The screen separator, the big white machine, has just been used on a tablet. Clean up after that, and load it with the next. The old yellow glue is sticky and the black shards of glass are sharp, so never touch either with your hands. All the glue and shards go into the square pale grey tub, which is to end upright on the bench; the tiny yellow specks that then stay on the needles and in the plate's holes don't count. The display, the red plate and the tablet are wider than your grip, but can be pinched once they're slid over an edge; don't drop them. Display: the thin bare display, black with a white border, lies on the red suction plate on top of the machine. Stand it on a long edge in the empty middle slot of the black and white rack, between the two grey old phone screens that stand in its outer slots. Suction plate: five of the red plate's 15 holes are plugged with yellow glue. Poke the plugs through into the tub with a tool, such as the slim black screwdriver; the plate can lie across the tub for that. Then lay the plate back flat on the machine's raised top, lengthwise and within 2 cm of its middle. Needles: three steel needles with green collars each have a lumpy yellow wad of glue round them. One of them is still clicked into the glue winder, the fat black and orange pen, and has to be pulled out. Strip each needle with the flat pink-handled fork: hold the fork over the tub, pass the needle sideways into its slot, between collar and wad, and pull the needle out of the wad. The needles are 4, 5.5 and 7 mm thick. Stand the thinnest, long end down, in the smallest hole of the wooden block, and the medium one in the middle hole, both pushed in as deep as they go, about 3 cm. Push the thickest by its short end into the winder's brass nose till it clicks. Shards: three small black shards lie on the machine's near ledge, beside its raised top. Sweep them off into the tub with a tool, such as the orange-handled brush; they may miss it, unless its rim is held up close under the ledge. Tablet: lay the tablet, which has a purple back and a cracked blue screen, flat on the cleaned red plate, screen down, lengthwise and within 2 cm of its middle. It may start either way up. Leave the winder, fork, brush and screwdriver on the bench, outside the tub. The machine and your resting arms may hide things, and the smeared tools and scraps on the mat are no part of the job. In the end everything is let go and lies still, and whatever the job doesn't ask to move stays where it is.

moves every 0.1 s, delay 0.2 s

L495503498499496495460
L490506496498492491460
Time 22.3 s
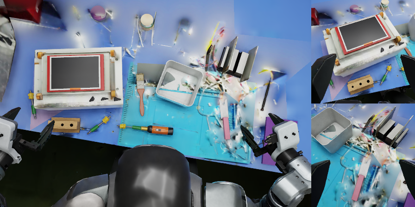C584 R571664259467560573593507537082e571660196 L433646261530559575593499464082e429632188

L489507495497491490470
L490508494496491490489
Re502493493 L490510493496490490500
Re502491491 L489512493495489489500
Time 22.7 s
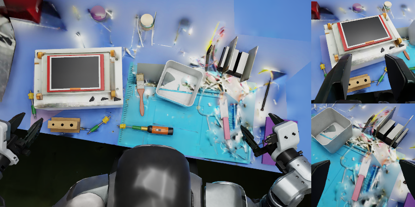C584 R571664259467560573593507537082e571660196 L430648260529558576595490471040e429633187

L491514493495491490500
R499497501 L493515493494492492500
R500498501 L494516493494493493500
L494515493494493493500
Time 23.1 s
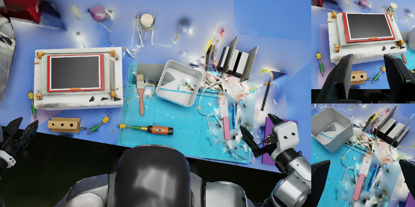C584 R571665259467560573593508536082e571658194 L427651258526559577596479483039e430634187

Re502492493 L496511495496495495500
Re502491493 L499511496496496496500
R500498500 L501513495495496496500
R500497501 L501516494494496496500
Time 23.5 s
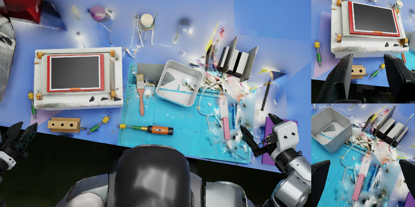C584 R571665259467560573593507536082e572657193 L424656256525562575595471493039e430634186

R501498500 L501517494494496496500
L501517494494496496500
L502514495495497496500
L505514496496498497500
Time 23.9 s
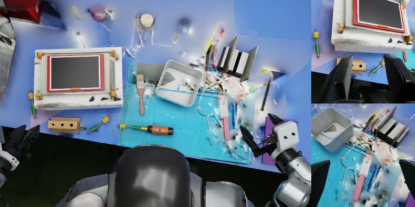C584 R571664259466560573593508537082e572656192 L424661254523566572594467500039e431635186

L507514497496499498500
L508516497495499498500
Re501495496 L509516497494499498500
Re501494496 L509516497495499498500
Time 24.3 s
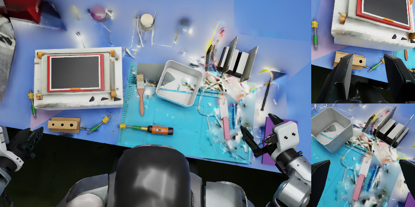C584 R571664259467560573593507537082e572656192 L424666253523569569593464506039e431636185

L510516497495499498500
L509516497495499498500
L508512497496500498500
R498502506499499500460 L509511498497500499500
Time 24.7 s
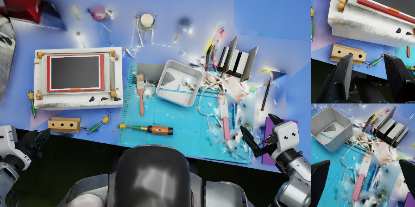C584 R571664258467560573593507537082e572654191 L426671252522572566592463510039e431637185

R496504511499497500460 L511511499497501499500
R494506513498496500473 L514513500497501499500
R494508513497497501492 L514513500496501500500
R494507513497497500500 L515513500496501500500
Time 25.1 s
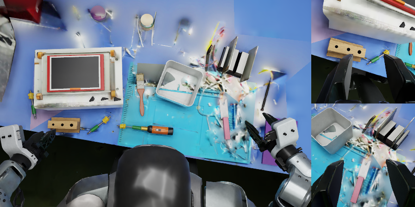C584 R570665261465560572592507539046e573654193 L429676251523575562592462513039e432638185

R494508513497497501500 L515513500496502499500
R494508513497497500500 L515513500497502499500
R496507512497497500500 L513511500497501499500
R495507512497497500500 L514510500
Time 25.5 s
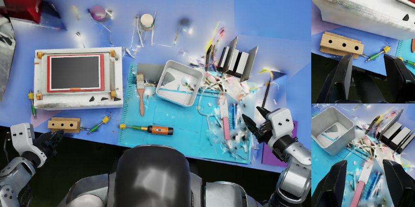C584 R568667266462562569590508543042e576654198 L433681251523578558592463514039e432639185

R494507513498497500500 L515509501498502500500
R493506514498497499500 L517509502498503500500e499496501
R493506514498497499500 L517510502498503500500e498495502
R493506514497497499500 L517510502498502500500
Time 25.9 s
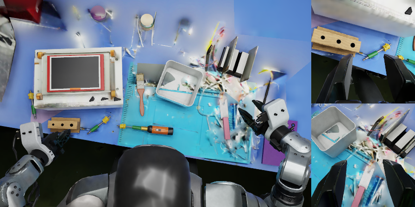C584 R567668270459564566588509546042e578653202 L436684251523579556592463515039e432641185

R493507514497497499500 L517510502
R493507514497497499500 L518509501498502500500
R495506510498498499500 L515507501
R494504510498498499500 L516506501
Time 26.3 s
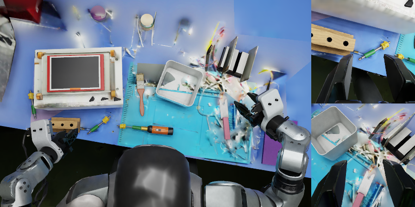C584 R564670275457566562586510550042e579653208 L441688252523581554592464515039e431640186

R492503512499497499500 L517507502499503500500e496497504
R491503514498497499500 L519507503499503500500e495496506
R491505513498497499500 L519507503499503501500
R491505513498497498500 L518507502
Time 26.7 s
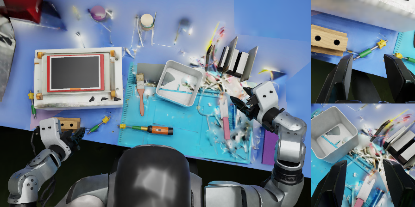C584 R562671279455567559585510552042e580652213 L445690252523582553593465514039e430641187

R491505513498497498500 L519507502499503501500
R491504514498497498500 L519508502499503501500
R493503510 L516506501
R493503510499498499500 L516505501
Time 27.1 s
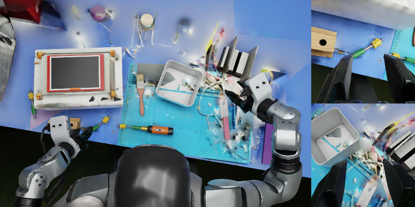C584 R558673284453569555582511556042e580652219 L451693254523583551593467513039e429642189

R491502511499498498500 L516505502500503501500e494501509
R489502513499497498500 L519505504500503502500e493502512
R488503512499497498500e498495516 L519505504501503502500
R489503512499497499500 L520504504501503501500
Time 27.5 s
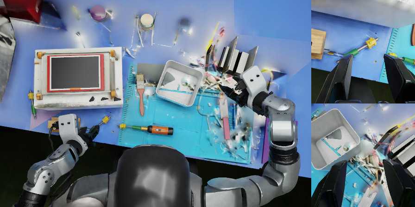C584 R555675288453571553581511558042e580651224 L455695255522584550594468511039e427644192

R486501512499496499500 L520505502501503501500
R486501513500496499500 L520504502500503501500
R489501510500497499500 L517503500
R489502509499496499500 L517503501500503502500
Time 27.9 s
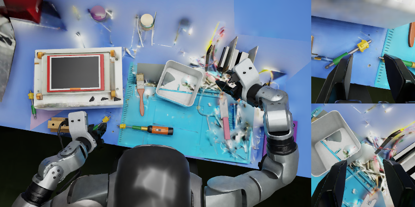C584 R552676292453573549579511560042e579650229 L461697257521583551595470509039e426647197

R487501511500495499500 L518503502501503502500
R485501512501494499500 L521502503502503502500
R484502511500494499500 L521503501501503502500
R484501511501494498500 L521503502502503502500
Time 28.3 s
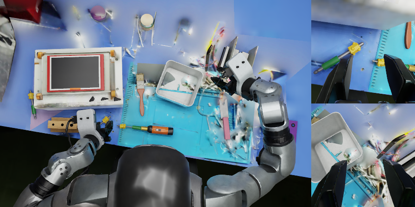C584 R549678295452574546577511563042e577649234 L465698258520584551596473508039e426653201

R484501511500494498500 L520502502502503502500
R485502510500494498500 L519502502501503502500e506517513
R486502509500493498500 L519501502502503503500
R487502508501492497500 L519501503502503503500
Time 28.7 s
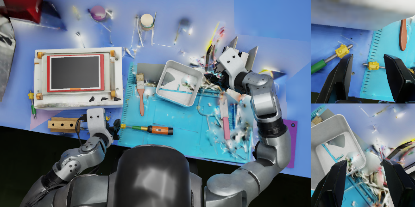C584 R545680297450576542574511567042e575649238 L470700260518583552597475507039e428659204

R486501508501492497500 L519501504503502503500
R486501508501492497500 L518501504503503504500
R486501507501492497500 L518502504503503504500
R488500507501493497500 L516501503503503504500
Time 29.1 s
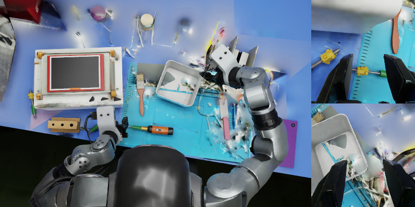C584 R541682300450578537569510572042e573649242 L476700262516582554597478505039e432666209

R488500507501492497500 L516500504504502504500
R488500507501491496500 L515499505504502505500
R488500506500490496500 L515499506504502505500
R489500505500491496500 L514499505504502505500
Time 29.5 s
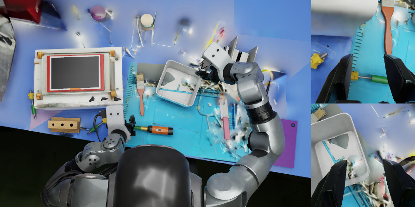C584 R538685301450581531563509577042e571648245 L482702264512581557598483504039e438673213

R490500506501492496500 L513499505504501504500
R492498505502494497500 L509498503504501502500
R491497505502494497500 L508497504504501503500
R491497505501493497500 L509497505504501503500
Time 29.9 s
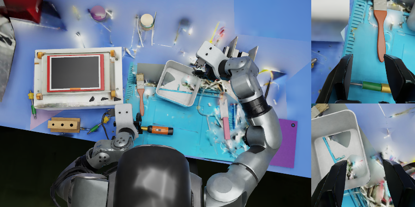C584 R536687302451584525557509582042e568647249 L485703266508580559599488503039e444677216

R490497506501493497500 L511497505504501503500
R492497505501493497500 L509498504504501503500e515507500
R492497505501493497500 L509497505504501503500e515506499
R492496505502494497500 L507497505504501503500
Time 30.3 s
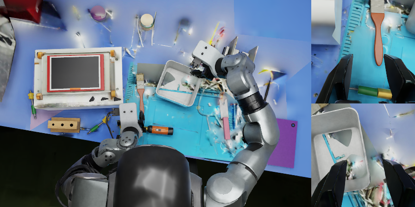C584 R534688302453586521552508585042e567646250 L487703267505579561600491504039e446678217

R492496505502494497500 L506497505504501503500
R492494505502495498500 L506496503504502502500
R492494505502495498500 L507495503504502501500
R493494505502495498500 L507495503504501501500e512504497
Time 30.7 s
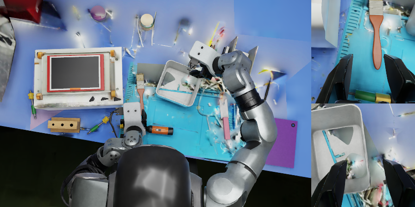C584 R534690302455588517548508587042e565646252 L488704268501578563600495505039e450680217

R492494505502495498500 L508496504504501501500e515504496
R492494505502495498500 L507496504504501501500
R492495505502495498500 L505496505504501502500
R493495505502495498500 L507496504504501502500
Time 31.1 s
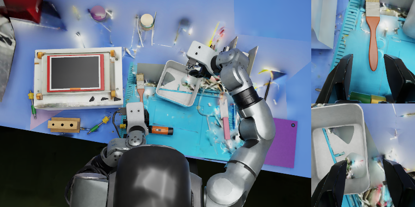C584 R533691302456589514545508589042e564645253 L490704269499576565600497505039e454681216

R492494505502495498500 L508496504504501501500e514503497
R492494505502494498500 L508495504504501501500e515503496
R492494505502494498500 L507495504503501501500
R493495505502495498500 L506495505504501502500
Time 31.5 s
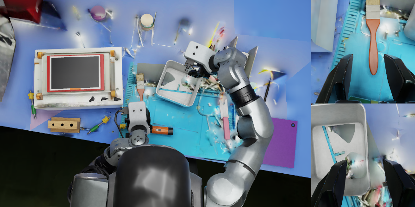C584 R532692302458590512542508590042e563645254 L490705270496575566600500506039e456682216

R493494505502495498500 L507495504504501501500
R493493505502496499500 L507494503504501500500e510501497
R493492505502497499500 L507494502503502499500e509501497
R493491505503498500500 L505494501502502499500
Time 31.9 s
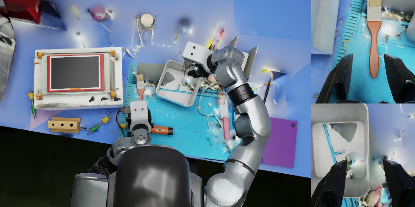C584 R532693302460591509538508592042e561645255 L491705271493574567600503507039e459682215

R493491505503498500500 L504493502503502500500
R494491505503498500500 L506493501503502499500
R495491505503498500500 L506493501503502498500
R495491505503498500500 L506493501503502498500
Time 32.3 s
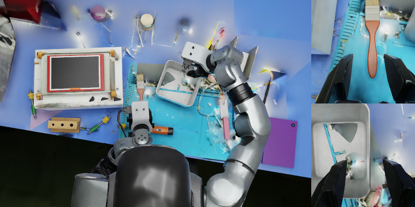C584 R531693302460591508537508592042e561645255 L491706271492574567600504507039e461682214

R495491506503498500500 L506493501502502498500
R495491506503498500500 L506493501502501498500
R495491506503498500500 L507493501502502498500
R494491505503498500500 L506493501503502498500
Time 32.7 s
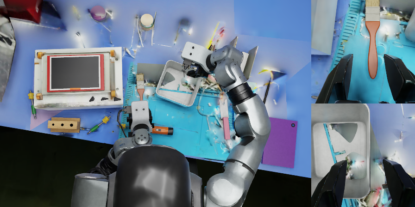C584 R531693302460591508537508592042e561645255 L491706271492574567600504507039e461682214

R494491505503498500500 L506493501503502498500
R495494503 L506493501503502498500
R496494503 L507493501503502498500
R496494503 L507493501503502498500
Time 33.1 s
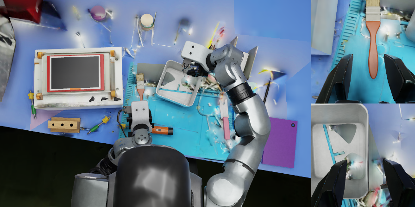C584 R531692303460591509537507593042e560645256 L491706271492574567600505507039e461682214

R496495503 L506493501503501498500
R496495503 L506493501502501498500
R496494503 L506493501502501498500
R496494503 L506493500502502498500
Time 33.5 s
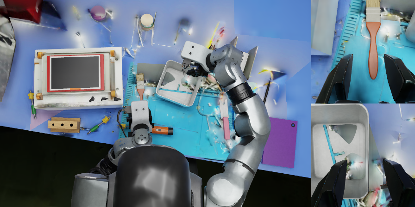C584 R531692303460591509537507593042e560645256 L491705272492573567600504507039e461682214

R496495503 L506493501502502498500
R497495503 L507493501503502498500
R497494503 L507493501503502498500
R496495503 L507493501503502498500
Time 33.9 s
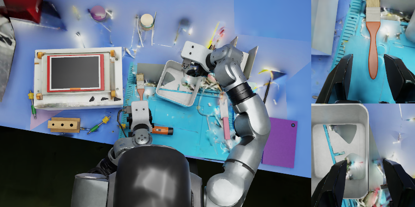C584 R531692303460591509537507593042e560645256 L491705272492574567600505507039e461682214

R496495503 L506493501502502498500
R497495503 L506493501502502498500
R497495503 L506493501502502498500
R496495503 L507493501503502498500
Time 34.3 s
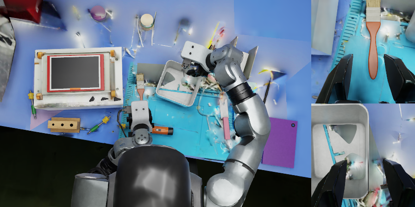C584 R531692303460591509537507593042e560645256 L491705272492574567600505507039e461682214

R496494503 L507493501503502498500
R497494503 L507493501503502498500
R496495503 L506493501502502498500
R496495503 L506493501502502498500
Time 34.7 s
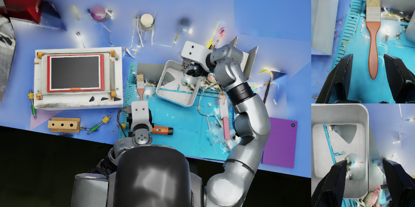C584 R531692303460591509537507593042e560645256 L491705272492574567600505507039e461682214

R497494503 L506494501502502498500
R497495503 L505494501502501498500
R496494503 L505494501502501498500
R497494503 L505494501502501498500
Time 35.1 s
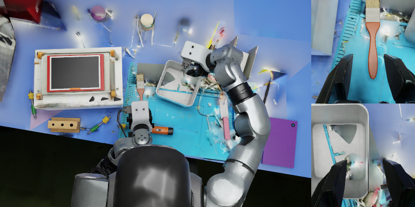C584 R531692303460591509537507593042e560645256 L491705272492573568600504507039e461682214

R497495503 L505495501502501498500
R496495503 L505495501502501498500
R497495503 L504496501
R497495503 L503496501
R496495503 L503497501
R497495503 L503497501
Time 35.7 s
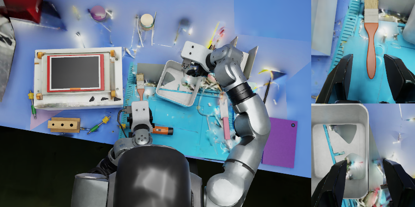C584 R531692303460591509537507593042e560645256 L491705272493573568600503507039e461682214

R497494503 L503497501
R496495503 L503497501
R496495503 L503497501
R497494503 L503497500
R496495503 L502498500
R496495503
R497495503
R496495503
R495498504 L501503501
R493501505 L501507502
R493503506 L500510502
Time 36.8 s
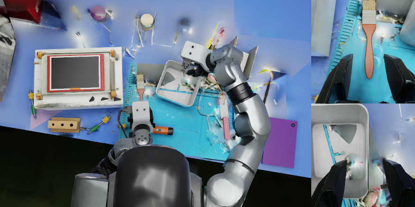C584 R531692303460591509537507593042e560645256 L492704272494573569600502506039e461682214

R493503506 L499511501
R494503505503500499500 L500510501e505500493
R494502505 L499510500e506500492
R494502504 L498509500
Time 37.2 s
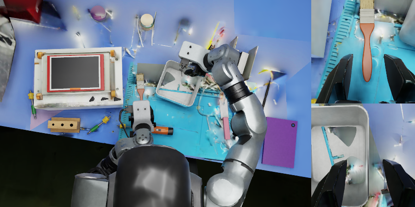C584 R529695304459591509537507593042e559646256 L493706273495572569600501506039e461682214

R494502504 L497509501
R496500504 L498507500
R497500503 L498506500
R497500502 L498506500
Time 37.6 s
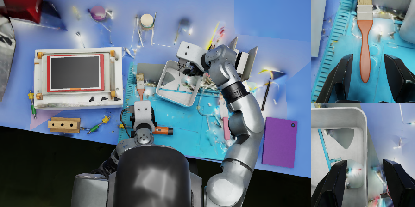C584 R528696304460591510537506593042e558647256 L494708273496572569600501505039e462682212

R496501502 L498507500
R496502502 L498506500
R496502502 L498506500
R496502502 L498506500
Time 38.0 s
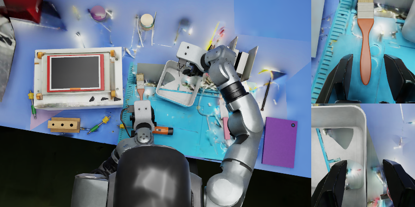C584 R528697305460591510537506593042e557647256 L494710273495572569600501506039e462682212

R496501502 L498507500
R496501502 L498506500
R496501502 L498506499
R496502502 L498506499
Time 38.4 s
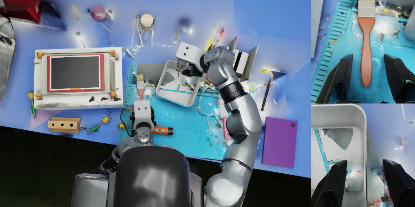C584 R528699305460591511537506593042e557648256 L493712274495572569600501506039e462682212

R496502502 L498507499
R496501502 L498506499
R496499502501499500460 L498504499499500501461
R497498502501499500460 L499503498499500501461
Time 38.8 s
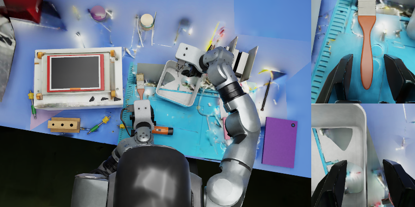C584 R528700305460591511537506593042e556648256 L493713274495572569600501506039e462682212

R497498502501499500474 L499504498499500501476
R496498502501499500494 L499504498499500501488
R496498502 L498504498499500502488
R496498502 L498503498499500502488
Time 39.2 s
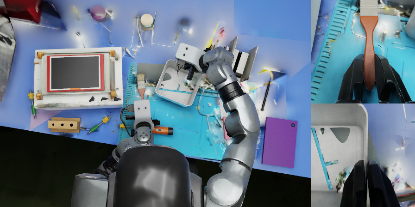C584 R528701305460591511537506593002e556649257 L493713274495572569600501506013e462682212

R496498502 L498503498
R496498501 L498504498
R496497502 L499503498
R496497501 L499503498
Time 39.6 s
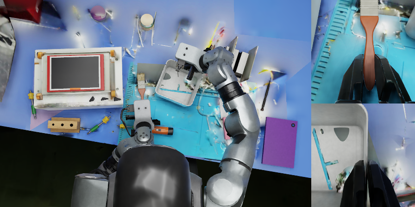C584 R528701305460591511537506593002e556648257 L493713274495572569600501506013e462682212

R496498501 L498504498
R496497501 L499504498
R497497502 L499503498
R497498501 L498503498
R497498502 L498503498
R497497502 L499504498
R497498501 L499504498
R497498501 L498503498
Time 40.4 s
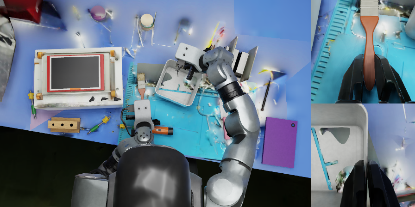C584 R528701305460591511537506593002e556649257 L493713274495572570600501507012e462682212

R496497501 L498504497
R497497501 L498504497
R497498501501499500539 L498503498
R497498501501499500539 L498503498
R497497502501499500528 L498504497
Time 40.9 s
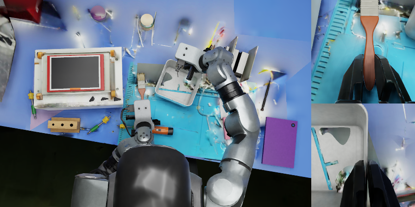C584 R528701305460591511537506593007e556649257 L493713274495572570600501507012e462682212

R496496503501499500509 L498504497
R496496503 L498503498
R496496503 L498503498
R496495503502498500500 L498504497
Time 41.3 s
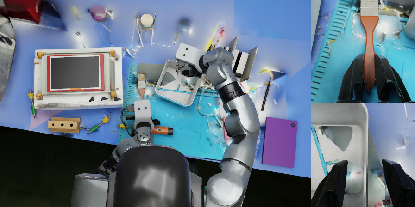C584 R528701305460591510538506592040e556649256 L493713274495572570600501507012e462682212

R495495503502498500500 L498504498
R497490502 L498503498
R498484502 L498503498
R498485501 L498504497
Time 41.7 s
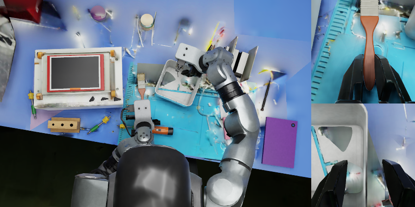C584 R528701305460591511538506592040e556648257 L493713274495572570600501507012e462682212

R499484501 L499504497
R499482501 L498503498
R499484502 L498503498
R498484501 L498504497
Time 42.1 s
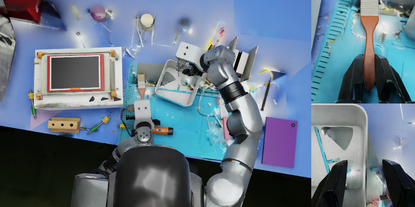C584 R528697305461591511537505593040e557647257 L493713274495572570600501507012e462682212

R498482501 L498504498
R499478502 L499503498
R498483501 L498503498
R498489501 L498504497
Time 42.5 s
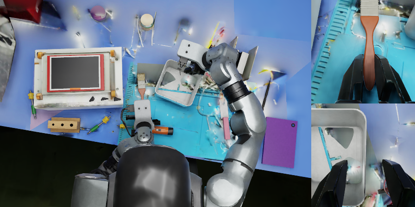C584 R529692305461592511537504593040e558645257 L493713274495572570600501507012e462682212

R498494501 L498504498
R498494502 L498503498
R498494502 L498504497
R498495502 L498503497
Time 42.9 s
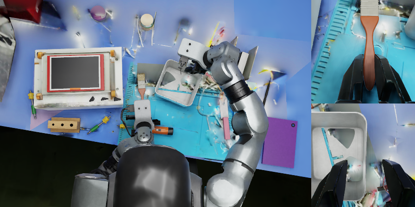C584 R529690305461592511537505593040e559644257 L493713274495572570600501507012e462682212

R498495502 L498503498
R498494502 L498503498
R498495502 L499504498
R498495502 L499504497
R498495503 L498504497
R498495502 L498503498
R498495502 L498503498
R498495502 L498504498
R498495502 L499504497
R498495502 L498503497
R498499503 L498504497
R497503503 L498504498
R497506503 L498504498
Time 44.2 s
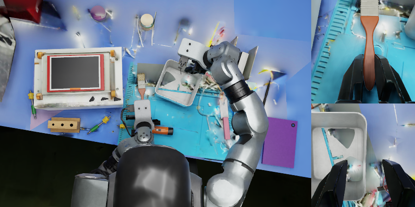C584 R529690305461591511537505593040e559644257 L493713274495572570600501507012e462682212

R496507502 L498503498
R497507502 L498504497
R497506502 L498504497
R498506502 L498503498
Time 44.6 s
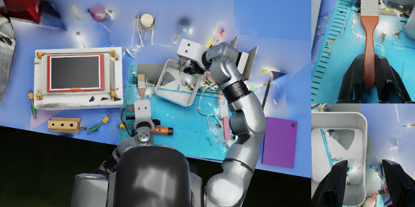C584 R528693305460591510537505593040e558645257 L493713274495572570600501507012e462682212

R498505502 L498503498
R498503501 L498504497
R498503501 L499504497
R498503501 L498503498
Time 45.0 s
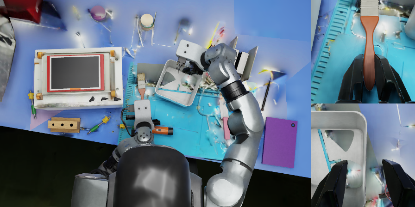C584 R528695305460591511537505593040e557646257 L493713274495572570600501507013e462682212

R498503501 L498503498
R498504501 L498503498
R498504501 L499504497
R498504501 L499504497
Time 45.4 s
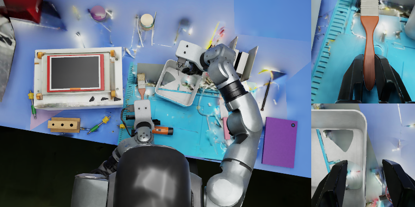C584 R528696305460591511537505593040e557647257 L493713274495572570600501507013e462682212

R498503501 L499503498
R498503501 L498503498
R498504501 L498503498
R499504501 L499503498
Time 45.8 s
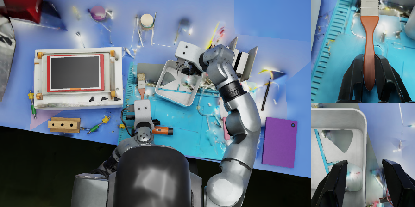C584 R527698305460591511537505593040e556647257 L493713274495572570600501507013e462682212

R498504501 L499503497
R498504500 L499503497
R498502500501500500460 L499503498
R499500501501500500460 L499503498
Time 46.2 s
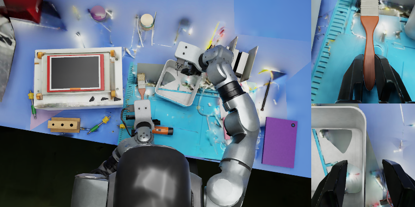C584 R527699306460591511537505593040e555648257 L493713274495572570600501507013e462682212

R498499501501500500475 L499504498
R498498501500500500495 L499503498
R498498501 L499503498
R499498501 L498503498
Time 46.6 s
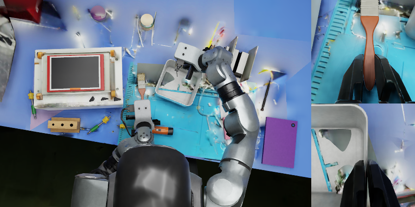C584 R527700305460591511537505593002e555648257 L493713274495572570600501507013e462682212

R499498501 L499503498
R498498501 L499503498
R498498501 L499503497
R498498501 L499503497
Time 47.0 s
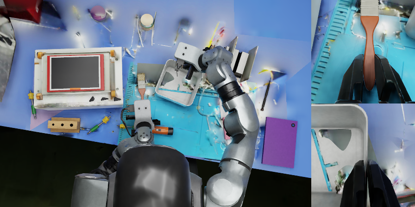C584 R527700305460591511537505593002e555648257 L493713274495572570600501507013e462682212

R498498501 L499503498
R498498501 L499503498
R498498501 L499503498
R498498501 L499503498
R498498501 L499503498
R498498501 L499503498
R498498501 L499503498
R499498501 L499503498
L499503498
L499502499
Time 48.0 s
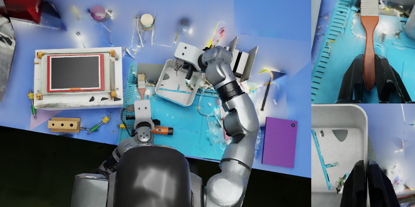C584 R527700305460591511538505593002e555648257 L493713274495572570600501507013e462682212

L499502499
L499502499
L499502498
L499502498
L499502499
L499502499
R500500500501500500539 L499502499
R500500500501500500539 L499502498
R501501500500500500528 L499502498
R502502500499501500509 L499502499
R503502500 L499502499
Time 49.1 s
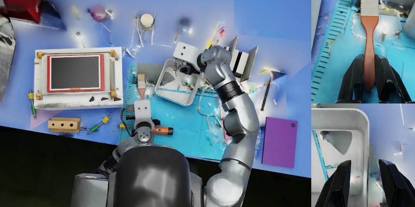C584 R526699306460591512536504593035e555648257 L493713274494572570600501507013e462682212

L499502499
L499502498
L499502499
R502496498 L499502499
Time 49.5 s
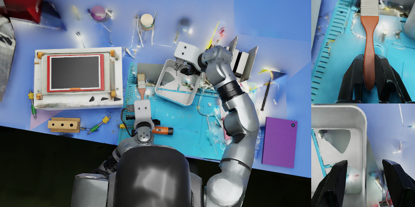C584 R527700306460591512537504593040e555648257 L493713274494572570600501507013e462682212

R503490497 L499502499
R504486496 L499502498
R504485497498501500500 L499503498
R502483498 L499502498
R501483498 L499502499
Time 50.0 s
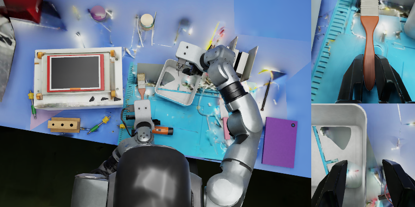C584 R528697305461591512537504593040e557647257 L493713274494572570600501507013e462682212

R502484498 L499502499
R501489498 L499502499
R500494499 L499502498
R500498499 L499502498
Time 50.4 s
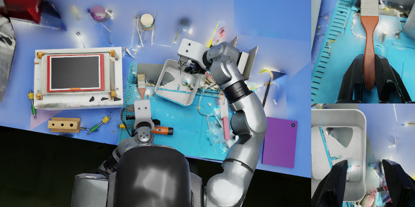C584 R529691305462592511537504593040e558644257 L493713274494572570600501507013e462682212

L499502499
L499502499
L499502499
L499502499
L499502499
L499502498
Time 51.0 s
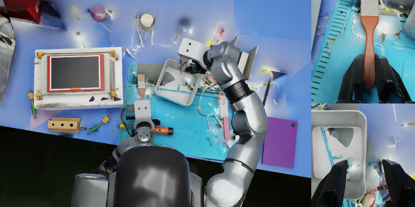C584 R529690305461592511537504593040e559644257 L493713274494572570600501507013e462682212

L499502498
L499502499
L499502499
L499502499
R500505500 L499502498
R499509501 L499502498
R498512501 L499502499
R498512501 L499502499
R498511501 L499502499
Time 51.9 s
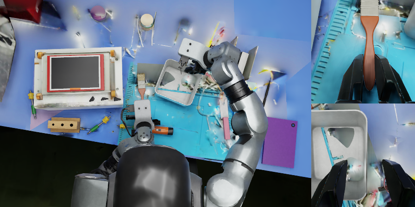C584 R529691305460591511538506592040e559644257 L493713274494572570600501507013e462682212

R498510501 L499502498
R499510501 L499502498
R500510501 L499502499
R500508500 L499502499
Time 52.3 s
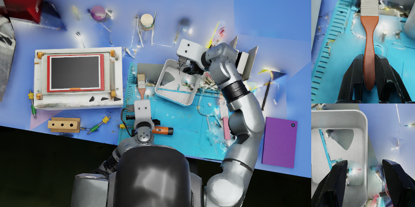C584 R528694305460591511538506592040e557646257 L493713274494572570600501507013e462682212

R500507500 L499502499
R499507500 L499502499
R499508500 L499502499
R499508499 L499502498
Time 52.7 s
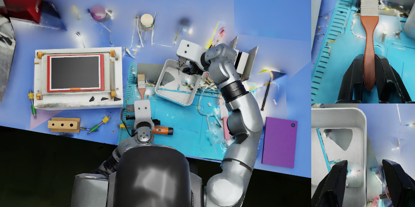C584 R528696305460591511538506592040e557646257 L493713274494572570600501507013e462682212

R500508499 L499502498
R499508499 L499502498
R499508500 L499502499
R499508500 L499502499
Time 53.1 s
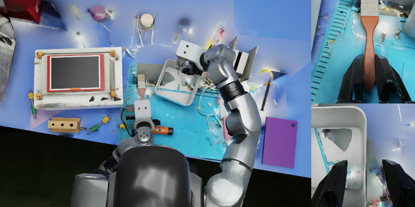C584 R528697305460591511538506592040e556647257 L493713274494572570600501507013e462682212

R500508499 L499502499
R500507499 L499502499
R500507499 L499502499
R499508499 L499502499
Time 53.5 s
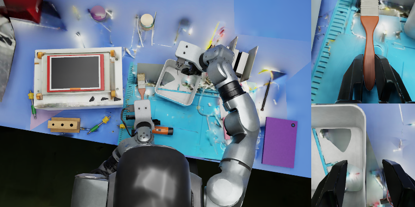C584 R528699306460591511538506592040e555648257 L493713274494572570600501507013e462682212

R499507499 L499502499
R500505499500498499460 L499502499
R500504499500498499460
R499504499500499499475
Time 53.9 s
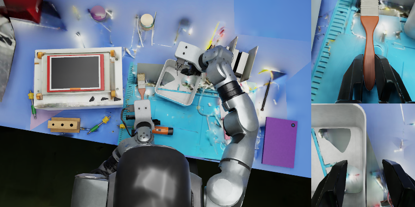C584 R527700306460591511538506592040e555648257 L493713274494572570600501507013e462682212

R499503499500499499495
R500503499
R499503498
R499503499
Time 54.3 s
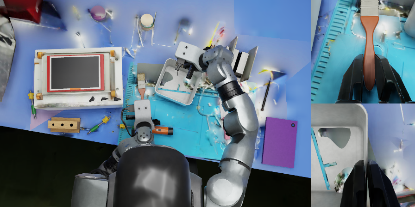C584 R527700306460591511537505593002e555648257 L493713274494572570600501507013e462682212

R499503499
R499503499
R499503499
R499503499
R500503499
R499503498
R500503498
R500503498
R500503498
R500503498
R500503498
R500503498
R500503498
R500503498500500499539
R500503498500500499539
R500502499500500500528
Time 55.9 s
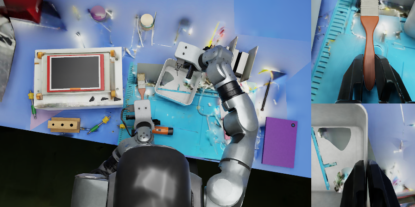C584 R527700306460591511537505593007e555648257 L493713274494572570600501507013e462682212

R500500501500500500509
R500500500
hold
R499500501
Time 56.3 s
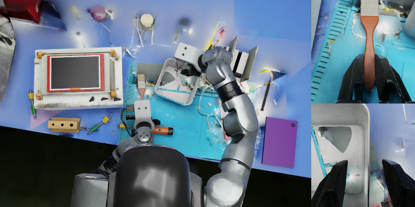C584 R527701305460591511537505593040e555649257 L493713274494572570600501507013e462682212

hold
R501494501
R501487500
R500487500
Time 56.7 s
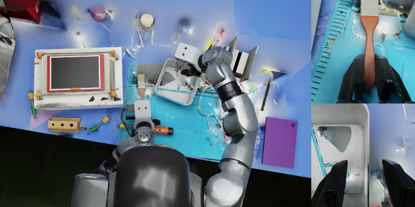C584 R527701305460591511537506593040e555649257 L493713274494572570600501507013e462682212

R500486501
R500483501
R500485502
R499485501
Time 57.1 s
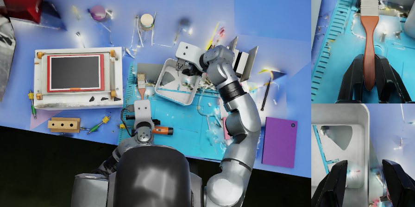C584 R528698305461591510537505593040e556648257 L493713274494572570600501507013e462682212

R500484501
R501480501
R500485501
R499491501
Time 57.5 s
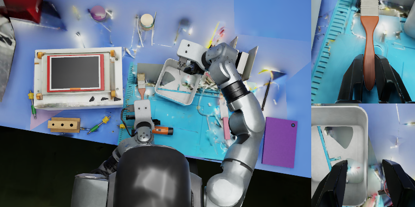C584 R529693305461592511537505593040e558645257 L493713274494572570600501507013e462682212

R499495501
R499496502
R499496502
R499496502
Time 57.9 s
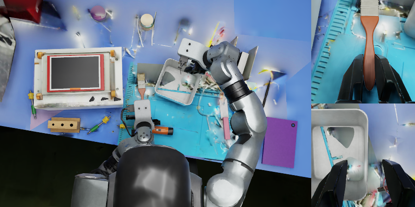C584 R529691305461592510537505593040e558644257 L493713274494572570600501507013e462682212

R499496502
R499496502
R499496502
R499496502
R500497501
R500498501
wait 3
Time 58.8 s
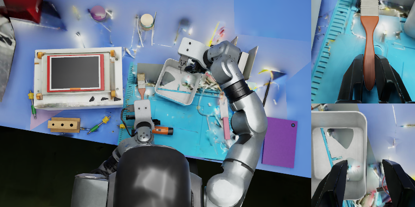C584 R529690305461591511537505593040e558644257 L493713274494572570600501507013e462682212

hold
R500505500
R499509500
R498511501
R499512501
R499512500
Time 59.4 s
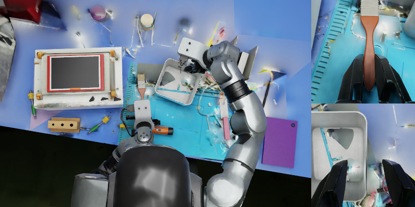C584 R529691305460591511537505593040e558644257 L493713274494572570600501507013e462682212

R500512499
R500511499
R500510500
R500508500
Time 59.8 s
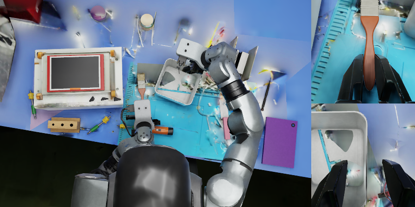C584 R528694306459591511537506593040e557646257 L493713274494572570600501507013e462682212

R501508499
R501509499
R500509498
R500509498
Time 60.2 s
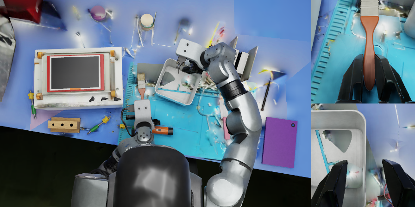C584 R527696306459591511537505593040e556646257 L493713274494572570600501507013e462682212

R501509498 L499501499
R500509499
R501509499 L499501499
R501509498 L499502499
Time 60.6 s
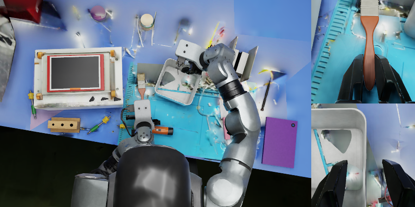C584 R527697306459591511537505593040e556647257 L493713274494572570600501507013e462682212

R501508498 L499502499
R500508498 L499502498
R500509498 L499502498
R500509498 L499502499
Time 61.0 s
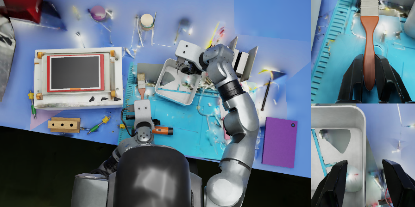C584 R527699306459591511537505593040e555648257 L493713274494572570600501507013e462682212

R500507498
R501506498499499499460 L499502499
R501505498499499499460 L499502499
R501504498500499499475 L499501499
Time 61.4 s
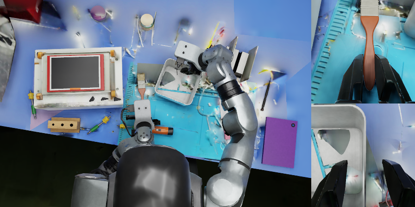C584 R527700306459591511537505593033e554648257 L493713274494572570600501507013e462682212

R500503498500499499495 L499501499
R499503498 L499502499
R501503498 L499502499
R501503498 L499502498
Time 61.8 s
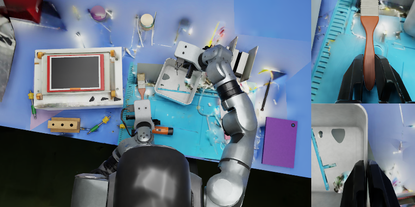C584 R527700306459591511537505593002e554648257 L493713274494572570600501507013e462682212

R501503498 L499502498
R501503499 L499502499
R501503499
R501503499 L499502499
R500503498 L499502499
R500503498 L499502499
R500503498 L499501499
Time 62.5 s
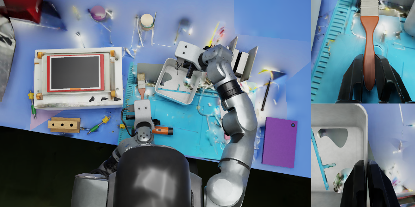C584 R527700306459591511537506593002e554648257 L493713274494572570600501507013e462682212

R500503498 L499501499
R500503498 L499502499
R501503498 L499502498
R500503498 L499502498
R500503498 L499502499
R500503498
R500503498 L499484500500502501490
R500503498 L498465501
R501503498 L496451507503509500490
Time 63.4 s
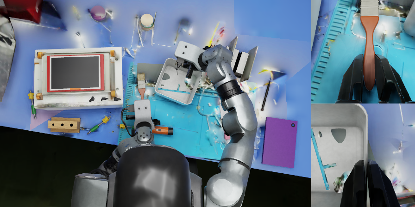C584 R527700306459591511537506593002e554648257 L493713274494572569600502506013e462682213

R501503498 L493445515507515499490
R500503498 L488448516507521502490
R501503499 L487449515507523502490e479494541
R500503498 L484452513506524502490e431469554
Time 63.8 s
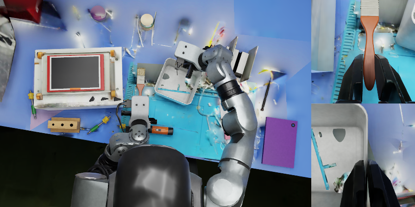C584 R527700306459591511537506593002e554648257 L491699277500570571600506494013e460682219

R500503498 L483455510503523502490e419452548
R500503499 L487460503498522499490
R500503498 L491463500496523497490
R501503498 L484465501497520498490
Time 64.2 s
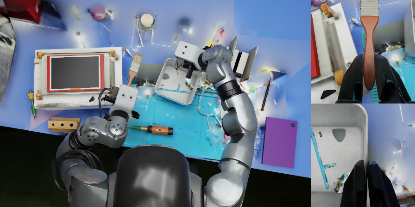C584 R527700306459591511537506593002e554648257 L483683283515566574593517466013e441668235

R500503499 L495469497494523494490
R500503498 L489471497495523497490
R501503499 L482468501498523500490
R501503499 L479470502500523502490
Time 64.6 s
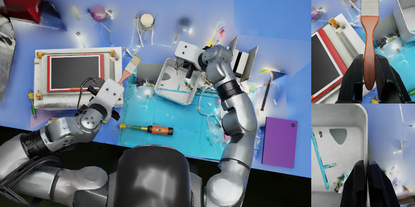C584 R527700306459591511537506593002e554648257 L475673281531572562580515442013e423630231

R501503498 L480472502500524502490
R501503498 L478479499499524504490
R500503498 L475483499499523505490
R501503498 L474488497499523507490e499503496
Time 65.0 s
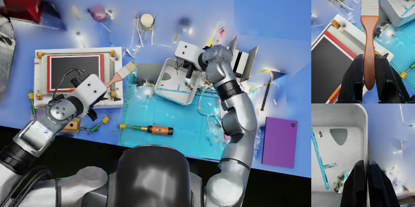C584 R527700306459591511537506593002e554648257 L467666280544576547562512422013e426616221

R501503498 L473490496499522508490e497506499
R501503499 L473495495498521510490
R501503499 L474499494497518511490
R502503499 L482496498500514508490
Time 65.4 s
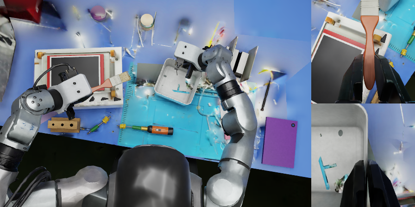C584 R527700306459591511537506593002e554648257 L460664278550580532541510409013e426615220

R501503498 L486496499500511508490
R501503499 L488496499500510509490
R501503499 L489495499500509510490
R501503498 L490494501501507508490
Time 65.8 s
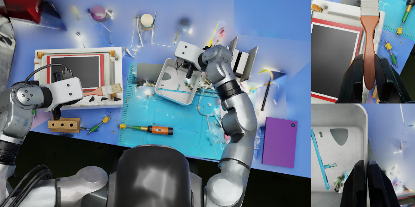C584 R527700306459591511537506593002e554648257 L453666275547587517523507403013e425617222

R501503498 L492494501499505510490
R501503499 L492494501498504513490
R501503499 L492494501498504514490
R501503499 L493493501497501517490
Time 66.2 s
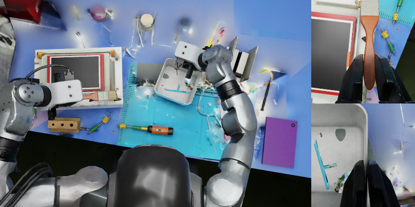C584 R527700306459591511537506593002e554648257 L449667272538592507513503401013e424620224

R501503498 L495493501496498520490
R501503498 L496491504500497515490
R501503498 L493494502501496509490
R501503499 L494502497499497503490
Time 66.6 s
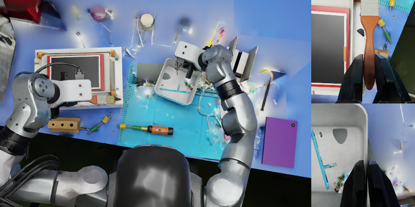C584 R527700306459591511537506593002e554648257 L449666272521598501509499400013e423626230

R501503499 L498496502
R501503499 L499494504503500501490
R501503499 L500494504503501500490
R501503499 L499493505504501501490
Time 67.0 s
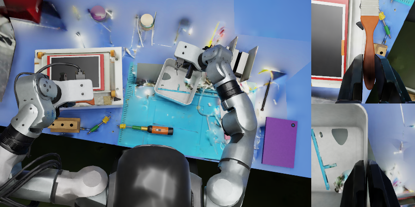C584 R527700306459591511537506593002e554648257 L447667271515599499513497401013e423626231

R501503499 L499493505504501501490
R501503499 L499493505504500501490
R501503499 L499493505504500500490
R501503499 L500492505504501500490
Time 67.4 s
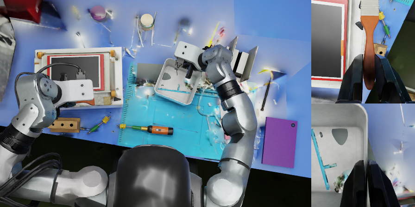C584 R527700306459591511537506593002e554648257 L447668271515599498513496401013e423626231

R501503499 L500492505504501500490
R501503499 L500493505504501500490
R501502499 L500493505504501500490
R501503499 L500493505504501500490
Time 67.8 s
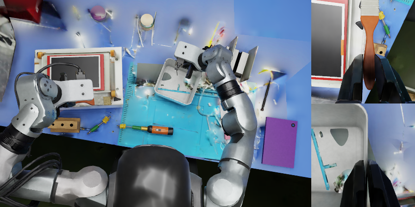C584 R527700306459591510537506593002e554648257 L447668271515599498513496401013e423626231

R499497498500499499499 L500493505504500500490
R497491497 L500493505504500500490
R494486497500498500499 L500493505504501500490
R493483498500497501499 L500493505504501500490
R492481498500497501499 L500493505504501500490
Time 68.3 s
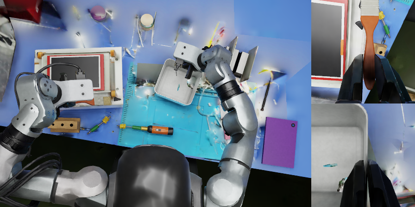C584 R527699306461591510536505593002e555648257 L447668271515599498513496401013e423626231

R493480498500497501499 L500493505504501500490
R495486499 L500493505504501500490
R491490498500496501499 L500493505504501500490
R487491496500495501499 L500493505504500500490
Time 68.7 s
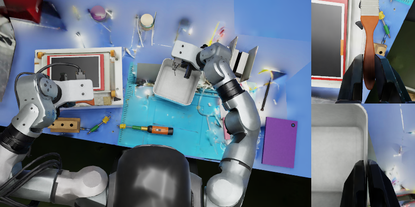C584 R525695305461591509533505594002e555646258 L447668271515599498513496401013e423626231

R483491494500494501499 L500493505504500500490
R481491493500493501499 L500493505504500500490
R481491493500493501499 L500494504503501500490
R482491494500493501499 L500494504503501500490
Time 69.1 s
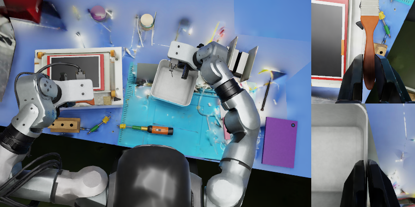C584 R521693304460591507528505596002e554645258 L447667271515599498513496401013e423626231

R482491494500493501499 L499494504503500500490
R487493495500495501499 L499495503
R487496494500495501499 L499495503
R485498493500494502499 L500495503
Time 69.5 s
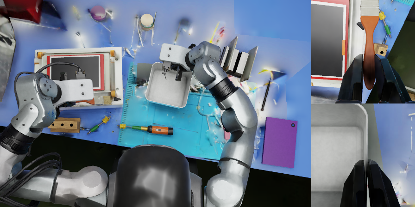C584 R516691302460591504522505597002e553645259 L447667271515599499513497401013e423626231

R483499492500493501499 L500496503
R483499492500492501499 L500495503
R484499492500492501499 L500495503
R485499493501493501499 L500496503
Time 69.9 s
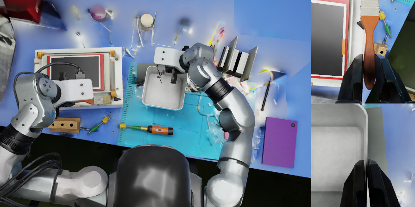C584 R512691300459591501516506598002e551645260 L447667271515599499513497401013e423626231

R486498494501494501499 L500496503
R487498495501494501499 L500495503
R489499496501495501499 L500495503
R490500497501496501499 L500495503
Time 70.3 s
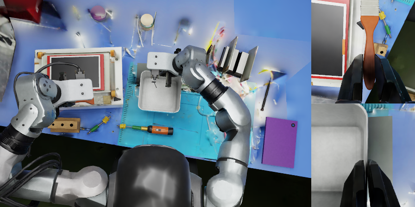C584 R507693297459591497508507599002e549646260 L447667271515599499513497401013e423626231

R492501497501497501499 L500496503
R492501497500497501499 L500496503
R493501497500497501499 L500495503
R494502496500497501499 L500495503
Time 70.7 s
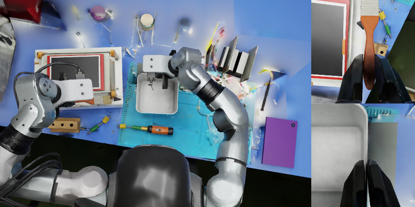C584 R504693296459591495504507600002e548647260 L447667271515599499513497401013e423626231

R495501497 L500496503
R495501497500497501499 L500496503
R494501497500497501499e499497501 L500495503
R494501497 L500495503
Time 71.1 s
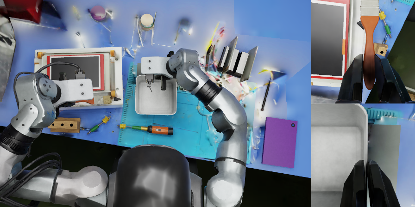C584 R503694295459591495502507600002e547647260 L447667271515599499513497401013e423626231

R494500497500498501499 L500496503
R495499498 L500496503
R494498497500498502499 L500495503
R493498497500497502499 L500495503
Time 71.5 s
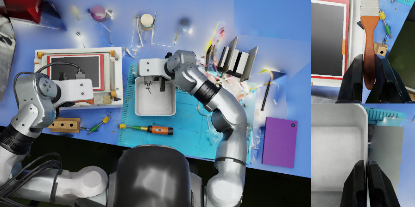C584 R502696294460591494499506600002e547647260 L447667271515599499513497401013e423626231

R492499496499497502499 L500495503
R493500496499497501499 L500496503
R495500498 L500496503
R495499498 L500496503
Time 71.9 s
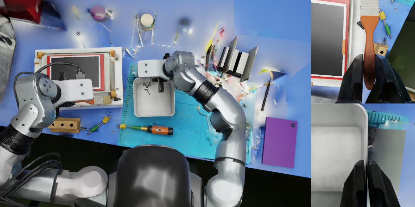C584 R501696293460591493497506600002e546647260 L447667271515599499513497401013e423626231

R496498499 L500495503
R496498499 L500495503
R496497499 L500496503
R497497499 L500496503
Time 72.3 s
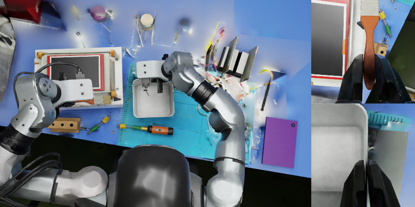C584 R500697293460591492496507600002e545647260 L447667271515599500513498401013e423626231

R497497499 L500496503
R497497499 L500496503
R497497500 L500496503
R497497500 L500496503
R497497500 L500497502
R497497500
R497497500
R497497500
R497497500
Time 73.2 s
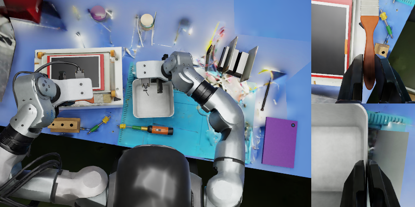C584 R500697293460591492496507600002e545647260 L447666272515599501513499401013e423626231

R494497500
R491496500
R490496500
R492496501501500501499
R494497501
R494497501
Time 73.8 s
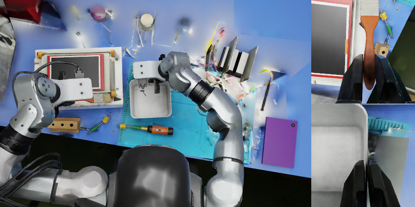C584 R497697292459591492495507600002e544647261 L447666272515599501513499401013e423626231

R493496501
R493496501
R494496501
R494497501
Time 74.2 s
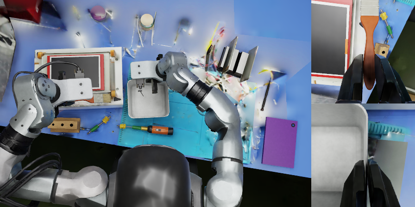C584 R496696292459591492495506600002e542647261 L447666272515599501513499401013e423626231

R494497501
R495497501
R496497500
R495497500
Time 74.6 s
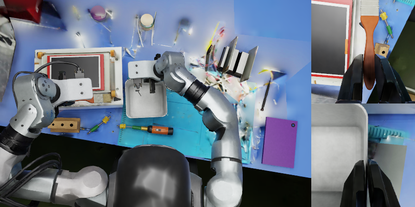C584 R494696292459591492495506600002e541647261 L447666272515599501513499401013e423626231

R494497500
R494497500
R495497501
R494498500
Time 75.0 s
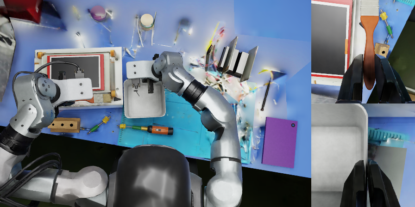C584 R493696292459591492495506600002e540647261 L447666272515599501513499401013e423626231

R494498500
R494497500
R494497501
R495497501
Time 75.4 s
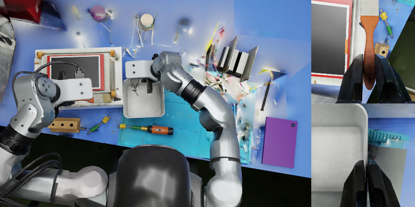C584 R492696292459591492496507600002e539647261 L447666272515599501513499401013e423626231

R496497501
R495496501
R494496501
R494496500
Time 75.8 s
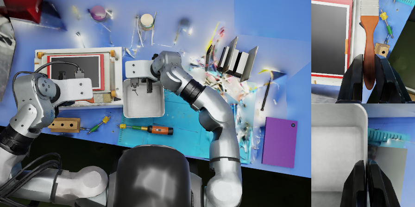C584 R492696292460591492496507600002e538647261 L447666272515599501513499401013e423626231

R495496501
R495496501
R494496500
R494496500
R494496500
R494496500
R494496500
R496497501
R496497502
R497497502
R497497502
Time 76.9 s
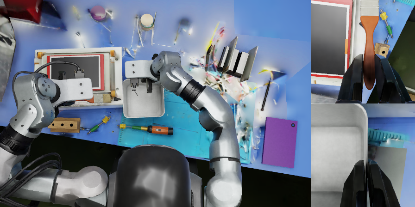C584 R492696293460591492496507600002e538647261 L447666272515599501513499401013e423625231

R497497502
R497497502
R497497502
R497497501
R497498501
R497498501
R497498501
R497498501
R497498501 L499506499501500498490
R497498501 L498512497501500497490
R497498501 L500516495500500494490
R497498501 L502512497500500495490
R497498501 L503511497499500496490
R497498501 L502511498
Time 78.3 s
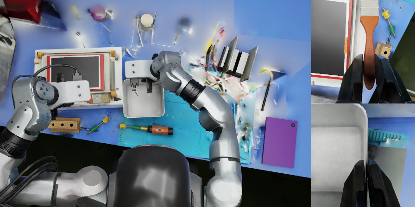C584 R492696293460591492496507600002e538647261 L446669271517599504513501401013e423624228

R497498501 L501512498
R497498501 L501512498
R497498501 L501509498
R497498501 L502506497
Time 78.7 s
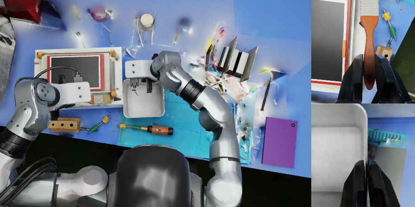C584 R492696293460591492496507600002e538647261 L446672272518598504513501401013e423623227

R497498501 L508503498
R497498501 L513502498
R497498501 L516502499
R497498501 L516501499
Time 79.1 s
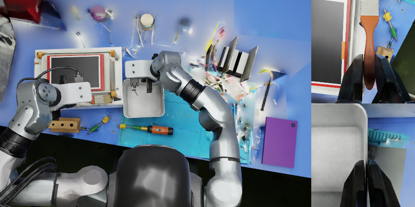C584 R492696293460591492496507600002e538647261 L447674272519598504514501401013e423624228

R497498501 L515500500
R497498501 L514500500
R497498501 L514501500
R497498501 L514501500
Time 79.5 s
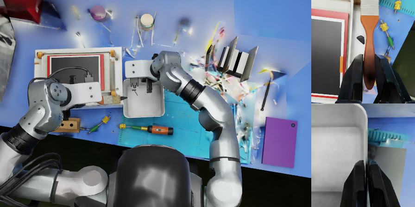C584 R492696293460591492496507600002e538647261 L453674272520598503513500401013e423627232

R497498501 L507495499
R497498501 L498490498
R497498501 L494487498
R497498501 L493486500
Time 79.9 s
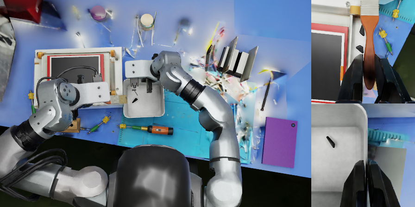C584 R492696293460591492496507600002e538647261 L457672272520598503513500401013e424629236

R497498501 L490492500500501500490
R497498501 L486497500
R497498501 L484501500499502499490
R497498501 L486501500499503498490
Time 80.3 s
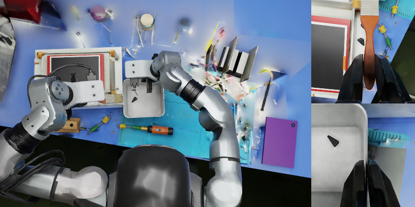C584 R492696293460591492496507600002e538647261 L454668272518598503513501401013e424627234

R497498501 L486501500
R497498501 L487501500
R497498501 L488502499
R497498501 L493502499
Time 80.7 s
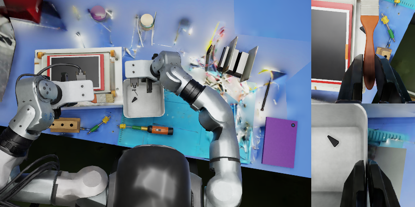C584 R492696293460591492496507600002e538647261 L448668272518598503511501401013e423625229

R497498501 L493502499499501499490
R497498501 L493502499
R497498501 L491502498
R497498501 L492502499
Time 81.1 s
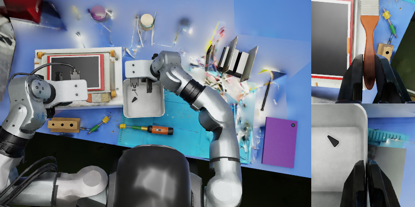C584 R492696293460591492496507600002e538647261 L445668272519598504510502401013e423623228

R497498501 L493502499498501499490
R497498501 L494502499
R497498501 L493502498
R497498501 L493503498
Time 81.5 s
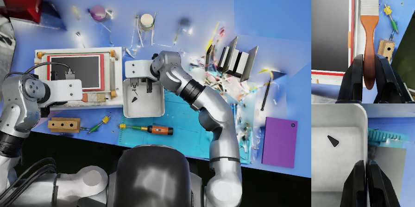C584 R492696293460591492496507600002e538647261 L442668273519598503509502400013e423623227

R497498501 L494502498
R497498501 L495502499
R497498501 L495502498
R497498501 L495502498
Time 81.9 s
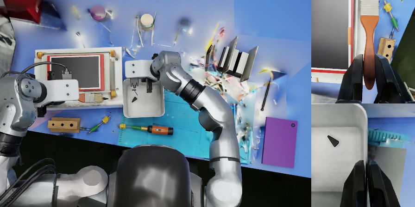C584 R492696293460591492496507600002e538647261 L440668273519598503508501400013e423622226

R497498501 L495502498
R497498501 L495502499499500499490
R497498501 L495502498
R497498501 L495502498
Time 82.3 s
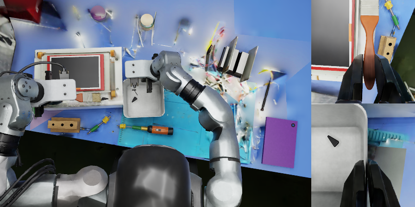C584 R492696293460591492496507600002e538647261 L438668273519598503508502400013e423622226

R497498501 L495502498
R497498501 L496502498
R497498501 L496502498
R497498501 L497502498
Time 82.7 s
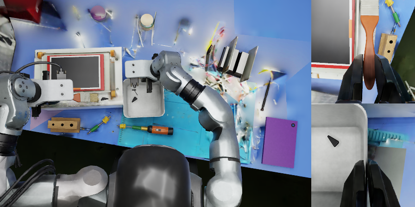C584 R492696293460591492496507600002e538647261 L437668273519598503507502400013e423622226

R497498501 L498502498
R497498501 L499502498
R497498500 L499501498
R497498500 L500501498
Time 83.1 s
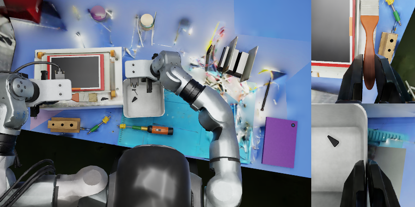C584 R492696293460591492496507600002e538647261 L436668273519598503507502400013e423622225

R497498500 L500501498
R497498500 L500502498
R497498500 L500502498
R497498501 L500502498
R497498501 L500502498
R497498501 L500502498
R497498500
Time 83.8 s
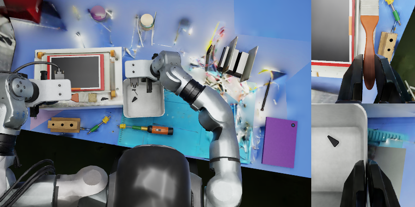C584 R492696293460591492496507600002e538647261 L436668273519598503507501400013e423622225

R497498500
R497498500 L501507499499500501490
R497498500 L501513499499501502490
R497498500 L501513500
R497498500 L500513500
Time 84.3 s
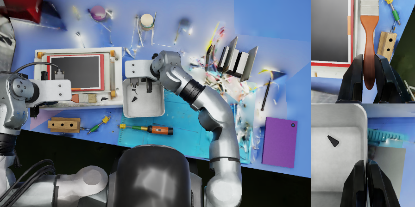C584 R492696293460591492497507600002e538647261 L435669273519598502507501400013e423622225

R497498500 L500513500
R497498500 L501509499
R497498500 L501505500
R497498500 L507504500
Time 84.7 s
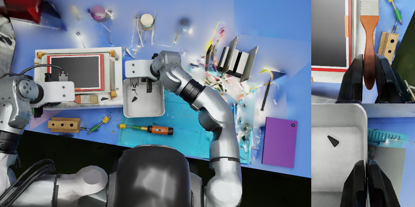C584 R492696293460591492497507600002e538647261 L436673273518598502507501400013e423623226

R497498500 L513503501
R497498500 L512503501
R497498500 L513500501
R497498500 L513499501
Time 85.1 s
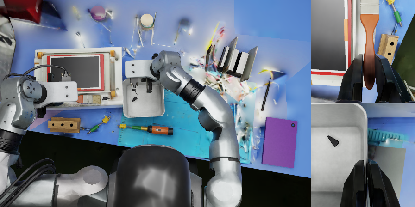C584 R492696293460591493497507600002e538647261 L438674273518598501507500400013e423623226

R497498500 L511499501
R497498500 L511499502
R497498500 L513499503
R497498500 L511499502
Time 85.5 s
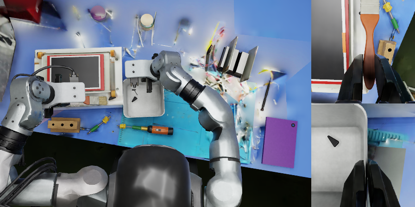C584 R492696293460591493497507600002e538647261 L442675272518598501507499400013e423624228

R497498500 L511499501
R497498500 L513499501
R497498500 L511499502
R497498500 L511499502
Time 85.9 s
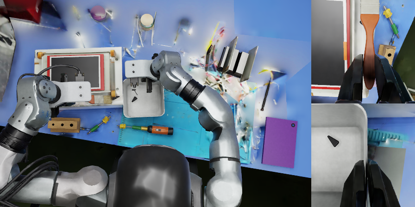C584 R492696293460591493497507600002e538647261 L445675273518598501507500400013e423625229

R497498500 L513498502
R497498500 L510498502
R497498500 L510499501
R497498500 L513499501
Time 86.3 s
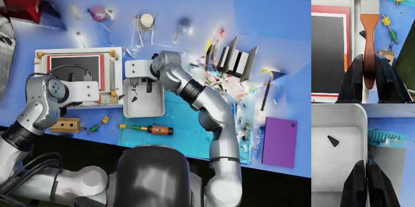C584 R492696293460591493497507600002e538647261 L451675273518598501507500400013e423628232

R497498500 L511499502
R497498500 L510499501
R497498500 L512499501
R497498500 L511499501
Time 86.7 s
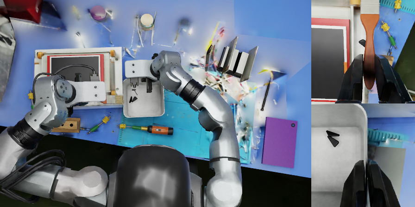C584 R492696293460591493497507600002e538647261 L454674273518598501507500400013e424629235

R497498500 L502494501
R497498500 L496489500
R497498500 L495485501
R497498500 L495484502e501488496
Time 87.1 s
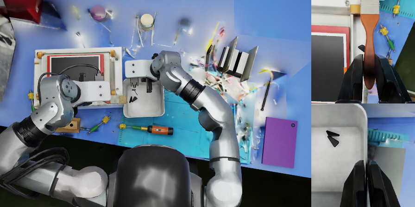C584 R492696293460591493497507600002e538647261 L457674273518598501507499400013e425630238

R497498500 L491489502e500488493
R497498500 L487497498
R497498500 L485504496
R497498500 L485502498
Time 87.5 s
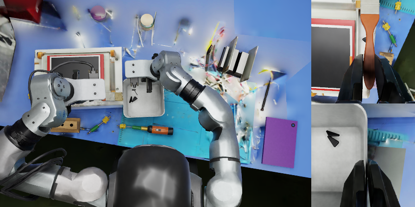C584 R492696293460591493497507600002e538647261 L455668274517599504507503400013e424626236

R497498500 L485501499
R497498500 L485501500
R497498500 L489501501500502500490
R497498500 L488501500
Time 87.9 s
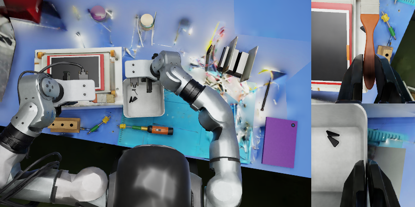C584 R492696293460591493497507600002e538647261 L448668273516599502507501400013e424625231

R497498500 L487501500
R497498500 L484501499
R497498500 L484501499
R497498500 L485501499
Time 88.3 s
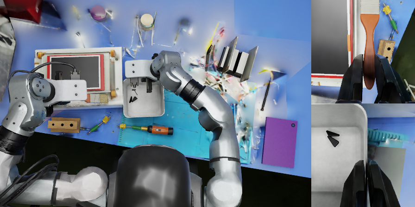C584 R492696293460591493497507600002e538647261 L443669273516599502506501400013e423624228

R497498500 L486501500
R497498500 L488500500
R497498500 L492500499
R497498500 L492501499
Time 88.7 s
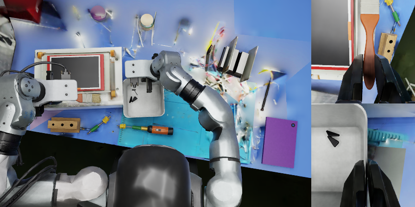C584 R492696293460591493497507600002e538647261 L437669273516599502506501400013e423623226

R497498500 L492501499
R497498500 L491501499
R497498500 L492501499
R497498500 L492501499
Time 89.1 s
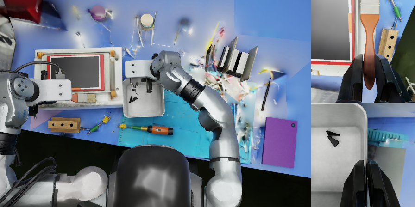C584 R492696293460591493497507600002e538647261 L435669273516599502505501400013e423623226

R497498500 L493501499
R497498500 L494500499
R497498500 L495500499
R497498500 L495501499
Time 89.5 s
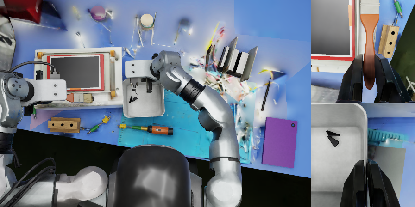C584 R492696293460591493497507600002e538647261 L431669273516599502505501400013e423622226

R497498500 L495501499
R497498500 L496501499
R497498500 L496500499
R497498500 L496501499
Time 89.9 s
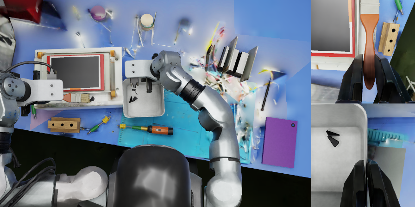C584 R492696293460591493497507600002e538647261 L430669273516599502505501400013e423622225

R497498500 L495501499
R497498500 L496501499
R497498500 L496500499
R497498500 L496500499
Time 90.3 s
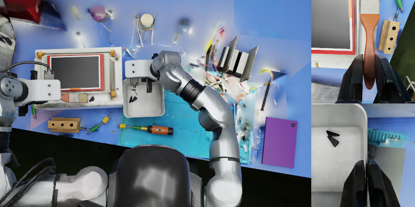C584 R492696293460591493497507600002e538647261 L428669273516599502505501400013e423622225

R497498500 L495501499499501500490
R497498500 L496501499
R497498500 L497501499
R497498500
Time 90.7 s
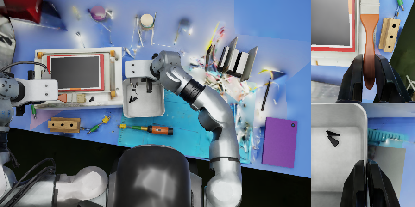C584 R492696293460591493497507600002e538647261 L427669273516599502505501400013e423623226

R497498500
R497498500
R497498500
R497498500
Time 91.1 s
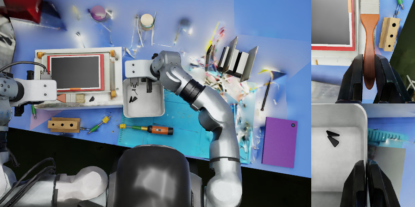C584 R492696293460591493497507600002e538647261 L426669273516599502504501400013e423623226

R497498500
R497498500
R497498500
R497498500
R497498500
R497498500
R497498500
R497498500 L500506500500500502490
R497498500 L500512499500500504490
R497498500 L500512499500500505490
R497498500 L500512499500500503490
R497498500 L499512500
R497498500 L499508500
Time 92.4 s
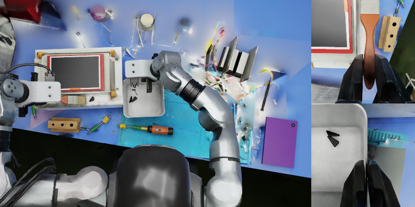C584 R492696293460591493497507600002e538647261 L427672273513599501504500400013e423623226

R497498500 L500504500
R497498500 L506502501
R497498500 L511502501
R497498500 L510502501
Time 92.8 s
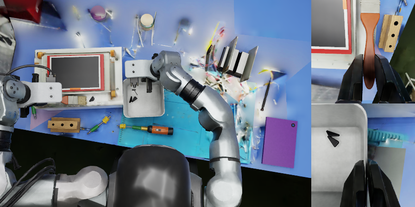C584 R492696293460591493497507600002e538647261 L426674272513599501505500400013e423623226

R497498500 L511500502
R497498500 L511499503
R497498500 L511498503
R497498500 L510498503
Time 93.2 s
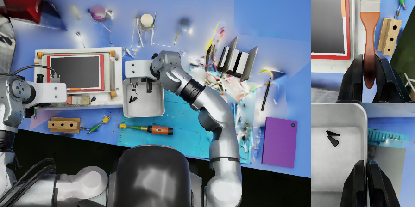C584 R492696293460591493497507600002e538647261 L428675272512599500506499400013e423623226

R497498500 L509498503
R497498500 L509498503
R497498500 L507498503
R498498500 L507498503
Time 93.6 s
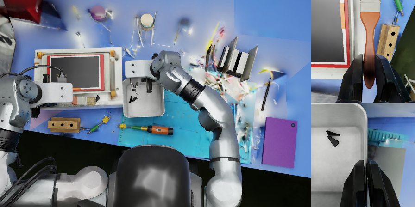C584 R492696293460591493497507600002e538647261 L433675272513599499505499400013e423623226

R497498500 L506498503
R497498500 L506498503
R497498500 L505498503
R497498500 L505498502
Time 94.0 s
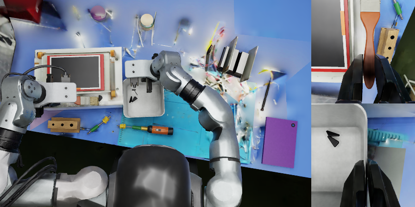C584 R492696293460591493497507600002e538647261 L435675272513599499505499400013e423623227

R497498500 L505498502
R497498500 L504498502
R497498500 L504497503
R497498500 L505498503
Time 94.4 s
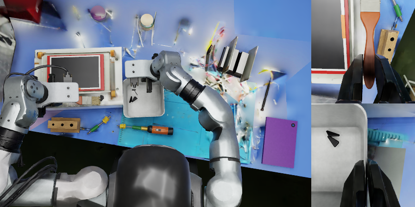C584 R492696293460591493497507600002e538647261 L436675272513599499505499400013e423624227

R497498500 L505498503
R497498500 L505498502
R497498500 L505497502
R497498500 L505497503
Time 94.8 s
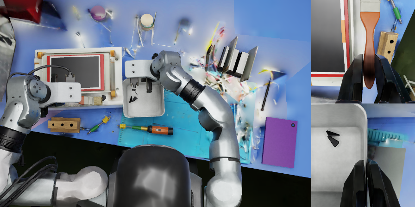C584 R492696293460591493497507600002e538647261 L437675272513599499505499400013e423624228

R497498500 L505498503
R497498500 L503498503
R497498500 L502498502
R497498500 L501498502
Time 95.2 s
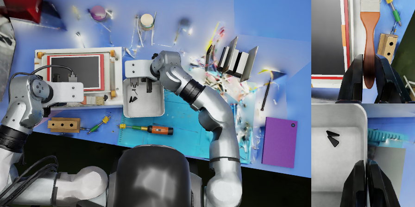C584 R492696293460591493497507600002e538647261 L439675272513599499505499400013e423624228

R497498500 L501498502
R497498500 L500497503
R497498500 L500497503
R497498500 L500497502
R497498500 L500498503
R497498500 L500498502
R497498500 L500498502
R497498500 L500498502
R497498500 L500498502
R497498500 L500498502
R497498500 L500498505502503504490
R497498500 L499499509502506508490
R497498500 L504499508501505508490
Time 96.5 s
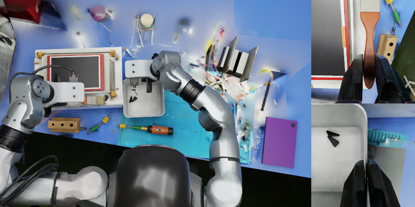C584 R492696293460591493497507600002e538647261 L439675273512599500505499400013e423624229

R497498500 L510500505501502505490
R497498500 L515500502
R497498500 L516499502
R497498500 L516499502
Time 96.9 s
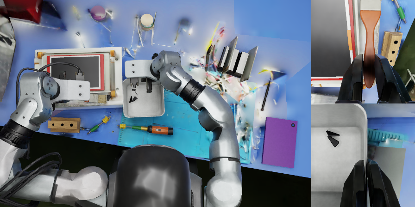C584 R492696293460591493497507600002e538647261 L441675275506600500500500400013e423626232

R497498500 L516498502
R497498500 L516498502
R497498500 L516498502
R497498500 L510498501
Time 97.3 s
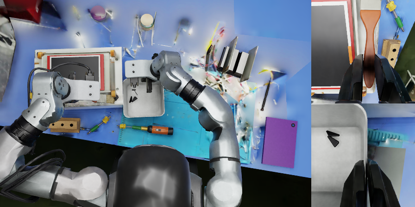C584 R492696293460591493497507600002e538647261 L446676275506600500500500400013e424628235

R497498500 L508498501
R497498500 L509498501
R497498500 L510499502
R497498500 L509499501e504494507
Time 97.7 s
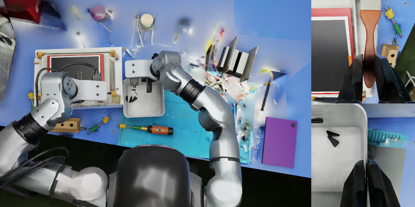C584 R492696293460591493497507600002e538647261 L451676275505600500500500400013e425629238

R497498500 L509499501e504493507
R497498500 L509501498
R497498500 L507505496
R497498500 L505498499
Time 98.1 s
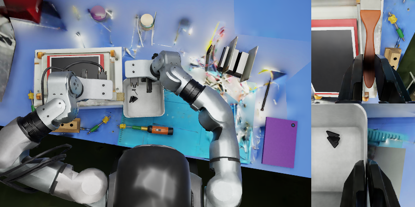C584 R492696293460591493497507600002e538647261 L455674276505600502500502400013e426628241

R497498500 L503495500
R497498500 L502493501
R497498500 L501494500
R497498500 L501494500e501490499
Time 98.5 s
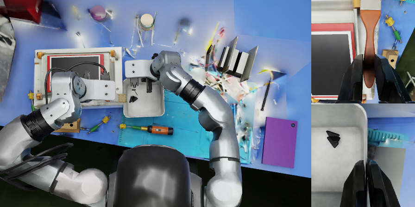C584 R492696293460591493497507600002e538647261 L456674275505600501500501400013e427627242

R497498500 L501494500e501490499
R497498500 L501496498
R497498500 L500500497
R497498500 L500496500
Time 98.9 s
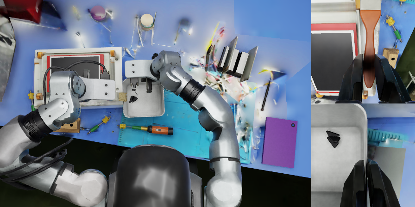C584 R492696293460591493497507600002e538647261 L456672275504600502500502400013e427625242

R497498500 L500495501
R497498500 L500495501
R497498500 L501495501
R497498500 L501494501e501491498
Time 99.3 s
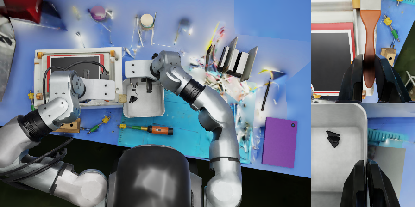C584 R492696293460591493497507600002e538647261 L456671275505600500500500400013e427624241

R497498500 L500494501e502490498
R497498500 L500498499
R497498500 L499503497
R497498500
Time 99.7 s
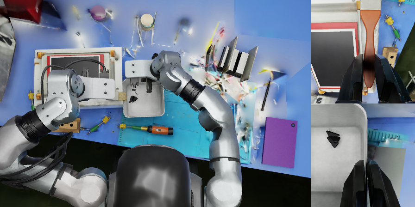C584 R492696293460591493497507600002e538647261 L456669275505600502500502400013e428622241

R497498500
R497498500
R497498500
R498498500
R497498500
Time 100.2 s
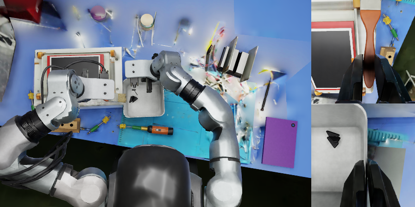C584 R492696293460591493497507600002e538647261 L456669275504600500500500400013e428622241

R497498500
R498498500
R497498500
R497498500
R498498500
R497498500
R503497501
R509497501
R512498500500499502499
R516501497
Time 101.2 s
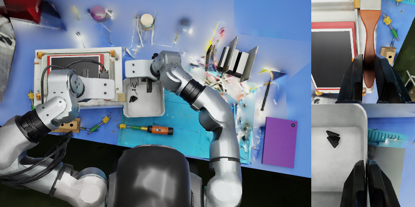C584 R492696293460591493497506600002e538647261 L456669275504600501500501400013e428622241

R520502499497503499499
R519499501497505499500
R519498502497506498500
R520499501496506498500
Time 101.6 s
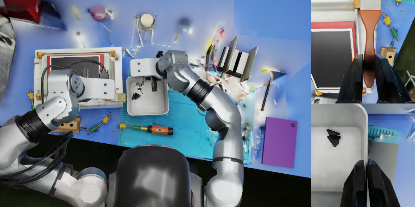C584 R496694295458590497496502600002e543646261 L456669275504600501500501400013e428622241

R519500500496505498500 Le501493498
R519499501496506498499 Le501493498
R520500502496506499499 L499502497
R521500503496507499499 L498505496497499500490
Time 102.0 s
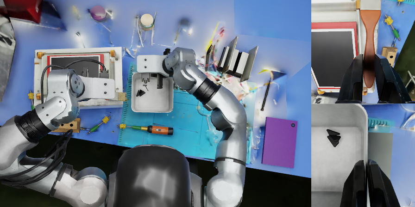C584 R500692297458591499501502600002e546645261 L457668276505600503499503400013e428621241

R521499503496507499499 L499502499
R520499502496507499499
R521499502496507499499
R520500502496506499499
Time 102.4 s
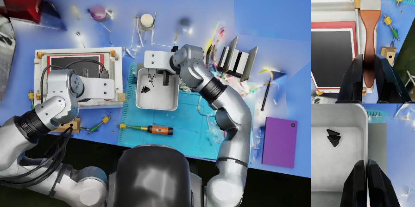C584 R506690299458591501508502600002e549644261 L456669275505600501500501400013e428620241

R521502502496506499500 L504501503501500499490
R522503502496506500499 L507501507503500498490
R523503503496506500500 L510500510505499497490
R522503502496506500500 L510499511506499497490
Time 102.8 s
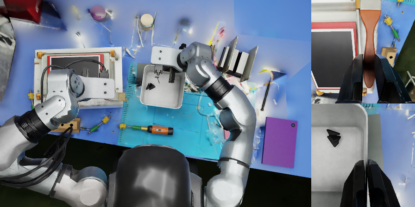C584 R511689301459591503514503599002e551643260 L457669276505600502500502400013e428620241

R522503502496507500500 L510499512505499497490
R523503502496507500499 L510499512505499496490e504496505
R523504502496507500499 L510499512505499496490e504496505
R520504501496505499500 L508499508504499497490
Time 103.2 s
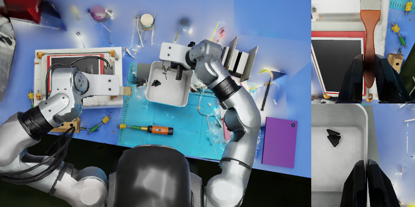C584 R515688303458591505519503598002e554643260 L460669279508599507501507400013e429620243

R519505500496505499500 L508502508503499497490
R521507499497505499499 L510501510504499497490
R523507500497505499499 L513501512504499496490
R523508500497505499499 L513501512504498496490
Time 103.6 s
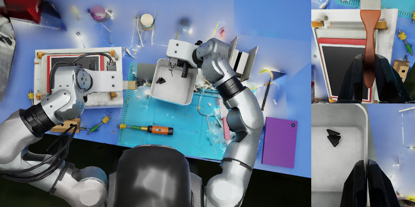C584 R521688304458591506524504597002e555642259 L464669283513598513502513401013e430619245

R522508500497505499499 L513501512505498495490
R523508499497505499499 L512500512505498495490
R523508499497505499499 L512499513505499495490
R521507499497505499499 L511499511504499496490
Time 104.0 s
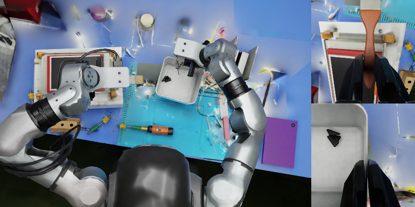C584 R525689305458591508527504596002e557642258 L468670286516597517503517401013e432620247

R519508498497504499499 L511500510504499496490
R518509497497503499499 L512501510503498495490
R518510496497503499499 L513502511503498495490
R518510496497503499499 L513502512503498495490
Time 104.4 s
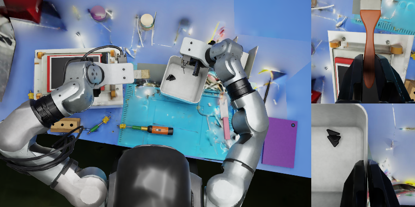C584 R530690306459590510531504595002e558643257 L472671290521595522505521402013e433621249

R518510496497503499499 L513501512504498495490
R519510496498503498499 L513501512504498494490
R519510496498503498499 L514501512504498494490
R517509496498502498499 L512500510503498495490
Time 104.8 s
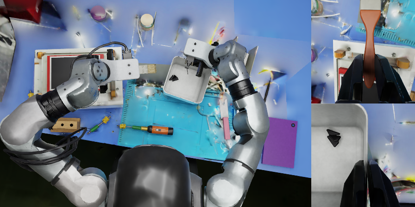C584 R533692306458590510532504595002e559644257 L477673294526593525509523403013e435623253

R514509496497502499499 L512500510503497495490
R513510496497502498499 L512502510502497494490
R512511495497502498499 L513503511502496494490e505513507
R510512494497502499499 L513502512503496494490e505513507
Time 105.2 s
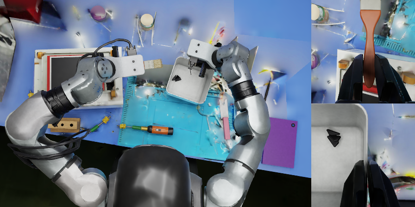C584 R535694306458590511533504595002e560644256 L481674297531591528513525404013e437625255

R511512494497502499499 L513500512503496494490
R510511495497502499499 L511499515504496495490
R510511495497501499499 L512501512503496495490
R509511494497501498499 L512502511503496494490
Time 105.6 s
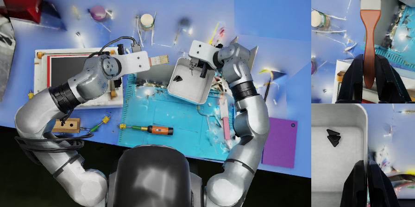C584 R537696306459590511533503594002e560645256 L486677300535589530519524405013e439630257

R509511494497501498499 L512503510502495494490
R508511494496501498499 L513503511502494494490
R508512493496501499499 L513503511502494494490
R509512493496502498499 L511503511502494494490
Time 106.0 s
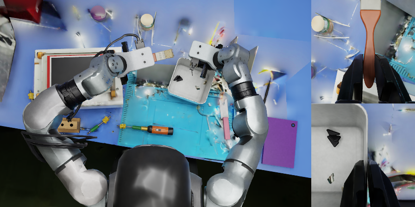C584 R537698307459590512533503594002e559646256 L490679303539586533526525406013e442633259

R509511494497501498499 L511503511501494494490
R509509494497502498499 L512503511501494494490
R509508493497501498499 L511505511501493494490
R508507493496501498499 L510506510501493494490
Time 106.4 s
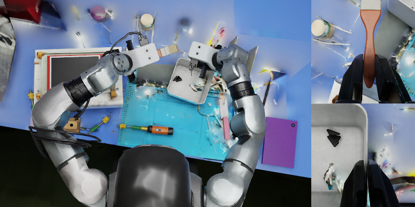C584 R537699307458590512533503594002e559646256 L495683306541584536534523409013e445637261

R510507493496502498499 L511505510501493494490
R510507493496502498499 L511504511502493494490
R509506493496501498499 L508501508502495496490
R509506493496501498499 L507502508501494496490
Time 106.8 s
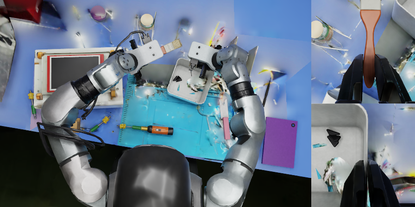C584 R537700307458590512533503594002e558647256 L498687308543582539543520412013e448641262

R509507493497501498499 L508504508501493495490
R509506494497501498499 L510508508500492494490
R508506493497501498499 L509507509501492494490
R510507493496502498499 L509505509501493495490
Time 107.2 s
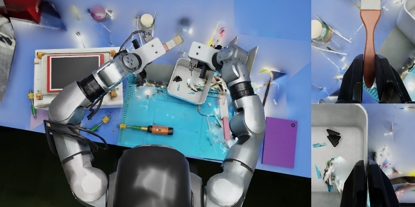C584 R537700307458590512533503594002e558647256 L501690311542580542551518416013e450644263

R509506493496502498499 L507506508500493495490
R510507493496502498499 L507508507500492494490
R509507493496502498499 L507509507500492494490e508516497
R509506494497501498499 L508509507501492494490
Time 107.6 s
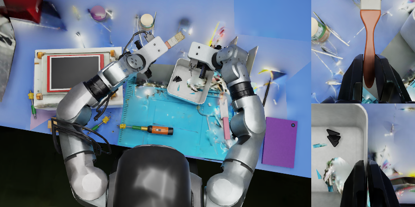C584 R536700307458590512533503594002e559647256 L503694313542578545559514421013e453648263

R509506494497501498499 L506505508502493496490
R509506493496501498499 L503506508502493496490
R509506493496501498499 L505507505501494495490
R509506493496501498499 L505509503501494495490
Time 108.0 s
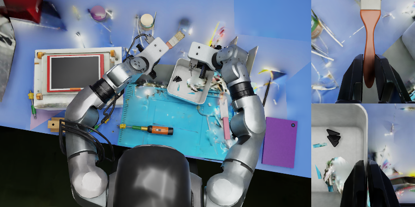C584 R537700307458590512533503594002e559647256 L506699313543577547567508426013e456654262

R509506494497501498499 L505508503501495495490
R509506494497501498499 L505506503502495496490
R507506495497501499499 L505505503502496496490
R507506495497501499500 L504502503502497497490
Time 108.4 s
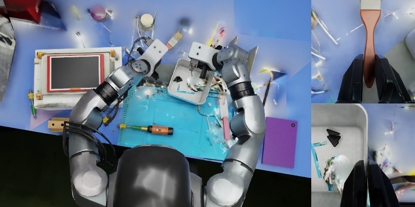C584 R537700307459590511533503594002e559647256 L507705314543576550573503432013e458658260

R508506495498502498499 L503502503502499498490
R506505495 L503502503
R505505495 L503503502502500499490
R507505495497501499499 L503504500
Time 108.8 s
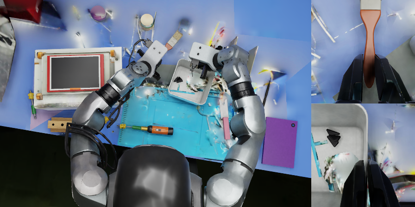C584 R537700306459590511533504594002e559647256 L508707314542574552576501435013e459660259

R507505495497501499499 L503503500
R507505495497501499500 L503502501
R505504496 L504502501501501499490
R505505496 L504502500
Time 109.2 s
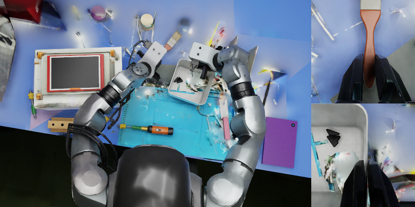C584 R537700306459590511534504594002e559647256 L508710314542574553577501436013e460661259

R505504496 L503501500
R505504496 L503501500
R505504496 L504501500
R505504496 L504502500
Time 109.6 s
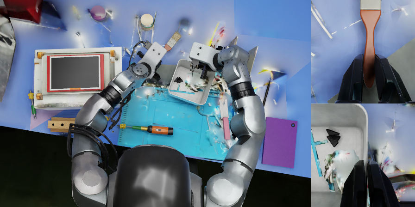C584 R538700306459590511534504594002e559647256 L508711314542574552578500437013e460661258

R505504496 L502503499
R505504496 L502504498
R505504496 L501506497
R504503497 L501507497
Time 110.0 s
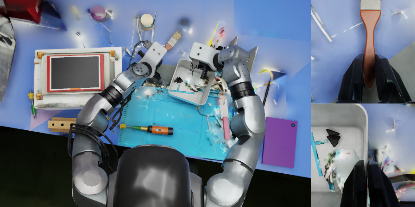C584 R538700306459590510534505594002e559647256 L508711315543572554578500437013e461662258

R503503497 L502507496
R504503497 L501507496
R504503497 L500507495
R504503498 L500506494
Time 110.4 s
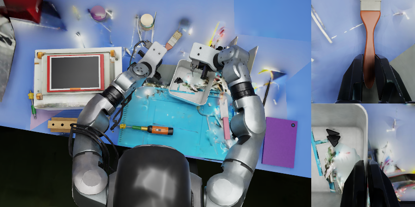C584 R538700306459591510534505594002e559647256 L509712316543572555578501437013e462662258

R504503498 L500506494
R504503498 L500506494
R503503498 L500506494
R503503498 L500506494
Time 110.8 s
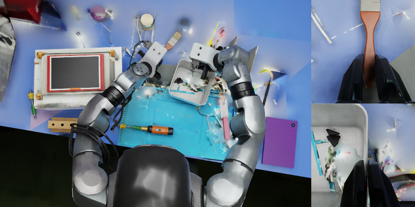C584 R538700306459591510533505594002e559647256 L509712316544571555578501437013e462662258

R504503498 L500506494
R504503498 L500505495
R503503498 L500505495
R503503498 L500505495
R503503498 L500505495
R503503497 L500505495
R503503498 L500505495
R503503498499501499535 L500505495
R504503498499501499535 L500505495
R502502498499501500525 L500505495
R502501499500501500506 L500505495
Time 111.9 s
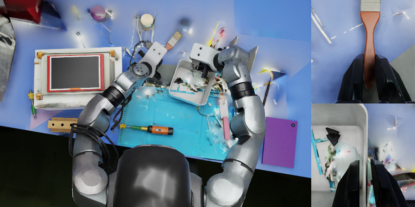C584 R538701305459591509533505594021e559647256 L509712316544571555577501437013e462662258

R502501499 L500505495
L500505495
L500505495
L500505495499501501524
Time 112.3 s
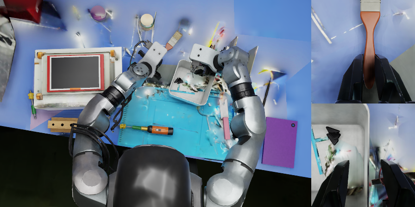C584 R538701305460591509533505594036e559647256 L509712316544571555577501437013e462662258

R502500500 L500505495499501501524
L501501498500501500518
hold
hold
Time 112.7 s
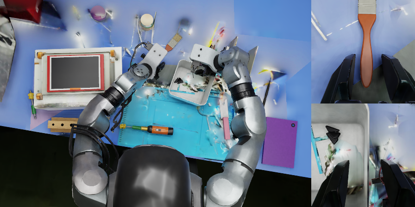C584 R539701305460591510534505594036e559647255 L509713315544572553577500436034e462662258

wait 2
R500494500
R500488500
R499483500
R497481500
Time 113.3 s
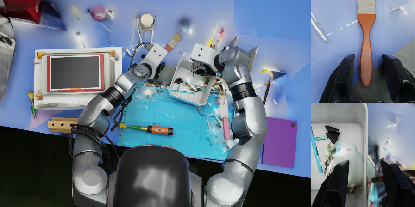C584 R539701305460591510535505594036e560647255 L509713315544572553577501436035e462662258

R496480500
R497484500
R494485502501499502500 L499494499
R493485504503498502500 L499488499
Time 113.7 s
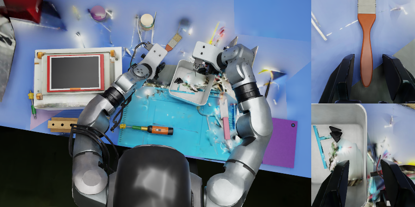C584 R540695305461591510535505594036e562644255 L509713315544572553576501436035e461662258

R492483505504497503500 L500483498
R492482505505497503500 L504478499501501498500
R492482505505497503500 L508474501503502497500
R492483505504498503500 L508475502503502497500
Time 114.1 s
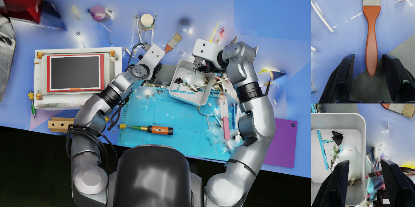C584 R538691306459591512533502594036e563643255 L506712313541575552577503436035e459662258

R491486505505498503500 L509473505504503498500
R490488506506497502500 L509472507505504499500
R490488506507497502500 L509471508506504500500
R490489506508497502500 L508472508506504500500
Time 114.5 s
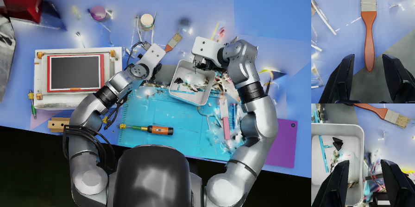C584 R537687307457589514531500595036e563642255 L505708312541575552575504435035e457660258

R489489506508497502500 L508472508506505500500
R490490505508497502500 L508472508506505500500
R493493504505498501500 L508478506505504499500
R493493503505498501500 L506478505505504498500
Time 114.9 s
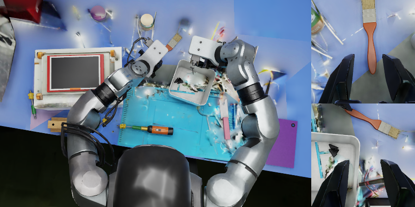C584 R533684309456587521527491596036e564641254 L506701314540575553572511431035e456657260

R493493503505498501500 L504476506505504499500
R490492503506497501500 L504472507506505499500
R492492504506498501500 L505472506505505499500
R492492504507498501500 L504473506505505499500
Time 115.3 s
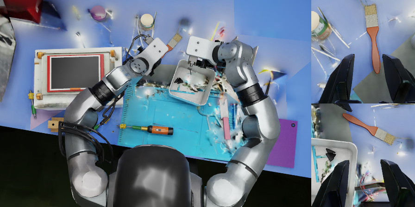C584 R531682310455585525525485596036e564641254 L505697315540574554569515429035e455654261

R492492503507498501500 L504473506505505499500
R492492503507498501500 L504473506506505499500
R494493503505499501500 L505476505505504499500
R494494503505499501500 L503476505505504498500
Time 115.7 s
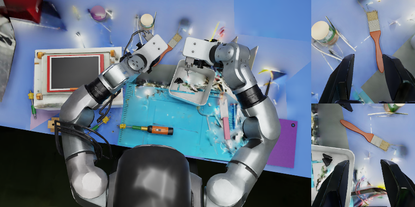C584 R529680311453584529523479595036e565642254 L504692316541573554565518427035e454651262

R494493503506499501500 L500476505504503497500
R493493502506498501500 L498475505504503496500
R492492502507498501500 L499474505504504496500
R492493503507498501500 L499472505504504496500
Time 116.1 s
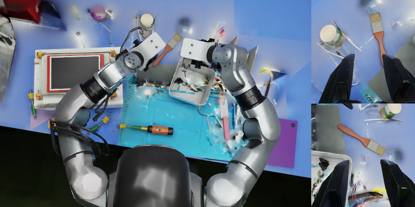C584 R526678311452581534521473594036e565642253 L501688316541573555563521425035e451648262

R492493503507499501500 L499472505504503496500
R492492503507499501500 L499473504504503496500e495494499
R492493502506498501500 L500474504504503496500
R493493501506498500500 L498475505504503495500
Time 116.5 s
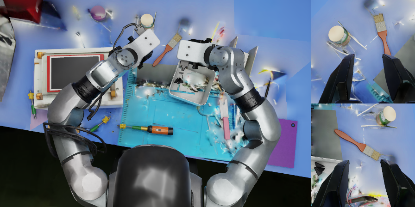C584 R524677312451579538519467592036e566643253 L498683317543572554561521424035e448646262

R492493501506498501500 L493478505503502496500
R491493501506498501500 L493476505504502495500
R493494502507499501500 L495475505504502494500
R491494501507499501500 L495474505504502494500
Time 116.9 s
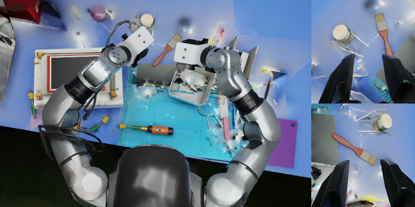C584 R521675312450576542517461591036e566643252 L494680317545572553560519422035e445644260

R490493501507498501500 L495475504504502494500
R491492501507498501500 L495474504504502494500
R491494501506498501500 L497475504504502494500
R491494500506498501500 L496477503503502494500
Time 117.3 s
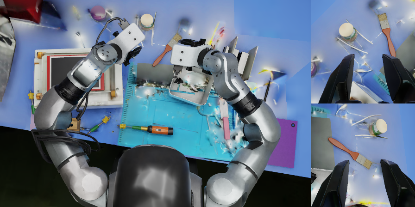C584 R519674312450573546516456588036e566644252 L490677317547571552561517422035e442642259

R491494500506498501500 L494478503503502494500
R490495499506498502500 L492479503503501494500
R490495500507498502500 L492479503503501494500
R490494499507498502500 L491480502503501494500
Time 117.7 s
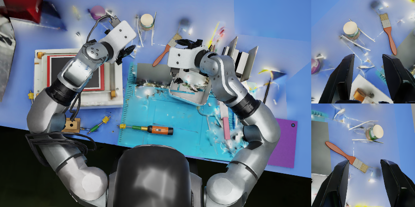C584 R517673312449570549514450586036e566644252 L485673317549571552561515422035e439641257

R490493499507498501500 L491481502502501494500
R489493499507498501500 L490482502502500493500
R491495500506498501500 L492483502502500494500
R491497499506498501484 L492483502502500494465
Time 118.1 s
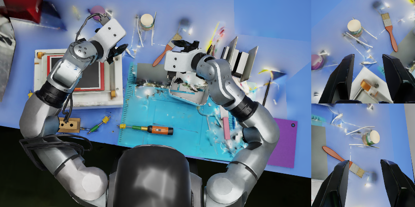C584 R514672312447566554513444582036e566646251 L480670316551569551562512422035e436639255

R491497498506498501484 L491485501502500494465
R489496497507497502492 L490485500502500493479
R490496497507497502500 L489486500502500494500
R490496497507497501500 L490485500502500494500
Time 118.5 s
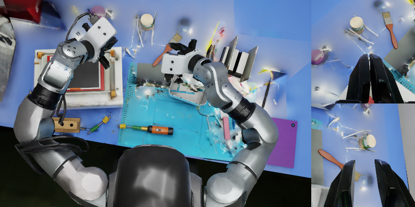C584 R512671312447563557512439579022e566647251 L476669316552569550563509423002e434638253

R489495497507497501500 L489486500502500494500
R489496497507497501500 L488486500502499494500
R491497498506498501500 L491486501502499494500
R491497497506498501500 L491487500502499494500
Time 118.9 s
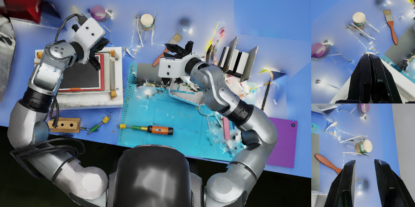C584 R510671311445558560510434574021e566648250 L470668314554568549564504424000e432637250

R490496497506497502500 L490489499502499495500
R490497496506497502500 L488489499502499495500
R490497496507497502500 L489489499502499495500
R489497496507497501500 L488489499502499495500
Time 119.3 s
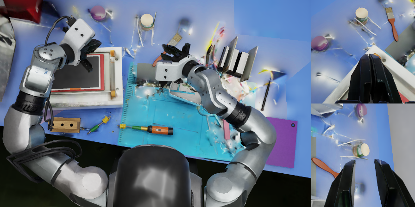C584 R507670310443554562509429570021e566649250 L464668313555568549567500425000e429636247

R490496496507497501500 L488489499502499495500e496503494
R490496496507497501500 L488489499503499495500e497503494
R491497496506497502500 L488488501503498497500
R491498495506497502500 L488488500504498498500
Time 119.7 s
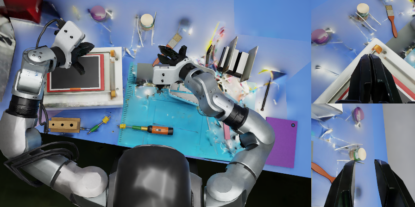C584 R505670309442549565508424565021e566651249 L459669310556567548568495427000e428636245

R490498495506497502500 L488490499503498498500
R490497494506496501500 L487492498503498498500
R490497495507496501500 L488491499503498497500
R490498494507496501500 L488492498503498497500
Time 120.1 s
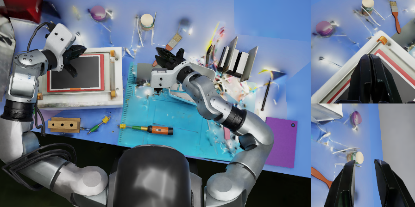C584 R503670308440545566508421561021e566652248 L454669309554568549571494430000e427636243

R491498495507497502500 L488491498503498497500
R490498494506497502500 L488492498503498497500
R491498494506497502500 L489491499503498497500
R491498494506496501500 L489492499503498498500
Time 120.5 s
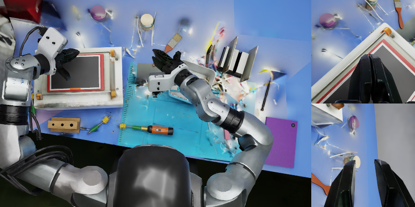C584 R501670307438540568506416555021e566653248 L448670307553569549573492432000e425635240

R491498493506496501500 L489492498503498499500
R491498493506496502500 L488494497503498499500
R491499493506496502500 L488494497504498499500
R490499493506496502500 L488493498504497499500
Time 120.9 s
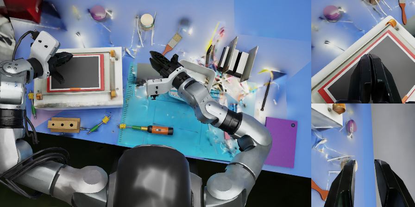C584 R499671305436535568505413549021e565654247 L443671304551570550575491435000e424634237

R491499493506496502500 L488492499504497499500
R492500493506497501500 L488492499504497499500
R493500494505497501500 L489493499504497499500
R492500493506496501500 L489494499504497500500
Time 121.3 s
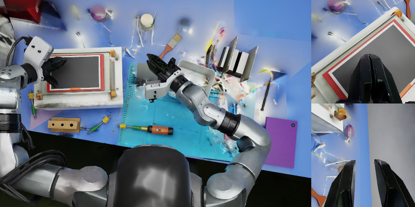C584 R497671304433530568504410544021e565655246 L438673301549571550578491438000e423633234

R491501492506495502500 L489494499504497501500
R492502492507495502500 L488495498504497502500
R492502491507495502500 L489495497504497502500
R491501491507495502500 L489496497503497502500
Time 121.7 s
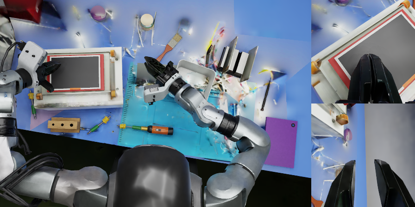C584 R495671302431526567503408539021e565656245 L434675299546573551580491441000e423632232

R491501491506495502500 L490496498503497502500
R493501493504496501500 L493494500504498501500
R493502492505496501500 L492495499504498501500
R493503490506494502500 L491497498504497502500
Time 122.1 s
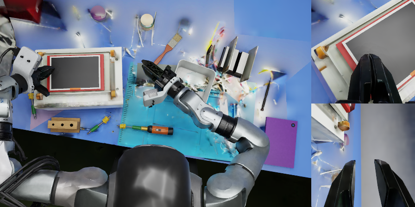C584 R493672300427520566502405531021e565657245 L429676296540575553583494445000e422630230

R492504489507493502500 L489498497503496503500
R492504488507493501500 L490497498503496503500
R494504490506494501500 L491497499503497502500
R494503491505495501500 L493496500504498502500
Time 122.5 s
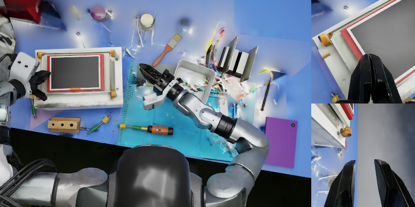C584 R492674298423515563501403524021e565658244 L425678293535577553586497449000e423627228

R494505491505495501500 L496494503504499501500
R494506490505494502500 L499492505504500500500
R494506489505493502500 L499492506504500500500
R495506489505493501500 L499492506504500500500
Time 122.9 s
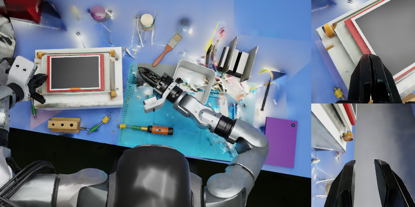C584 R491675296421511560500402518021e565658244 L423680292532578554587499451000e423625227

R495505489504494501500 L499492506504500500500
R495505490504494501500 L499492506504500500500
R495504492503495501500 L499492506504500500500
R495504493502496501500 L499493505503500500500
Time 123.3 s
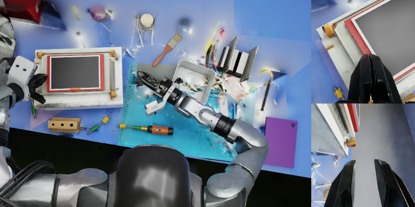C584 R490677293417506555500401511021e565659243 L423680292532578554587499450000e423625227

R495503493502496501500 L499495503
R496502493502496501500 L500497502
R496502493502496501500 L500497502
R496501494502496501500 L500497502
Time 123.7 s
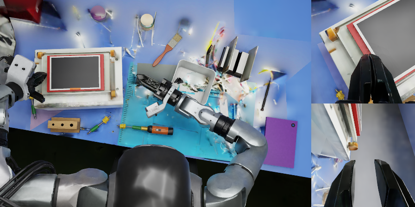C584 R489678292415505552499400508021e564659244 L423679293532577556587500451000e423625227

R496502495502496501500 L500498501
R496502494502496501500 L500498501
R496502494502496501500
R496502494502496501500
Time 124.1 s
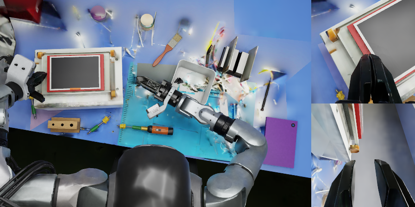C584 R489680290413504549499400505021e564659244 L423678293532576556587500451000e423625227

R495502494502496501500
R495502494502496501500
R496502494502496502500
R496501494502496502500
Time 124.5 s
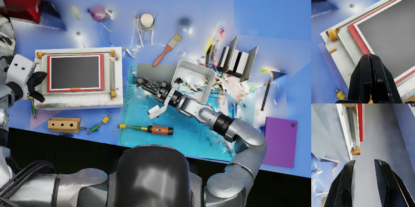C584 R489681290412503547498400503021e564659244 L423678293532576556587500451000e423625227

R496500495501497501500
R496499496
R496499497
R496499497
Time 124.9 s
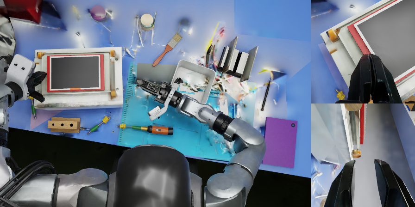C584 R489682289410501544499400501021e563659244 L423678293532576556587500451000e423625227

R496498497
R496498497
R496498497
R496498497
R497498497
R497499498
R497499498
R498499498
R498499498
R498499498
R498499498
R498499498
R498499498
R498499499
R499500499
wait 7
L500505501501499499500
L501510502502498498500
L501513501501498498500
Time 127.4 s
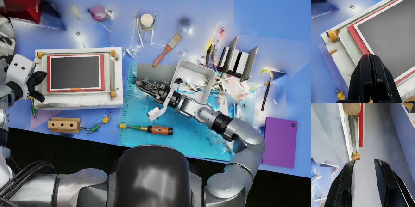C584 R488681288410501543500400501021e563659244 L423678293532576557587501451000e423625227

L500515499
L499510499
L498506498
L503504498
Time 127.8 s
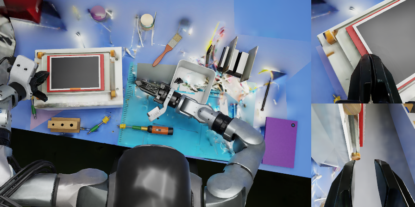C584 R488682288410501543500400501021e563659244 L424680294533574559587500451000e423626227

L509504498
L515504498
L516504498
L516504498
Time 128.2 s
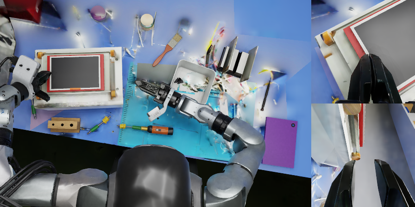C584 R488682288410501543500400501021e563659244 L426681294532574559588500452000e423626227

L516504499
L516504499
L517504499
L512504498
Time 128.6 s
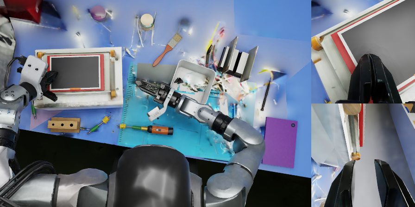C584 R488682288410501543500400501021e563660244 L431681294531574559588501452000e423625227

L507503497
L497499497
L491494497
L481493497
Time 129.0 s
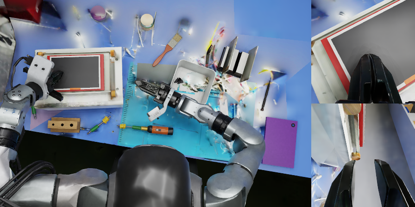C584 R488682288410501543500400501021e563660244 L434681294532574559588500452000e423625227

L477494498
L478496499
L480500498
L484502498
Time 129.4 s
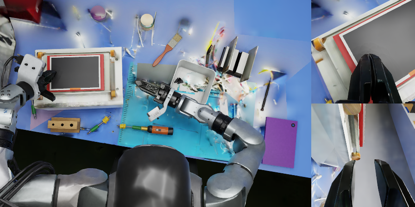C584 R488682288410501543500400501021e563660244 L429678294533574559588499452000e423624226

L486503498
L488503498
L489503498
L489503498
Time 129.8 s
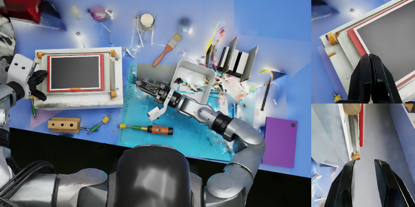C584 R488682288410501543500400501021e563660244 L424678294533574559588499452000e423625227

L490503498
L491503498
L494503498
L497503499
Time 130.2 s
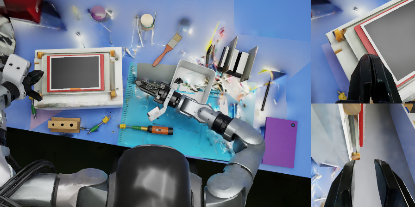C584 R488682288410501543500400501021e563660244 L421678294533574559588499452000e423626227

L499503499
L499503499
L499503498
L499503498
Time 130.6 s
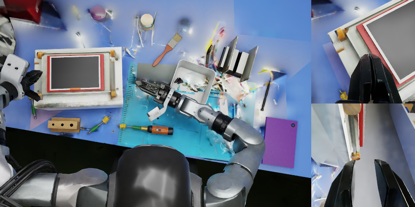C584 R488682288410501543500400501021e563660244 L420678294533574559588499452000e423627227

L499503499
L498503498
L499503498
L499503498
L499503498
L498503498
L499503498
L499502499
L499502499
L499502499
L499502499
L499502499
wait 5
L505503499
L511504499
L513506500
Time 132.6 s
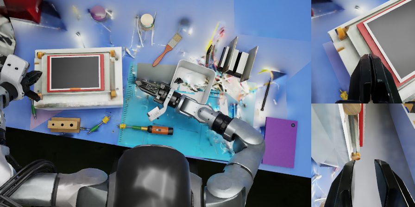C584 R488682288410501543500400501021e563660244 L420678294532574559588499452000e422627227

L511506501
L506508501
L504510500
L502506501
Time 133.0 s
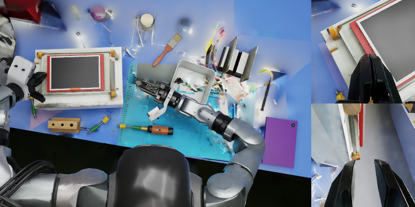C584 R488682288410501543500400501021e563660244 L422681293532575558588500452000e423626227

L501503500
L500503499
L500503498
L500503498
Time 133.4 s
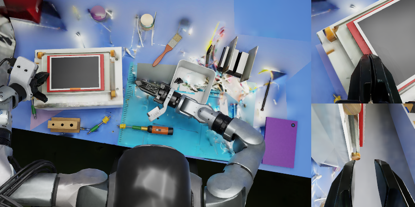C584 R488682288410501543500400501021e563660244 L423682294532574559587500452000e422627227

L500503498
L505503499
L509503499
L513503499
L516503499
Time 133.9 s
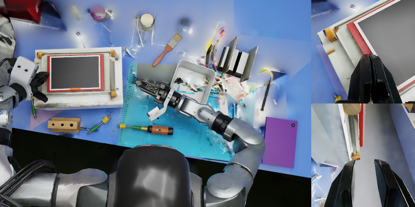C584 R488682288410501543500400501021e563660244 L423682294531574559588501452000e422627227

L517503498
L518503498
L518503498498501498500
L517503499
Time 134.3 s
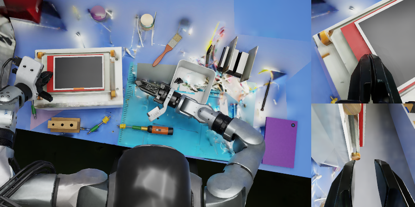C584 R488682288410501543500400501021e563660244 L427682294530574560588502453000e423626227

L517503498498501498500
L518503498
L514503498
L510503498498501498500
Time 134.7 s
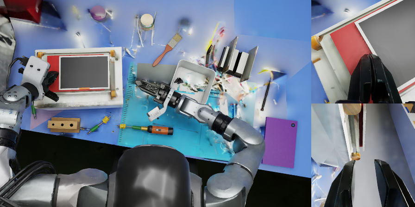C584 R488682288410501543500400501021e563660244 L431682294530574560588503453000e423625227

L501497497
L496492497
L487490497
L479489500
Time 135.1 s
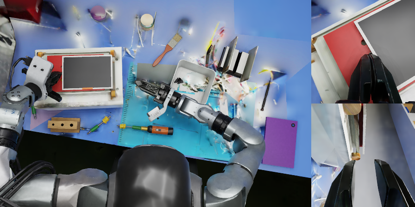C584 R488682288410501543500400501021e563660244 L432682294530575559588502453000e423625227

L480490501
L482493501
L485496501
L487498501
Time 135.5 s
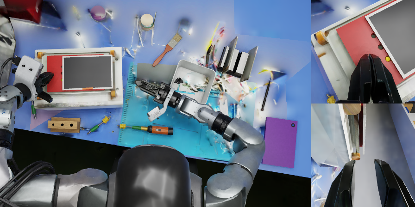C584 R488682288410501543500400501021e563660244 L427679293532575557588498452000e423624226

L490498501
L491497502
L491498501
L491498502
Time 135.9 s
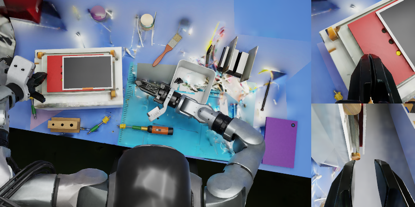C584 R488682288410501543500400501021e563660244 L423679293532575557588499452000e423626227

L492497502
L496497502
L498496502
L500496502
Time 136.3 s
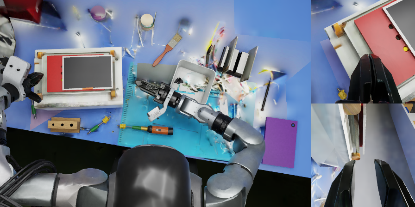C584 R488682288410501543500400501021e563660244 L420680293532575557588498452000e422627227

L500496502
L500496502
L500497502
L500497502
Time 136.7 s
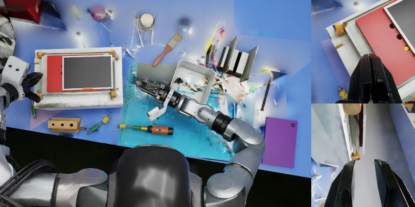C584 R488682288410501543500400501021e563660244 L420680293532575557588499452000e422627227

L500497502
L500497502
L500497502
L500497502
L500497502
L500497502
L500497502
L500498501
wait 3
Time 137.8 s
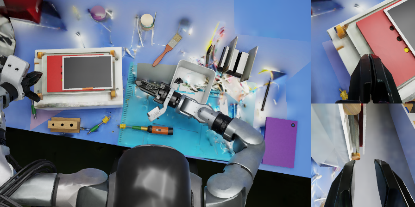C584 R488682288410501543500400501021e563660244 L419679293532575558588499452000e422627227

L500506500
L500512500501500500500
L500515500
L499514499
L499508499
L499505499
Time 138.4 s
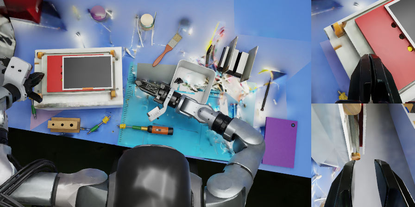C584 R488682288410501543500400501021e563660244 L420682293533574559587500452000e422629228

L504503499
L510502500
L515502499
L516502500
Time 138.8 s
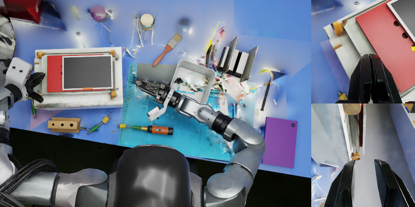C584 R488682288410501543500400501021e563660244 L420683294532574559588501452000e422629228

L517502499
L517502499
L518502499
L518502500
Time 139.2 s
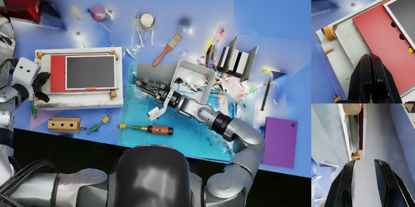C584 R488682288410501543500400501021e563660244 L424683294531574559588502452000e422627227

L518501500
L518501500
L518500501
L518499501
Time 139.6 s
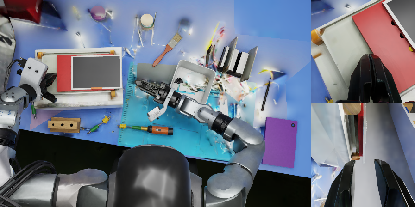C584 R488682288410501543500400501021e563660244 L429684294530575559588502453000e423626227

L514499500
L509499500
L502496500
L497493500
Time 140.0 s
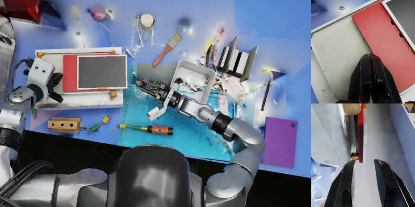C584 R488682288410501543500400501021e563660244 L433684294530575559588502453000e423626227

L495486500
L493480501
L496485500
L500494500
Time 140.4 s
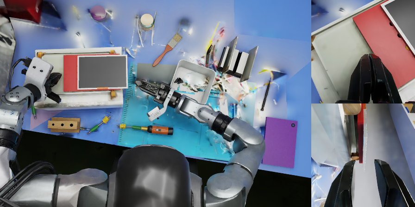C584 R488682288410501543500400501021e563660244 L432681293532575558587501452000e423624226

hold
hold
hold
hold
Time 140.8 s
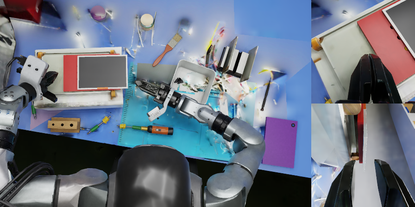C584 R488682288410501543500400501021e563660244 L431678293531575559588501452000e423623226

hold
R496500501501500501500
R492500501502501502500
R490500502502501503500
R492499504502501502500
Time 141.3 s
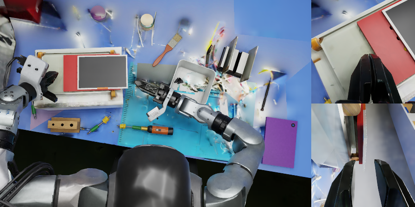C584 R487681288410500543501400500021e562660245 L431678293532575559588500452000e423623226

R495501503
R495500503
R494500503
R494500503
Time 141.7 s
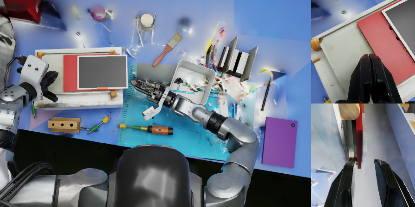C584 R484681288410497543503400499021e560661245 L431678293532575559588500452000e423623226

R495500503
R495500503
R495500503
R496501503
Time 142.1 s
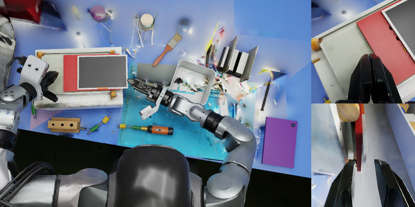C584 R482681289410496543503400499021e558662246 L431678293532575559588500452000e423623226

R496501502
R496500502
R496500502
R496500503
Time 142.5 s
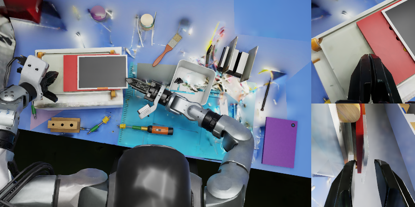C584 R481681290410497543503400498021e557662247 L431678293532575559588500452000e423623226

R496500503
R496500503
R496500502
R495500502
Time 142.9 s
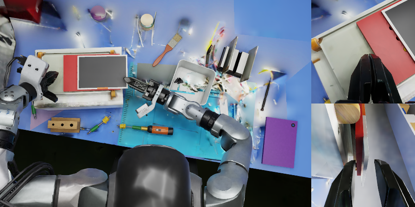C584 R479681290410497543503400498021e555662247 L431678293532575559588500452000e423623226

R495500503
R497500503
R499500502500501500480
R499500501500500500480
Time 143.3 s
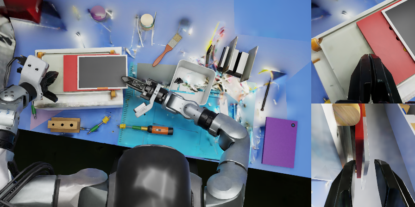C584 R478681291410496543503400498021e554662248 L431678293532575559588500452000e423623226

R499500501500500500492
hold
hold
hold
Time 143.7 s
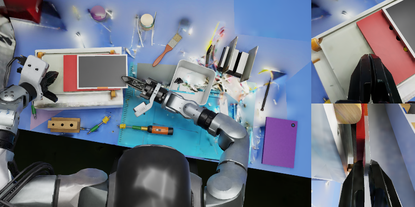C584 R478682291410497543503400498004e554662248 L431678293532575559588500452000e423623226

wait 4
R501493500
R501488500
R501484499
R505482503498502504498
R509483505496504505498
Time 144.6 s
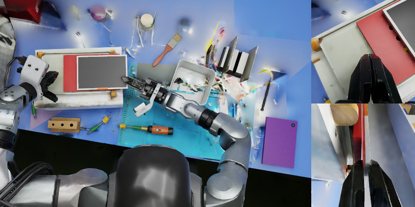C584 R478680291410498542502400499004e555662248 L431678293532575559588500452000e423623226

R512484505494505507498
R513486505494505507498
R514486506493505507498
R514487506493505507498
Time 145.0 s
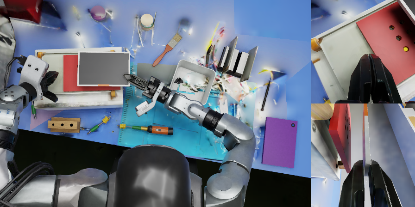C584 R480675292411495546507400503004e558661247 L431678293532575559588500452000e423623226

R515488506492505507498
R515489506492505508498
R511492504495504506498
R510492504496504505498
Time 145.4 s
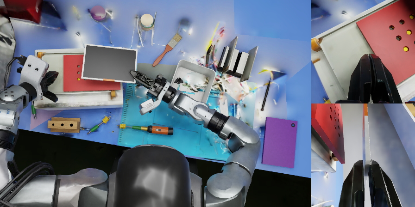C584 R485672294415493552515402511004e561661245 L431678293532575559588500452000e423623226

R513492505495504505498
R516491507494506506498
R516491506494506507498
R513492504495505506498
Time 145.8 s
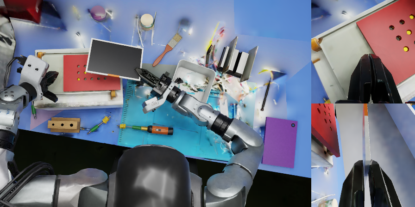C584 R489670295418491557522404517004e563660243 L431678293532575559588500452000e423623226

R514492506495505505498
R515492506495505505498
R517492506495506505498
R518493506494507506498
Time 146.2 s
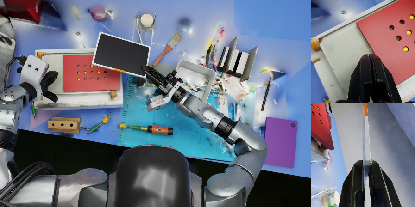C584 R493668297422490561529407521004e565660241 L431678293532575559588500452000e423623226

R515493505495506505498
R515493505496506505498
R516493505496506505498
R518494506495506505498
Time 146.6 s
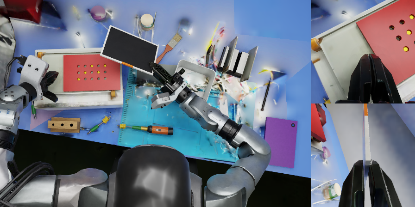C584 R499666299428489568537411526004e568660239 L431678293532575559588500452000e423623226

R519493506495506505498
R518493505496506505498e505502489
R517494504496506505498e505503489
R517493505496507505498
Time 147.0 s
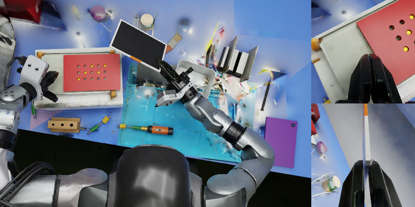C584 R504665300433490574544415528004e570659237 L431678293532574559588500452000e423623226

R517493505496506505498
R519495504496507505498
R519495504496506504498
R518494504496507504498
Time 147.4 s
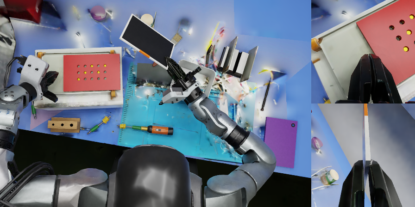C584 R509664302439490578551419529004e571660234 L431678293532574559588500452000e423623226

R519494504496507504498
R519496503496507505498
R520496503496507505498
R519495503496507505498
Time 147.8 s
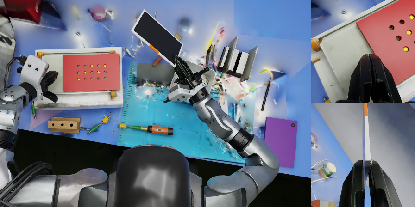C584 R516663303446492584558424530004e572659231 L431678293532574559588500452000e423623226

R519495503497507504498
R519496503497507504498
R520496503497507504498
R520496503496507504498
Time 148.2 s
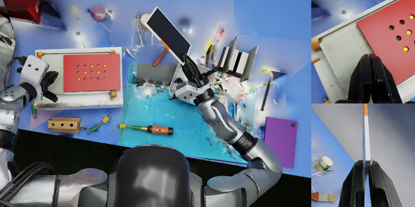C584 R522662304454494588565430529004e574659229 L431678293532574559588500452000e423623226

R519496502497507504498e502501490
R519497501497507504498e502502490
R519497501497507504498
R519496501497507504498
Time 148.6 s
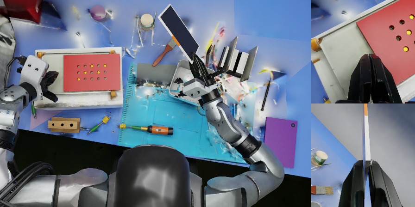C584 R528662305462496592571435527004e575658227 L431678293532574559588500452000e423623226

R520497501496507504498
R519497501497507503498
R519497501497507504498
R519498500497508504498
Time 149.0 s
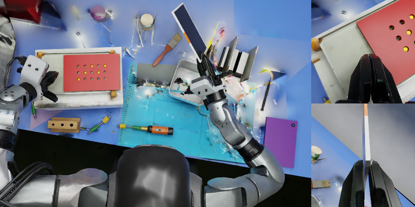C584 R533662305468499595576440525004e575659224 L431678293532574559588500452000e423623226

R520499500496508504498
R520498500496508503498
R518498500497507503498
R518499499497507503498
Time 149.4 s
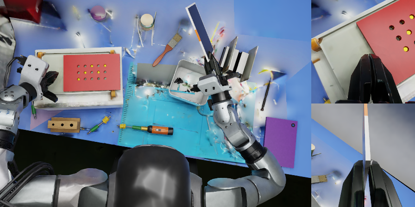C584 R540662305478503597583448520004e576658222 L431678293532574559588500452000e423623226

R519499499497507504498
R520500499497508504498
R520499499497508504498e499503493
R516499499497506503498
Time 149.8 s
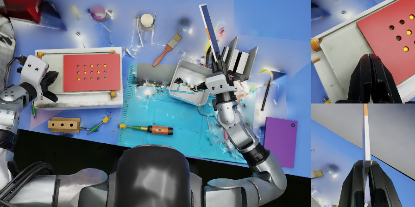C584 R545663305486507599587453516004e576658221 L431678293532574559588500452000e423623226

R516499498497506503498
R517500498497507504498
R519501497496508505498
R520501497496509505498
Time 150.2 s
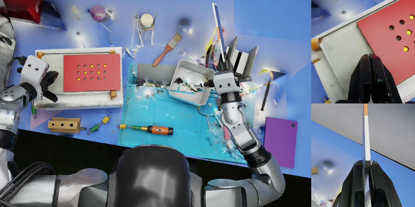C584 R550663305492510599590458511004e576659219 L431678293532574559588500452000e423623226

R514500498497506503498
R514501497497506503498
R516502496496507504498
R519503496496509505498
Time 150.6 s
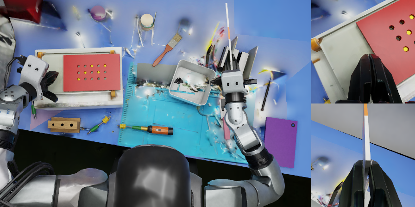C584 R555664304500515599594465505004e576659218 L431678293532574559588500452000e423623226

R518502496496509505498
R518503496495509506498
R518504495495509506498
R519505494494510507498
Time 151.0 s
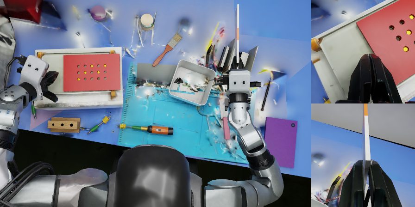C584 R560665303508520598596472498004e576660218 L431678293532574559588500452000e423623226

R515504495496508505498
R514505495495508506498
R515505495494509507498
R516506494494510507498
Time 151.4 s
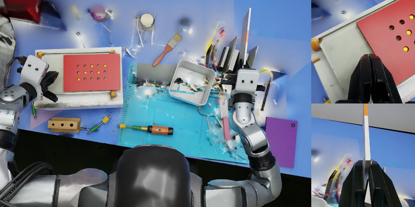C584 R565667301516528595598481489004e575661218 L431678293532574559588500452000e423623226

R515508494493511509498e493508505
R514510494492512510498e491510508
R512508495493510507498
R509510496494507504498
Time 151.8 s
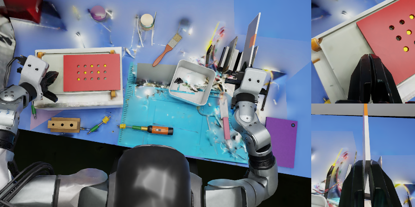C584 R569669300523536590597491479004e573663219 L431678293532574559588500452000e423623226

R506511497496505503498
R504511498497505503498
R503509499497504502498
R502509499497504502498
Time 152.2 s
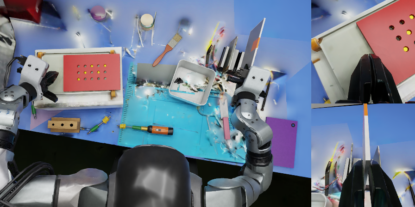C584 R571673299527544586596497471004e571665221 L431678293532574559588500452000e423623226

R502508499498503501498
R502508498
R502506499
R503506499
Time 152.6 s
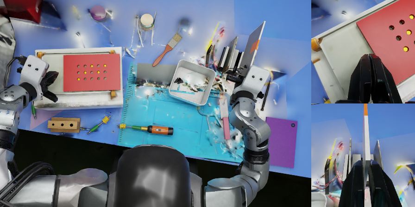C584 R571676299529547583594500467004e569666222 L431678293532574559588500452000e423623226

R503506499
R503506499
R503506499
R503506498
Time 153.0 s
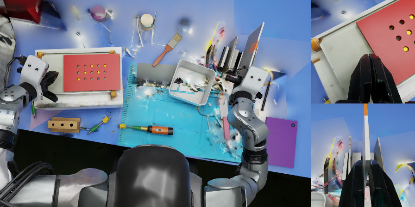C584 R571677299529547583594500467004e569667221 L431678293532574559588500452000e423623226

R503505498
R502505499
R502505499
R502505498
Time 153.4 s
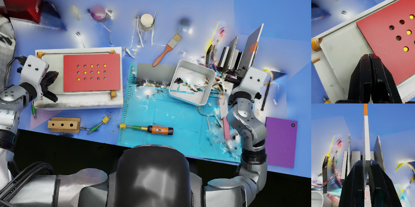C584 R571679299530547583594500466004e569667220 L431678293532574559588500452000e423623226

R503505498
R503505499
R503505499
R502503498
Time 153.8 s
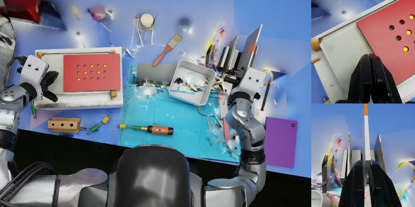C584 R571681299530547583594500466004e568668220 L431678293532574559588500452000e423623226

R502502498
R502501498
R502501499
R502501499
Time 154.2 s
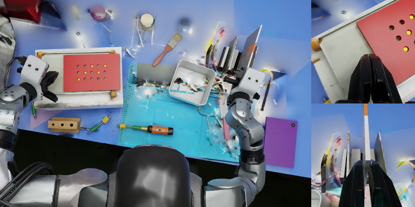C584 R571682299530547583594500466004e568668219 L431678293532574559588500452000e423623226

R502501498
R502500498
R502500498
R502500499
R502500499
R502500499
R502500499
R502500498
R502500499
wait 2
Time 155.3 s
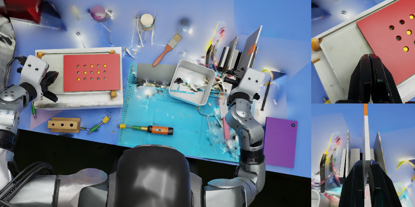C584 R571682298530547583594500466004e568668219 L431678293532574559588500452000e423623226

hold
R500503499
R498508499501499498498
R498512499
R498513499
R499509499
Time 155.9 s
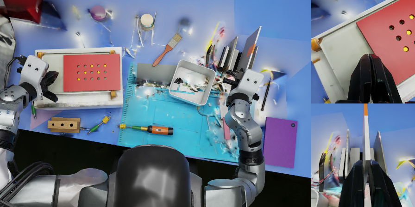C584 R571683298530546583594499467004e568668218 L431678293532574559588500452000e423623226

R499509499
R500510499
R500511499
R500508500
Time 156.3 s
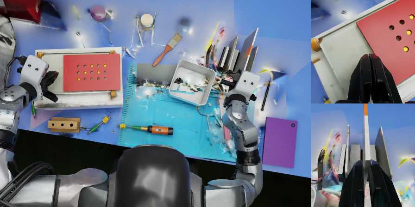C584 R571687298530546584594498467004e567669217 L431678293532574559588500452000e423623226

R500507500
R500508499
R500508499
R500507499
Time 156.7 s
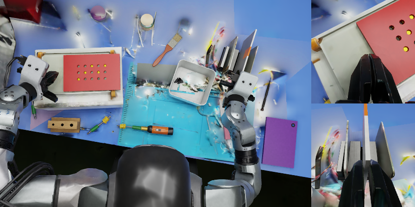C584 R571689298530546584594498467004e566670216 L431678293532574559588500452000e423623226

R500506499
R500506499
R500505499
R500505499
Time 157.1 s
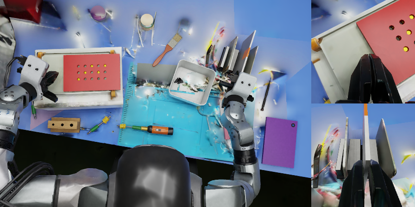C584 R571691298530546584594498467004e566670216 L431678293532574559588500452000e423623226

R499506499
R499506499
R500506499
R500506499
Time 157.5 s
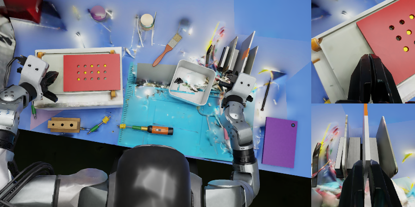C584 R571693298530546584594498467004e565670216 L431678293532574559588500452000e423623226

R500506499
R499506499
R499506499
R499505499
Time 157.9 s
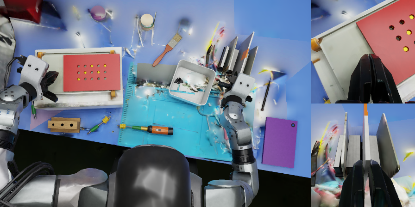C584 R571694298530546584594498467004e565670216 L431678293532574559588500452000e423623226

R500504499500500500528
R500503498500500500528
R499503498499500500519
R499503498
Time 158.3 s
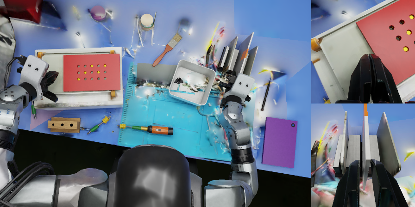C584 R571695299530545584594498467019e565671215 L431678293532574559588500452000e423623226

R498503498
R498503498
R498503498
R498503499
R498503498
R498503498
R498503499
R498503499
R498503498
R498503498
R498503499
R498503499
R499503498
R499502498
R499502499
R499502499
R497500493
R496497488
R494494485
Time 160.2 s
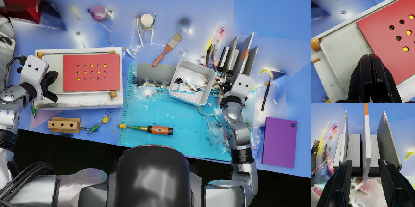C584 R571695298530545584594498467030e565671215 L431678293532574559588500452000e423623226

R494493485
R497495484498498501500
R500498483497497501500
R501499483496497501500
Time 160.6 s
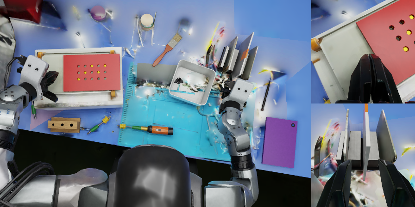C584 R569694294530545584594498467030e565671212 L431678293532574559588500452000e423623226

R500500483496497502500
R500500487497497502500
R504502487497498502500
R507503487497498502500
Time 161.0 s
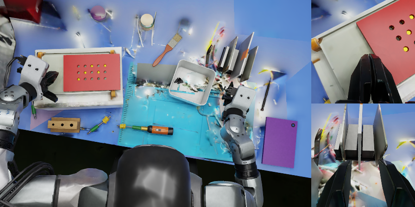C584 R570693288527549583595498470030e567668206 L431678293532574559588500452000e423623226

R509504486496499502500
R510504487497499502500
R510504487497499502500
R511504486497499502500
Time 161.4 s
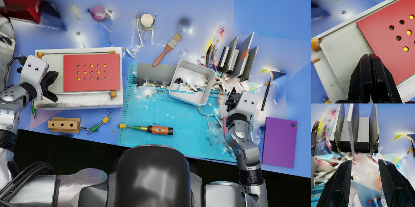C584 R572694284525552582596499472030e568666203 L431678293532574559588500452000e423623226

R508502490497499501500
R510502492498501501500
R513503493499502501500
R517505492499503501500
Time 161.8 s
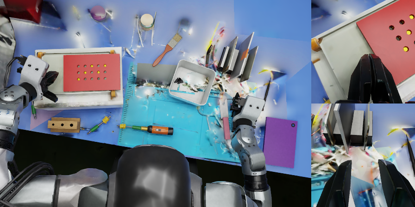C584 R575694280523554581596500473030e569663199 L431678293532574559588500452000e423623226

R519505492499504501500
R519505493499504500500
R519505492499504500500
R519505492499504500500
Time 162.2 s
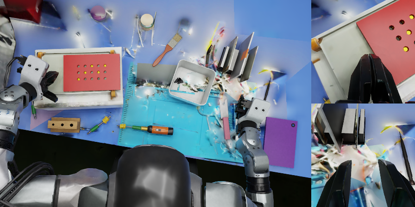C584 R579696278524555580596502470030e570662197 L431678293532574559588500452000e423623226

R520504494499504500500
R520504497499503500500
R521505498499503499500
R521505499e500502503
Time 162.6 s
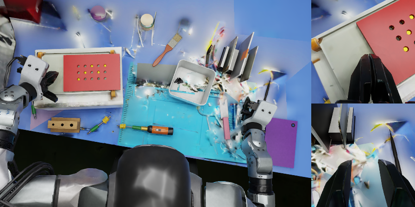C584 R585697277526555579594502467030e570662196 L431678293532574559588500452000e423623226

R520505499499503499500
R520504499498503500500
R517506497497503500500
R515505497498502500500
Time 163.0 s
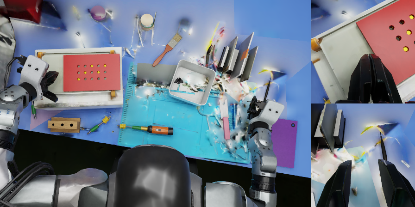C584 R591698278528554579594502465030e570662198 L431678293532574559588500452000e423623226

R513505499498501500500
R513504500497500499500
R512504501497499499500
R511505500496499500500
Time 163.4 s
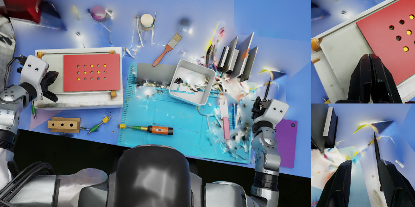C584 R594699278528556578593502464030e571662199 L431678293532574559588500452000e423623226

R510506499496500500500
R508506499496500500500
R507506498496500500500
R508505498496499500500
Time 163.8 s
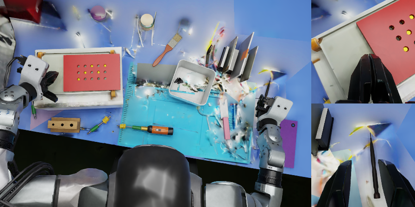C584 R597700279527558577594501466030e573661202 L431678293532574559588500452000e423623226

R507505498497499500500
R507505498
R507504499497500500500
R507502500
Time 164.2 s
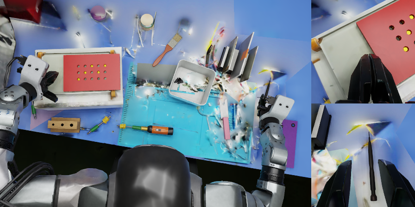C584 R599701280526560576594501467030e573660203 L431678293532574559588500452000e423623226

R507503499
R506505497
R507504498497500499500
R507502499
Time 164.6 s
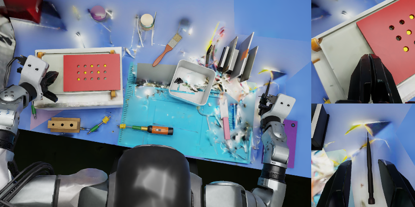C584 R600702281525560576595501468030e574660205 L431678293532574559588500452000e423623226

R507502500497500500500
R507503499
R507503498497500500500
R505503497
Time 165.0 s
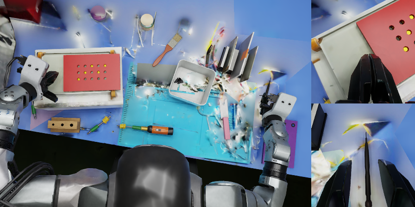C584 R601702281525562575595500469030e575660206 L431678293532574559588500452000e423623226

R504502497
R503501497
R503501497
R503501497
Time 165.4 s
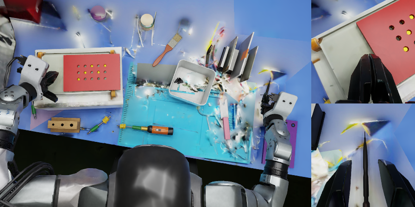C584 R602703281524563574595500469030e575660207 L431678293532574559588500452000e423623226

R503501497
R503501497
R503501497
R503500498
R502500499
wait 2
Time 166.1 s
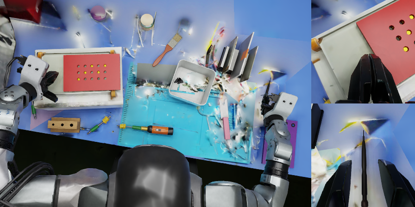C584 R602703281524563573595499469030e575660207 L431678293532574559588500452000e423623226

hold
R501503501
R501507502
R500510504
R498511504
R499510503
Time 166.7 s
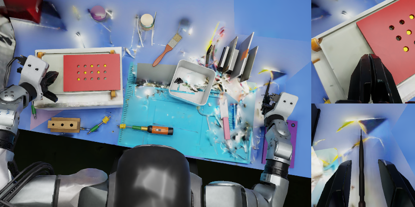C584 R603704281525563573595499468030e575660208 L431678293532574559588500452000e423623226

R499509502501499500500
R498508503
R497508503
R497505503
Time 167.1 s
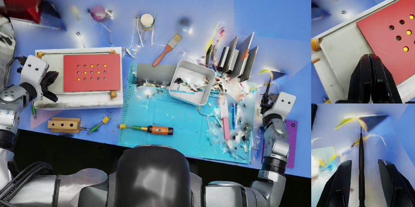C584 R604708282525563573595499468030e574661209 L431678293532574559588500452000e423623226

R497505502
R497505502
R497506503
R497506503
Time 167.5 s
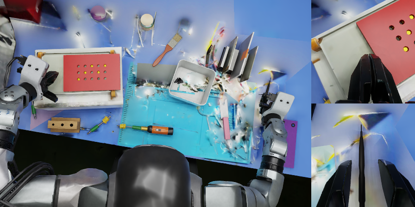C584 R604709282525563573595499469030e574662210 L431678293532574559588500452000e423623226

R498505502
R497505502
R497505503
R496506503
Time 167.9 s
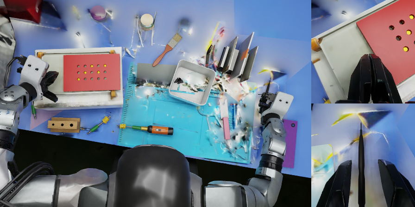C584 R604711282525563573595499469030e573663211 L431678293532574559588500452000e423623226

R497506502
R497506502
R497505503
R496505503
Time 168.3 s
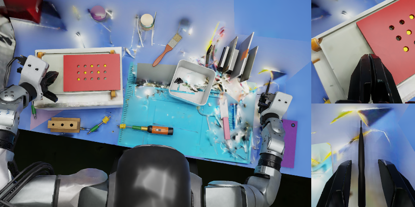C584 R604712283525563573595499468030e573663212 L431678293532574559588500452000e423623226

R496504502500499501470
R496503501500499501470
R496503500499499501484
R496503500499499501493
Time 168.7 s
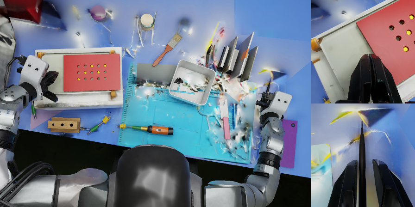C584 R604713283525562574595499469013e572664213 L431678293532574559588500452000e423623226

R496503500499499501493
R496503500499499501493
R496503500
R496503500
R497503500
R498503499
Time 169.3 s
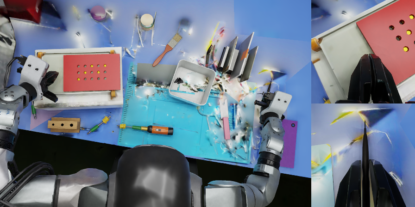C584 R604713284525562574595499469009e572664213 L431678293532574559588500452000e423623226

R498503499
R499503499
R499503498
R499503498
R499503498
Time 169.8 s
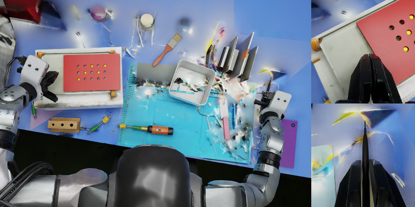C584 R604713284524562574595499469009e572664214 L431678293532574559588500452000e423623226

R499503498
R499503498
R499503498
R499503498
R499497498
R499490498
R499485499
R501480501
R502476504503501499493
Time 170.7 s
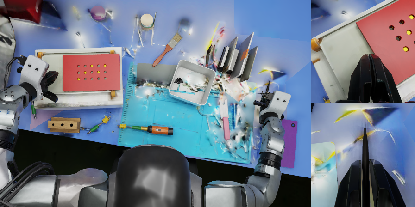C584 R603713283523565573596499471009e573663213 L431678293532574559588500452000e423623226

R503476505504501499493
R502476505503500499493
R502475505
R501475505503499500493
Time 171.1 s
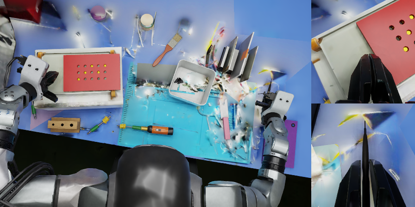C584 R602708282523565572596500471009e575661210 L431678293532574559588500452000e423623226

R500475504503499500493
R500475504503499500493
R500474504503499500493
R501480504
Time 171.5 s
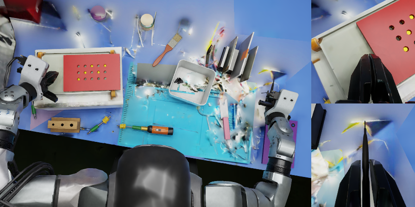C584 R602702282521566572596500472009e576658209 L431678293532574559588500452000e423623226

R499481503502497500493
R497479503502495500493
R495477502501494500493
R492477502501493501493
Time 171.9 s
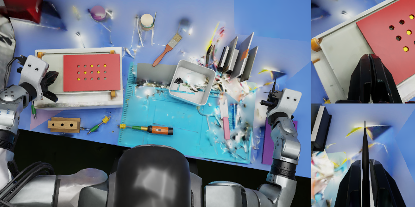C584 R601698282519566572597500475009e578656208 L431678293532574559588500452000e423623226

R492477502501493502493
R494478503502494502493
R493479503502494502493
R492479502502493501493
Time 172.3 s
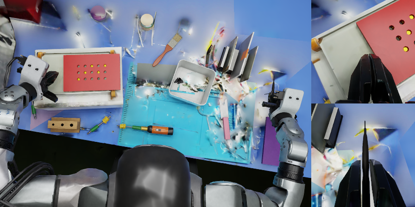C584 R599693281512569572598501482009e580652207 L431678293532574559588500452000e423623226

R491478502502492502493
R490478503502492502493
R490478503502492502493
R493482503502495501493
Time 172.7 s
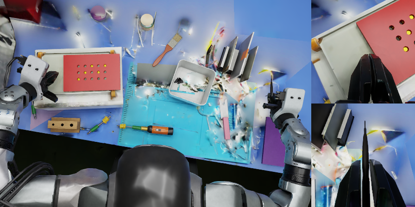C584 R595688280503570571600505491009e581648206 L431678293532574559588500452000e423623226

R493483503502495501493
R491482504502494502493
R489481504502493503493
R488481504502493503493e501496503
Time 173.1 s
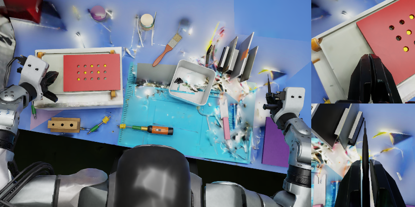C584 R592685280497571570600507498009e582645206 L431678293532574559588500452000e423623226

R488481503502493503493
R491482504502494502493
R491484504502495501493
R489483505502495502493
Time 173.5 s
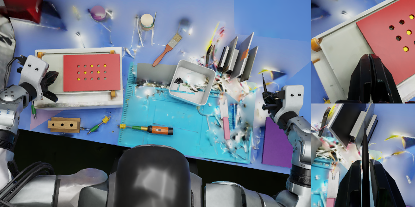C584 R587681280486571569599512508009e583643207 L431678293532574559588500452000e423623226

R486482506503494503493
R485482506503494504493
R485482506503494504493
R485482506503494504493
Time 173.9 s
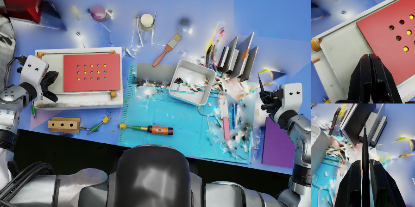C584 R584679280480572567598515513009e583641208 L431678293532574559588500452000e423623226

R489484506503496502493
R489486506503496502493
R487486506503496503493
R485485507503496504493
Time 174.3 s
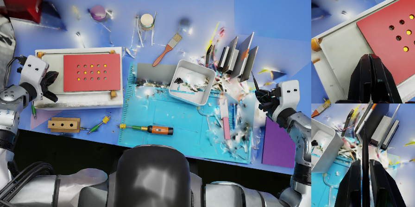C584 R578675281472571565596520519009e584640210 L431678293532574559588500452000e423623226

R483487506502496504493
R483487506502496504493
R484488505502496504493
R484487505503496504493
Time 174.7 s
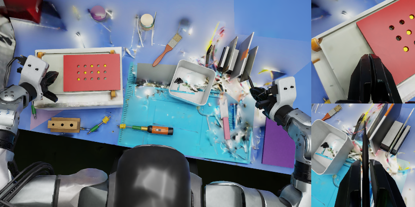C584 R573673282466569563594524524009e584639211 L431678293532574559588500452000e423623226

R488488505503497503493
R487489506503498503493
R486490507503498503493
R483490507503498504493
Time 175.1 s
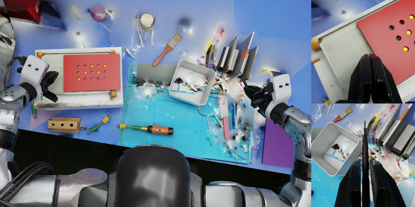C584 R568671283460568562592529528009e584639213 L431678293532574559588500452000e423623226

R483491506502498504493
R483491506502498504493
R483491506502498505493
R483491506503498505493
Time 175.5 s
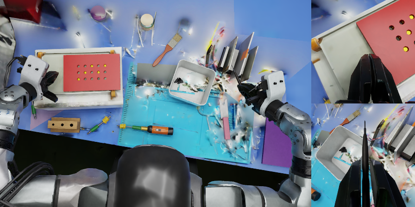C584 R563670284456566561590532531009e584640215 L431678293532574559588500452000e423623226

R485491506503498504493
R485492506503499504493
R484493506502499504493
R482493506502499504493
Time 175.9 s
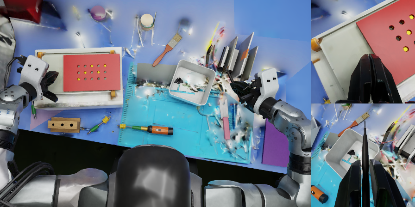C584 R557669285451564560587535533009e584641217 L431678293532574559588500452000e423623226

R482493507502499504493e497511510
R482493506503500505493e496513509
R483493506503500504493
R484494505502500503493
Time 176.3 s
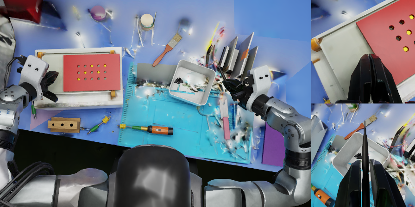C584 R552668287449562559586538535009e583642220 L431678293532574559588500452000e423623226

R485492506502499504493
R484494506502500504493
R484494506503500504493
R482494507503501504493e493513509
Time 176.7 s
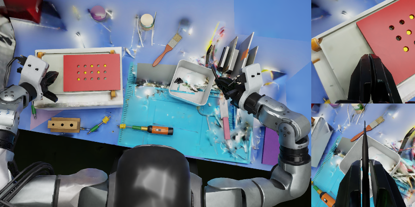C584 R546668288446561558584541536009e582646223 L431678293532574559588500452000e423623226

R482493507503501504493e493514510
R482494506503500503493
R484495505502500502493
R482495505502500503493
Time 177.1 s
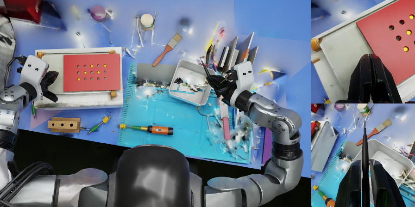C584 R540669289444558559583544536009e580650226 L431678293532574559588500452000e423623226

R484493506503501504493
R484494505503501503493
R484494506503501503493
R482495505503501503493e490512508
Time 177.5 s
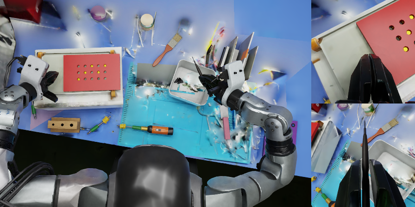C584 R535670290443558558582545536009e578652228 L431678293532574559588500452000e423623226

R482496505503502503493e489513508
R482496505503501502493
R483496505503501501493
R482496505503501502493
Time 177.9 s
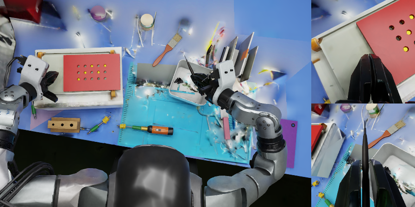C584 R530671291442556559581546536009e576656230 L431678293532574559588500452000e423623226

R485496504502502502493
R486497504503502502493
R485498504503502501493
R483499504503502500493
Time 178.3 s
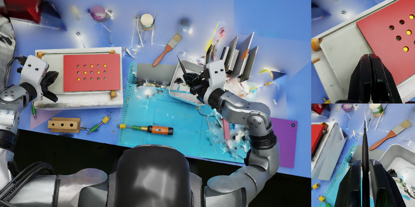C584 R524672292443557560582545535009e573658232 L431678293532574559588500452000e423623226

R484500504503503500493
R484500504503503500493e484513505
R484500504504503500493e483513505
R485500504503503499493
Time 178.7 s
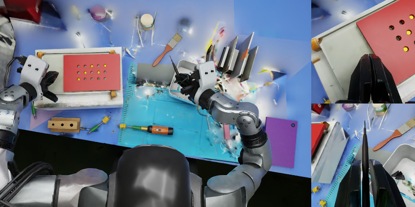C584 R519674292444557561583544535009e570661233 L431678293532574559588500452000e423623226

R488499504503502499493
R488500503503503499493
R488503502504504498493
R486504501504504497493
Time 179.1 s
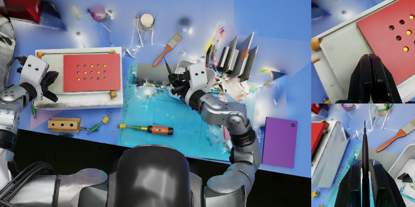C584 R515677292447557563584542533009e565665235 L431678293532574559588500452000e423623226

R487505500504504497493
R487505500503504497493
R487505500503504497493
R487506500503504497493
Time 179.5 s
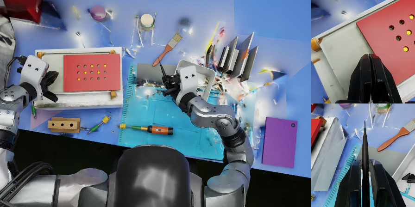C584 R510681291452559566588537531009e561669235 L431678293532574559588500452000e423623226

R489503501503503499493e485508498
R491504500503504498493
R493506499503504496493
R493509498503504495493
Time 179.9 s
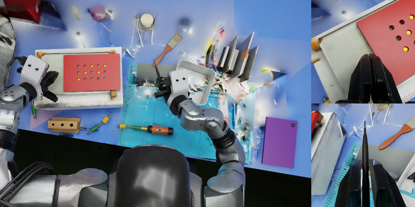C584 R506684291457560568590533528009e556671234 L431678293532574559588500452000e423623226

R491508498504504495493
R490508498504505496493
R490509499503505496493
R492509498503505495493
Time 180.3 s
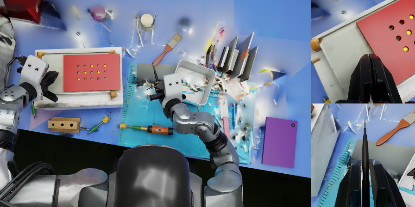C584 R505688290464561570593526525009e553673232 L431678293532574559588500452000e423623226

R493510498503505495493
R494511497503506495493
R494511498503506495493
R493510498503506495493
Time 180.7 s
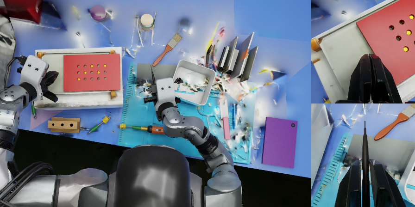C584 R503694289473563573596518520009e549675230 L431678293532574559588500452000e423623226

R494505499503504497493
R495505498502504497493
R495507498502504497493
R494509498502504496493
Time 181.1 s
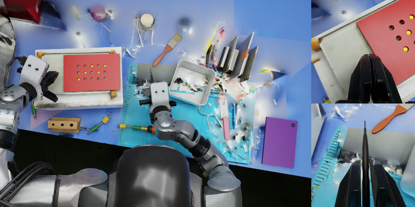C584 R502699287482564575598510515009e546677228 L431678293532574559588500452000e423623226

R494508498503504496493
R494506498503504497493
R494505498503504498493
R494501499502503499493
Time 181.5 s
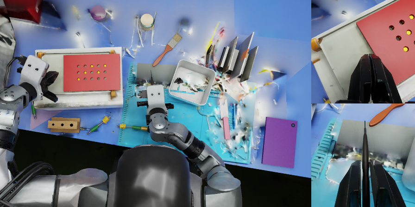C584 R502704286491564576599502510009e543677227 L431678293532574559588500452000e423623226

R494501500
R494501500
R494501501502501502493
R493501500
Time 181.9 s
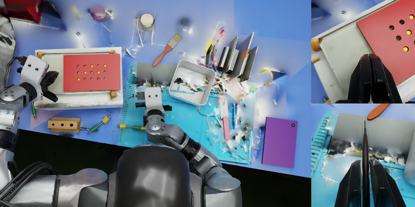C584 R502707286496565576600498507009e541678226 L431678293532574559588500452000e423623226

R493500500502501502493
R493500500
R492499500502500502493
R492499500
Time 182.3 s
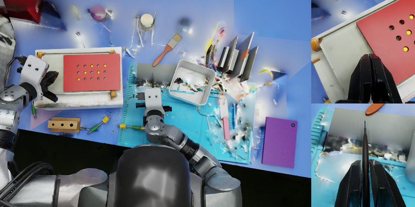C584 R502710285498564576600497505009e541678226 L431678293532574559588500452000e423623226

R492498500502500502493
R492497501502500502493
R492498501502500503493
R493498501502500503493
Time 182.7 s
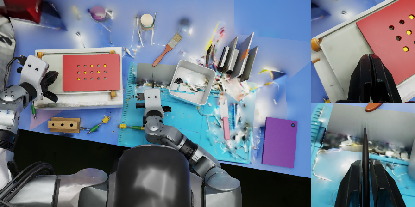C584 R502711285499564576600496505009e540678226 L431678293532574559588500452000e423623226

R492497501503500503493
R493498500502499503493
R493499500502499503493
R493500499e495501496
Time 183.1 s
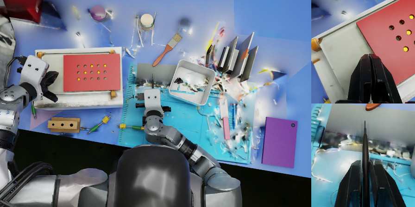C584 R502712286499564577600496504009e540678225 L431678293532574559588500452000e423623226

R494501499
R494501498
R494501498
R495501497
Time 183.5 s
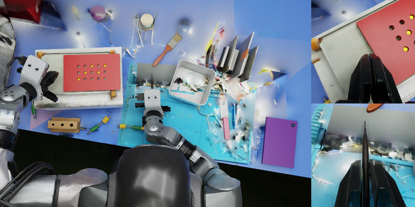C584 R501713286499562578600497504009e539678225 L431678293532574559588500452000e423623226

R495501497
R495501497
R495501497
R495501497
R496501497
R495501497
R495501497
R496501497
R496501497
R495501497
R496501497
R496501497499499500522
R495501497499499500522
R495501497499499501515
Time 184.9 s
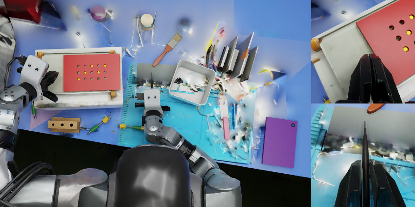C584 R501713287498562579600497504011e539678225 L431678293532574559588500452000e423623226

R494500496
R494500496
R494501496
R494501496
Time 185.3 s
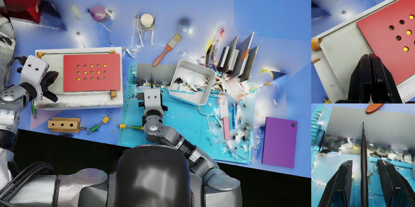C584 R502713287499561579600497503028e539678225 L431678293532574559588500452000e423623226

R494501496
R494501496
R494495495
R495489494499498500500
R496483494
R497478497503499501500
R498476499503500501500
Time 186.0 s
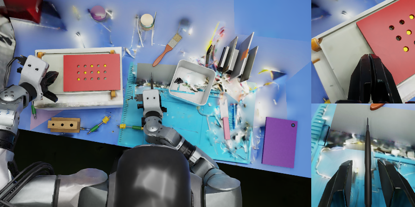C584 R501712285497564577600497506028e539678224 L431678293532574559588500452000e423623226

R498479500503500501500
R495479502506496499500
R493477505510492498500
R492478506511491497500
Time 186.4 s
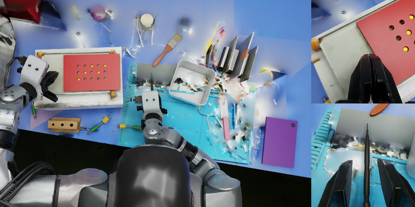C584 R501708283497563577600495507028e540678224 L431678293532574559588500452000e423623226

R491479507513489495500
R490478507515487494500
R491478507517485493500
R490478507516484493500
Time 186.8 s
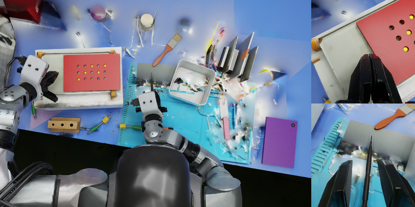C584 R499703284491556583597487519028e543677227 L431678293532574559588500452000e423623226

R489478506516484493500
R489479506516485493500
R490480505516485493500
R490480506516485493500
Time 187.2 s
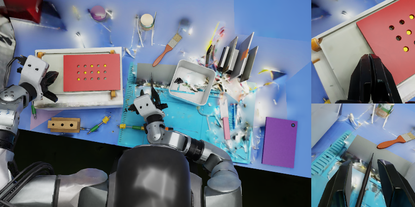C584 R497699286482545587591473533028e547676230 L431678293532574559588500452000e423623226

R490480505515484493492
R490480505515484493492
R490481505515484493495e509491511
R490482505515484493500e509491510
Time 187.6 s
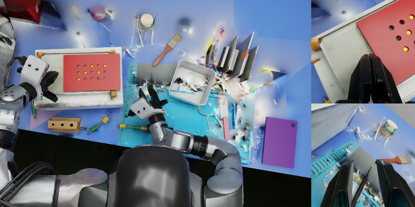C584 R495695287470536588578457544026e551673235 L431678293532574559588500452000e423623226

R491482505516484493500
R491481505516484493500
R490482504516484493500
R490484504515484493500
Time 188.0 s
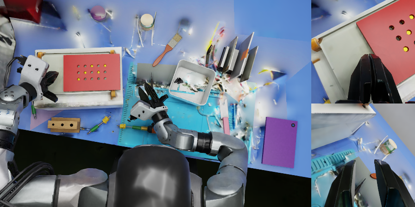C584 R493693288455528585560439552021e555668239 L431678293532574559588500452000e423623226

R491485504515484493500
R491485505515484493500
R490485504515483493500
R490485504515483493500
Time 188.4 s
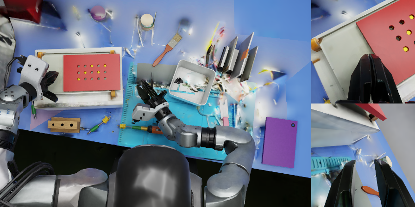C584 R491691289444524579543427553021e558664243 L431678293532574559588500452000e423623226

R491485504516483493500
R490486503516484493500
R490486503516484492500
R490486504516484492500
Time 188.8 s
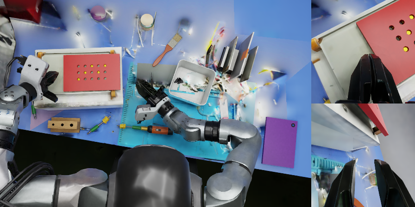C584 R489689290430520569521414547021e560658248 L431678293532574559588500452000e423623226

R490486504516483492500
R490486503516483492500
R490486503516484492500
R490486503516485492500e497489507
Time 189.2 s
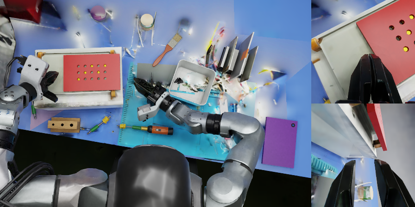C584 R487688290422520559504407537021e560654252 L431678293532574559588500452000e423623226

R490486504517485492500e497489507
R490485505518485492500
R492485505513490496500
R494489502507495499500
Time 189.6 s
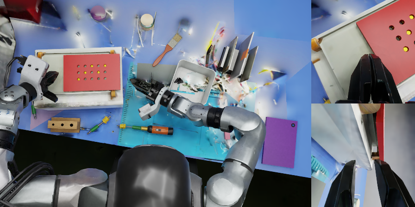C584 R484687290414523546484403519021e559650254 L431678293532574559588500452000e423623226

R495489502503497501500
R495488503503498502500
R495488503503498503500
R496488504503499503500
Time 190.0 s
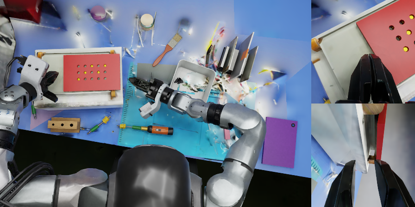C584 R484687290413524543479403512021e558648255 L431678293532574559588500452000e423623226

R496488504503499503500
R495487503503499503500
R495487503503499503500
R495488502503499503500
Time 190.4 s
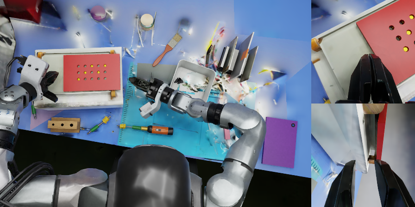C584 R484687291413525543479403512021e558648255 L431678293532574559588500452000e423623226

R495488502503498503500
R495488503503498503500
R495488502503498503500
R495487503503499503500
R495487503503499503500
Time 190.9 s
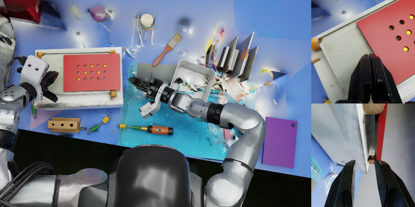C584 R484687291413524543479403512021e558648255 L431678293532574559588500452000e423623226

R495487502503499503500
R495488503503499503500
R495488503503499503500
R496488503503499502500
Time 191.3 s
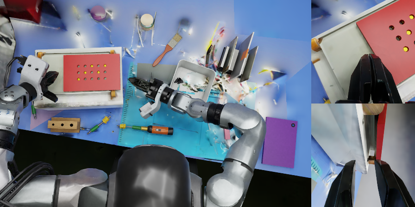C584 R483686290413524543479403512021e558648255 L431678293532574559588500452000e423623226

R496488503503499502500
R495488503502498503500
R496488503503498503500
R496488504503499503500
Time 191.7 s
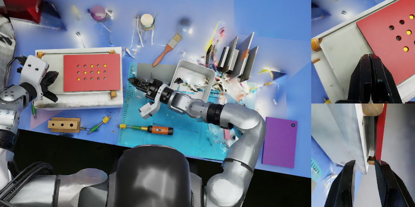C584 R483686290413524543479403512021e558648256 L431678293532574559588500452000e423623226

R495487503503499503500
R496487503503499503500
R495487503503499503500
R495488503503499503500
R496488504503499503500
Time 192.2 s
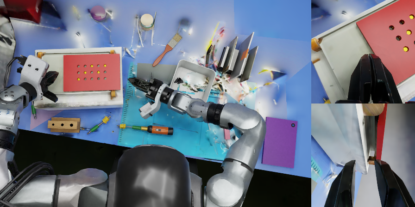C584 R483687290413524542479403512021e558648256 L431678293532574559588500452000e423623226

R496488503503499503500
R496488503503499503500
R493487504503499503500
R491486504503498503500
R490485505503498503500
R491484506504499503500
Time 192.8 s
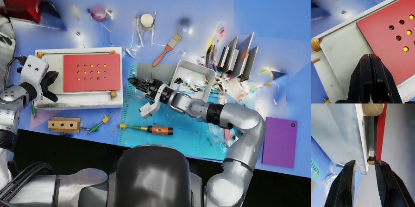C584 R483687290413524542479403512021e558648256 L431678293532574559588500452000e423623226

R490483505504499504500
R491483506504499504500
R491484506503499504500
R492484506504499503500
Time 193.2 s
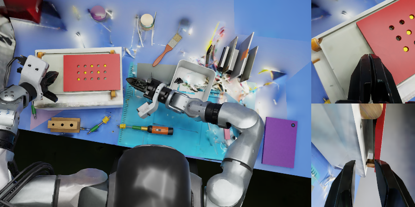C584 R481686290412524542479403511021e557648256 L431678293532574559588500452000e423623226

R492483506504499503500
R491483506504498503500
R490483505503498504500
R491484506503499504500
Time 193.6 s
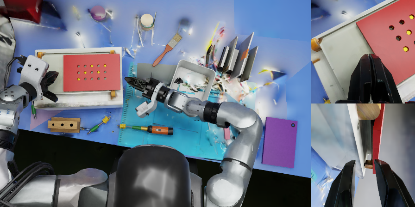C584 R480685291412523542479403510021e556648256 L431678293532574559588500452000e423623226

R491484505503499504500
R491483506503499504500
R492483506504499503500
R492483506503499503500
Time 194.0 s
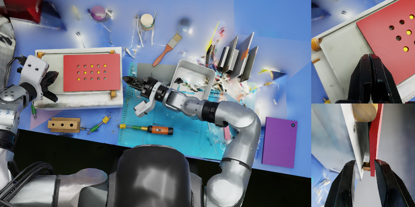C584 R479685291412522541480403509021e555649257 L431678293532574559588500452000e423623226

R493484505503499503500
R494485504503499504500
R495485505503499504500
R495485505503499504500
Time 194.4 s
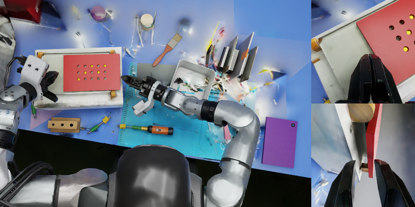C584 R478684292412522541479403509021e554648257 L431678293532574559588500452000e423623226

R495486504503499503500
R494485504503499503500
R494485503503499504500
R494485503503499504500
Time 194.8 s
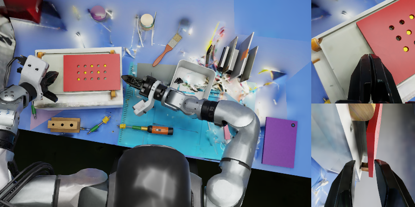C584 R478684292412522541479403509021e554648257 L431678293532574559588500452000e423623226

R494485503503499504500
R494485503503499504500
R495485503503499503500
R495485503503499503500
R496488502502499503500
R497490504
R497491504
R497491504
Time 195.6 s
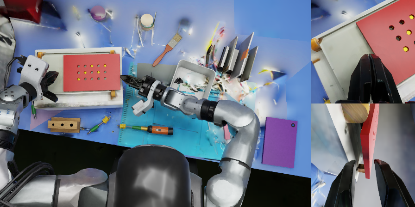C584 R477683292411521541481402508021e554648257 L431678293532574559588500452000e423623226

R497491503
R497491502
R497490502
R497491502
R497491502
R497491502
R497491502
R494491504
R492492505
R491493507501500501500
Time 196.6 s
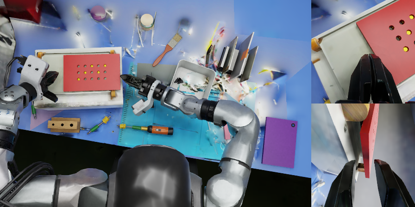C584 R477683292411521541481402508021e554648257 L431678293532574559588500452000e423623226

R493492507
R493491506
R493491506
R492491505
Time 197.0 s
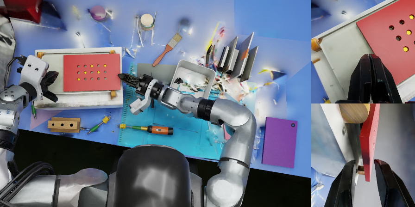C584 R476683293411521541481402508021e552649258 L431678293532574559588500452000e423623226

R493491506
R493491506
R493491505
R494491504
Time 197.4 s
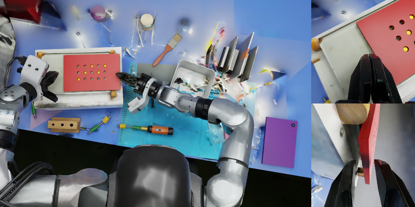C584 R474684294411521541480402508021e551649258 L431678293532574559588500452000e423623226

R495490505
R494490505
R493490505
R493491505
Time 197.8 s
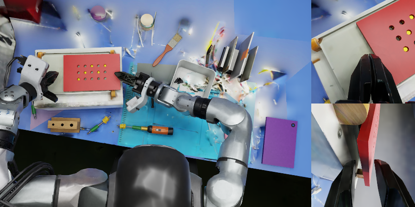C584 R473684294412521541480402508021e549649259 L431678293532574559588500452000e423623226

R493491505
R493491505
R493490505
R494490505
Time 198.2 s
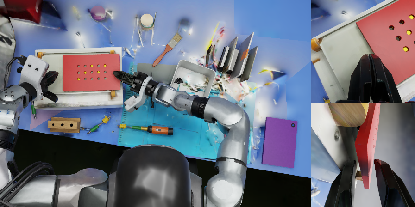C584 R471684295411521541480402508021e548649259 L431678293532574559588500452000e423623226

R496490504502500502480
R497491504502500502480
R497493503501500500490
R498496502500499500490
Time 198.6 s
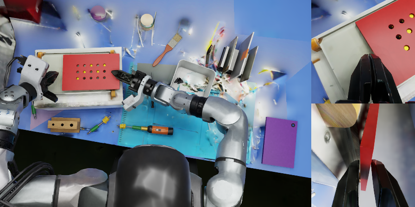C584 R470682296411519542483402507012e547650259 L431678293532574559588500452000e423623226

R498496502500499500490
R498496502
R498496502
R498496502
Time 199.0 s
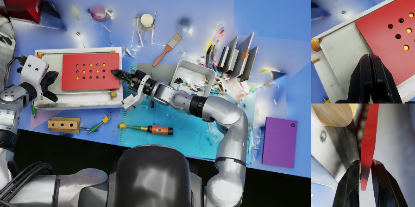C584 R470682296411518542483402507011e547649259 L431678293532574559588500452000e423623226

R498496502
R498496502
R499496502
R499497501
R499498501
hold
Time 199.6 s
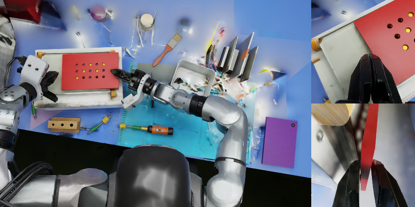C584 R470681296411519541483402507011e547649259 L431678293532574559588500452000e423623226

hold
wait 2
R501492500503501506490
R502486499505501512491
R502486498505501512491
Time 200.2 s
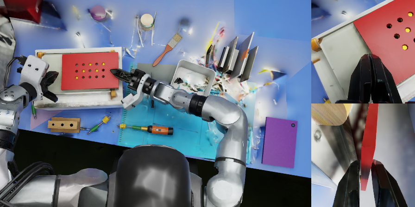C584 R470681296411518541483402507011e547649259 L431678293532574559588500452000e423623226

R507489499504500508493
R512487500504500506494
R514484499504499506494
R512483496503498506494
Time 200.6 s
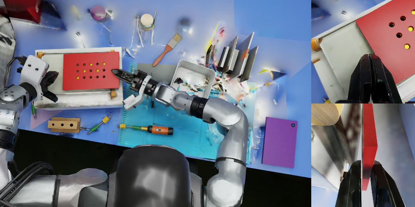C584 R472679296410509543491400504008e548651258 L431678293532574559588500452000e423623226

R511483495503498507494
R506486496502499506494
R507487496502499505494
R511487497502499503494
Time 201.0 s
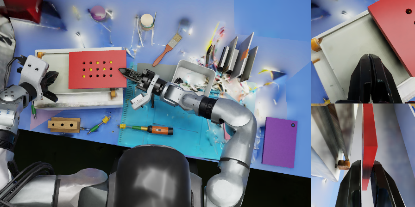C584 R477676296410506543494400501008e553649258 L431678293532574559588500452000e423623226

R515487498502499503494
R514487497501498503494
R513486496501498503494
R513486496502498503494
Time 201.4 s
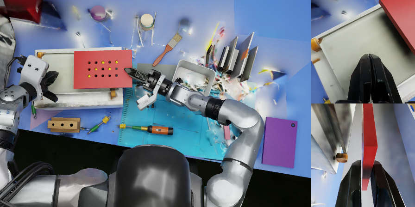C584 R481674296410506543494400501008e557647256 L431678293532574559588500452000e423623226

R512486497502498503494
R512486497502499503494
R513486497502499503494e513497493
R514486496502499504494e514497492
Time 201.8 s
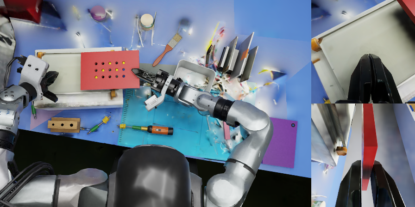C584 R487673295410507543494400502008e562645255 L431678293532574559588500452000e423623226

R514487497502499503494
R514488497502499503494
R514488496501499503494
R514488496501499504494
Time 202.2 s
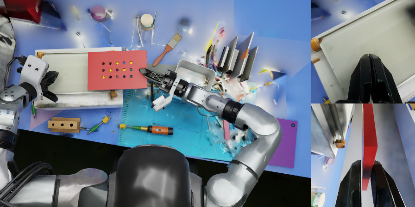C584 R492671295410507543493400502008e566643252 L431678293532574559588500452000e423623226

R511489497501499503494
R511490497502499503494
R513491497502500503494
R515491497502501504494
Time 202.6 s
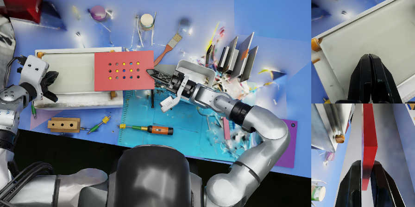C584 R497669294410507543493400502008e569641250 L431678293532574559588500452000e423623226

R516492497501500503494
R516491497501500503494
R516491497
R517492497501501503494
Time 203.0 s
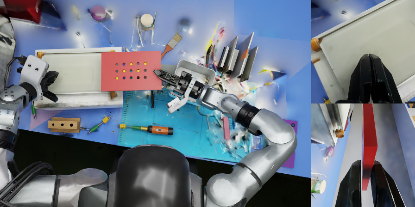C584 R502668293410506544493400501008e572638248 L431678293532574559588500452000e423623226

R512494496
R512495496
R514495496500501503494
R518496497
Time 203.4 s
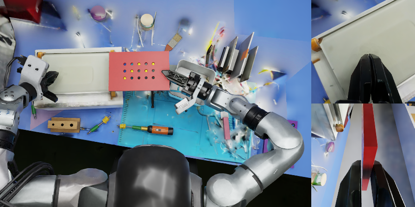C584 R507667293411506545494400501008e574636245 L431678293532574559588500452000e423623226

R518496498
R517496497500501502494
R519496498e508499489
R519496497500502502494e508499488
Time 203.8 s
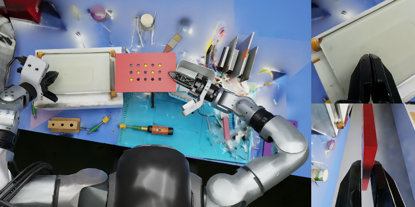C584 R513666292411506545494400502008e576635243 L431678293532574559588500452000e423623226

R513494498501501503494
R513493500502502503494
R515496499501503503494
R519498499501504502494
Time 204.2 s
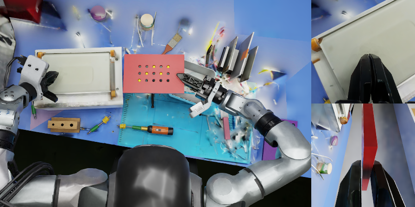C584 R518667291412507547494400504008e578634240 L431678293532574559588500452000e423623226

R519499499501503502494
R519499498501503502494
R519500498500503502494
R520500498500503502494
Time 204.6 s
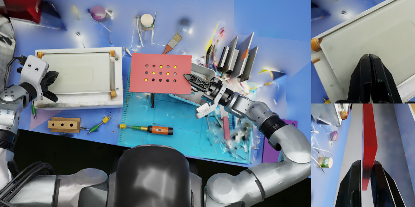C584 R523667290414507550494400503008e579633238 L431678293532574559588500452000e423623226

R515500498500503502494
R516502498500503501494
R516503497500504501494
R519504497501504501494
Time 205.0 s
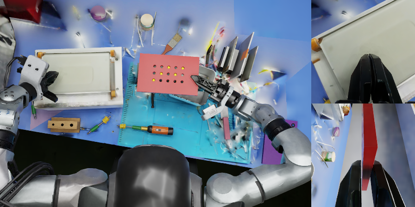C584 R528668290415507552495400504008e580633236 L431678293532574559588500452000e423623226

R519504497501505502494
R519504498501505502494
R520504498501505501494
R520505498501505501494
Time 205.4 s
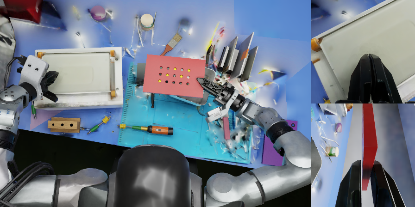C584 R532670288417507555495400505008e580633235 L431678293532574559588500452000e423623226

R516503498501504501494
R515505498501504501494
R515506497501505501494
R517509497501506501494
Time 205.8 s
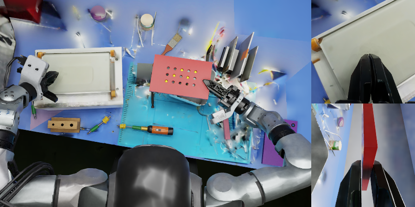C584 R537673288419507559495400505008e581634233 L431678293532574559588500452000e423623226

R517509497501506501494
R517508497502505502494
R515508496502505502494
R514508496502505501494
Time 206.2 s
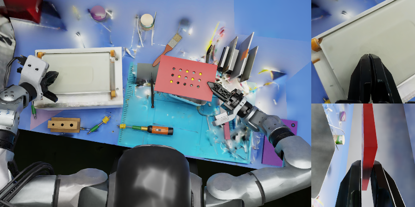C584 R542676287422507563496400506008e581635233 L431678293532574559588500452000e423623226

R514507496501504501494
R510503497501503501494
R509504497501503501494
R508506496501503502494
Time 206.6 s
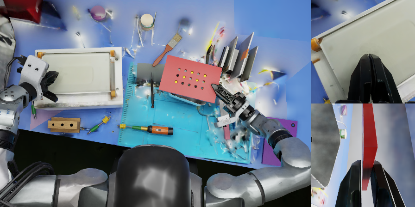C584 R545679286425506566497400505008e581637232 L431678293532574559588500452000e423623226

R509507496502504502494
R509506496502504501494
R509505496502504501494
R508504497501503501494
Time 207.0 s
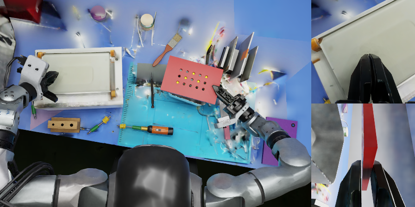C584 R547682285427504568498400504008e581639232 L431678293532574559588500452000e423623226

R507504497501503501494
R507503497501503501494
R507504496501503502494
R507503496501503502494
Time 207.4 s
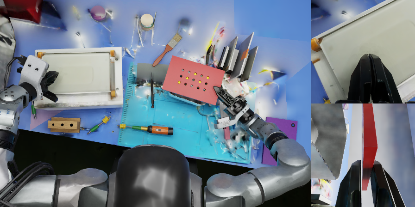C584 R548683285429504570498400503008e581640232 L431678293532574559588500452000e423623226

R507503496501503501494
R507502496501503501494
R506503496
R506503496
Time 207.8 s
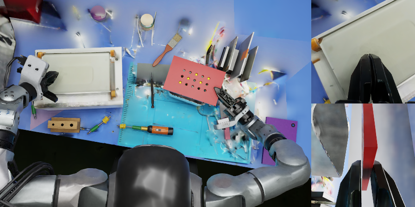C584 R549685284430503572498400502008e580642232 L431678293532574559588500452000e423623226

R507503496501502501494
R507503496501503501494e501505494
R507503496501503501494
R506502497
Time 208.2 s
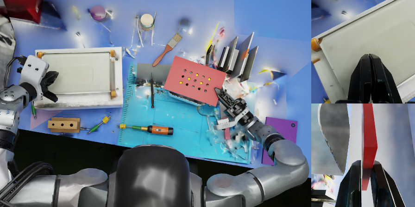C584 R549686284431502572499400502008e580643232 L431678293532574559588500452000e423623226

R504501498
R504501497
R504499496
R504499496
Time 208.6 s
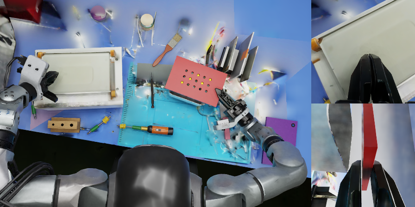C584 R550687284433502574499400502008e580644230 L431678293532574559588500452000e423623226

R503499496
R504499496
R503499496
R503499496
R503499496
R503499496
R503499496
R503499497
R503499497
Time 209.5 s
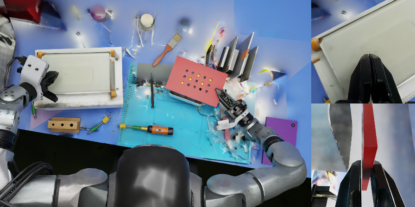C584 R550687284433502574499400501008e580645230 L431678293532574559588500452000e423623226

R503500497
R503499497
R504499498
R503499498
R503499498
R503499497
R503499498
R503499498
R503500498 L506490511506496497528
R503500498 L512480521512492494528
R503499498 L526479524513492493519
R502499497 L534483522511494494500
R502499497 L539487519509496495500
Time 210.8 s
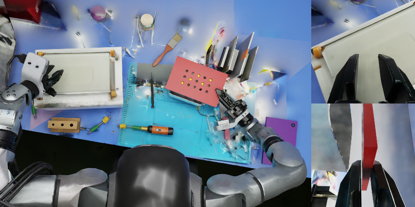C584 R550687284433501574499400501008e580645230 L434675297531569566590500457025e423623226

R503499498 L526492511505498496500
R503499498 L527494507503499498500
R503499498 L532494507503499498500
R503499498 L543494508503499497500
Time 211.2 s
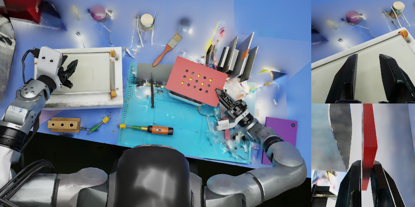C584 R550687284433501574499400501008e580645230 L444671303531561573592500462027e423625227

R503499498 L528496505
R503500498 L528498501
R503500498 L532500499
R502501498 L545500498
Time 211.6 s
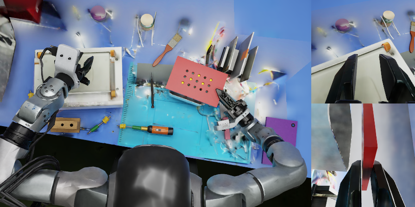C584 R551687284433501574499400501008e580645230 L456670305531558576593498464027e423631231

R501501498 L529500498e503523513
R501501498 L527503494500500502500e505524513
R501501498 L529505492500500503500
R501501498 L539504491501501503500
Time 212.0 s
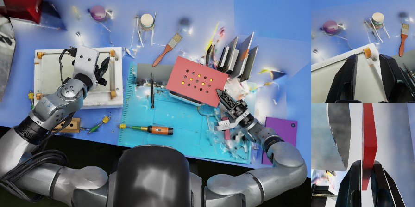C584 R551687284433501574500400501008e580645230 L467671304531558575593498464027e424638236

R501500498 L526503493
L524509489498500503500
L527513486498499504500
L537516482498500503500e521531518
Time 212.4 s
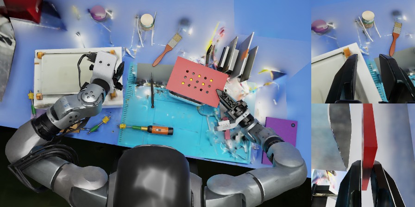C584 R551687283433501574500400501008e580645230 L477673302528559576594500465027e427646241

L523510487e515523510
L519512487500499503500
L519516486501496505500
L526519483501497503500
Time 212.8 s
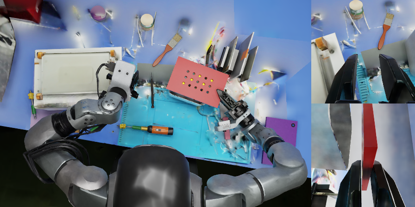C584 R551687283433501574499400501008e580644230 L487678297527562573594500465027e432653246

L522523482501494503500
L520526482501491503500
L518521486502492502500
L512520490502490501500
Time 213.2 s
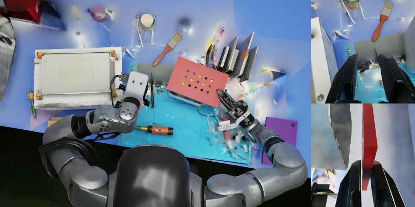C584 R551687283433501574499400501008e580644230 L493685291520564574595505471027e440662247

L510520492502489500500
L511520493502489499500e525524483
L508513495503492499500e520518484
L506510498503493499500
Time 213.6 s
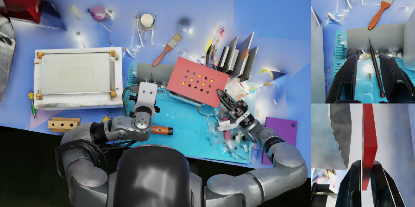C584 R551687283433501574499400501008e580644230 L498695286508565576599505485027e449672243

L506506500504494499500
L508507498502494498500
L508506497502496498500
L508505497502497497500e513509486
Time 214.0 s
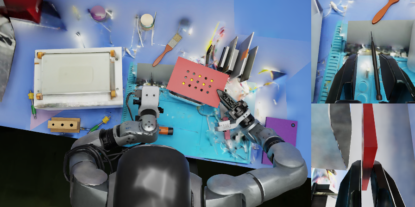C584 R551687283433501574499400501008e580644230 L499700286500563577600506496027e454677238

L508504497502497497500e513509485
L508503498502497498500
L506500500503498499500
L507499498
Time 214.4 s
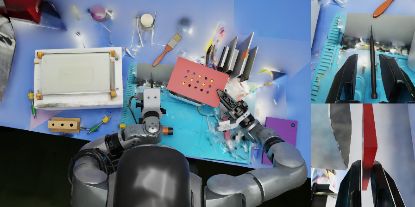C584 R551687283433501574499400501008e580644230 L500704285496564577600504502027e458679234

L508497498e506503494
L509497497501502498500
L507496498
L506495499
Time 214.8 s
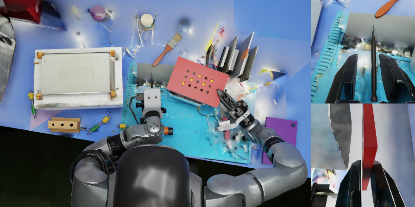C584 R551687283433501574499400501008e580644230 L500705285493563578600504505027e459680233

L508496498501502498500
L508496497501502498500
L508496497501502498500
L508496497501502498500
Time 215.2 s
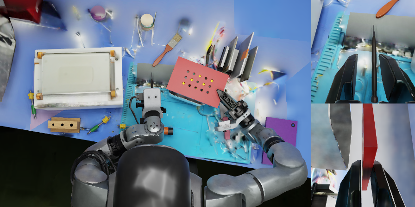C584 R551687283433501574499400501008e580644230 L499705285493563577600504506027e460680232

L508496497501502498500
L508496497501502498500
L508496497501502498500
L508496497501502498500
L507496498501502498500
L505497499
L503498499
L502499499
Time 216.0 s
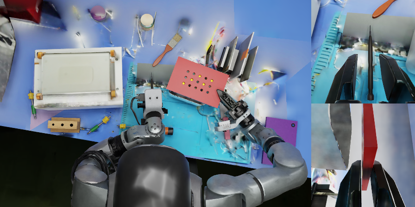C584 R551687283433501574499400501008e580644230 L501704285495563578600503505027e460680232

L502499499
L502499500
L502499500
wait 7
R499505502
R498510503501499500494
R498510503
R499507502 L500503501
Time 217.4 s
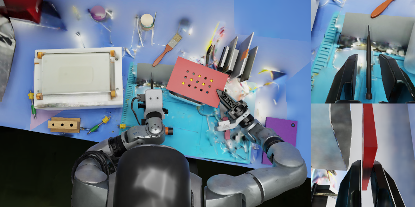C584 R551688283433501574500400501008e580645230 L501704285495563578600502504027e460681232

R499503502 L500507501e505503491
R498503501 L500511502e506504489
R498503501 L498511503
R498503501 L497509504
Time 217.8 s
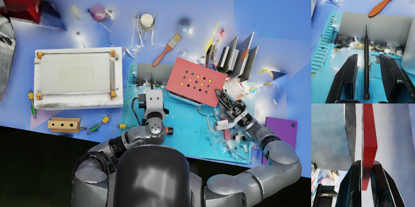C584 R551690284433501574499400500008e579648231 L502705285497562578600501503027e461681231

R498503501 L498510501
R498502501 L499509500
R498502501 L499509500
R498501500 L500506500
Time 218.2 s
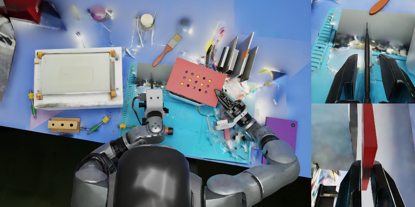C584 R551691284433501574499400500008e578649232 L502708286496562578600502504027e462681229

R498501500 L499506500e503502494
R498501500 L499506499e504502493
R499502501 L498507500
R498503500 L498506501
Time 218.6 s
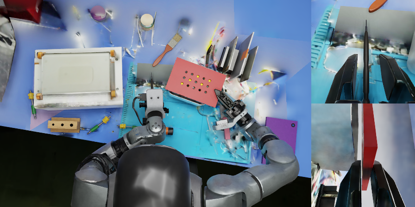C584 R551691284433501574499400500008e578649232 L503709286496562578600501504027e462682228

R498502500 L499507501
R498502500 L499506500
R498502500 L498506500
R499502500 L499506500
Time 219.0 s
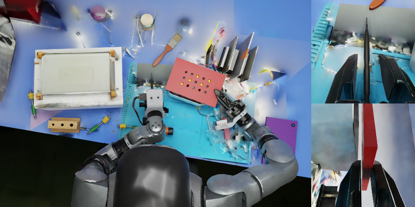C584 R551692284432500574499400500008e578649232 L502711286496562578600502504027e463682227

R499502500 L499507500
R498503500 L499507500
R498503500 L499507500
R498502500 L499505499
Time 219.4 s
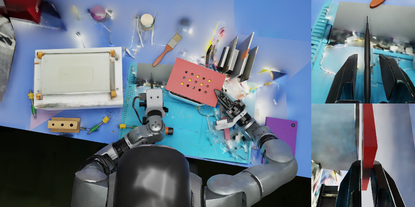C584 R551692284433500574499400500008e578650232 L502713287496562578600502504027e463682227

R499502500 L499505499499500501473
R498501500 L499505498499500501473
R498501500 L499505498499500501486
R498501500 L499505497499501501492
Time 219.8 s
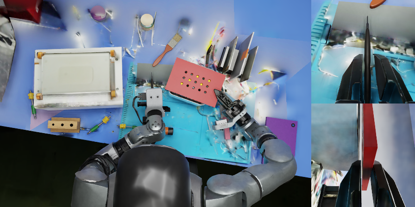C584 R551693284432500574499400500008e577650232 L502713287496561579600501504014e464682227

L499505497498501502492
L498505497498501502492
R498501500 L498505497
R498501499 L498505497
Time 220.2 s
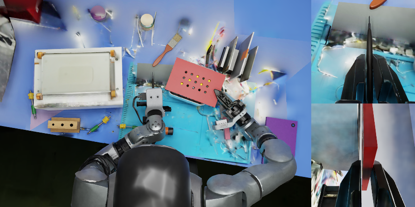C584 R551693284433500574499400500008e577650232 L502713287496561579600501504009e464682227

L498505497
L498505497
L498505497
L498504497
L498504498
L499503498
L499503498
L499503498
L499503498
L498503498
L498503498
L499503498
L499503498
L499503498
L499486498
L498468498
L499452500501502501492
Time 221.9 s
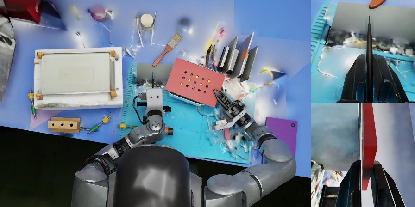C584 R550693284432501574499400500008e577651232 L502713287496562579600502504009e464682228

L500445504503505502492
L497457503503510507492e505498509
L495468503504514511492e502498507
L493478504505515513492
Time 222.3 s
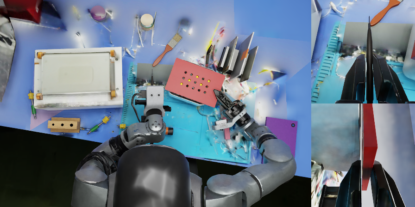C584 R550693284432501574499400500008e577651232 L501701287495561579600506501009e463681231

L494481505505517514492
L497482505505517513492
L499483504505517512492e496496510
L500484504505517512492e497495510
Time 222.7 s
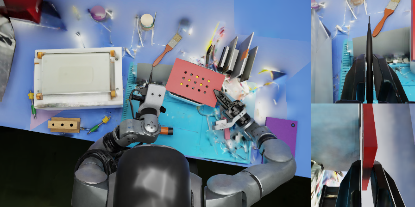C584 R550693284432501574499400500008e577651232 L499692288502557582595525481009e462680234

L501484505505518512492
L502484506506518512492
L504485504505518511492
L505486504505518511492
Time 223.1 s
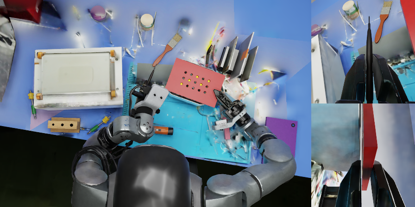C584 R550693284432501574499400500008e577651232 L498688289509553584586539466009e460678238

L507486504505519511492e480477524
L507487505505519511492e477472525
L509488503505519510492
L512489502505519509492
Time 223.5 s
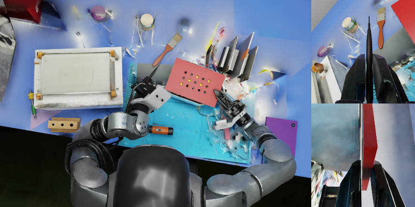C584 R550693284432501574499400500008e577651232 L499683291520550585569555452009e455673245

L510487504506518509492
L510485507508517509492
L511485506508518509492e485463515
L511486506508518509492e487462513
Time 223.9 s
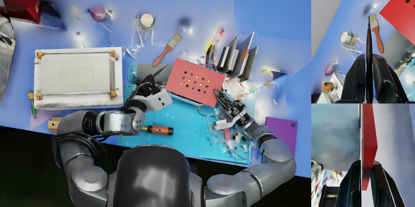C584 R550693284432501574499400500008e577651232 L501680292534550580544567440009e448661253

L512487505508518508492
L514488504508519508492
L514486506509519508492
L514485506510519508492
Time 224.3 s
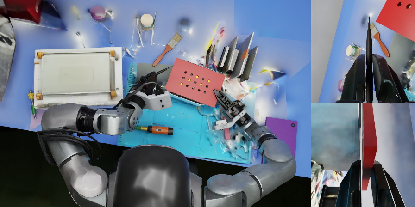C584 R550693284432501574499400500008e577651232 L503678293544549575520576438009e443649258

L514485506510519508492
L513485507511518509492
L513485507512518509492
L514486506512518509492
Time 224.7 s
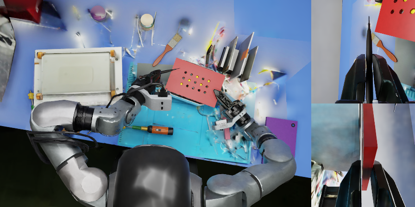C584 R550693284432501574499400500008e577651232 L507675294553549569500582442009e441641259

L513486506512519509492
L513486506513519510492
L513486505513518510492
L514486504513518510492
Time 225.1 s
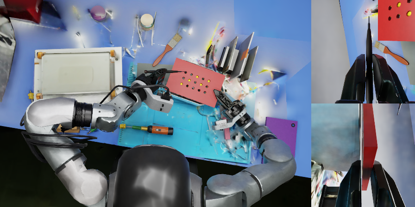C584 R550693284432501574499400500008e577651232 L510673294562549561478586453009e441634259

L513486504513518510492
L513486504514518510492
L513487503514518510492
L513487503514517511492
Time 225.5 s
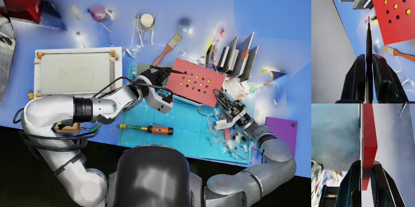C584 R550693284432501574499400500008e577651232 L514672295568551553459586471009e442630259

L512487502514517511492
L512488502515516512492e506493503
L511488502515516512492e506494503
L512487501515516512492
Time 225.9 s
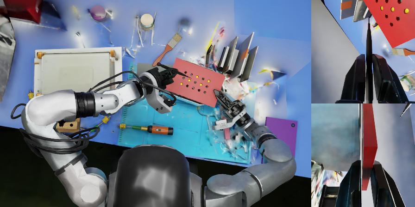C584 R550693284432501574499400500008e577651232 L518670294571554544441581495009e445626260

L512486501515516512492
L511488500515515513492
L509490500514514513492
L509491499514513514492
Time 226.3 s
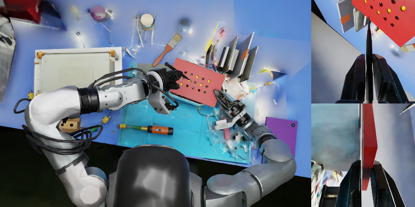C584 R550693284432501574499400500008e577651232 L521670293571559539432572516009e447624261

L508491499514512515492
L508491497514512515492
L507492497514511515492
L507493496514510516492
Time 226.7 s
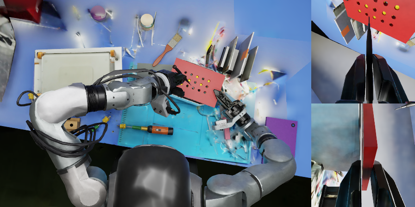C584 R550693284432501574499400500008e577651232 L523670290565567536425552539009e452619262

L506494495513510517492
L505494494512508516492
L504495494510506514492e513493500
L504495495509505512492e512495500
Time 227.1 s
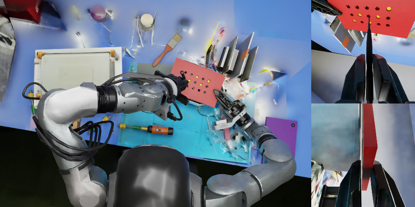C584 R550693284432501574499400500008e577651232 L525670287555574538422530555009e458615263

L506493496508505510492
L506493496508504510492
L506492497508504509492
L505492498507503507492
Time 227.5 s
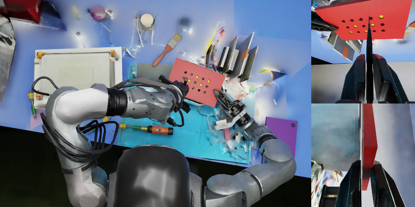C584 R550693284432501574499400500008e577651232 L524672284545579541422512562009e462613263

L504492500505502504492
L504491502503500501492
L504491502
L504491503
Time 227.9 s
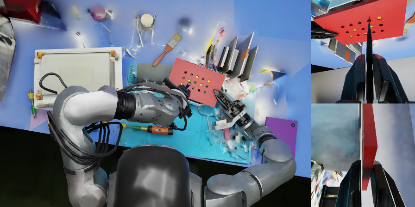C584 R550693284432501574499400500008e577651232 L525672282539581544424501565009e466612262

L505490503502500498492
L505490503502501498492
L505490503502501498492
L505490504503500498492
L505489505503500498492
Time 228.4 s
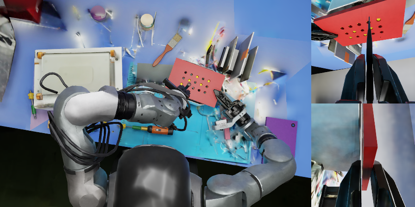C584 R550693284432501574499400500008e577651232 L525672282538581544424501565009e466611262

L505489505503500498492
L505490503502500498492
L505490504502500498492
L505490504502500498492
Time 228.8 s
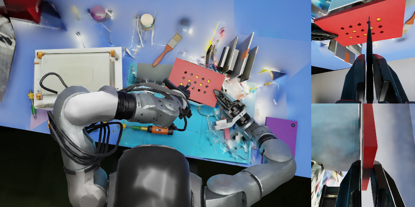C584 R550693284432501574499400500008e577651232 L525672282539581544424501565009e466611262

L505490504503500498492
L505490504503500498492
L505490504503500498492
L505491503502501498492
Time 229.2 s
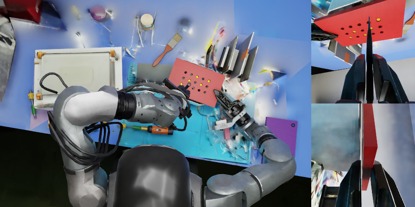C584 R550693284432501574499400500008e577651232 L525672282538581544424501565009e466611262

L505491503502501498492
L505491503502500498492
L505490504502500498492
L505490504503500498492
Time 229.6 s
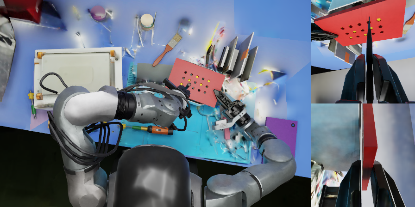C584 R550693284432501574499400500008e577651232 L525672282539581544424501565009e467611262

L515491510503500498492
L526491516503500497492
L534491521503499497492
L534491522503498496492
L532491521503498496492
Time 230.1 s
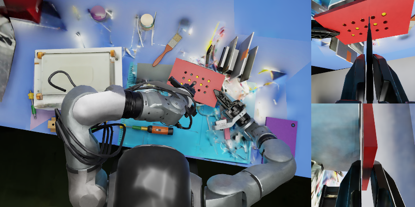C584 R550693284432501574499400500008e577651232 L530673284539581544425500566009e471612262

L527490520502498496492
L523489518502499497492
L515489513501499497492
L512490510501499497492
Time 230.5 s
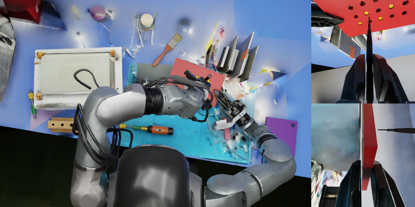C584 R550693284432501574499400500008e577651232 L540673289540579546425499566009e480615262

L511491509501498497492
L513492509501499498492
L511491509501499498492
L510491509502499498492
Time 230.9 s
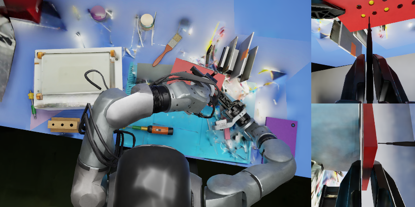C584 R550693284432501574499400500008e577651232 L543673291540579546425500566009e484616261

L509491509502498497492
L510492508501499497492
L508491508
L505491506
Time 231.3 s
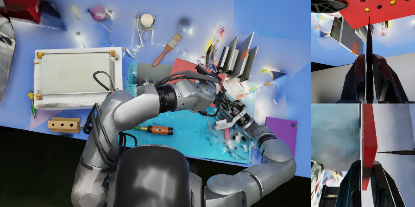C584 R550693284432501574499400500008e577651232 L546673292541579546425500566009e487618261

L503491505
L502492504
L502492504
L502491504
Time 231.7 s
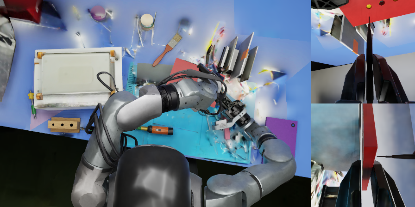C584 R550693284432501574499400500008e577651232 L547673293541579546425500566009e488618260

L502491504
L502491504
L502491504
L503491504
L503492504
L503492503
L503493502
L503493501
L503493502
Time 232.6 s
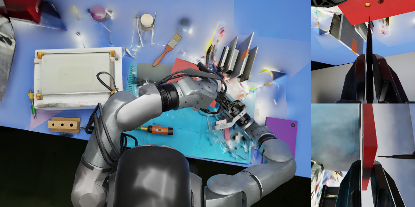C584 R550693284432501574499400500008e577651232 L547672293541578547425500566009e488618260

L503493501
L503493501
L503493501
L503493502
L503493502
L502494502
L502495501
L502495501
L502495501
L502495501
L502495501
L502495501
L502496501
L501497501
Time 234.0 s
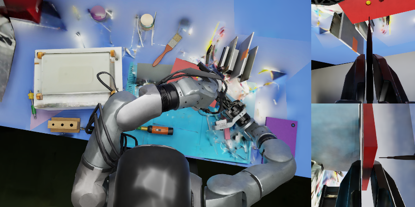C584 R550693284432501574499400500008e577651232 L548672294541578547424501566009e488618260

L500498501
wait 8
L500504499499499501492
L499509498
L498512498498499502492
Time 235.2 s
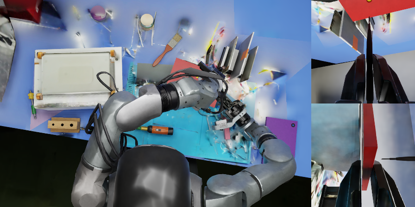C584 R550693284432501574499400500008e577651232 L548671294542578547424501565009e488618260

L497515497497499502492
L497512498
L498507499
L499504500
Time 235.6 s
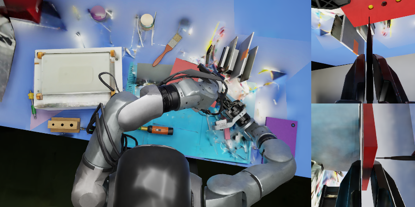C584 R550693284432501574499400500008e577651232 L548673293541579546424501565009e488619260

L499504500
L499506500
L499509500
L499512500
L499513501
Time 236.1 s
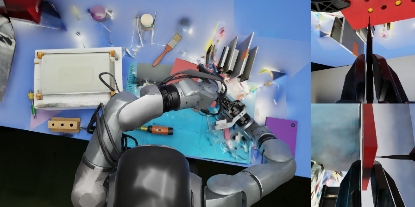C584 R550693284432501574499400500008e577651232 L548675292540580545424502565009e488620260

L499516501
L499518500
L498515500
L500507500
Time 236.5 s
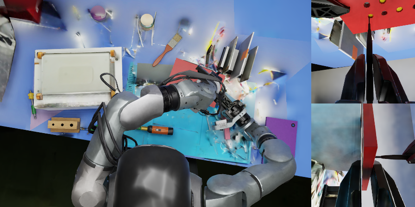C584 R551693284432501574499400500008e577651232 L548678293540580545423502564009e489621261

L500504500
L500504500
L499494500
L499484500
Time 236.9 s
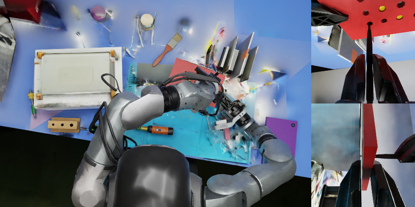C584 R551693284432501574499400500008e577651232 L548681293540580545423502564009e489623261

L499480499
L500482498
L500490498
L500497498
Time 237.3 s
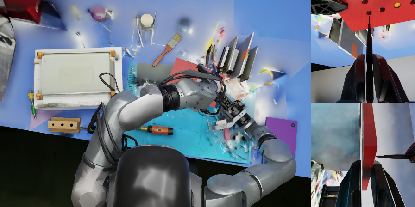C584 R551693284432501574499400500008e577651232 L547675293540579546424501564009e488620261

L494501497
L490501496
L490502493
L495502494
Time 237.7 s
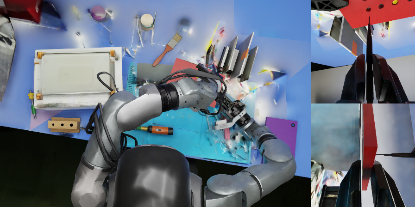C584 R551693284432501574499400500008e577651232 L547674293540580545424502564009e488619260

L496502495e493503503
L495501496
L494502496
L494503495
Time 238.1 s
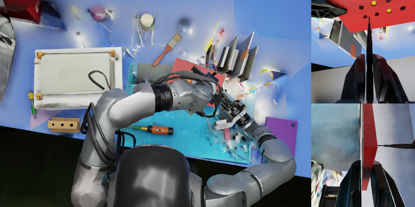C584 R551693284432501574499400500008e577651232 L543674291539580545423502564009e484618262

L494503495
L496503496
L499503497
L500503498
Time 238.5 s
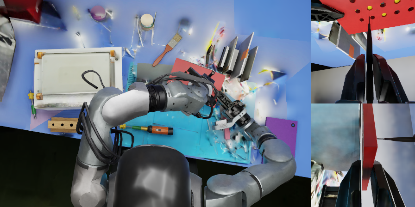C584 R551693284432501574499400500008e577651232 L541674290540580545423502564009e481617263

L500502499
L500502499
L500502499
L500502499
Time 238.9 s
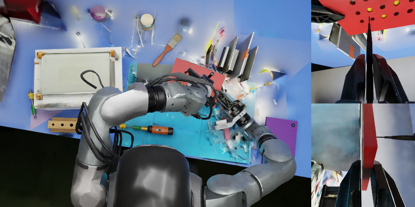C584 R551693284432501574499400500008e577651232 L541674290540580545423502564009e481617263

L500502499
L500502499
L500502499
L500502500
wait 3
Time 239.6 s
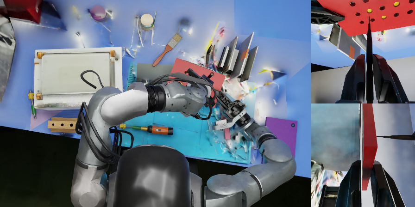C584 R551693284432501574499400500008e577651232 L541674289540580545423502564009e481618263

L500504500
L500506500501500500492
L500507501
L500507500
L500509499
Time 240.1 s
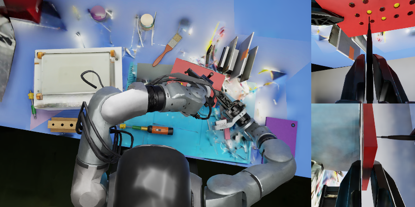C584 R551693284432501574499400500008e577651232 L541675290540580545423502564009e481619263

L500511499
L500513499
L500516499
L500512499
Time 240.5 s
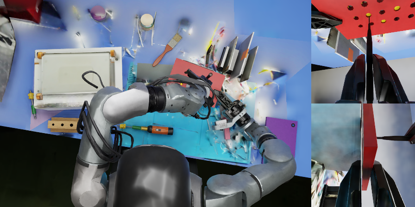C584 R551693284432501574499400500008e577651232 L541678290540579546423501564009e481620264

L500504501
hold
hold
L500491500
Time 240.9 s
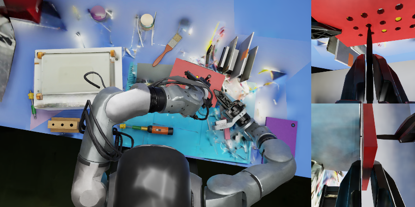C584 R551693284432501574499400500008e577651232 L541681290539580546423501564009e482622264

L500481499
L500477498
L500479498
L501488498
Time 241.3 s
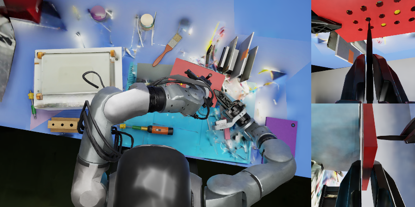C584 R551693284432500574499400500008e577651232 L541678290540579546424501565009e481620264

L501494497
L498498504
L496499509
L495499512
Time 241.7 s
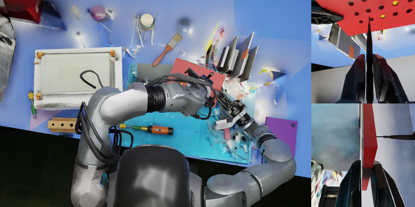C584 R550693284432500574499400500008e577651232 L540674290540580546424501565009e480618263

L496500508
L496500506
L496501507
L495501508
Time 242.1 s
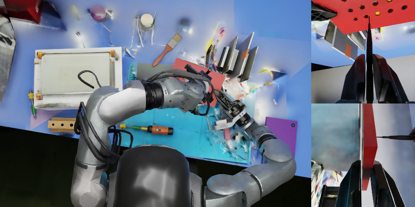C584 R550693284432500574499400500008e577651232 L539674292540580546424501564009e480618263

L495501509
L496501508
L497501506
L498500503
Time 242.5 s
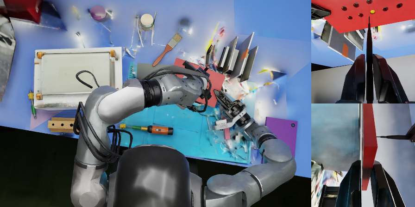C584 R550693284432500574499400500008e577651232 L538674295540580545424501565009e479618263

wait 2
L499503501
L499507501
L500508501
L501507501
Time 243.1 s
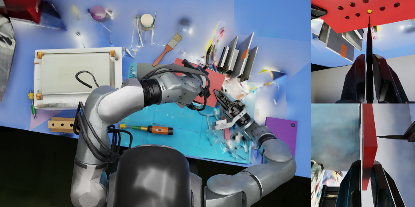C584 R550693284432500574499400500008e577651232 L538675296540580545423501564009e479618264

L501508500
L501510501
L500512501
L500516499
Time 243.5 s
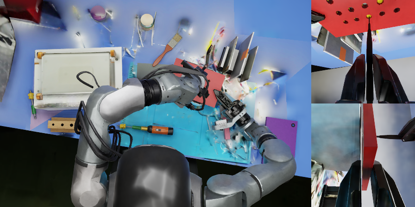C584 R551693284432501574499400500008e577651232 L538677296540579546423501564009e479620264

L500510499
L501503500
hold
hold
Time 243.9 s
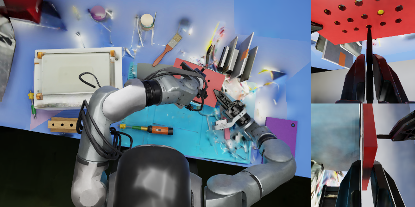C584 R551693284432501574499400500008e577651232 L538682296539580545423501564009e480623265

L500491500
L500482500
L501477499
L501478498
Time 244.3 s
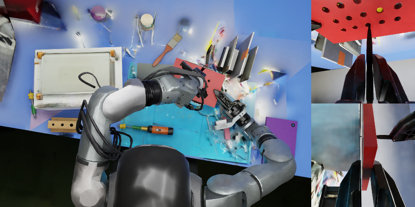C584 R550693284432501574499400500008e577651232 L538680296540579546424501564009e480622264

L501486498
L501493499
L496498496
L492498495
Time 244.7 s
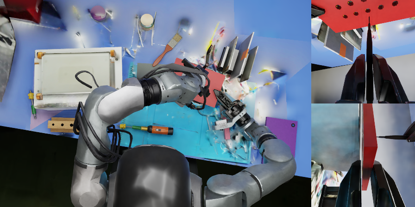C584 R550693284432500574499400500008e577651232 L538674296540579546424500565009e479618264

L491499493
L496499494
L497499496e492502502
L496499496e491502502
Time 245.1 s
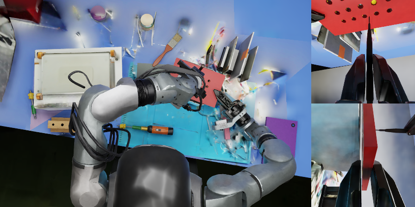C584 R550693284432500574499400500008e577651232 L535674295539580545423501564009e476617264

L494499496
L494499494
L495500495
L498500496
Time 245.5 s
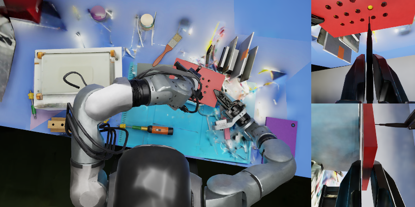C584 R550693284432500574499400500008e577651232 L532674294539580546423501564009e473618265

L501500497
hold
hold
hold
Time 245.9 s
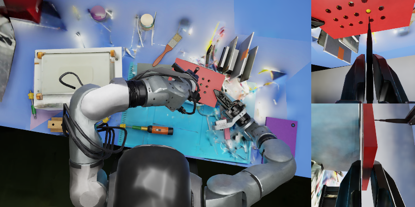C584 R550693284432500574499400500008e577651232 L531675293539580546423501564009e472618265

hold
L501503499
L500507500
L500508500
L500507500
L500508500
L500511500
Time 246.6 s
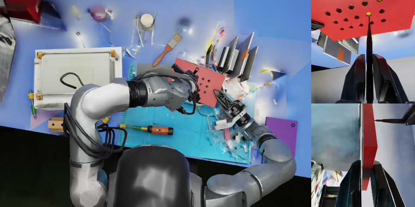C584 R550693284432500574499400500008e577651232 L531676293540580546423501564009e472619265

L500513500
L499516500
L499510501
L500503502
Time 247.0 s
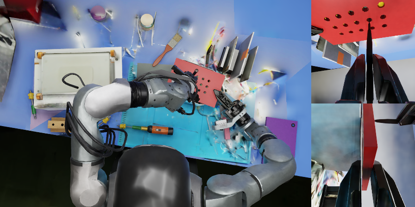C584 R550693284432501574499400500008e577651232 L531680293540580545423501564009e472621266

hold
hold
L499491501
L499482501
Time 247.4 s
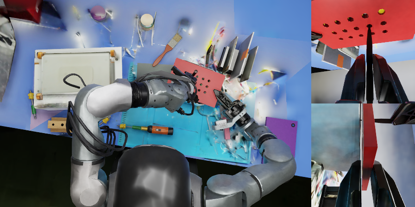C584 R550693284432501574499400500008e577651232 L531682293540580546423501564009e473622266

L500477499
L500478499
L500487498
L500494498
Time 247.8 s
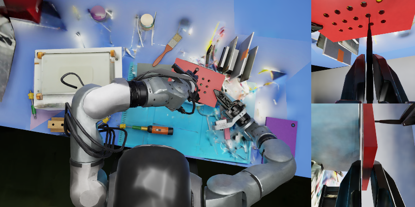C584 R550693284432500574499400500008e577651232 L531676294540579546424501565009e472619265

L495498497
L491499495
L490499494
L495500495e491503501
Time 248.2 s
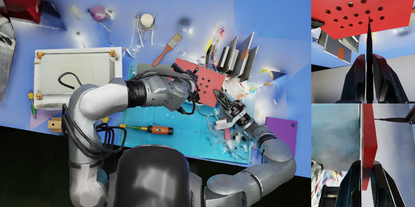C584 R550693284432500574499400500008e577651232 L531674293540580546424501565009e471618265

L495500496e492504501
L495500496
L494499496
L494500495
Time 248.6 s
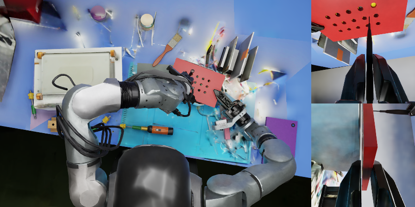C584 R550693284432500574499400500008e577651232 L527675291539580545423502564009e467618265

L494500496
L496500497
L499500498
hold
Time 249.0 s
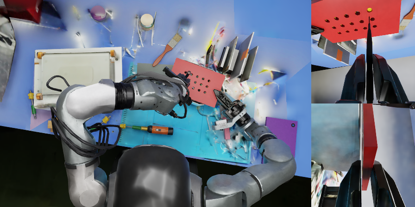C584 R550693284432500574499400500008e577651232 L525675290540580546423501564009e465618265

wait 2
L500504500
L500507500501501500492
L500508500
L500507500
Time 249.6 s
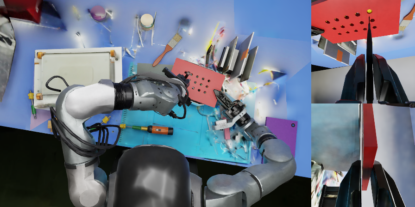C584 R550693284432500574499400500008e577651232 L525675290540580546423501564009e465618265

L500508500
L500510500
L500513500
L500516499
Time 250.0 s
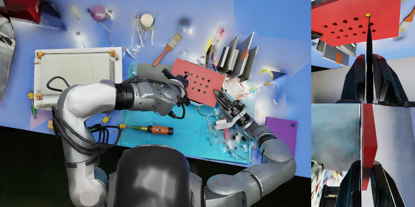C584 R550693284432501574499400500008e577651232 L525677290540579546424501564009e465620265

L500510500
L500503502
hold
hold
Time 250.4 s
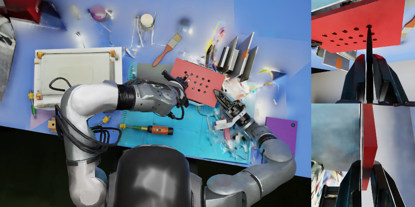C584 R550693284432501574499400500008e577651232 L525682290540579546424501565009e465623266

L500491501
L500481501
L500477499
L500478499
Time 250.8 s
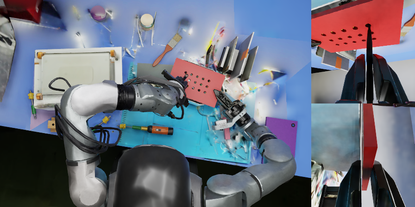C584 R550693284432501574499400500008e577651232 L525682290540579546424500565009e465623266

L500486499
L501494498
L501497494
L502497491
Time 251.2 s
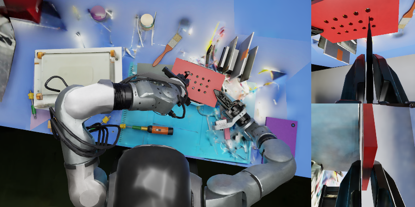C584 R551693284432500574499400500008e577651232 L525674290540579546424500565009e464618265

L503497488e498503501
L502497492e498503501
L502497492
L501497493
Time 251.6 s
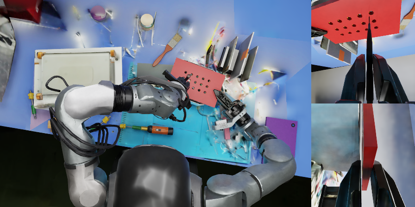C584 R550693284432500574499400500008e577651232 L525674288540579546424500565009e464618265

L502498491
L502498491
L502499492
L501499495
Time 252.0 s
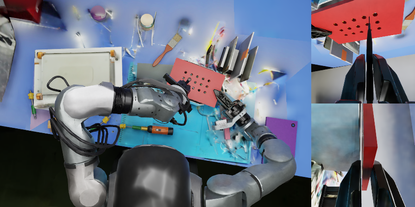C584 R550693284432500574499400500008e577651232 L525673286540579547424500565009e464619265

L501499497
L501500498
hold
hold
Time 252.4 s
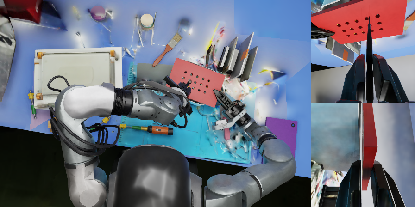C584 R550693284432500574499400500008e577651232 L526673284540579547424500565009e464619265

hold
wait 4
L499483502497499495492
L498466504495498490492
L497465507492497485492
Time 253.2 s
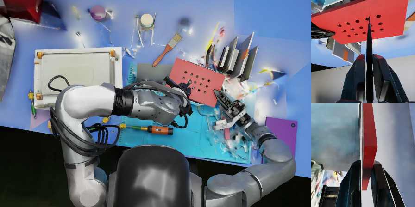C584 R550693284432500574499400500008e577651232 L526673284540579546424500565009e464619265

L498474507490497482492
L498482508488496481492
L497484509488495481492
L498486508488493481492
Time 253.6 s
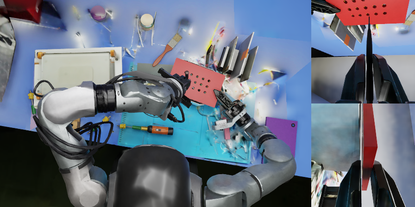C584 R550693284432500574499400500008e577651232 L525663287550576542423517561009e457616263

L497487508487492482492e483514497
L496489508487491482492e485514497
L496488509488490482492
L495488508488489483492
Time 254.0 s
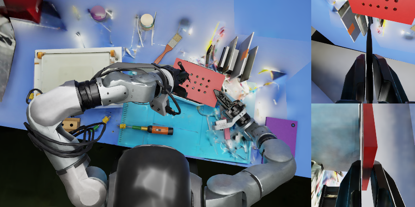C584 R550693284432500574499400500008e577651232 L523658290564569534425546547009e449619261

L495490507487488483492
L495493507487487484492
L495494506487487485492
L495495505487487485492
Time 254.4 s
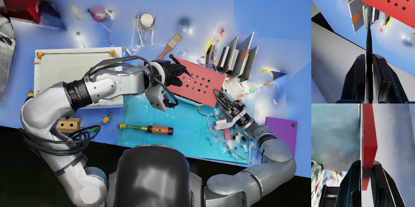C584 R550693284432500574499400500008e577651232 L520656293571561534430566528009e445623260

L494496505487486485492
L494498505487485486492
L494499504488485486492
L494500504488485486492e493513496
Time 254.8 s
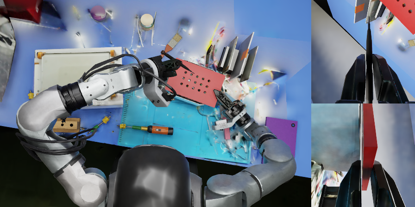C584 R550693284432500574499400500008e577651232 L518655296574555538439579504009e441626258

L493501505488485487492e493514496
L494500505489484487492
L493499505490484487492
L493502504490483487492
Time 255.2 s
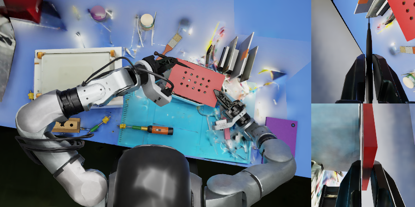C584 R550693284432500574499400500008e577651232 L516656297575551542451585483009e439630257

L492503504489483488492
L493504504489483488492
L493506503490483488492
L493507503490482488492
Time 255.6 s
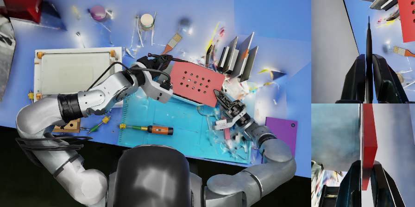C584 R550693284432500574499400500008e577651232 L513658299571547552472587460009e438633257

L493507502491482488492
L493508502491482488492
L493508502491482488492
L493508503491482488492
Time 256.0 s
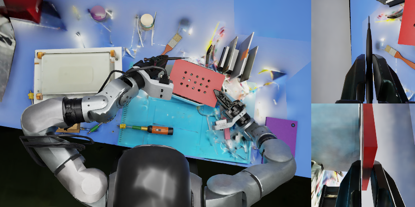C584 R550693284432500574499400500008e577651232 L511661300565546561494583444009e439637257

L493508503492482488492
L493509503492482489492e511529500
L492509502493482489492e513532499
L491509503494481489492
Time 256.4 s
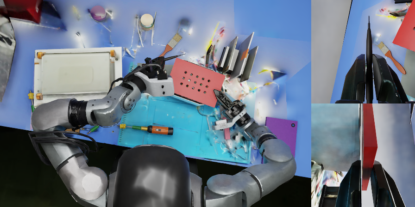C584 R550693284432500574499400500008e577651232 L509665301558546567515575436009e441643258

L491508503494481488492
L492510502493481488492
L491511503493480489492
L491513502494481489492
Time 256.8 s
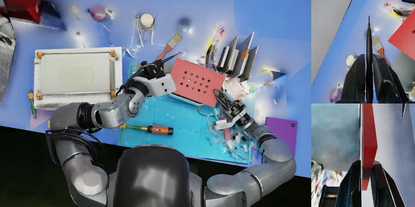C584 R550693284432500574499400500008e577651232 L508671300548547574542562434009e447656256

L490515501494481489492e513522488
L491516500494481489492e510519487
L495517498493482487492
L497520496493482487492
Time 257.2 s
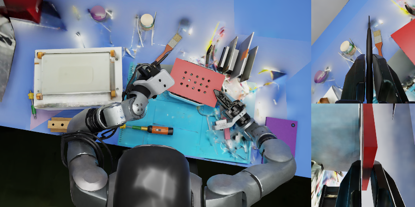C584 R550693284432500574499400500008e577651232 L505676301536548580564550441009e454666252

L496521495493482487492
L497522493493483487492
L497523492493483487492
L497526489494484487492
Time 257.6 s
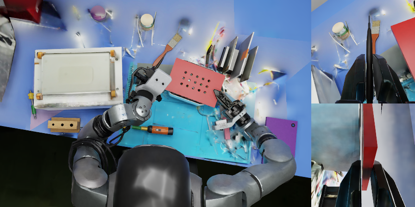C584 R550693284432500574499400500008e577651232 L504684299527553581582531452009e458674245

L499528486493485486492
L501528482494490488492
L504527481495494490492
L506525480496499493492
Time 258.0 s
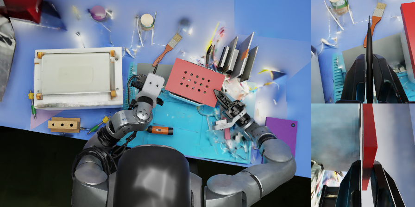C584 R550693284432500574499400500008e577651232 L502695294519559579594513468009e459679236

L506522481497501495492
L507515485498502496492
L507513489499502497492
L507513492
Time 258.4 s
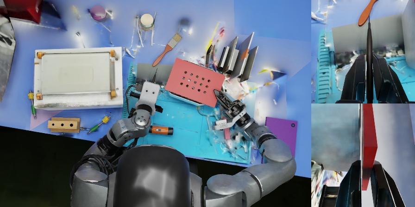C584 R550693284432500574499400500008e577651232 L501705289520563575596505471009e458681228

L506513493
L505509494
L505507494
L505507495
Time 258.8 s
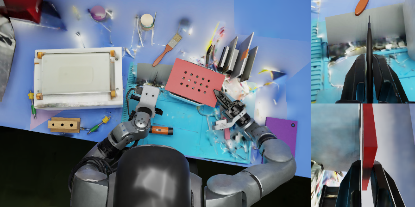C584 R550693284432500574499400500008e577651232 L502709287521563575596503471009e457681226

L505508495
L505508495
L505508494
L505505495
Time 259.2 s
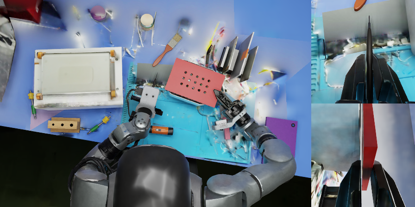C584 R550693284432500574499400500008e577651232 L502712287521563575596503471009e456681225

L504503494
L504503493
L504503493
L505503493
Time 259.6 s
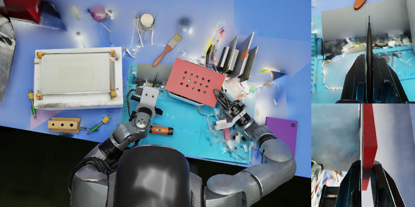C584 R550693284432500574499400500008e577651232 L502713288521562576596502472009e456681225

L504503493
L504503492
L504503492
L504502492
L504502492
L505502492
L505502492
L505503492
L505503492499502499522
L504503492499502500522
L504502493499502500516
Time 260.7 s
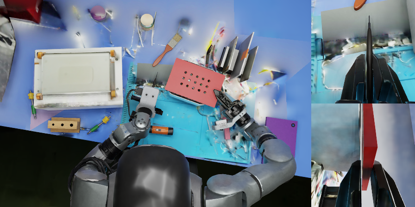C584 R550693284432500574499400500008e577651232 L502713288521562576596502472011e456681225

L505502493
L505502492
L504503492
L504503493
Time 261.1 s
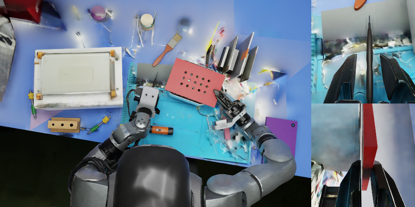C584 R550693284432501574499400500008e577651232 L502713288521562576596502472029e456681225

L505502493
L505502492
L504497491
L503491490
L503486489
L505482490
L505487491
L504490487500504499500
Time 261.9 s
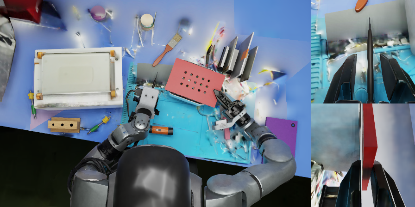C584 R550693284432501574499400500008e577651232 L501710286520562575596503471029e456681225

L503490484500506499500
L503489481500508499500
L503488480500508499500
L503490482500507498500
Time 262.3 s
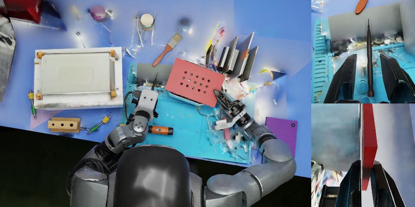C584 R550693284432501574499400500008e577651232 L501707284522562575595504468029e454681224

R500497501 L503491481500508498500
R500493501 L502493480501509498500
R500490501500499501494 L502493478501510499500
R500488502 L503493478501509498500
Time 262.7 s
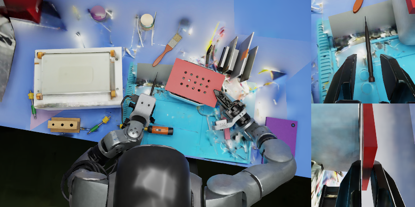C584 R550693284432501574499400500008e577650232 L499704280527562574593504463029e451680222

R500488502 L504493478501509498500
R499489501 L504494480501508498500
R498487503 L502493482502508498500
R497484505501500502494 L500493482502508498500
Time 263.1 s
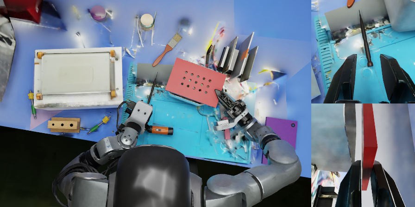C584 R551690284432501573500400501008e579648232 L497703274533562571589505454029e444677219

R496481506501499503494 L499492481502508498500
R496481506501499503494 L500491481503508497500
R496481505500499504494 L500492481503508497500
R496481505500500504494 L500492482503508497500
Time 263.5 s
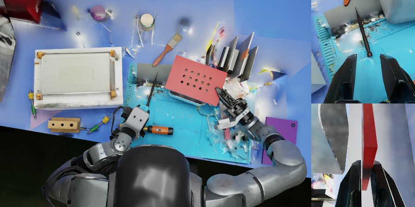C584 R550685285431500572501400501008e580644231 L495701269539561569584507447029e438673216

R496485505500500503494 L502492486502507497500
R494486505501499503494 L501492487502506497500
R492486506501498503494 L499493486503505497500
R491483507501498503494 L497493485503505497500e485477493
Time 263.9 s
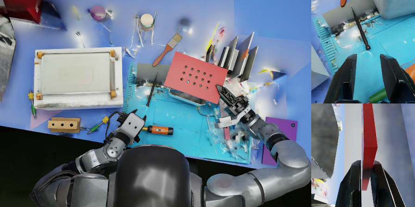C584 R549680286431498572504400501008e581641231 L493700265545558568580508441029e432667213

R491483507501498503494 L498491486504506496500e485476495
R490483507502497503494e501497498 L498492485503506496500
R490483507502497503494e501498498 L497494485503506496500
R490482506502497503494 L497493486503506496500
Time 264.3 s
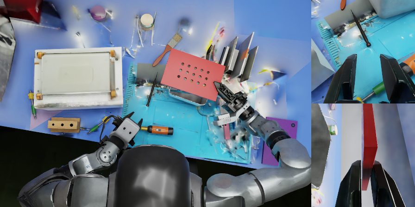C584 R546677287429496570507400501008e581639231 L490698263548555568577510437029e428661212

R491485505502498502494 L499494489503504497500
R491486505502498502494 L498494491503504496500
R489486506502497502494 L496495491503504496500
R487485507503497502494 L493495490504504496500
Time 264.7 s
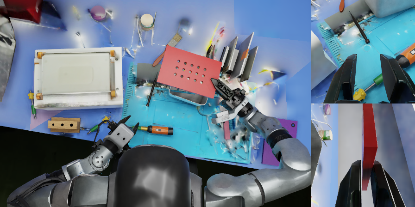C584 R543673289427494568509400501008e581639231 L488697260553551568574511433029e424654210

R486485506503497502494 L494494491504504496500
R485485506502497502494 L494494491504504496500
R485484506503496502494 L494494491504504496500
R485484507503496503494 L493495490504504496500
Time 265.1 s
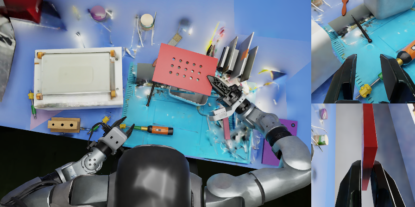C584 R539669290424492565510400500008e581638232 L484695259557545568571513431029e423648209

R488487505502497503494 L496496491503503496500
R487489504502497502494 L496496493503502496500
R485489504502497501494 L495496493503502496500
R482487505503496502494 L493497493503502496500
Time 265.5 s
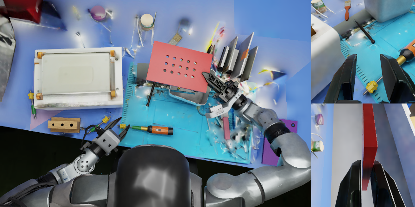C584 R535666292422491562511401499008e580638234 L481694259561539569570516430029e422645208

R482487506503497502494 L493497493503502496500
R482488506503497502494 L493497494503502496500
R482488505503497502494 L493497493503502496500
R482487505503496502494 L493498493503502496500
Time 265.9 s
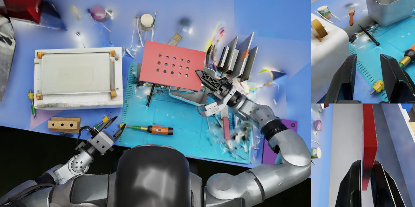C584 R530665293419490558511401498008e580638235 L478692259562533571570517431029e422645208

R486488504503497502494 L495499493502502497500
R486490504503498501494 L496499494502502498500
R484491504503497501494 L496498495503501498500
R481490504503497501494 L495497496504501498500
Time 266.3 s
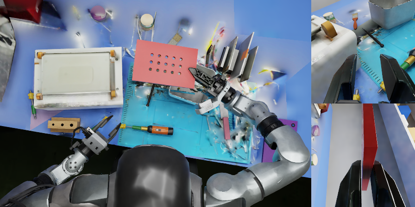C584 R525663294417489555511401497008e579639237 L474691260564526572570520431029e422645207

R481490504503497501494 L495497496504501498500
R481491504503497501494 L494497496504501498500
R480490503503497502494 L494497496504501498500
R480490503503497501494e494508505 L494498496504501499500
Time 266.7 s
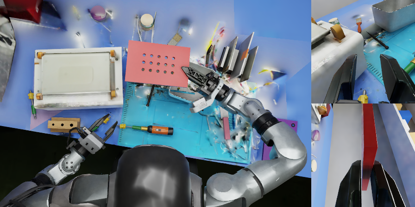C584 R519663295415490552510401497008e577640239 L471690261565520574570524432029e423646207

R485491503503498501494 L497499495
R485491503503498501494 L498499495502501500500
R484493502503498501494 L499498495502501500500
R482494502503497500494 L498498496503501501500
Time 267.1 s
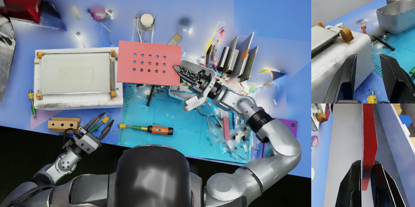C584 R514662295414489549510401497008e576642241 L469688262565515575570528434029e423648206

R481493502503497500494 L497497496504500501500
R480493502503497500494 L497497496504500501500
R481495503 L498498496503500502500
R481495502502498500494 L498498495503500502500
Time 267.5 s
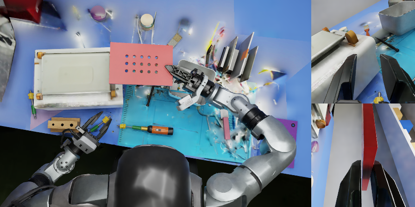C584 R509663295412490547510401497008e574644243 L467687263564512576569533436029e423648206

R486494502 L499500495
R485494502 L499500494501500501500
R483495501502498501494 L500500493501500503500
R480495500502498501494 L500498493502500503500
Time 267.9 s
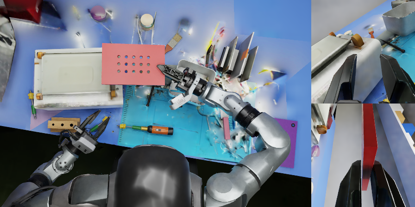C584 R503664296411491545508400497008e572646245 L466685264563508577569539439029e423648205

R481496501502498500494 L501498494502500503500
R482497502 L502498494502500503500
R481496501503498500494 L502499494502500504500
R481497502503499499494 L502498494502500504500
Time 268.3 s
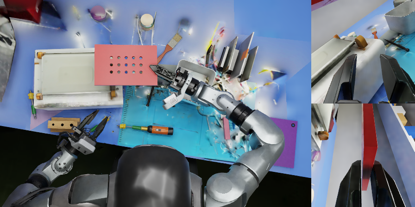C584 R499665296411492544508400498008e569647247 L465684264562507578568545442029e423648205

R485495501 L502499494
R485496501 L502499493500500502500e502498491
R484496501502499500494 L503499493500500503500e503497491
R481497499 L503499493501500504500
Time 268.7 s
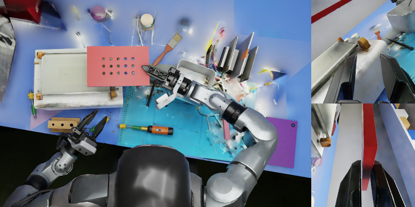C584 R493667296410494543505400497008e566649249 L464683264561506579566552445029e424647203

R482497500501499499494 L504498494501500505500
R482497500 L503498494501500504500
R482497501e489508503 L504498493501500504500
R482497500501500500494e489509502 L504499494501500504500
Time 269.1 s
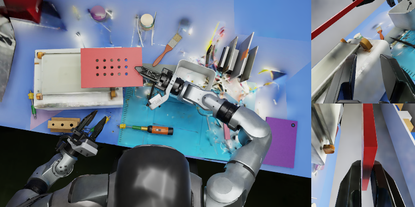C584 R488669296409496542504400498008e563651251 L464682264559507580564557448029e424646201

R486495502 L504500494500500503500
R488494502 L504499494500500503500
R488495500 L503500493500500502500
R488496500502500501494 L504500493500500502500
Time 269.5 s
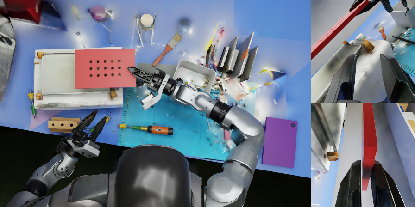C584 R483671295409498542502400499008e560654251 L464681264558507581561563451029e424645200

R489497500 L504500493499500502500
R489497499501499500494 L504500493499500502500
R489496500 L504500494
R490495500 L504500494499500501500
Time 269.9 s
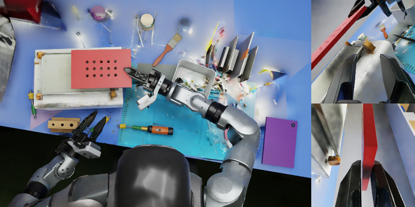C584 R480672295409499542501400500008e558655252 L464680263557507582559566453029e424644199

R490493500501500501494 L504501493
R491493500 L504501493498500501500
R490492499 L503501494
R490492498502498502494 L503501494499501500500
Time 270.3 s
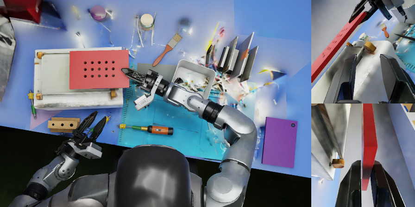C584 R478674296410501543500400501008e556656252 L464680263556508582557569455029e425644198

R491492499 L504501494
R491493500 L504501494499501500500
R491492499502499501494 L503501494
R491492499 L503501494498500501500
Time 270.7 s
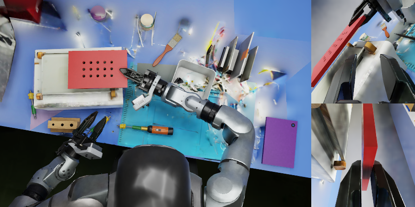C584 R477675296410501543499400502008e555656253 L465679263556508582556570455029e425643198

R491492499 L504501493
R490491498 L504501494498500500500
R490492499 L504501494
R491492500 L503501494499500500500
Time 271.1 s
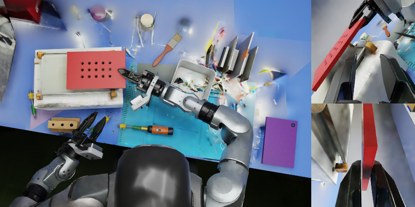C584 R475675295410502543499400502008e554657253 L464679263556508582554572456029e425643197

R492491499 L504501493
R493490499 L504502493
R494490499 L504502493
R494490499 L503502494497501499500
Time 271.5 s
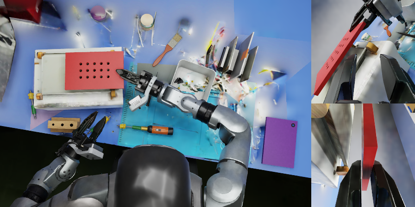C584 R474676295410502543498400502008e553657253 L464679263555508583554573457029e425643197

R494490499 L503502494497500499500
R494490499 L504502494497501499500
R494490499 L504502494497501498500
R494490499 L504503493497501498500
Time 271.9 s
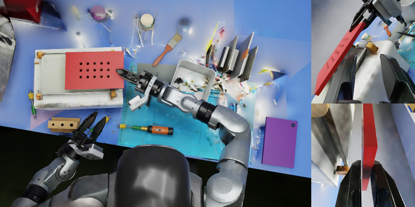C584 R474676295410502543498400502008e553657253 L464678263555508583553573458029e425643197

R496491499 L504503493497501498500
R496491500 L504503493497501499500
R496492500 L503503494497501499500
R496492500 L503503494497501499500
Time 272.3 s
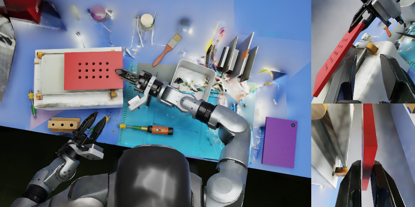C584 R474676295410502543498400501008e552657253 L465678263556508583553573457029e425643197

R496492500 L503503494497501498500
R497492500 L504503494497501498500
R497492500 L504503493497501499500
R497493499 L504503493497501499500
R497494500 L504503494497501499500
R497494499 L504502494497500498500
R498494500 L504502494497501498500
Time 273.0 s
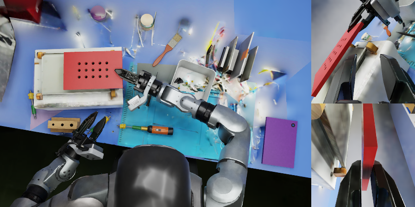C584 R473675295410502543499400501008e552657253 L464679263555508583553573457029e425643197

R498494500 L504502494497501498500
R498494500 L504503493497501498500
R498494500 L503503494497501498500
R498494500 L503503494497501499500
R498494500 L503503494497501499500
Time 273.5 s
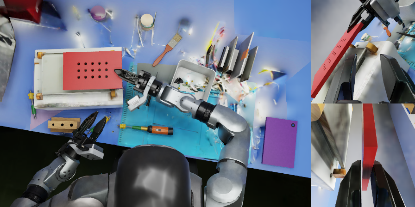C584 R473675295409501542499400501008e552657253 L465678263556508583553573457029e425643197

R499496500 L504503494497500499500
R499498500 L504503494497500498500
L504502493497501498500
L504503493497501498500
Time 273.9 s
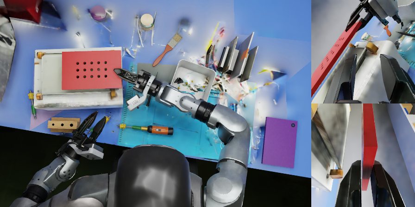C584 R473674295409500542500400500008e552657253 L465678263555508583553574458029e425643197

L504503493497501498500
L503503493497501499500
L503503493497501499500
R499501500498500494494 L503503494497501499500
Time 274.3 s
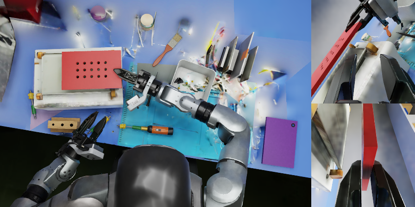C584 R473674295409500542500400500008e552657254 L465678263555508583553573457029e425643197

R498502500496500488494 L503503494497501498500
R497503500494500485494 L503503494497501498500
R498504501493501484494 L504503493497501498500
R500504501495501490494 L504503493497501498500
R501502501498501495494 L504503494497501499500
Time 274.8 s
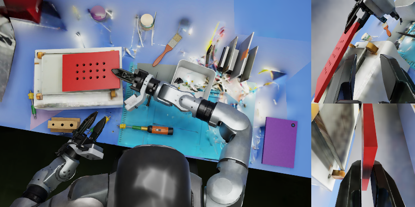C584 R472674295410512541489401503008e552655255 L465678263556508583553573457029e425643197

R502505502499501499514 L504503494497501499500
R502507502 L504502494497500499500
R502508502 L504502494497501498500
R503511501499501498491 L504502494497501498500
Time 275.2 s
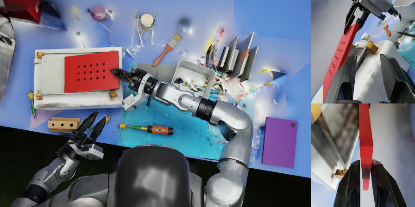C584 R471674295411520541481402506015e552653256 L464679263555508583553573457029e425643197

R502512499499501498490 L503503494497501498500
R502513499499501499494 L503503494497501498500
R502512499 L503503494497501498500
R503511501 L504503494497501498500
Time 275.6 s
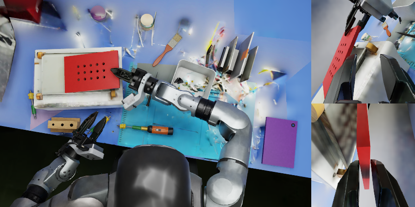C584 R471676295411520541481402506012e552653256 L465678263556508583553573457029e425642197

R503511500 L504503494497500499500
R503511499 L503503494497500499500
R503511499 L504502494497501498500
R502511499 L504502493497501498500
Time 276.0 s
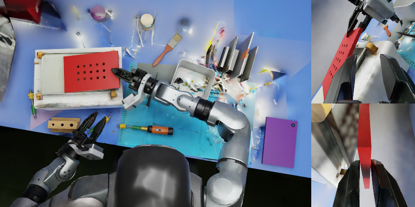C584 R471677296411519542482402506011e551654255 L465678263556508583553573457029e425643197

R502510499 L504502493497501498500
R502510499 L503503494497501499500
R503511498 L503503494497501499500
R503512498 L503503494497501498500
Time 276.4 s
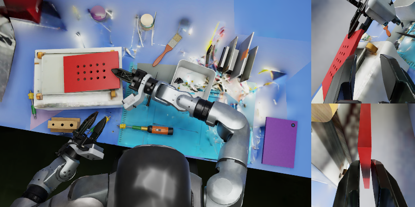C584 R471678296411519542482402506011e551655255 L465678263556508583553573457029e425642197

R503513498498500498500 L503503494497500498500
R502513498498500497500 L503503494497500498500
R502512498498500497500 L503503494497500498500
R502510498498500498512 L504502494497501498500
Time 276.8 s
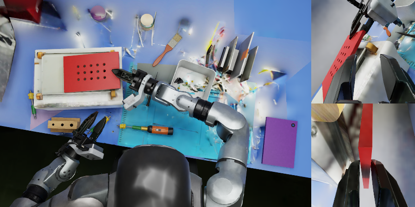C584 R471679296411519542482402506011e550655255 L465678263556508583553573457029e425642197

R503509499499500498512 L504502494497501498500
R503508499499500498506 L504502494497501498500
R502507498 L504502494497501498500
R502507499 L504502494498501498500
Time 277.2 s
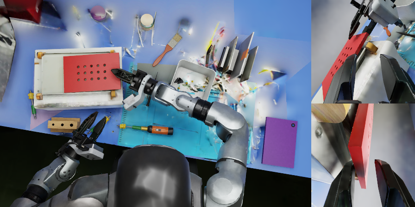C584 R471681296411520542481402506022e550655255 L465679263556508583553573457029e425642197

R503507499 L503502495
R502507498 L502501496
R502507498 L501501497
R502507499 L500501498
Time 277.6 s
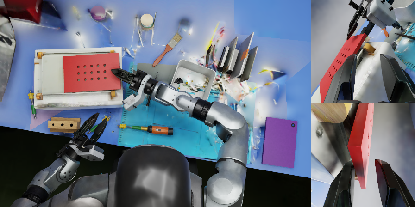C584 R471681296411520542481402506022e550655255 L465679262556509582553572456029e425642197

R502507498 L500501498
R502507498 L500501498
R502506499 L500502498
R502506498 L500502498
R502506498 L500502498
R502506498 L501501498
R502507498 L501501498
R502507498
R502505499
R502505499
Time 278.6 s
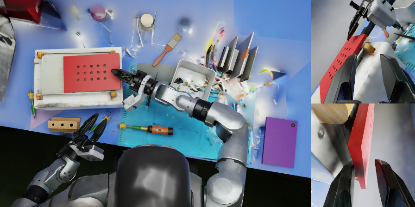C584 R471681296411520542481402506022e550656255 L465679262556508582554572456029e425642196

R502505499
R502505499
R502505499
R502505499
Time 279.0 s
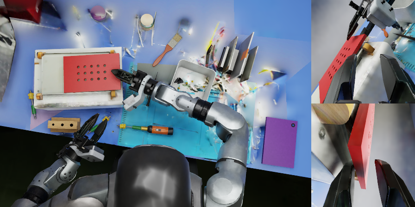C584 R471681296411520542481402506022e550656255 L465679262556509582554572456029e425642196

R502504500
R502504500
R502503500
R502503500
R502503500
R502503500
R502503500
R502503500
R501502500
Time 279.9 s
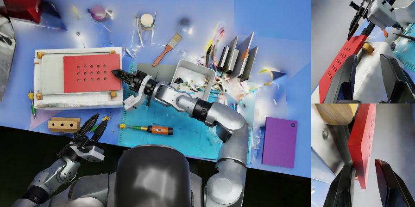C584 R471682295412521542480402507022e550656255 L465679261556509582554571456029e425642196

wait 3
R501504500
R501507501
R501506502
R499503500
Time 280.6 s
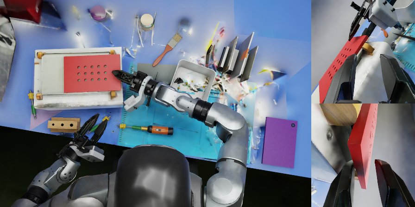C584 R471682295412521542480402507022e550656255 L465679261556509582554571456029e425642196

R505502497
R510502494
R511500493
R512499493
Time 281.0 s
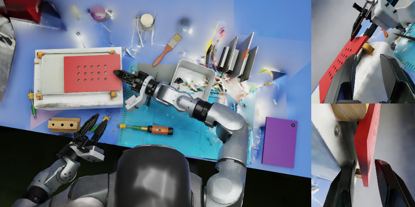C584 R473684295412521542480402507022e551656254 L465679261556509582554571456029e425642196

R513499493
R512500493
R511497496498502501500
R512494500496504501500
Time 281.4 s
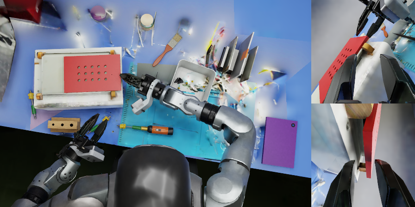C584 R478684293412522542479402507022e556656253 L465679261556509582554571456029e425642196

R514492502495506501500
R512492503495505501500
R511491504495506501500
R511490505494507501500
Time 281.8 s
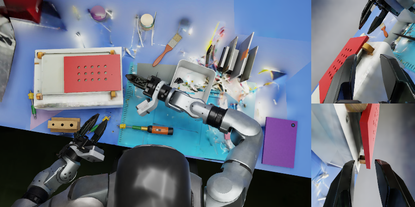C584 R482682292413523545480403511022e560655251 L465679261556509582554571456029e425642196

R512489506493508501500
R512489506493508501500
R509493505495506501500
R509493505495506500500
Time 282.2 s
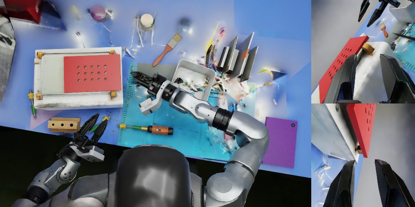C584 R486679294417525550482403519022e563653249 L465679261556509582554571456029e425642196

R511492506494507500500
R514491507493509501500
R514490506493509501500
R511492505494507501500
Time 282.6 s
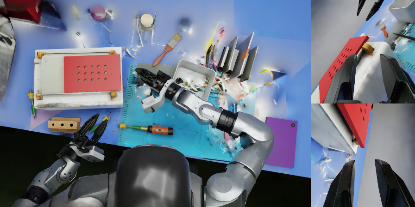C584 R490676295421528554484405526022e565652248 L465679261556509582554571456029e425642196

R512492505495507501500
R513493505494508501500
R515492506494509501500
R515491506493508501500
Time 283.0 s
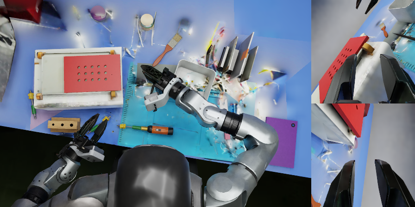C584 R494673297426531559488407534022e568650247 L465679261556509582554571456029e425642196

R514492505494507500500
R514492504494507501500e505501494
R514493504494508501500e505502494
R516491506494509501500
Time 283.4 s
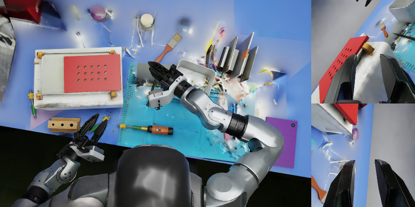C584 R499671298431535563492409542022e570649246 L465679261556509582554571456029e425642196

R516490505495509501500
R515493504495508501500
R515494503495508501500
R516494504494508501500
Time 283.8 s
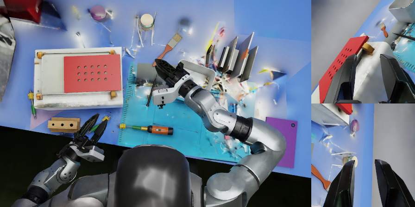C584 R503668299436539567497412548022e571649244 L465679261556509582554571456029e425642196

R518494504494508501500
R518494503493508501500
R517495503494508501500
R517495502494508502540
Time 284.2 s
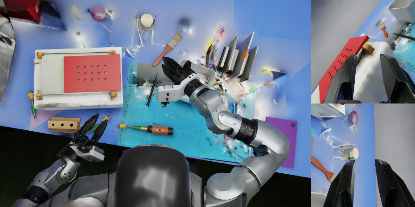C584 R508666300442542569503416554022e573647243 L465679261556509582554571456029e425642196

R518496502494508501540
R519495502494508501526
R519495502494509501507
R518495502495509501500
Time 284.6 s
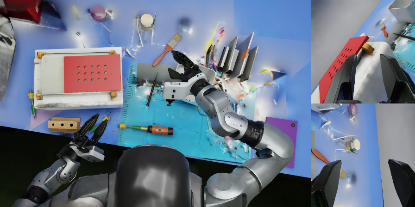C584 R514664300447546571509420559058e574646242 L465679261556509582554571456029e425642196

R519496502495508501500
R520497502495508501500
R520497501494508502500
R519496500494508502500
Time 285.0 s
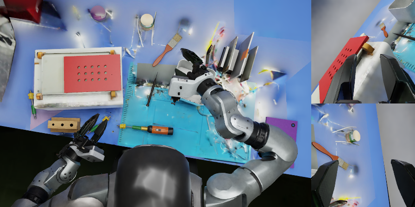C584 R519662300453550573516424562062e576644241 L465679261556509582554571456029e425642196

R520496501494508502500
R515498501496506501500
R515499501496506501500
R517499500496507501500
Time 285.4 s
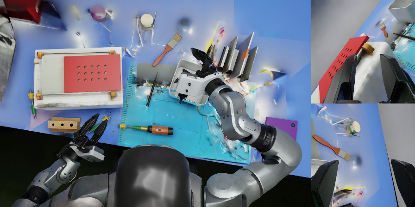C584 R525660300457553573523428566062e577643239 L465679261556509582554571456029e425642196

R520499499495508501500
R521499499495508501500
R521498500495508501500
R517498500496507501500
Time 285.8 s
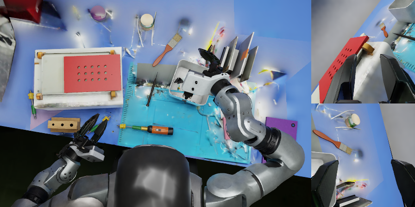C584 R530660299461556573529432567062e578642237 L465679261556509582554571456029e425642196

R518499500496507501500
R520501499495507502500
R521501498495508502500
R521500499495508502500
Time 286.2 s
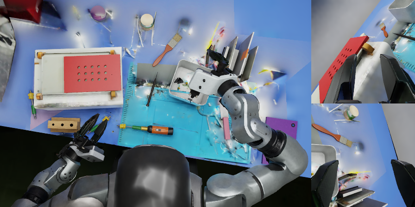C584 R534659299465558573534435568062e579641235 L465679261556509582554571456029e425642196

R521499499496508501500
R521500499495508501500
R521501498495508502500
R522502498495508502500
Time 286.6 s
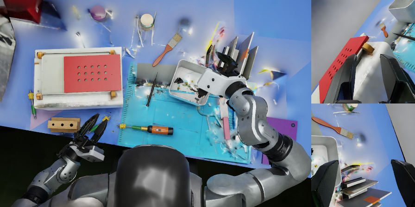C584 R540659297469562572541440569062e581640232 L465679261556509582554571456029e425642196

R522502498496508502500
R521501498496507502500
R521501498496507502500
R521501498496507501500
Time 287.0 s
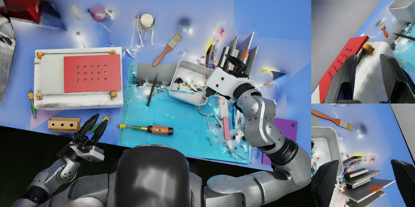C584 R546660296473565571548445569062e582639229 L465679261556509582554571456029e425642196

R516500498497506501500
R517501498497506501500
R519503497496506501500
R521504497496507502500
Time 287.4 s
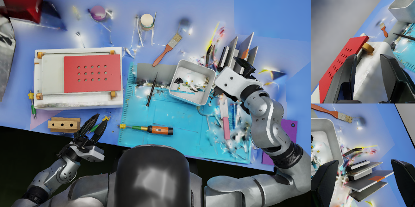C584 R551661294476567570553449568062e583639226 L465679261556509582554571456029e425642196

R520503497497506502500
R520502497497507502500
R519502497497507501500
R519501497497506501500
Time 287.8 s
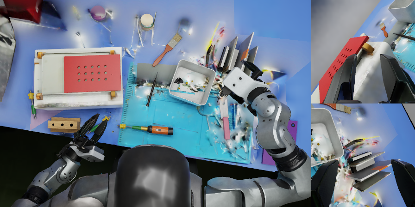C584 R557663292479570568559454566062e583639223 L465679261556509582554571456029e425642196

R520504496496506501500
R520504496496506501500
R520503497497507501500
R520504496497507501500
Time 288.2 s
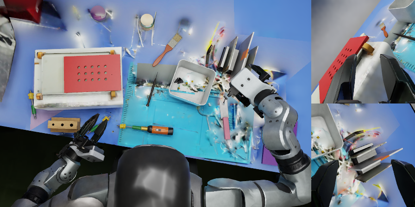C584 R562664291481573566564458565062e584639221 L465679261556509582554571456029e425642196

R521504496497507501500
R520505496497506501500
R520505496497506501500
R514503498498505501500
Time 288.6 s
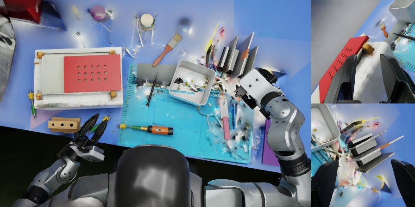C584 R567666289484575564568462562062e584639219 L465679261556509582554571456029e425642196

R514504497498505501500
R516506496497506501500
R519507495496507501500
R519507495497506501500
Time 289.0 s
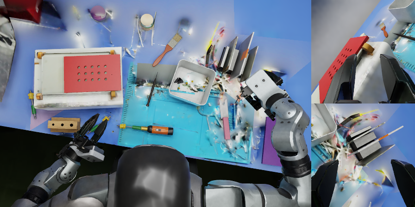C584 R571667288485576563572465560062e584639217 L465679261556509582554571456029e425642196

R519508494497506502500
R519507494497506501500
R519506495497507501500
R514504496497505501500
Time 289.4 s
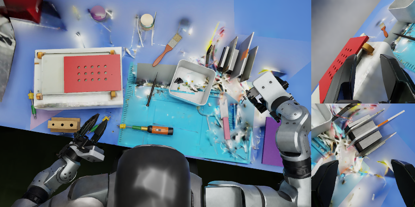C584 R577670285488579560577469556062e584640215 L465679261556509582554571456029e425642196

R514506496497505501500
R515508495497506501500
R518509494496507501500
R518509493496507501500
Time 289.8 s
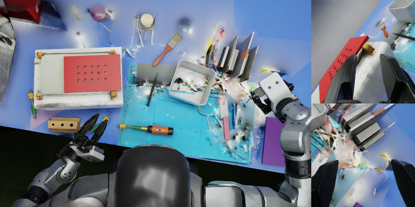C584 R580672284489580559580472553062e584640215 L465679261556509582554571456029e425642196

R519509493496507501500
R518510493496506501500
R518509493496506501500
R517510493496507501500
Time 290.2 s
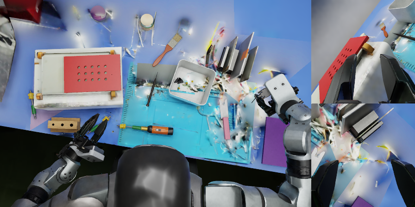C584 R585675282492582556585476548062e584640214 L465679261556509582554571456029e425642196

R517511492496507501500
R517512492496507501500
R518512491495507501500
R517512491495507501500
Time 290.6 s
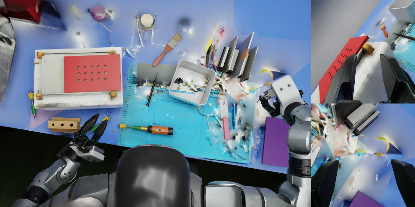C584 R590678280494584554588479542062e584641213 L465679261556509582554571456029e425642196

R517512491495507501500
R514509493497506501500
R514509493497506501500
R514510493496507501500
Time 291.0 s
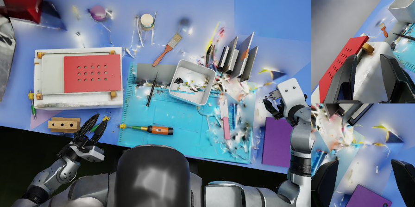C584 R594681278496586550592483537062e584641213 L465679261556509582554571456029e425642196

R516512492495508501500
R516513491495508501500
R517513490495508501500
R516512491496508501500
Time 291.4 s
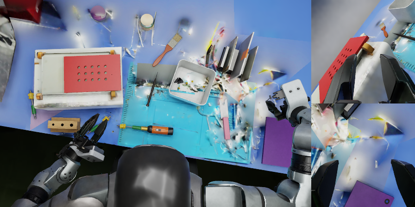C584 R598684277497587549594485531062e583642214 L465679261556509582554571456029e425642196

R515512491496508502500
R515512491496508502500
R515513491496508501500
R515513490496508501500
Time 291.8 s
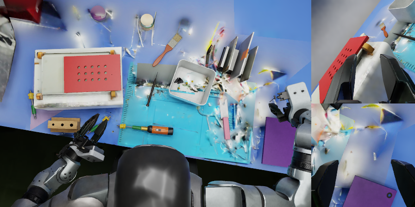C584 R603688274500589545597489522062e583643215 L465679261556509582554571456029e425642196

R515513490495508501500
R514511491496507501500
R513512491496507501500
R513513489496508502500
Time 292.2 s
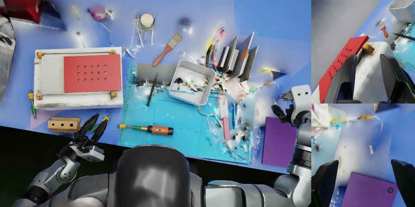C584 R606692272501591542599492514062e583644216 L465679261556509582554571456029e425642196

R512512490496508501500
R512512490496508501500
R511511490496507501500
R511511490496507501500
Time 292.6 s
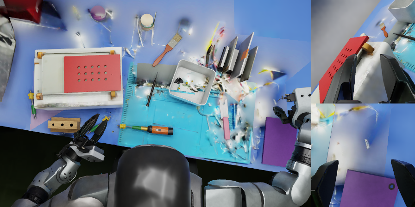C584 R609696271502592540600495506062e582645218 L465679261556509582554571456029e425642196

R510509491497505500500
R509508492497505500500
R508507492497504500500
R508507492497504500500
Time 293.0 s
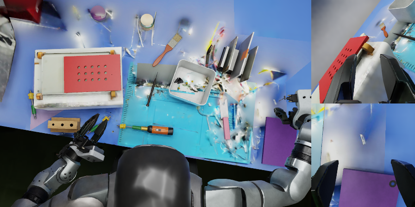C584 R612699269503593537600497499062e582647220 L465679261556509582554571456029e425642196

R508507492497504500500
R507507493497504500500
R506506493497503500500
R506506492497503500500
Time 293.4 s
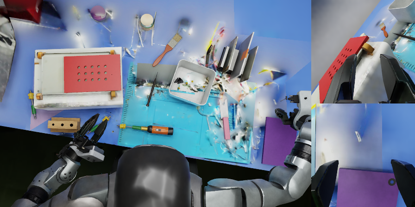C584 R613700268504593536600498495062e582647221 L465679261556509582554571456029e425642196

R506505492498503500500
R506505493498503500500
R505504494498502500500
R506504494497502500500
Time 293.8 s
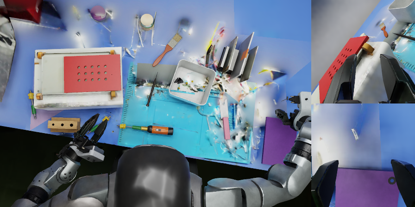C584 R614702267504594535600499491062e581648222 L465679261556509582554571456029e425642196

R505505493497502500500
R505505492497503500500
R505505492497503500500
R506505493498503500500
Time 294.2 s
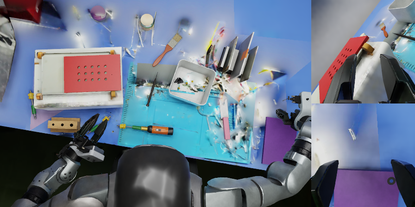C584 R615703267504594535599500489062e581648224 L465679261556509582554571456029e425642196

R506505493497502500500
R505505492497502499500
R504503493497501499500
R503502493
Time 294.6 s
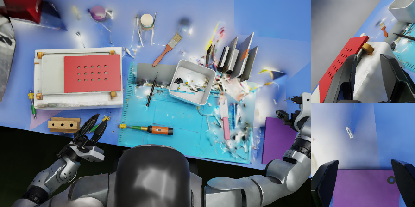C584 R616704266504594534599501486062e581648225 L465679261556509582554571456029e425642196

R503501494
R504501494
R504501494
R504501494
R503501495
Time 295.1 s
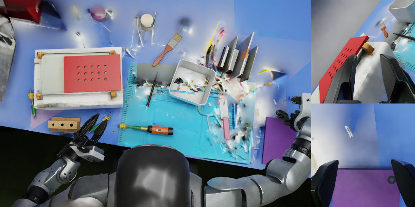C584 R616705266504594533599501486062e581648225 L465679261556509582554571456029e425642196

R503501495
R503501495
R503501495
R503501495
R503501495
R503501495
R503501495
R503501495
R503501495
R503501495
R503501495
R503501495
R503507493
R504512493
R504516492
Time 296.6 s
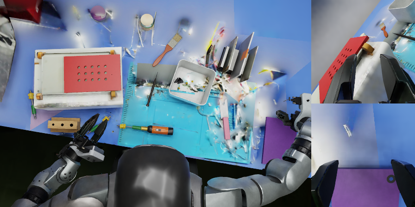C584 R616705266504594533599501486062e580648225 L465679261556509582554571456029e425642196

R505513492498500498500
R504513493498500498500
R503514494
R503511489
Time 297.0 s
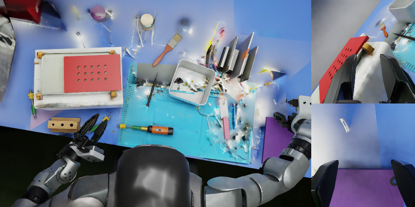C584 R616710264504594533599501486062e580650226 L465679261556509582554571456029e425642196

R503507484
R503502483498504499500
R504501482498507500500
R505501479498509500500
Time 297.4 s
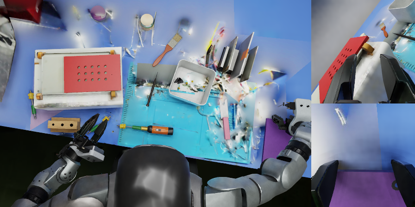C584 R617713263505594533599500487062e579652225 L465679261556509582554571456029e425642196

R505501479498509500500
R504501484498507500500
R503501485498507500500
R503501485498506500500
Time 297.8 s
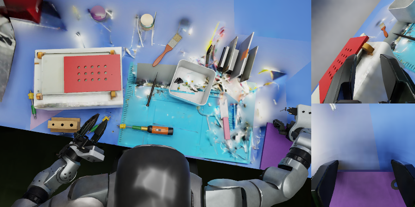C584 R618713257508594532598499479062e580652219 L465679261556509582554571456029e425642196

R502501485498506501500
R501502486499506501500
R501502485499506501500
R501502485498506501500
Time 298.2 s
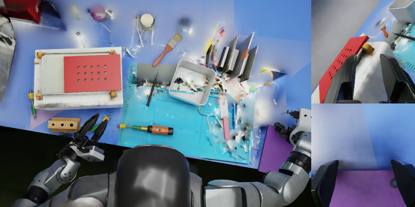C584 R618713254510594531596499473062e580652217 L465679261556509582554571456029e425642196

R501502487498505501500
R500503487498505501500
R500503487498504501500
R500503487498504501500
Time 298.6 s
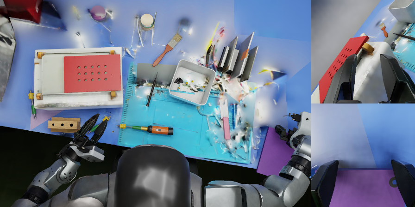C584 R619712252511594531595499468062e580652214 L465679261556509582554571456029e425642196

R500503487498504501500
R500503488498504501500
R500503488498504501500
R499503489498503501500
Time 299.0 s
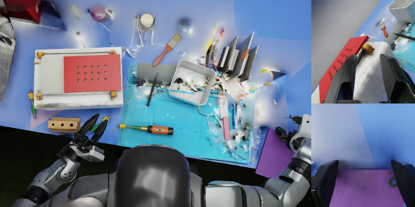C584 R619712250513594531594499465062e580652213 L465679261556509582554571456029e425642196

R499503489498503501500
R499503489498503501500
R500503488498504501500
R500503487498504501500
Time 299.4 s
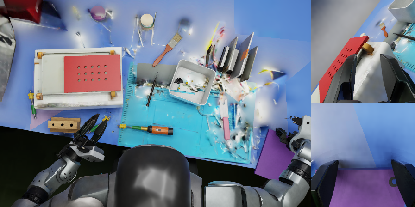C584 R619712249513594531593499463062e580652211 L465679261556509582554571456029e425642196

R499503487497504501500
R499503488497503501500
R499503488498503501500
R499503489498503501500
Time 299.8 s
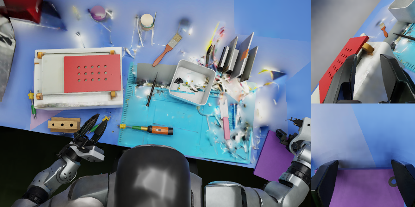C584 R619712248514594531592499460062e580653210 L465679261556509582554571456029e425642196

R499503490498503501500
R499503491498502501500
R499503492
R500503492
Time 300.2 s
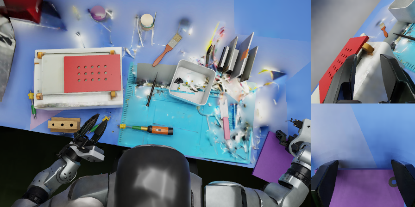C584 R619712246515594530591499458062e579653209 L465679261556509582554571456029e425642196

R500503492
R500503491
R500503491497501501500
R500503492
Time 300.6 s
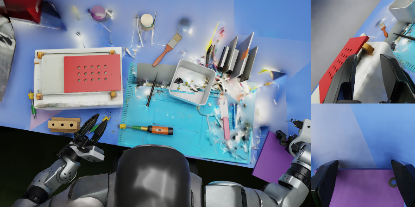C584 R619712246515594530591499458062e579653209 L465679261556509582554571456029e425642196

R500503491
R500503491
R500502492
R500502492
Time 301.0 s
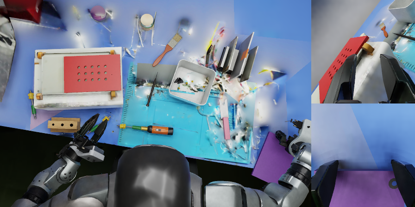C584 R619713246515594530591499458062e579653209 L465679261556509582554571456029e425642196

R500502492
R500502492
R500502492
R500502493
R501501495
R501501495
R501501496
R501501496
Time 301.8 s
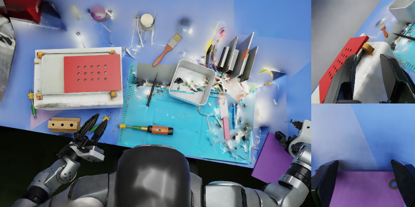C584 R619713245514595529591499458062e580653209 L465679261556509582554571456029e425642196

R501501496
R501495498
R502490500
R503485503
R503487504
R502487500500499498500
R500487495500497497500
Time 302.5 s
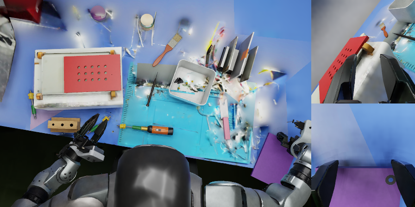C584 R619710245514595527590499457062e580651209 L465679261556509582554571456029e425642196

R499485492499496495500
R499484493499496495500
R499483495499496495500
R499487496500497496500
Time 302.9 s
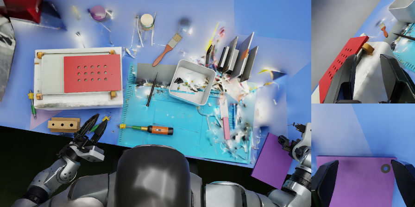C584 R618707241515596525591496460062e580649205 L465679261556509582554571456029e425642196

R500489494499497495500
R500490492499496494500
R498492488498496494500
R497492487499496494500
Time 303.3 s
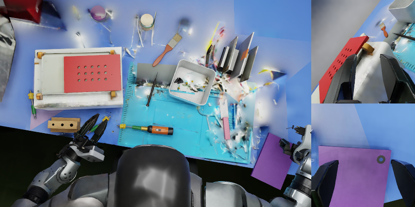C584 R617703239519595523593490464062e580648201 L465679261556509582554571456029e425642196

R498491488499496494500
R498491489499496494500
R499491489498495494500
R498492487498495493500
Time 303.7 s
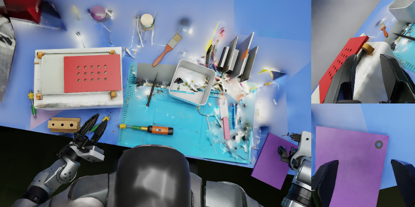C584 R615702234523595521594484469062e578646195 L465679261556509582554571456029e425642196

R499492486498495492500
R499492487499495492500
R500491488499495492500
R501492491499496493500
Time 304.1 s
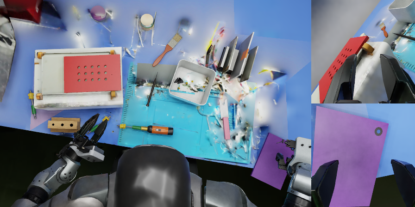C584 R613700228527595518594478475062e576645190 L465679261556509582554571456029e425642196

R500492490499496492500
R499492488499495492500
R498492486498495491500
R499491487498494490500
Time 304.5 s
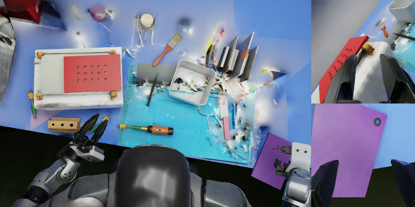C584 R611699224532593517594471481062e573643185 L465679261556509582554571456029e425642196

R499492487498494491500
R499492486499494491500
R498493487499494490500
R496494487498494490500
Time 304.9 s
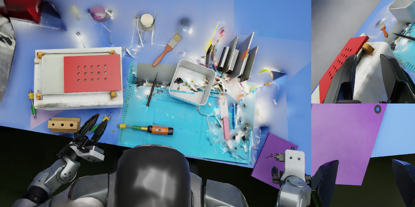C584 R610697220538591516592464487062e570641180 L465679261556509582554571456029e425642196

R496494487498493490500
R497494489498495492500
R497495489499495491500
R495495488499494490500
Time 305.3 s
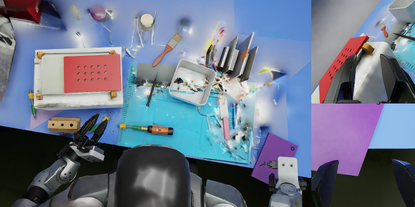C584 R607696215546587517589454495062e564638175 L465679261556509582554571456029e425642196

R494496485498493488500
R494496488498493489500
R493497489499493489463
R491498488499493488463
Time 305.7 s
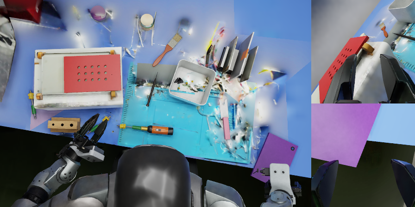C584 R605695210554582519583445501062e558636171 L465679261556509582554571456029e425642196

R490498488499492487477
R492498491499494490495
R491499492499494490500
R490501490499494488500
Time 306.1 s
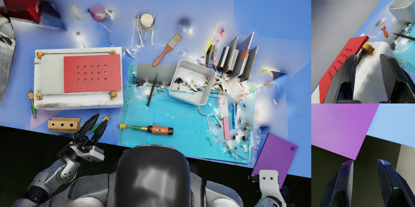C584 R602695207562575521576435507026e553634168 L465679261556509582554571456029e425642196

R488502488499493486500
R487504488499493486500
R486505489499493486500
R486506489499493486500
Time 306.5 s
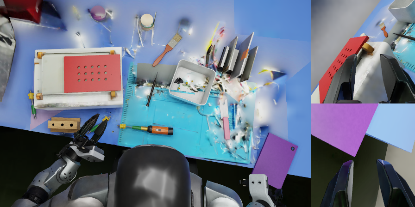C584 R599695205571565527564424513026e548634167 L465679261556509582554571456029e425642196

R486508491500493486500
R486509493501493486500
R487509493501494487500
R489511494501493488500
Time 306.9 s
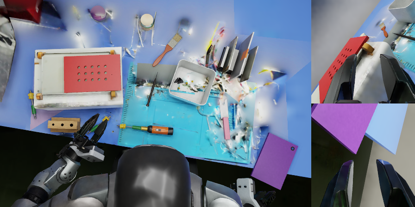C584 R595698202580551533548414518026e544637166 L465679261556509582554571456029e425642196

R490512495502493488500
R490513495503493489500
R492509493501496493500
R494509494501496495500
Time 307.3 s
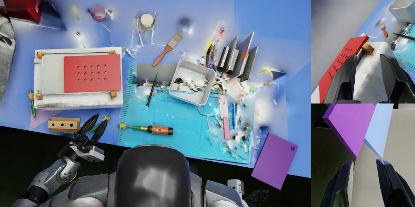C584 R592702203584536541532407518026e542643168 L465679261556509582554571456029e425642196

R495509496502496495500
R495511497503496495500
R495510495503497495500
R496509495502497495500
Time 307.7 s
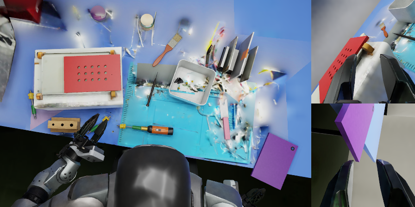C584 R592704203584528546523404516026e542648169 L465679261556509582554571456029e425642196

R496507494501498497500
R496507495501498498500
R497506496501499499500
R498506496501499499500
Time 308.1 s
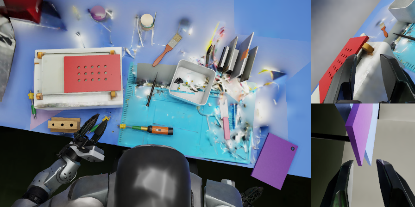C584 R591708204584520551516402513026e543654172 L465679261556509582554571456029e425642196

R498505495501499499500
R498505495501499499500
R498505495501499499500
R498504495501499499500
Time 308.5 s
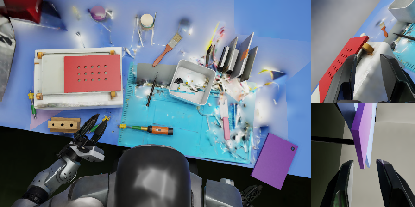C584 R592709205583517553513401510026e544657174 L465679261556509582554571456029e425642196

R499504495
R499504495501499499500
R499504495
R499504495501499499500
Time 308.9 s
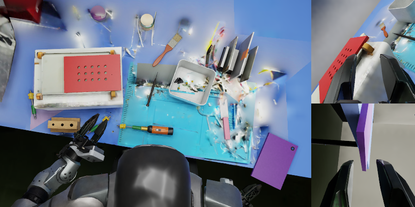C584 R592711205583514555511401509026e545659176 L465679261556509582554571456029e425642196

R499504495
R499504495500499499500
R499504494500499499500
R499504495500499500500
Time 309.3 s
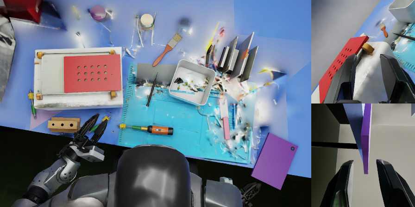C584 R592712206582510557509401506026e546661178 L465679261556509582554571456029e425642196

R498503494
R498501493
R498500494
R498500494
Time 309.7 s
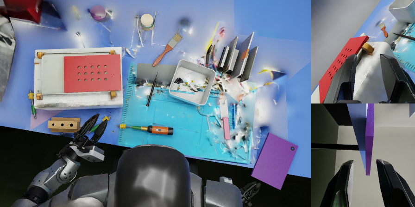C584 R593713206581509558507400505026e547663180 L465679261556509582554571456029e425642196

R498501494
R498501494
R498501494
R497500494
R498500494
R498501494
R498501494
R498501494
R497501494
R497501494
R498501494
R498501494
R497501494
R497500494
R497501494
R500500496
R503499498498500500500
R505499500
R505499499497500500500
R503500498
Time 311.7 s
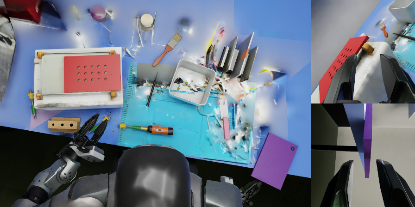C584 R593713208581509559507400505026e547663180 L465679261556509582554571456029e425642196

R502500498
R503501496
R503501497
R503501497
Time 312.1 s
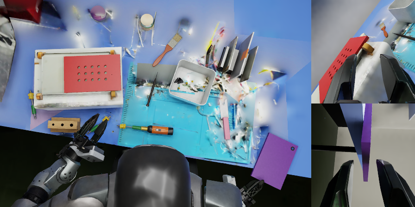C584 R595712209580509559507400506026e548663180 L465679261556509582554571456029e425642196

R503501497
R503501497
R502501497
R502501497
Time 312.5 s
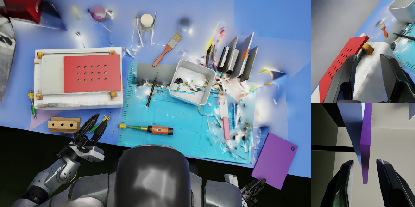C584 R597712210580509559507400506026e549663180 L465679261556509582554571456029e425642196

R502501497
R502501497
R502501497
R502501498
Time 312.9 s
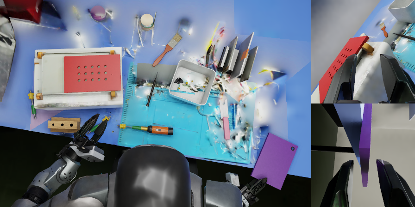C584 R598712211580509559507400506026e550663180 L465679261556509582554571456029e425642196

R503501498
R503501497
R503501497
R501502496
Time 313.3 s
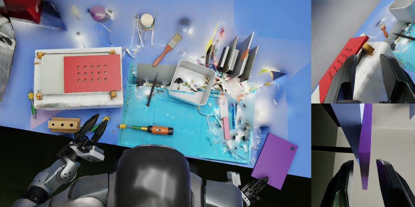C584 R599712212580509559507400506026e550663181 L465679261556509582554571456029e425642196

R500502495499501501475
R500501494499501501475
R500501494499501501489
R498505494497500503493
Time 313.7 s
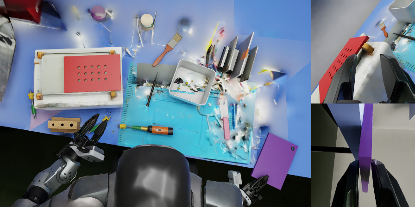C584 R600712212580509559507400506012e551663181 L465679261556509582554571456029e425642196

R498505493497501503493
R498505494497501503493
R497505493497501503493
R497506492497501503493
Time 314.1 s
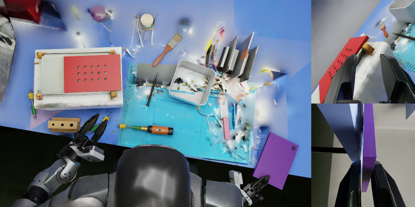C584 R600711213580506559504400504008e551663181 L465679261556509582554571456029e425642196

R497506492497500503493
R497506492497500503493
R497506493498500503493
R497506493498501503493
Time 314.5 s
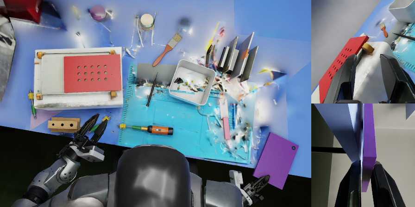C584 R601711213580506559504400504008e551663181 L465679261556509582554571456029e425642196

R497505493497501503493
R497505494497501503493
R497506493497501503493
R497506492497501503493
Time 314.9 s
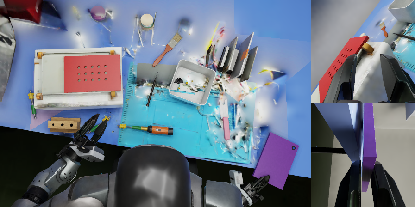C584 R601711213580506559504400504008e551663181 L465679261556509582554571456029e425642196

R496506492497501503493
R497506493497501503493
R497506492497501503493
R496500492497501503493
R496494492498501503493
R496489492498501502493
R497493493
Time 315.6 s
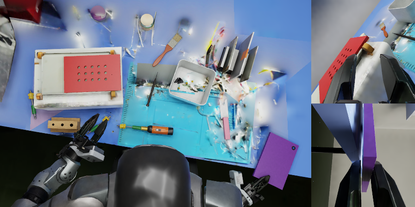C584 R600710213580507559505400504008e551662180 L465679261556509582554571456029e425642196

R498491494
R499486496
R499482496
R499481497501500499494
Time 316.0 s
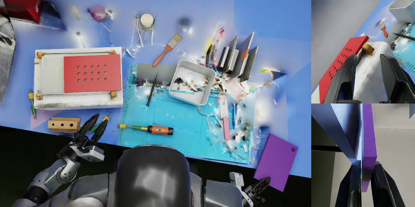C584 R600707211581510558508401506008e550659177 L465679261556509582554571456029e425642196

R499484497
R498484499501499499494
R496484501501498499494
R495482503501497498494
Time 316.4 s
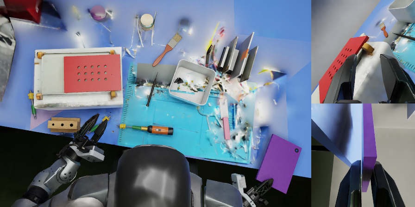C584 R599702211580509559508400506008e549654174 L465679261556509582554571456029e425642196

R494482504501496498494
R494482504501496499494
R495486502501497499494
R493490505501496499494
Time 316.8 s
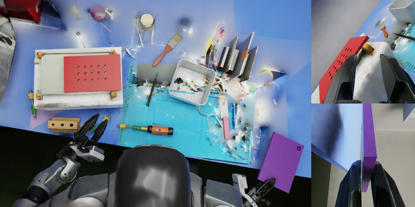C584 R598698213579508561506400505008e549651172 L465679261556509582554571456029e425642196

R491493507501494499494
R488493509501493499494
R487493509502492500494
R487493510502492500494
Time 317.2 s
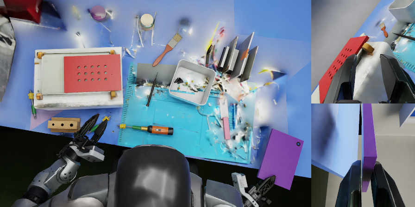C584 R597694216575506565505400504008e550649171 L465679261556509582554571456029e425642196

R487493509502493500494
R487493509502493499494
R487493509502493499494
R486493510502493499494
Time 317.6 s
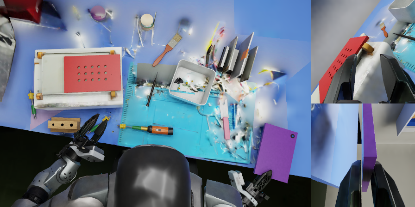C584 R594693220570505571505400502008e550648171 L465679261556509582554571456029e425642196

R486493510502493500494
R486493510502492500494
R486493510501492500494
R489495506501495500494
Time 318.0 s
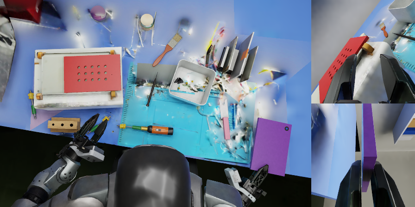C584 R590691225563502578504400500008e551648171 L465679261556509582554571456029e425642196

R489495506501495500494
R488495506501494500494
R485494509501493500494
R485494510501493500494
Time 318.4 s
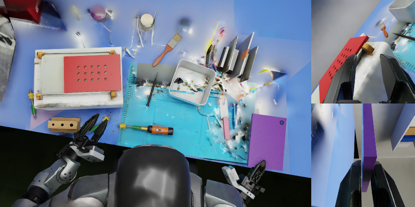C584 R587689229558501582503400499008e552647171 L465679261556509582554571456029e425642196

R485494510501493500494
R485494509501493501494
R487495508501494501494
R487494508502494501494
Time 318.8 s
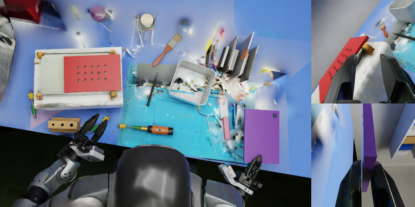C584 R583687233551500586503400498008e553647172 L465679261556509582554571456029e425642196

R486494508501494500494e496499498
R484493510502493500494e497499498
R484492511502493501494
R485493510502493501494
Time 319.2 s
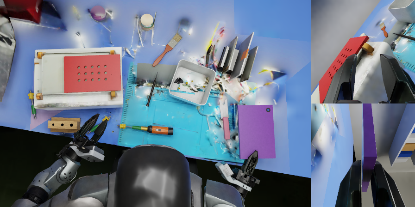C584 R579686236544499590503400498008e554647172 L465679261556509582554571456029e425642196

R484493511502493501494
R484493510502493501494
R484493510502493501494
R484493510502494501494
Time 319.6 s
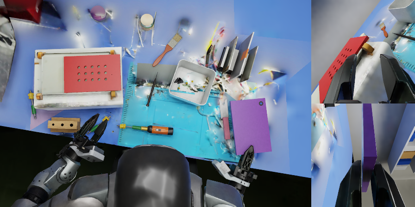C584 R576685240538498592503400497008e554647172 L465679261556509582554571456029e425642196

R484493510501494501494
R483492510501493501494
R483492511502493501494
R483492511502493501494
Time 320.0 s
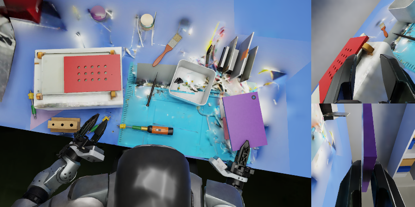C584 R572683244532498595503400496008e555647172 L465679261556509582554571456029e425642196

R484492510502494501494
R486493507502495501494
R486493507502495501494
R485493508501494501494
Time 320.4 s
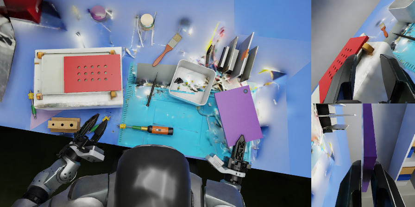C584 R567681248523497597503400496008e556648173 L465679261556509582554571456029e425642196

R483492510502493502494
R483491510502493502494
R483491510502494502494
R482491509502494502494
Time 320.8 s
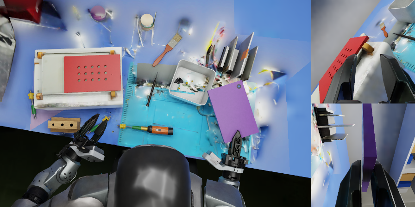C584 R564680252517497598504400496008e557648174 L465679261556509582554571456029e425642196

R482491510502494501494
R484492508502494501494
R484492507502494501494
R484492507502494502494
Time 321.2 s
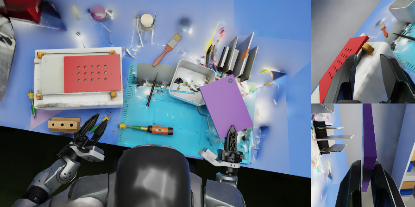C584 R560678255511496599504400496008e558649175 L465679261556509582554571456029e425642196

R482492509502494502494
R482491509502494502494
R482491509502493502494
R482491508501493502494
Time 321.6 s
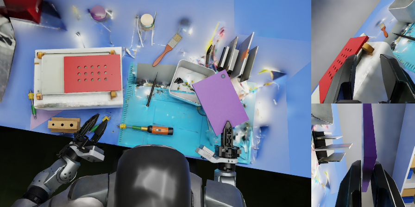C584 R555677259504496600504400495008e560651176 L465679261556509582554571456029e425642196

R481491508502493502494
R483491507502494502494
R482491507502494502494
R482491507502494502494
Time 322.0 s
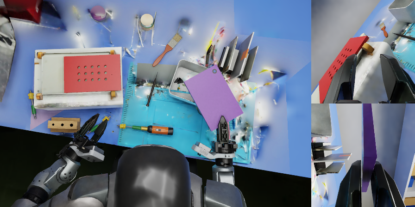C584 R551675262497496600505400496008e561653178 L465679261556509582554571456029e425642196

R480490507502494502494
R480491507502493502494
R481491507502493502494
R481491507502493502494
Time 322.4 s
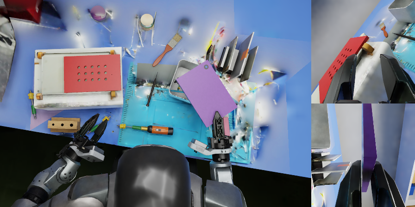C584 R547674265492495600505400496008e561654180 L465679261556509582554571456029e425642196

R480490507502493502494
R482491506502494502494
R482491505502494502494
R481491505501494502494
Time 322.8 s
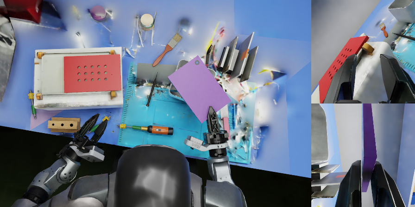C584 R542673269485495599505400496008e562657183 L465679261556509582554571456029e425642196

R479490506502493502494
R479490506502493502494
R480491506502493503494
R480491505502493503494
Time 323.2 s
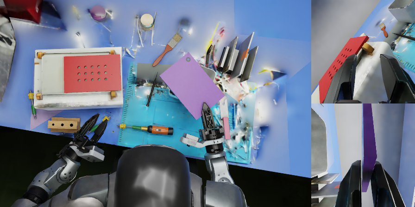C584 R537672271479496598505400497008e563660186 L465679261556509582554571456029e425642196

R479490506502493503494
R482492504502494502494
R482492504502494502494
R481492504501493502494
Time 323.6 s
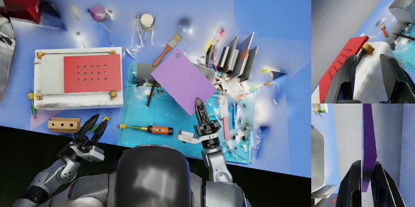C584 R532671275472495596505400496008e563662189 L465679261556509582554572456029e425642196

R479492505501493502494
R479493504501493502494
R479493504502493502494
R479493504501493502494
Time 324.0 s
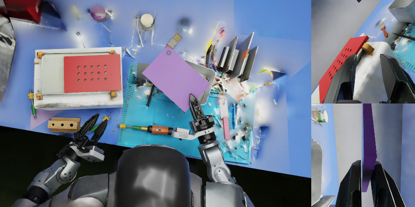C584 R527670277466495594505400497008e564665193 L465679261556509582554571456029e425642196

R479493504501493502494
R482493502501494503494
R482494502502493502494
R481493503502493502494
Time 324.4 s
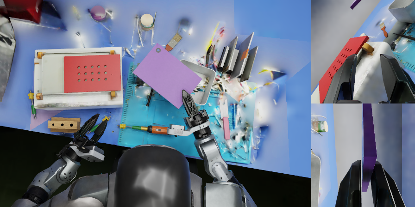C584 R522669280460496592504400497008e563667197 L465679261556509582554571456029e425642196

R479493503501492502494
R479494503501492503494
R478494503501492503494
R478494503501492503494
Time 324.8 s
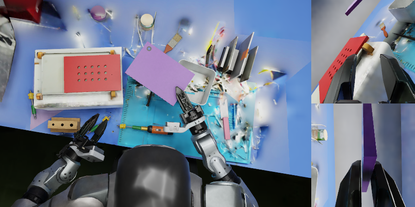C584 R517669282453496588503400497008e563670202 L465679261556509582554572456029e425642196

R479493503501492502494
R479494502500491502494
R478494502500491502494
R478494502500491503494
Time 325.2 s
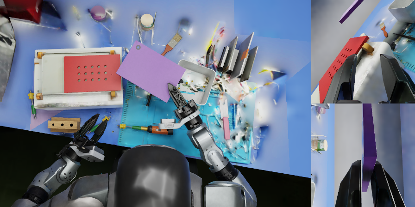C584 R511669285446496584502400497008e563671208 L465679261556509582554572456029e425642196

R478494502501491502494
R478494501501491502494
R478494501501491502494
R482493500501493503494
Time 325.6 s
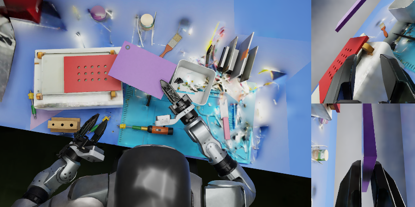C584 R506669287439498579501400498008e562672213 L465679261556509582554572456029e425642196

R482494500501493503494
R480494501500492502494
R478494501500490502494
R478494501500490502494
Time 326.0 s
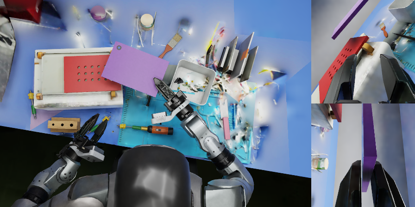C584 R502669288435499576500400498008e561673217 L465679261556509582554572456029e425642196

R478494501500490502494
R480494500501491502494
R480494499501491503494
R480494499500490503494
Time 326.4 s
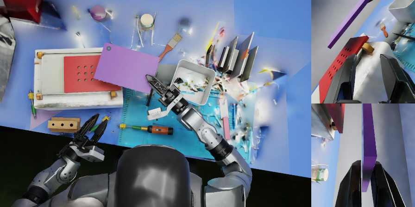C584 R496670291427501569498400500008e560672224 L465679261556509582554572456029e425642196

R480493499500490503494
R481493499500491502494
R482493499501492503494
R483492499501492503494
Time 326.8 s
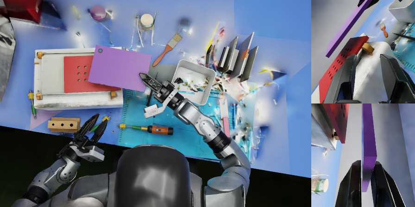C584 R491671292422504562496400501008e559672229 L465679261556509582554572456029e425642196

R485492498501492503494
R486491498501493503494
R486491497501493503494
R486491497501494504494
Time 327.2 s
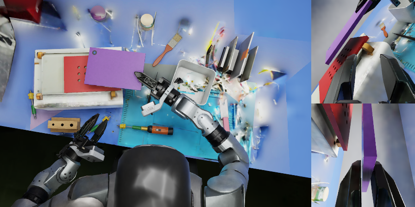C584 R488673293418506557494400502008e558671233 L465679261556509582554572456029e425642196

R487490497501494504494
R488490498501494504494
R488489498501494504494
R489489498501495504494
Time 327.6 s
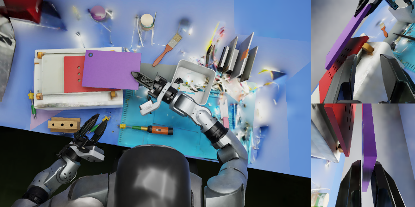C584 R485674293415507553493400502008e557670236 L465679261556509582554572456029e425642196

R489489497501495504494
R489488497501495504494
R489488497502495504494
R489488497502495504494
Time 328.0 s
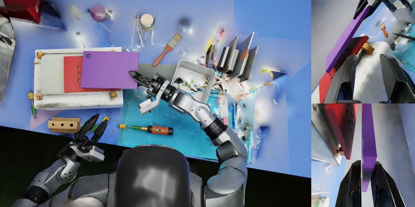C584 R484674294414508550493400503008e556669238 L465679261556509582554572456029e425642196

R489488497501495504494
R488488498501495504494
R489488498501495504494
R489488498501495504494
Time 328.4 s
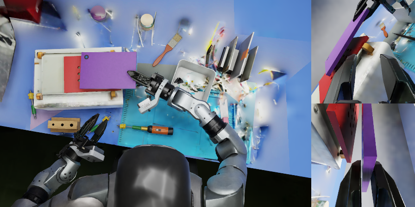C584 R483675294412509547492400503008e556669239 L465679261556509582554572456029e425642196

R490488497501496504494
R491487497502497505494
R492486497502497505494
R492486497502497505494
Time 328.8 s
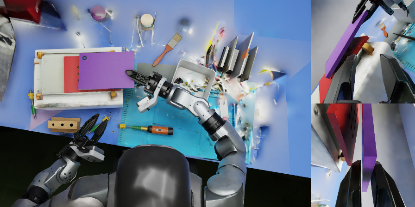C584 R481675294411510545491400504008e555668241 L465679261556509582554572456029e425642196

R492486497502497504494
R493486497502498504494
R493486497502498504494
R493486497502497505494
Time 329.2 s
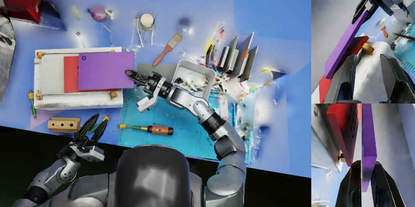C584 R481675294411509545491400504008e555668241 L465679261556509582554572456029e425642196

R493487497502497505494
R493487497502498505494
R493486497502498504494
R493486497502498504494
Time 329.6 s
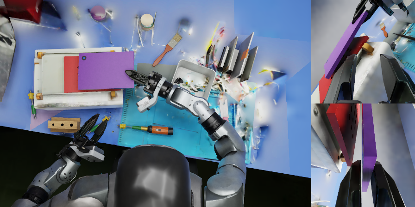C584 R481675294411509545491400504008e555668241 L465679261556509582554572456029e425642196

R493486496502497504494
R493487497502498504494
R493486497502498504494
R493486497502498504494
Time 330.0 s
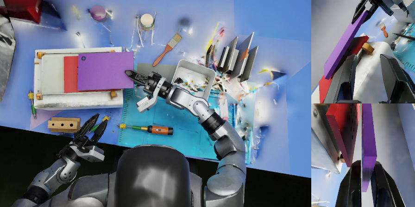C584 R481675294411509545491400504008e554668241 L465679261556509582554572456029e425642196

R493486497502498504494
R493487497502498504494
R493487497502498505494
R494487497502497505494
R494487497502497504494
R493488497502498504494
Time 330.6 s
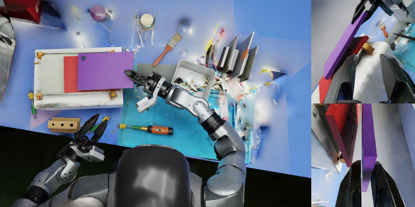C584 R481675294411509545491400504008e554668241 L465679261556509582554572456029e425642196

R493486497502498504494
R493486497502498504494
R493487497502498504494
R494487497502498504494
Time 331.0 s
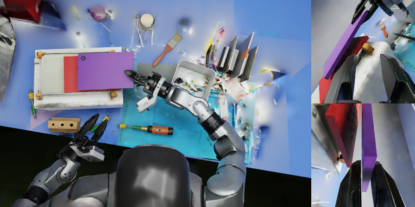C584 R481675294411509544492400504008e554668241 L465679261556509582554572456029e425642196

R494487497502498504494
R494487497502498504494
R494487497502498504494
R491488497503497507494
R489490498504497509494
R488492498504497510494
R488491498504496509494
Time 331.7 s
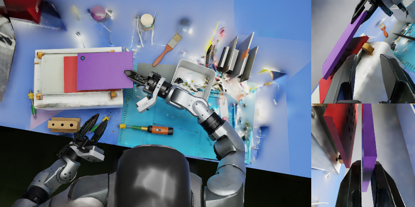C584 R480675294411507545494400503008e554668241 L465679261556509582554572456029e425642196

R489489498504497508494
R492490497503497506494
R493491497503497505494
R493492497502497504494
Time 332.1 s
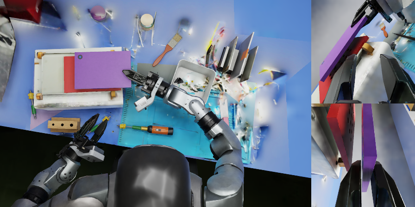C584 R479676295410501544499400500008e552669242 L465679261556509582554572456029e425642196

R493493497502498504494
R492491496502498504494
R493490497502498504494
R493492497502497504494
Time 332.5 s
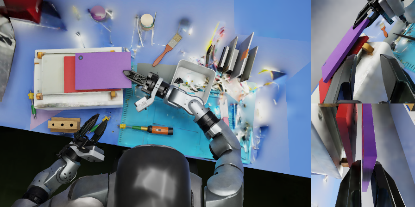C584 R479678295410501544499400500008e551669242 L465679261556509582554572456029e425642196

R493492497502498504494
R493493497502498504494
R493491497502497505494
R493492497502497505494
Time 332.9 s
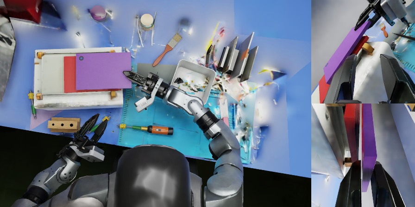C584 R479679295410501544499400500008e551669242 L465679261556509582554572456029e425642196

R493492497502497504494
R492490496502498504494
R492488497502498504494
R492488497502498504494
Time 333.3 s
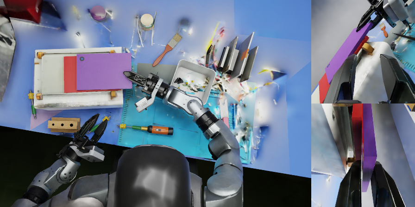C584 R479681295410500544500400500008e550669242 L465679261556509582554572456029e425642196

R492488496502497504494
R493488497502497504494
R493488497501497504494
R493488497501498504494
R493488497502498504494
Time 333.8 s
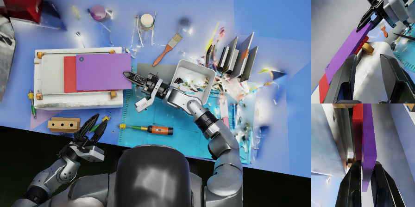C584 R479681295410500544500400499008e550669242 L465679261556509582554572456029e425642196

R493488497502498504494
R493488497501498504494
R493488497501498504494
R493488497501498504494
R493488497501498504494
R493488497501498504494
R494489497501498504494
R496492499501499502494
R498494500
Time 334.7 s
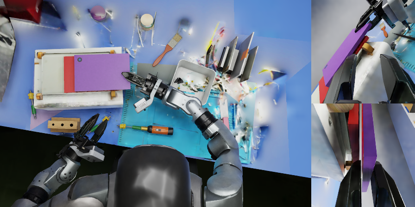C584 R478680294410499543501400500008e550669242 L465679261556509582554572456029e425642196

R498495500
R499496500
R499496501
R499496501
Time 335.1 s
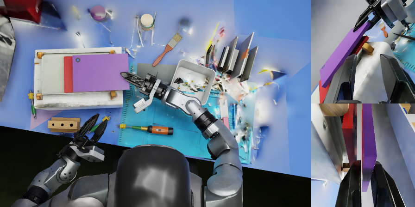C584 R477679294409498542502400499008e550669242 L465679261556509582554572456029e425642196

R500497501
R500497501
R499497501
R500497501
R500497501
R499497501
R499497501
R500498501
R500497501
R501498501
R502498502
R503498503500500500494
R504498503500500499494
R504498504
R503498503
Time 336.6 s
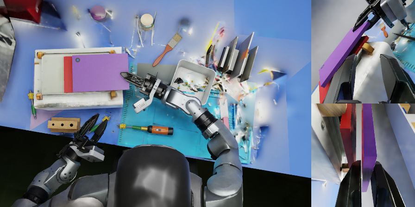C584 R477679294409497542503400499008e550669242 L465679261556509582554572456029e425642196

R501498502
R502501502
R502502502
R501502501
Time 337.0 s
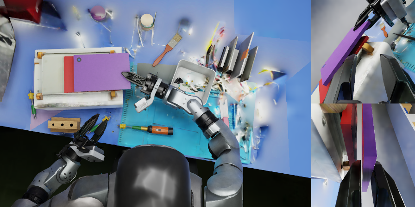C584 R478679294409499542501400500008e550669242 L465679261556509582554572456029e425642196

R500503501
R500503500
hold
hold
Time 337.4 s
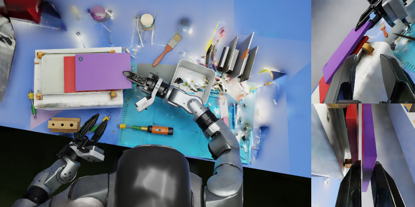C584 R479680295410498543502400500008e550669243 L465679261556509582554572456029e425642196

R499499500500499499516
R499499500500500499516
R499500500500500499511
hold
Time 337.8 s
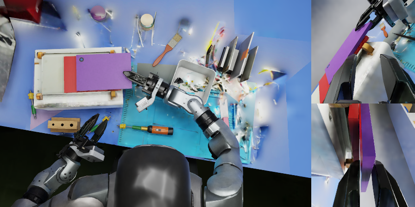C584 R479680295409498542502400500016e550668243 L465679261556509582554572456029e425642196

R501502501
R501502501
R501502501
R500502501
R500502500
R501502501
R501502501
R500502501
R500502501
R501502501
R501503501
R501502501
R501502501
R501502501
R500502500
R500502500
R505505499
R509508497
R509508497
R510506496
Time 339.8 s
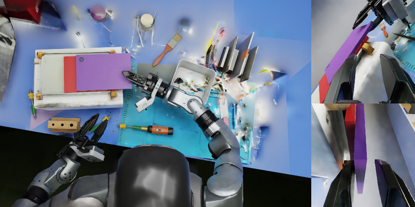C584 R479680294409498542502400499022e551668242 L465679261556509582554572456029e425642196

R511504495
R512503495
R510502496
R510502497
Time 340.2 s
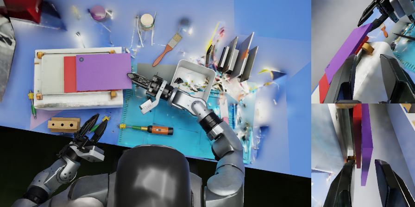C584 R482681293409498542502400499022e553669241 L465679261556509582554572456029e425642196

R509502497
R508502498
R507502500498500496500
R506503503497501493500
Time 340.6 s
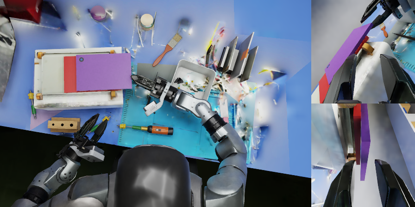C584 R485681292409498542502400499022e555669239 L465679261556509582554572456029e425642196

R506503503496501492500
R505502504496501493500
R506502505497501493500
R505501505497501493500
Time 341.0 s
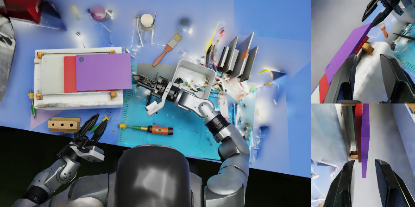C584 R487681292409505542496400502022e557668239 L465679261556509582554572456029e425642196

R504501504498500494500
R504501504498500494500
R505502504498501494500
R505502505497501493500
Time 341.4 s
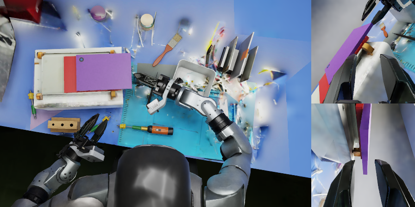C584 R487681293410512542489401505022e558666240 L465679261556509582554572456029e425642196

R505501505497501493500
R505501506497501493500
R505501505497502493500
R505501506497502493500
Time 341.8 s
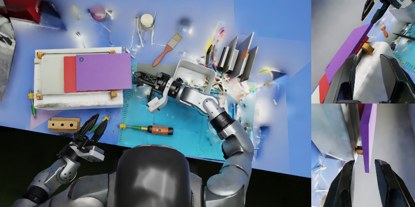C584 R488681294411518541483402507022e559665241 L465679261556509582554572456029e425642196

R505501505498501495500
R505501505499501497500
R504502503
R504503503
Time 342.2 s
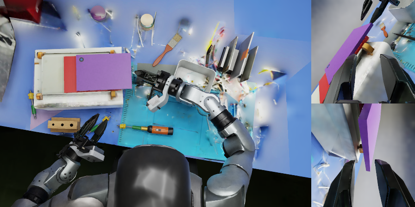C584 R488680295412525541477403510022e560664242 L465679261556509582554572456029e425642196

R504502503
R504502503
R504502503
R504502503
R504502503
R504502503
R504502503
R503502503
R503502502
R503501502
R503501502
R503501502
R502501502
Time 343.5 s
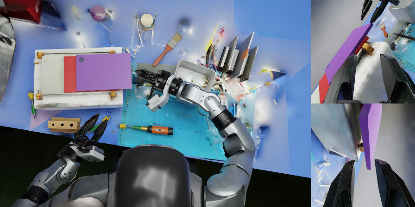C584 R489681295413526541476403511022e560664242 L465679261556509582554572456029e425642196

R502501502
R502501502
R502501502
R502501501
R502501501
R502501501
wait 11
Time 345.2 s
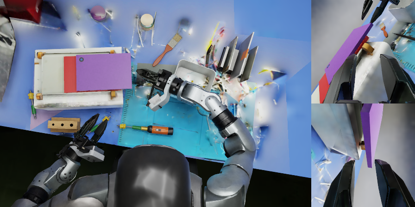C584 R490681296413527541476404511022e560664242 L466679261556509582554572456029e425642196

hold
hold
R500500500500500500478
R500500500500500500478
R500500500500500500491
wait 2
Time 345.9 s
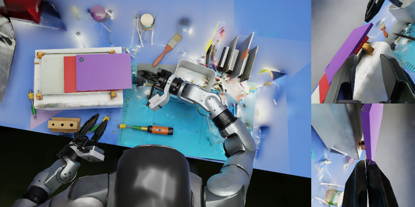C584 R490681296413527541476404511000e560664242 L466679261556509582554572456029e425642196

hold
R495501499
R491502498500501499500
R486503498
R484503498
R483502497
R484501498
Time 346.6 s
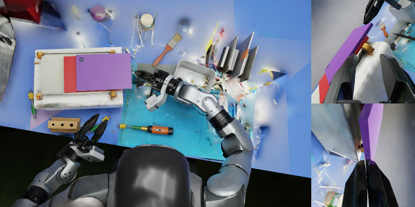C584 R487681295413527542476404512000e558665243 L466679261556509582554572456029e425642196

R488501499
R488501499
R488501499
R488501499
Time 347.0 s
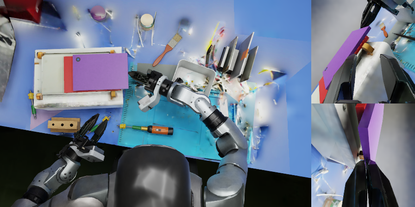C584 R483682295414527542476404512000e555666243 L466679261556509582554572456029e425642196

R488501497
R488502498
R489502498
R490502498
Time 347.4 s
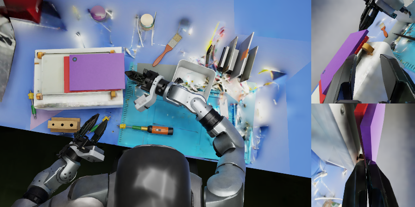C584 R480682295414528543475404512000e553667244 L466679261556509582554572456029e425642196

R493501498
R492500498
R491499498
R491498498
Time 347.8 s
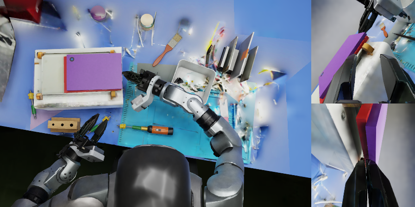C584 R478683295414528543475404512000e551667244 L466679261556509582554572456029e425642196

R491498498
R491498498
R491498497
R492498497
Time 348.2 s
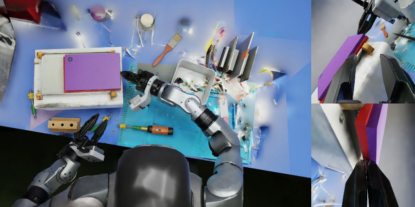C584 R477683295414528543475404512000e550667244 L466679261556509582554572456029e425642196

R492498496
R491498496
R490498496
R490498496
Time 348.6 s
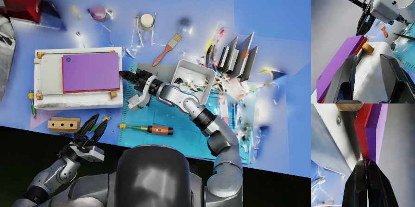C584 R476683296415528544475404512000e549667245 L466679261556509582554572456029e425642196

R490498497
R491499497
R491499496
R492498496
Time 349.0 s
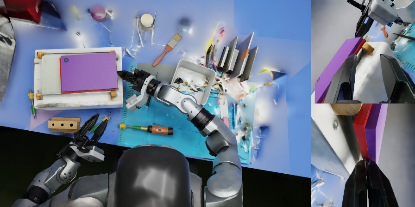C584 R474683296415528544475404512000e548667245 L466679261556509582554572456029e425642196

R493498496
R494498496
R494498496
R494498496
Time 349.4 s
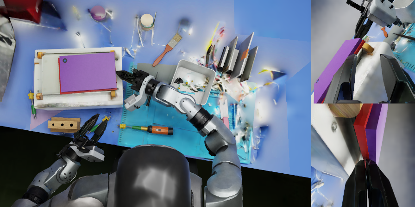C584 R473683296415528544475404512000e548667245 L466679261556509582554572456029e425642196

R494498496
R494498496
R496498497
R497498498
R498499499
R498499499
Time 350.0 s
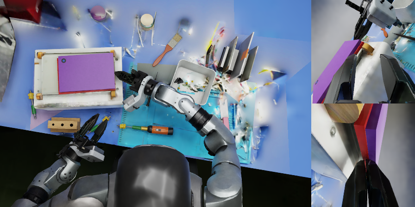C584 R472683295414528543474404512000e547667245 L466679261556509582554572456029e425642196

R498499499
R499499499
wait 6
R496499499
R494498499
R492498499500501501500
R494500500
R495501501
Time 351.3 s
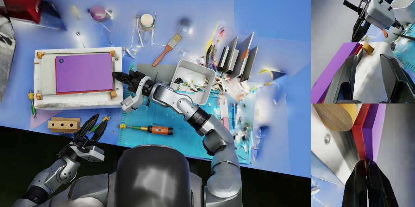C584 R470682294414527542475404511000e546667246 L466679261556509582554572456029e425642196

R496502501
R495503501
R496504501
R497504501
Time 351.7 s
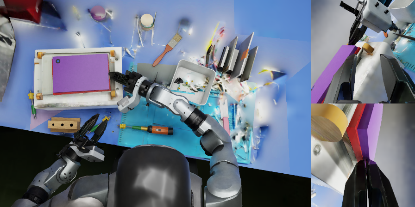C584 R468681294413526543476403510000e544668246 L466679261556509582554572456029e425642196

R497504500
R497504500
R499504501
R499504501
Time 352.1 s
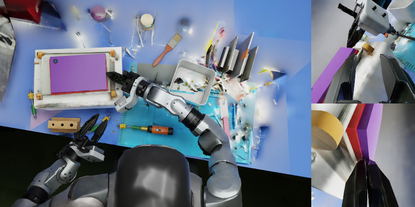C584 R466681294414526543476403511000e543668246 L466679261556509582554572456029e425642196

R498503501
R497503501
R497503500
R497504500
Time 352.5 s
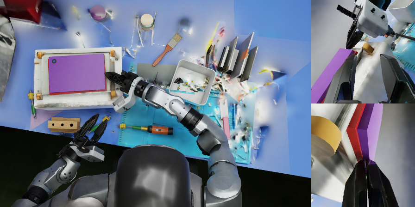C584 R465681294414526543476403511000e542668246 L466679261556509582554572456029e425642196

R497504500
R497504501
R499503501
R500503501
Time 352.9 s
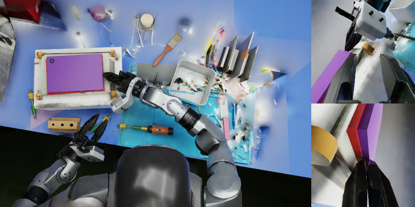C584 R463681294414526543476403511000e541668246 L466679261556509582554572456029e425642196

R501503501
R501503501
R501503501
R501503501
R501503501
R501503501
hold
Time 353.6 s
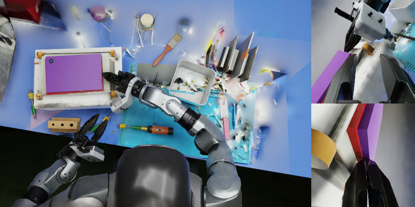C584 R463681294414526543476404511000e540668246 L466679261556509582554572456029e425642196

hold
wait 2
R506500500
R512499501
R515497500
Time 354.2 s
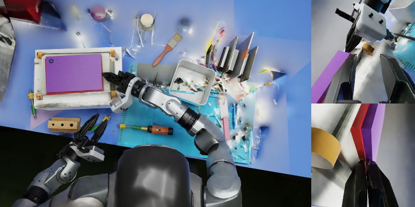C584 R463682294414527543475404511000e540668246 L466679261556509582554572456029e425642196

R517496502498501501500
R517495502497501501500
R517494502496502502500
R514494501496502502500
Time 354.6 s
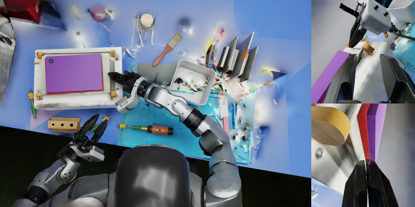C584 R468682294414528543474404512000e544668246 L466679261556509582554572456029e425642196

R514494500493504501500
R515493500491505501500
R517492501489507501500
R515492502491506501500
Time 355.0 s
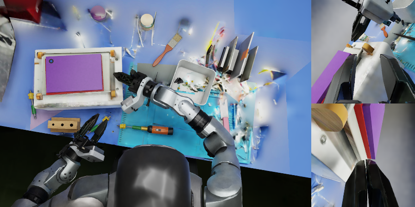C584 R472681294415530543475405517000e547668244 L466679261556509582554572456029e425642196

R515493500489507500500
R517495498487507499500
R518495498486508499500
R519496497486508498500
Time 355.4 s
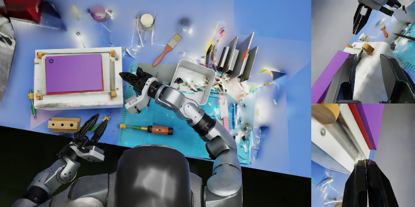C584 R477679293419536545477408532000e549669242 L466679261556509582554572456029e425642196

R519498495485508498500
R517498494486507498500
R517500494486507497500
R517501493486507497500
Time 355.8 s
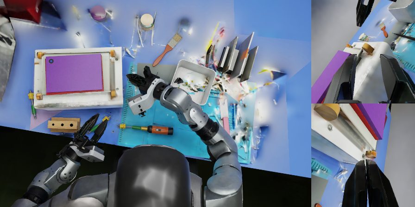C584 R482678292424546545479416550000e550670240 L466679261556509582554572456029e425642196

R516502492486507497500
R515502490486507497500
R515504489486507496500
R515505489486507496500
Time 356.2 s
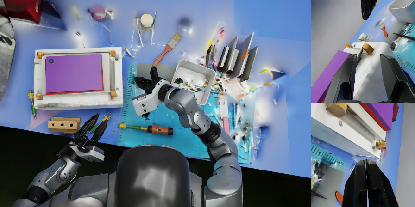C584 R488678289429556543480426564000e551671239 L466679261556509582554572456029e425642196

R511504493490505497500
R510504493491505497540
R511506491490505497540
R512506489489506497535
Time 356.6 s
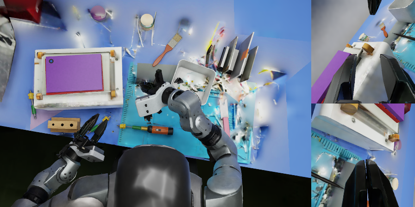C584 R491679285434565537482438576006e550671239 L466679261556509582554572456029e425642196

R511506490491505497515e508496503
R510507489491505497500e510494505
R509508486490504496500
R508509485489504497500
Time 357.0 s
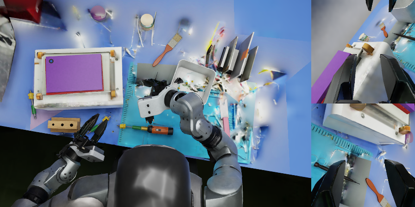C584 R494680282438571534485447583045e551671239 L466679261556509582554572456029e425642196

R511509487490505496500
R509506493494504497500e510492505
R509508492494504496500e512491507
R508509488493504497500
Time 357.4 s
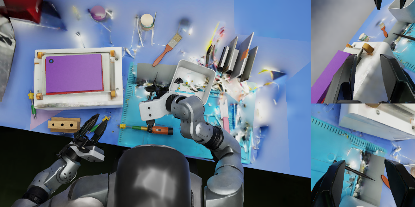C584 R497682277441576527487458590046e553670240 L466679261556509582554572456029e425642196

R508511485491505497500
R510510487491505496500
R511510489492505496500e509492505
R510510489493505496500e510491505
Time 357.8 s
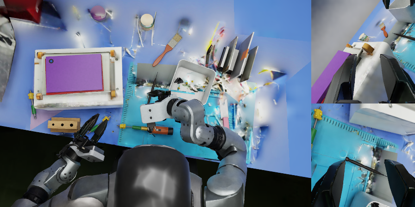C584 R498685274444580523489465593046e555668241 L466679261556509582554572456029e425642196

R509511487493505496500
R508512486493505497500
R509511488493505496500
R510511489494505496500
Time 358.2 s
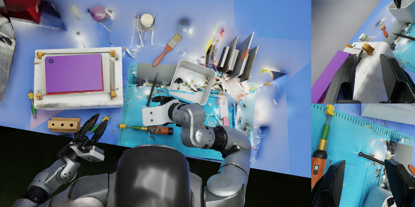C584 R501688269449584517493476597046e557666243 L466679261556509582554572456029e425642196

R509510491494505497500
R508510491495505497500
R508511489495505497500e504498500
R508511488495505497500e504498499
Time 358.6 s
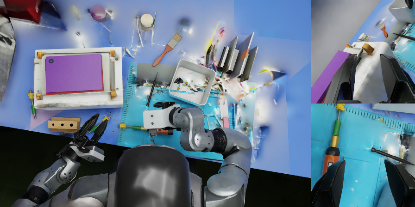C584 R503691264452587513496484599046e557666242 L466679261556509582554572456029e425642196

R508511487495504497500
R507510490496504497500
R507510491496504497500
R507509492496504497500
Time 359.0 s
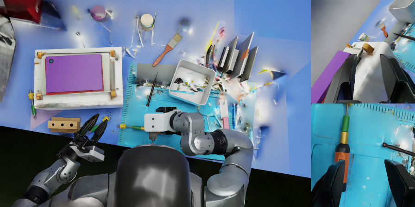C584 R504694260455589509500490599046e558666242 L466679261556509582554572456029e425642196

R505508494497504498500
R504507494498503498500
R504507495498503498500
R504506495499503499500
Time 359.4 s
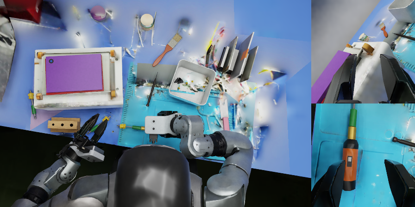C584 R505697257457590506503494600046e558666241 L466679261556509582554572456029e425642196

R504506495499503499500
R504505496
R503505497499502499500
R503505496
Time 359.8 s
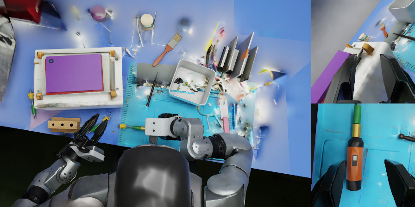C584 R506699256458591506505496600046e558667240 L466679261556509582554572456029e425642196

R503504496498502499500
R503505496498502498500
R503505497499502498500
R504505498499502498500
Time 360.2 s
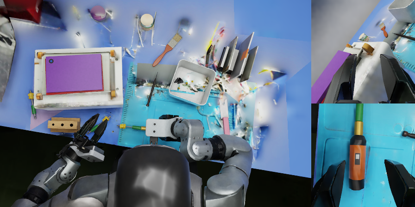C584 R507700255459591505506497600046e558668238 L466679261556509582554572456029e425642196

R504505497
R504505496499502499500
R504505496499502498500
R503505497
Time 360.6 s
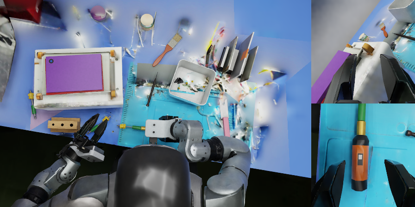C584 R506700253459591504507499600046e557669237 L466679261556509582554572456029e425642196

R504505498499503498500
R504505497
R503503498
R503503499
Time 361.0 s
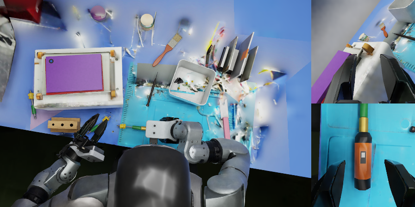C584 R507701252460592504509500600046e557670236 L466679261556509582554572456029e425642196

R502502499
R502502499
R502502499
R503502500
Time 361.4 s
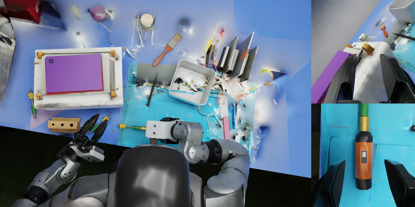C584 R507702252461592504510500600046e557670235 L466679261556509582554572456029e425642196

R503502500
R502502500
R502502499
R502502499
R502502499
R503502499
R502502500
R502502500
R501506500
R501510500
R500513499
R500512500
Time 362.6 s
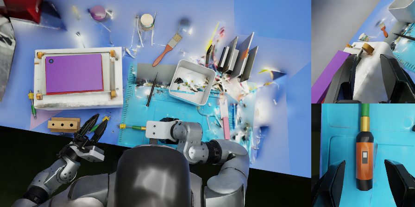C584 R507702252461592503509500600046e557670235 L466679261556509582554572456029e425642196

R500511500
R500510500500499499500
R500509499
R500508499
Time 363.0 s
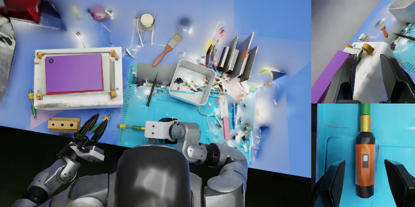C584 R506706252461592503510500600046e556672231 L466679261556509582554572456029e425642196

R501507499
R501506499
R501507498
R501507498
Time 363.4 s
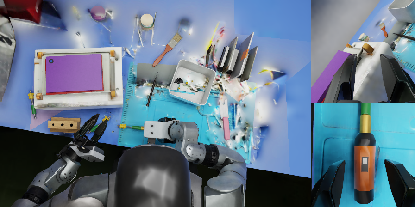C584 R506708252461592503509500600046e556673230 L466679261556509582554572456029e425642196

R502507498
R502506498
R501506497
R501507497
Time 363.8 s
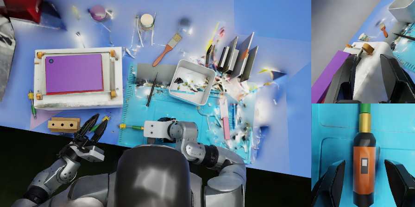C584 R506709252461592503509500600046e555674228 L466679261556509582554572456029e425642196

R501507498
R501507498
R501506498
R501507497
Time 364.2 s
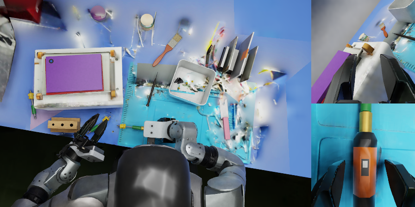C584 R506711252461592503509500600046e555674227 L466679261556509582554572456029e425642196

R501507497
R501505497499500500460
R501503497500500500460
R502503497499500500469
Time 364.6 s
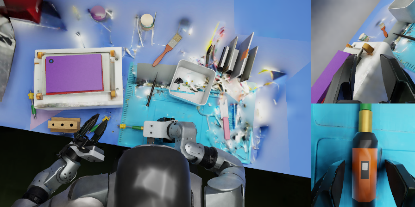C584 R505712253461592503509500600039e555674226 L466679261556509582554572456029e425642196

R502503497499500499476e503499501
R502502497499500499476
R502502497499500499476
R502502497
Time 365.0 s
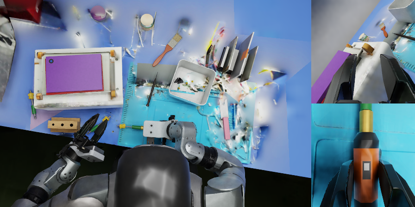C584 R505712253460592503509500600026e555674226 L466679261556509582554572456029e425642196

R502502497
R502502497
R502502498
R502502498
R502502497
R502502497
R502502497
R502502497
R502502497
R502502497
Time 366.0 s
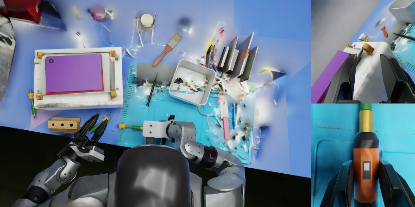C584 R505713253460592503509500600026e555674227 L466679261556509582554572456029e425642196

R502502497
R502502497
R502496497
R503490497499501500490
R503485498498502501490
R503483499
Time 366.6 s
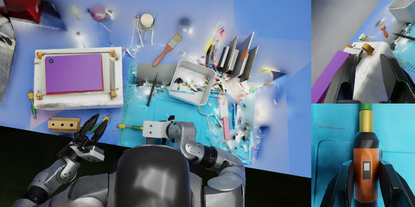C584 R505712252460592503509500600026e555674227 L466679261556509582554572456029e425642196

R503483498498502501490
R503485498
R506487497495505503490
R509488496491508506490
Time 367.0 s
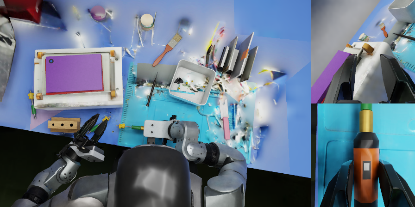C584 R505706252459591502510503599026e556673231 L466679261556509582554572456029e425642196

R509489497491509507490
R509489497490509508490
R510488497488510509490
R509492498491508507490e511496493
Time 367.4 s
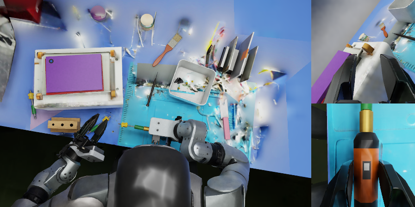C584 R507702251454589498517511598026e558672230 L466679261556509582554572456029e425642196

R509491498491508508490e512496492
R510490495489509510490
R507491497491508508490
R508490499492508509490
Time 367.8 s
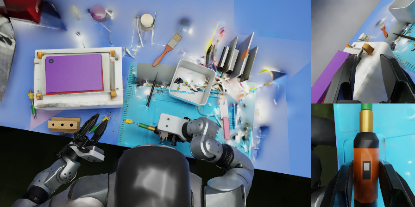C584 R511699249444582492526527593026e561671227 L466679261556509582554572456029e425642196

R510489498490509510490
R508493498493507508490
R508492500493508510490
R509490498491509512490e508496483
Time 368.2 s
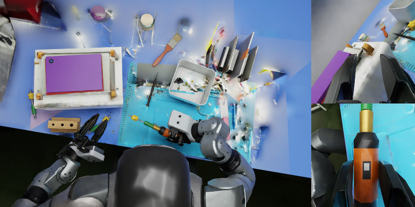C584 R513696249435575491532538587026e562672221 L466679261556509582554572456029e425642196

R512488498490511516490e509496479
R511486499491510517490
R510487501492510519490
R510487502494509520490
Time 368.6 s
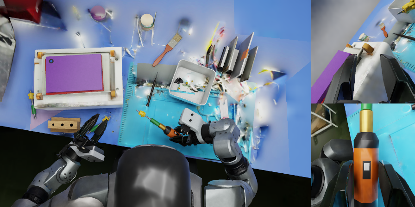C584 R517692248422562492535553577026e564671215 L466679261556509582554572456029e425642196

R509489502495507521490
R508488502496506521490
R505489503497504523490
R503489502497503523490
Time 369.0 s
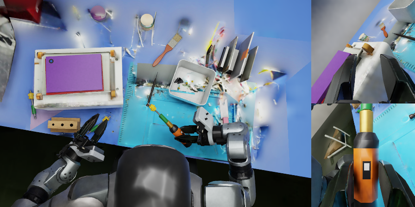C584 R519689249411545498530564571026e563671209 L466679261556509582554572456029e425642196

R501490502498501524490
R499490502498500524490
R497490501497499524490 L500499502506505501500
R495490501496498524490 L501497503512510502500
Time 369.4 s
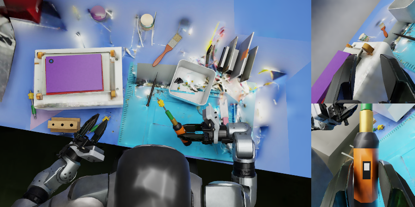C584 R520686250401516501513572568026e563671207 L466679261556509582554572456029e425643197

R493489501494497523490 L503496503516513502500
R492488500492497522490 L505496501516514502500
R491487499490498520490 L506495501515514503500
R491487498489499519490 L507494501514513504500
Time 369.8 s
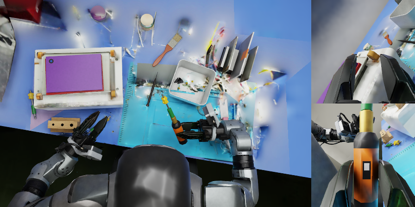C584 R518683251400493498493575566026e565670210 L466677263563499577549578461029e425646199

R493489499491499514490 L506495501510509503500
R493489499491500512490 L507494502510507503500
R493488498490500511490e503498501 L509491503511507504500
R492487498488501511490e504497499 L510489504512508504500
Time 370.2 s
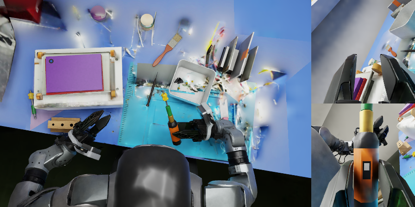C584 R514679251404471498476578558026e564671212 L469675264575488565541586468029e425652204

R493488498489501509490 L511488504511507505500
R493488499490502508490 L512488504510506505500
R494489498490501507490 L513489505509505505500
R495489497490502507490 L513489505510504506500
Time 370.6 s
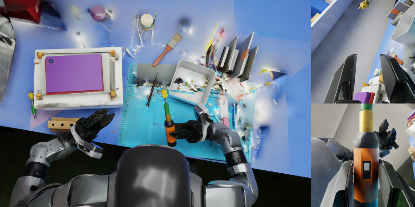C584 R511675251408460503466581548026e564671212 L473672265582484555534591477029e425654207

R497491498492501506490 L509491504507503504500
R497491498493502505490 L510491504507502505500
R496491498492502505490 L512491504507502505500
R496490498491503505490e502498491 L515489504509502506500
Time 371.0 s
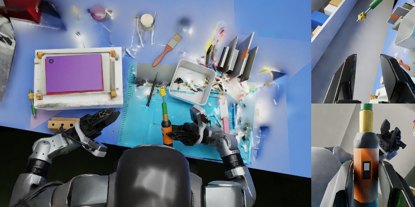C584 R508673251411455508461583541026e563671210 L477669265585483550528595483029e425655208

R496489498491503505490e502497492 L515489504509502506500
R496489497491502505490 L514490504508502505500
R496489497492503505490 L514490504508502505500
R496490497492503505490 L515491503508502505500
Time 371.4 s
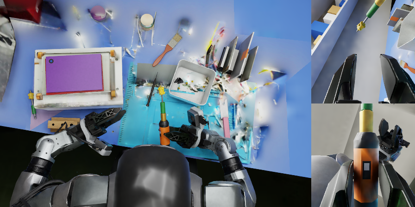C584 R506670250414452515459584534026e563671207 L482666266588485546521597491029e425655209

R496490497492503505490 L515492501507502505500
R497491498492502504490 L513493501507501505500
R497491498493502504490 L511493501506501505500
R498492498493502504490 L511493502506501504500
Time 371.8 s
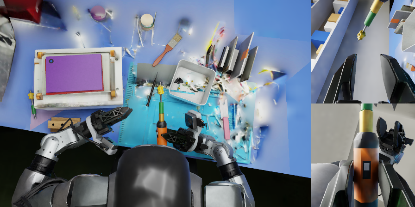C584 R505668250416450521457585529026e562671204 L487664266589486543516599498029e425656210

R499493498495502503490 L508494502505501503500
R499494498495502503490 L508495501504501502500
R499494498495502503490 L507496500504502502500
R499494498495502503490 L508495500504502502500
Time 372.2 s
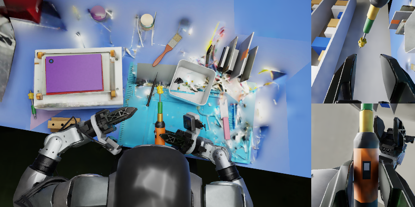C584 R503665249418450527455586524026e560671201 L491663266591489541511599504029e426657211

R499494498496501503490 L507495500504501502500
R499495498496501503490 L506495500503501502500
R499496498496501503490 L506495500503501502500
R499496497496501502490 L505496500503501502500
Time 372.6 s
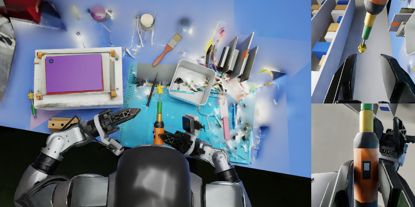C584 R503664249419449530454586522026e560671200 L493662266592490538509599507029e426658212

R499495497496501502490 L505496500503501501500
R499495497496501503490 L505496500503501501500
R499495498496501503490 L505495500503501501500
R499496498496500503490 L505496500503501501500
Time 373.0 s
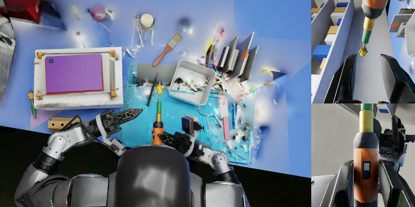C584 R502663249420450533454587521026e559671198 L494662265592491537506599509029e426658212

R499496497497500503490 L505496500503501501500
R499496497496500503490 L505496501503501501500
R499496497496501503490 L505496500503501501500
R500495497496501503490 L505496500503500501500
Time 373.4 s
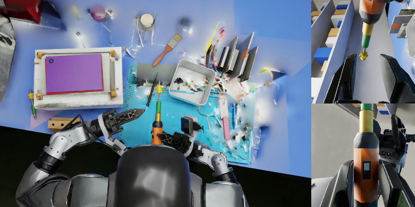C584 R501662249421450534453586519026e558671198 L496661265593491536505599511029e426659213

R499496497496501503490 L505496500502500502500
R499496497497500503490 L504496500
R500497498498500502490 L502496501
R501497498 L501496501
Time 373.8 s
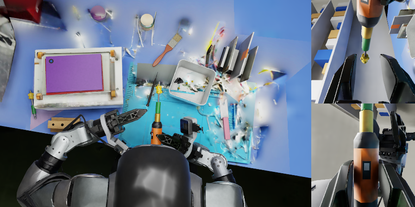C584 R501662249421450536453586517026e558670196 L498661265593493535502599513029e426659213

R501497498e495500495 L500496501
R501498498e495500495 L500496501
R501499498 L500496501
R500500497 L500496501
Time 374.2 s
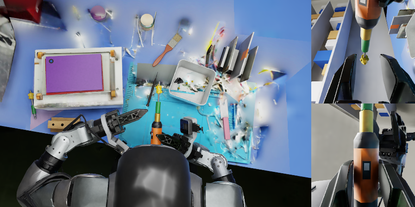C584 R501661249422450537453586517026e558670196 L498661265593494535502599514029e426659214

R500500497 L500496501
R500500497 L500496501
R500499498 L500497501
R501499498 L500498500
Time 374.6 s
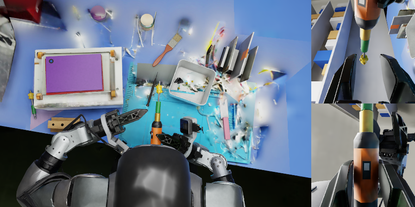C584 R501661249422449537452586517026e557671196 L498661265593493535502599514029e426659214

R501499498
R501499497
R501499497
R501499498
R501499498
R501499498
R501499497
R501499497
R500498498
R500498498
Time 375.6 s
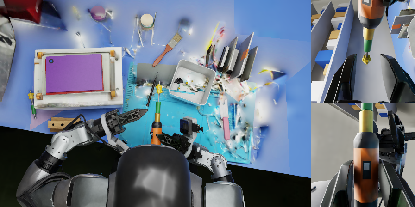C584 R501661249422450537452586517026e557671195 L498660265593493535503599514029e426659214

R500498498
R500498497
R500499495
R500499494 L506499503
R500499494 L511499505500500499500
R500498495 L514499506
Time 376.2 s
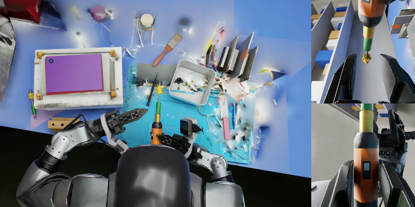C584 R501661249422450537452586517026e556671195 L498660265593493535502599514029e427659214

R500499495 L514501505498500499500
R500499496 L510501503
R500499496 L509501503
R500499496 L509500503
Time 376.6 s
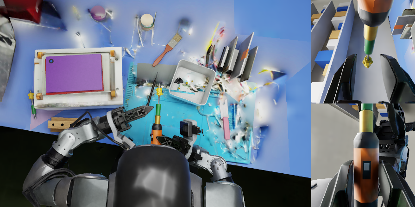C584 R501661248422449537452586517026e556670194 L502659267593491535504599514029e428663217

R500500496 L510499504
R500500496 L510500503
R500500496 L509500503
R500500496 L507501502
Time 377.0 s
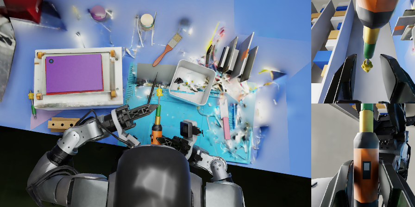C584 R501661247422449537452586517026e556670194 L505659268593492536504599513029e430665219

R500499495 L504501501500501500470
R500499494 L502501500500501500470
R500499493 L501501502501500500484
R500499493 L501500504501500500489
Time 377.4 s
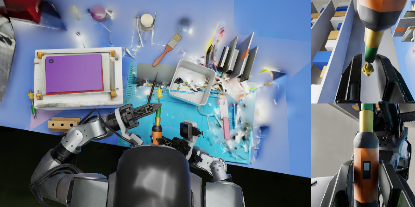C584 R501662246422449538452586517026e556670193 L507659269593491535504599513014e431666221

R499499494 L501500505501499500489
R499499494 L500500507500499501489
R499500494 L499500508
R499500494 L499500509
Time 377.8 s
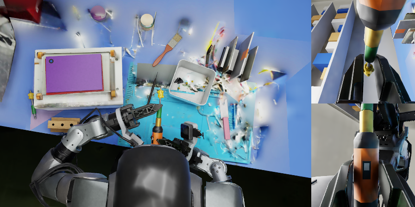C584 R501662246423449538452586518026e556669192 L508659268594491533505599513012e431666221

R498500494 L498500510
R498500494498498501490 L498500511
R499499495 L499501508
R500499497 L500500505
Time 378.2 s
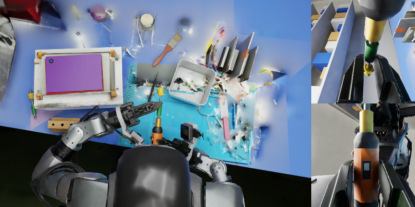C584 R501662246423449538452586518026e556669192 L507659270594491534504599513012e432666223

R500499497 L501500505
R500499498 L501499504
R500499498 L501499504
R500499497 L501499504
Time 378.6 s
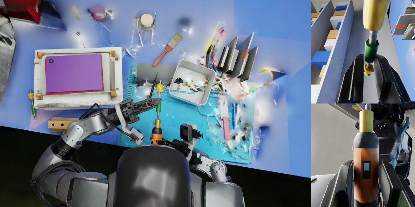C584 R501662245423449538452586518026e556669192 L507659272593492535504599513012e432666224

R500499497 L501499504
R500499497 L501500503
R500499498
R500499498
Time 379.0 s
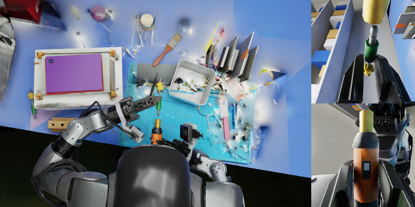C584 R501662245423449538452586518026e556669192 L507659273593492535504599513012e432666225

R500499498 L501498501
R500499498 L501498500
R500499498
R500499498
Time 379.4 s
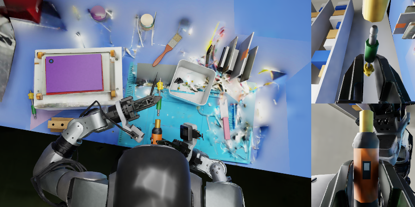C584 R501662245423449538452586517026e556669192 L507659274593492535504599513012e432667225

R500499498
hold
hold
hold
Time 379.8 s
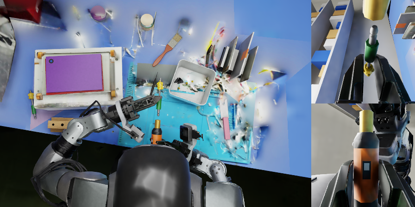C584 R501662245423449538452586517026e556669191 L507659274593492535504599513012e432667225

hold
R501501498501500499490
R501502495501499498490
R506505496506498491490
R510508499510497485490
R508507501509499488490
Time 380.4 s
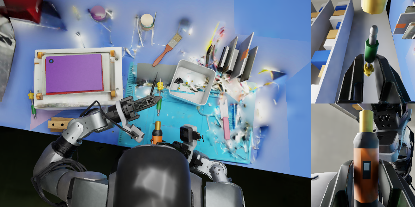C584 R501662244423449538451586516026e557668191 L507659274593492535504599513012e432667225

R508506503509499487490
R509508503509498484490
R511511504510497480490
R511511505510497479490
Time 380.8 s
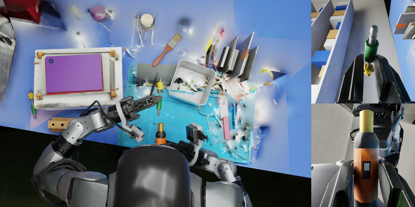C584 R504664243413460530466591523026e562666193 L507658274593492535504599513012e432667225

R511511506510497478490
R511510506510497478490
R510510507510497478490
R510510507509497478490
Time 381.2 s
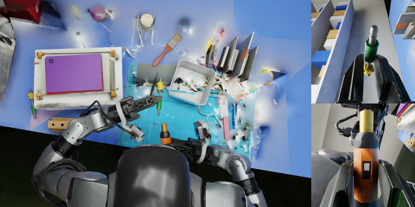C584 R508668243404480522488594531026e569662196 L507658274593492535504599513012e432667225

R510510507509496478490
R510509508508496478490
R509507508507497483490 L501500506499499499490
R507505507506498487490 L502499512
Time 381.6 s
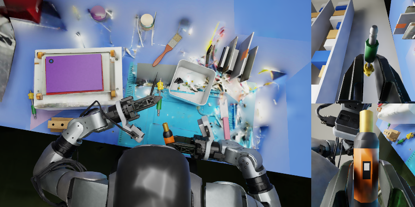C584 R511671243401502515508592538026e574658199 L507658274593492535504599513012e432667225

R506505507505499489490 L502501518497498499490
R506505507505499489490 L501502519495498500490
R505504507505499492490 L501503514496498500490
R507506507506498488490 L505505510490496499490
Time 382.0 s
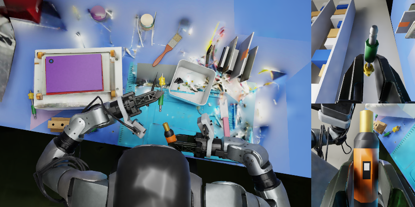C584 R513674244403520510523587543026e577655203 L509657277593491535505599512012e434667228

R508509508508496483490 L509507507483494498490
R510512509509495479490 L512507507479494498490
R509512509510494479490 L511508507477496499490
R509514509510494479490e503496520 L510509508477497501490
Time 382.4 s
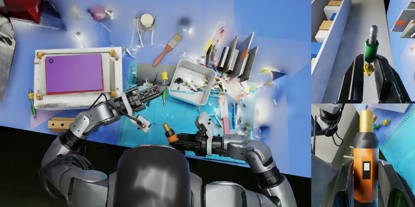C584 R514676244407535506533580550026e579652207 L511659281591495540506600499012e436669231

R508514508510494479490e502497521 L510509509477498502490
R508516509510494480490 L509509509477498502490
R508517508510494480490 L508510509476499503490
R506512508507497487490 L505508506484499502490
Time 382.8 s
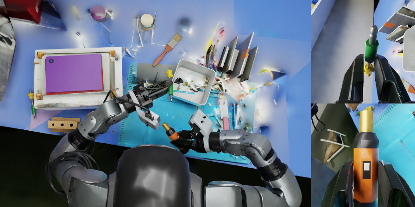C584 R516680246416554502545567560026e581651213 L515661283590506544506597475012e440672233

R506511509507497488490 L505507506485499502490
R506513511509496486490 L505508506484499503490
R505512512509497487490 L505505506486500503490
R505513510508497488490 L503508506486499503490
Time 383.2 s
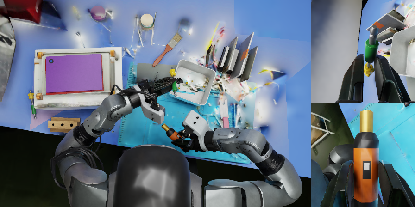C584 R518686246429570500551551569026e581650220 L518664285589520541503588452012e444672238

R504514511509497489490 L503509508485499503490
R504514513510497488490 L504508508485499503490
R505516515511497488490 L504508508485499503490
R504515515511497489490 L503508507486498503490
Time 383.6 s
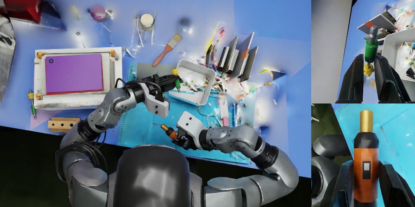C584 R518690247439579501552538576026e579651225 L520665287588530536500578437012e447671242

R504516516511497489490e494501514 L503508507486498503490
R504512515510499491490e497497513 L502507506489498503490
R503512515509500492490 L502506505490498502490
R502513516510500493490 L501506505491498502490
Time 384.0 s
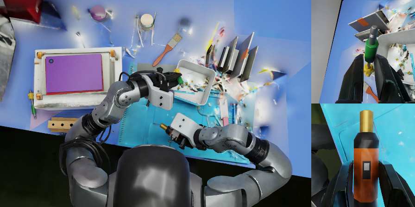C584 R519695248449586504551526582026e577653229 L521667288587537532498568427012e450670246

R501513518510499493490 L502505505490498502490
R503513519511499492490 L502505506491498502490
R503511518510500493490e495500510 L501504505492498502490
R503510516508500494490e498497508 L501504505493498502490
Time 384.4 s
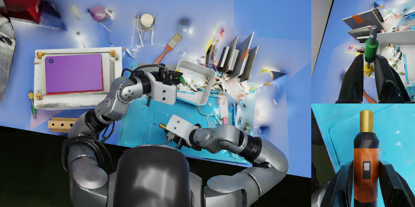C584 R519700249455589508549517586026e575655232 L522669289586543528497558419012e452669249

R502508516507501497490 L501504504493498502490
R501508515506502498490 L501504504494498502490
R500506515507502499490 L500503504495498502490
R501506514506502498490 L501502504495498501490
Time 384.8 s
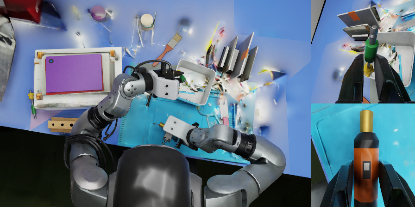C584 R519705251461592511547509588026e574655234 L523671290584548524497549413012e455668251

R501505514506502498490 L501502503496498501490
R500504514505502499490 L500501503496498501490
R501503514505502499490 L500501504497498501490
R500503514505502499490 L500501504497499501490
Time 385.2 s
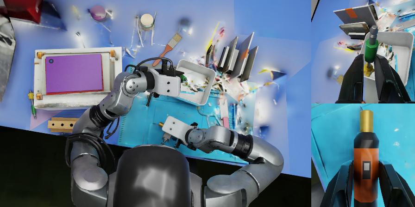C584 R519707251463592513547506588026e573656234 L524672290583550522498543410012e456668252

R500503513505501500490 L500501504497498501490
R500502513505502500490e500497503 L500501503497498501490
R501502514505502500490 L501501503497498501490
R501502513504502499490 L501501503496498501490
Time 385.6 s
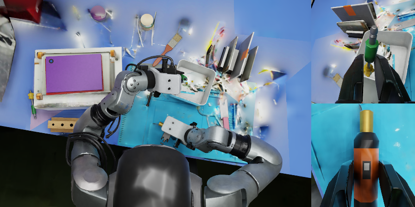C584 R519709251464592513546505589026e573657234 L524673290583552521499539408012e457667253

R501502514505502500490 L501501503496497502490
R501501515505502500490 L500502503496497502490
R500501515505502500490 L500502503497497501490
R502502514505502499490 L500502503497498501490
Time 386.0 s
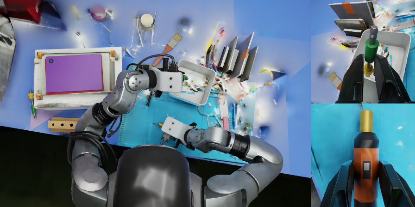C584 R519711251464592513546506588026e573657234 L524673290582554520500534406012e458667253

R501502514505502500490 L500501503497498501490
R500501513505502500490 L500501503497498501490
R500500513504502500490 L500500503
R501499513504502500490 L500499503
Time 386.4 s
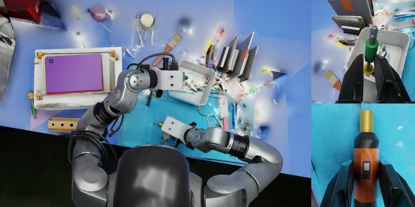C584 R519712251464592514546505588026e573657234 L524674290581556519501530405012e459667254

R502499512504502499490 L500498503
R502499512504502499490 L500498503
R502499512504502499490 L500497503
R502499512504502499490 L500497503
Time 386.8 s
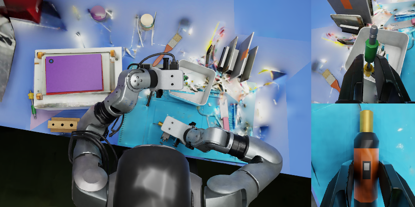C584 R519712252463592514547505588026e573657234 L524675290581557518502527404012e459667254

R502499512504502499490 L500497503
R502499512504502499490 L500498503
R502499512504502499490 L500498503
R502499512504502499490 L500498503
R503499511503501499490 L500498503
R503499509503501499490 L500498503
R502499506 L499499502
R501499504 L499499502
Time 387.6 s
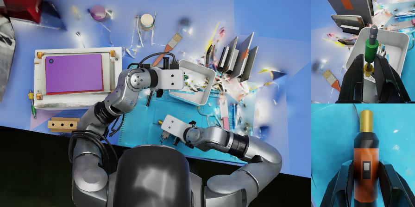C584 R519712253463592515547504588026e573657234 L524675290581557518502528404012e459666254

R501499504 L500499502
R501499503 L500499502
R501499503 L500499502
R501499503 L499499502
R501499503 L499499502
R501499503
R501499503
R501499503
R501499503
R501499502
R500499502
hold
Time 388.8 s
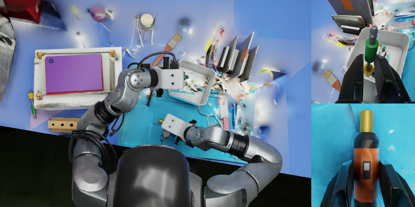C584 R519712254464592517548503588026e573657234 L525674290581556518502528404012e459666254

hold
R499500500500500500520
R499500500500500500520
R499499500500500501515
hold
R498499500
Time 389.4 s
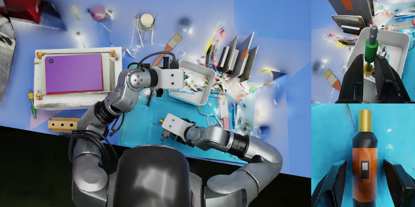C584 R520712254465592517548502588043e573657234 L524674290581556518502528404012e459666254

R498499500
hold
hold
hold
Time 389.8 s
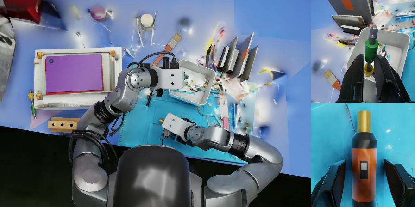C584 R520712255465592518548502588044e573657234 L524674290581556518502528404012e459666254

R500494499
R500488499
R501484498
R501486497
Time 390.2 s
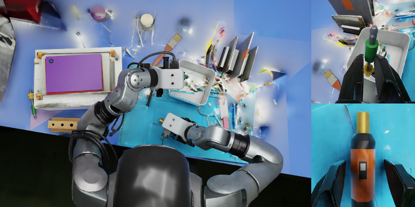C584 R520712255464592518548502588044e573657234 L524674290581556518502528404012e459666254

R501486497499501501500
R501485497499504502500
R502483498499505502500
R501485497499505503500
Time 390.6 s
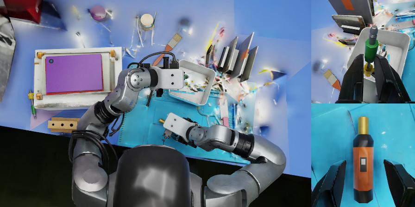C584 R520706255464591519549502587044e574655234 L524674290581556518502528404012e459666254

R503486497498510505500
R504486498497515508500
R502488499498512507500
R502488501499513507500
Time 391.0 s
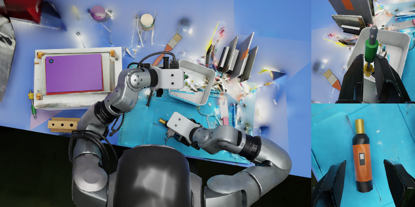C584 R522701254462590521557505582044e577652232 L524674290581556518502528404012e459666254

R505488502499516507500
R505491501498513506500
R506491504499513505500
R509492505500514505500
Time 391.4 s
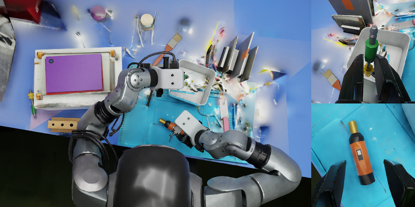C584 R524698254460588527570511570044e580649226 L524674290581556518502528404012e459666254

R510493503499514504500
R510493505501513504500
R511493505501513503500
R515494505501514503500
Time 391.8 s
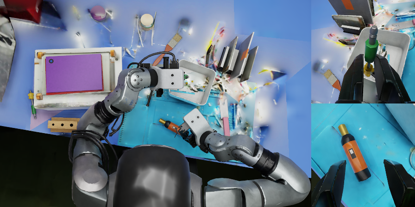C584 R528696255461586532579514559044e582645221 L524674290581556518502528404012e459666254

R510494505501511503500
R510496505501510502500e502495487
R512496505502509501500e501495487
R516498503501510500500
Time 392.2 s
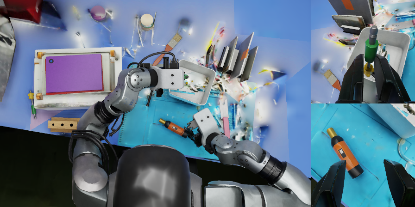C584 R533695256465585538587515546044e584640216 L524674290581556518502528404012e459666254

R517497505502510500500
R512497505503508500500
R513498505503508500493
R514499504503507499493
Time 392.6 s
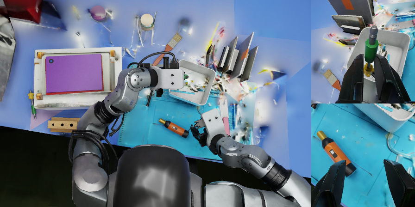C584 R538694256470585543593516534044e584637211 L524674290581556518502528404012e459666254

R517500502503508499500
R518500504504508498500
R519500505504508498500
R516500505503507499500
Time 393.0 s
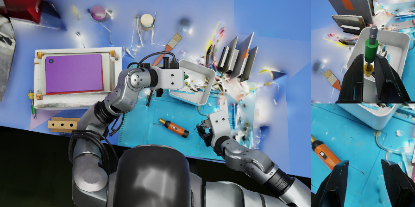C584 R543694256475584548595514526038e584635207 L524674290581556518502528404012e459666254

R516502503503506498500
R517503501504506498500
R518504500504506498500
R519504501504506498500
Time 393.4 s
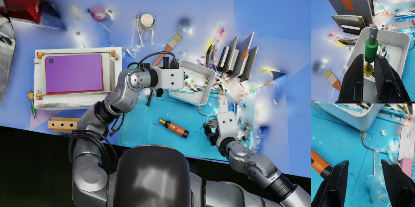C584 R548694257480582553597511519037e583635203 L524674290581556518502528404012e459666254

R519504502504506497500
R518504501503506497500
R517504499503505498500
R512503499502504499500
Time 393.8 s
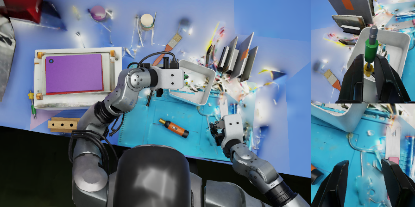C584 R553695258485580558599509514037e582635198 L524674290581556518502528404012e459666254

R511504499502503499500
R510506499503502499500
R511507498503502499500
R510508497502502498500
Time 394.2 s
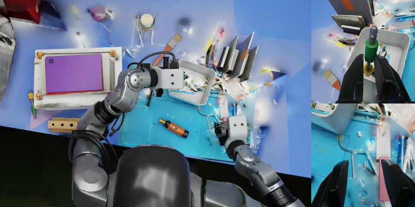C584 R557696258489578561599506510037e581636196 L524674290581556518502528404012e459666254

R509507497501502499500
R508507497501502499500
R508506498
R507507497501502499500
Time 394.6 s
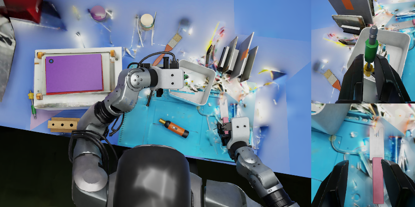C584 R561698259491576565600504509037e579637193 L524674290581556518502528404012e459666254

R506506497
R505505497501502500500
R505505497
R505505497501501500500
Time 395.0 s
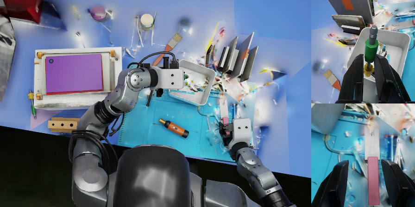C584 R562699258492574566600503508037e579639192 L524674290581556518502528404012e459666254

R505505497501501499500
R505504497
R505505497500502499500
R505505497
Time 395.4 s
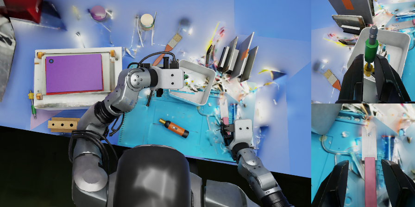C584 R564700259493573568600503507037e578639191 L524674290581556518502528404012e459666254

R505505497501502500500
R505505497
R505505497
R504504496500501500500
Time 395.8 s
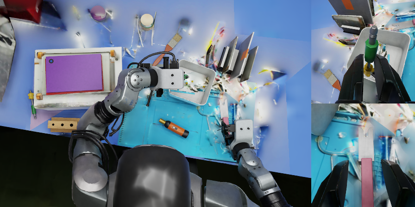C584 R565701259494571570600502506037e578640191 L524674290581556518502528404012e459666254

R503503496
R502503496
R502503495
R501503495
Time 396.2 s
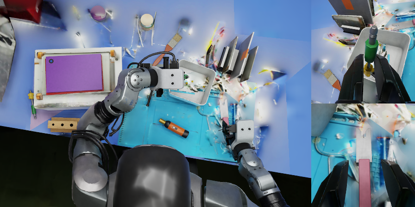C584 R566701259494570571600502506037e577641190 L524674290581556518502528404012e459666254

R501503496
R501503496
R501503496
R502503496
R502503496
R501502496
R501502496
R501502496
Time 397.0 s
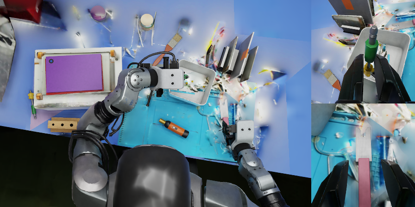C584 R566702259495570571600502506037e577641190 L524674290581556518502528404012e459666254

R501501497
R501501497
R500501497
R500501497
R500501497
R500501497
R500501497
R500501497
R500501497
R500506498
R500509501
R500512501499499499500
R500512501
R500512500
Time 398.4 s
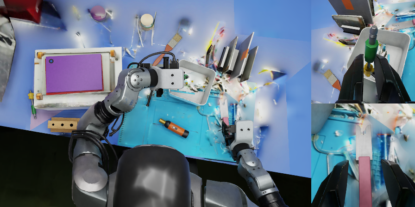C584 R566703259495571571600502505037e577643190 L524674290581556518502528404012e459666254

R500511499
R500510499
R500509500
R501507499
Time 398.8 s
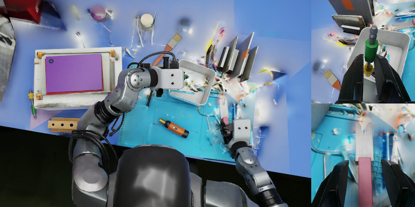C584 R566706260495571570600502506037e577645192 L524674290581556518502528404012e459666254

R501506499
R500506500
R500506500
R500506500
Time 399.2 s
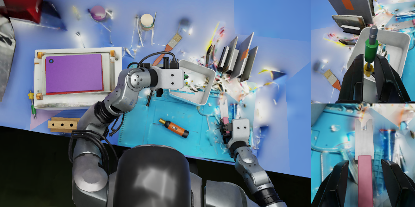C584 R566708260495571570600502506037e576647192 L524674290581556518502528404012e459666254

R500505500
R500505500
R500505500
R500505500
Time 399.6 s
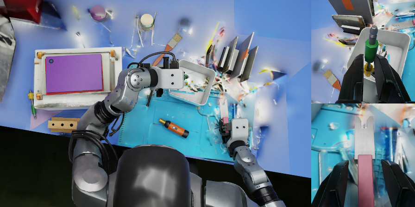C584 R566710260495572570600501506037e576648192 L524674290581556518502528404012e459666254

R500505501
R500505501
R500505500
R500505500
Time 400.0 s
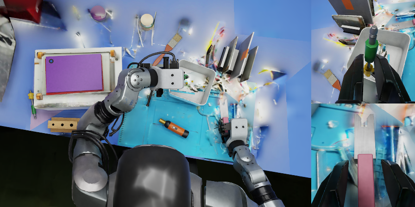C584 R566712260495572570600501506037e576650193 L524674290581556518502528404012e459666254

R500504500
R500503499500499500463
R500503498499499500463
R500502498499499500478
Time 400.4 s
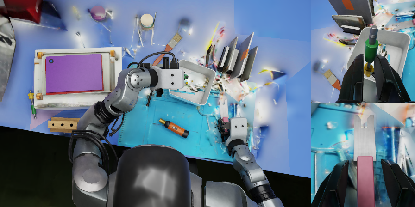C584 R566712261495571571600501506030e575651193 L524674290581556518502528404012e459666254

R500502498499500500484
R500502498499500500484
R500502498499500500484
R500502498
R500502498
R500502498
R500502498
R500502498
R500502498
R500502499
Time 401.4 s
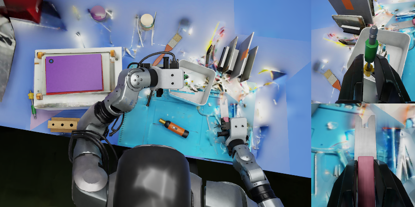C584 R566712261494570571600501507018e575651193 L524674290581556518502528404012e459666254

R500502499
R500502498
R500502498
R500502498
R500502498
R500502498
R500496498
R500490499500499501490
R500484500
R501480504502499502490
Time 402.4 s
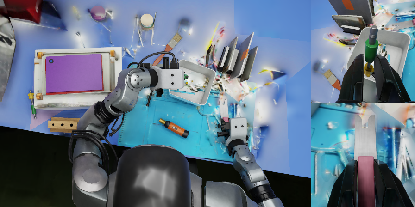C584 R565712261494571570600501507018e576650193 L524674290581556518502528404012e459666254

R499477507503499502490
R500478506503499502490
R500478508506497504490
R501478509508494506490
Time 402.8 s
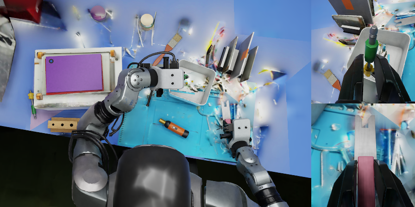C584 R566708260493572569600503508018e577646192 L524674290581556518502528404012e459666254

R502477512510493507490
R504480510509494505490
R503479511509494505490
R501478512510492506490
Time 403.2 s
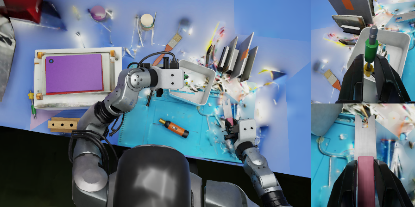C584 R566702261483567573598509515018e577642191 L524674290581556518502528404012e459666254

R501477512510491507490
R502483510508494505490
R501483510507494503490
R499481511508492503490
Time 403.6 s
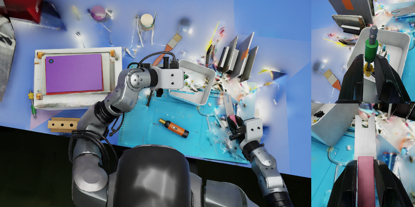C584 R566697263471559576596515525018e578641191 L524674290581556518502528404012e459666254

R498478513509490504490e501503504
R499481512508492503490
R498482512507492502490
R496483511507490501490
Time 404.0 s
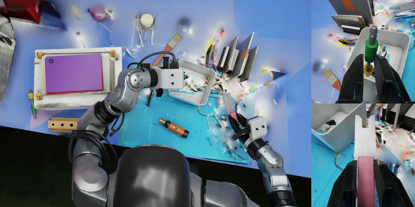C584 R565693265461552576592517535018e578642192 L524674290581556518502528404012e459666254

R495481513508489501490
R496483511507491500490
R495485511506490499490
R493485512507489499490
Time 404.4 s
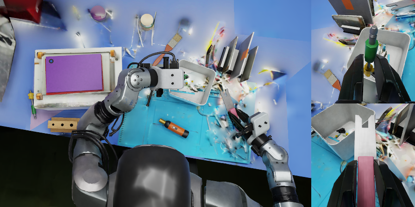C584 R563689268451547574587518546018e579643194 L524674290581556518502528404012e459666254

R491484514507488499490
R494489509505491499490
R493491509505491498490
R491492511505490497490
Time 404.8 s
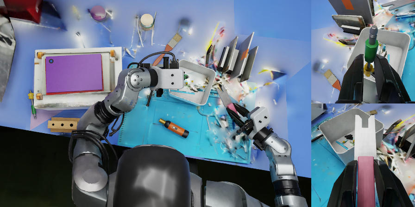C584 R561686270443544570581515556018e580643198 L524674290581556518502528404012e459666254

R488491513506488496490
R491493510505491496490
R491495509504492496490 L501503501498502500490
R490496509503493495490 L503505502496505500490
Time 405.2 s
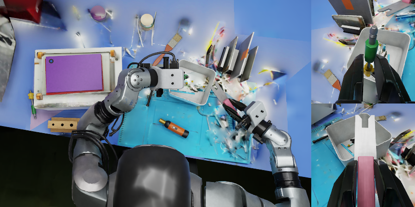C584 R557684274435542563573510568018e581645202 L524674290581556518502528404012e459666254

R490496510503493495490 L503506503495506500490
R491497508503494495490 L504506502494507499490
R491496508503494496490 L503506501495506499490
R492495508503494496490 L503505501496505499490
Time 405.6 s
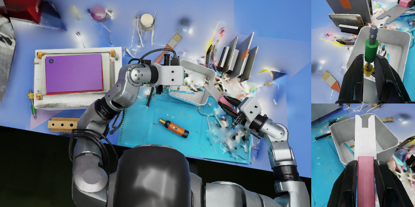C584 R553685276432545558567506574018e582645206 L525676292581558513498525403012e460665255

R492495508503495496490 L503503501497505499490
R494496507503497496490 L503502500497504499490
R494496506502497496490 L503502500497504499490
R494495507503497497490 L503502500497504499490
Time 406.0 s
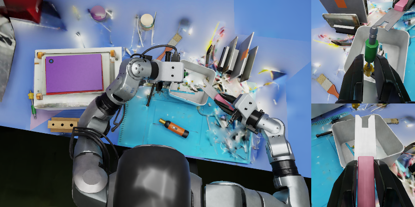C584 R550685277431548554563503578018e582646209 L525678293581558506493520402012e461664257

R495494507503498497490e500503505 L503502500497504500490
R495494507503498497490 L502502499497503500490
R496493508503498498490 L502502499498503499490
R496492509504498498490 L503501499498503499490
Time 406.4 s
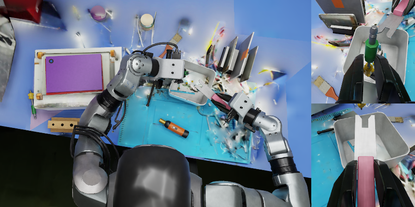C584 R548687278431551551560502580018e582646210 L526679293581558501489517402012e462663258

R496494507503499498490 L503501499498503499490
R496495506503499498490 L503500499
R495494507503498498490 L502501499498502499490
R496493507504498498490 L503500499498503499490
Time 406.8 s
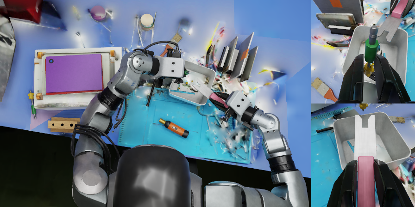C584 R547687279431552550559500581018e582647211 L526679293582558499487516402012e462662258

R496493507503498498490 L503501499498503500490
R496493507503498498490 L503501500499503500490
R496493507503498498490 L502501499498503499490
R496494507504499498490 L502501499498503499490
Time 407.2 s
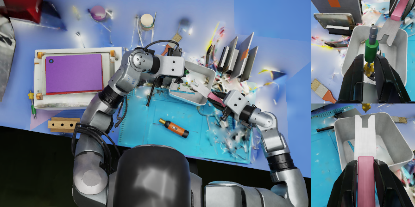C584 R546687279431554549557499582018e582647212 L526680294581558496485514402012e463661259

R498493506504499498490 L502499499
R498492506504499499490 L502498499
R499492506503499500490 L502498499
R499492506503500500490 L502498498
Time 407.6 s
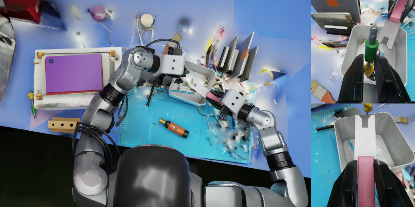C584 R545688279432555548556498583018e582647213 L526681294581558493483512402012e464661259

R500492506503500500490 L502498498
R500492506503500500490 L502498498
R500491506503500500490 L502498498
R500491506503500500490 L502498498
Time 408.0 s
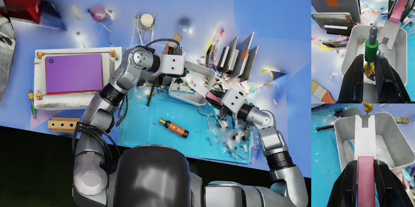C584 R545688280432555548556498583018e582647213 L526681294581558493483512402012e464661259

R500491506504500500490 L502498498
R499491506504500500490 L502499498
R499491506504500500490 L502499499
R499491506504499500490
R500491505504499500490
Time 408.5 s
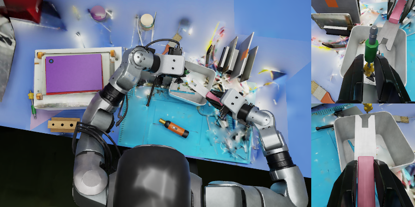C584 R545688280432555548556498583018e582647213 L527681294582557493483512402012e464661259

R500491505503499500490
R500491506504500500490
R500491506503500500490
R500491506504500500490
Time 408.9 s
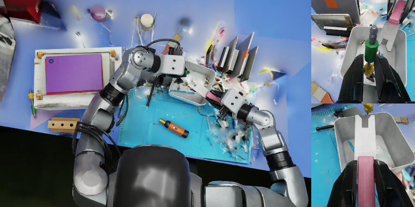C584 R545688280432555548556498583018e582647213 L527680294582557493482512402012e464661259

R500491506503500501490
R500491506504500501490
R500491506504500501490
R500491506504500500490
R500491506503500500490
R500491506503500500490
R499491506503500500490 L503500497499500501490
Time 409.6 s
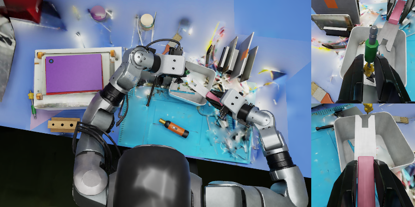C584 R545688280432555548556498583018e582647213 L527680294582557492482512402012e464661259

R499491506504500501490 L505501495498501501490
R499490506504499501490 L506501494498501502490
R499490506504499501490 L506501495498501502490
R500491506504500500490 L506502495497501502490
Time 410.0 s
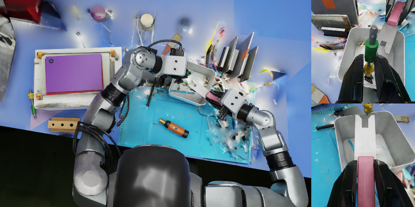C584 R545688279432556548556498583018e582647213 L528681293581558491482511402012e465661259

R500491506504500500490 L506502495497501502490
R499491506504500500490 L503503497
R499491506504500500490 L500502499
R499491506504500500490
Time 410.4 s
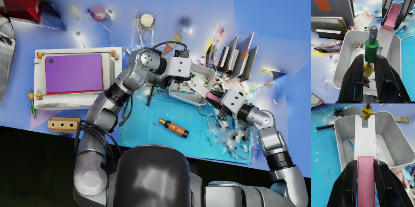C584 R545688279432555548556498583018e582647213 L530681291580559488480508402012e466660260

R500491506503500500490
R500491506503500500490
R500491506503500500490
R500491506504499501490
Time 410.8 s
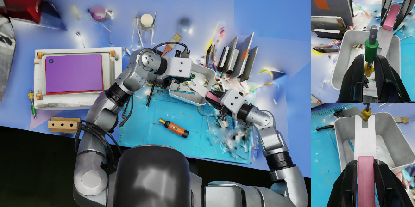C584 R545688280432555548556498583018e582647213 L530681290580559488480507402012e467660260

R500490506504499501490
R500490507504500501490
R499491506504500500490
R499491506504500500490
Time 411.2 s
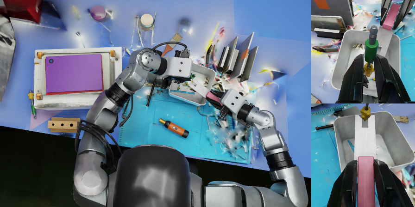C584 R545688280432555548556498583018e582647213 L530681290579559488480507402012e467660260

R499491506504499500490
R500491506503500500490
R500491506503500500490
R500491506503500500490 L502503497500500499490
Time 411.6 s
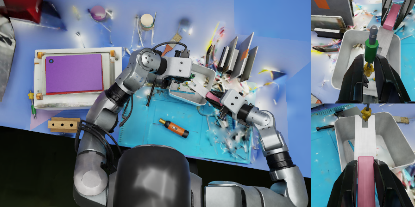C584 R545688279432555548556498583018e582647213 L530681290579559488480507402012e467660260

R499491506504500501490 L503506494499500497490
R499490506504500501490 L506506491
R500491506503500501490 L509503491
R500493505 L511502492
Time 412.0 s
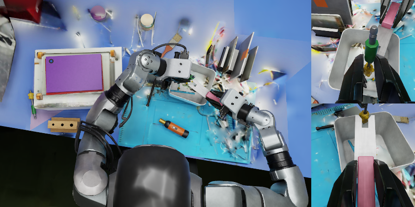C584 R545688280432555548556498583018e582647213 L530682290580559488480506402012e466661259

R500493504 L511503491
R500494504 L511504492
R500494504 L511503492
R500494504 L507503495
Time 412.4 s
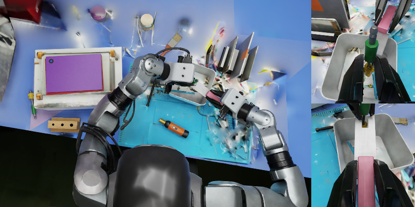C584 R545687280432555548556498583018e582647213 L533683287581558487480506402012e467663258

R500494504 L503502497
R500494504 L501502498
R500494504 L501502499
R500494504 L502496498
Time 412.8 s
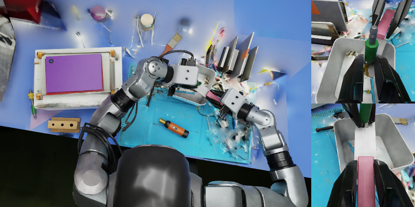C584 R545687280432555548556498583018e582647214 L536684285581557487480506402012e469663258

R500495504 L502490497
R500496503 L504481496
R501497503 L505474496
R501498502 L506470496
L507466494
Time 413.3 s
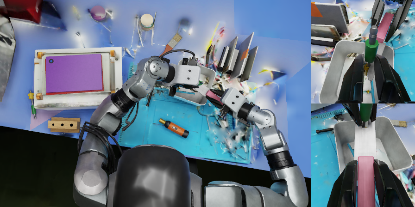C584 R544686281431553549556497583018e582647214 L536680285580558488481506402012e469662259

R503505499 L508472492500503497490
R502504499 L504488495
R502503499 L502497496
R502503500 L502498497
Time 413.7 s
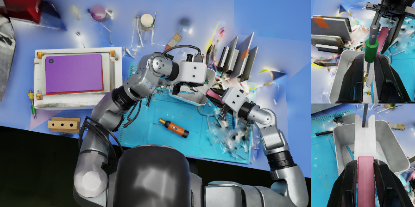C584 R544685281431553549556496583018e582647214 L537671285580558489481507402012e470658261

R502502500 L501498498
R502502500 L501498498
R502502500 L501499498
R501502500 L502499499
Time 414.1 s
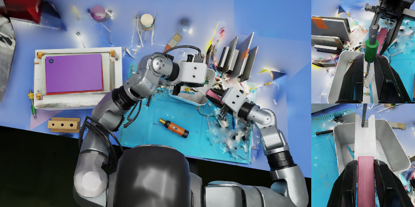C584 R544685281431553549556496583018e582647214 L538671284581558488481506402012e470658261

R501502500 L502499499
R502502500
R501502500
R501502500
R501502500
R501502499
R501502499
R501502500 L494490492496501497490
L489481483492501495490
R501502500 L483483472487502491490
L479490467484501488490
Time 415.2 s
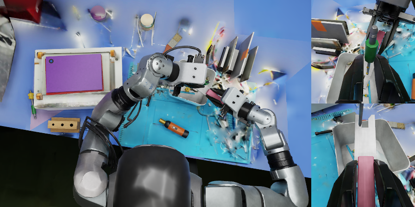C584 R544685281431553549556496583018e582647214 L537669283582556486480505402012e470658261

R501502499 L485495476488501491490
L483495478490499490490
L478497477488497489490
L482499481490498491490
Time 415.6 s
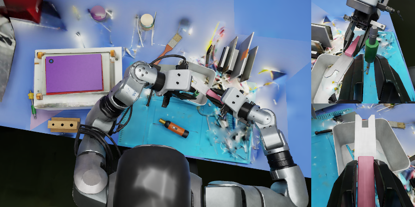C584 R544685281431553549556496583018e582647214 L531666274587544477479491403012e465663257

L480496482491496490490
L474498480490494489490
L477499483491495491490
L476497485493494492490
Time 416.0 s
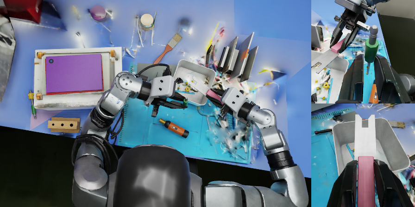C584 R545686281431553549556496583018e582647214 L525665268592531476481481404012e460670251

L471499484492493491490
L473501484492493492490e481510466
L472499486494492492490e481506465
L469500485493491492490
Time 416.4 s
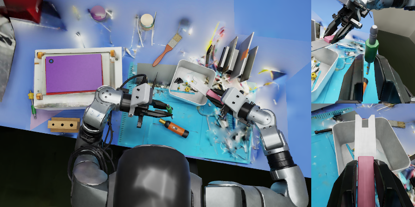C584 R545686281431554549556496583018e582647214 L514665262597516483489470405012e454677237

L468501486493490493490
L466501487495490494490
L464503487495489495490
L462504487494488496490e482489454
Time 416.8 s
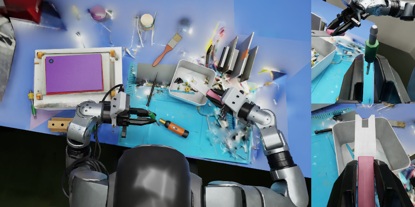C584 R545686281431554549556496583018e582647214 L502665258600506495497462407012e447678224

L461504487495488497490e482483456
L461504488496488498490
L461504490497487497490
L472503493498491499490
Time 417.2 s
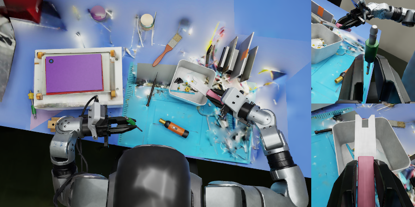C584 R545686281431554549556496583018e582647214 L490667255600503508508457410012e442675210

L472505492497491500490e490480474
L467507490496490501490e489476472
L460509489496487502490
L472504493498490501490
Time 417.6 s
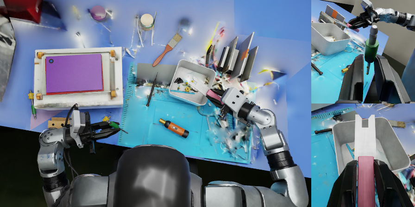C584 R545686281431554549556496583018e582647214 L478669253597503522521454414012e440671200

L471506492498490503490
L467508490497489504490e494478482
L459511488496487505490e493474480
L472506492498491503490
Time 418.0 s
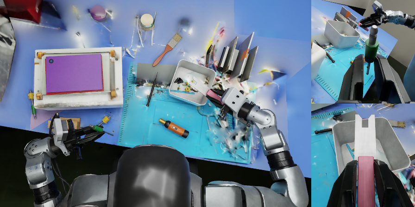C584 R545686281431554549556496583018e582647214 L468670251594504533531454417012e439666194

L471506493499490504490
L466508491498488506490
L461511489496487508490e496479489
L460511489497486510490e494477489
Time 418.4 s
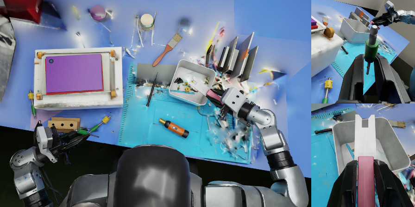C584 R545686281431554549556496583018e582647214 L456672249588509546546456423012e437660189

L459510489498485511490
L466508492499487508490
L464509492498486511490
L461511490497485514490e498486494
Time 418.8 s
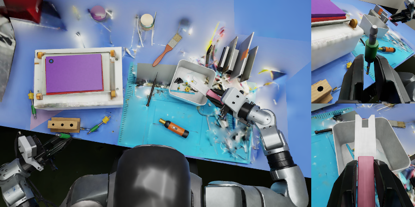C584 R545686281431554549556496583018e582647214 L443676248578518560562461432012e436655186

L459512491497483517490e499485493
L462511493498484516490
L475508495499488511490
L477509495498489511490
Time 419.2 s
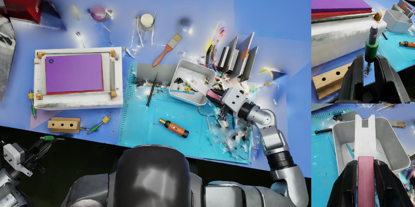C584 R545686281431554549556496583018e582647214 L430679247563529573578473443012e436653185

L480509496497490511490e501492495
L480509496497490511490e500491496
L486508495497493507490
L488506496498494506490
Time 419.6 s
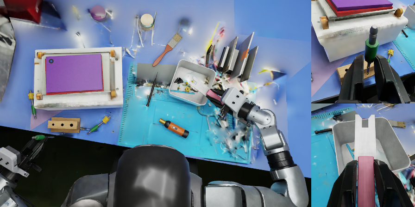C584 R545686281431554549556496583018e582647214 L423681248549534580587484454012e437653184

L489507495497494506490
L489507496497494506490
L490507496497494506490
L490507496497494506490
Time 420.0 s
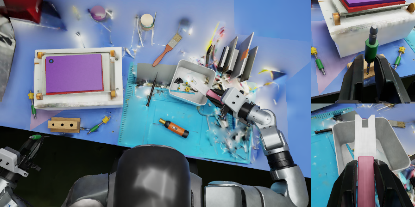C584 R545686281431554549556496583018e582647214 L420683248540537584591491460012e438652184

L491507496497494507490
L493505496497497505490
L496503495497499503490
L497503495497500501490
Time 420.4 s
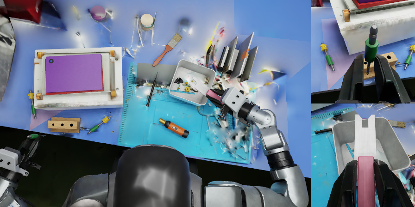C584 R545686281431554549556496583018e582647214 L417685249532539586594496466012e439653183

L497503494496499501490
L497503494496499501490
L498503494496499501490
L498503493496500501490
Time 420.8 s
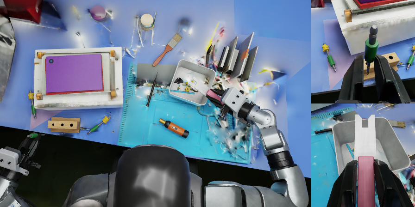C584 R545686281431554549556496583018e582647214 L417685249532538587594497467012e439654183

L498503493496500501490
L498503493496500501490
L498503493496499501490
L498503493496499501490
L498503493496499501490
L498503493496500501490
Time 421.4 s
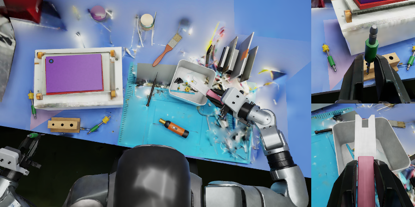C584 R545686281431554549556496583018e582647214 L417685249532538587594498467012e439654183

L498503493496500501490
L497503492496499501490
L497503492496499501490
L497503493496499501490
L497503493496499501490
L497503493496500501490
L498503492496500501490
L502504503496500501490
L506504511496500502490
L508504515496500502490
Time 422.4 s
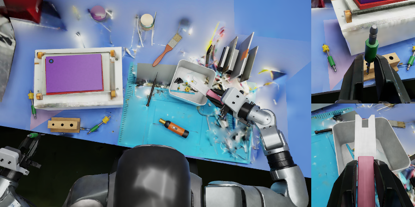C584 R545686281431554549556496583018e582647214 L417685250531538587594498467012e439654183

L507506512497501502490
L505508509497500502490
L503509505496500502490
L502509503496500502490
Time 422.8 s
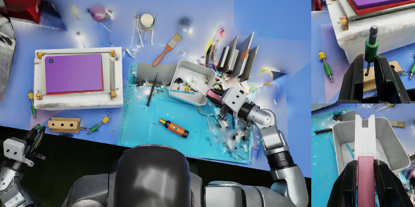C584 R545686281431554549556496583018e582647214 L420685256531539587594499466012e438654184

L501507500496500502490
L500508497497500501490
L499510495497500501490
L498512495497500501490
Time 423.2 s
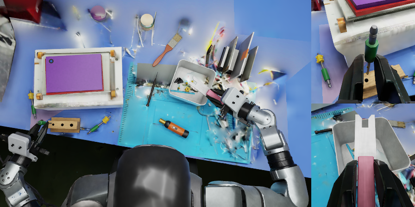C584 R545686281431554549556496583018e582647214 L421687259531539587594500466012e438656186

L497512493496500501490
L497509493496500501490
L498506493496500501490
L498504494497500501490
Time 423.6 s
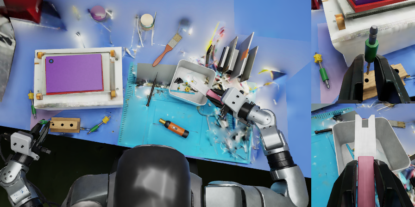C584 R545686281431554549556496583018e582647214 L421689259531539587594500466012e438657186

L498504494497500501490
L498504494497500501490
L498504493496499501490
L498504494497499501490
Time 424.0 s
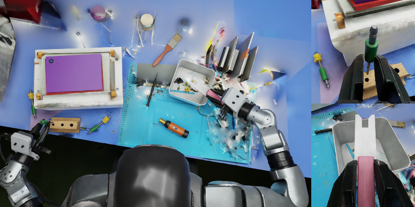C584 R545686281431554549556496583018e582647214 L421689259531539586594500466012e438657187

L498504494497500501490
L498504493496500501490
L497504493496500501490
L498503493496500501490
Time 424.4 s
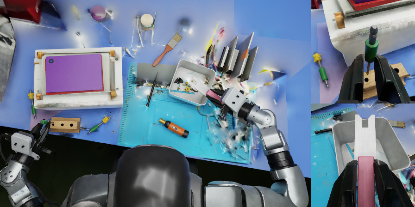C584 R545686281431554549556496583018e582647214 L421689259531539587594500466012e438657187

L498503493496500501490
L498504493497499501490
L498503494497499501490
L498503494497500501490
L498503494496500501490
L498503494496500501490
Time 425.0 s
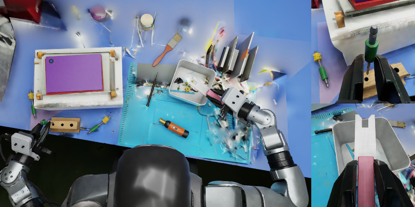C584 R545686281431554549556496583018e582647214 L421690259531539587594500466012e438658187

L497503494496500501490
L497503494497500501490
L497503493497500501490
L497503493497499501490
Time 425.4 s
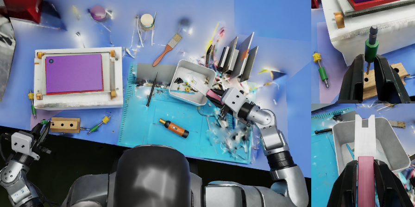C584 R545686281431554549556496583018e582647214 L422690259531539586594500466012e438657187

L498503494497499501490
L498503494497499501490
L498503494497500501490
L498504493497500501490
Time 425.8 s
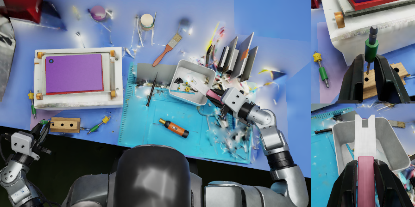C584 R545686281431554549556496583018e582647214 L421689259531539586594500466012e438657187

L497504493496500501490
L497504493496500501490
L498504493496500501490
L497504493497499501490
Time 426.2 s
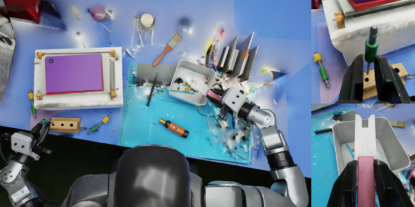C584 R545686281431554549556496583018e582647214 L421689259531539587594501466012e438657187

L497504493497499501490
L497504494497499501490
L498504494496500501490
L498503494496500501490
L498504494496500501490
L498503494497500501490
L498503493497500501490
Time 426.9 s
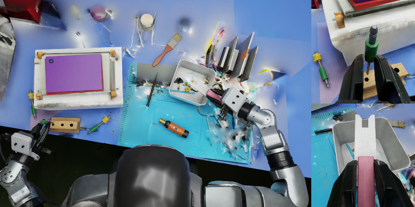C584 R545686281431554549556496583018e582647214 L421690259531539586594500466012e438657187

L498503494497500501490
L497503494497499501490
L497504493496499501490
L498504493496499501490
L498504493496500501490
L498503494497500501490
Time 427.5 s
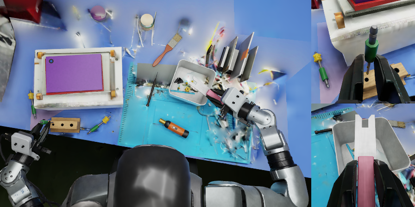C584 R545686281431554549556496583018e582647214 L421689259531539587594501466012e438657187

L497504493497500501490
L497504493497500501490
L497503494496500501490
L498503494496499501490
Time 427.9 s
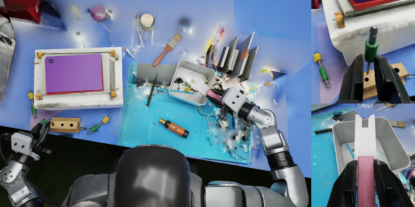C584 R545686281431554549556496583018e582647214 L421689259531539587594501466012e438657187

L498503494496499501490
L498503494497500501490
L497504493497500501490
L497504493497499501490
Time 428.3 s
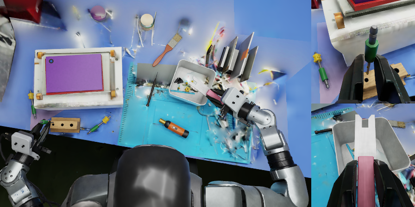C584 R545686281431554549556496583018e582647214 L422689259531539586594501466012e438657187

L498503493497499501490
L498503494497500501490
L498503494497500501490
L497504493496500501490
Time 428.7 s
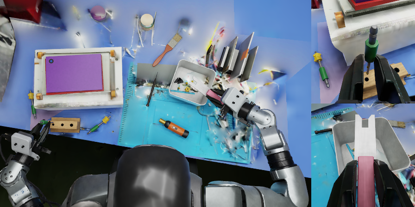C584 R545686281431554549556496583018e582647214 L421690259531539587594500466012e438657187

L497504493496500501490
L497503494496500501490
L497503494497499501490
L498503494497499501490
L498503493497499501490
L498503494497500501490
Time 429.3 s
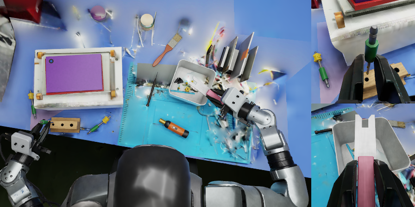C584 R545686281431554549556496583018e582647214 L421690259531539586594500466012e438657187

L498503493497500501490
L497504493496500501490
L497503494496500501490
L497504493496499501490
L497504493497499501490
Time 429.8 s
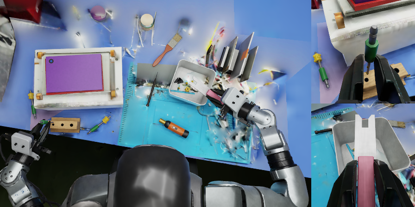C584 R545686281431554549556496583018e582647214 L422689259531539587594501466012e438657187

L498503493497499501490
L498503494497500501490
L498503494497500501490
L497504493496500501490
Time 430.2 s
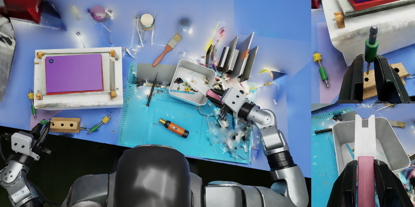C584 R545686281431554549556496583018e582647214 L422689259531539587594500466012e438657187

L497504493496500501490
L497504494496499501490
L497503494497499501490
L498503494497500501490
L498503493497500501490
L498503493497500501490
L498503494497500501490
L498503494497499501490
L497504493496499501490
L498503494497500501490
L498504493496500501490
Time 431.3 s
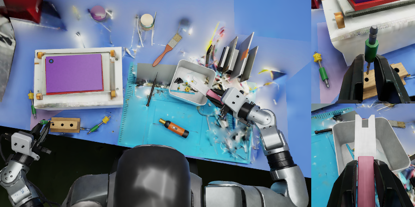C584 R545686281431554549556496583018e582647214 L421689259531539587594501466012e438657187

L497503493496500501490
L496504492496500501490
L496505491495499501490
L495505489495499501490
L495505489495499501490
L495505490496499501490
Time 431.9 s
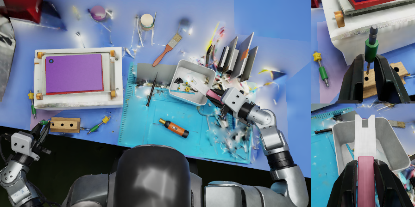C584 R545686281431554549556496583018e582647214 L421690259531540586594500466012e438657187

L495506491496499502490
L496505492496500502490
L497505493496500501490
L497504493496500501490
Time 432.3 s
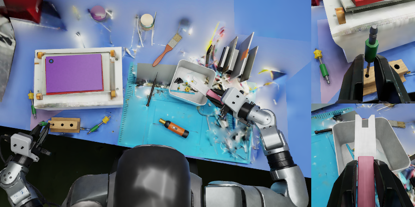C584 R545686281431554549556496583018e582647214 L421690258531541586594500466012e438657186

L497504493496500501490
L498503494497500501490
L498504493497500501490
L498503494497500501490
L497504493496499501490
L497504493496499501490
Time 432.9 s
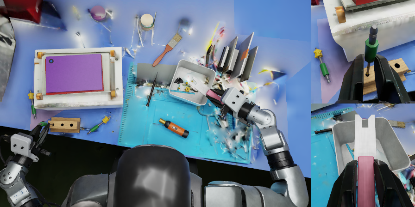C584 R545686281431554549556496583018e582647214 L421691258531541586594500466012e438657186

L498504494496500501490
L498503494497500501490
L498503493497500501490
L498503493497500501490
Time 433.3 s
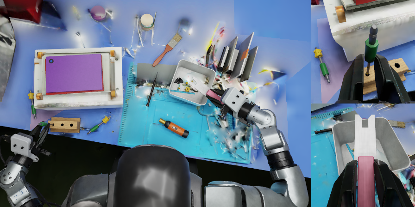C584 R545686281431554549556496583018e582647214 L421691258531541586594500466012e438657186

L498504494497499501490
L497506493496499501490
L498507493496500501490
L498507494496500501490
L497507494497500501490
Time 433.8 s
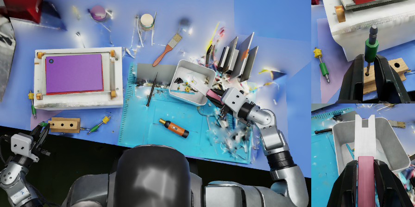C584 R545686281431554549556496583018e582647214 L421691257531541586594500466012e438657186

L497507494497499501490
L497507493497499501490
L498508493496500501490
L498508493497500501490
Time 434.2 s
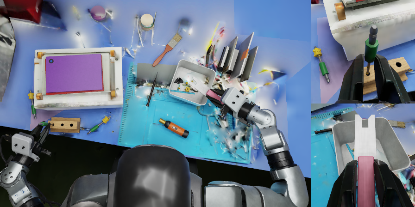C584 R545686281431554549556496583018e582647214 L421692258531541586594500466012e438658187

L498509493496500501490
L498507494497500501490
L498506493496500501490
L497504493497500501490
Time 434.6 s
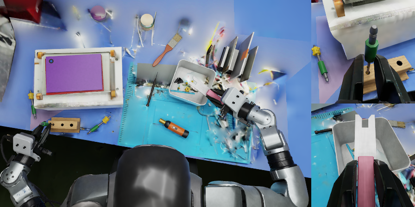C584 R545686281431554549556496583018e582647214 L421693258531541586594500466012e438659187

L497504493496499501490
L497504493496499501490
L498504493496500501490
L498504493496500501490
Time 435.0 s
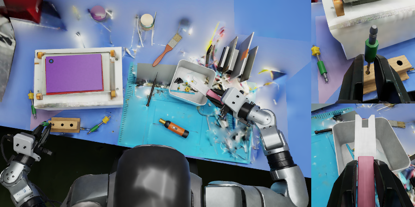C584 R545686281431554549556496583018e582647214 L421694258531541586594500466012e438659188

L498504493496500501490
L498504493496500501490
L498504493496500501490
L498504493496500501490
L498503494
L498503495
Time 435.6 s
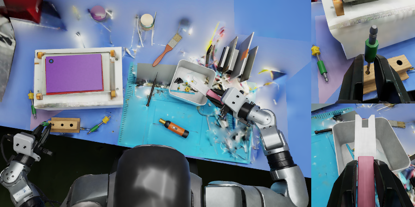C584 R545686281431554549556496583018e582647214 L421694258531541585594500465012e438659188

L498503496
L498503496
L498503496
L498503496
L498502496
L498502497
L499502498
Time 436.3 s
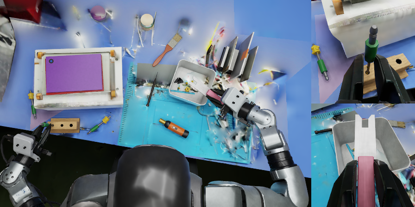C584 R545686281431554549556496583018e582647214 L421694257531542585594501465012e438658187

L499502498
L499502498
L499502498
L499502498
L499502498
L500502498
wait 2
L499502499
L499507498
L500511499
L500511499
L501507501
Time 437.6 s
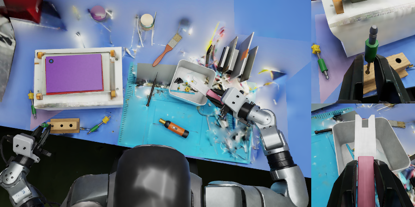C584 R545686281431554549556496583018e582647214 L420695256531543585594500466012e438658187

L501506502
L501507503
L502506503
L502506502
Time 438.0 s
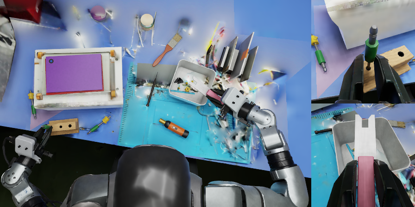C584 R545686281431554549556496583018e582647214 L420699255530544584594499467012e438660188

L502507502
L502507502
L502507502
L503505501
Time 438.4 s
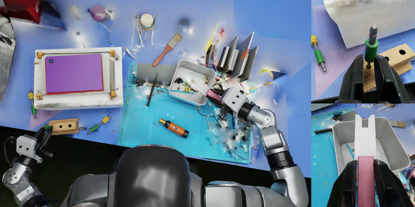C584 R545686281431554549556496583018e582647214 L420700255531543585594500466012e439661189

L502504501499500499515
L502504501499500499515
L503503502500500499511
L502496505503501501500
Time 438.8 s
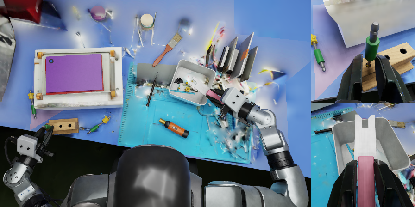C584 R545686281431554549556496583018e582647214 L420702255530545584594500466019e439662189

L502496506503501501500
L502496506503501501500
L502496505503502501500
L502496505503502501500
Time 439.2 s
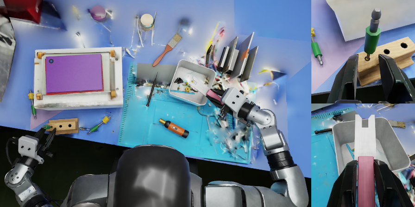C584 R545686281431554549556496583018e582647214 L419703254530546584595498467025e439662189

L502496505503502501500
L502496506503502501500
L502496506503501501500
L502496505
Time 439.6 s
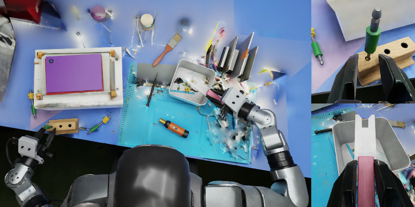C584 R545686281431554549556496583018e582647214 L419703254529546584595499468025e439662189

L502496505
L502495505502502501500
L502496505502502501500
L502496505502502501500
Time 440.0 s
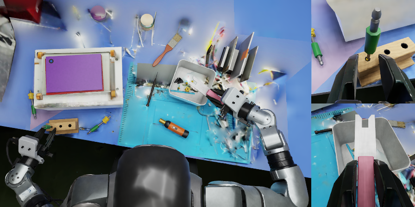C584 R545686281431554549556496583018e582647214 L419703254529545584595499468025e439662189

L502496505502502501500
L502496505502502501500
L502496505502502501500
L502496505503502501500
L499489497503502501500
L496483488
L495480481496501502500
L498480482491503504500
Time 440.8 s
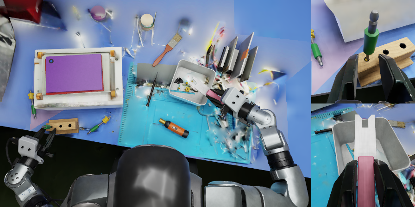C584 R545686281431554549556496583018e582647214 L420702254530545584594499466025e439662189

L500486487487506507500
L500490493487507510500
L496493495489509514500
L493496495490510517500
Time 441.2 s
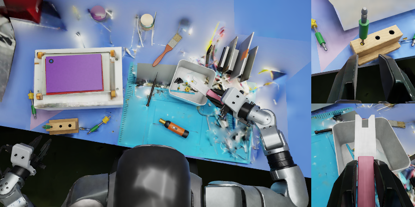C584 R545686281431554549556496583018e582647214 L418697245531558575593499463025e437652184

L489496497493511519500
L488495497494511520500
L486494499497512521500
L486493501498513521500
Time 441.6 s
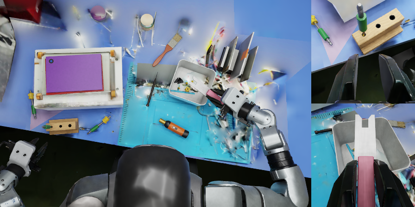C584 R545686281431554549556496583018e582647214 L416697243527572565588510453025e435647183

L485493502500513521500
L485493502500513521500
L485493503501514521500
L485493504501514521500
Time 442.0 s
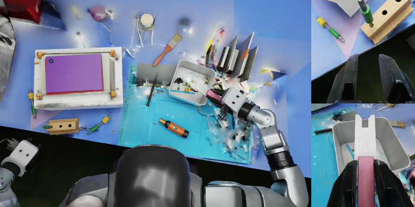C584 R545686281431554549556496583018e582647214 L411695243516580558574530439025e434644184

L485493505502514520500
L486493506502515520500
L487493508503515519500
L487493509504515519500
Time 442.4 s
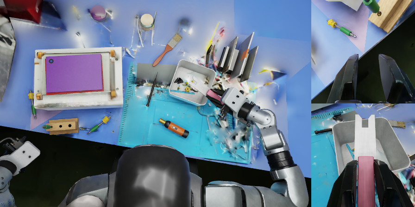C584 R545686281431554549556496583018e582647214 L406694243507582557556544430025e433643184

L488494510504516519500
L489494510504516518500
L491495511503517518500
L491495511503517517500
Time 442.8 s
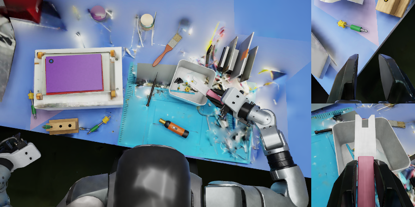C584 R545686281431554549556496583018e582647214 L401692246498580560528558424025e431644186

L492496512503517517500
L493497512504517516500
L494498512503518515500
L495498512503519515500
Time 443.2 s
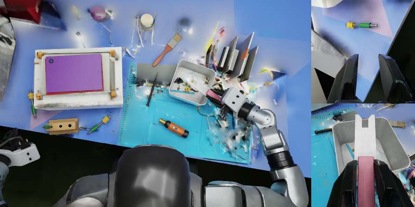C584 R545686281431554549556496583018e582647214 L398691250494577563503564423025e430644189

L496500512502519514500
L497502512502519514500
L498503513501519514500
L499505512500519513500
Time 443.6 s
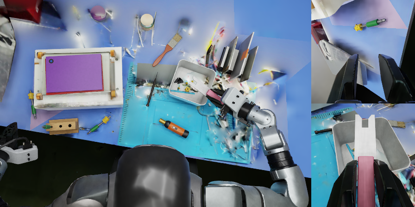C584 R545686281431554549556496583018e582647214 L397691254495573568474565428025e427645193

L500506512499520512500
L500507511499520511500
L501509511498520511500
L500510511498520511500
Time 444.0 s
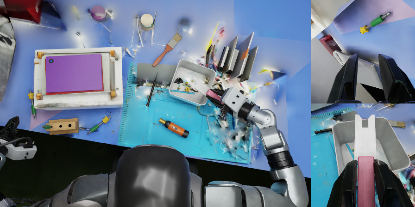C584 R545686281431554549556496583018e582647214 L396692259499572570448559439025e425645198

L501512511497520510500
L501513509495520510500
L501515508494520509500
L501515507493518508500
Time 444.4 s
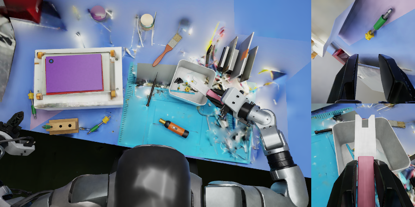C584 R545686281431554549556496583018e582647214 L397694264508573568427550454025e422643205

L500513503494513506500
L500512501494509504500
L500509502495507503500e498495516
L499507504496507503500e498494517
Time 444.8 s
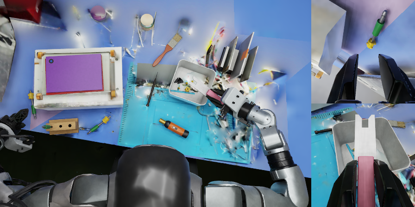C584 R545686281431554549556496583018e582647214 L398699267515578561413539470025e421642213

L500508503496506502500
L501508505497506501500
L499507503496506502500
L497505499496503502500
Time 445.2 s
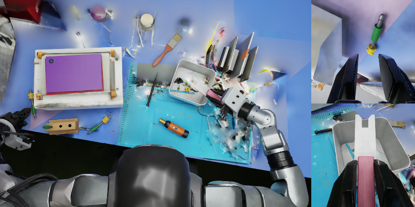C584 R545686281431554549556496583018e582647214 L399702269517581556410536476025e421642218

L498503496497501501500
L499500498
hold
L499498502
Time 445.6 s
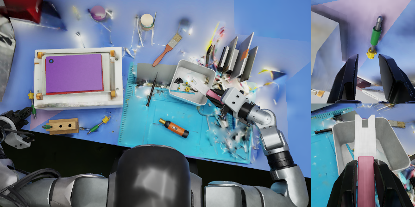C584 R545686281431554549556496583018e582647214 L399704269518583553408534479025e421643220

L499498502
L499498502
L499498503
L499498503
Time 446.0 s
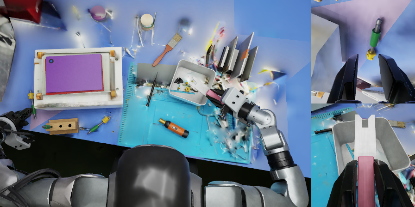C584 R545686281431554549556496583018e582647214 L399704269519583552408534479025e421643220

L499498503
L499498502
L499498502
L499498502
L499497503
L499497503
L499498502
L499498502
L499498502
L499498502
L499498502
L499498502
L499498502
L499498501
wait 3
L499508499
L499515498
L499517498500501501500
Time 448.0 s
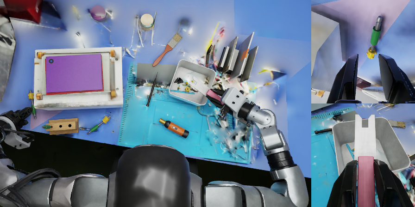C584 R545686281431554549556496583018e582647214 L398704269518583553408534479025e421643220

L499516496
L500513498
L500511498e501502507
L500508499e500499507
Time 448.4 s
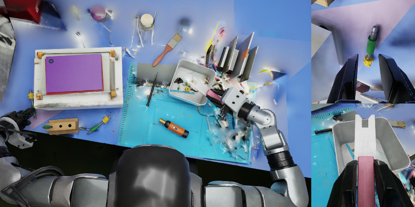C584 R545686281431554549556496583018e582647214 L398708269518583553408533479025e422647221

L501508499
L501509499
L501509500
L501508500
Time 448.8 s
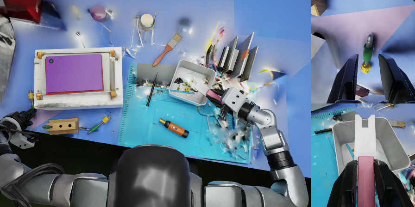C584 R545686281431554549556496583018e582647214 L398711269518584552408532480025e422647223

L500506498
L501506497
L502506496498500499475
L502505496498500499475
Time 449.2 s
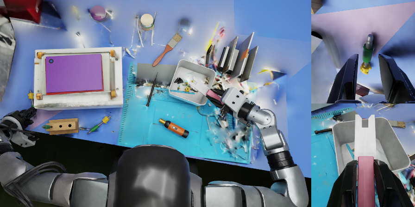C584 R545686281431554549556496583018e582647214 L398712270518582554408533480025e423649225

L503504497498501499487
L503504498498501499488
L502504498499500499488
L502504497
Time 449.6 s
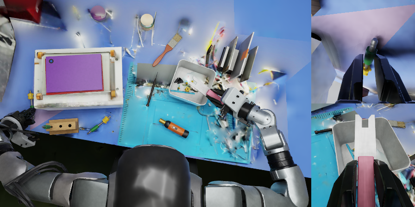C584 R545686281431554549556496583018e582647214 L398713270518583553408533480013e423649225

L502504497
L503504498
L503503498
L503503498
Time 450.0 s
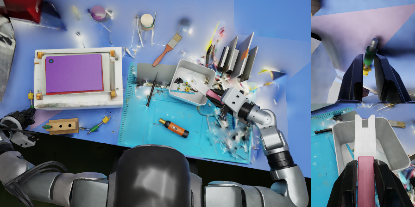C584 R545686281431554549556496583018e582647214 L398713270518583553408533480013e423649225

L502503498
L502503498
L502504497
L502504497
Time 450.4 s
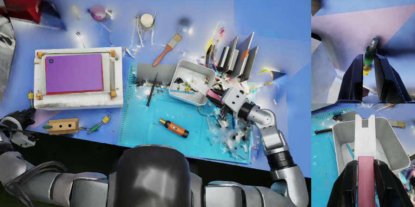C584 R545686281431554549556496583018e582647214 L398713270518582554408533480013e423649225

L502504497
L502504497
L502504497
L502504497
L502486499
L502468501500499499490
L505455516507496494490
L508451533515492490490
L507452538518489488490
L506453537518488488490
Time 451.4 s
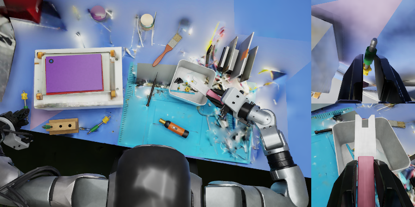C584 R545686281431554549556496583018e582647214 L397702270517582555409534478013e421641222

L509455539519488487490
L510456539518488486490
L513457539517489484490
L515458539516490483490
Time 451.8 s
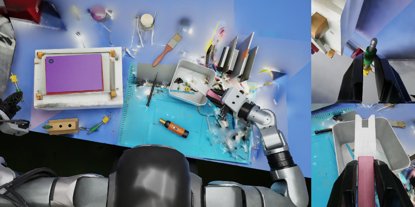C584 R545686281431554549556496583018e582647214 L399687282518568571418550473013e421636222

L518460537515491482490
L520462535514491481490
L525464534512492478490
L529463535512494477490
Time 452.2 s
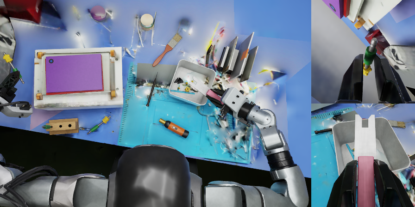C584 R545686281431554549556496583018e582647214 L404674294519552584433569473013e421636224

L531466532510496478490
L532471528507498479490e501505506
L526476522505498483490e501503505
L528481519503500483490
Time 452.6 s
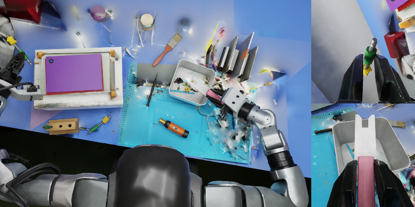C584 R545686281431554549556496583018e582647214 L413664305523538590454585476013e421639225

L532481519502500482490
L532481518502501483490
L535483516500502483490
L538484516499504483490
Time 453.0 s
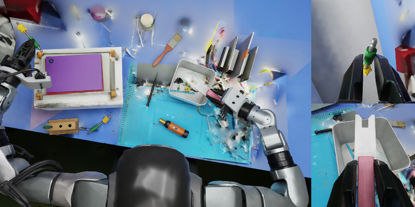C584 R545686281431554549556496583018e582647214 L422659311528533590469592476013e421640227

L539484515499504483490
L539487512497505485490
L542489509495506486490
L544488509495507486490
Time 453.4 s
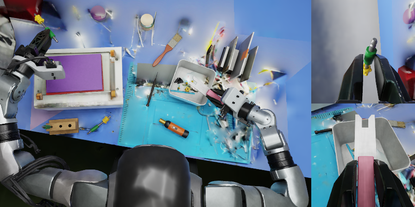C584 R545686281431554549556496583018e582647214 L435655316537530588487596473013e423644231

L545491506493507486490
L546492504492507487490
L547492503492508488490
L532492502495506492490
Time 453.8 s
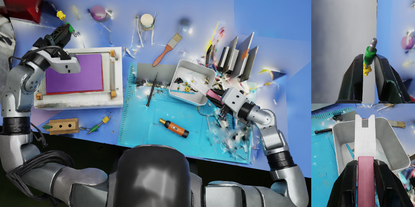C584 R545686281431554549556496583018e582647214 L449654319547532583499594465013e424646235

L532494500494506493490
L537495498492507493490
L547494497491509492490
L547497495490509492490
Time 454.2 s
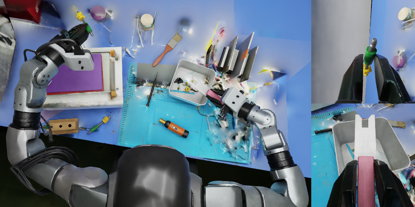C584 R545686281431554549556496583018e582647214 L459654319553535577503590456013e426647238

L546498493489509493490
L544498493489508494490
L544499491488508495490
L545501489487509496490
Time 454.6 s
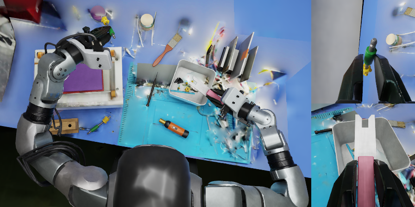C584 R545686281431554549556496583018e582647214 L475655316564542565505582442013e430649245

L542501489488508496490e517505519
L541503488487508496490e518505518
L540504487487507497490
L535501488489507498490
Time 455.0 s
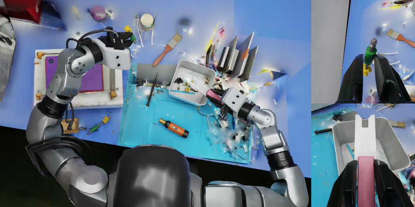C584 R545686281431554549556496583018e582647214 L489657312571549550502570429013e435650251

L536504485487507498490
L538506484486507498490
L532505486488506498490
L531508486487506499490
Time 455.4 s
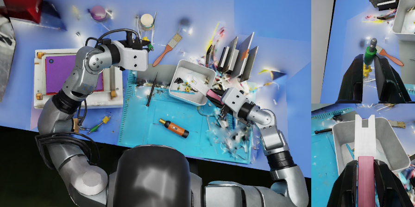C584 R545686281431554549556496583018e582647214 L501661308575556536498557418013e441651255

L533510485485506499490
L530507487487505498490
L526509488487504499490
L525509488488504499490
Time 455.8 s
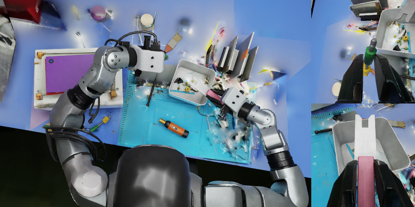C584 R545686281431554549556496583018e582647214 L510666303576561523493542410012e447652259

L526509488488504498490
L518503492493503498490
L516500494495503498490
L516499494495503499490
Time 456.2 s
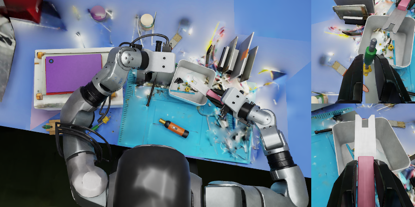C584 R545686281431554549556496583018e582647214 L517672298576564509491525404012e453653261

L517499493495503498490
L514498494496502498490
L513497495497503498490
L513497495498503498490
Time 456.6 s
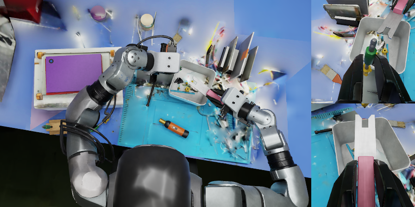C584 R545686281431554549556496583018e582647214 L520676296576564503490516402012e456654262

L513497495498503498490
L514495495498503498490
L513495495498503498490
L510493497500503499490
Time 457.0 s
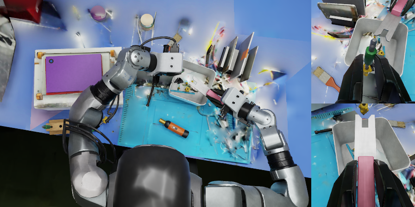C584 R545686281431554549556496583018e582647214 L523678295577564499490510401012e458654262

L508491498502503498490
L508490498503503498490
L509489498503503498490
L508490498502502498490
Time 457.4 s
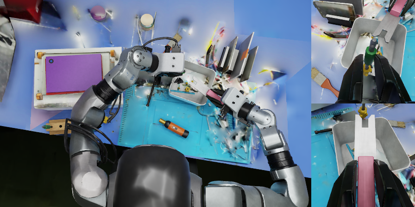C584 R545686281431554549556496583018e582647214 L523679294576564497490508401012e459655262

L508490498502502498490
L508490497502503498490
L509489497502503498490
L509489497503503498490
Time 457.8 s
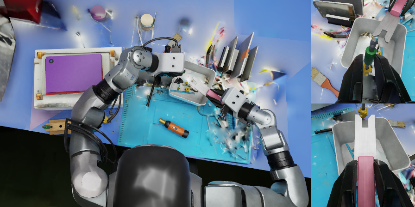C584 R545686281431554549556496583018e582647214 L523679294576565497490507401012e459655262

L509489498503503498490
L508489498503503498490
L508490498503503498490
L508490498503503498490
L508490498502503498490
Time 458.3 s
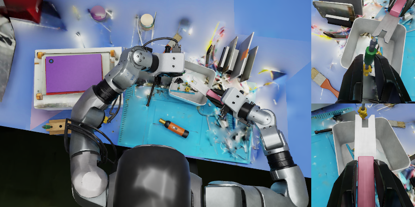C584 R545686281431554549556496583018e582647214 L523679294576565497490508401012e459655262

L508490498502503498490
L508490498502502498490
L508489498503503498490
L508489498503503498490
L508489497503503498490
L512488496502504498490
L515487494501505498490
L516487494500506498490
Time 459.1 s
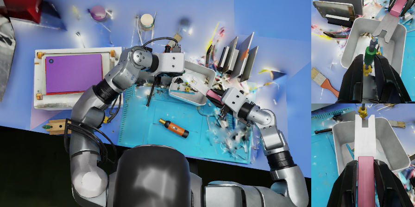C584 R545686281431554549556496583018e582647214 L523679294576565497490507401012e459655262

L513489495501505498490
L513489495501504498490
L514488494501505498490
L515487494501505498490
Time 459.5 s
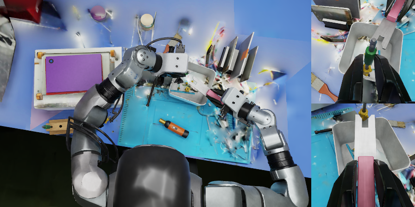C584 R545686281431554549556496583018e582647214 L526678293576564494487506401012e461654263

L514488494501505498490
L512489495501504498490
L509489496502503498490
L508490497502503498490
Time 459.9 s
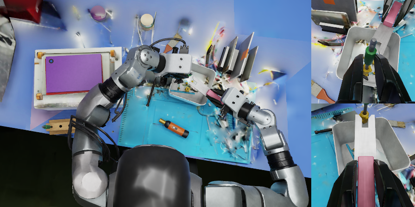C584 R545686281431554549556496583018e582647214 L528678292576564491484505401012e463653263

L508489497502503498490
L508489497502503498490
L508489497502503498490
L508489497503503498490
L508489498503503498490
L508489498503503498490
L508489498503503498490
L508490498503503498490
L508490498503503498490
L506492498502502499490
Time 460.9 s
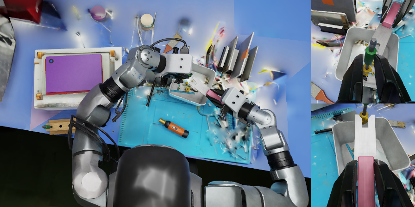C584 R545686281431554549556496583018e582647214 L528677292576564490484504401012e463653263

L506493498
L506493498
L506494497
L505493498
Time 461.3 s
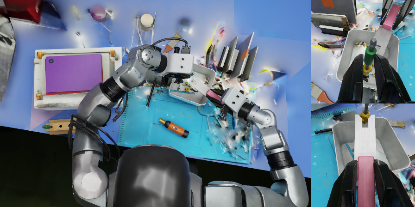C584 R545686281431554549556496583018e582647214 L529676292577564490483505402012e463653263

L505494498
L505493497
L505493498
L505494498
L505494498
L505494498
L505494498
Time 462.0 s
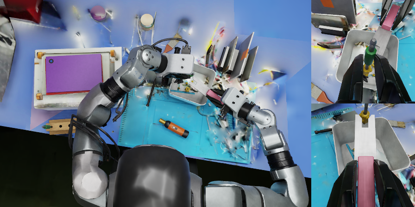C584 R545686281431554549556496583018e582647214 L529676291576564490483505402012e463653263

L505494498
L505494498
L504495498
L503496499
L501498499
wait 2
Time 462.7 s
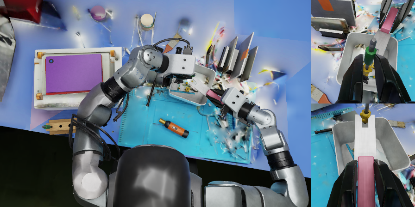C584 R545686281431554549556496583018e582647214 L530675291577563490482506402012e464652264

hold
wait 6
L502503499499499500490
L504506497498499500490
L506507495
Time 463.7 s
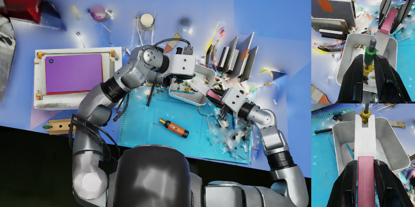C584 R545686281431554549556496583018e582647214 L530675291577563490482506402012e464652264

L508507493
L509506492
L510506492
L509506492
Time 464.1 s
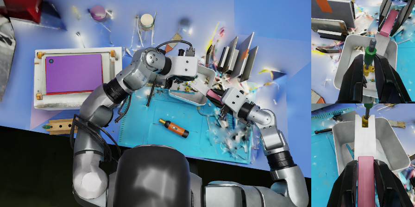C584 R545686281431554549556496583018e582647214 L532676290577563490483506402012e465653263

L509506492
L506505494
L503504497
L500504498
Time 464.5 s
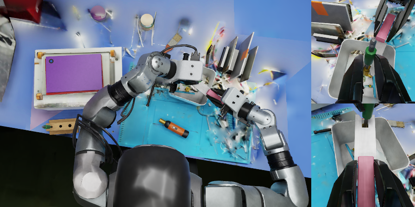C584 R545686281432554550557496582018e582647214 L535677287577563490483505402012e466654263

L500503498
L501498498
L502493498
L503488497
L504484496
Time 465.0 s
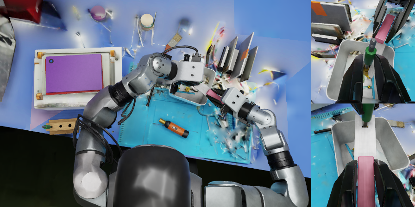C584 R545686281432554550557496582018e582647214 L536677287577563490483505402012e467654263

L505481496
L507475495
R502503499 L509470494
R502504499 L509468493
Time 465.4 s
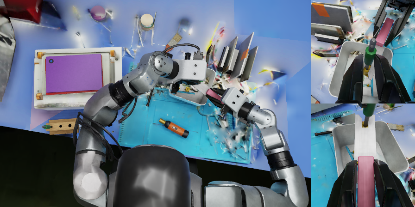C584 R544685281431552550556495583018e582647214 L536674287576565491485504401012e468652264

L504483496
L501494498
R499498501
R499498501
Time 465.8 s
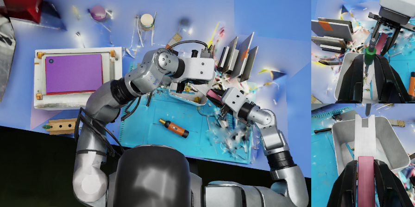C584 R545686281432554549557497582018e582647214 L538663285577563490483505402012e470647266

R499498501
R499498501
R499498501
hold
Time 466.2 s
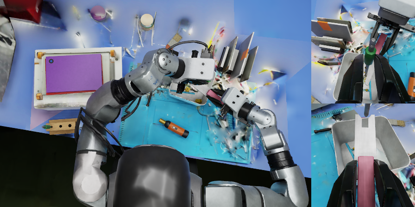C584 R545686281432554549557497582018e582647214 L539663285577563490483505402012e470647266

R499498501
R499498501
hold
L494497504506495498490
L489494508512490496490
L485492510517488494490
L485490510518488493490
L484490512519487493490
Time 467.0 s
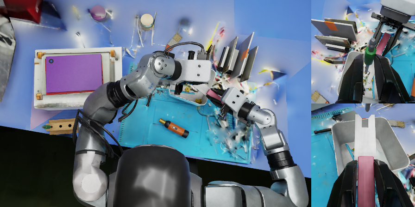C584 R545686281432554549557496582018e582647214 L536662286579561499489513401012e467649265

L483489511518487493490
L482490511518486493490
L481491511518486493490
L480492511518485493490
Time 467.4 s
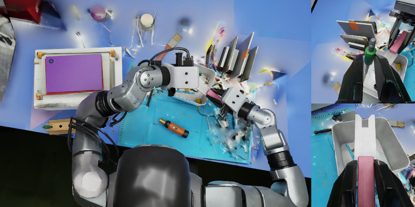C584 R545686281432554549556496582018e582647214 L531659290583551523506533406012e461656262

L479492511518485492490
L478493509518486492490
L477493509517485492490
L476492507517485491490
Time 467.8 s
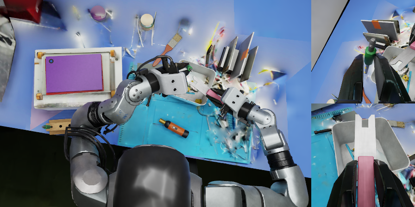C584 R545686281432554549556496582018e582647214 L524658293581537546525549417012e456663256

L475493505517485491490
L473494504517485491490
L473493502517485491490
L472494500516485491490
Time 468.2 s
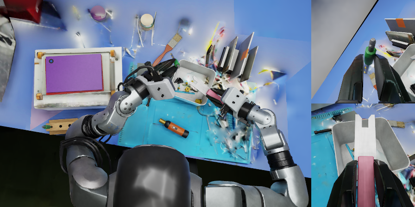C584 R545686281432554549556496582018e582647214 L516657297573519565545559433012e450670247

L471494497516485490490
L469495495515485490490
L468495493515485490490
L467496491514484490490
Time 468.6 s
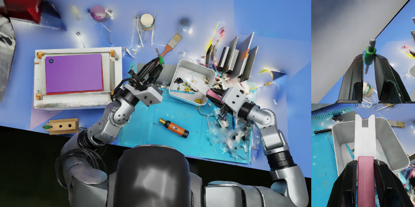C584 R545686281432554549556496582018e582647214 L506656298560498580563562454012e446675234

L466498488513484489490
L465498485512485489490
L465499483512485488490
L464499480511485488490
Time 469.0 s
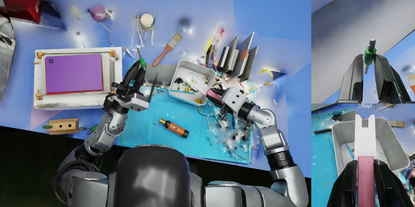C584 R545686281432554549556496582018e582647214 L493655296541478588579557477012e444676222

L464500477509485487490
L477500483506491492490
L478500482505491491490
L474501478505490490490
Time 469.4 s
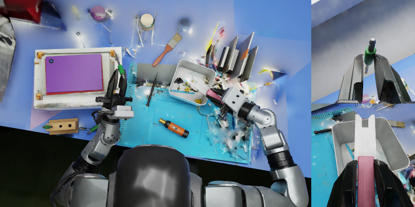C584 R545686281432554549556496582018e582647214 L480654291520463591589546500012e443676210

L478504480503491491490
L478502478503491490490
L475502475503490488490
L478504477501492490490
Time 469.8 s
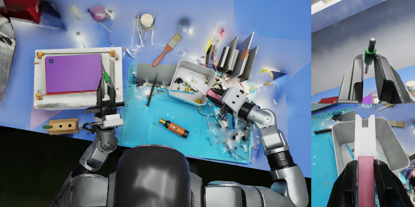C584 R545686281432554549556496582018e582647214 L471653285504455589593535514012e444674204

L478502476502493489490
L475503473501491486490
L479504476500493487490
L478504475498493486490
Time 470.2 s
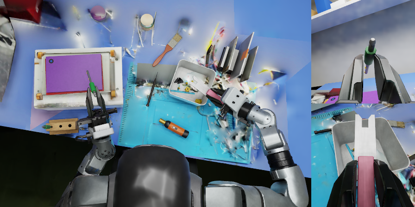C584 R545686281432554549556496582018e582647214 L462653278488452587594523526012e444672197

L476504472498493484490
L481505476497494486490
L481505476496494485490e508482477
L479508473494494482490
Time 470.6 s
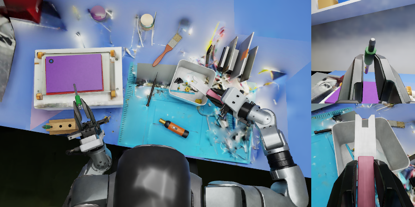C584 R545686281432554549556496582018e582647214 L453654270472456586593508535012e445667189

L477511470491494479490
L479512472489495479490
L481514474487496480490
L483516476485496481490
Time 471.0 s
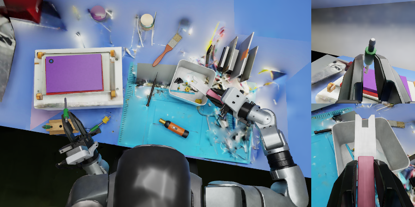C584 R545686281432554549556496582018e582647214 L445656262458470586591493542012e447660182

L486519478483497482490
L488520480481497483490
L490522482479498486490
L492524483479499487490
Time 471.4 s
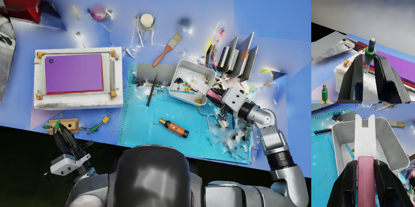C584 R545686281432554549556496582018e582647214 L438662255451494587587484548012e444647177

L494526484477500490490
L496527484476500492490
L497527485477501494490
L497526486479500495490
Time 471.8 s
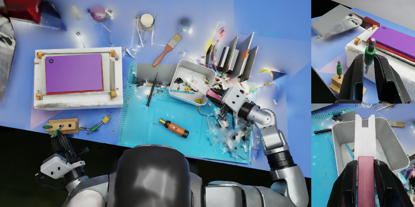C584 R545686281432554549556496582018e582647214 L435668251452518586585485551012e440636178

L497522487482500496490
L496518489487499497490
L495515491491499498490
L495514492493499499490e491496510
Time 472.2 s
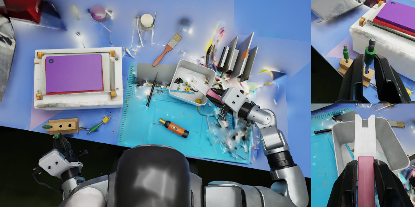C584 R545686281432554549556496582018e582647214 L434676248455539580586493551012e435630182

L496513492493499499490e490496510
L495512491494499499490
L494511490495498499490
L494511492496498499490
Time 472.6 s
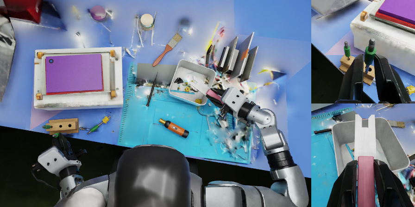C584 R545686281432554549556496582018e582647214 L433679249456542579586495550012e432630185

L497509493496499499490
L499507492495499499490
L500506491495499499490
L500505491496499499490
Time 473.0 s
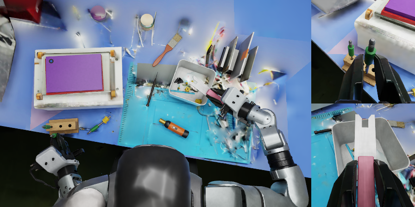C584 R545686281432554549556496582018e582647214 L431681249455543579585495552012e431631186

L501505491496499499490
L501505491496499499490
L501506491495499500490
L501506491495500500490
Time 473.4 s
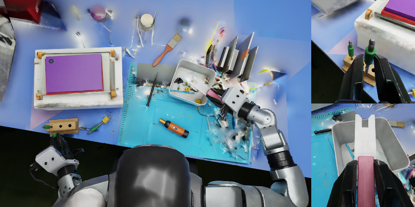C584 R545686281432554549556496582018e582647214 L431681249455543579585494552012e431631186

L501505491495500500490
L501505491496500499490
L501505491496499499490
L501505491496499500490
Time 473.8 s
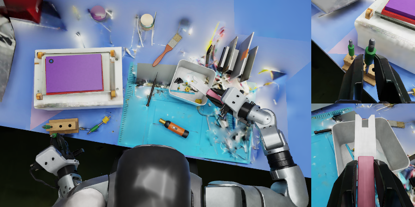C584 R545686281432554549556496582018e582647214 L431681249455543578585495552012e431631186

L501505491495499500490
L501505491495500500490e498495503
L502505492496500499490
L501504491496500499490
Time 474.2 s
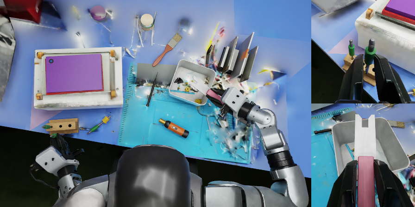C584 R545686281432554549556496582018e582647214 L431681249455543578585495552012e431631185

L500505490495499500490
L501505491495499500490
L501505492496499500490
L502504492496500499490
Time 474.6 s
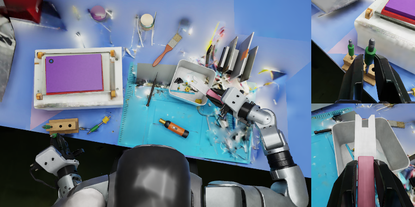C584 R545686281432554549556496582018e582647214 L431681249455543578585495552012e430631186

L502504492496500499490
L501504491496500499490
L501504492496500500490
L501505491496499500490
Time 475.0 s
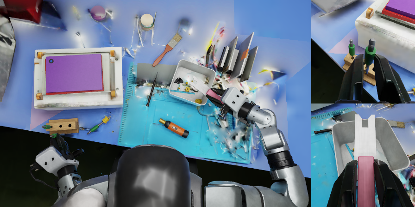C584 R545686281432554549556496582018e582647214 L431681249455543578585495552012e430631186

L501505491495499500490
L501505491495500500490
L502505492495500499490
L501505492496500499490
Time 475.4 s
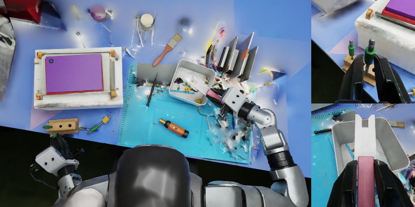C584 R545686281432554549556496582018e582647214 L431681249455543578585495552012e431631186

L501505491496499499490
L501505491496499499490
L501505491495499500490
L501505491496500500490
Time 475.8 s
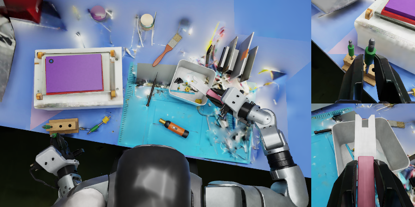C584 R545686281432554549556496582018e582647214 L431681249455543579586495551012e430631187

L501505492496500500490
L501504492496500499490
L502504492496500499490
L501505492496499499490
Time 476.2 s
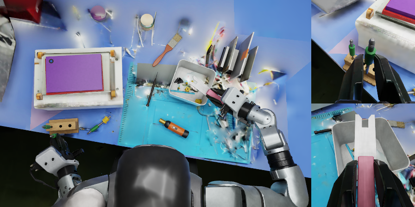C584 R545686281432554549556496582018e582647214 L430681248455543578585495552012e431631186

L501505491496499499490
L501505491495499499490
L501505491495499499490
L501505491495499499490
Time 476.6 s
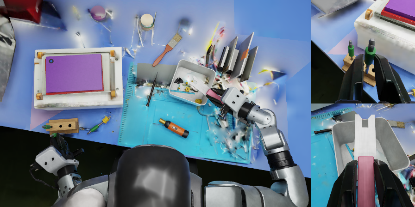C584 R545686281432554549556496582018e582647214 L431681249455542579586494551012e430631186

L501505491495499499490
L501505491495499499490
L495507498493500500490
L491508504491500501490
L488508506490500501490
L489509503491499500490
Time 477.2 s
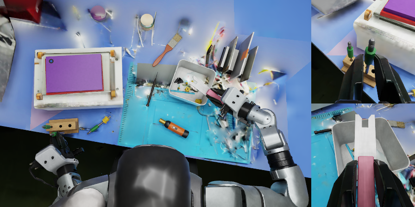C584 R545686281432554549556496582018e582647214 L431681250456543579586495551012e430631187

L491511500492499500490
L493511498493499500490
L494511497493499501490
L496512494494499500490e495500510
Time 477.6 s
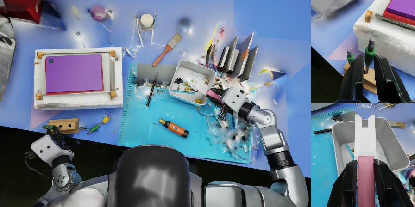C584 R545686281432554549556496582018e582647214 L427682254457547577587499550012e426629194

L497514493495499500490e496503507
L498515490495498500490
L498513489495498500490
L499510488494499500490
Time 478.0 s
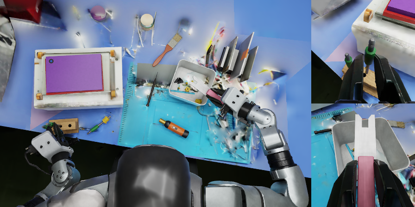C584 R545686281432554549556496582018e582647214 L427684256457548577587500549012e424630197

L499508489495499500490
L499506490495499500490
L500506490496499500490
L500506490495500500490
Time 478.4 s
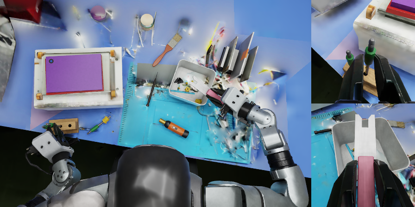C584 R545686281432554549556496582018e582647214 L426686256456549576587500550012e424632197

L500506491496500500490
L500506491495500501490
L499505491496499500490
L500506491496500500490
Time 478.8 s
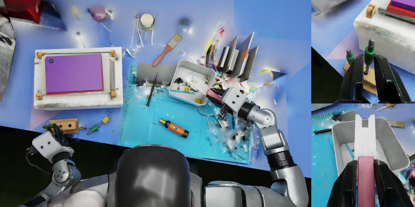C584 R545686281432554549556496582018e582647214 L426686256456549575587501550012e424632197

L500506491496500500490
L500506491496500500490
L500505491496499500490
L500505491496499500490
L500505491496499500490
L501505491496500500490
L501505492496500500490
L501504494497500500490
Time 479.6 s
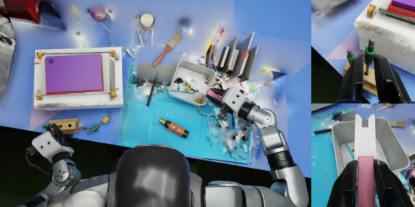C584 R545686281432554549556496582018e582647214 L426686256456549575586501551012e424632197

L501504494
L501503494
L500503494
L500503495
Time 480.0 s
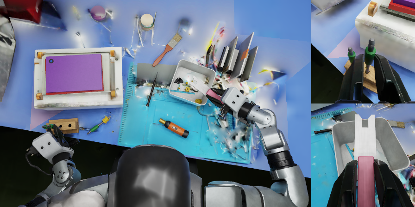C584 R545686281432554549556496582018e582647214 L426686255455550574586501551012e424632197

L500503495
L500503495
L500503495
L500503495
L500503495
L500503495
L500502495
L500501497
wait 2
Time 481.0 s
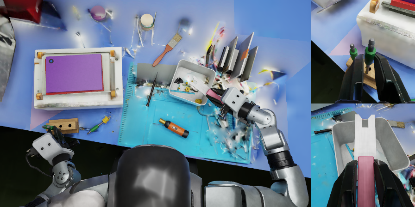C584 R545686281432554549556496582018e582647214 L426687254455551573586502551012e424632197

hold
L500499502501501501490
L500498504
L500497506502501501490
L500497506503501501490
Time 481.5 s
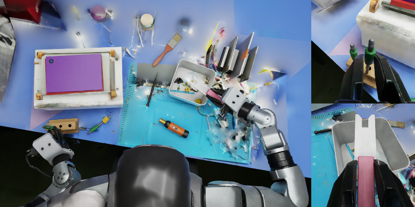C584 R545686281432554549556496582018e582647214 L426687254456551574586502550012e424632197

L499500504
L499502501
L499503500
hold
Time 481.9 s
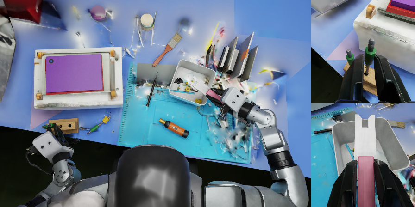C584 R545686281432554549556496582018e582647214 L426686256456548576587501550012e424632197

hold
hold
hold
L500502499
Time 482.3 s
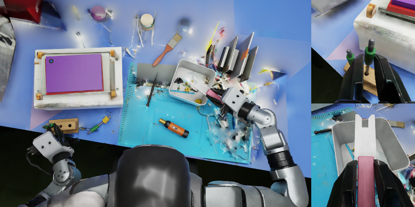C584 R545686281432554549556496582018e582647214 L426687256456548576587502550012e424633197

L500503499
L500503499
L500503500
L500504500
L500504500
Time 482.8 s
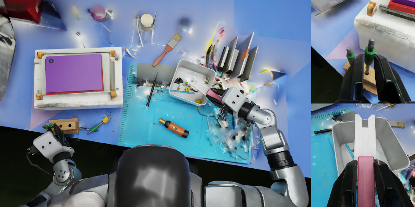C584 R545686281432554549556496582018e582647214 L426687256456548576587502550012e424634197

L500504499
L500504500
L500505500
L500505500
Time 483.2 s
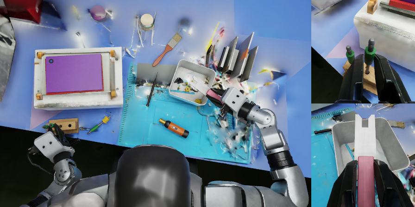C584 R545686281432554549556496582018e582647214 L426689256456548576587502550012e425635196

L500504499
L501502499
L501502499
hold
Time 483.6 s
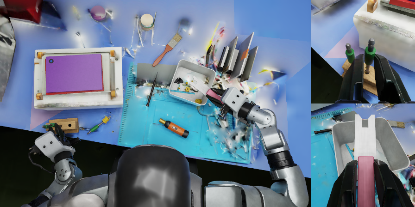C584 R545686281432554549556496582018e582647214 L426690256456548576587501550012e425637196

hold
hold
L500506499
L500510499
L500509499
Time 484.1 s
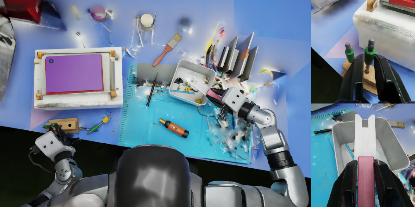C584 R545686281432554549556496582018e582647214 L426690256456548576587501550012e425637196

L500508499
L500508499
L500509499
L500509499
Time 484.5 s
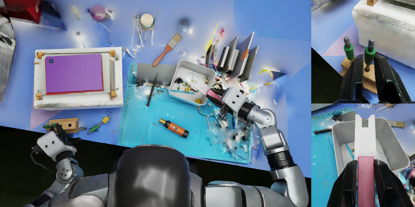C584 R545686281432554549556496582018e582647214 L426693256456548576587501550012e425640195

L500509499
L500508499
L500505499499500500514
L500505498498500500509
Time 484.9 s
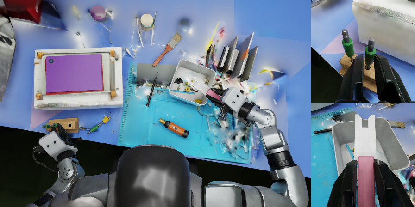C584 R545686281432554549556496582018e582647214 L426695256456548576587501550012e426642194

L500503498498500500506
hold
hold
hold
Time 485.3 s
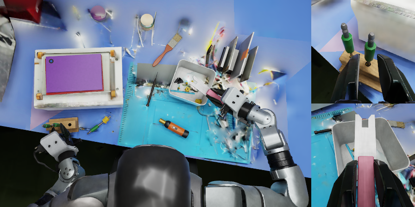C584 R545686281432554549556496582018e582647214 L426697256456548576587502550021e427643194

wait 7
L507492490500499499500
L515483479500498498500
L518482482503492494500
L517486492506487489500
L514494497506484486500
L513498498504485485500
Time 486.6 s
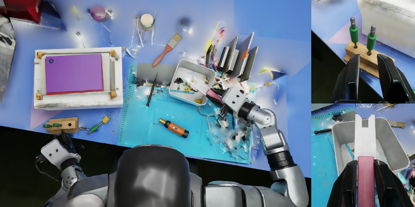C584 R545686281432554549556496582018e582647214 L429693250453550572583497556021e428640190

L513501499504485484500
L513504498503484483500
L513505499502485482500
L514506500502486482500
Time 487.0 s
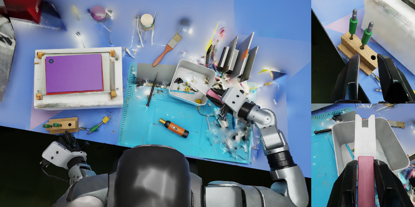C584 R545686281432554549556496582018e582647214 L433691249448555565568480571021e431645187

L514507501502486482500
L514508501502486481500
L514509502501487481500
L514510503501487480500
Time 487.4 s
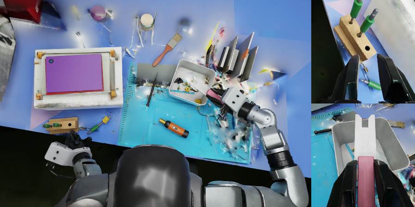C584 R545686281432554549556496582018e582647214 L437693249450564558547465581021e435653186

L514510504502488480500
L514510503501488479500
L513510504501488479500
L513509505501488479500
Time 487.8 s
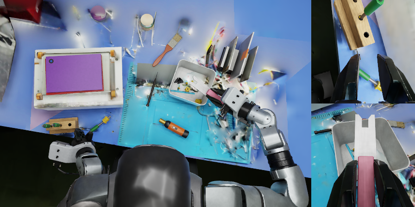C584 R545686281432554549556496582018e582647214 L442696251457575551525455586021e438659188

L512509505501488479500
L512509505500488479500
L511508504500487480500
L511507503500487481500
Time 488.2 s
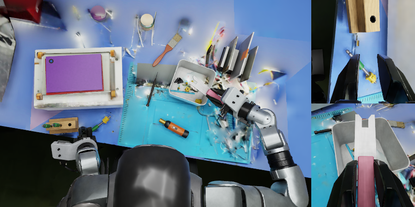C584 R545686281432554549556496582018e582647214 L445699252468583546503452588021e440664190

L507504502500491487500
L507504502500491487500
L507504503500489486500
L506503503500491489500
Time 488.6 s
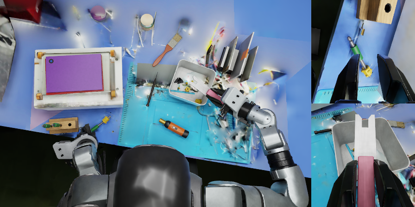C584 R545686281432554549556496582018e582647214 L449702253481589541478456587021e442668193

L505503502500490488500
L505504501499488486500
L506504501499485484500
L505505501499484484500
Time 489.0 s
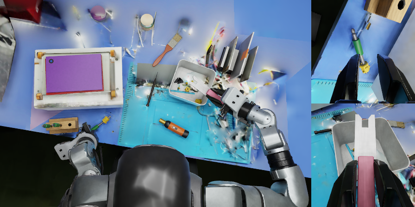C584 R545686281432554549556496582018e582647214 L450703253488591539464460584021e444670194

L503503500499489490500
L502502500500495495500
hold
L501500502
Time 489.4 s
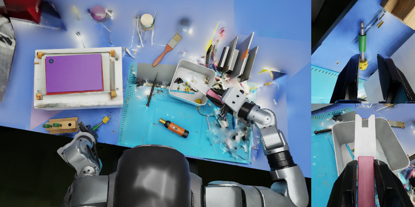C584 R545686281432554549556496582018e582647214 L451704253498593535442470576021e446672196

L502500502
L502500501
L502500501
L502500502
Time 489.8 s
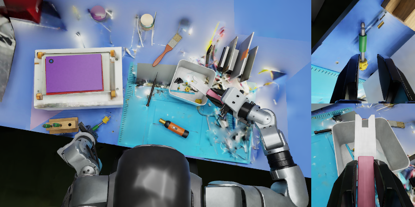C584 R545686281432554549556496582018e582647214 L451704253498593536441470575021e446672196

L501500502
L501500501
L502500502
L501499502
L501500501
L501500502
L501499502
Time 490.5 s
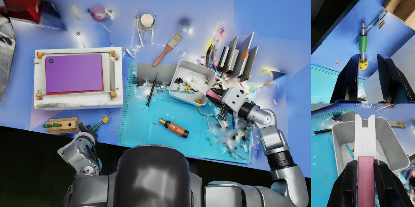C584 R545686281432554549556496582018e582647214 L451704253499594535441471575021e446672196

hold
hold
L501499502
L501499502
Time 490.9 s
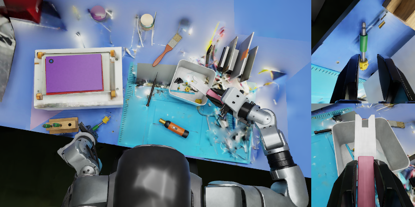C584 R545686281432554549556496582018e582647214 L452704253499594535441471575021e446672196

hold
hold
L500507502497500497500
L499512502494499495500
L499513500493499494500
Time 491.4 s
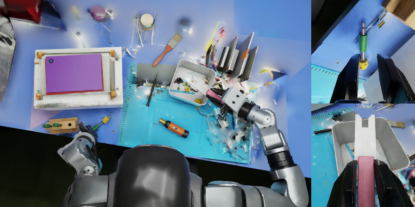C584 R545686281432554549556496582018e582647214 L451704253499594535441471575021e446673196

L500512499495499496500
L500511500497499497500
L500510502
L501507501
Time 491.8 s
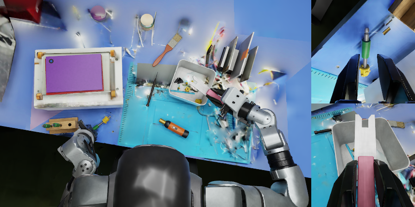C584 R545686281432554549556496582018e582647214 L451708253503596529439478576021e446673198

L501506501e510504499
L501507501e512505498
L499509501
L497506501
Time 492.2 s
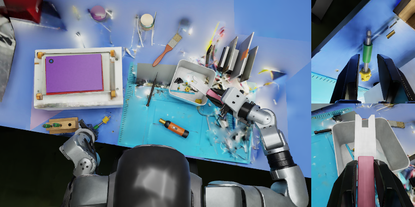C584 R545686281432554549556496582018e582647214 L451711254504596529438480576021e447674198

L500503500
L501501499499500499479
L501501499499500499479
L501501499499500499488
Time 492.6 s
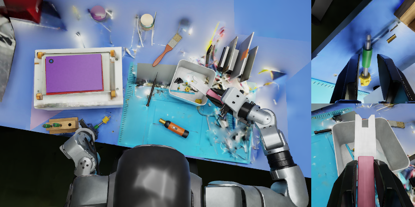C584 R545686281432554549556496582018e582647214 L451713254504596529438480576017e449675197

L501501500500500499488
L501501500500500499488
hold
hold
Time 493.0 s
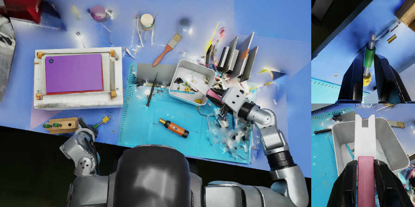C584 R545686281432554549556496582018e582647214 L451713254504596528438480576012e449675197

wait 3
L500501499500500500514
L500501499499500500506
hold
hold
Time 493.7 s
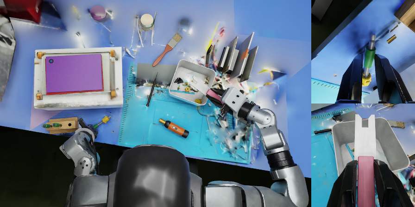C584 R545686281432554549556496582018e582647214 L451713254504596528438480576017e449675197

L500498502
L500498502
hold
L499500502499503499500
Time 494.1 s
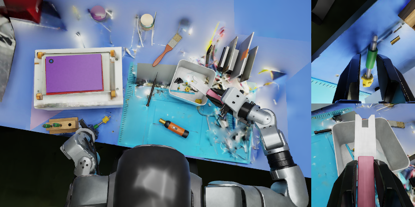C584 R545686281432554549556496582018e582647214 L451713253505596527438482576018e449675197

L499500502498505498500
L500501503497506497500
L501501503496506496500
L500500502497504498500
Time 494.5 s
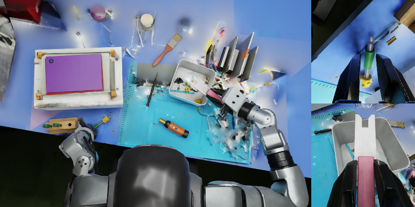C584 R545686281432554549556496582018e582647214 L451713254507596525441483579018e449675198

hold
L500500500500501500482
L499499501501500500482
L499499501501500500489
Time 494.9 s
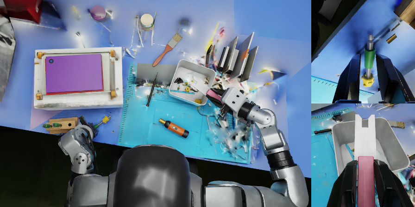C584 R545686281432554549556496582018e582647214 L452713254511597522444488582015e450676200

L500499500500500500489
L500500500500500500489
hold
hold
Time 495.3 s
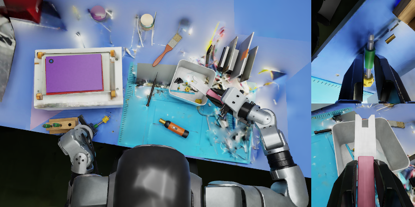C584 R545686281432554549556496582018e582647214 L451713254510597522444487582012e451676199

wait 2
L502489500507501505490
L503479499513501510490
L507475502518505512490
L510478507519509511490
L514484509519514509490
L517488509518516508490
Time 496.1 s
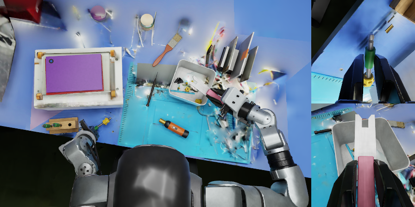C584 R545686281432554549556496582018e582647214 L453708253502594535448472580012e453674193

L521490509517517507490e512484479
L522489510517518507490e512486482
L521488510517518508490
L520488510516518509490
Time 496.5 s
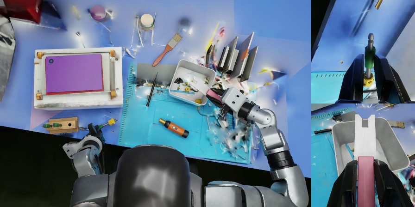C584 R545686281432554549556496582018e582647214 L458705255501585552465451580012e455668184

L521489509516516509490
L520489508515516509490
L520489507515516509490
L520488507515516510490
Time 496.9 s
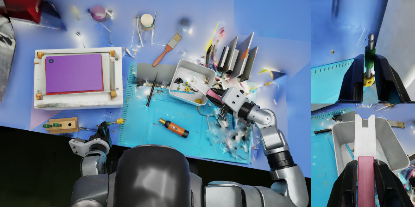C584 R545686281432554549556496582018e582647214 L464701258505573568486433573012e457663180

L521488506514515510490e503495496
L521488506514515510490
L521487507514516511490
L521488507514516511490
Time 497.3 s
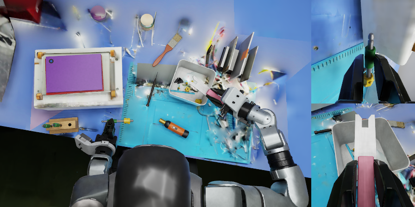C584 R545686281432554549556496582018e582647214 L469698260509562578505422562012e456661178

L521487507514516511490
L521486508514515511490
L521486508514515512490
L521486508514515512490
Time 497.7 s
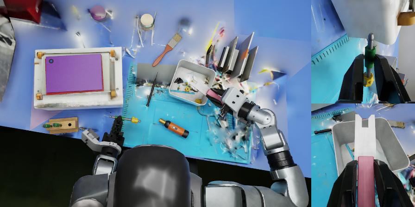C584 R545686281432554549556496582018e582647214 L476694262517550585526415545012e455661179

L521486507513516512490
L521485508513516511490
L521485508513516511490
L521485508513515511490
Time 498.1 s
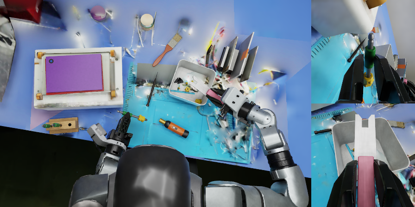C584 R545686281432554549556496582018e582647214 L483689266528537589547414521012e453664182

L521486508512515512490
L521486509512516512490
L520486509511516512490
L520485509511516511490
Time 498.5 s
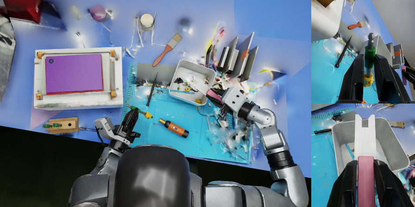C584 R545686281432554549556496582018e582647214 L490684269540528587560420498012e449668187

L520485509512515511490
L520486509512516511490
L519487510511516511490
L519489510511516511490
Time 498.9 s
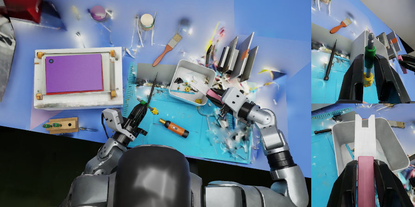C584 R545686281432554549556496582018e582647214 L497679272553522582568431474012e445672197

L518490510510516511490
L518492510510516511490e488501539
L518492510510517510490
L518493510509517509490
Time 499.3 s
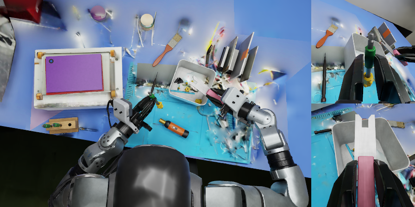C584 R545686281432554549556496582018e582647214 L504675276565518573570448451012e442674210

L518493510509517509490
L517494511509517510490
L516495511510517510490
L516496512510517510490
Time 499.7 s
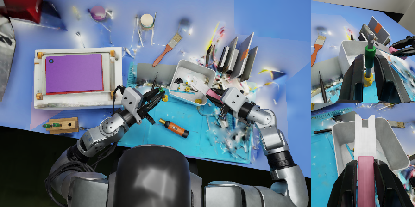C584 R545686281432554549556496582018e582647214 L509673280576518563564462433012e439674222

L515497513511517510490
L514498514511517510490
L512500514512517509490
L512500515512517509490
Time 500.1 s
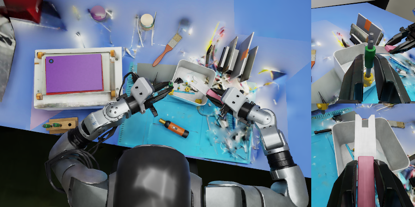C584 R545686281432554549556496582018e582647214 L516671284587520545549481415012e440670236

L511499516513517508490
L512498516513517508490
L510500515513515507490
L509500513512513505490
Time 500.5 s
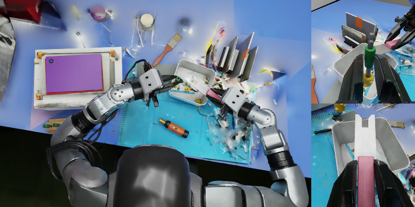C584 R545686281432554549556496582018e582647214 L521672288593525528530497405012e443666246

L507499512510511504490
L504495509507507502490
L503494509507506501490
L504494509507507501490
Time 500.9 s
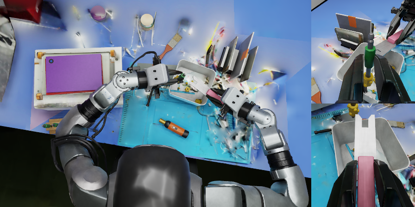C584 R545686281432554549556496582018e582647214 L524674291595528516514508401012e447664251

L505493511509507502490
L505493511509507502490
L504493509508506501490
L502492507506504500490
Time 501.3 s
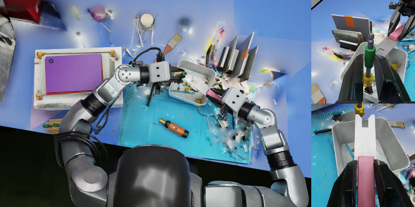C584 R545686281432554549556496582018e582647214 L525675292595530510507513401012e449662254

L501491506504501499490
L501489505503500499490
L501488505503500499490
L501488505503500499490
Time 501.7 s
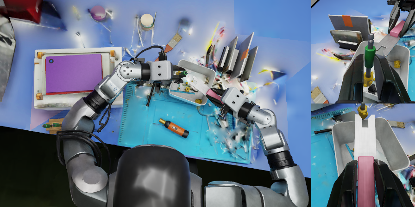C584 R545686281432554549556496582018e582647214 L526677293595532506501517401012e451662255

L501488505503500498490
L501488504503500498490
L501488505504500498490
L501488505504500498490
L501488505503500499490
L501489505503500499490
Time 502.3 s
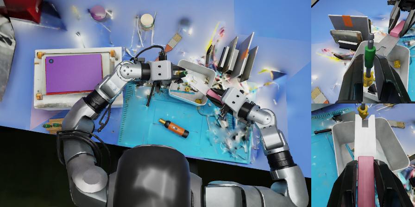C584 R545686281432554549556496582018e582647214 L526677293595532506501517402012e451662255

L501489504503500499490
L501489504503500498490
L501488504503500498490
L501489504503500498490
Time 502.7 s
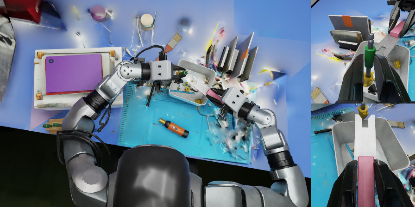C584 R545686281432554549556496582018e582647214 L526677293595532506501517402012e451662255

L501489504503500498490
L501489505503500498490
L501489505503500499490
L501489505503500499490
L501489504503500499490
L501488504503500498490
L501488504503500498490
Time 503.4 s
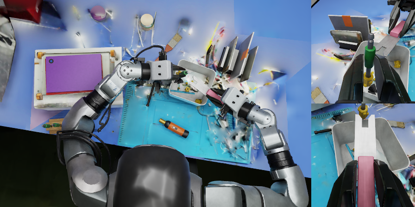C584 R545686281432554549556496582018e582647214 L526677293595532506501517401012e451662255

L504488503502501499490
L507489503501501500490
L508489503
L507490503500501500490
L508490503499501500490
L507489503
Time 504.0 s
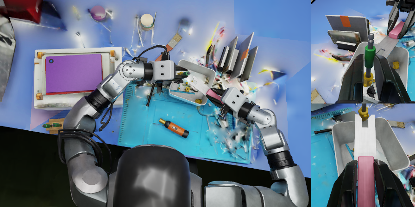C584 R545686281432554549556496582018e582647214 L527677293594533505499516401012e452661256

L505489503
L503489504
L502488504
L502487504
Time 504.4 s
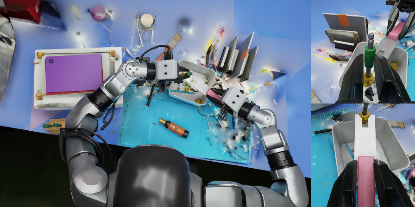C584 R545686281432554549556496582018e582647214 L529677292594535503498513401012e454661257

L502487504
L502487504
L502487504502501498490
L502487504502501498490
L502487504502500498490
L502487504502500497490
L503487503502500497490
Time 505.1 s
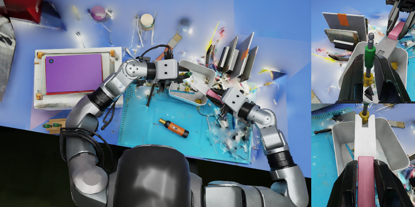C584 R545686281432554549556496582018e582647214 L529677292593536503498513401012e454661257

L503487503503500497490
L502487504503500498490
L505487501503500497490
L507488499503501497490
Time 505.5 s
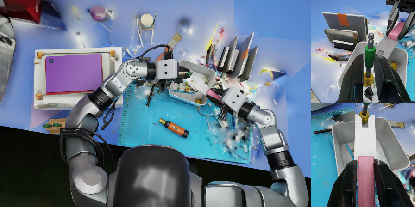C584 R545686281432554549556496582018e582647214 L529677292593536503498513401012e454661257

L509488497504501497490
L509490497504500498490
L510491497503500498490
L511492497503500498490
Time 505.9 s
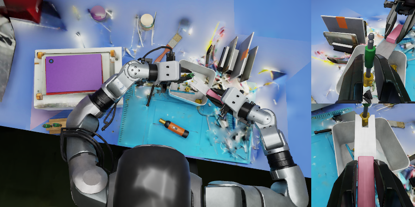C584 R545686281432554549556496582018e582647214 L530677291594534503498514401012e454661257

L508491499502500498490
L506492500
L507492500
L508492499503500498490
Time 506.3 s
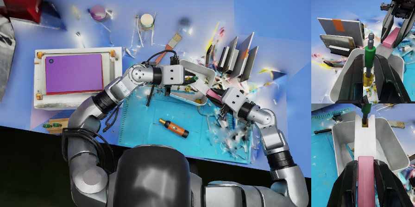C584 R545686281432554549556496582018e582647214 L533677289594534503498514401012e455662257

L508492499503500499490
L507492499503500499490
L507492499
L506491501503500498490
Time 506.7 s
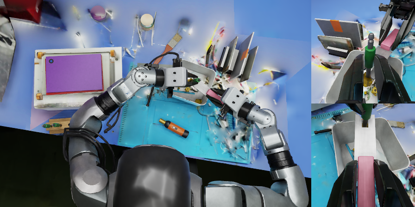C584 R545686281432554549556496582018e582647214 L535678288594534503498514401012e456663256

L504491502
L502491503
L501490503
L501490503
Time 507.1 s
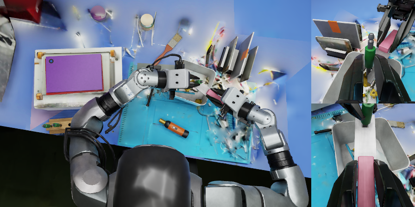C584 R545686281432554549556496582018e582647214 L536678287594534503498514401012e457663256

L501490503
L501491504
L501490504
L501490504
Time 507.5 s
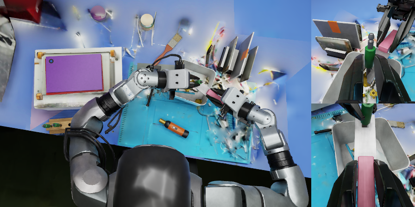C584 R545686281432554549556496582018e582647214 L536678287594534503498514401012e457663256

L502491504
L502491504
L501491504
L501490503
L502485502
L503479501
L504475501
L505470501502500497490
L506466500502500498490
L506462499502500498490
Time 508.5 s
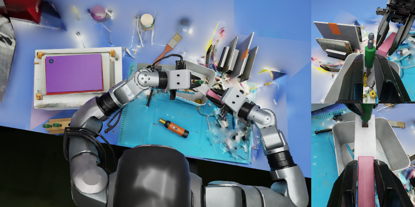C584 R545686281431554549556496583018e582647214 L537675286594535503498515401012e457662257

R502502499 L508456496503502496490
R503505498 L510451494504503494490
R501502499 L507465497503501496490
L503481501
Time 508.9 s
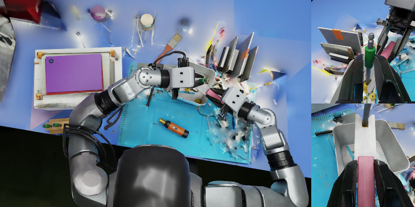C584 R544685281431553549556496583018e582647214 L537669286593536505499514401012e457659259

L502486501
L502487502502501498490
L502487502502501498490
L501487503502500498490
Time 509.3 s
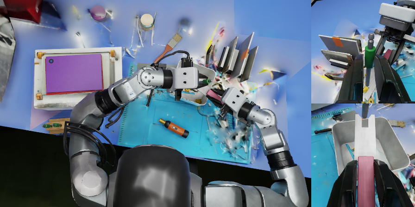C584 R545686281432554549557496582018e582647214 L539663284594535504498515401012e458657260

L502487502502500497490
L502487502502500497490
L502487502503500497490
L502488502503500497490
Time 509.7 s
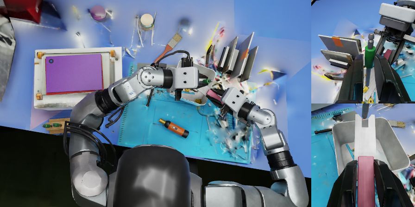C584 R545686281431554549556496583018e582647214 L539663284594535503498514401012e458657261

L502487502503501497490
L501488502502501498490
L501489502
L501489503
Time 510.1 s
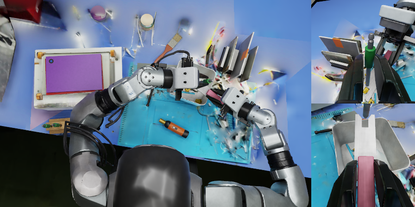C584 R545686281431554549556496583018e582647214 L539663284594534503498515401012e458657261

L501489503502500498490
L501488503503500498490
L496487501509502496490
L490486499515504495490
L490486498516505495490
L490484496518506495490
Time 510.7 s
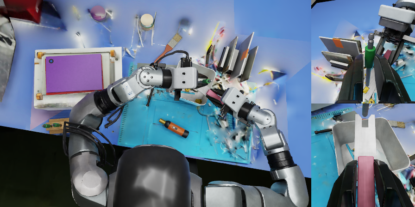C584 R545686281431554549556496583018e582647214 L538663284594533503497517402012e457657260

L489484496519506495490
L490485497517505496490
L491485497518505496490
L489485497520506496490
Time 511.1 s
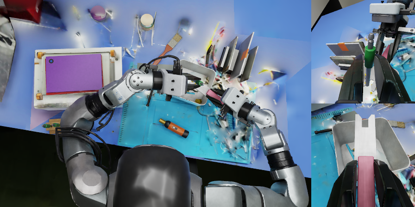C584 R545686281431554549556496583018e582647214 L534662283596529503493532406012e451658258

L490487498518505497490
L490485497519505497490
L488484497521505497490
L490485499517504498490
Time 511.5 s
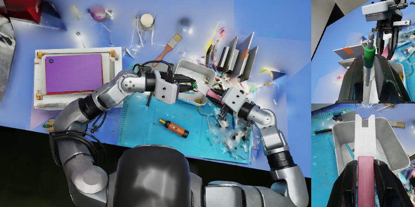C584 R545686281431554549556496583018e582647214 L530661282597526502488549413012e447659255

R506498499 L495486500513504498490
R511496498500502499490 L497488500510503498490
R516494498500503499490 L495489502510502498490
R516492498500503500490 L494489503509501498490
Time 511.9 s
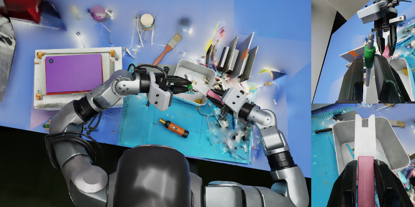C584 R546686280432554549557496582018e582646213 L526659280597524500484563424012e444658254

R515490499500503500490 L494489503509501498490
R516491499499504500490 L495489503509501499490
R516491499499503500490 L495490503509501499490
R512493500 L496490503507500499490
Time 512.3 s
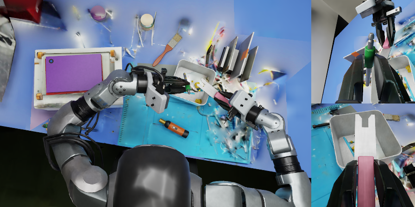C584 R551684279435556551559496580018e583643211 L525658280597523500483569430012e443658253

R513494499500503500490 L496490503507501498490
R514496497500505500490 L495490503508501498490e500502499
R517496495499505500490 L495490502509501498490
R516495497500505500490 L495489503509501498490
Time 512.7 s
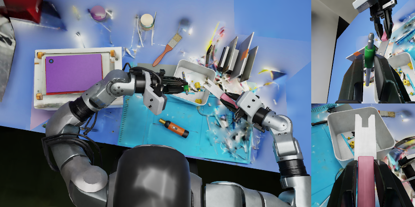C584 R555683277437557552562497579018e583641209 L524658280597524499482573434012e442658253

R517495497500505499490 L495489502509501499490
R517496496499505499490 L494489502509501499490
R517495496499505499490 L494490503509501499490
R513495498500504500490 L496490502508501498490
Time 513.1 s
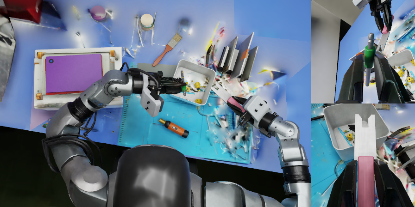C584 R561683274440559554566498575018e583638206 L522657280597523499481578441012e442659252

R510500496500504500490 L496491503507501498490
R509504494499505500490 L495491503508501499490
R510507491498507499490 L494490503509501499490
R510508490498507498490 L494490503510501499490
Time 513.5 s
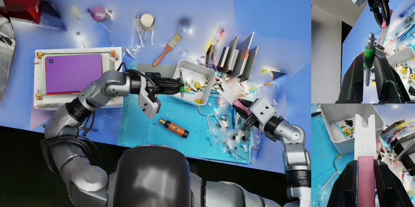C584 R564683272443561555569499573018e583637204 L521657279597523499480582446012e441659251

R510508490498507498490e497504487 L494490502510501498490
R511509490498507499490e496505488 L494491503510501498490
R509506493498506499490 L495491503508501498490
R505509493498505498490 L495490503508500498490
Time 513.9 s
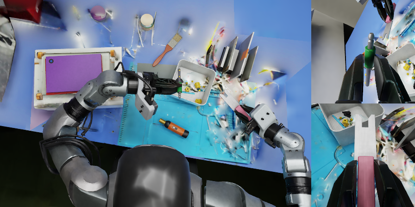C584 R567685268448563557574500568018e582637200 L519657279597523498479586454012e441658251

R502511492498505498490 L495490503509500499490
R501514490498506499490 L494490503510500499490
R500516489497506499490 L495489502510501498490
R500517489497506499490 L494489502510501498490
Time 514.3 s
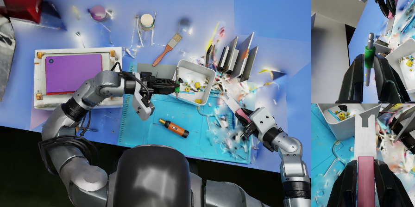C584 R568688266452565559577499564018e581638197 L518656279597523499479589461012e440658250

R499517488497505499490 L494490503509501498490
R500513490497504499490 L495490503508501498490
R498513490497504499490 L495490503508500498490
R497514490497504499490 L494490503510500498490
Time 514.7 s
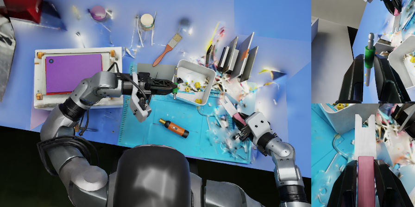C584 R568692263456567560580499560018e580639195 L517656278597522499478592468012e439658250

R496517489497504499490 L493490502511500498490
R496518489497504499490 L493489502512501498490
R495518489497505499490 L493490503512500498490
R496513491497503500490 L495490503509500498490
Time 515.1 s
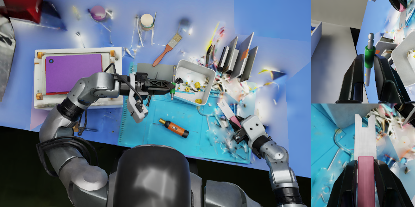C584 R566697261460568561583499556018e579640194 L515655278598522499479595478012e439658249

R496512492497503500490 L494490503509500498490
R496513492497503500490 L494490503509500497490
R495514492498503500490e494510494 L493490503510499497490e500503498
R495514492498503500490e494511494 L494490502510499498490
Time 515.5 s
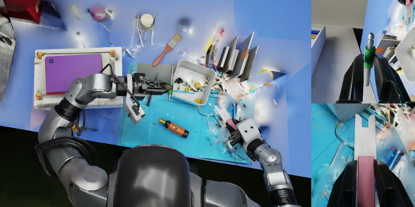C584 R565700259462570561584499554018e578641193 L514654278598521500479597486012e438658249

R496514492498502499490 L494489502510499498490
R496513492497502499490 L495490501510500498490
R497512493 L494490501510499498490
R497511494 L494490502510499498490
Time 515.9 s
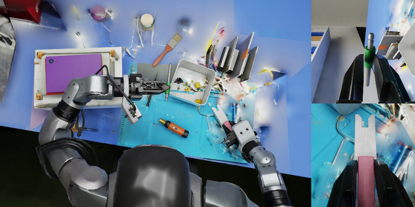C584 R563704257464571561586499551018e577644191 L512654278598519502481598496012e438659247

R498511495 L495490501510499498490
R499510495 L495490501510499498490
R499509495 L495490501509499498490
R499509495 L496490501508499498490
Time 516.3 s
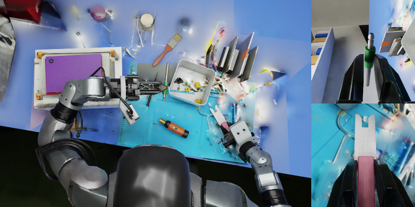C584 R562707257465572561586499551018e576646191 L510653278598518505482598504012e437659246

R499508496 L496491501507499498490
R499507496 L497491502506499498490
R498507496 L497491502506499498490
R498507496 L496491501507499498490
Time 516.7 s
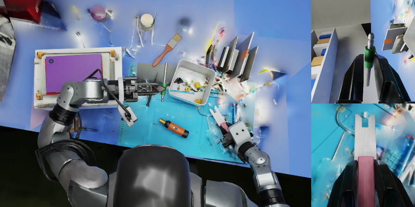C584 R562709256465572561586499551018e576647191 L509653278598517506482598510012e436660245

R499507496 L496491500507498498490
R499507496 L496491501508498498490
R499508496 L497490501508498498490
R498508496 L496491502508498498490
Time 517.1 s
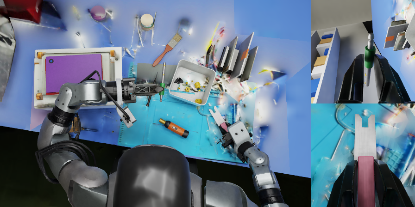C584 R562710256466572561586499551018e575648192 L508653278598516509483597516012e436661244

R498508496 L497491501507499497490
R498507496 L496491501507499497490
R498507496 L496491501507498498490
R498506496 L497491501505499498490
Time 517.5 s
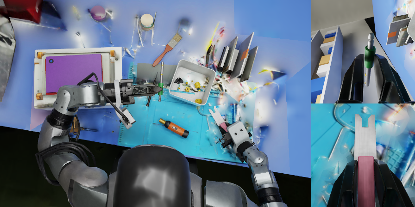C584 R563712256466572561586499550018e575650192 L507652278598514512484596521012e436662243

R498505496 L499491501504500498490
R499505495 L499492501503500498490
R499504495 L499492502
R499505495 L499492502
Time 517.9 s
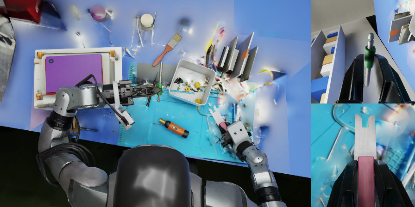C584 R563712257466571561586498550018e575650192 L506652278598513513484596524012e436662242

R498505495 L499493501
R499504495 L499493501
R498505494 L499492501
R498505495 L500492501
R498504495 L500492501
R498504495 L499492501
R498505495 L499493501
R498504495 L499493501
R498504495498501501518 L499493501
R498504495498501501518 L499493501
R498504495498501501514 L499493502
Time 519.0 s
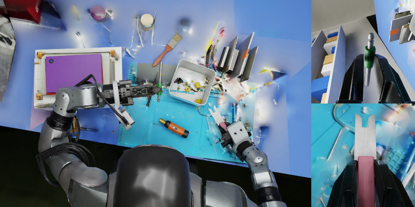C584 R562712257465571561586498551019e575650192 L506652278598513513484596525012e436662242

R498504495 L500494501
R498504495 L500495501
R498504495 L500495501
R499504495 L500495501
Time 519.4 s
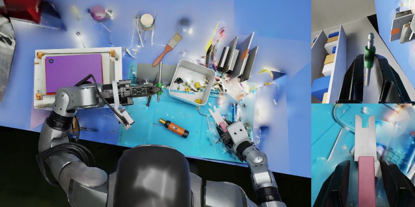C584 R562712257465571561586498550034e575650192 L506651278598512513485595526012e436662242

R499504496 L500495501
R499504495 L500496501
R499498494 L500496501
R499492494 L500496501
R500487494 L500496501
R500483498 L500496501
R500483497499501502500 L500496500
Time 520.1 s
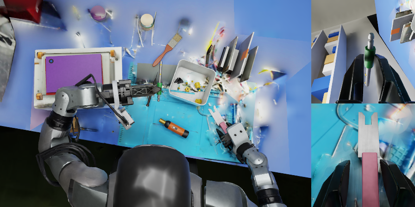C584 R562711255465572560586499551034e575649191 L506651278598512513485595526012e436662242

R499488499 L500497500
R495490499499501503500 L500498500
R491490499498501504500
R489489498497501505500
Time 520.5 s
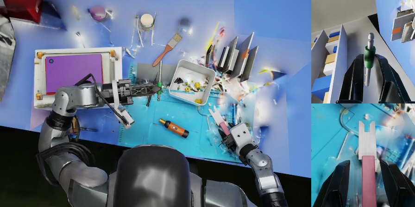C584 R562706255465572560587500550034e576645190 L506651278598511513485595526012e436662242

R488488498497501506500
R488489498497502506500
R489490498498502506500
R487491498497501505500
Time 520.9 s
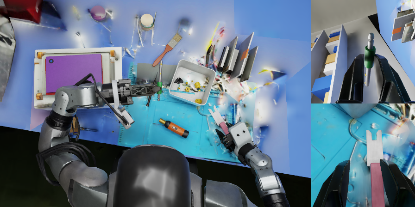C584 R559702255462571559587505550034e576642190 L506650278598511513486595527012e436662242

R486493498496501505500
R484493498496500505500
R484494498496501506500
R484493499496500506500
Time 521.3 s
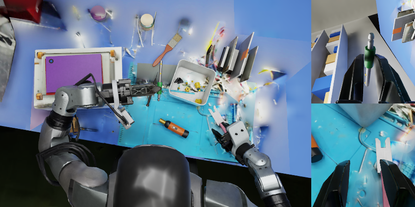C584 R555699255458570558587511549034e577641190 L506650278599511513486595527012e436662242

R484493499496500506500
R485494499496500505500
R484495498496500504500
R483497497495499504500
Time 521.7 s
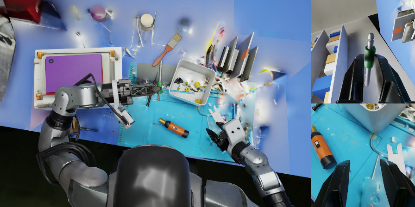C584 R549696255453569555585520548034e578640191 L506650278599511513486595527012e436662242

R482497497495498504500
R481498496494498504500
R481499495494498503500
R481499494494498503500
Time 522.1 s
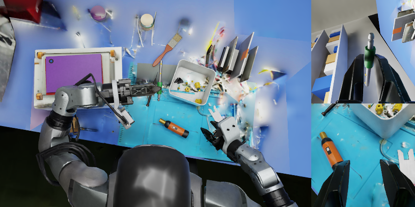C584 R544694256450569552584524548034e579641193 L506650278599511513486595527012e436662242

R482499494494498503500
R486500494495498503500
R486501494495497502500
R485503493495495500500
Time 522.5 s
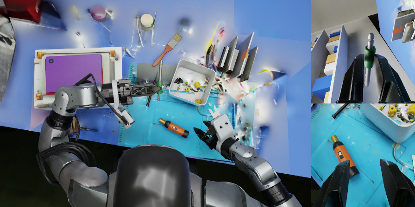C584 R538693256447570548582529549034e580642197 L506650278599511513486595527012e436662242

R482503492495493499500
R481504491495493499500
R482504490495494499500
R484504490494494499500
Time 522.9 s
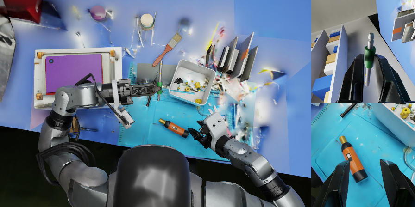C584 R533693256445571544580529553034e581643201 L506650278599511513486595527012e436662242

R486505489495493497500
R487506490496491496500
R488508489496491495500
R490508490496491495500
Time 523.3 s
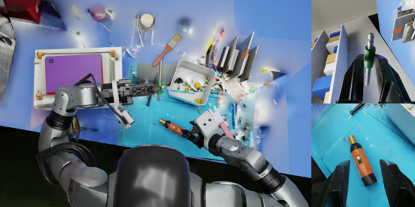C584 R528693255443573538576529558034e582646206 L506650278599511513486595527012e436662242

R491508489497491494500
R492508490498490493500
R492508491498490493500
R495508491498492494500
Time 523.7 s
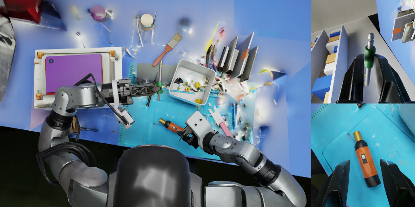C584 R524695254445578530571524567034e581649213 L506650278599511513486595527012e436662242

R497508492498492494512
R498508494499492493512
R497507496500491493507
R498508495499493493500
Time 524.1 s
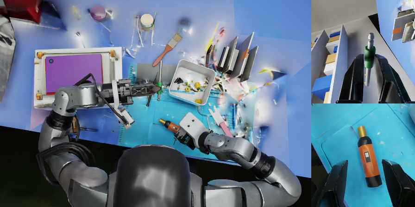C584 R522697253449582525565518574042e580651219 L506650278599511513486595527012e436662242

R500508496499494493500
R500507496499494494500
R500507497500494494500
R500506498500494494500
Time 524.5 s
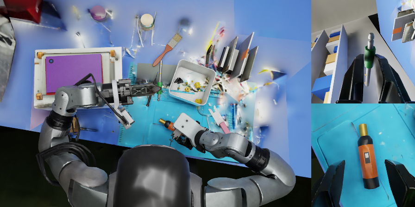C584 R522698253454586522560512579046e579653224 L506650278598511513486595527012e436662242

R500506499500493494500
R501506498500493494500
R500507498500494494500e496497514
R501506499501494493500e496496515
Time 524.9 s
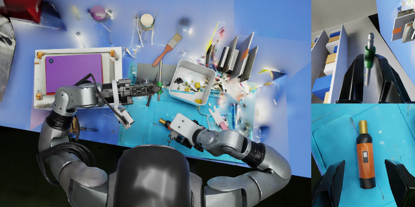C584 R522700253458589520554507584046e577654228 L506650278598511513486595527012e436662242

R500506499501494494500
R500507497500494494500
R500505498500496495500
R501503499500498497500e499496508
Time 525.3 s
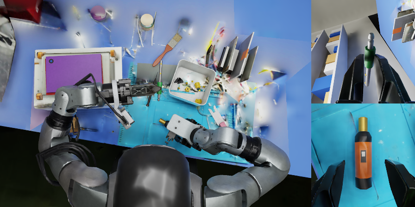C584 R522701254463591520549501587046e576653232 L506650278598511513486595527012e436662242

R500502497e501494505
R499501498
R498501498
hold
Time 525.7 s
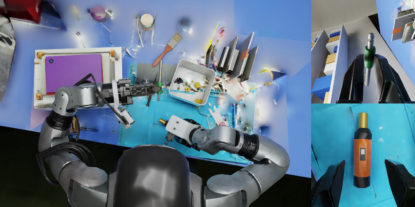C584 R523702253466592519546498589046e575653234 L506650278598511513486595527012e436662242

hold
R499504501
R498508501
R498511502
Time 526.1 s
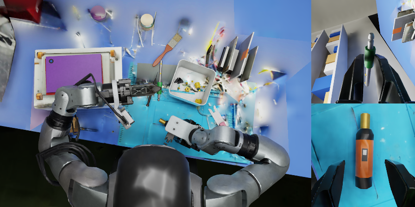C584 R522703253466592518546499589046e575653234 L506650278598511513486595527012e436662242

R497511500
R498510501
R497509500
R497508500
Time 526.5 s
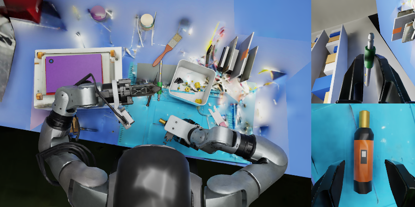C584 R522706253466592519547499588046e575654234 L506650278598511513486595527012e436662242

R497507499
R498505499
R498505499
R497505499
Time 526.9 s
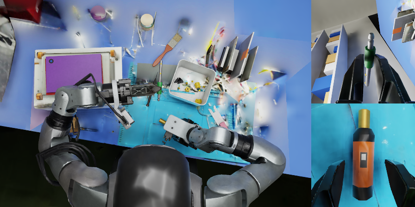C584 R522708254467592519547499588046e574655234 L506650278598511513486595527012e436662242

R497505499
R497505498
R498505498
R497505498e499499503
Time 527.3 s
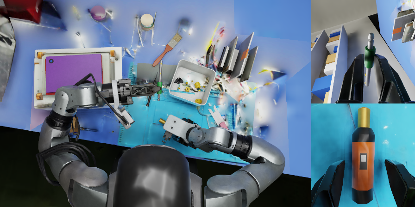C584 R522710254467592519547499588046e574656234 L506650278598511513486595527012e436662242

R497505499e499498503
R498505499
R499505499
R499504500
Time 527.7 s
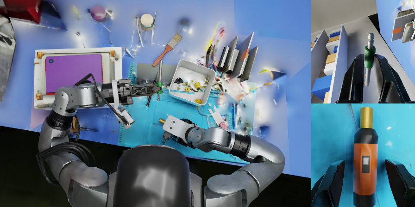C584 R521711254466592518546499589046e574656234 L506650278598511513486595527012e436662242

R499504500
R498505499
R498504499
R499503498499499500460
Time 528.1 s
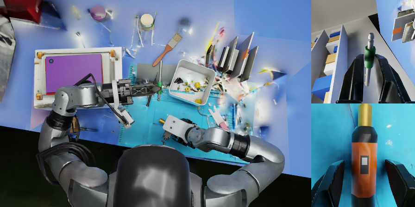C584 R521713254466592519547499588046e574656234 L506650278598511513486595527012e436662242

R500503497498499499460
R502503497499499498468
R502503497499499498476
R502503498499500499476
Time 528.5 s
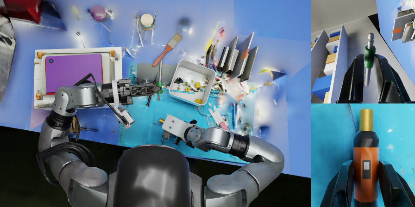C584 R520713254464592519546500589026e573656234 L506650278598511513486595527012e436662242

R502503497499500499476
R502503497
R502503497
R502503497
R502503497
R502503497
R502503497
R502503497
R502503497
R502503497
R502503497
R502503497
R502503497
R502503497
R501497497
R501491497498500500490
R500485497
R496481499499500503490
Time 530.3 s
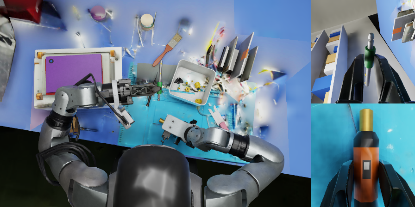C584 R521713254465592518547500589026e573656234 L506650278598511513486595527012e436662242

R495480500
R496481500499500502490
R493482498497501505490
R491483496494503508490
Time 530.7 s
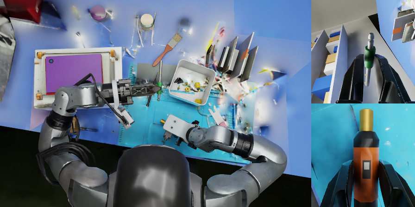C584 R521707253465592517547502588026e574654235 L506650278598511513486595527012e436662242

R489483496494504511490
R488485496494503510490
R488485497494503511490
R487484496492504513490
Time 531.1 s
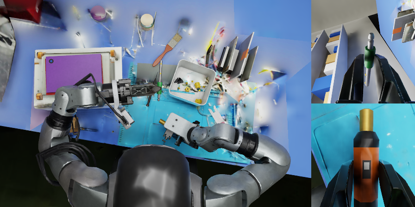C584 R519703252459590514550510586026e576652235 L506650278598511513486595527012e436662242

R488485497493505513490
R487484497492505514490
R487483498492506516490
R490485499494505513490
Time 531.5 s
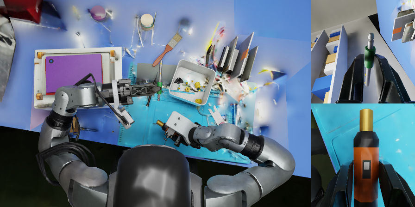C584 R516699251449586509552522582026e577651233 L506650278598511513486595527012e436662242

R490485500494505515490
R489483500492505517490
R491482501491507520490
R491481503492507520490
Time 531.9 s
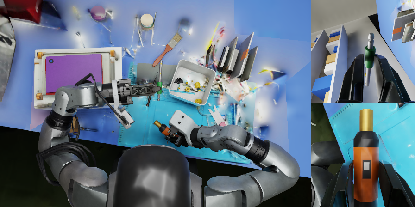C584 R513695249435576504552541575026e579649228 L506650278598511513486595527012e436662242

R493482504493507521490
R493482504494506521490e501505483
R495484505494506521490e500507482
R496483506494506521490
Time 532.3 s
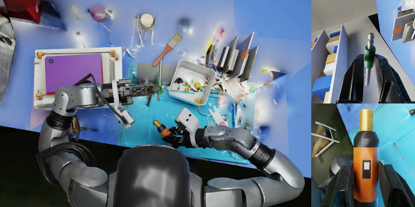C584 R511690248419559503547561564026e581649222 L506650278598511513486595527012e436662242

R497484506494506521490
R497484505494506522490
R497485504494506522490
R498485504495506522490
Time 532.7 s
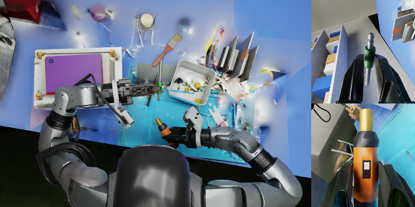C584 R510687249409541505537574556026e581650217 L506650278598511513486595527012e436662242

R498486504495506522490
R498486503494505522490
R498486501494504522490
R498486500493504522490
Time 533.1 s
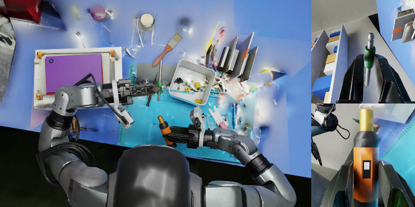C584 R509682250402514511518586547026e579655212 L506650278598511513486595527012e436662242

R497484500493505523490
R497484500493504523490
R497482499492504523490
R496481498492503523490e486515490
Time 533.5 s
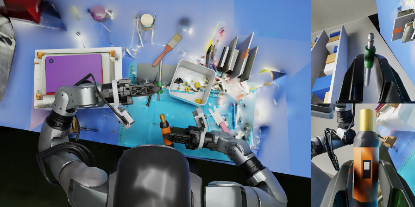C584 R508679250402490516497591540026e575659210 L506650278598511513486595527012e436662242

R495480497492503522490e487514489
R495480496493502520490
R497483497494501515490
R496482496494500514490
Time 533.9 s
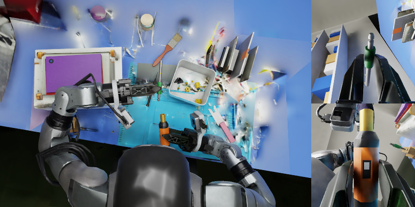C584 R506674249408468522476591534026e571664207 L506650278598511513486595527012e436662242

R495481495493499514490
R493479493493499515490
R494482494495499513490
R494482494495500511490
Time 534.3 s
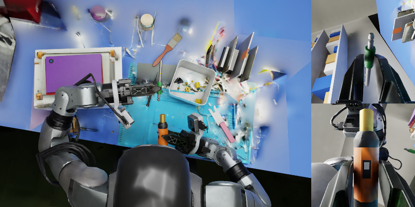C584 R505670249413458525465589529026e569666206 L506650278598511513486595527012e436662242

R494482494495499511490
R493479494494499512490
R493479494494499512490
R495482494495499510490
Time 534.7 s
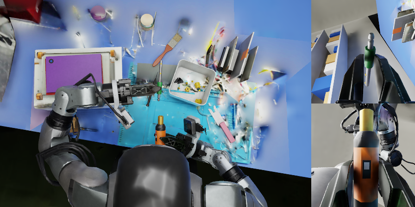C584 R503665247419449528454586524026e567667203 L506650278598511513486595527012e436662242

R497488495497499507490e492504492
R498492497499499505490e494503494
R499494498500499503490
R499495497
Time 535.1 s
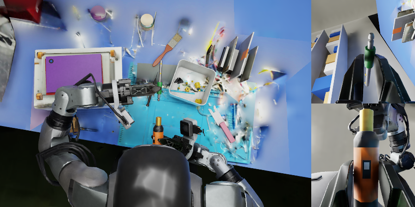C584 R502661246423444531447583520026e566668202 L506650278598511513486595527012e436662242

R499495498
R499495498
R499495498
R499495498
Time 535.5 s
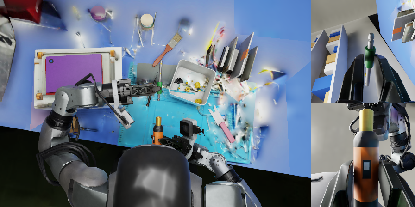C584 R502661246423444531447583520026e565668201 L506650278598511513486595527012e436662242

R499495498
R499495498
R499495498
R499495498
R500497498
R500498499
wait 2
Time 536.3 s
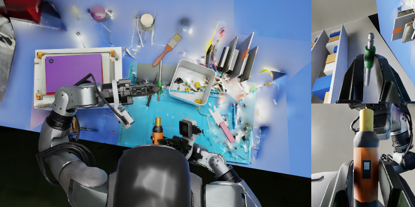C584 R501660246424443530446582520026e565668201 L506650278598511513486595527012e436662242

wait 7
L500506495498499500490
L500512491497499499490
L500510491
L501508492498499499490
L501508491
L501509491498499499490
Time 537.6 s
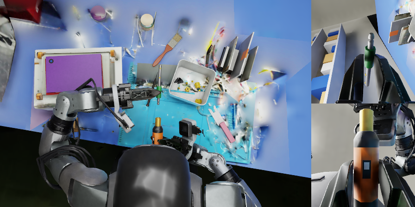C584 R501659246424442530445581520026e565668201 L506653276598511514486596523012e435664239

L501504495
L501502495
L500502493
L500503492
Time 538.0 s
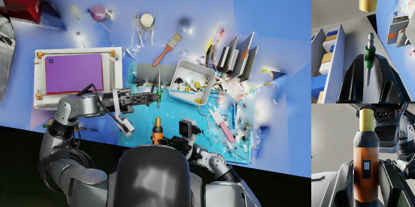C584 R501659246424442530445581520026e565668201 L506655273598511515486597521012e435666236

L500502492
L501502492
L501502493
L501502496
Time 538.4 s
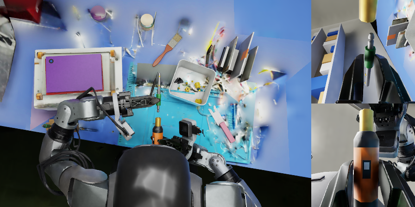C584 R501659246424442530445581520026e565668201 L506656272598511515486597521012e435666234

L500501498
hold
hold
L500502499
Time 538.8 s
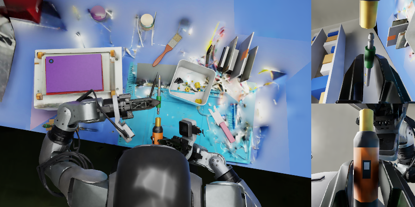C584 R501659246424442530445581520026e565668201 L506656270598510515486597522012e435667233

L500502498
hold
hold
hold
hold
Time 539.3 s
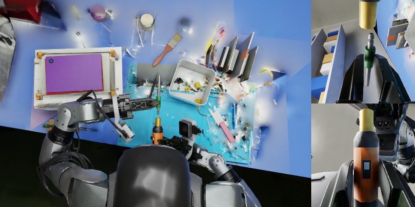C584 R501659246424442530445581520026e565668201 L506656270598510515487597522012e435667233

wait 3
L501499499
L501498498
L501497497
L501497497
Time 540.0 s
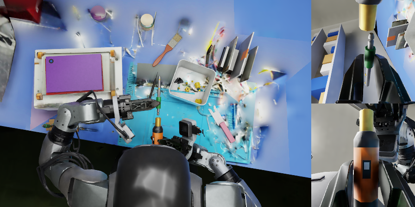C584 R501659246424442530445581520026e565668201 L506656270598510515487597522012e435667232

L500497498
hold
hold
hold
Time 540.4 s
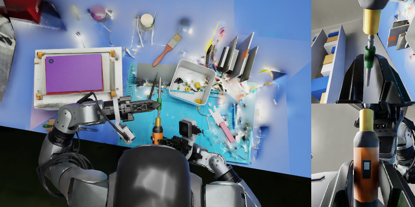C584 R501659246424442530445581520026e565668201 L506656269598510515487597522012e434667232

L500500498
L500500496
L500501494
L500500494
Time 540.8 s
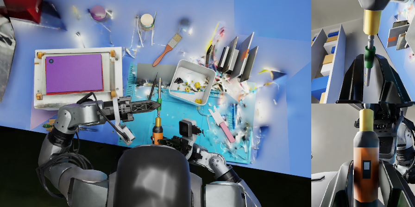C584 R501659246424442530445581520026e565668201 L506656268598510515487597521012e434667232

L500501492
L500502490
L500502489
L500502489
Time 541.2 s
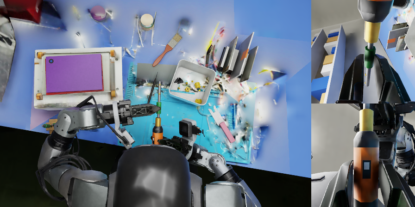C584 R501659246424442530445581520026e565668201 L506656266598510515487597521012e434667230

L501502486
L502503484
L502502490
R501500502 L503502491501503501490
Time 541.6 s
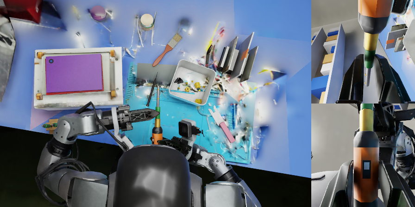C584 R501659245424442530445581519026e564668201 L505657263598510516487597520012e433668226

R501500502 L503501491501504501490
R501500502 L503502491501504501490
R501500502 L503501495501504501490
R501500502 L503500498501504500490
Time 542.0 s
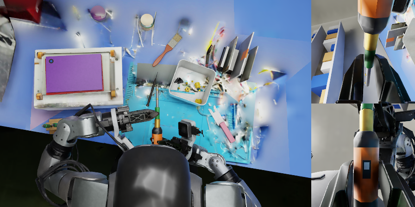C584 R501659245424442529445581518026e564668201 L505657263598510519486597520012e433668224

L502500500500504500490
L502500502499503500490
L501499504
L501499506
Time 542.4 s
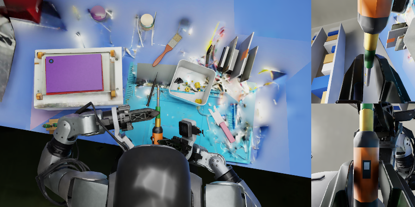C584 R501659246424442530445581520026e565668201 L506656264598510517486597521012e434668226

L500499505
L500500504
R499501498 L499500504
R499501498 L499500504
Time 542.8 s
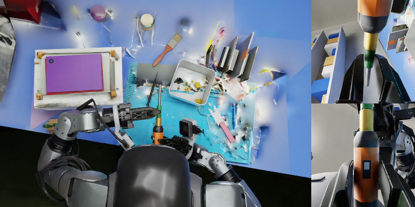C584 R502659246425442530445581520026e565668201 L506656264598511514486597522012e434668228

R499500498 L499499503
L499499503
L499499503
L499499504
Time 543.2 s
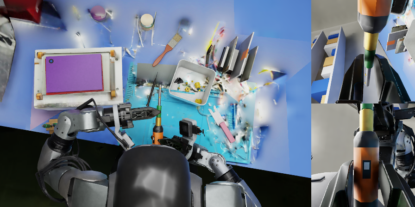C584 R502659246424442530446581520026e565668201 L506656264598511513486597522012e434668228

L499499504
L499499503
L499499503
L499499504
L499499504
L499499503
L499499504500499500519
L499499504500499500519
L500499503500499500514
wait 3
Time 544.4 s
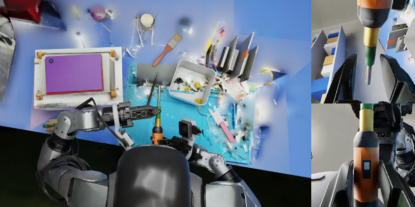C584 R501659246424442530445581519026e565668201 L506656265598511515486597521029e434667229

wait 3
L494500498
L488499496
L484498496
L483498497
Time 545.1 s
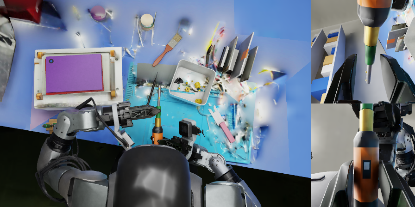C584 R501659246424442530445581519026e565668201 L505656265598511515486597521029e433667228

L483498497499500500500
L486498498
L486497500495496500500
L484496502491492500500
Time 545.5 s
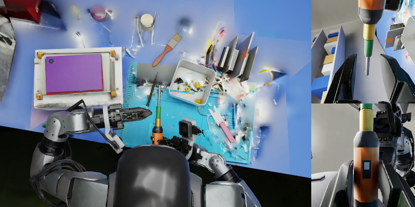C584 R501659246424442530445581519026e564668201 L500656263598512514486597521029e430664225

Re495502496 L484496503489490500500
R502504501504498494490e501499502 L484493505488488500500
R505507502509496487490 L484493507486486500500
R504507501508496488490 L489494506490490500500
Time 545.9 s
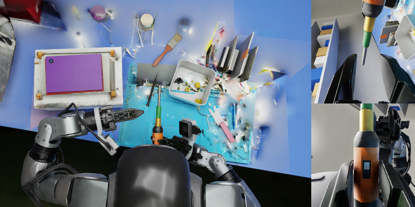C584 R502659246424442530446582520026e565668201 L495655264597515521483598509029e427660220

R504505502507497490490 L489494506491491499500
R504506502508497489490 L486496507490490500500
R504507503508497488490 L485497506489490500500
R503507503508497489490 L485496506490490500500
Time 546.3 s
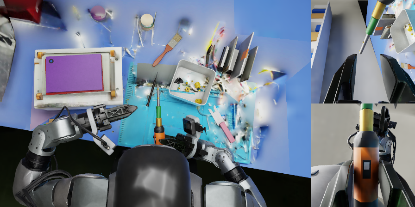C584 R503662246415452521457587524026e568666203 L490653266593519531483598493029e425656216

R503507503507497489490 L484497506490491500500
R504507503507498488490 L483498506490491500500
R504505503506498491490 L485498505492493500500
R503504503506499492490 L484499504493493500500
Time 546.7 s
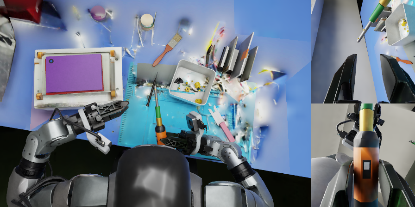C584 R504665247408464514469590530026e571664206 L485653268589523539484596478029e424653212

R503505504506499492490 L483500504493493501500
R503506504506499491490 L481500505492493500500
R503506504506499491490 L480500505492493500500
R503505504505499492490 L482500505493494500500
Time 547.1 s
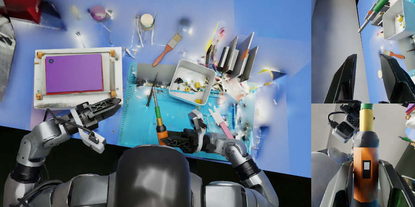C584 R505667247404473510478591534026e573662208 L480652269586527543486594469029e423651209

R503504504505499493490 L482501504493494500500
R503504504505499493490e501499503 L482501503493495500500
R503505504505499493490e501499502 L480502503493495500500
R503505504505500493490 L480502503493495499500
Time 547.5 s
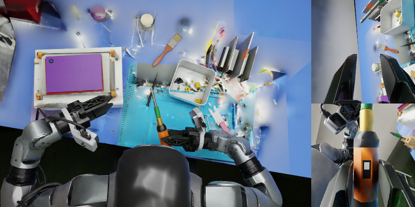C584 R506669247402481508485591538026e574661209 L476652270584530545488591461029e423650208

R503505504505500493490 L480503503493494499500
R503503505505500493490 L482502502494495500500
R503504505505499493490 L482503502494495499500
R503504505505499493490 L481504502494494497500
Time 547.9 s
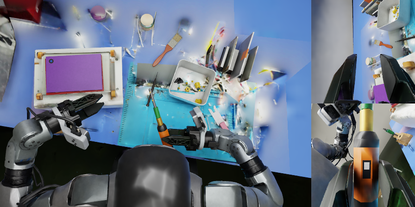C584 R507671248401490505493591542026e575660210 L469653271581534547491587452029e423649206

R504505505505499492490 L481505501494494497500
R504505505505500492490 L481505501495494497500
R504505505505500492490 L481505501495494497500
R503504505505500494490 L482505501495495497500
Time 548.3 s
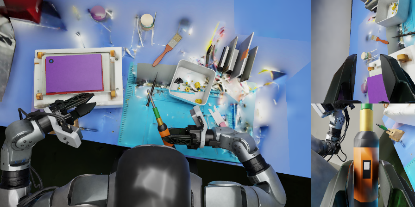C584 R508673248400499503501589545026e576659211 L464654271580535549497584445029e423648205

R503504505505499493490 L482506501496495495500
R504505506505499491490 L482507501497494493500
R504507506506499490490 L482509501497494492500
R504507506506500490490 L483509501498494492500
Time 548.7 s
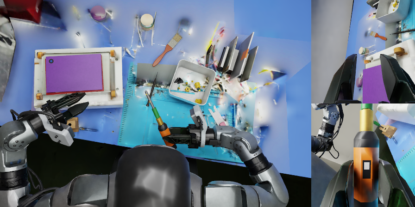C584 R508675248400508502508587548026e577658212 L459656272579533552505581441029e424649204

R503505506505500492490 L486507501498495494500
R504506506506499491490 L487508501500495492500
R505508507507499489490 L487509502501494490500
R506510507508499487490 L485511502501494488500
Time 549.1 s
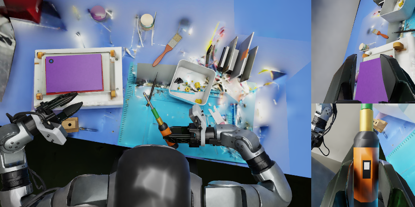C584 R509678249402519501516584552026e578656214 L454659272579527556516578439029e425652203

R504507507506499490490 L489509501500496492500
R505508508507499488490 L493506500500498496500
R506512508508498485490 L497503499
R506511506507498487490 L498502499
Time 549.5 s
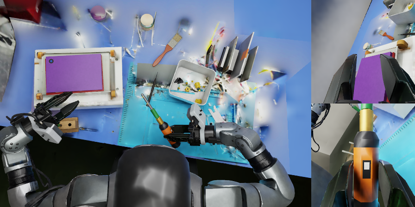C584 R510681250405530500525578557026e579655216 L451661273578517560529576442029e427656204

R506511507507498487490 L498501499
R507513508508498484490 L498501499
R506511508508498486490 L498501500
R506512507508498486490e498502508 L498501500
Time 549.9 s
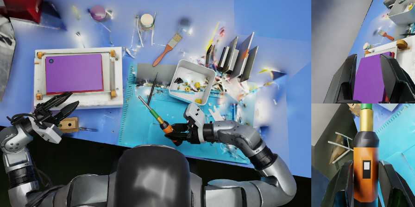C584 R512685251411545499534570563026e579653219 L450662273578516560530576442029e427657204

R507514508508498485490e497503509 L497501499
R506512508508498487490 L497501499
R507512508508498486490 L497501499
R507514507509498485490 L498500500
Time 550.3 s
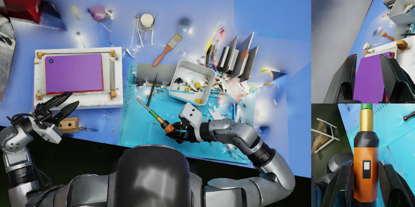C584 R514690252422562500544556571026e579654222 L450662273578516560530576442029e427657204

R506511507508498487490 L498500500
R506512506508497487490 L498501500
R506513508509497485490 L498500500
R505511507508497487490 L498501500
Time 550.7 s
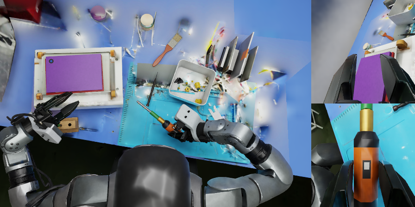C584 R516695252433574502549542576026e578654226 L450662273578516560530576442029e427657204

R507512506509497487490 L498501499
R507513505509496487490 L498501499
R506511506509497488490 L498501499
R506511506509497488490 L498500500
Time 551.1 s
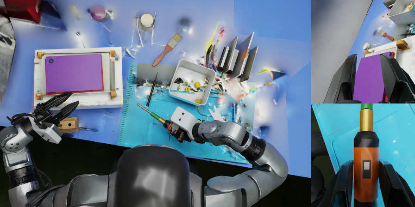C584 R517699253446584506551527582026e576656229 L450662273578516560530576442029e427657204

R506511505510497489490e497498509 L498500500
R506510504510496490490e498496510 L498500500
R504507505508498493490 L498500500
R501506504505499496490 L498500500
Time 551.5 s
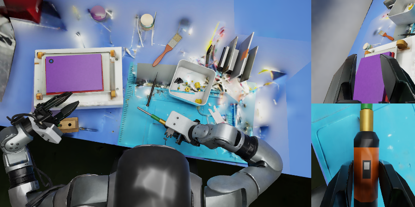C584 R520703253458590512549511587026e574657232 L450662273578516560530576442029e427657204

R501506507505500497490 L498500500
R502507507504499497490e500496505 L498500500
R501507507504500498490e500495506
R501506507504501498490
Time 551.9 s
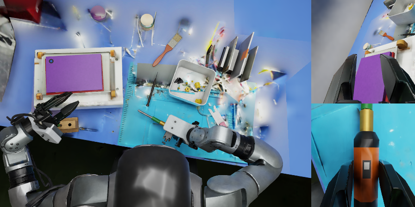C584 R520706252462592513547506588026e573657233 L450662273578516560530576442029e427657204

R501506507503501499490
R502505508504501498490
R500504508504501499490
R500503507503501499490
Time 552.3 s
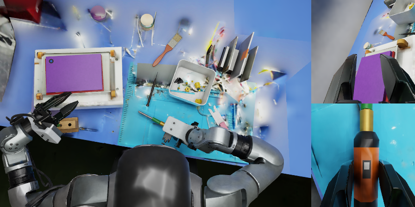C584 R520709252465592515546503589026e573657233 L450662273578516561530576442029e427657204

R501504507
R500504507
R500504507
R500503507
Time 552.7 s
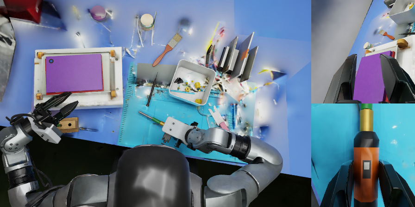C584 R521710252466593516545501589026e573657233 L450662273578516561530576442029e427657204

R500503507
R500504507
R500504507
R500504506
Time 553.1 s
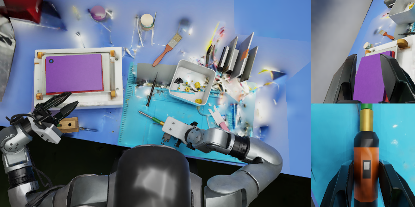C584 R521712252466593516545501589026e573657233 L450662273578516561530576442029e427657204

R499503506
R501503506
R502503505
R503502504
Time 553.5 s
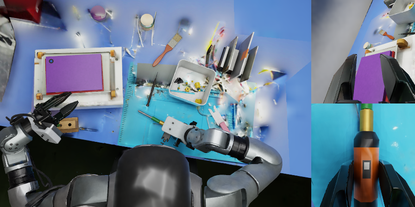C584 R520712253465592517545501589026e573658233 L450662273578516561530576442029e427657204

R503502504
R503502504
R503502504
R503502504
R503502504
R504502504
R503502503
R503502503
R503502504
R503502503
R503502503501501499520
R503502503501501499520
R503502504501501499515
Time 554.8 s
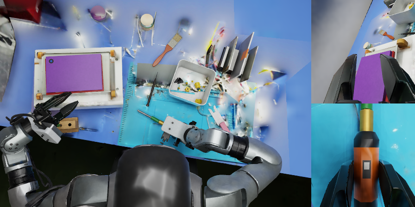C584 R519713253464592517545501589027e573658233 L450662273578516561530576442029e427657204

R505502504
R505502503
R505502503
R505502504
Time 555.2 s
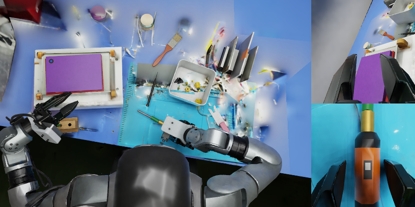C584 R519713253464592517545501589043e573658233 L450662273578516561530576442029e427657204

R505502503
R505502503
R505496503
R506490503
R506484502
R502486503
R502485504500501501500
R503484506500502501500
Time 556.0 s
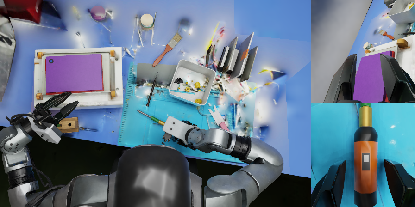C584 R521711252466592517546501589044e573657233 L450662273578516561530576442029e427657204

R503481506499503501500
R502484505
R504484505498504503500e507484503
R506483506497506504500e510480500
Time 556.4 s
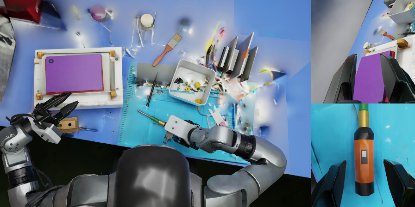C584 R522705252465592515547504588044e575654233 L450662273578516561530576442029e427657204

R504481507495508506500
R500482505495507507500
R504483508496507506500
R507484510497508505500
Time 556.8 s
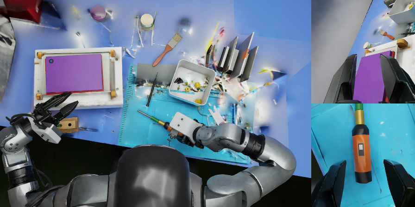C584 R524701252463592512552510585044e578649233 L450662273578516561530576442029e427657204

R508484511497509505500
R508484511497509505500
R506486510499508505500
R507487511500507504500
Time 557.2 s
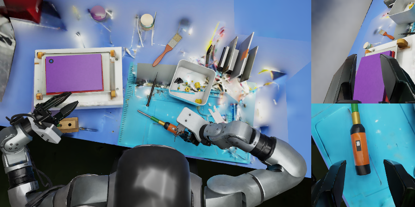C584 R527696253459591510558518579044e580644231 L450662273578516561530576442029e427657204

R509487512501506503500
R512487514501506503500
R512487514502507503500
R513487515502507503500
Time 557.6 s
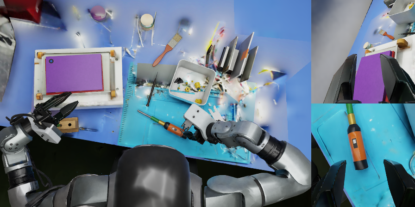C584 R530693254456589510563523574044e582639228 L450662273578516561530576442029e427657204

R513486516503507502500
R511488516503506502500
R512489515504504501500e501491492
R514490515505502501500
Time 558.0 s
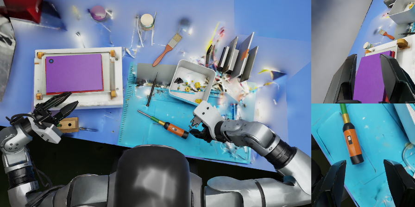C584 R534690256455588511568526569044e583633224 L450662273578516561530576442029e427657204

R517490516505502499500
R518489517506501499500
R517489516506501500500
R517489516506501499500
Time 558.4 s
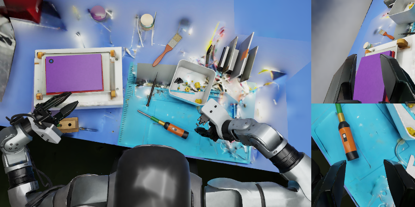C584 R539688257454588512569526568044e584629221 L450662273578516561530576442029e427657204

R515487518507501500500
R511489516507500500500
R512491514507498498500
R512490515509495497500
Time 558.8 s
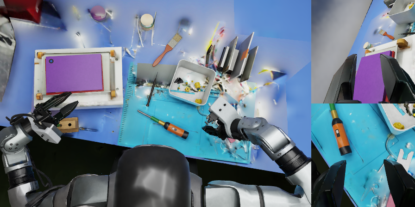C584 R544686258454588513569526567044e583624219 L450662273578516561529576442029e427657204

R515492513508494496500
R514492514509494497500
R513492513508494496500
R513494510507495496500
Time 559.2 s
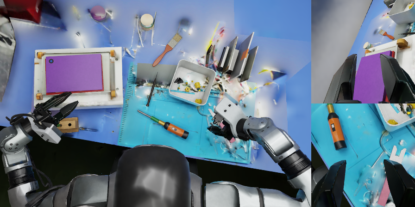C584 R547686258455588514567523571044e583623217 L450662273578516561529576442029e427657204

R511494510506497496500
R510496508506496497500
R510497507505495496500
R509497506506495496500
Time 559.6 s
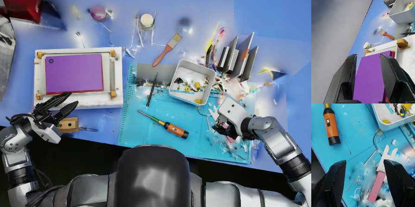C584 R550685259457589515563518576044e584625215 L450662273578516561529576442029e427657204

R508497506506495496500
R508497506506495496500
R507496506506495496500
R506496507506496497500
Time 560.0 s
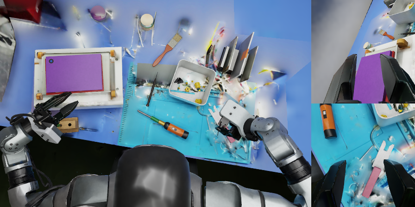C584 R553686259459590515559513580044e584626213 L450662273578516561529576442029e427657204

R506497506505496497500
R506497506505496497500
R506497505505495497500
R505497505505495497500
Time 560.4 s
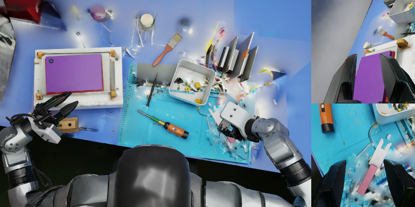C584 R555686258461591516555509583044e584626211 L450662273578516561529576442029e427657204

R506497505505495496500
R506498505505496496500
R506498505505496497500
R506498505505496497500
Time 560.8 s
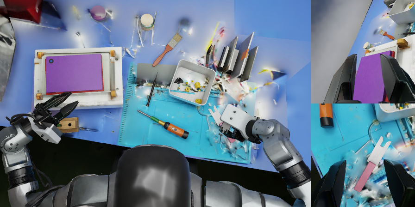C584 R556686258463592515551506586044e584627210 L450662273578516561529576442029e427657204

R505497505505497497500
R504496506504498498500
R502496506503499499500
R503497506503500499500
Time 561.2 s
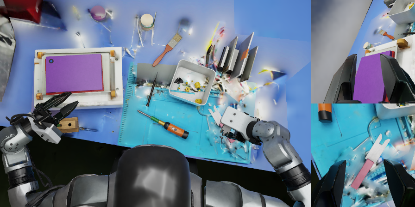C584 R557687257465592516547503588044e584627209 L450662273578516561529576442029e427657204

R503497506503500499500
R503497506503500499500
R503496506
R503497506
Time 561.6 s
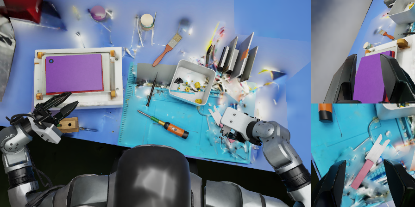C584 R557687257464592516547503588044e584627209 L450662273578516561529576442029e427657204

R503497506
R503497506
R503497506
R503497506
R503497506
R503497506
R503497506
R502497505
R502498504
R501499502
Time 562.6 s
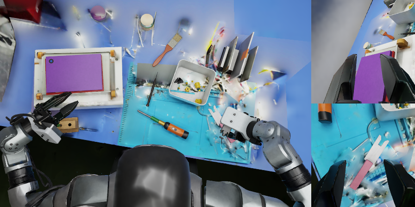C584 R557686257464592517546502589044e584627209 L450662273578516561529576442029e427657204

R501499502
hold
hold
hold
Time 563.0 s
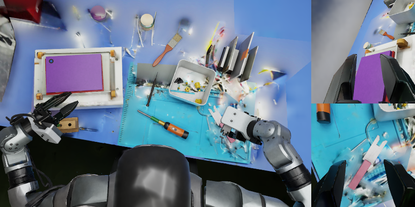C584 R557686258465592518546501589044e584627209 L450662273578516561529576442029e427657204

hold
hold
hold
hold
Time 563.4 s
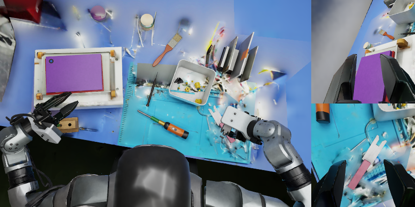C584 R557686258465592518546501589044e584627209 L450662273578516561529576442029e427657204

done
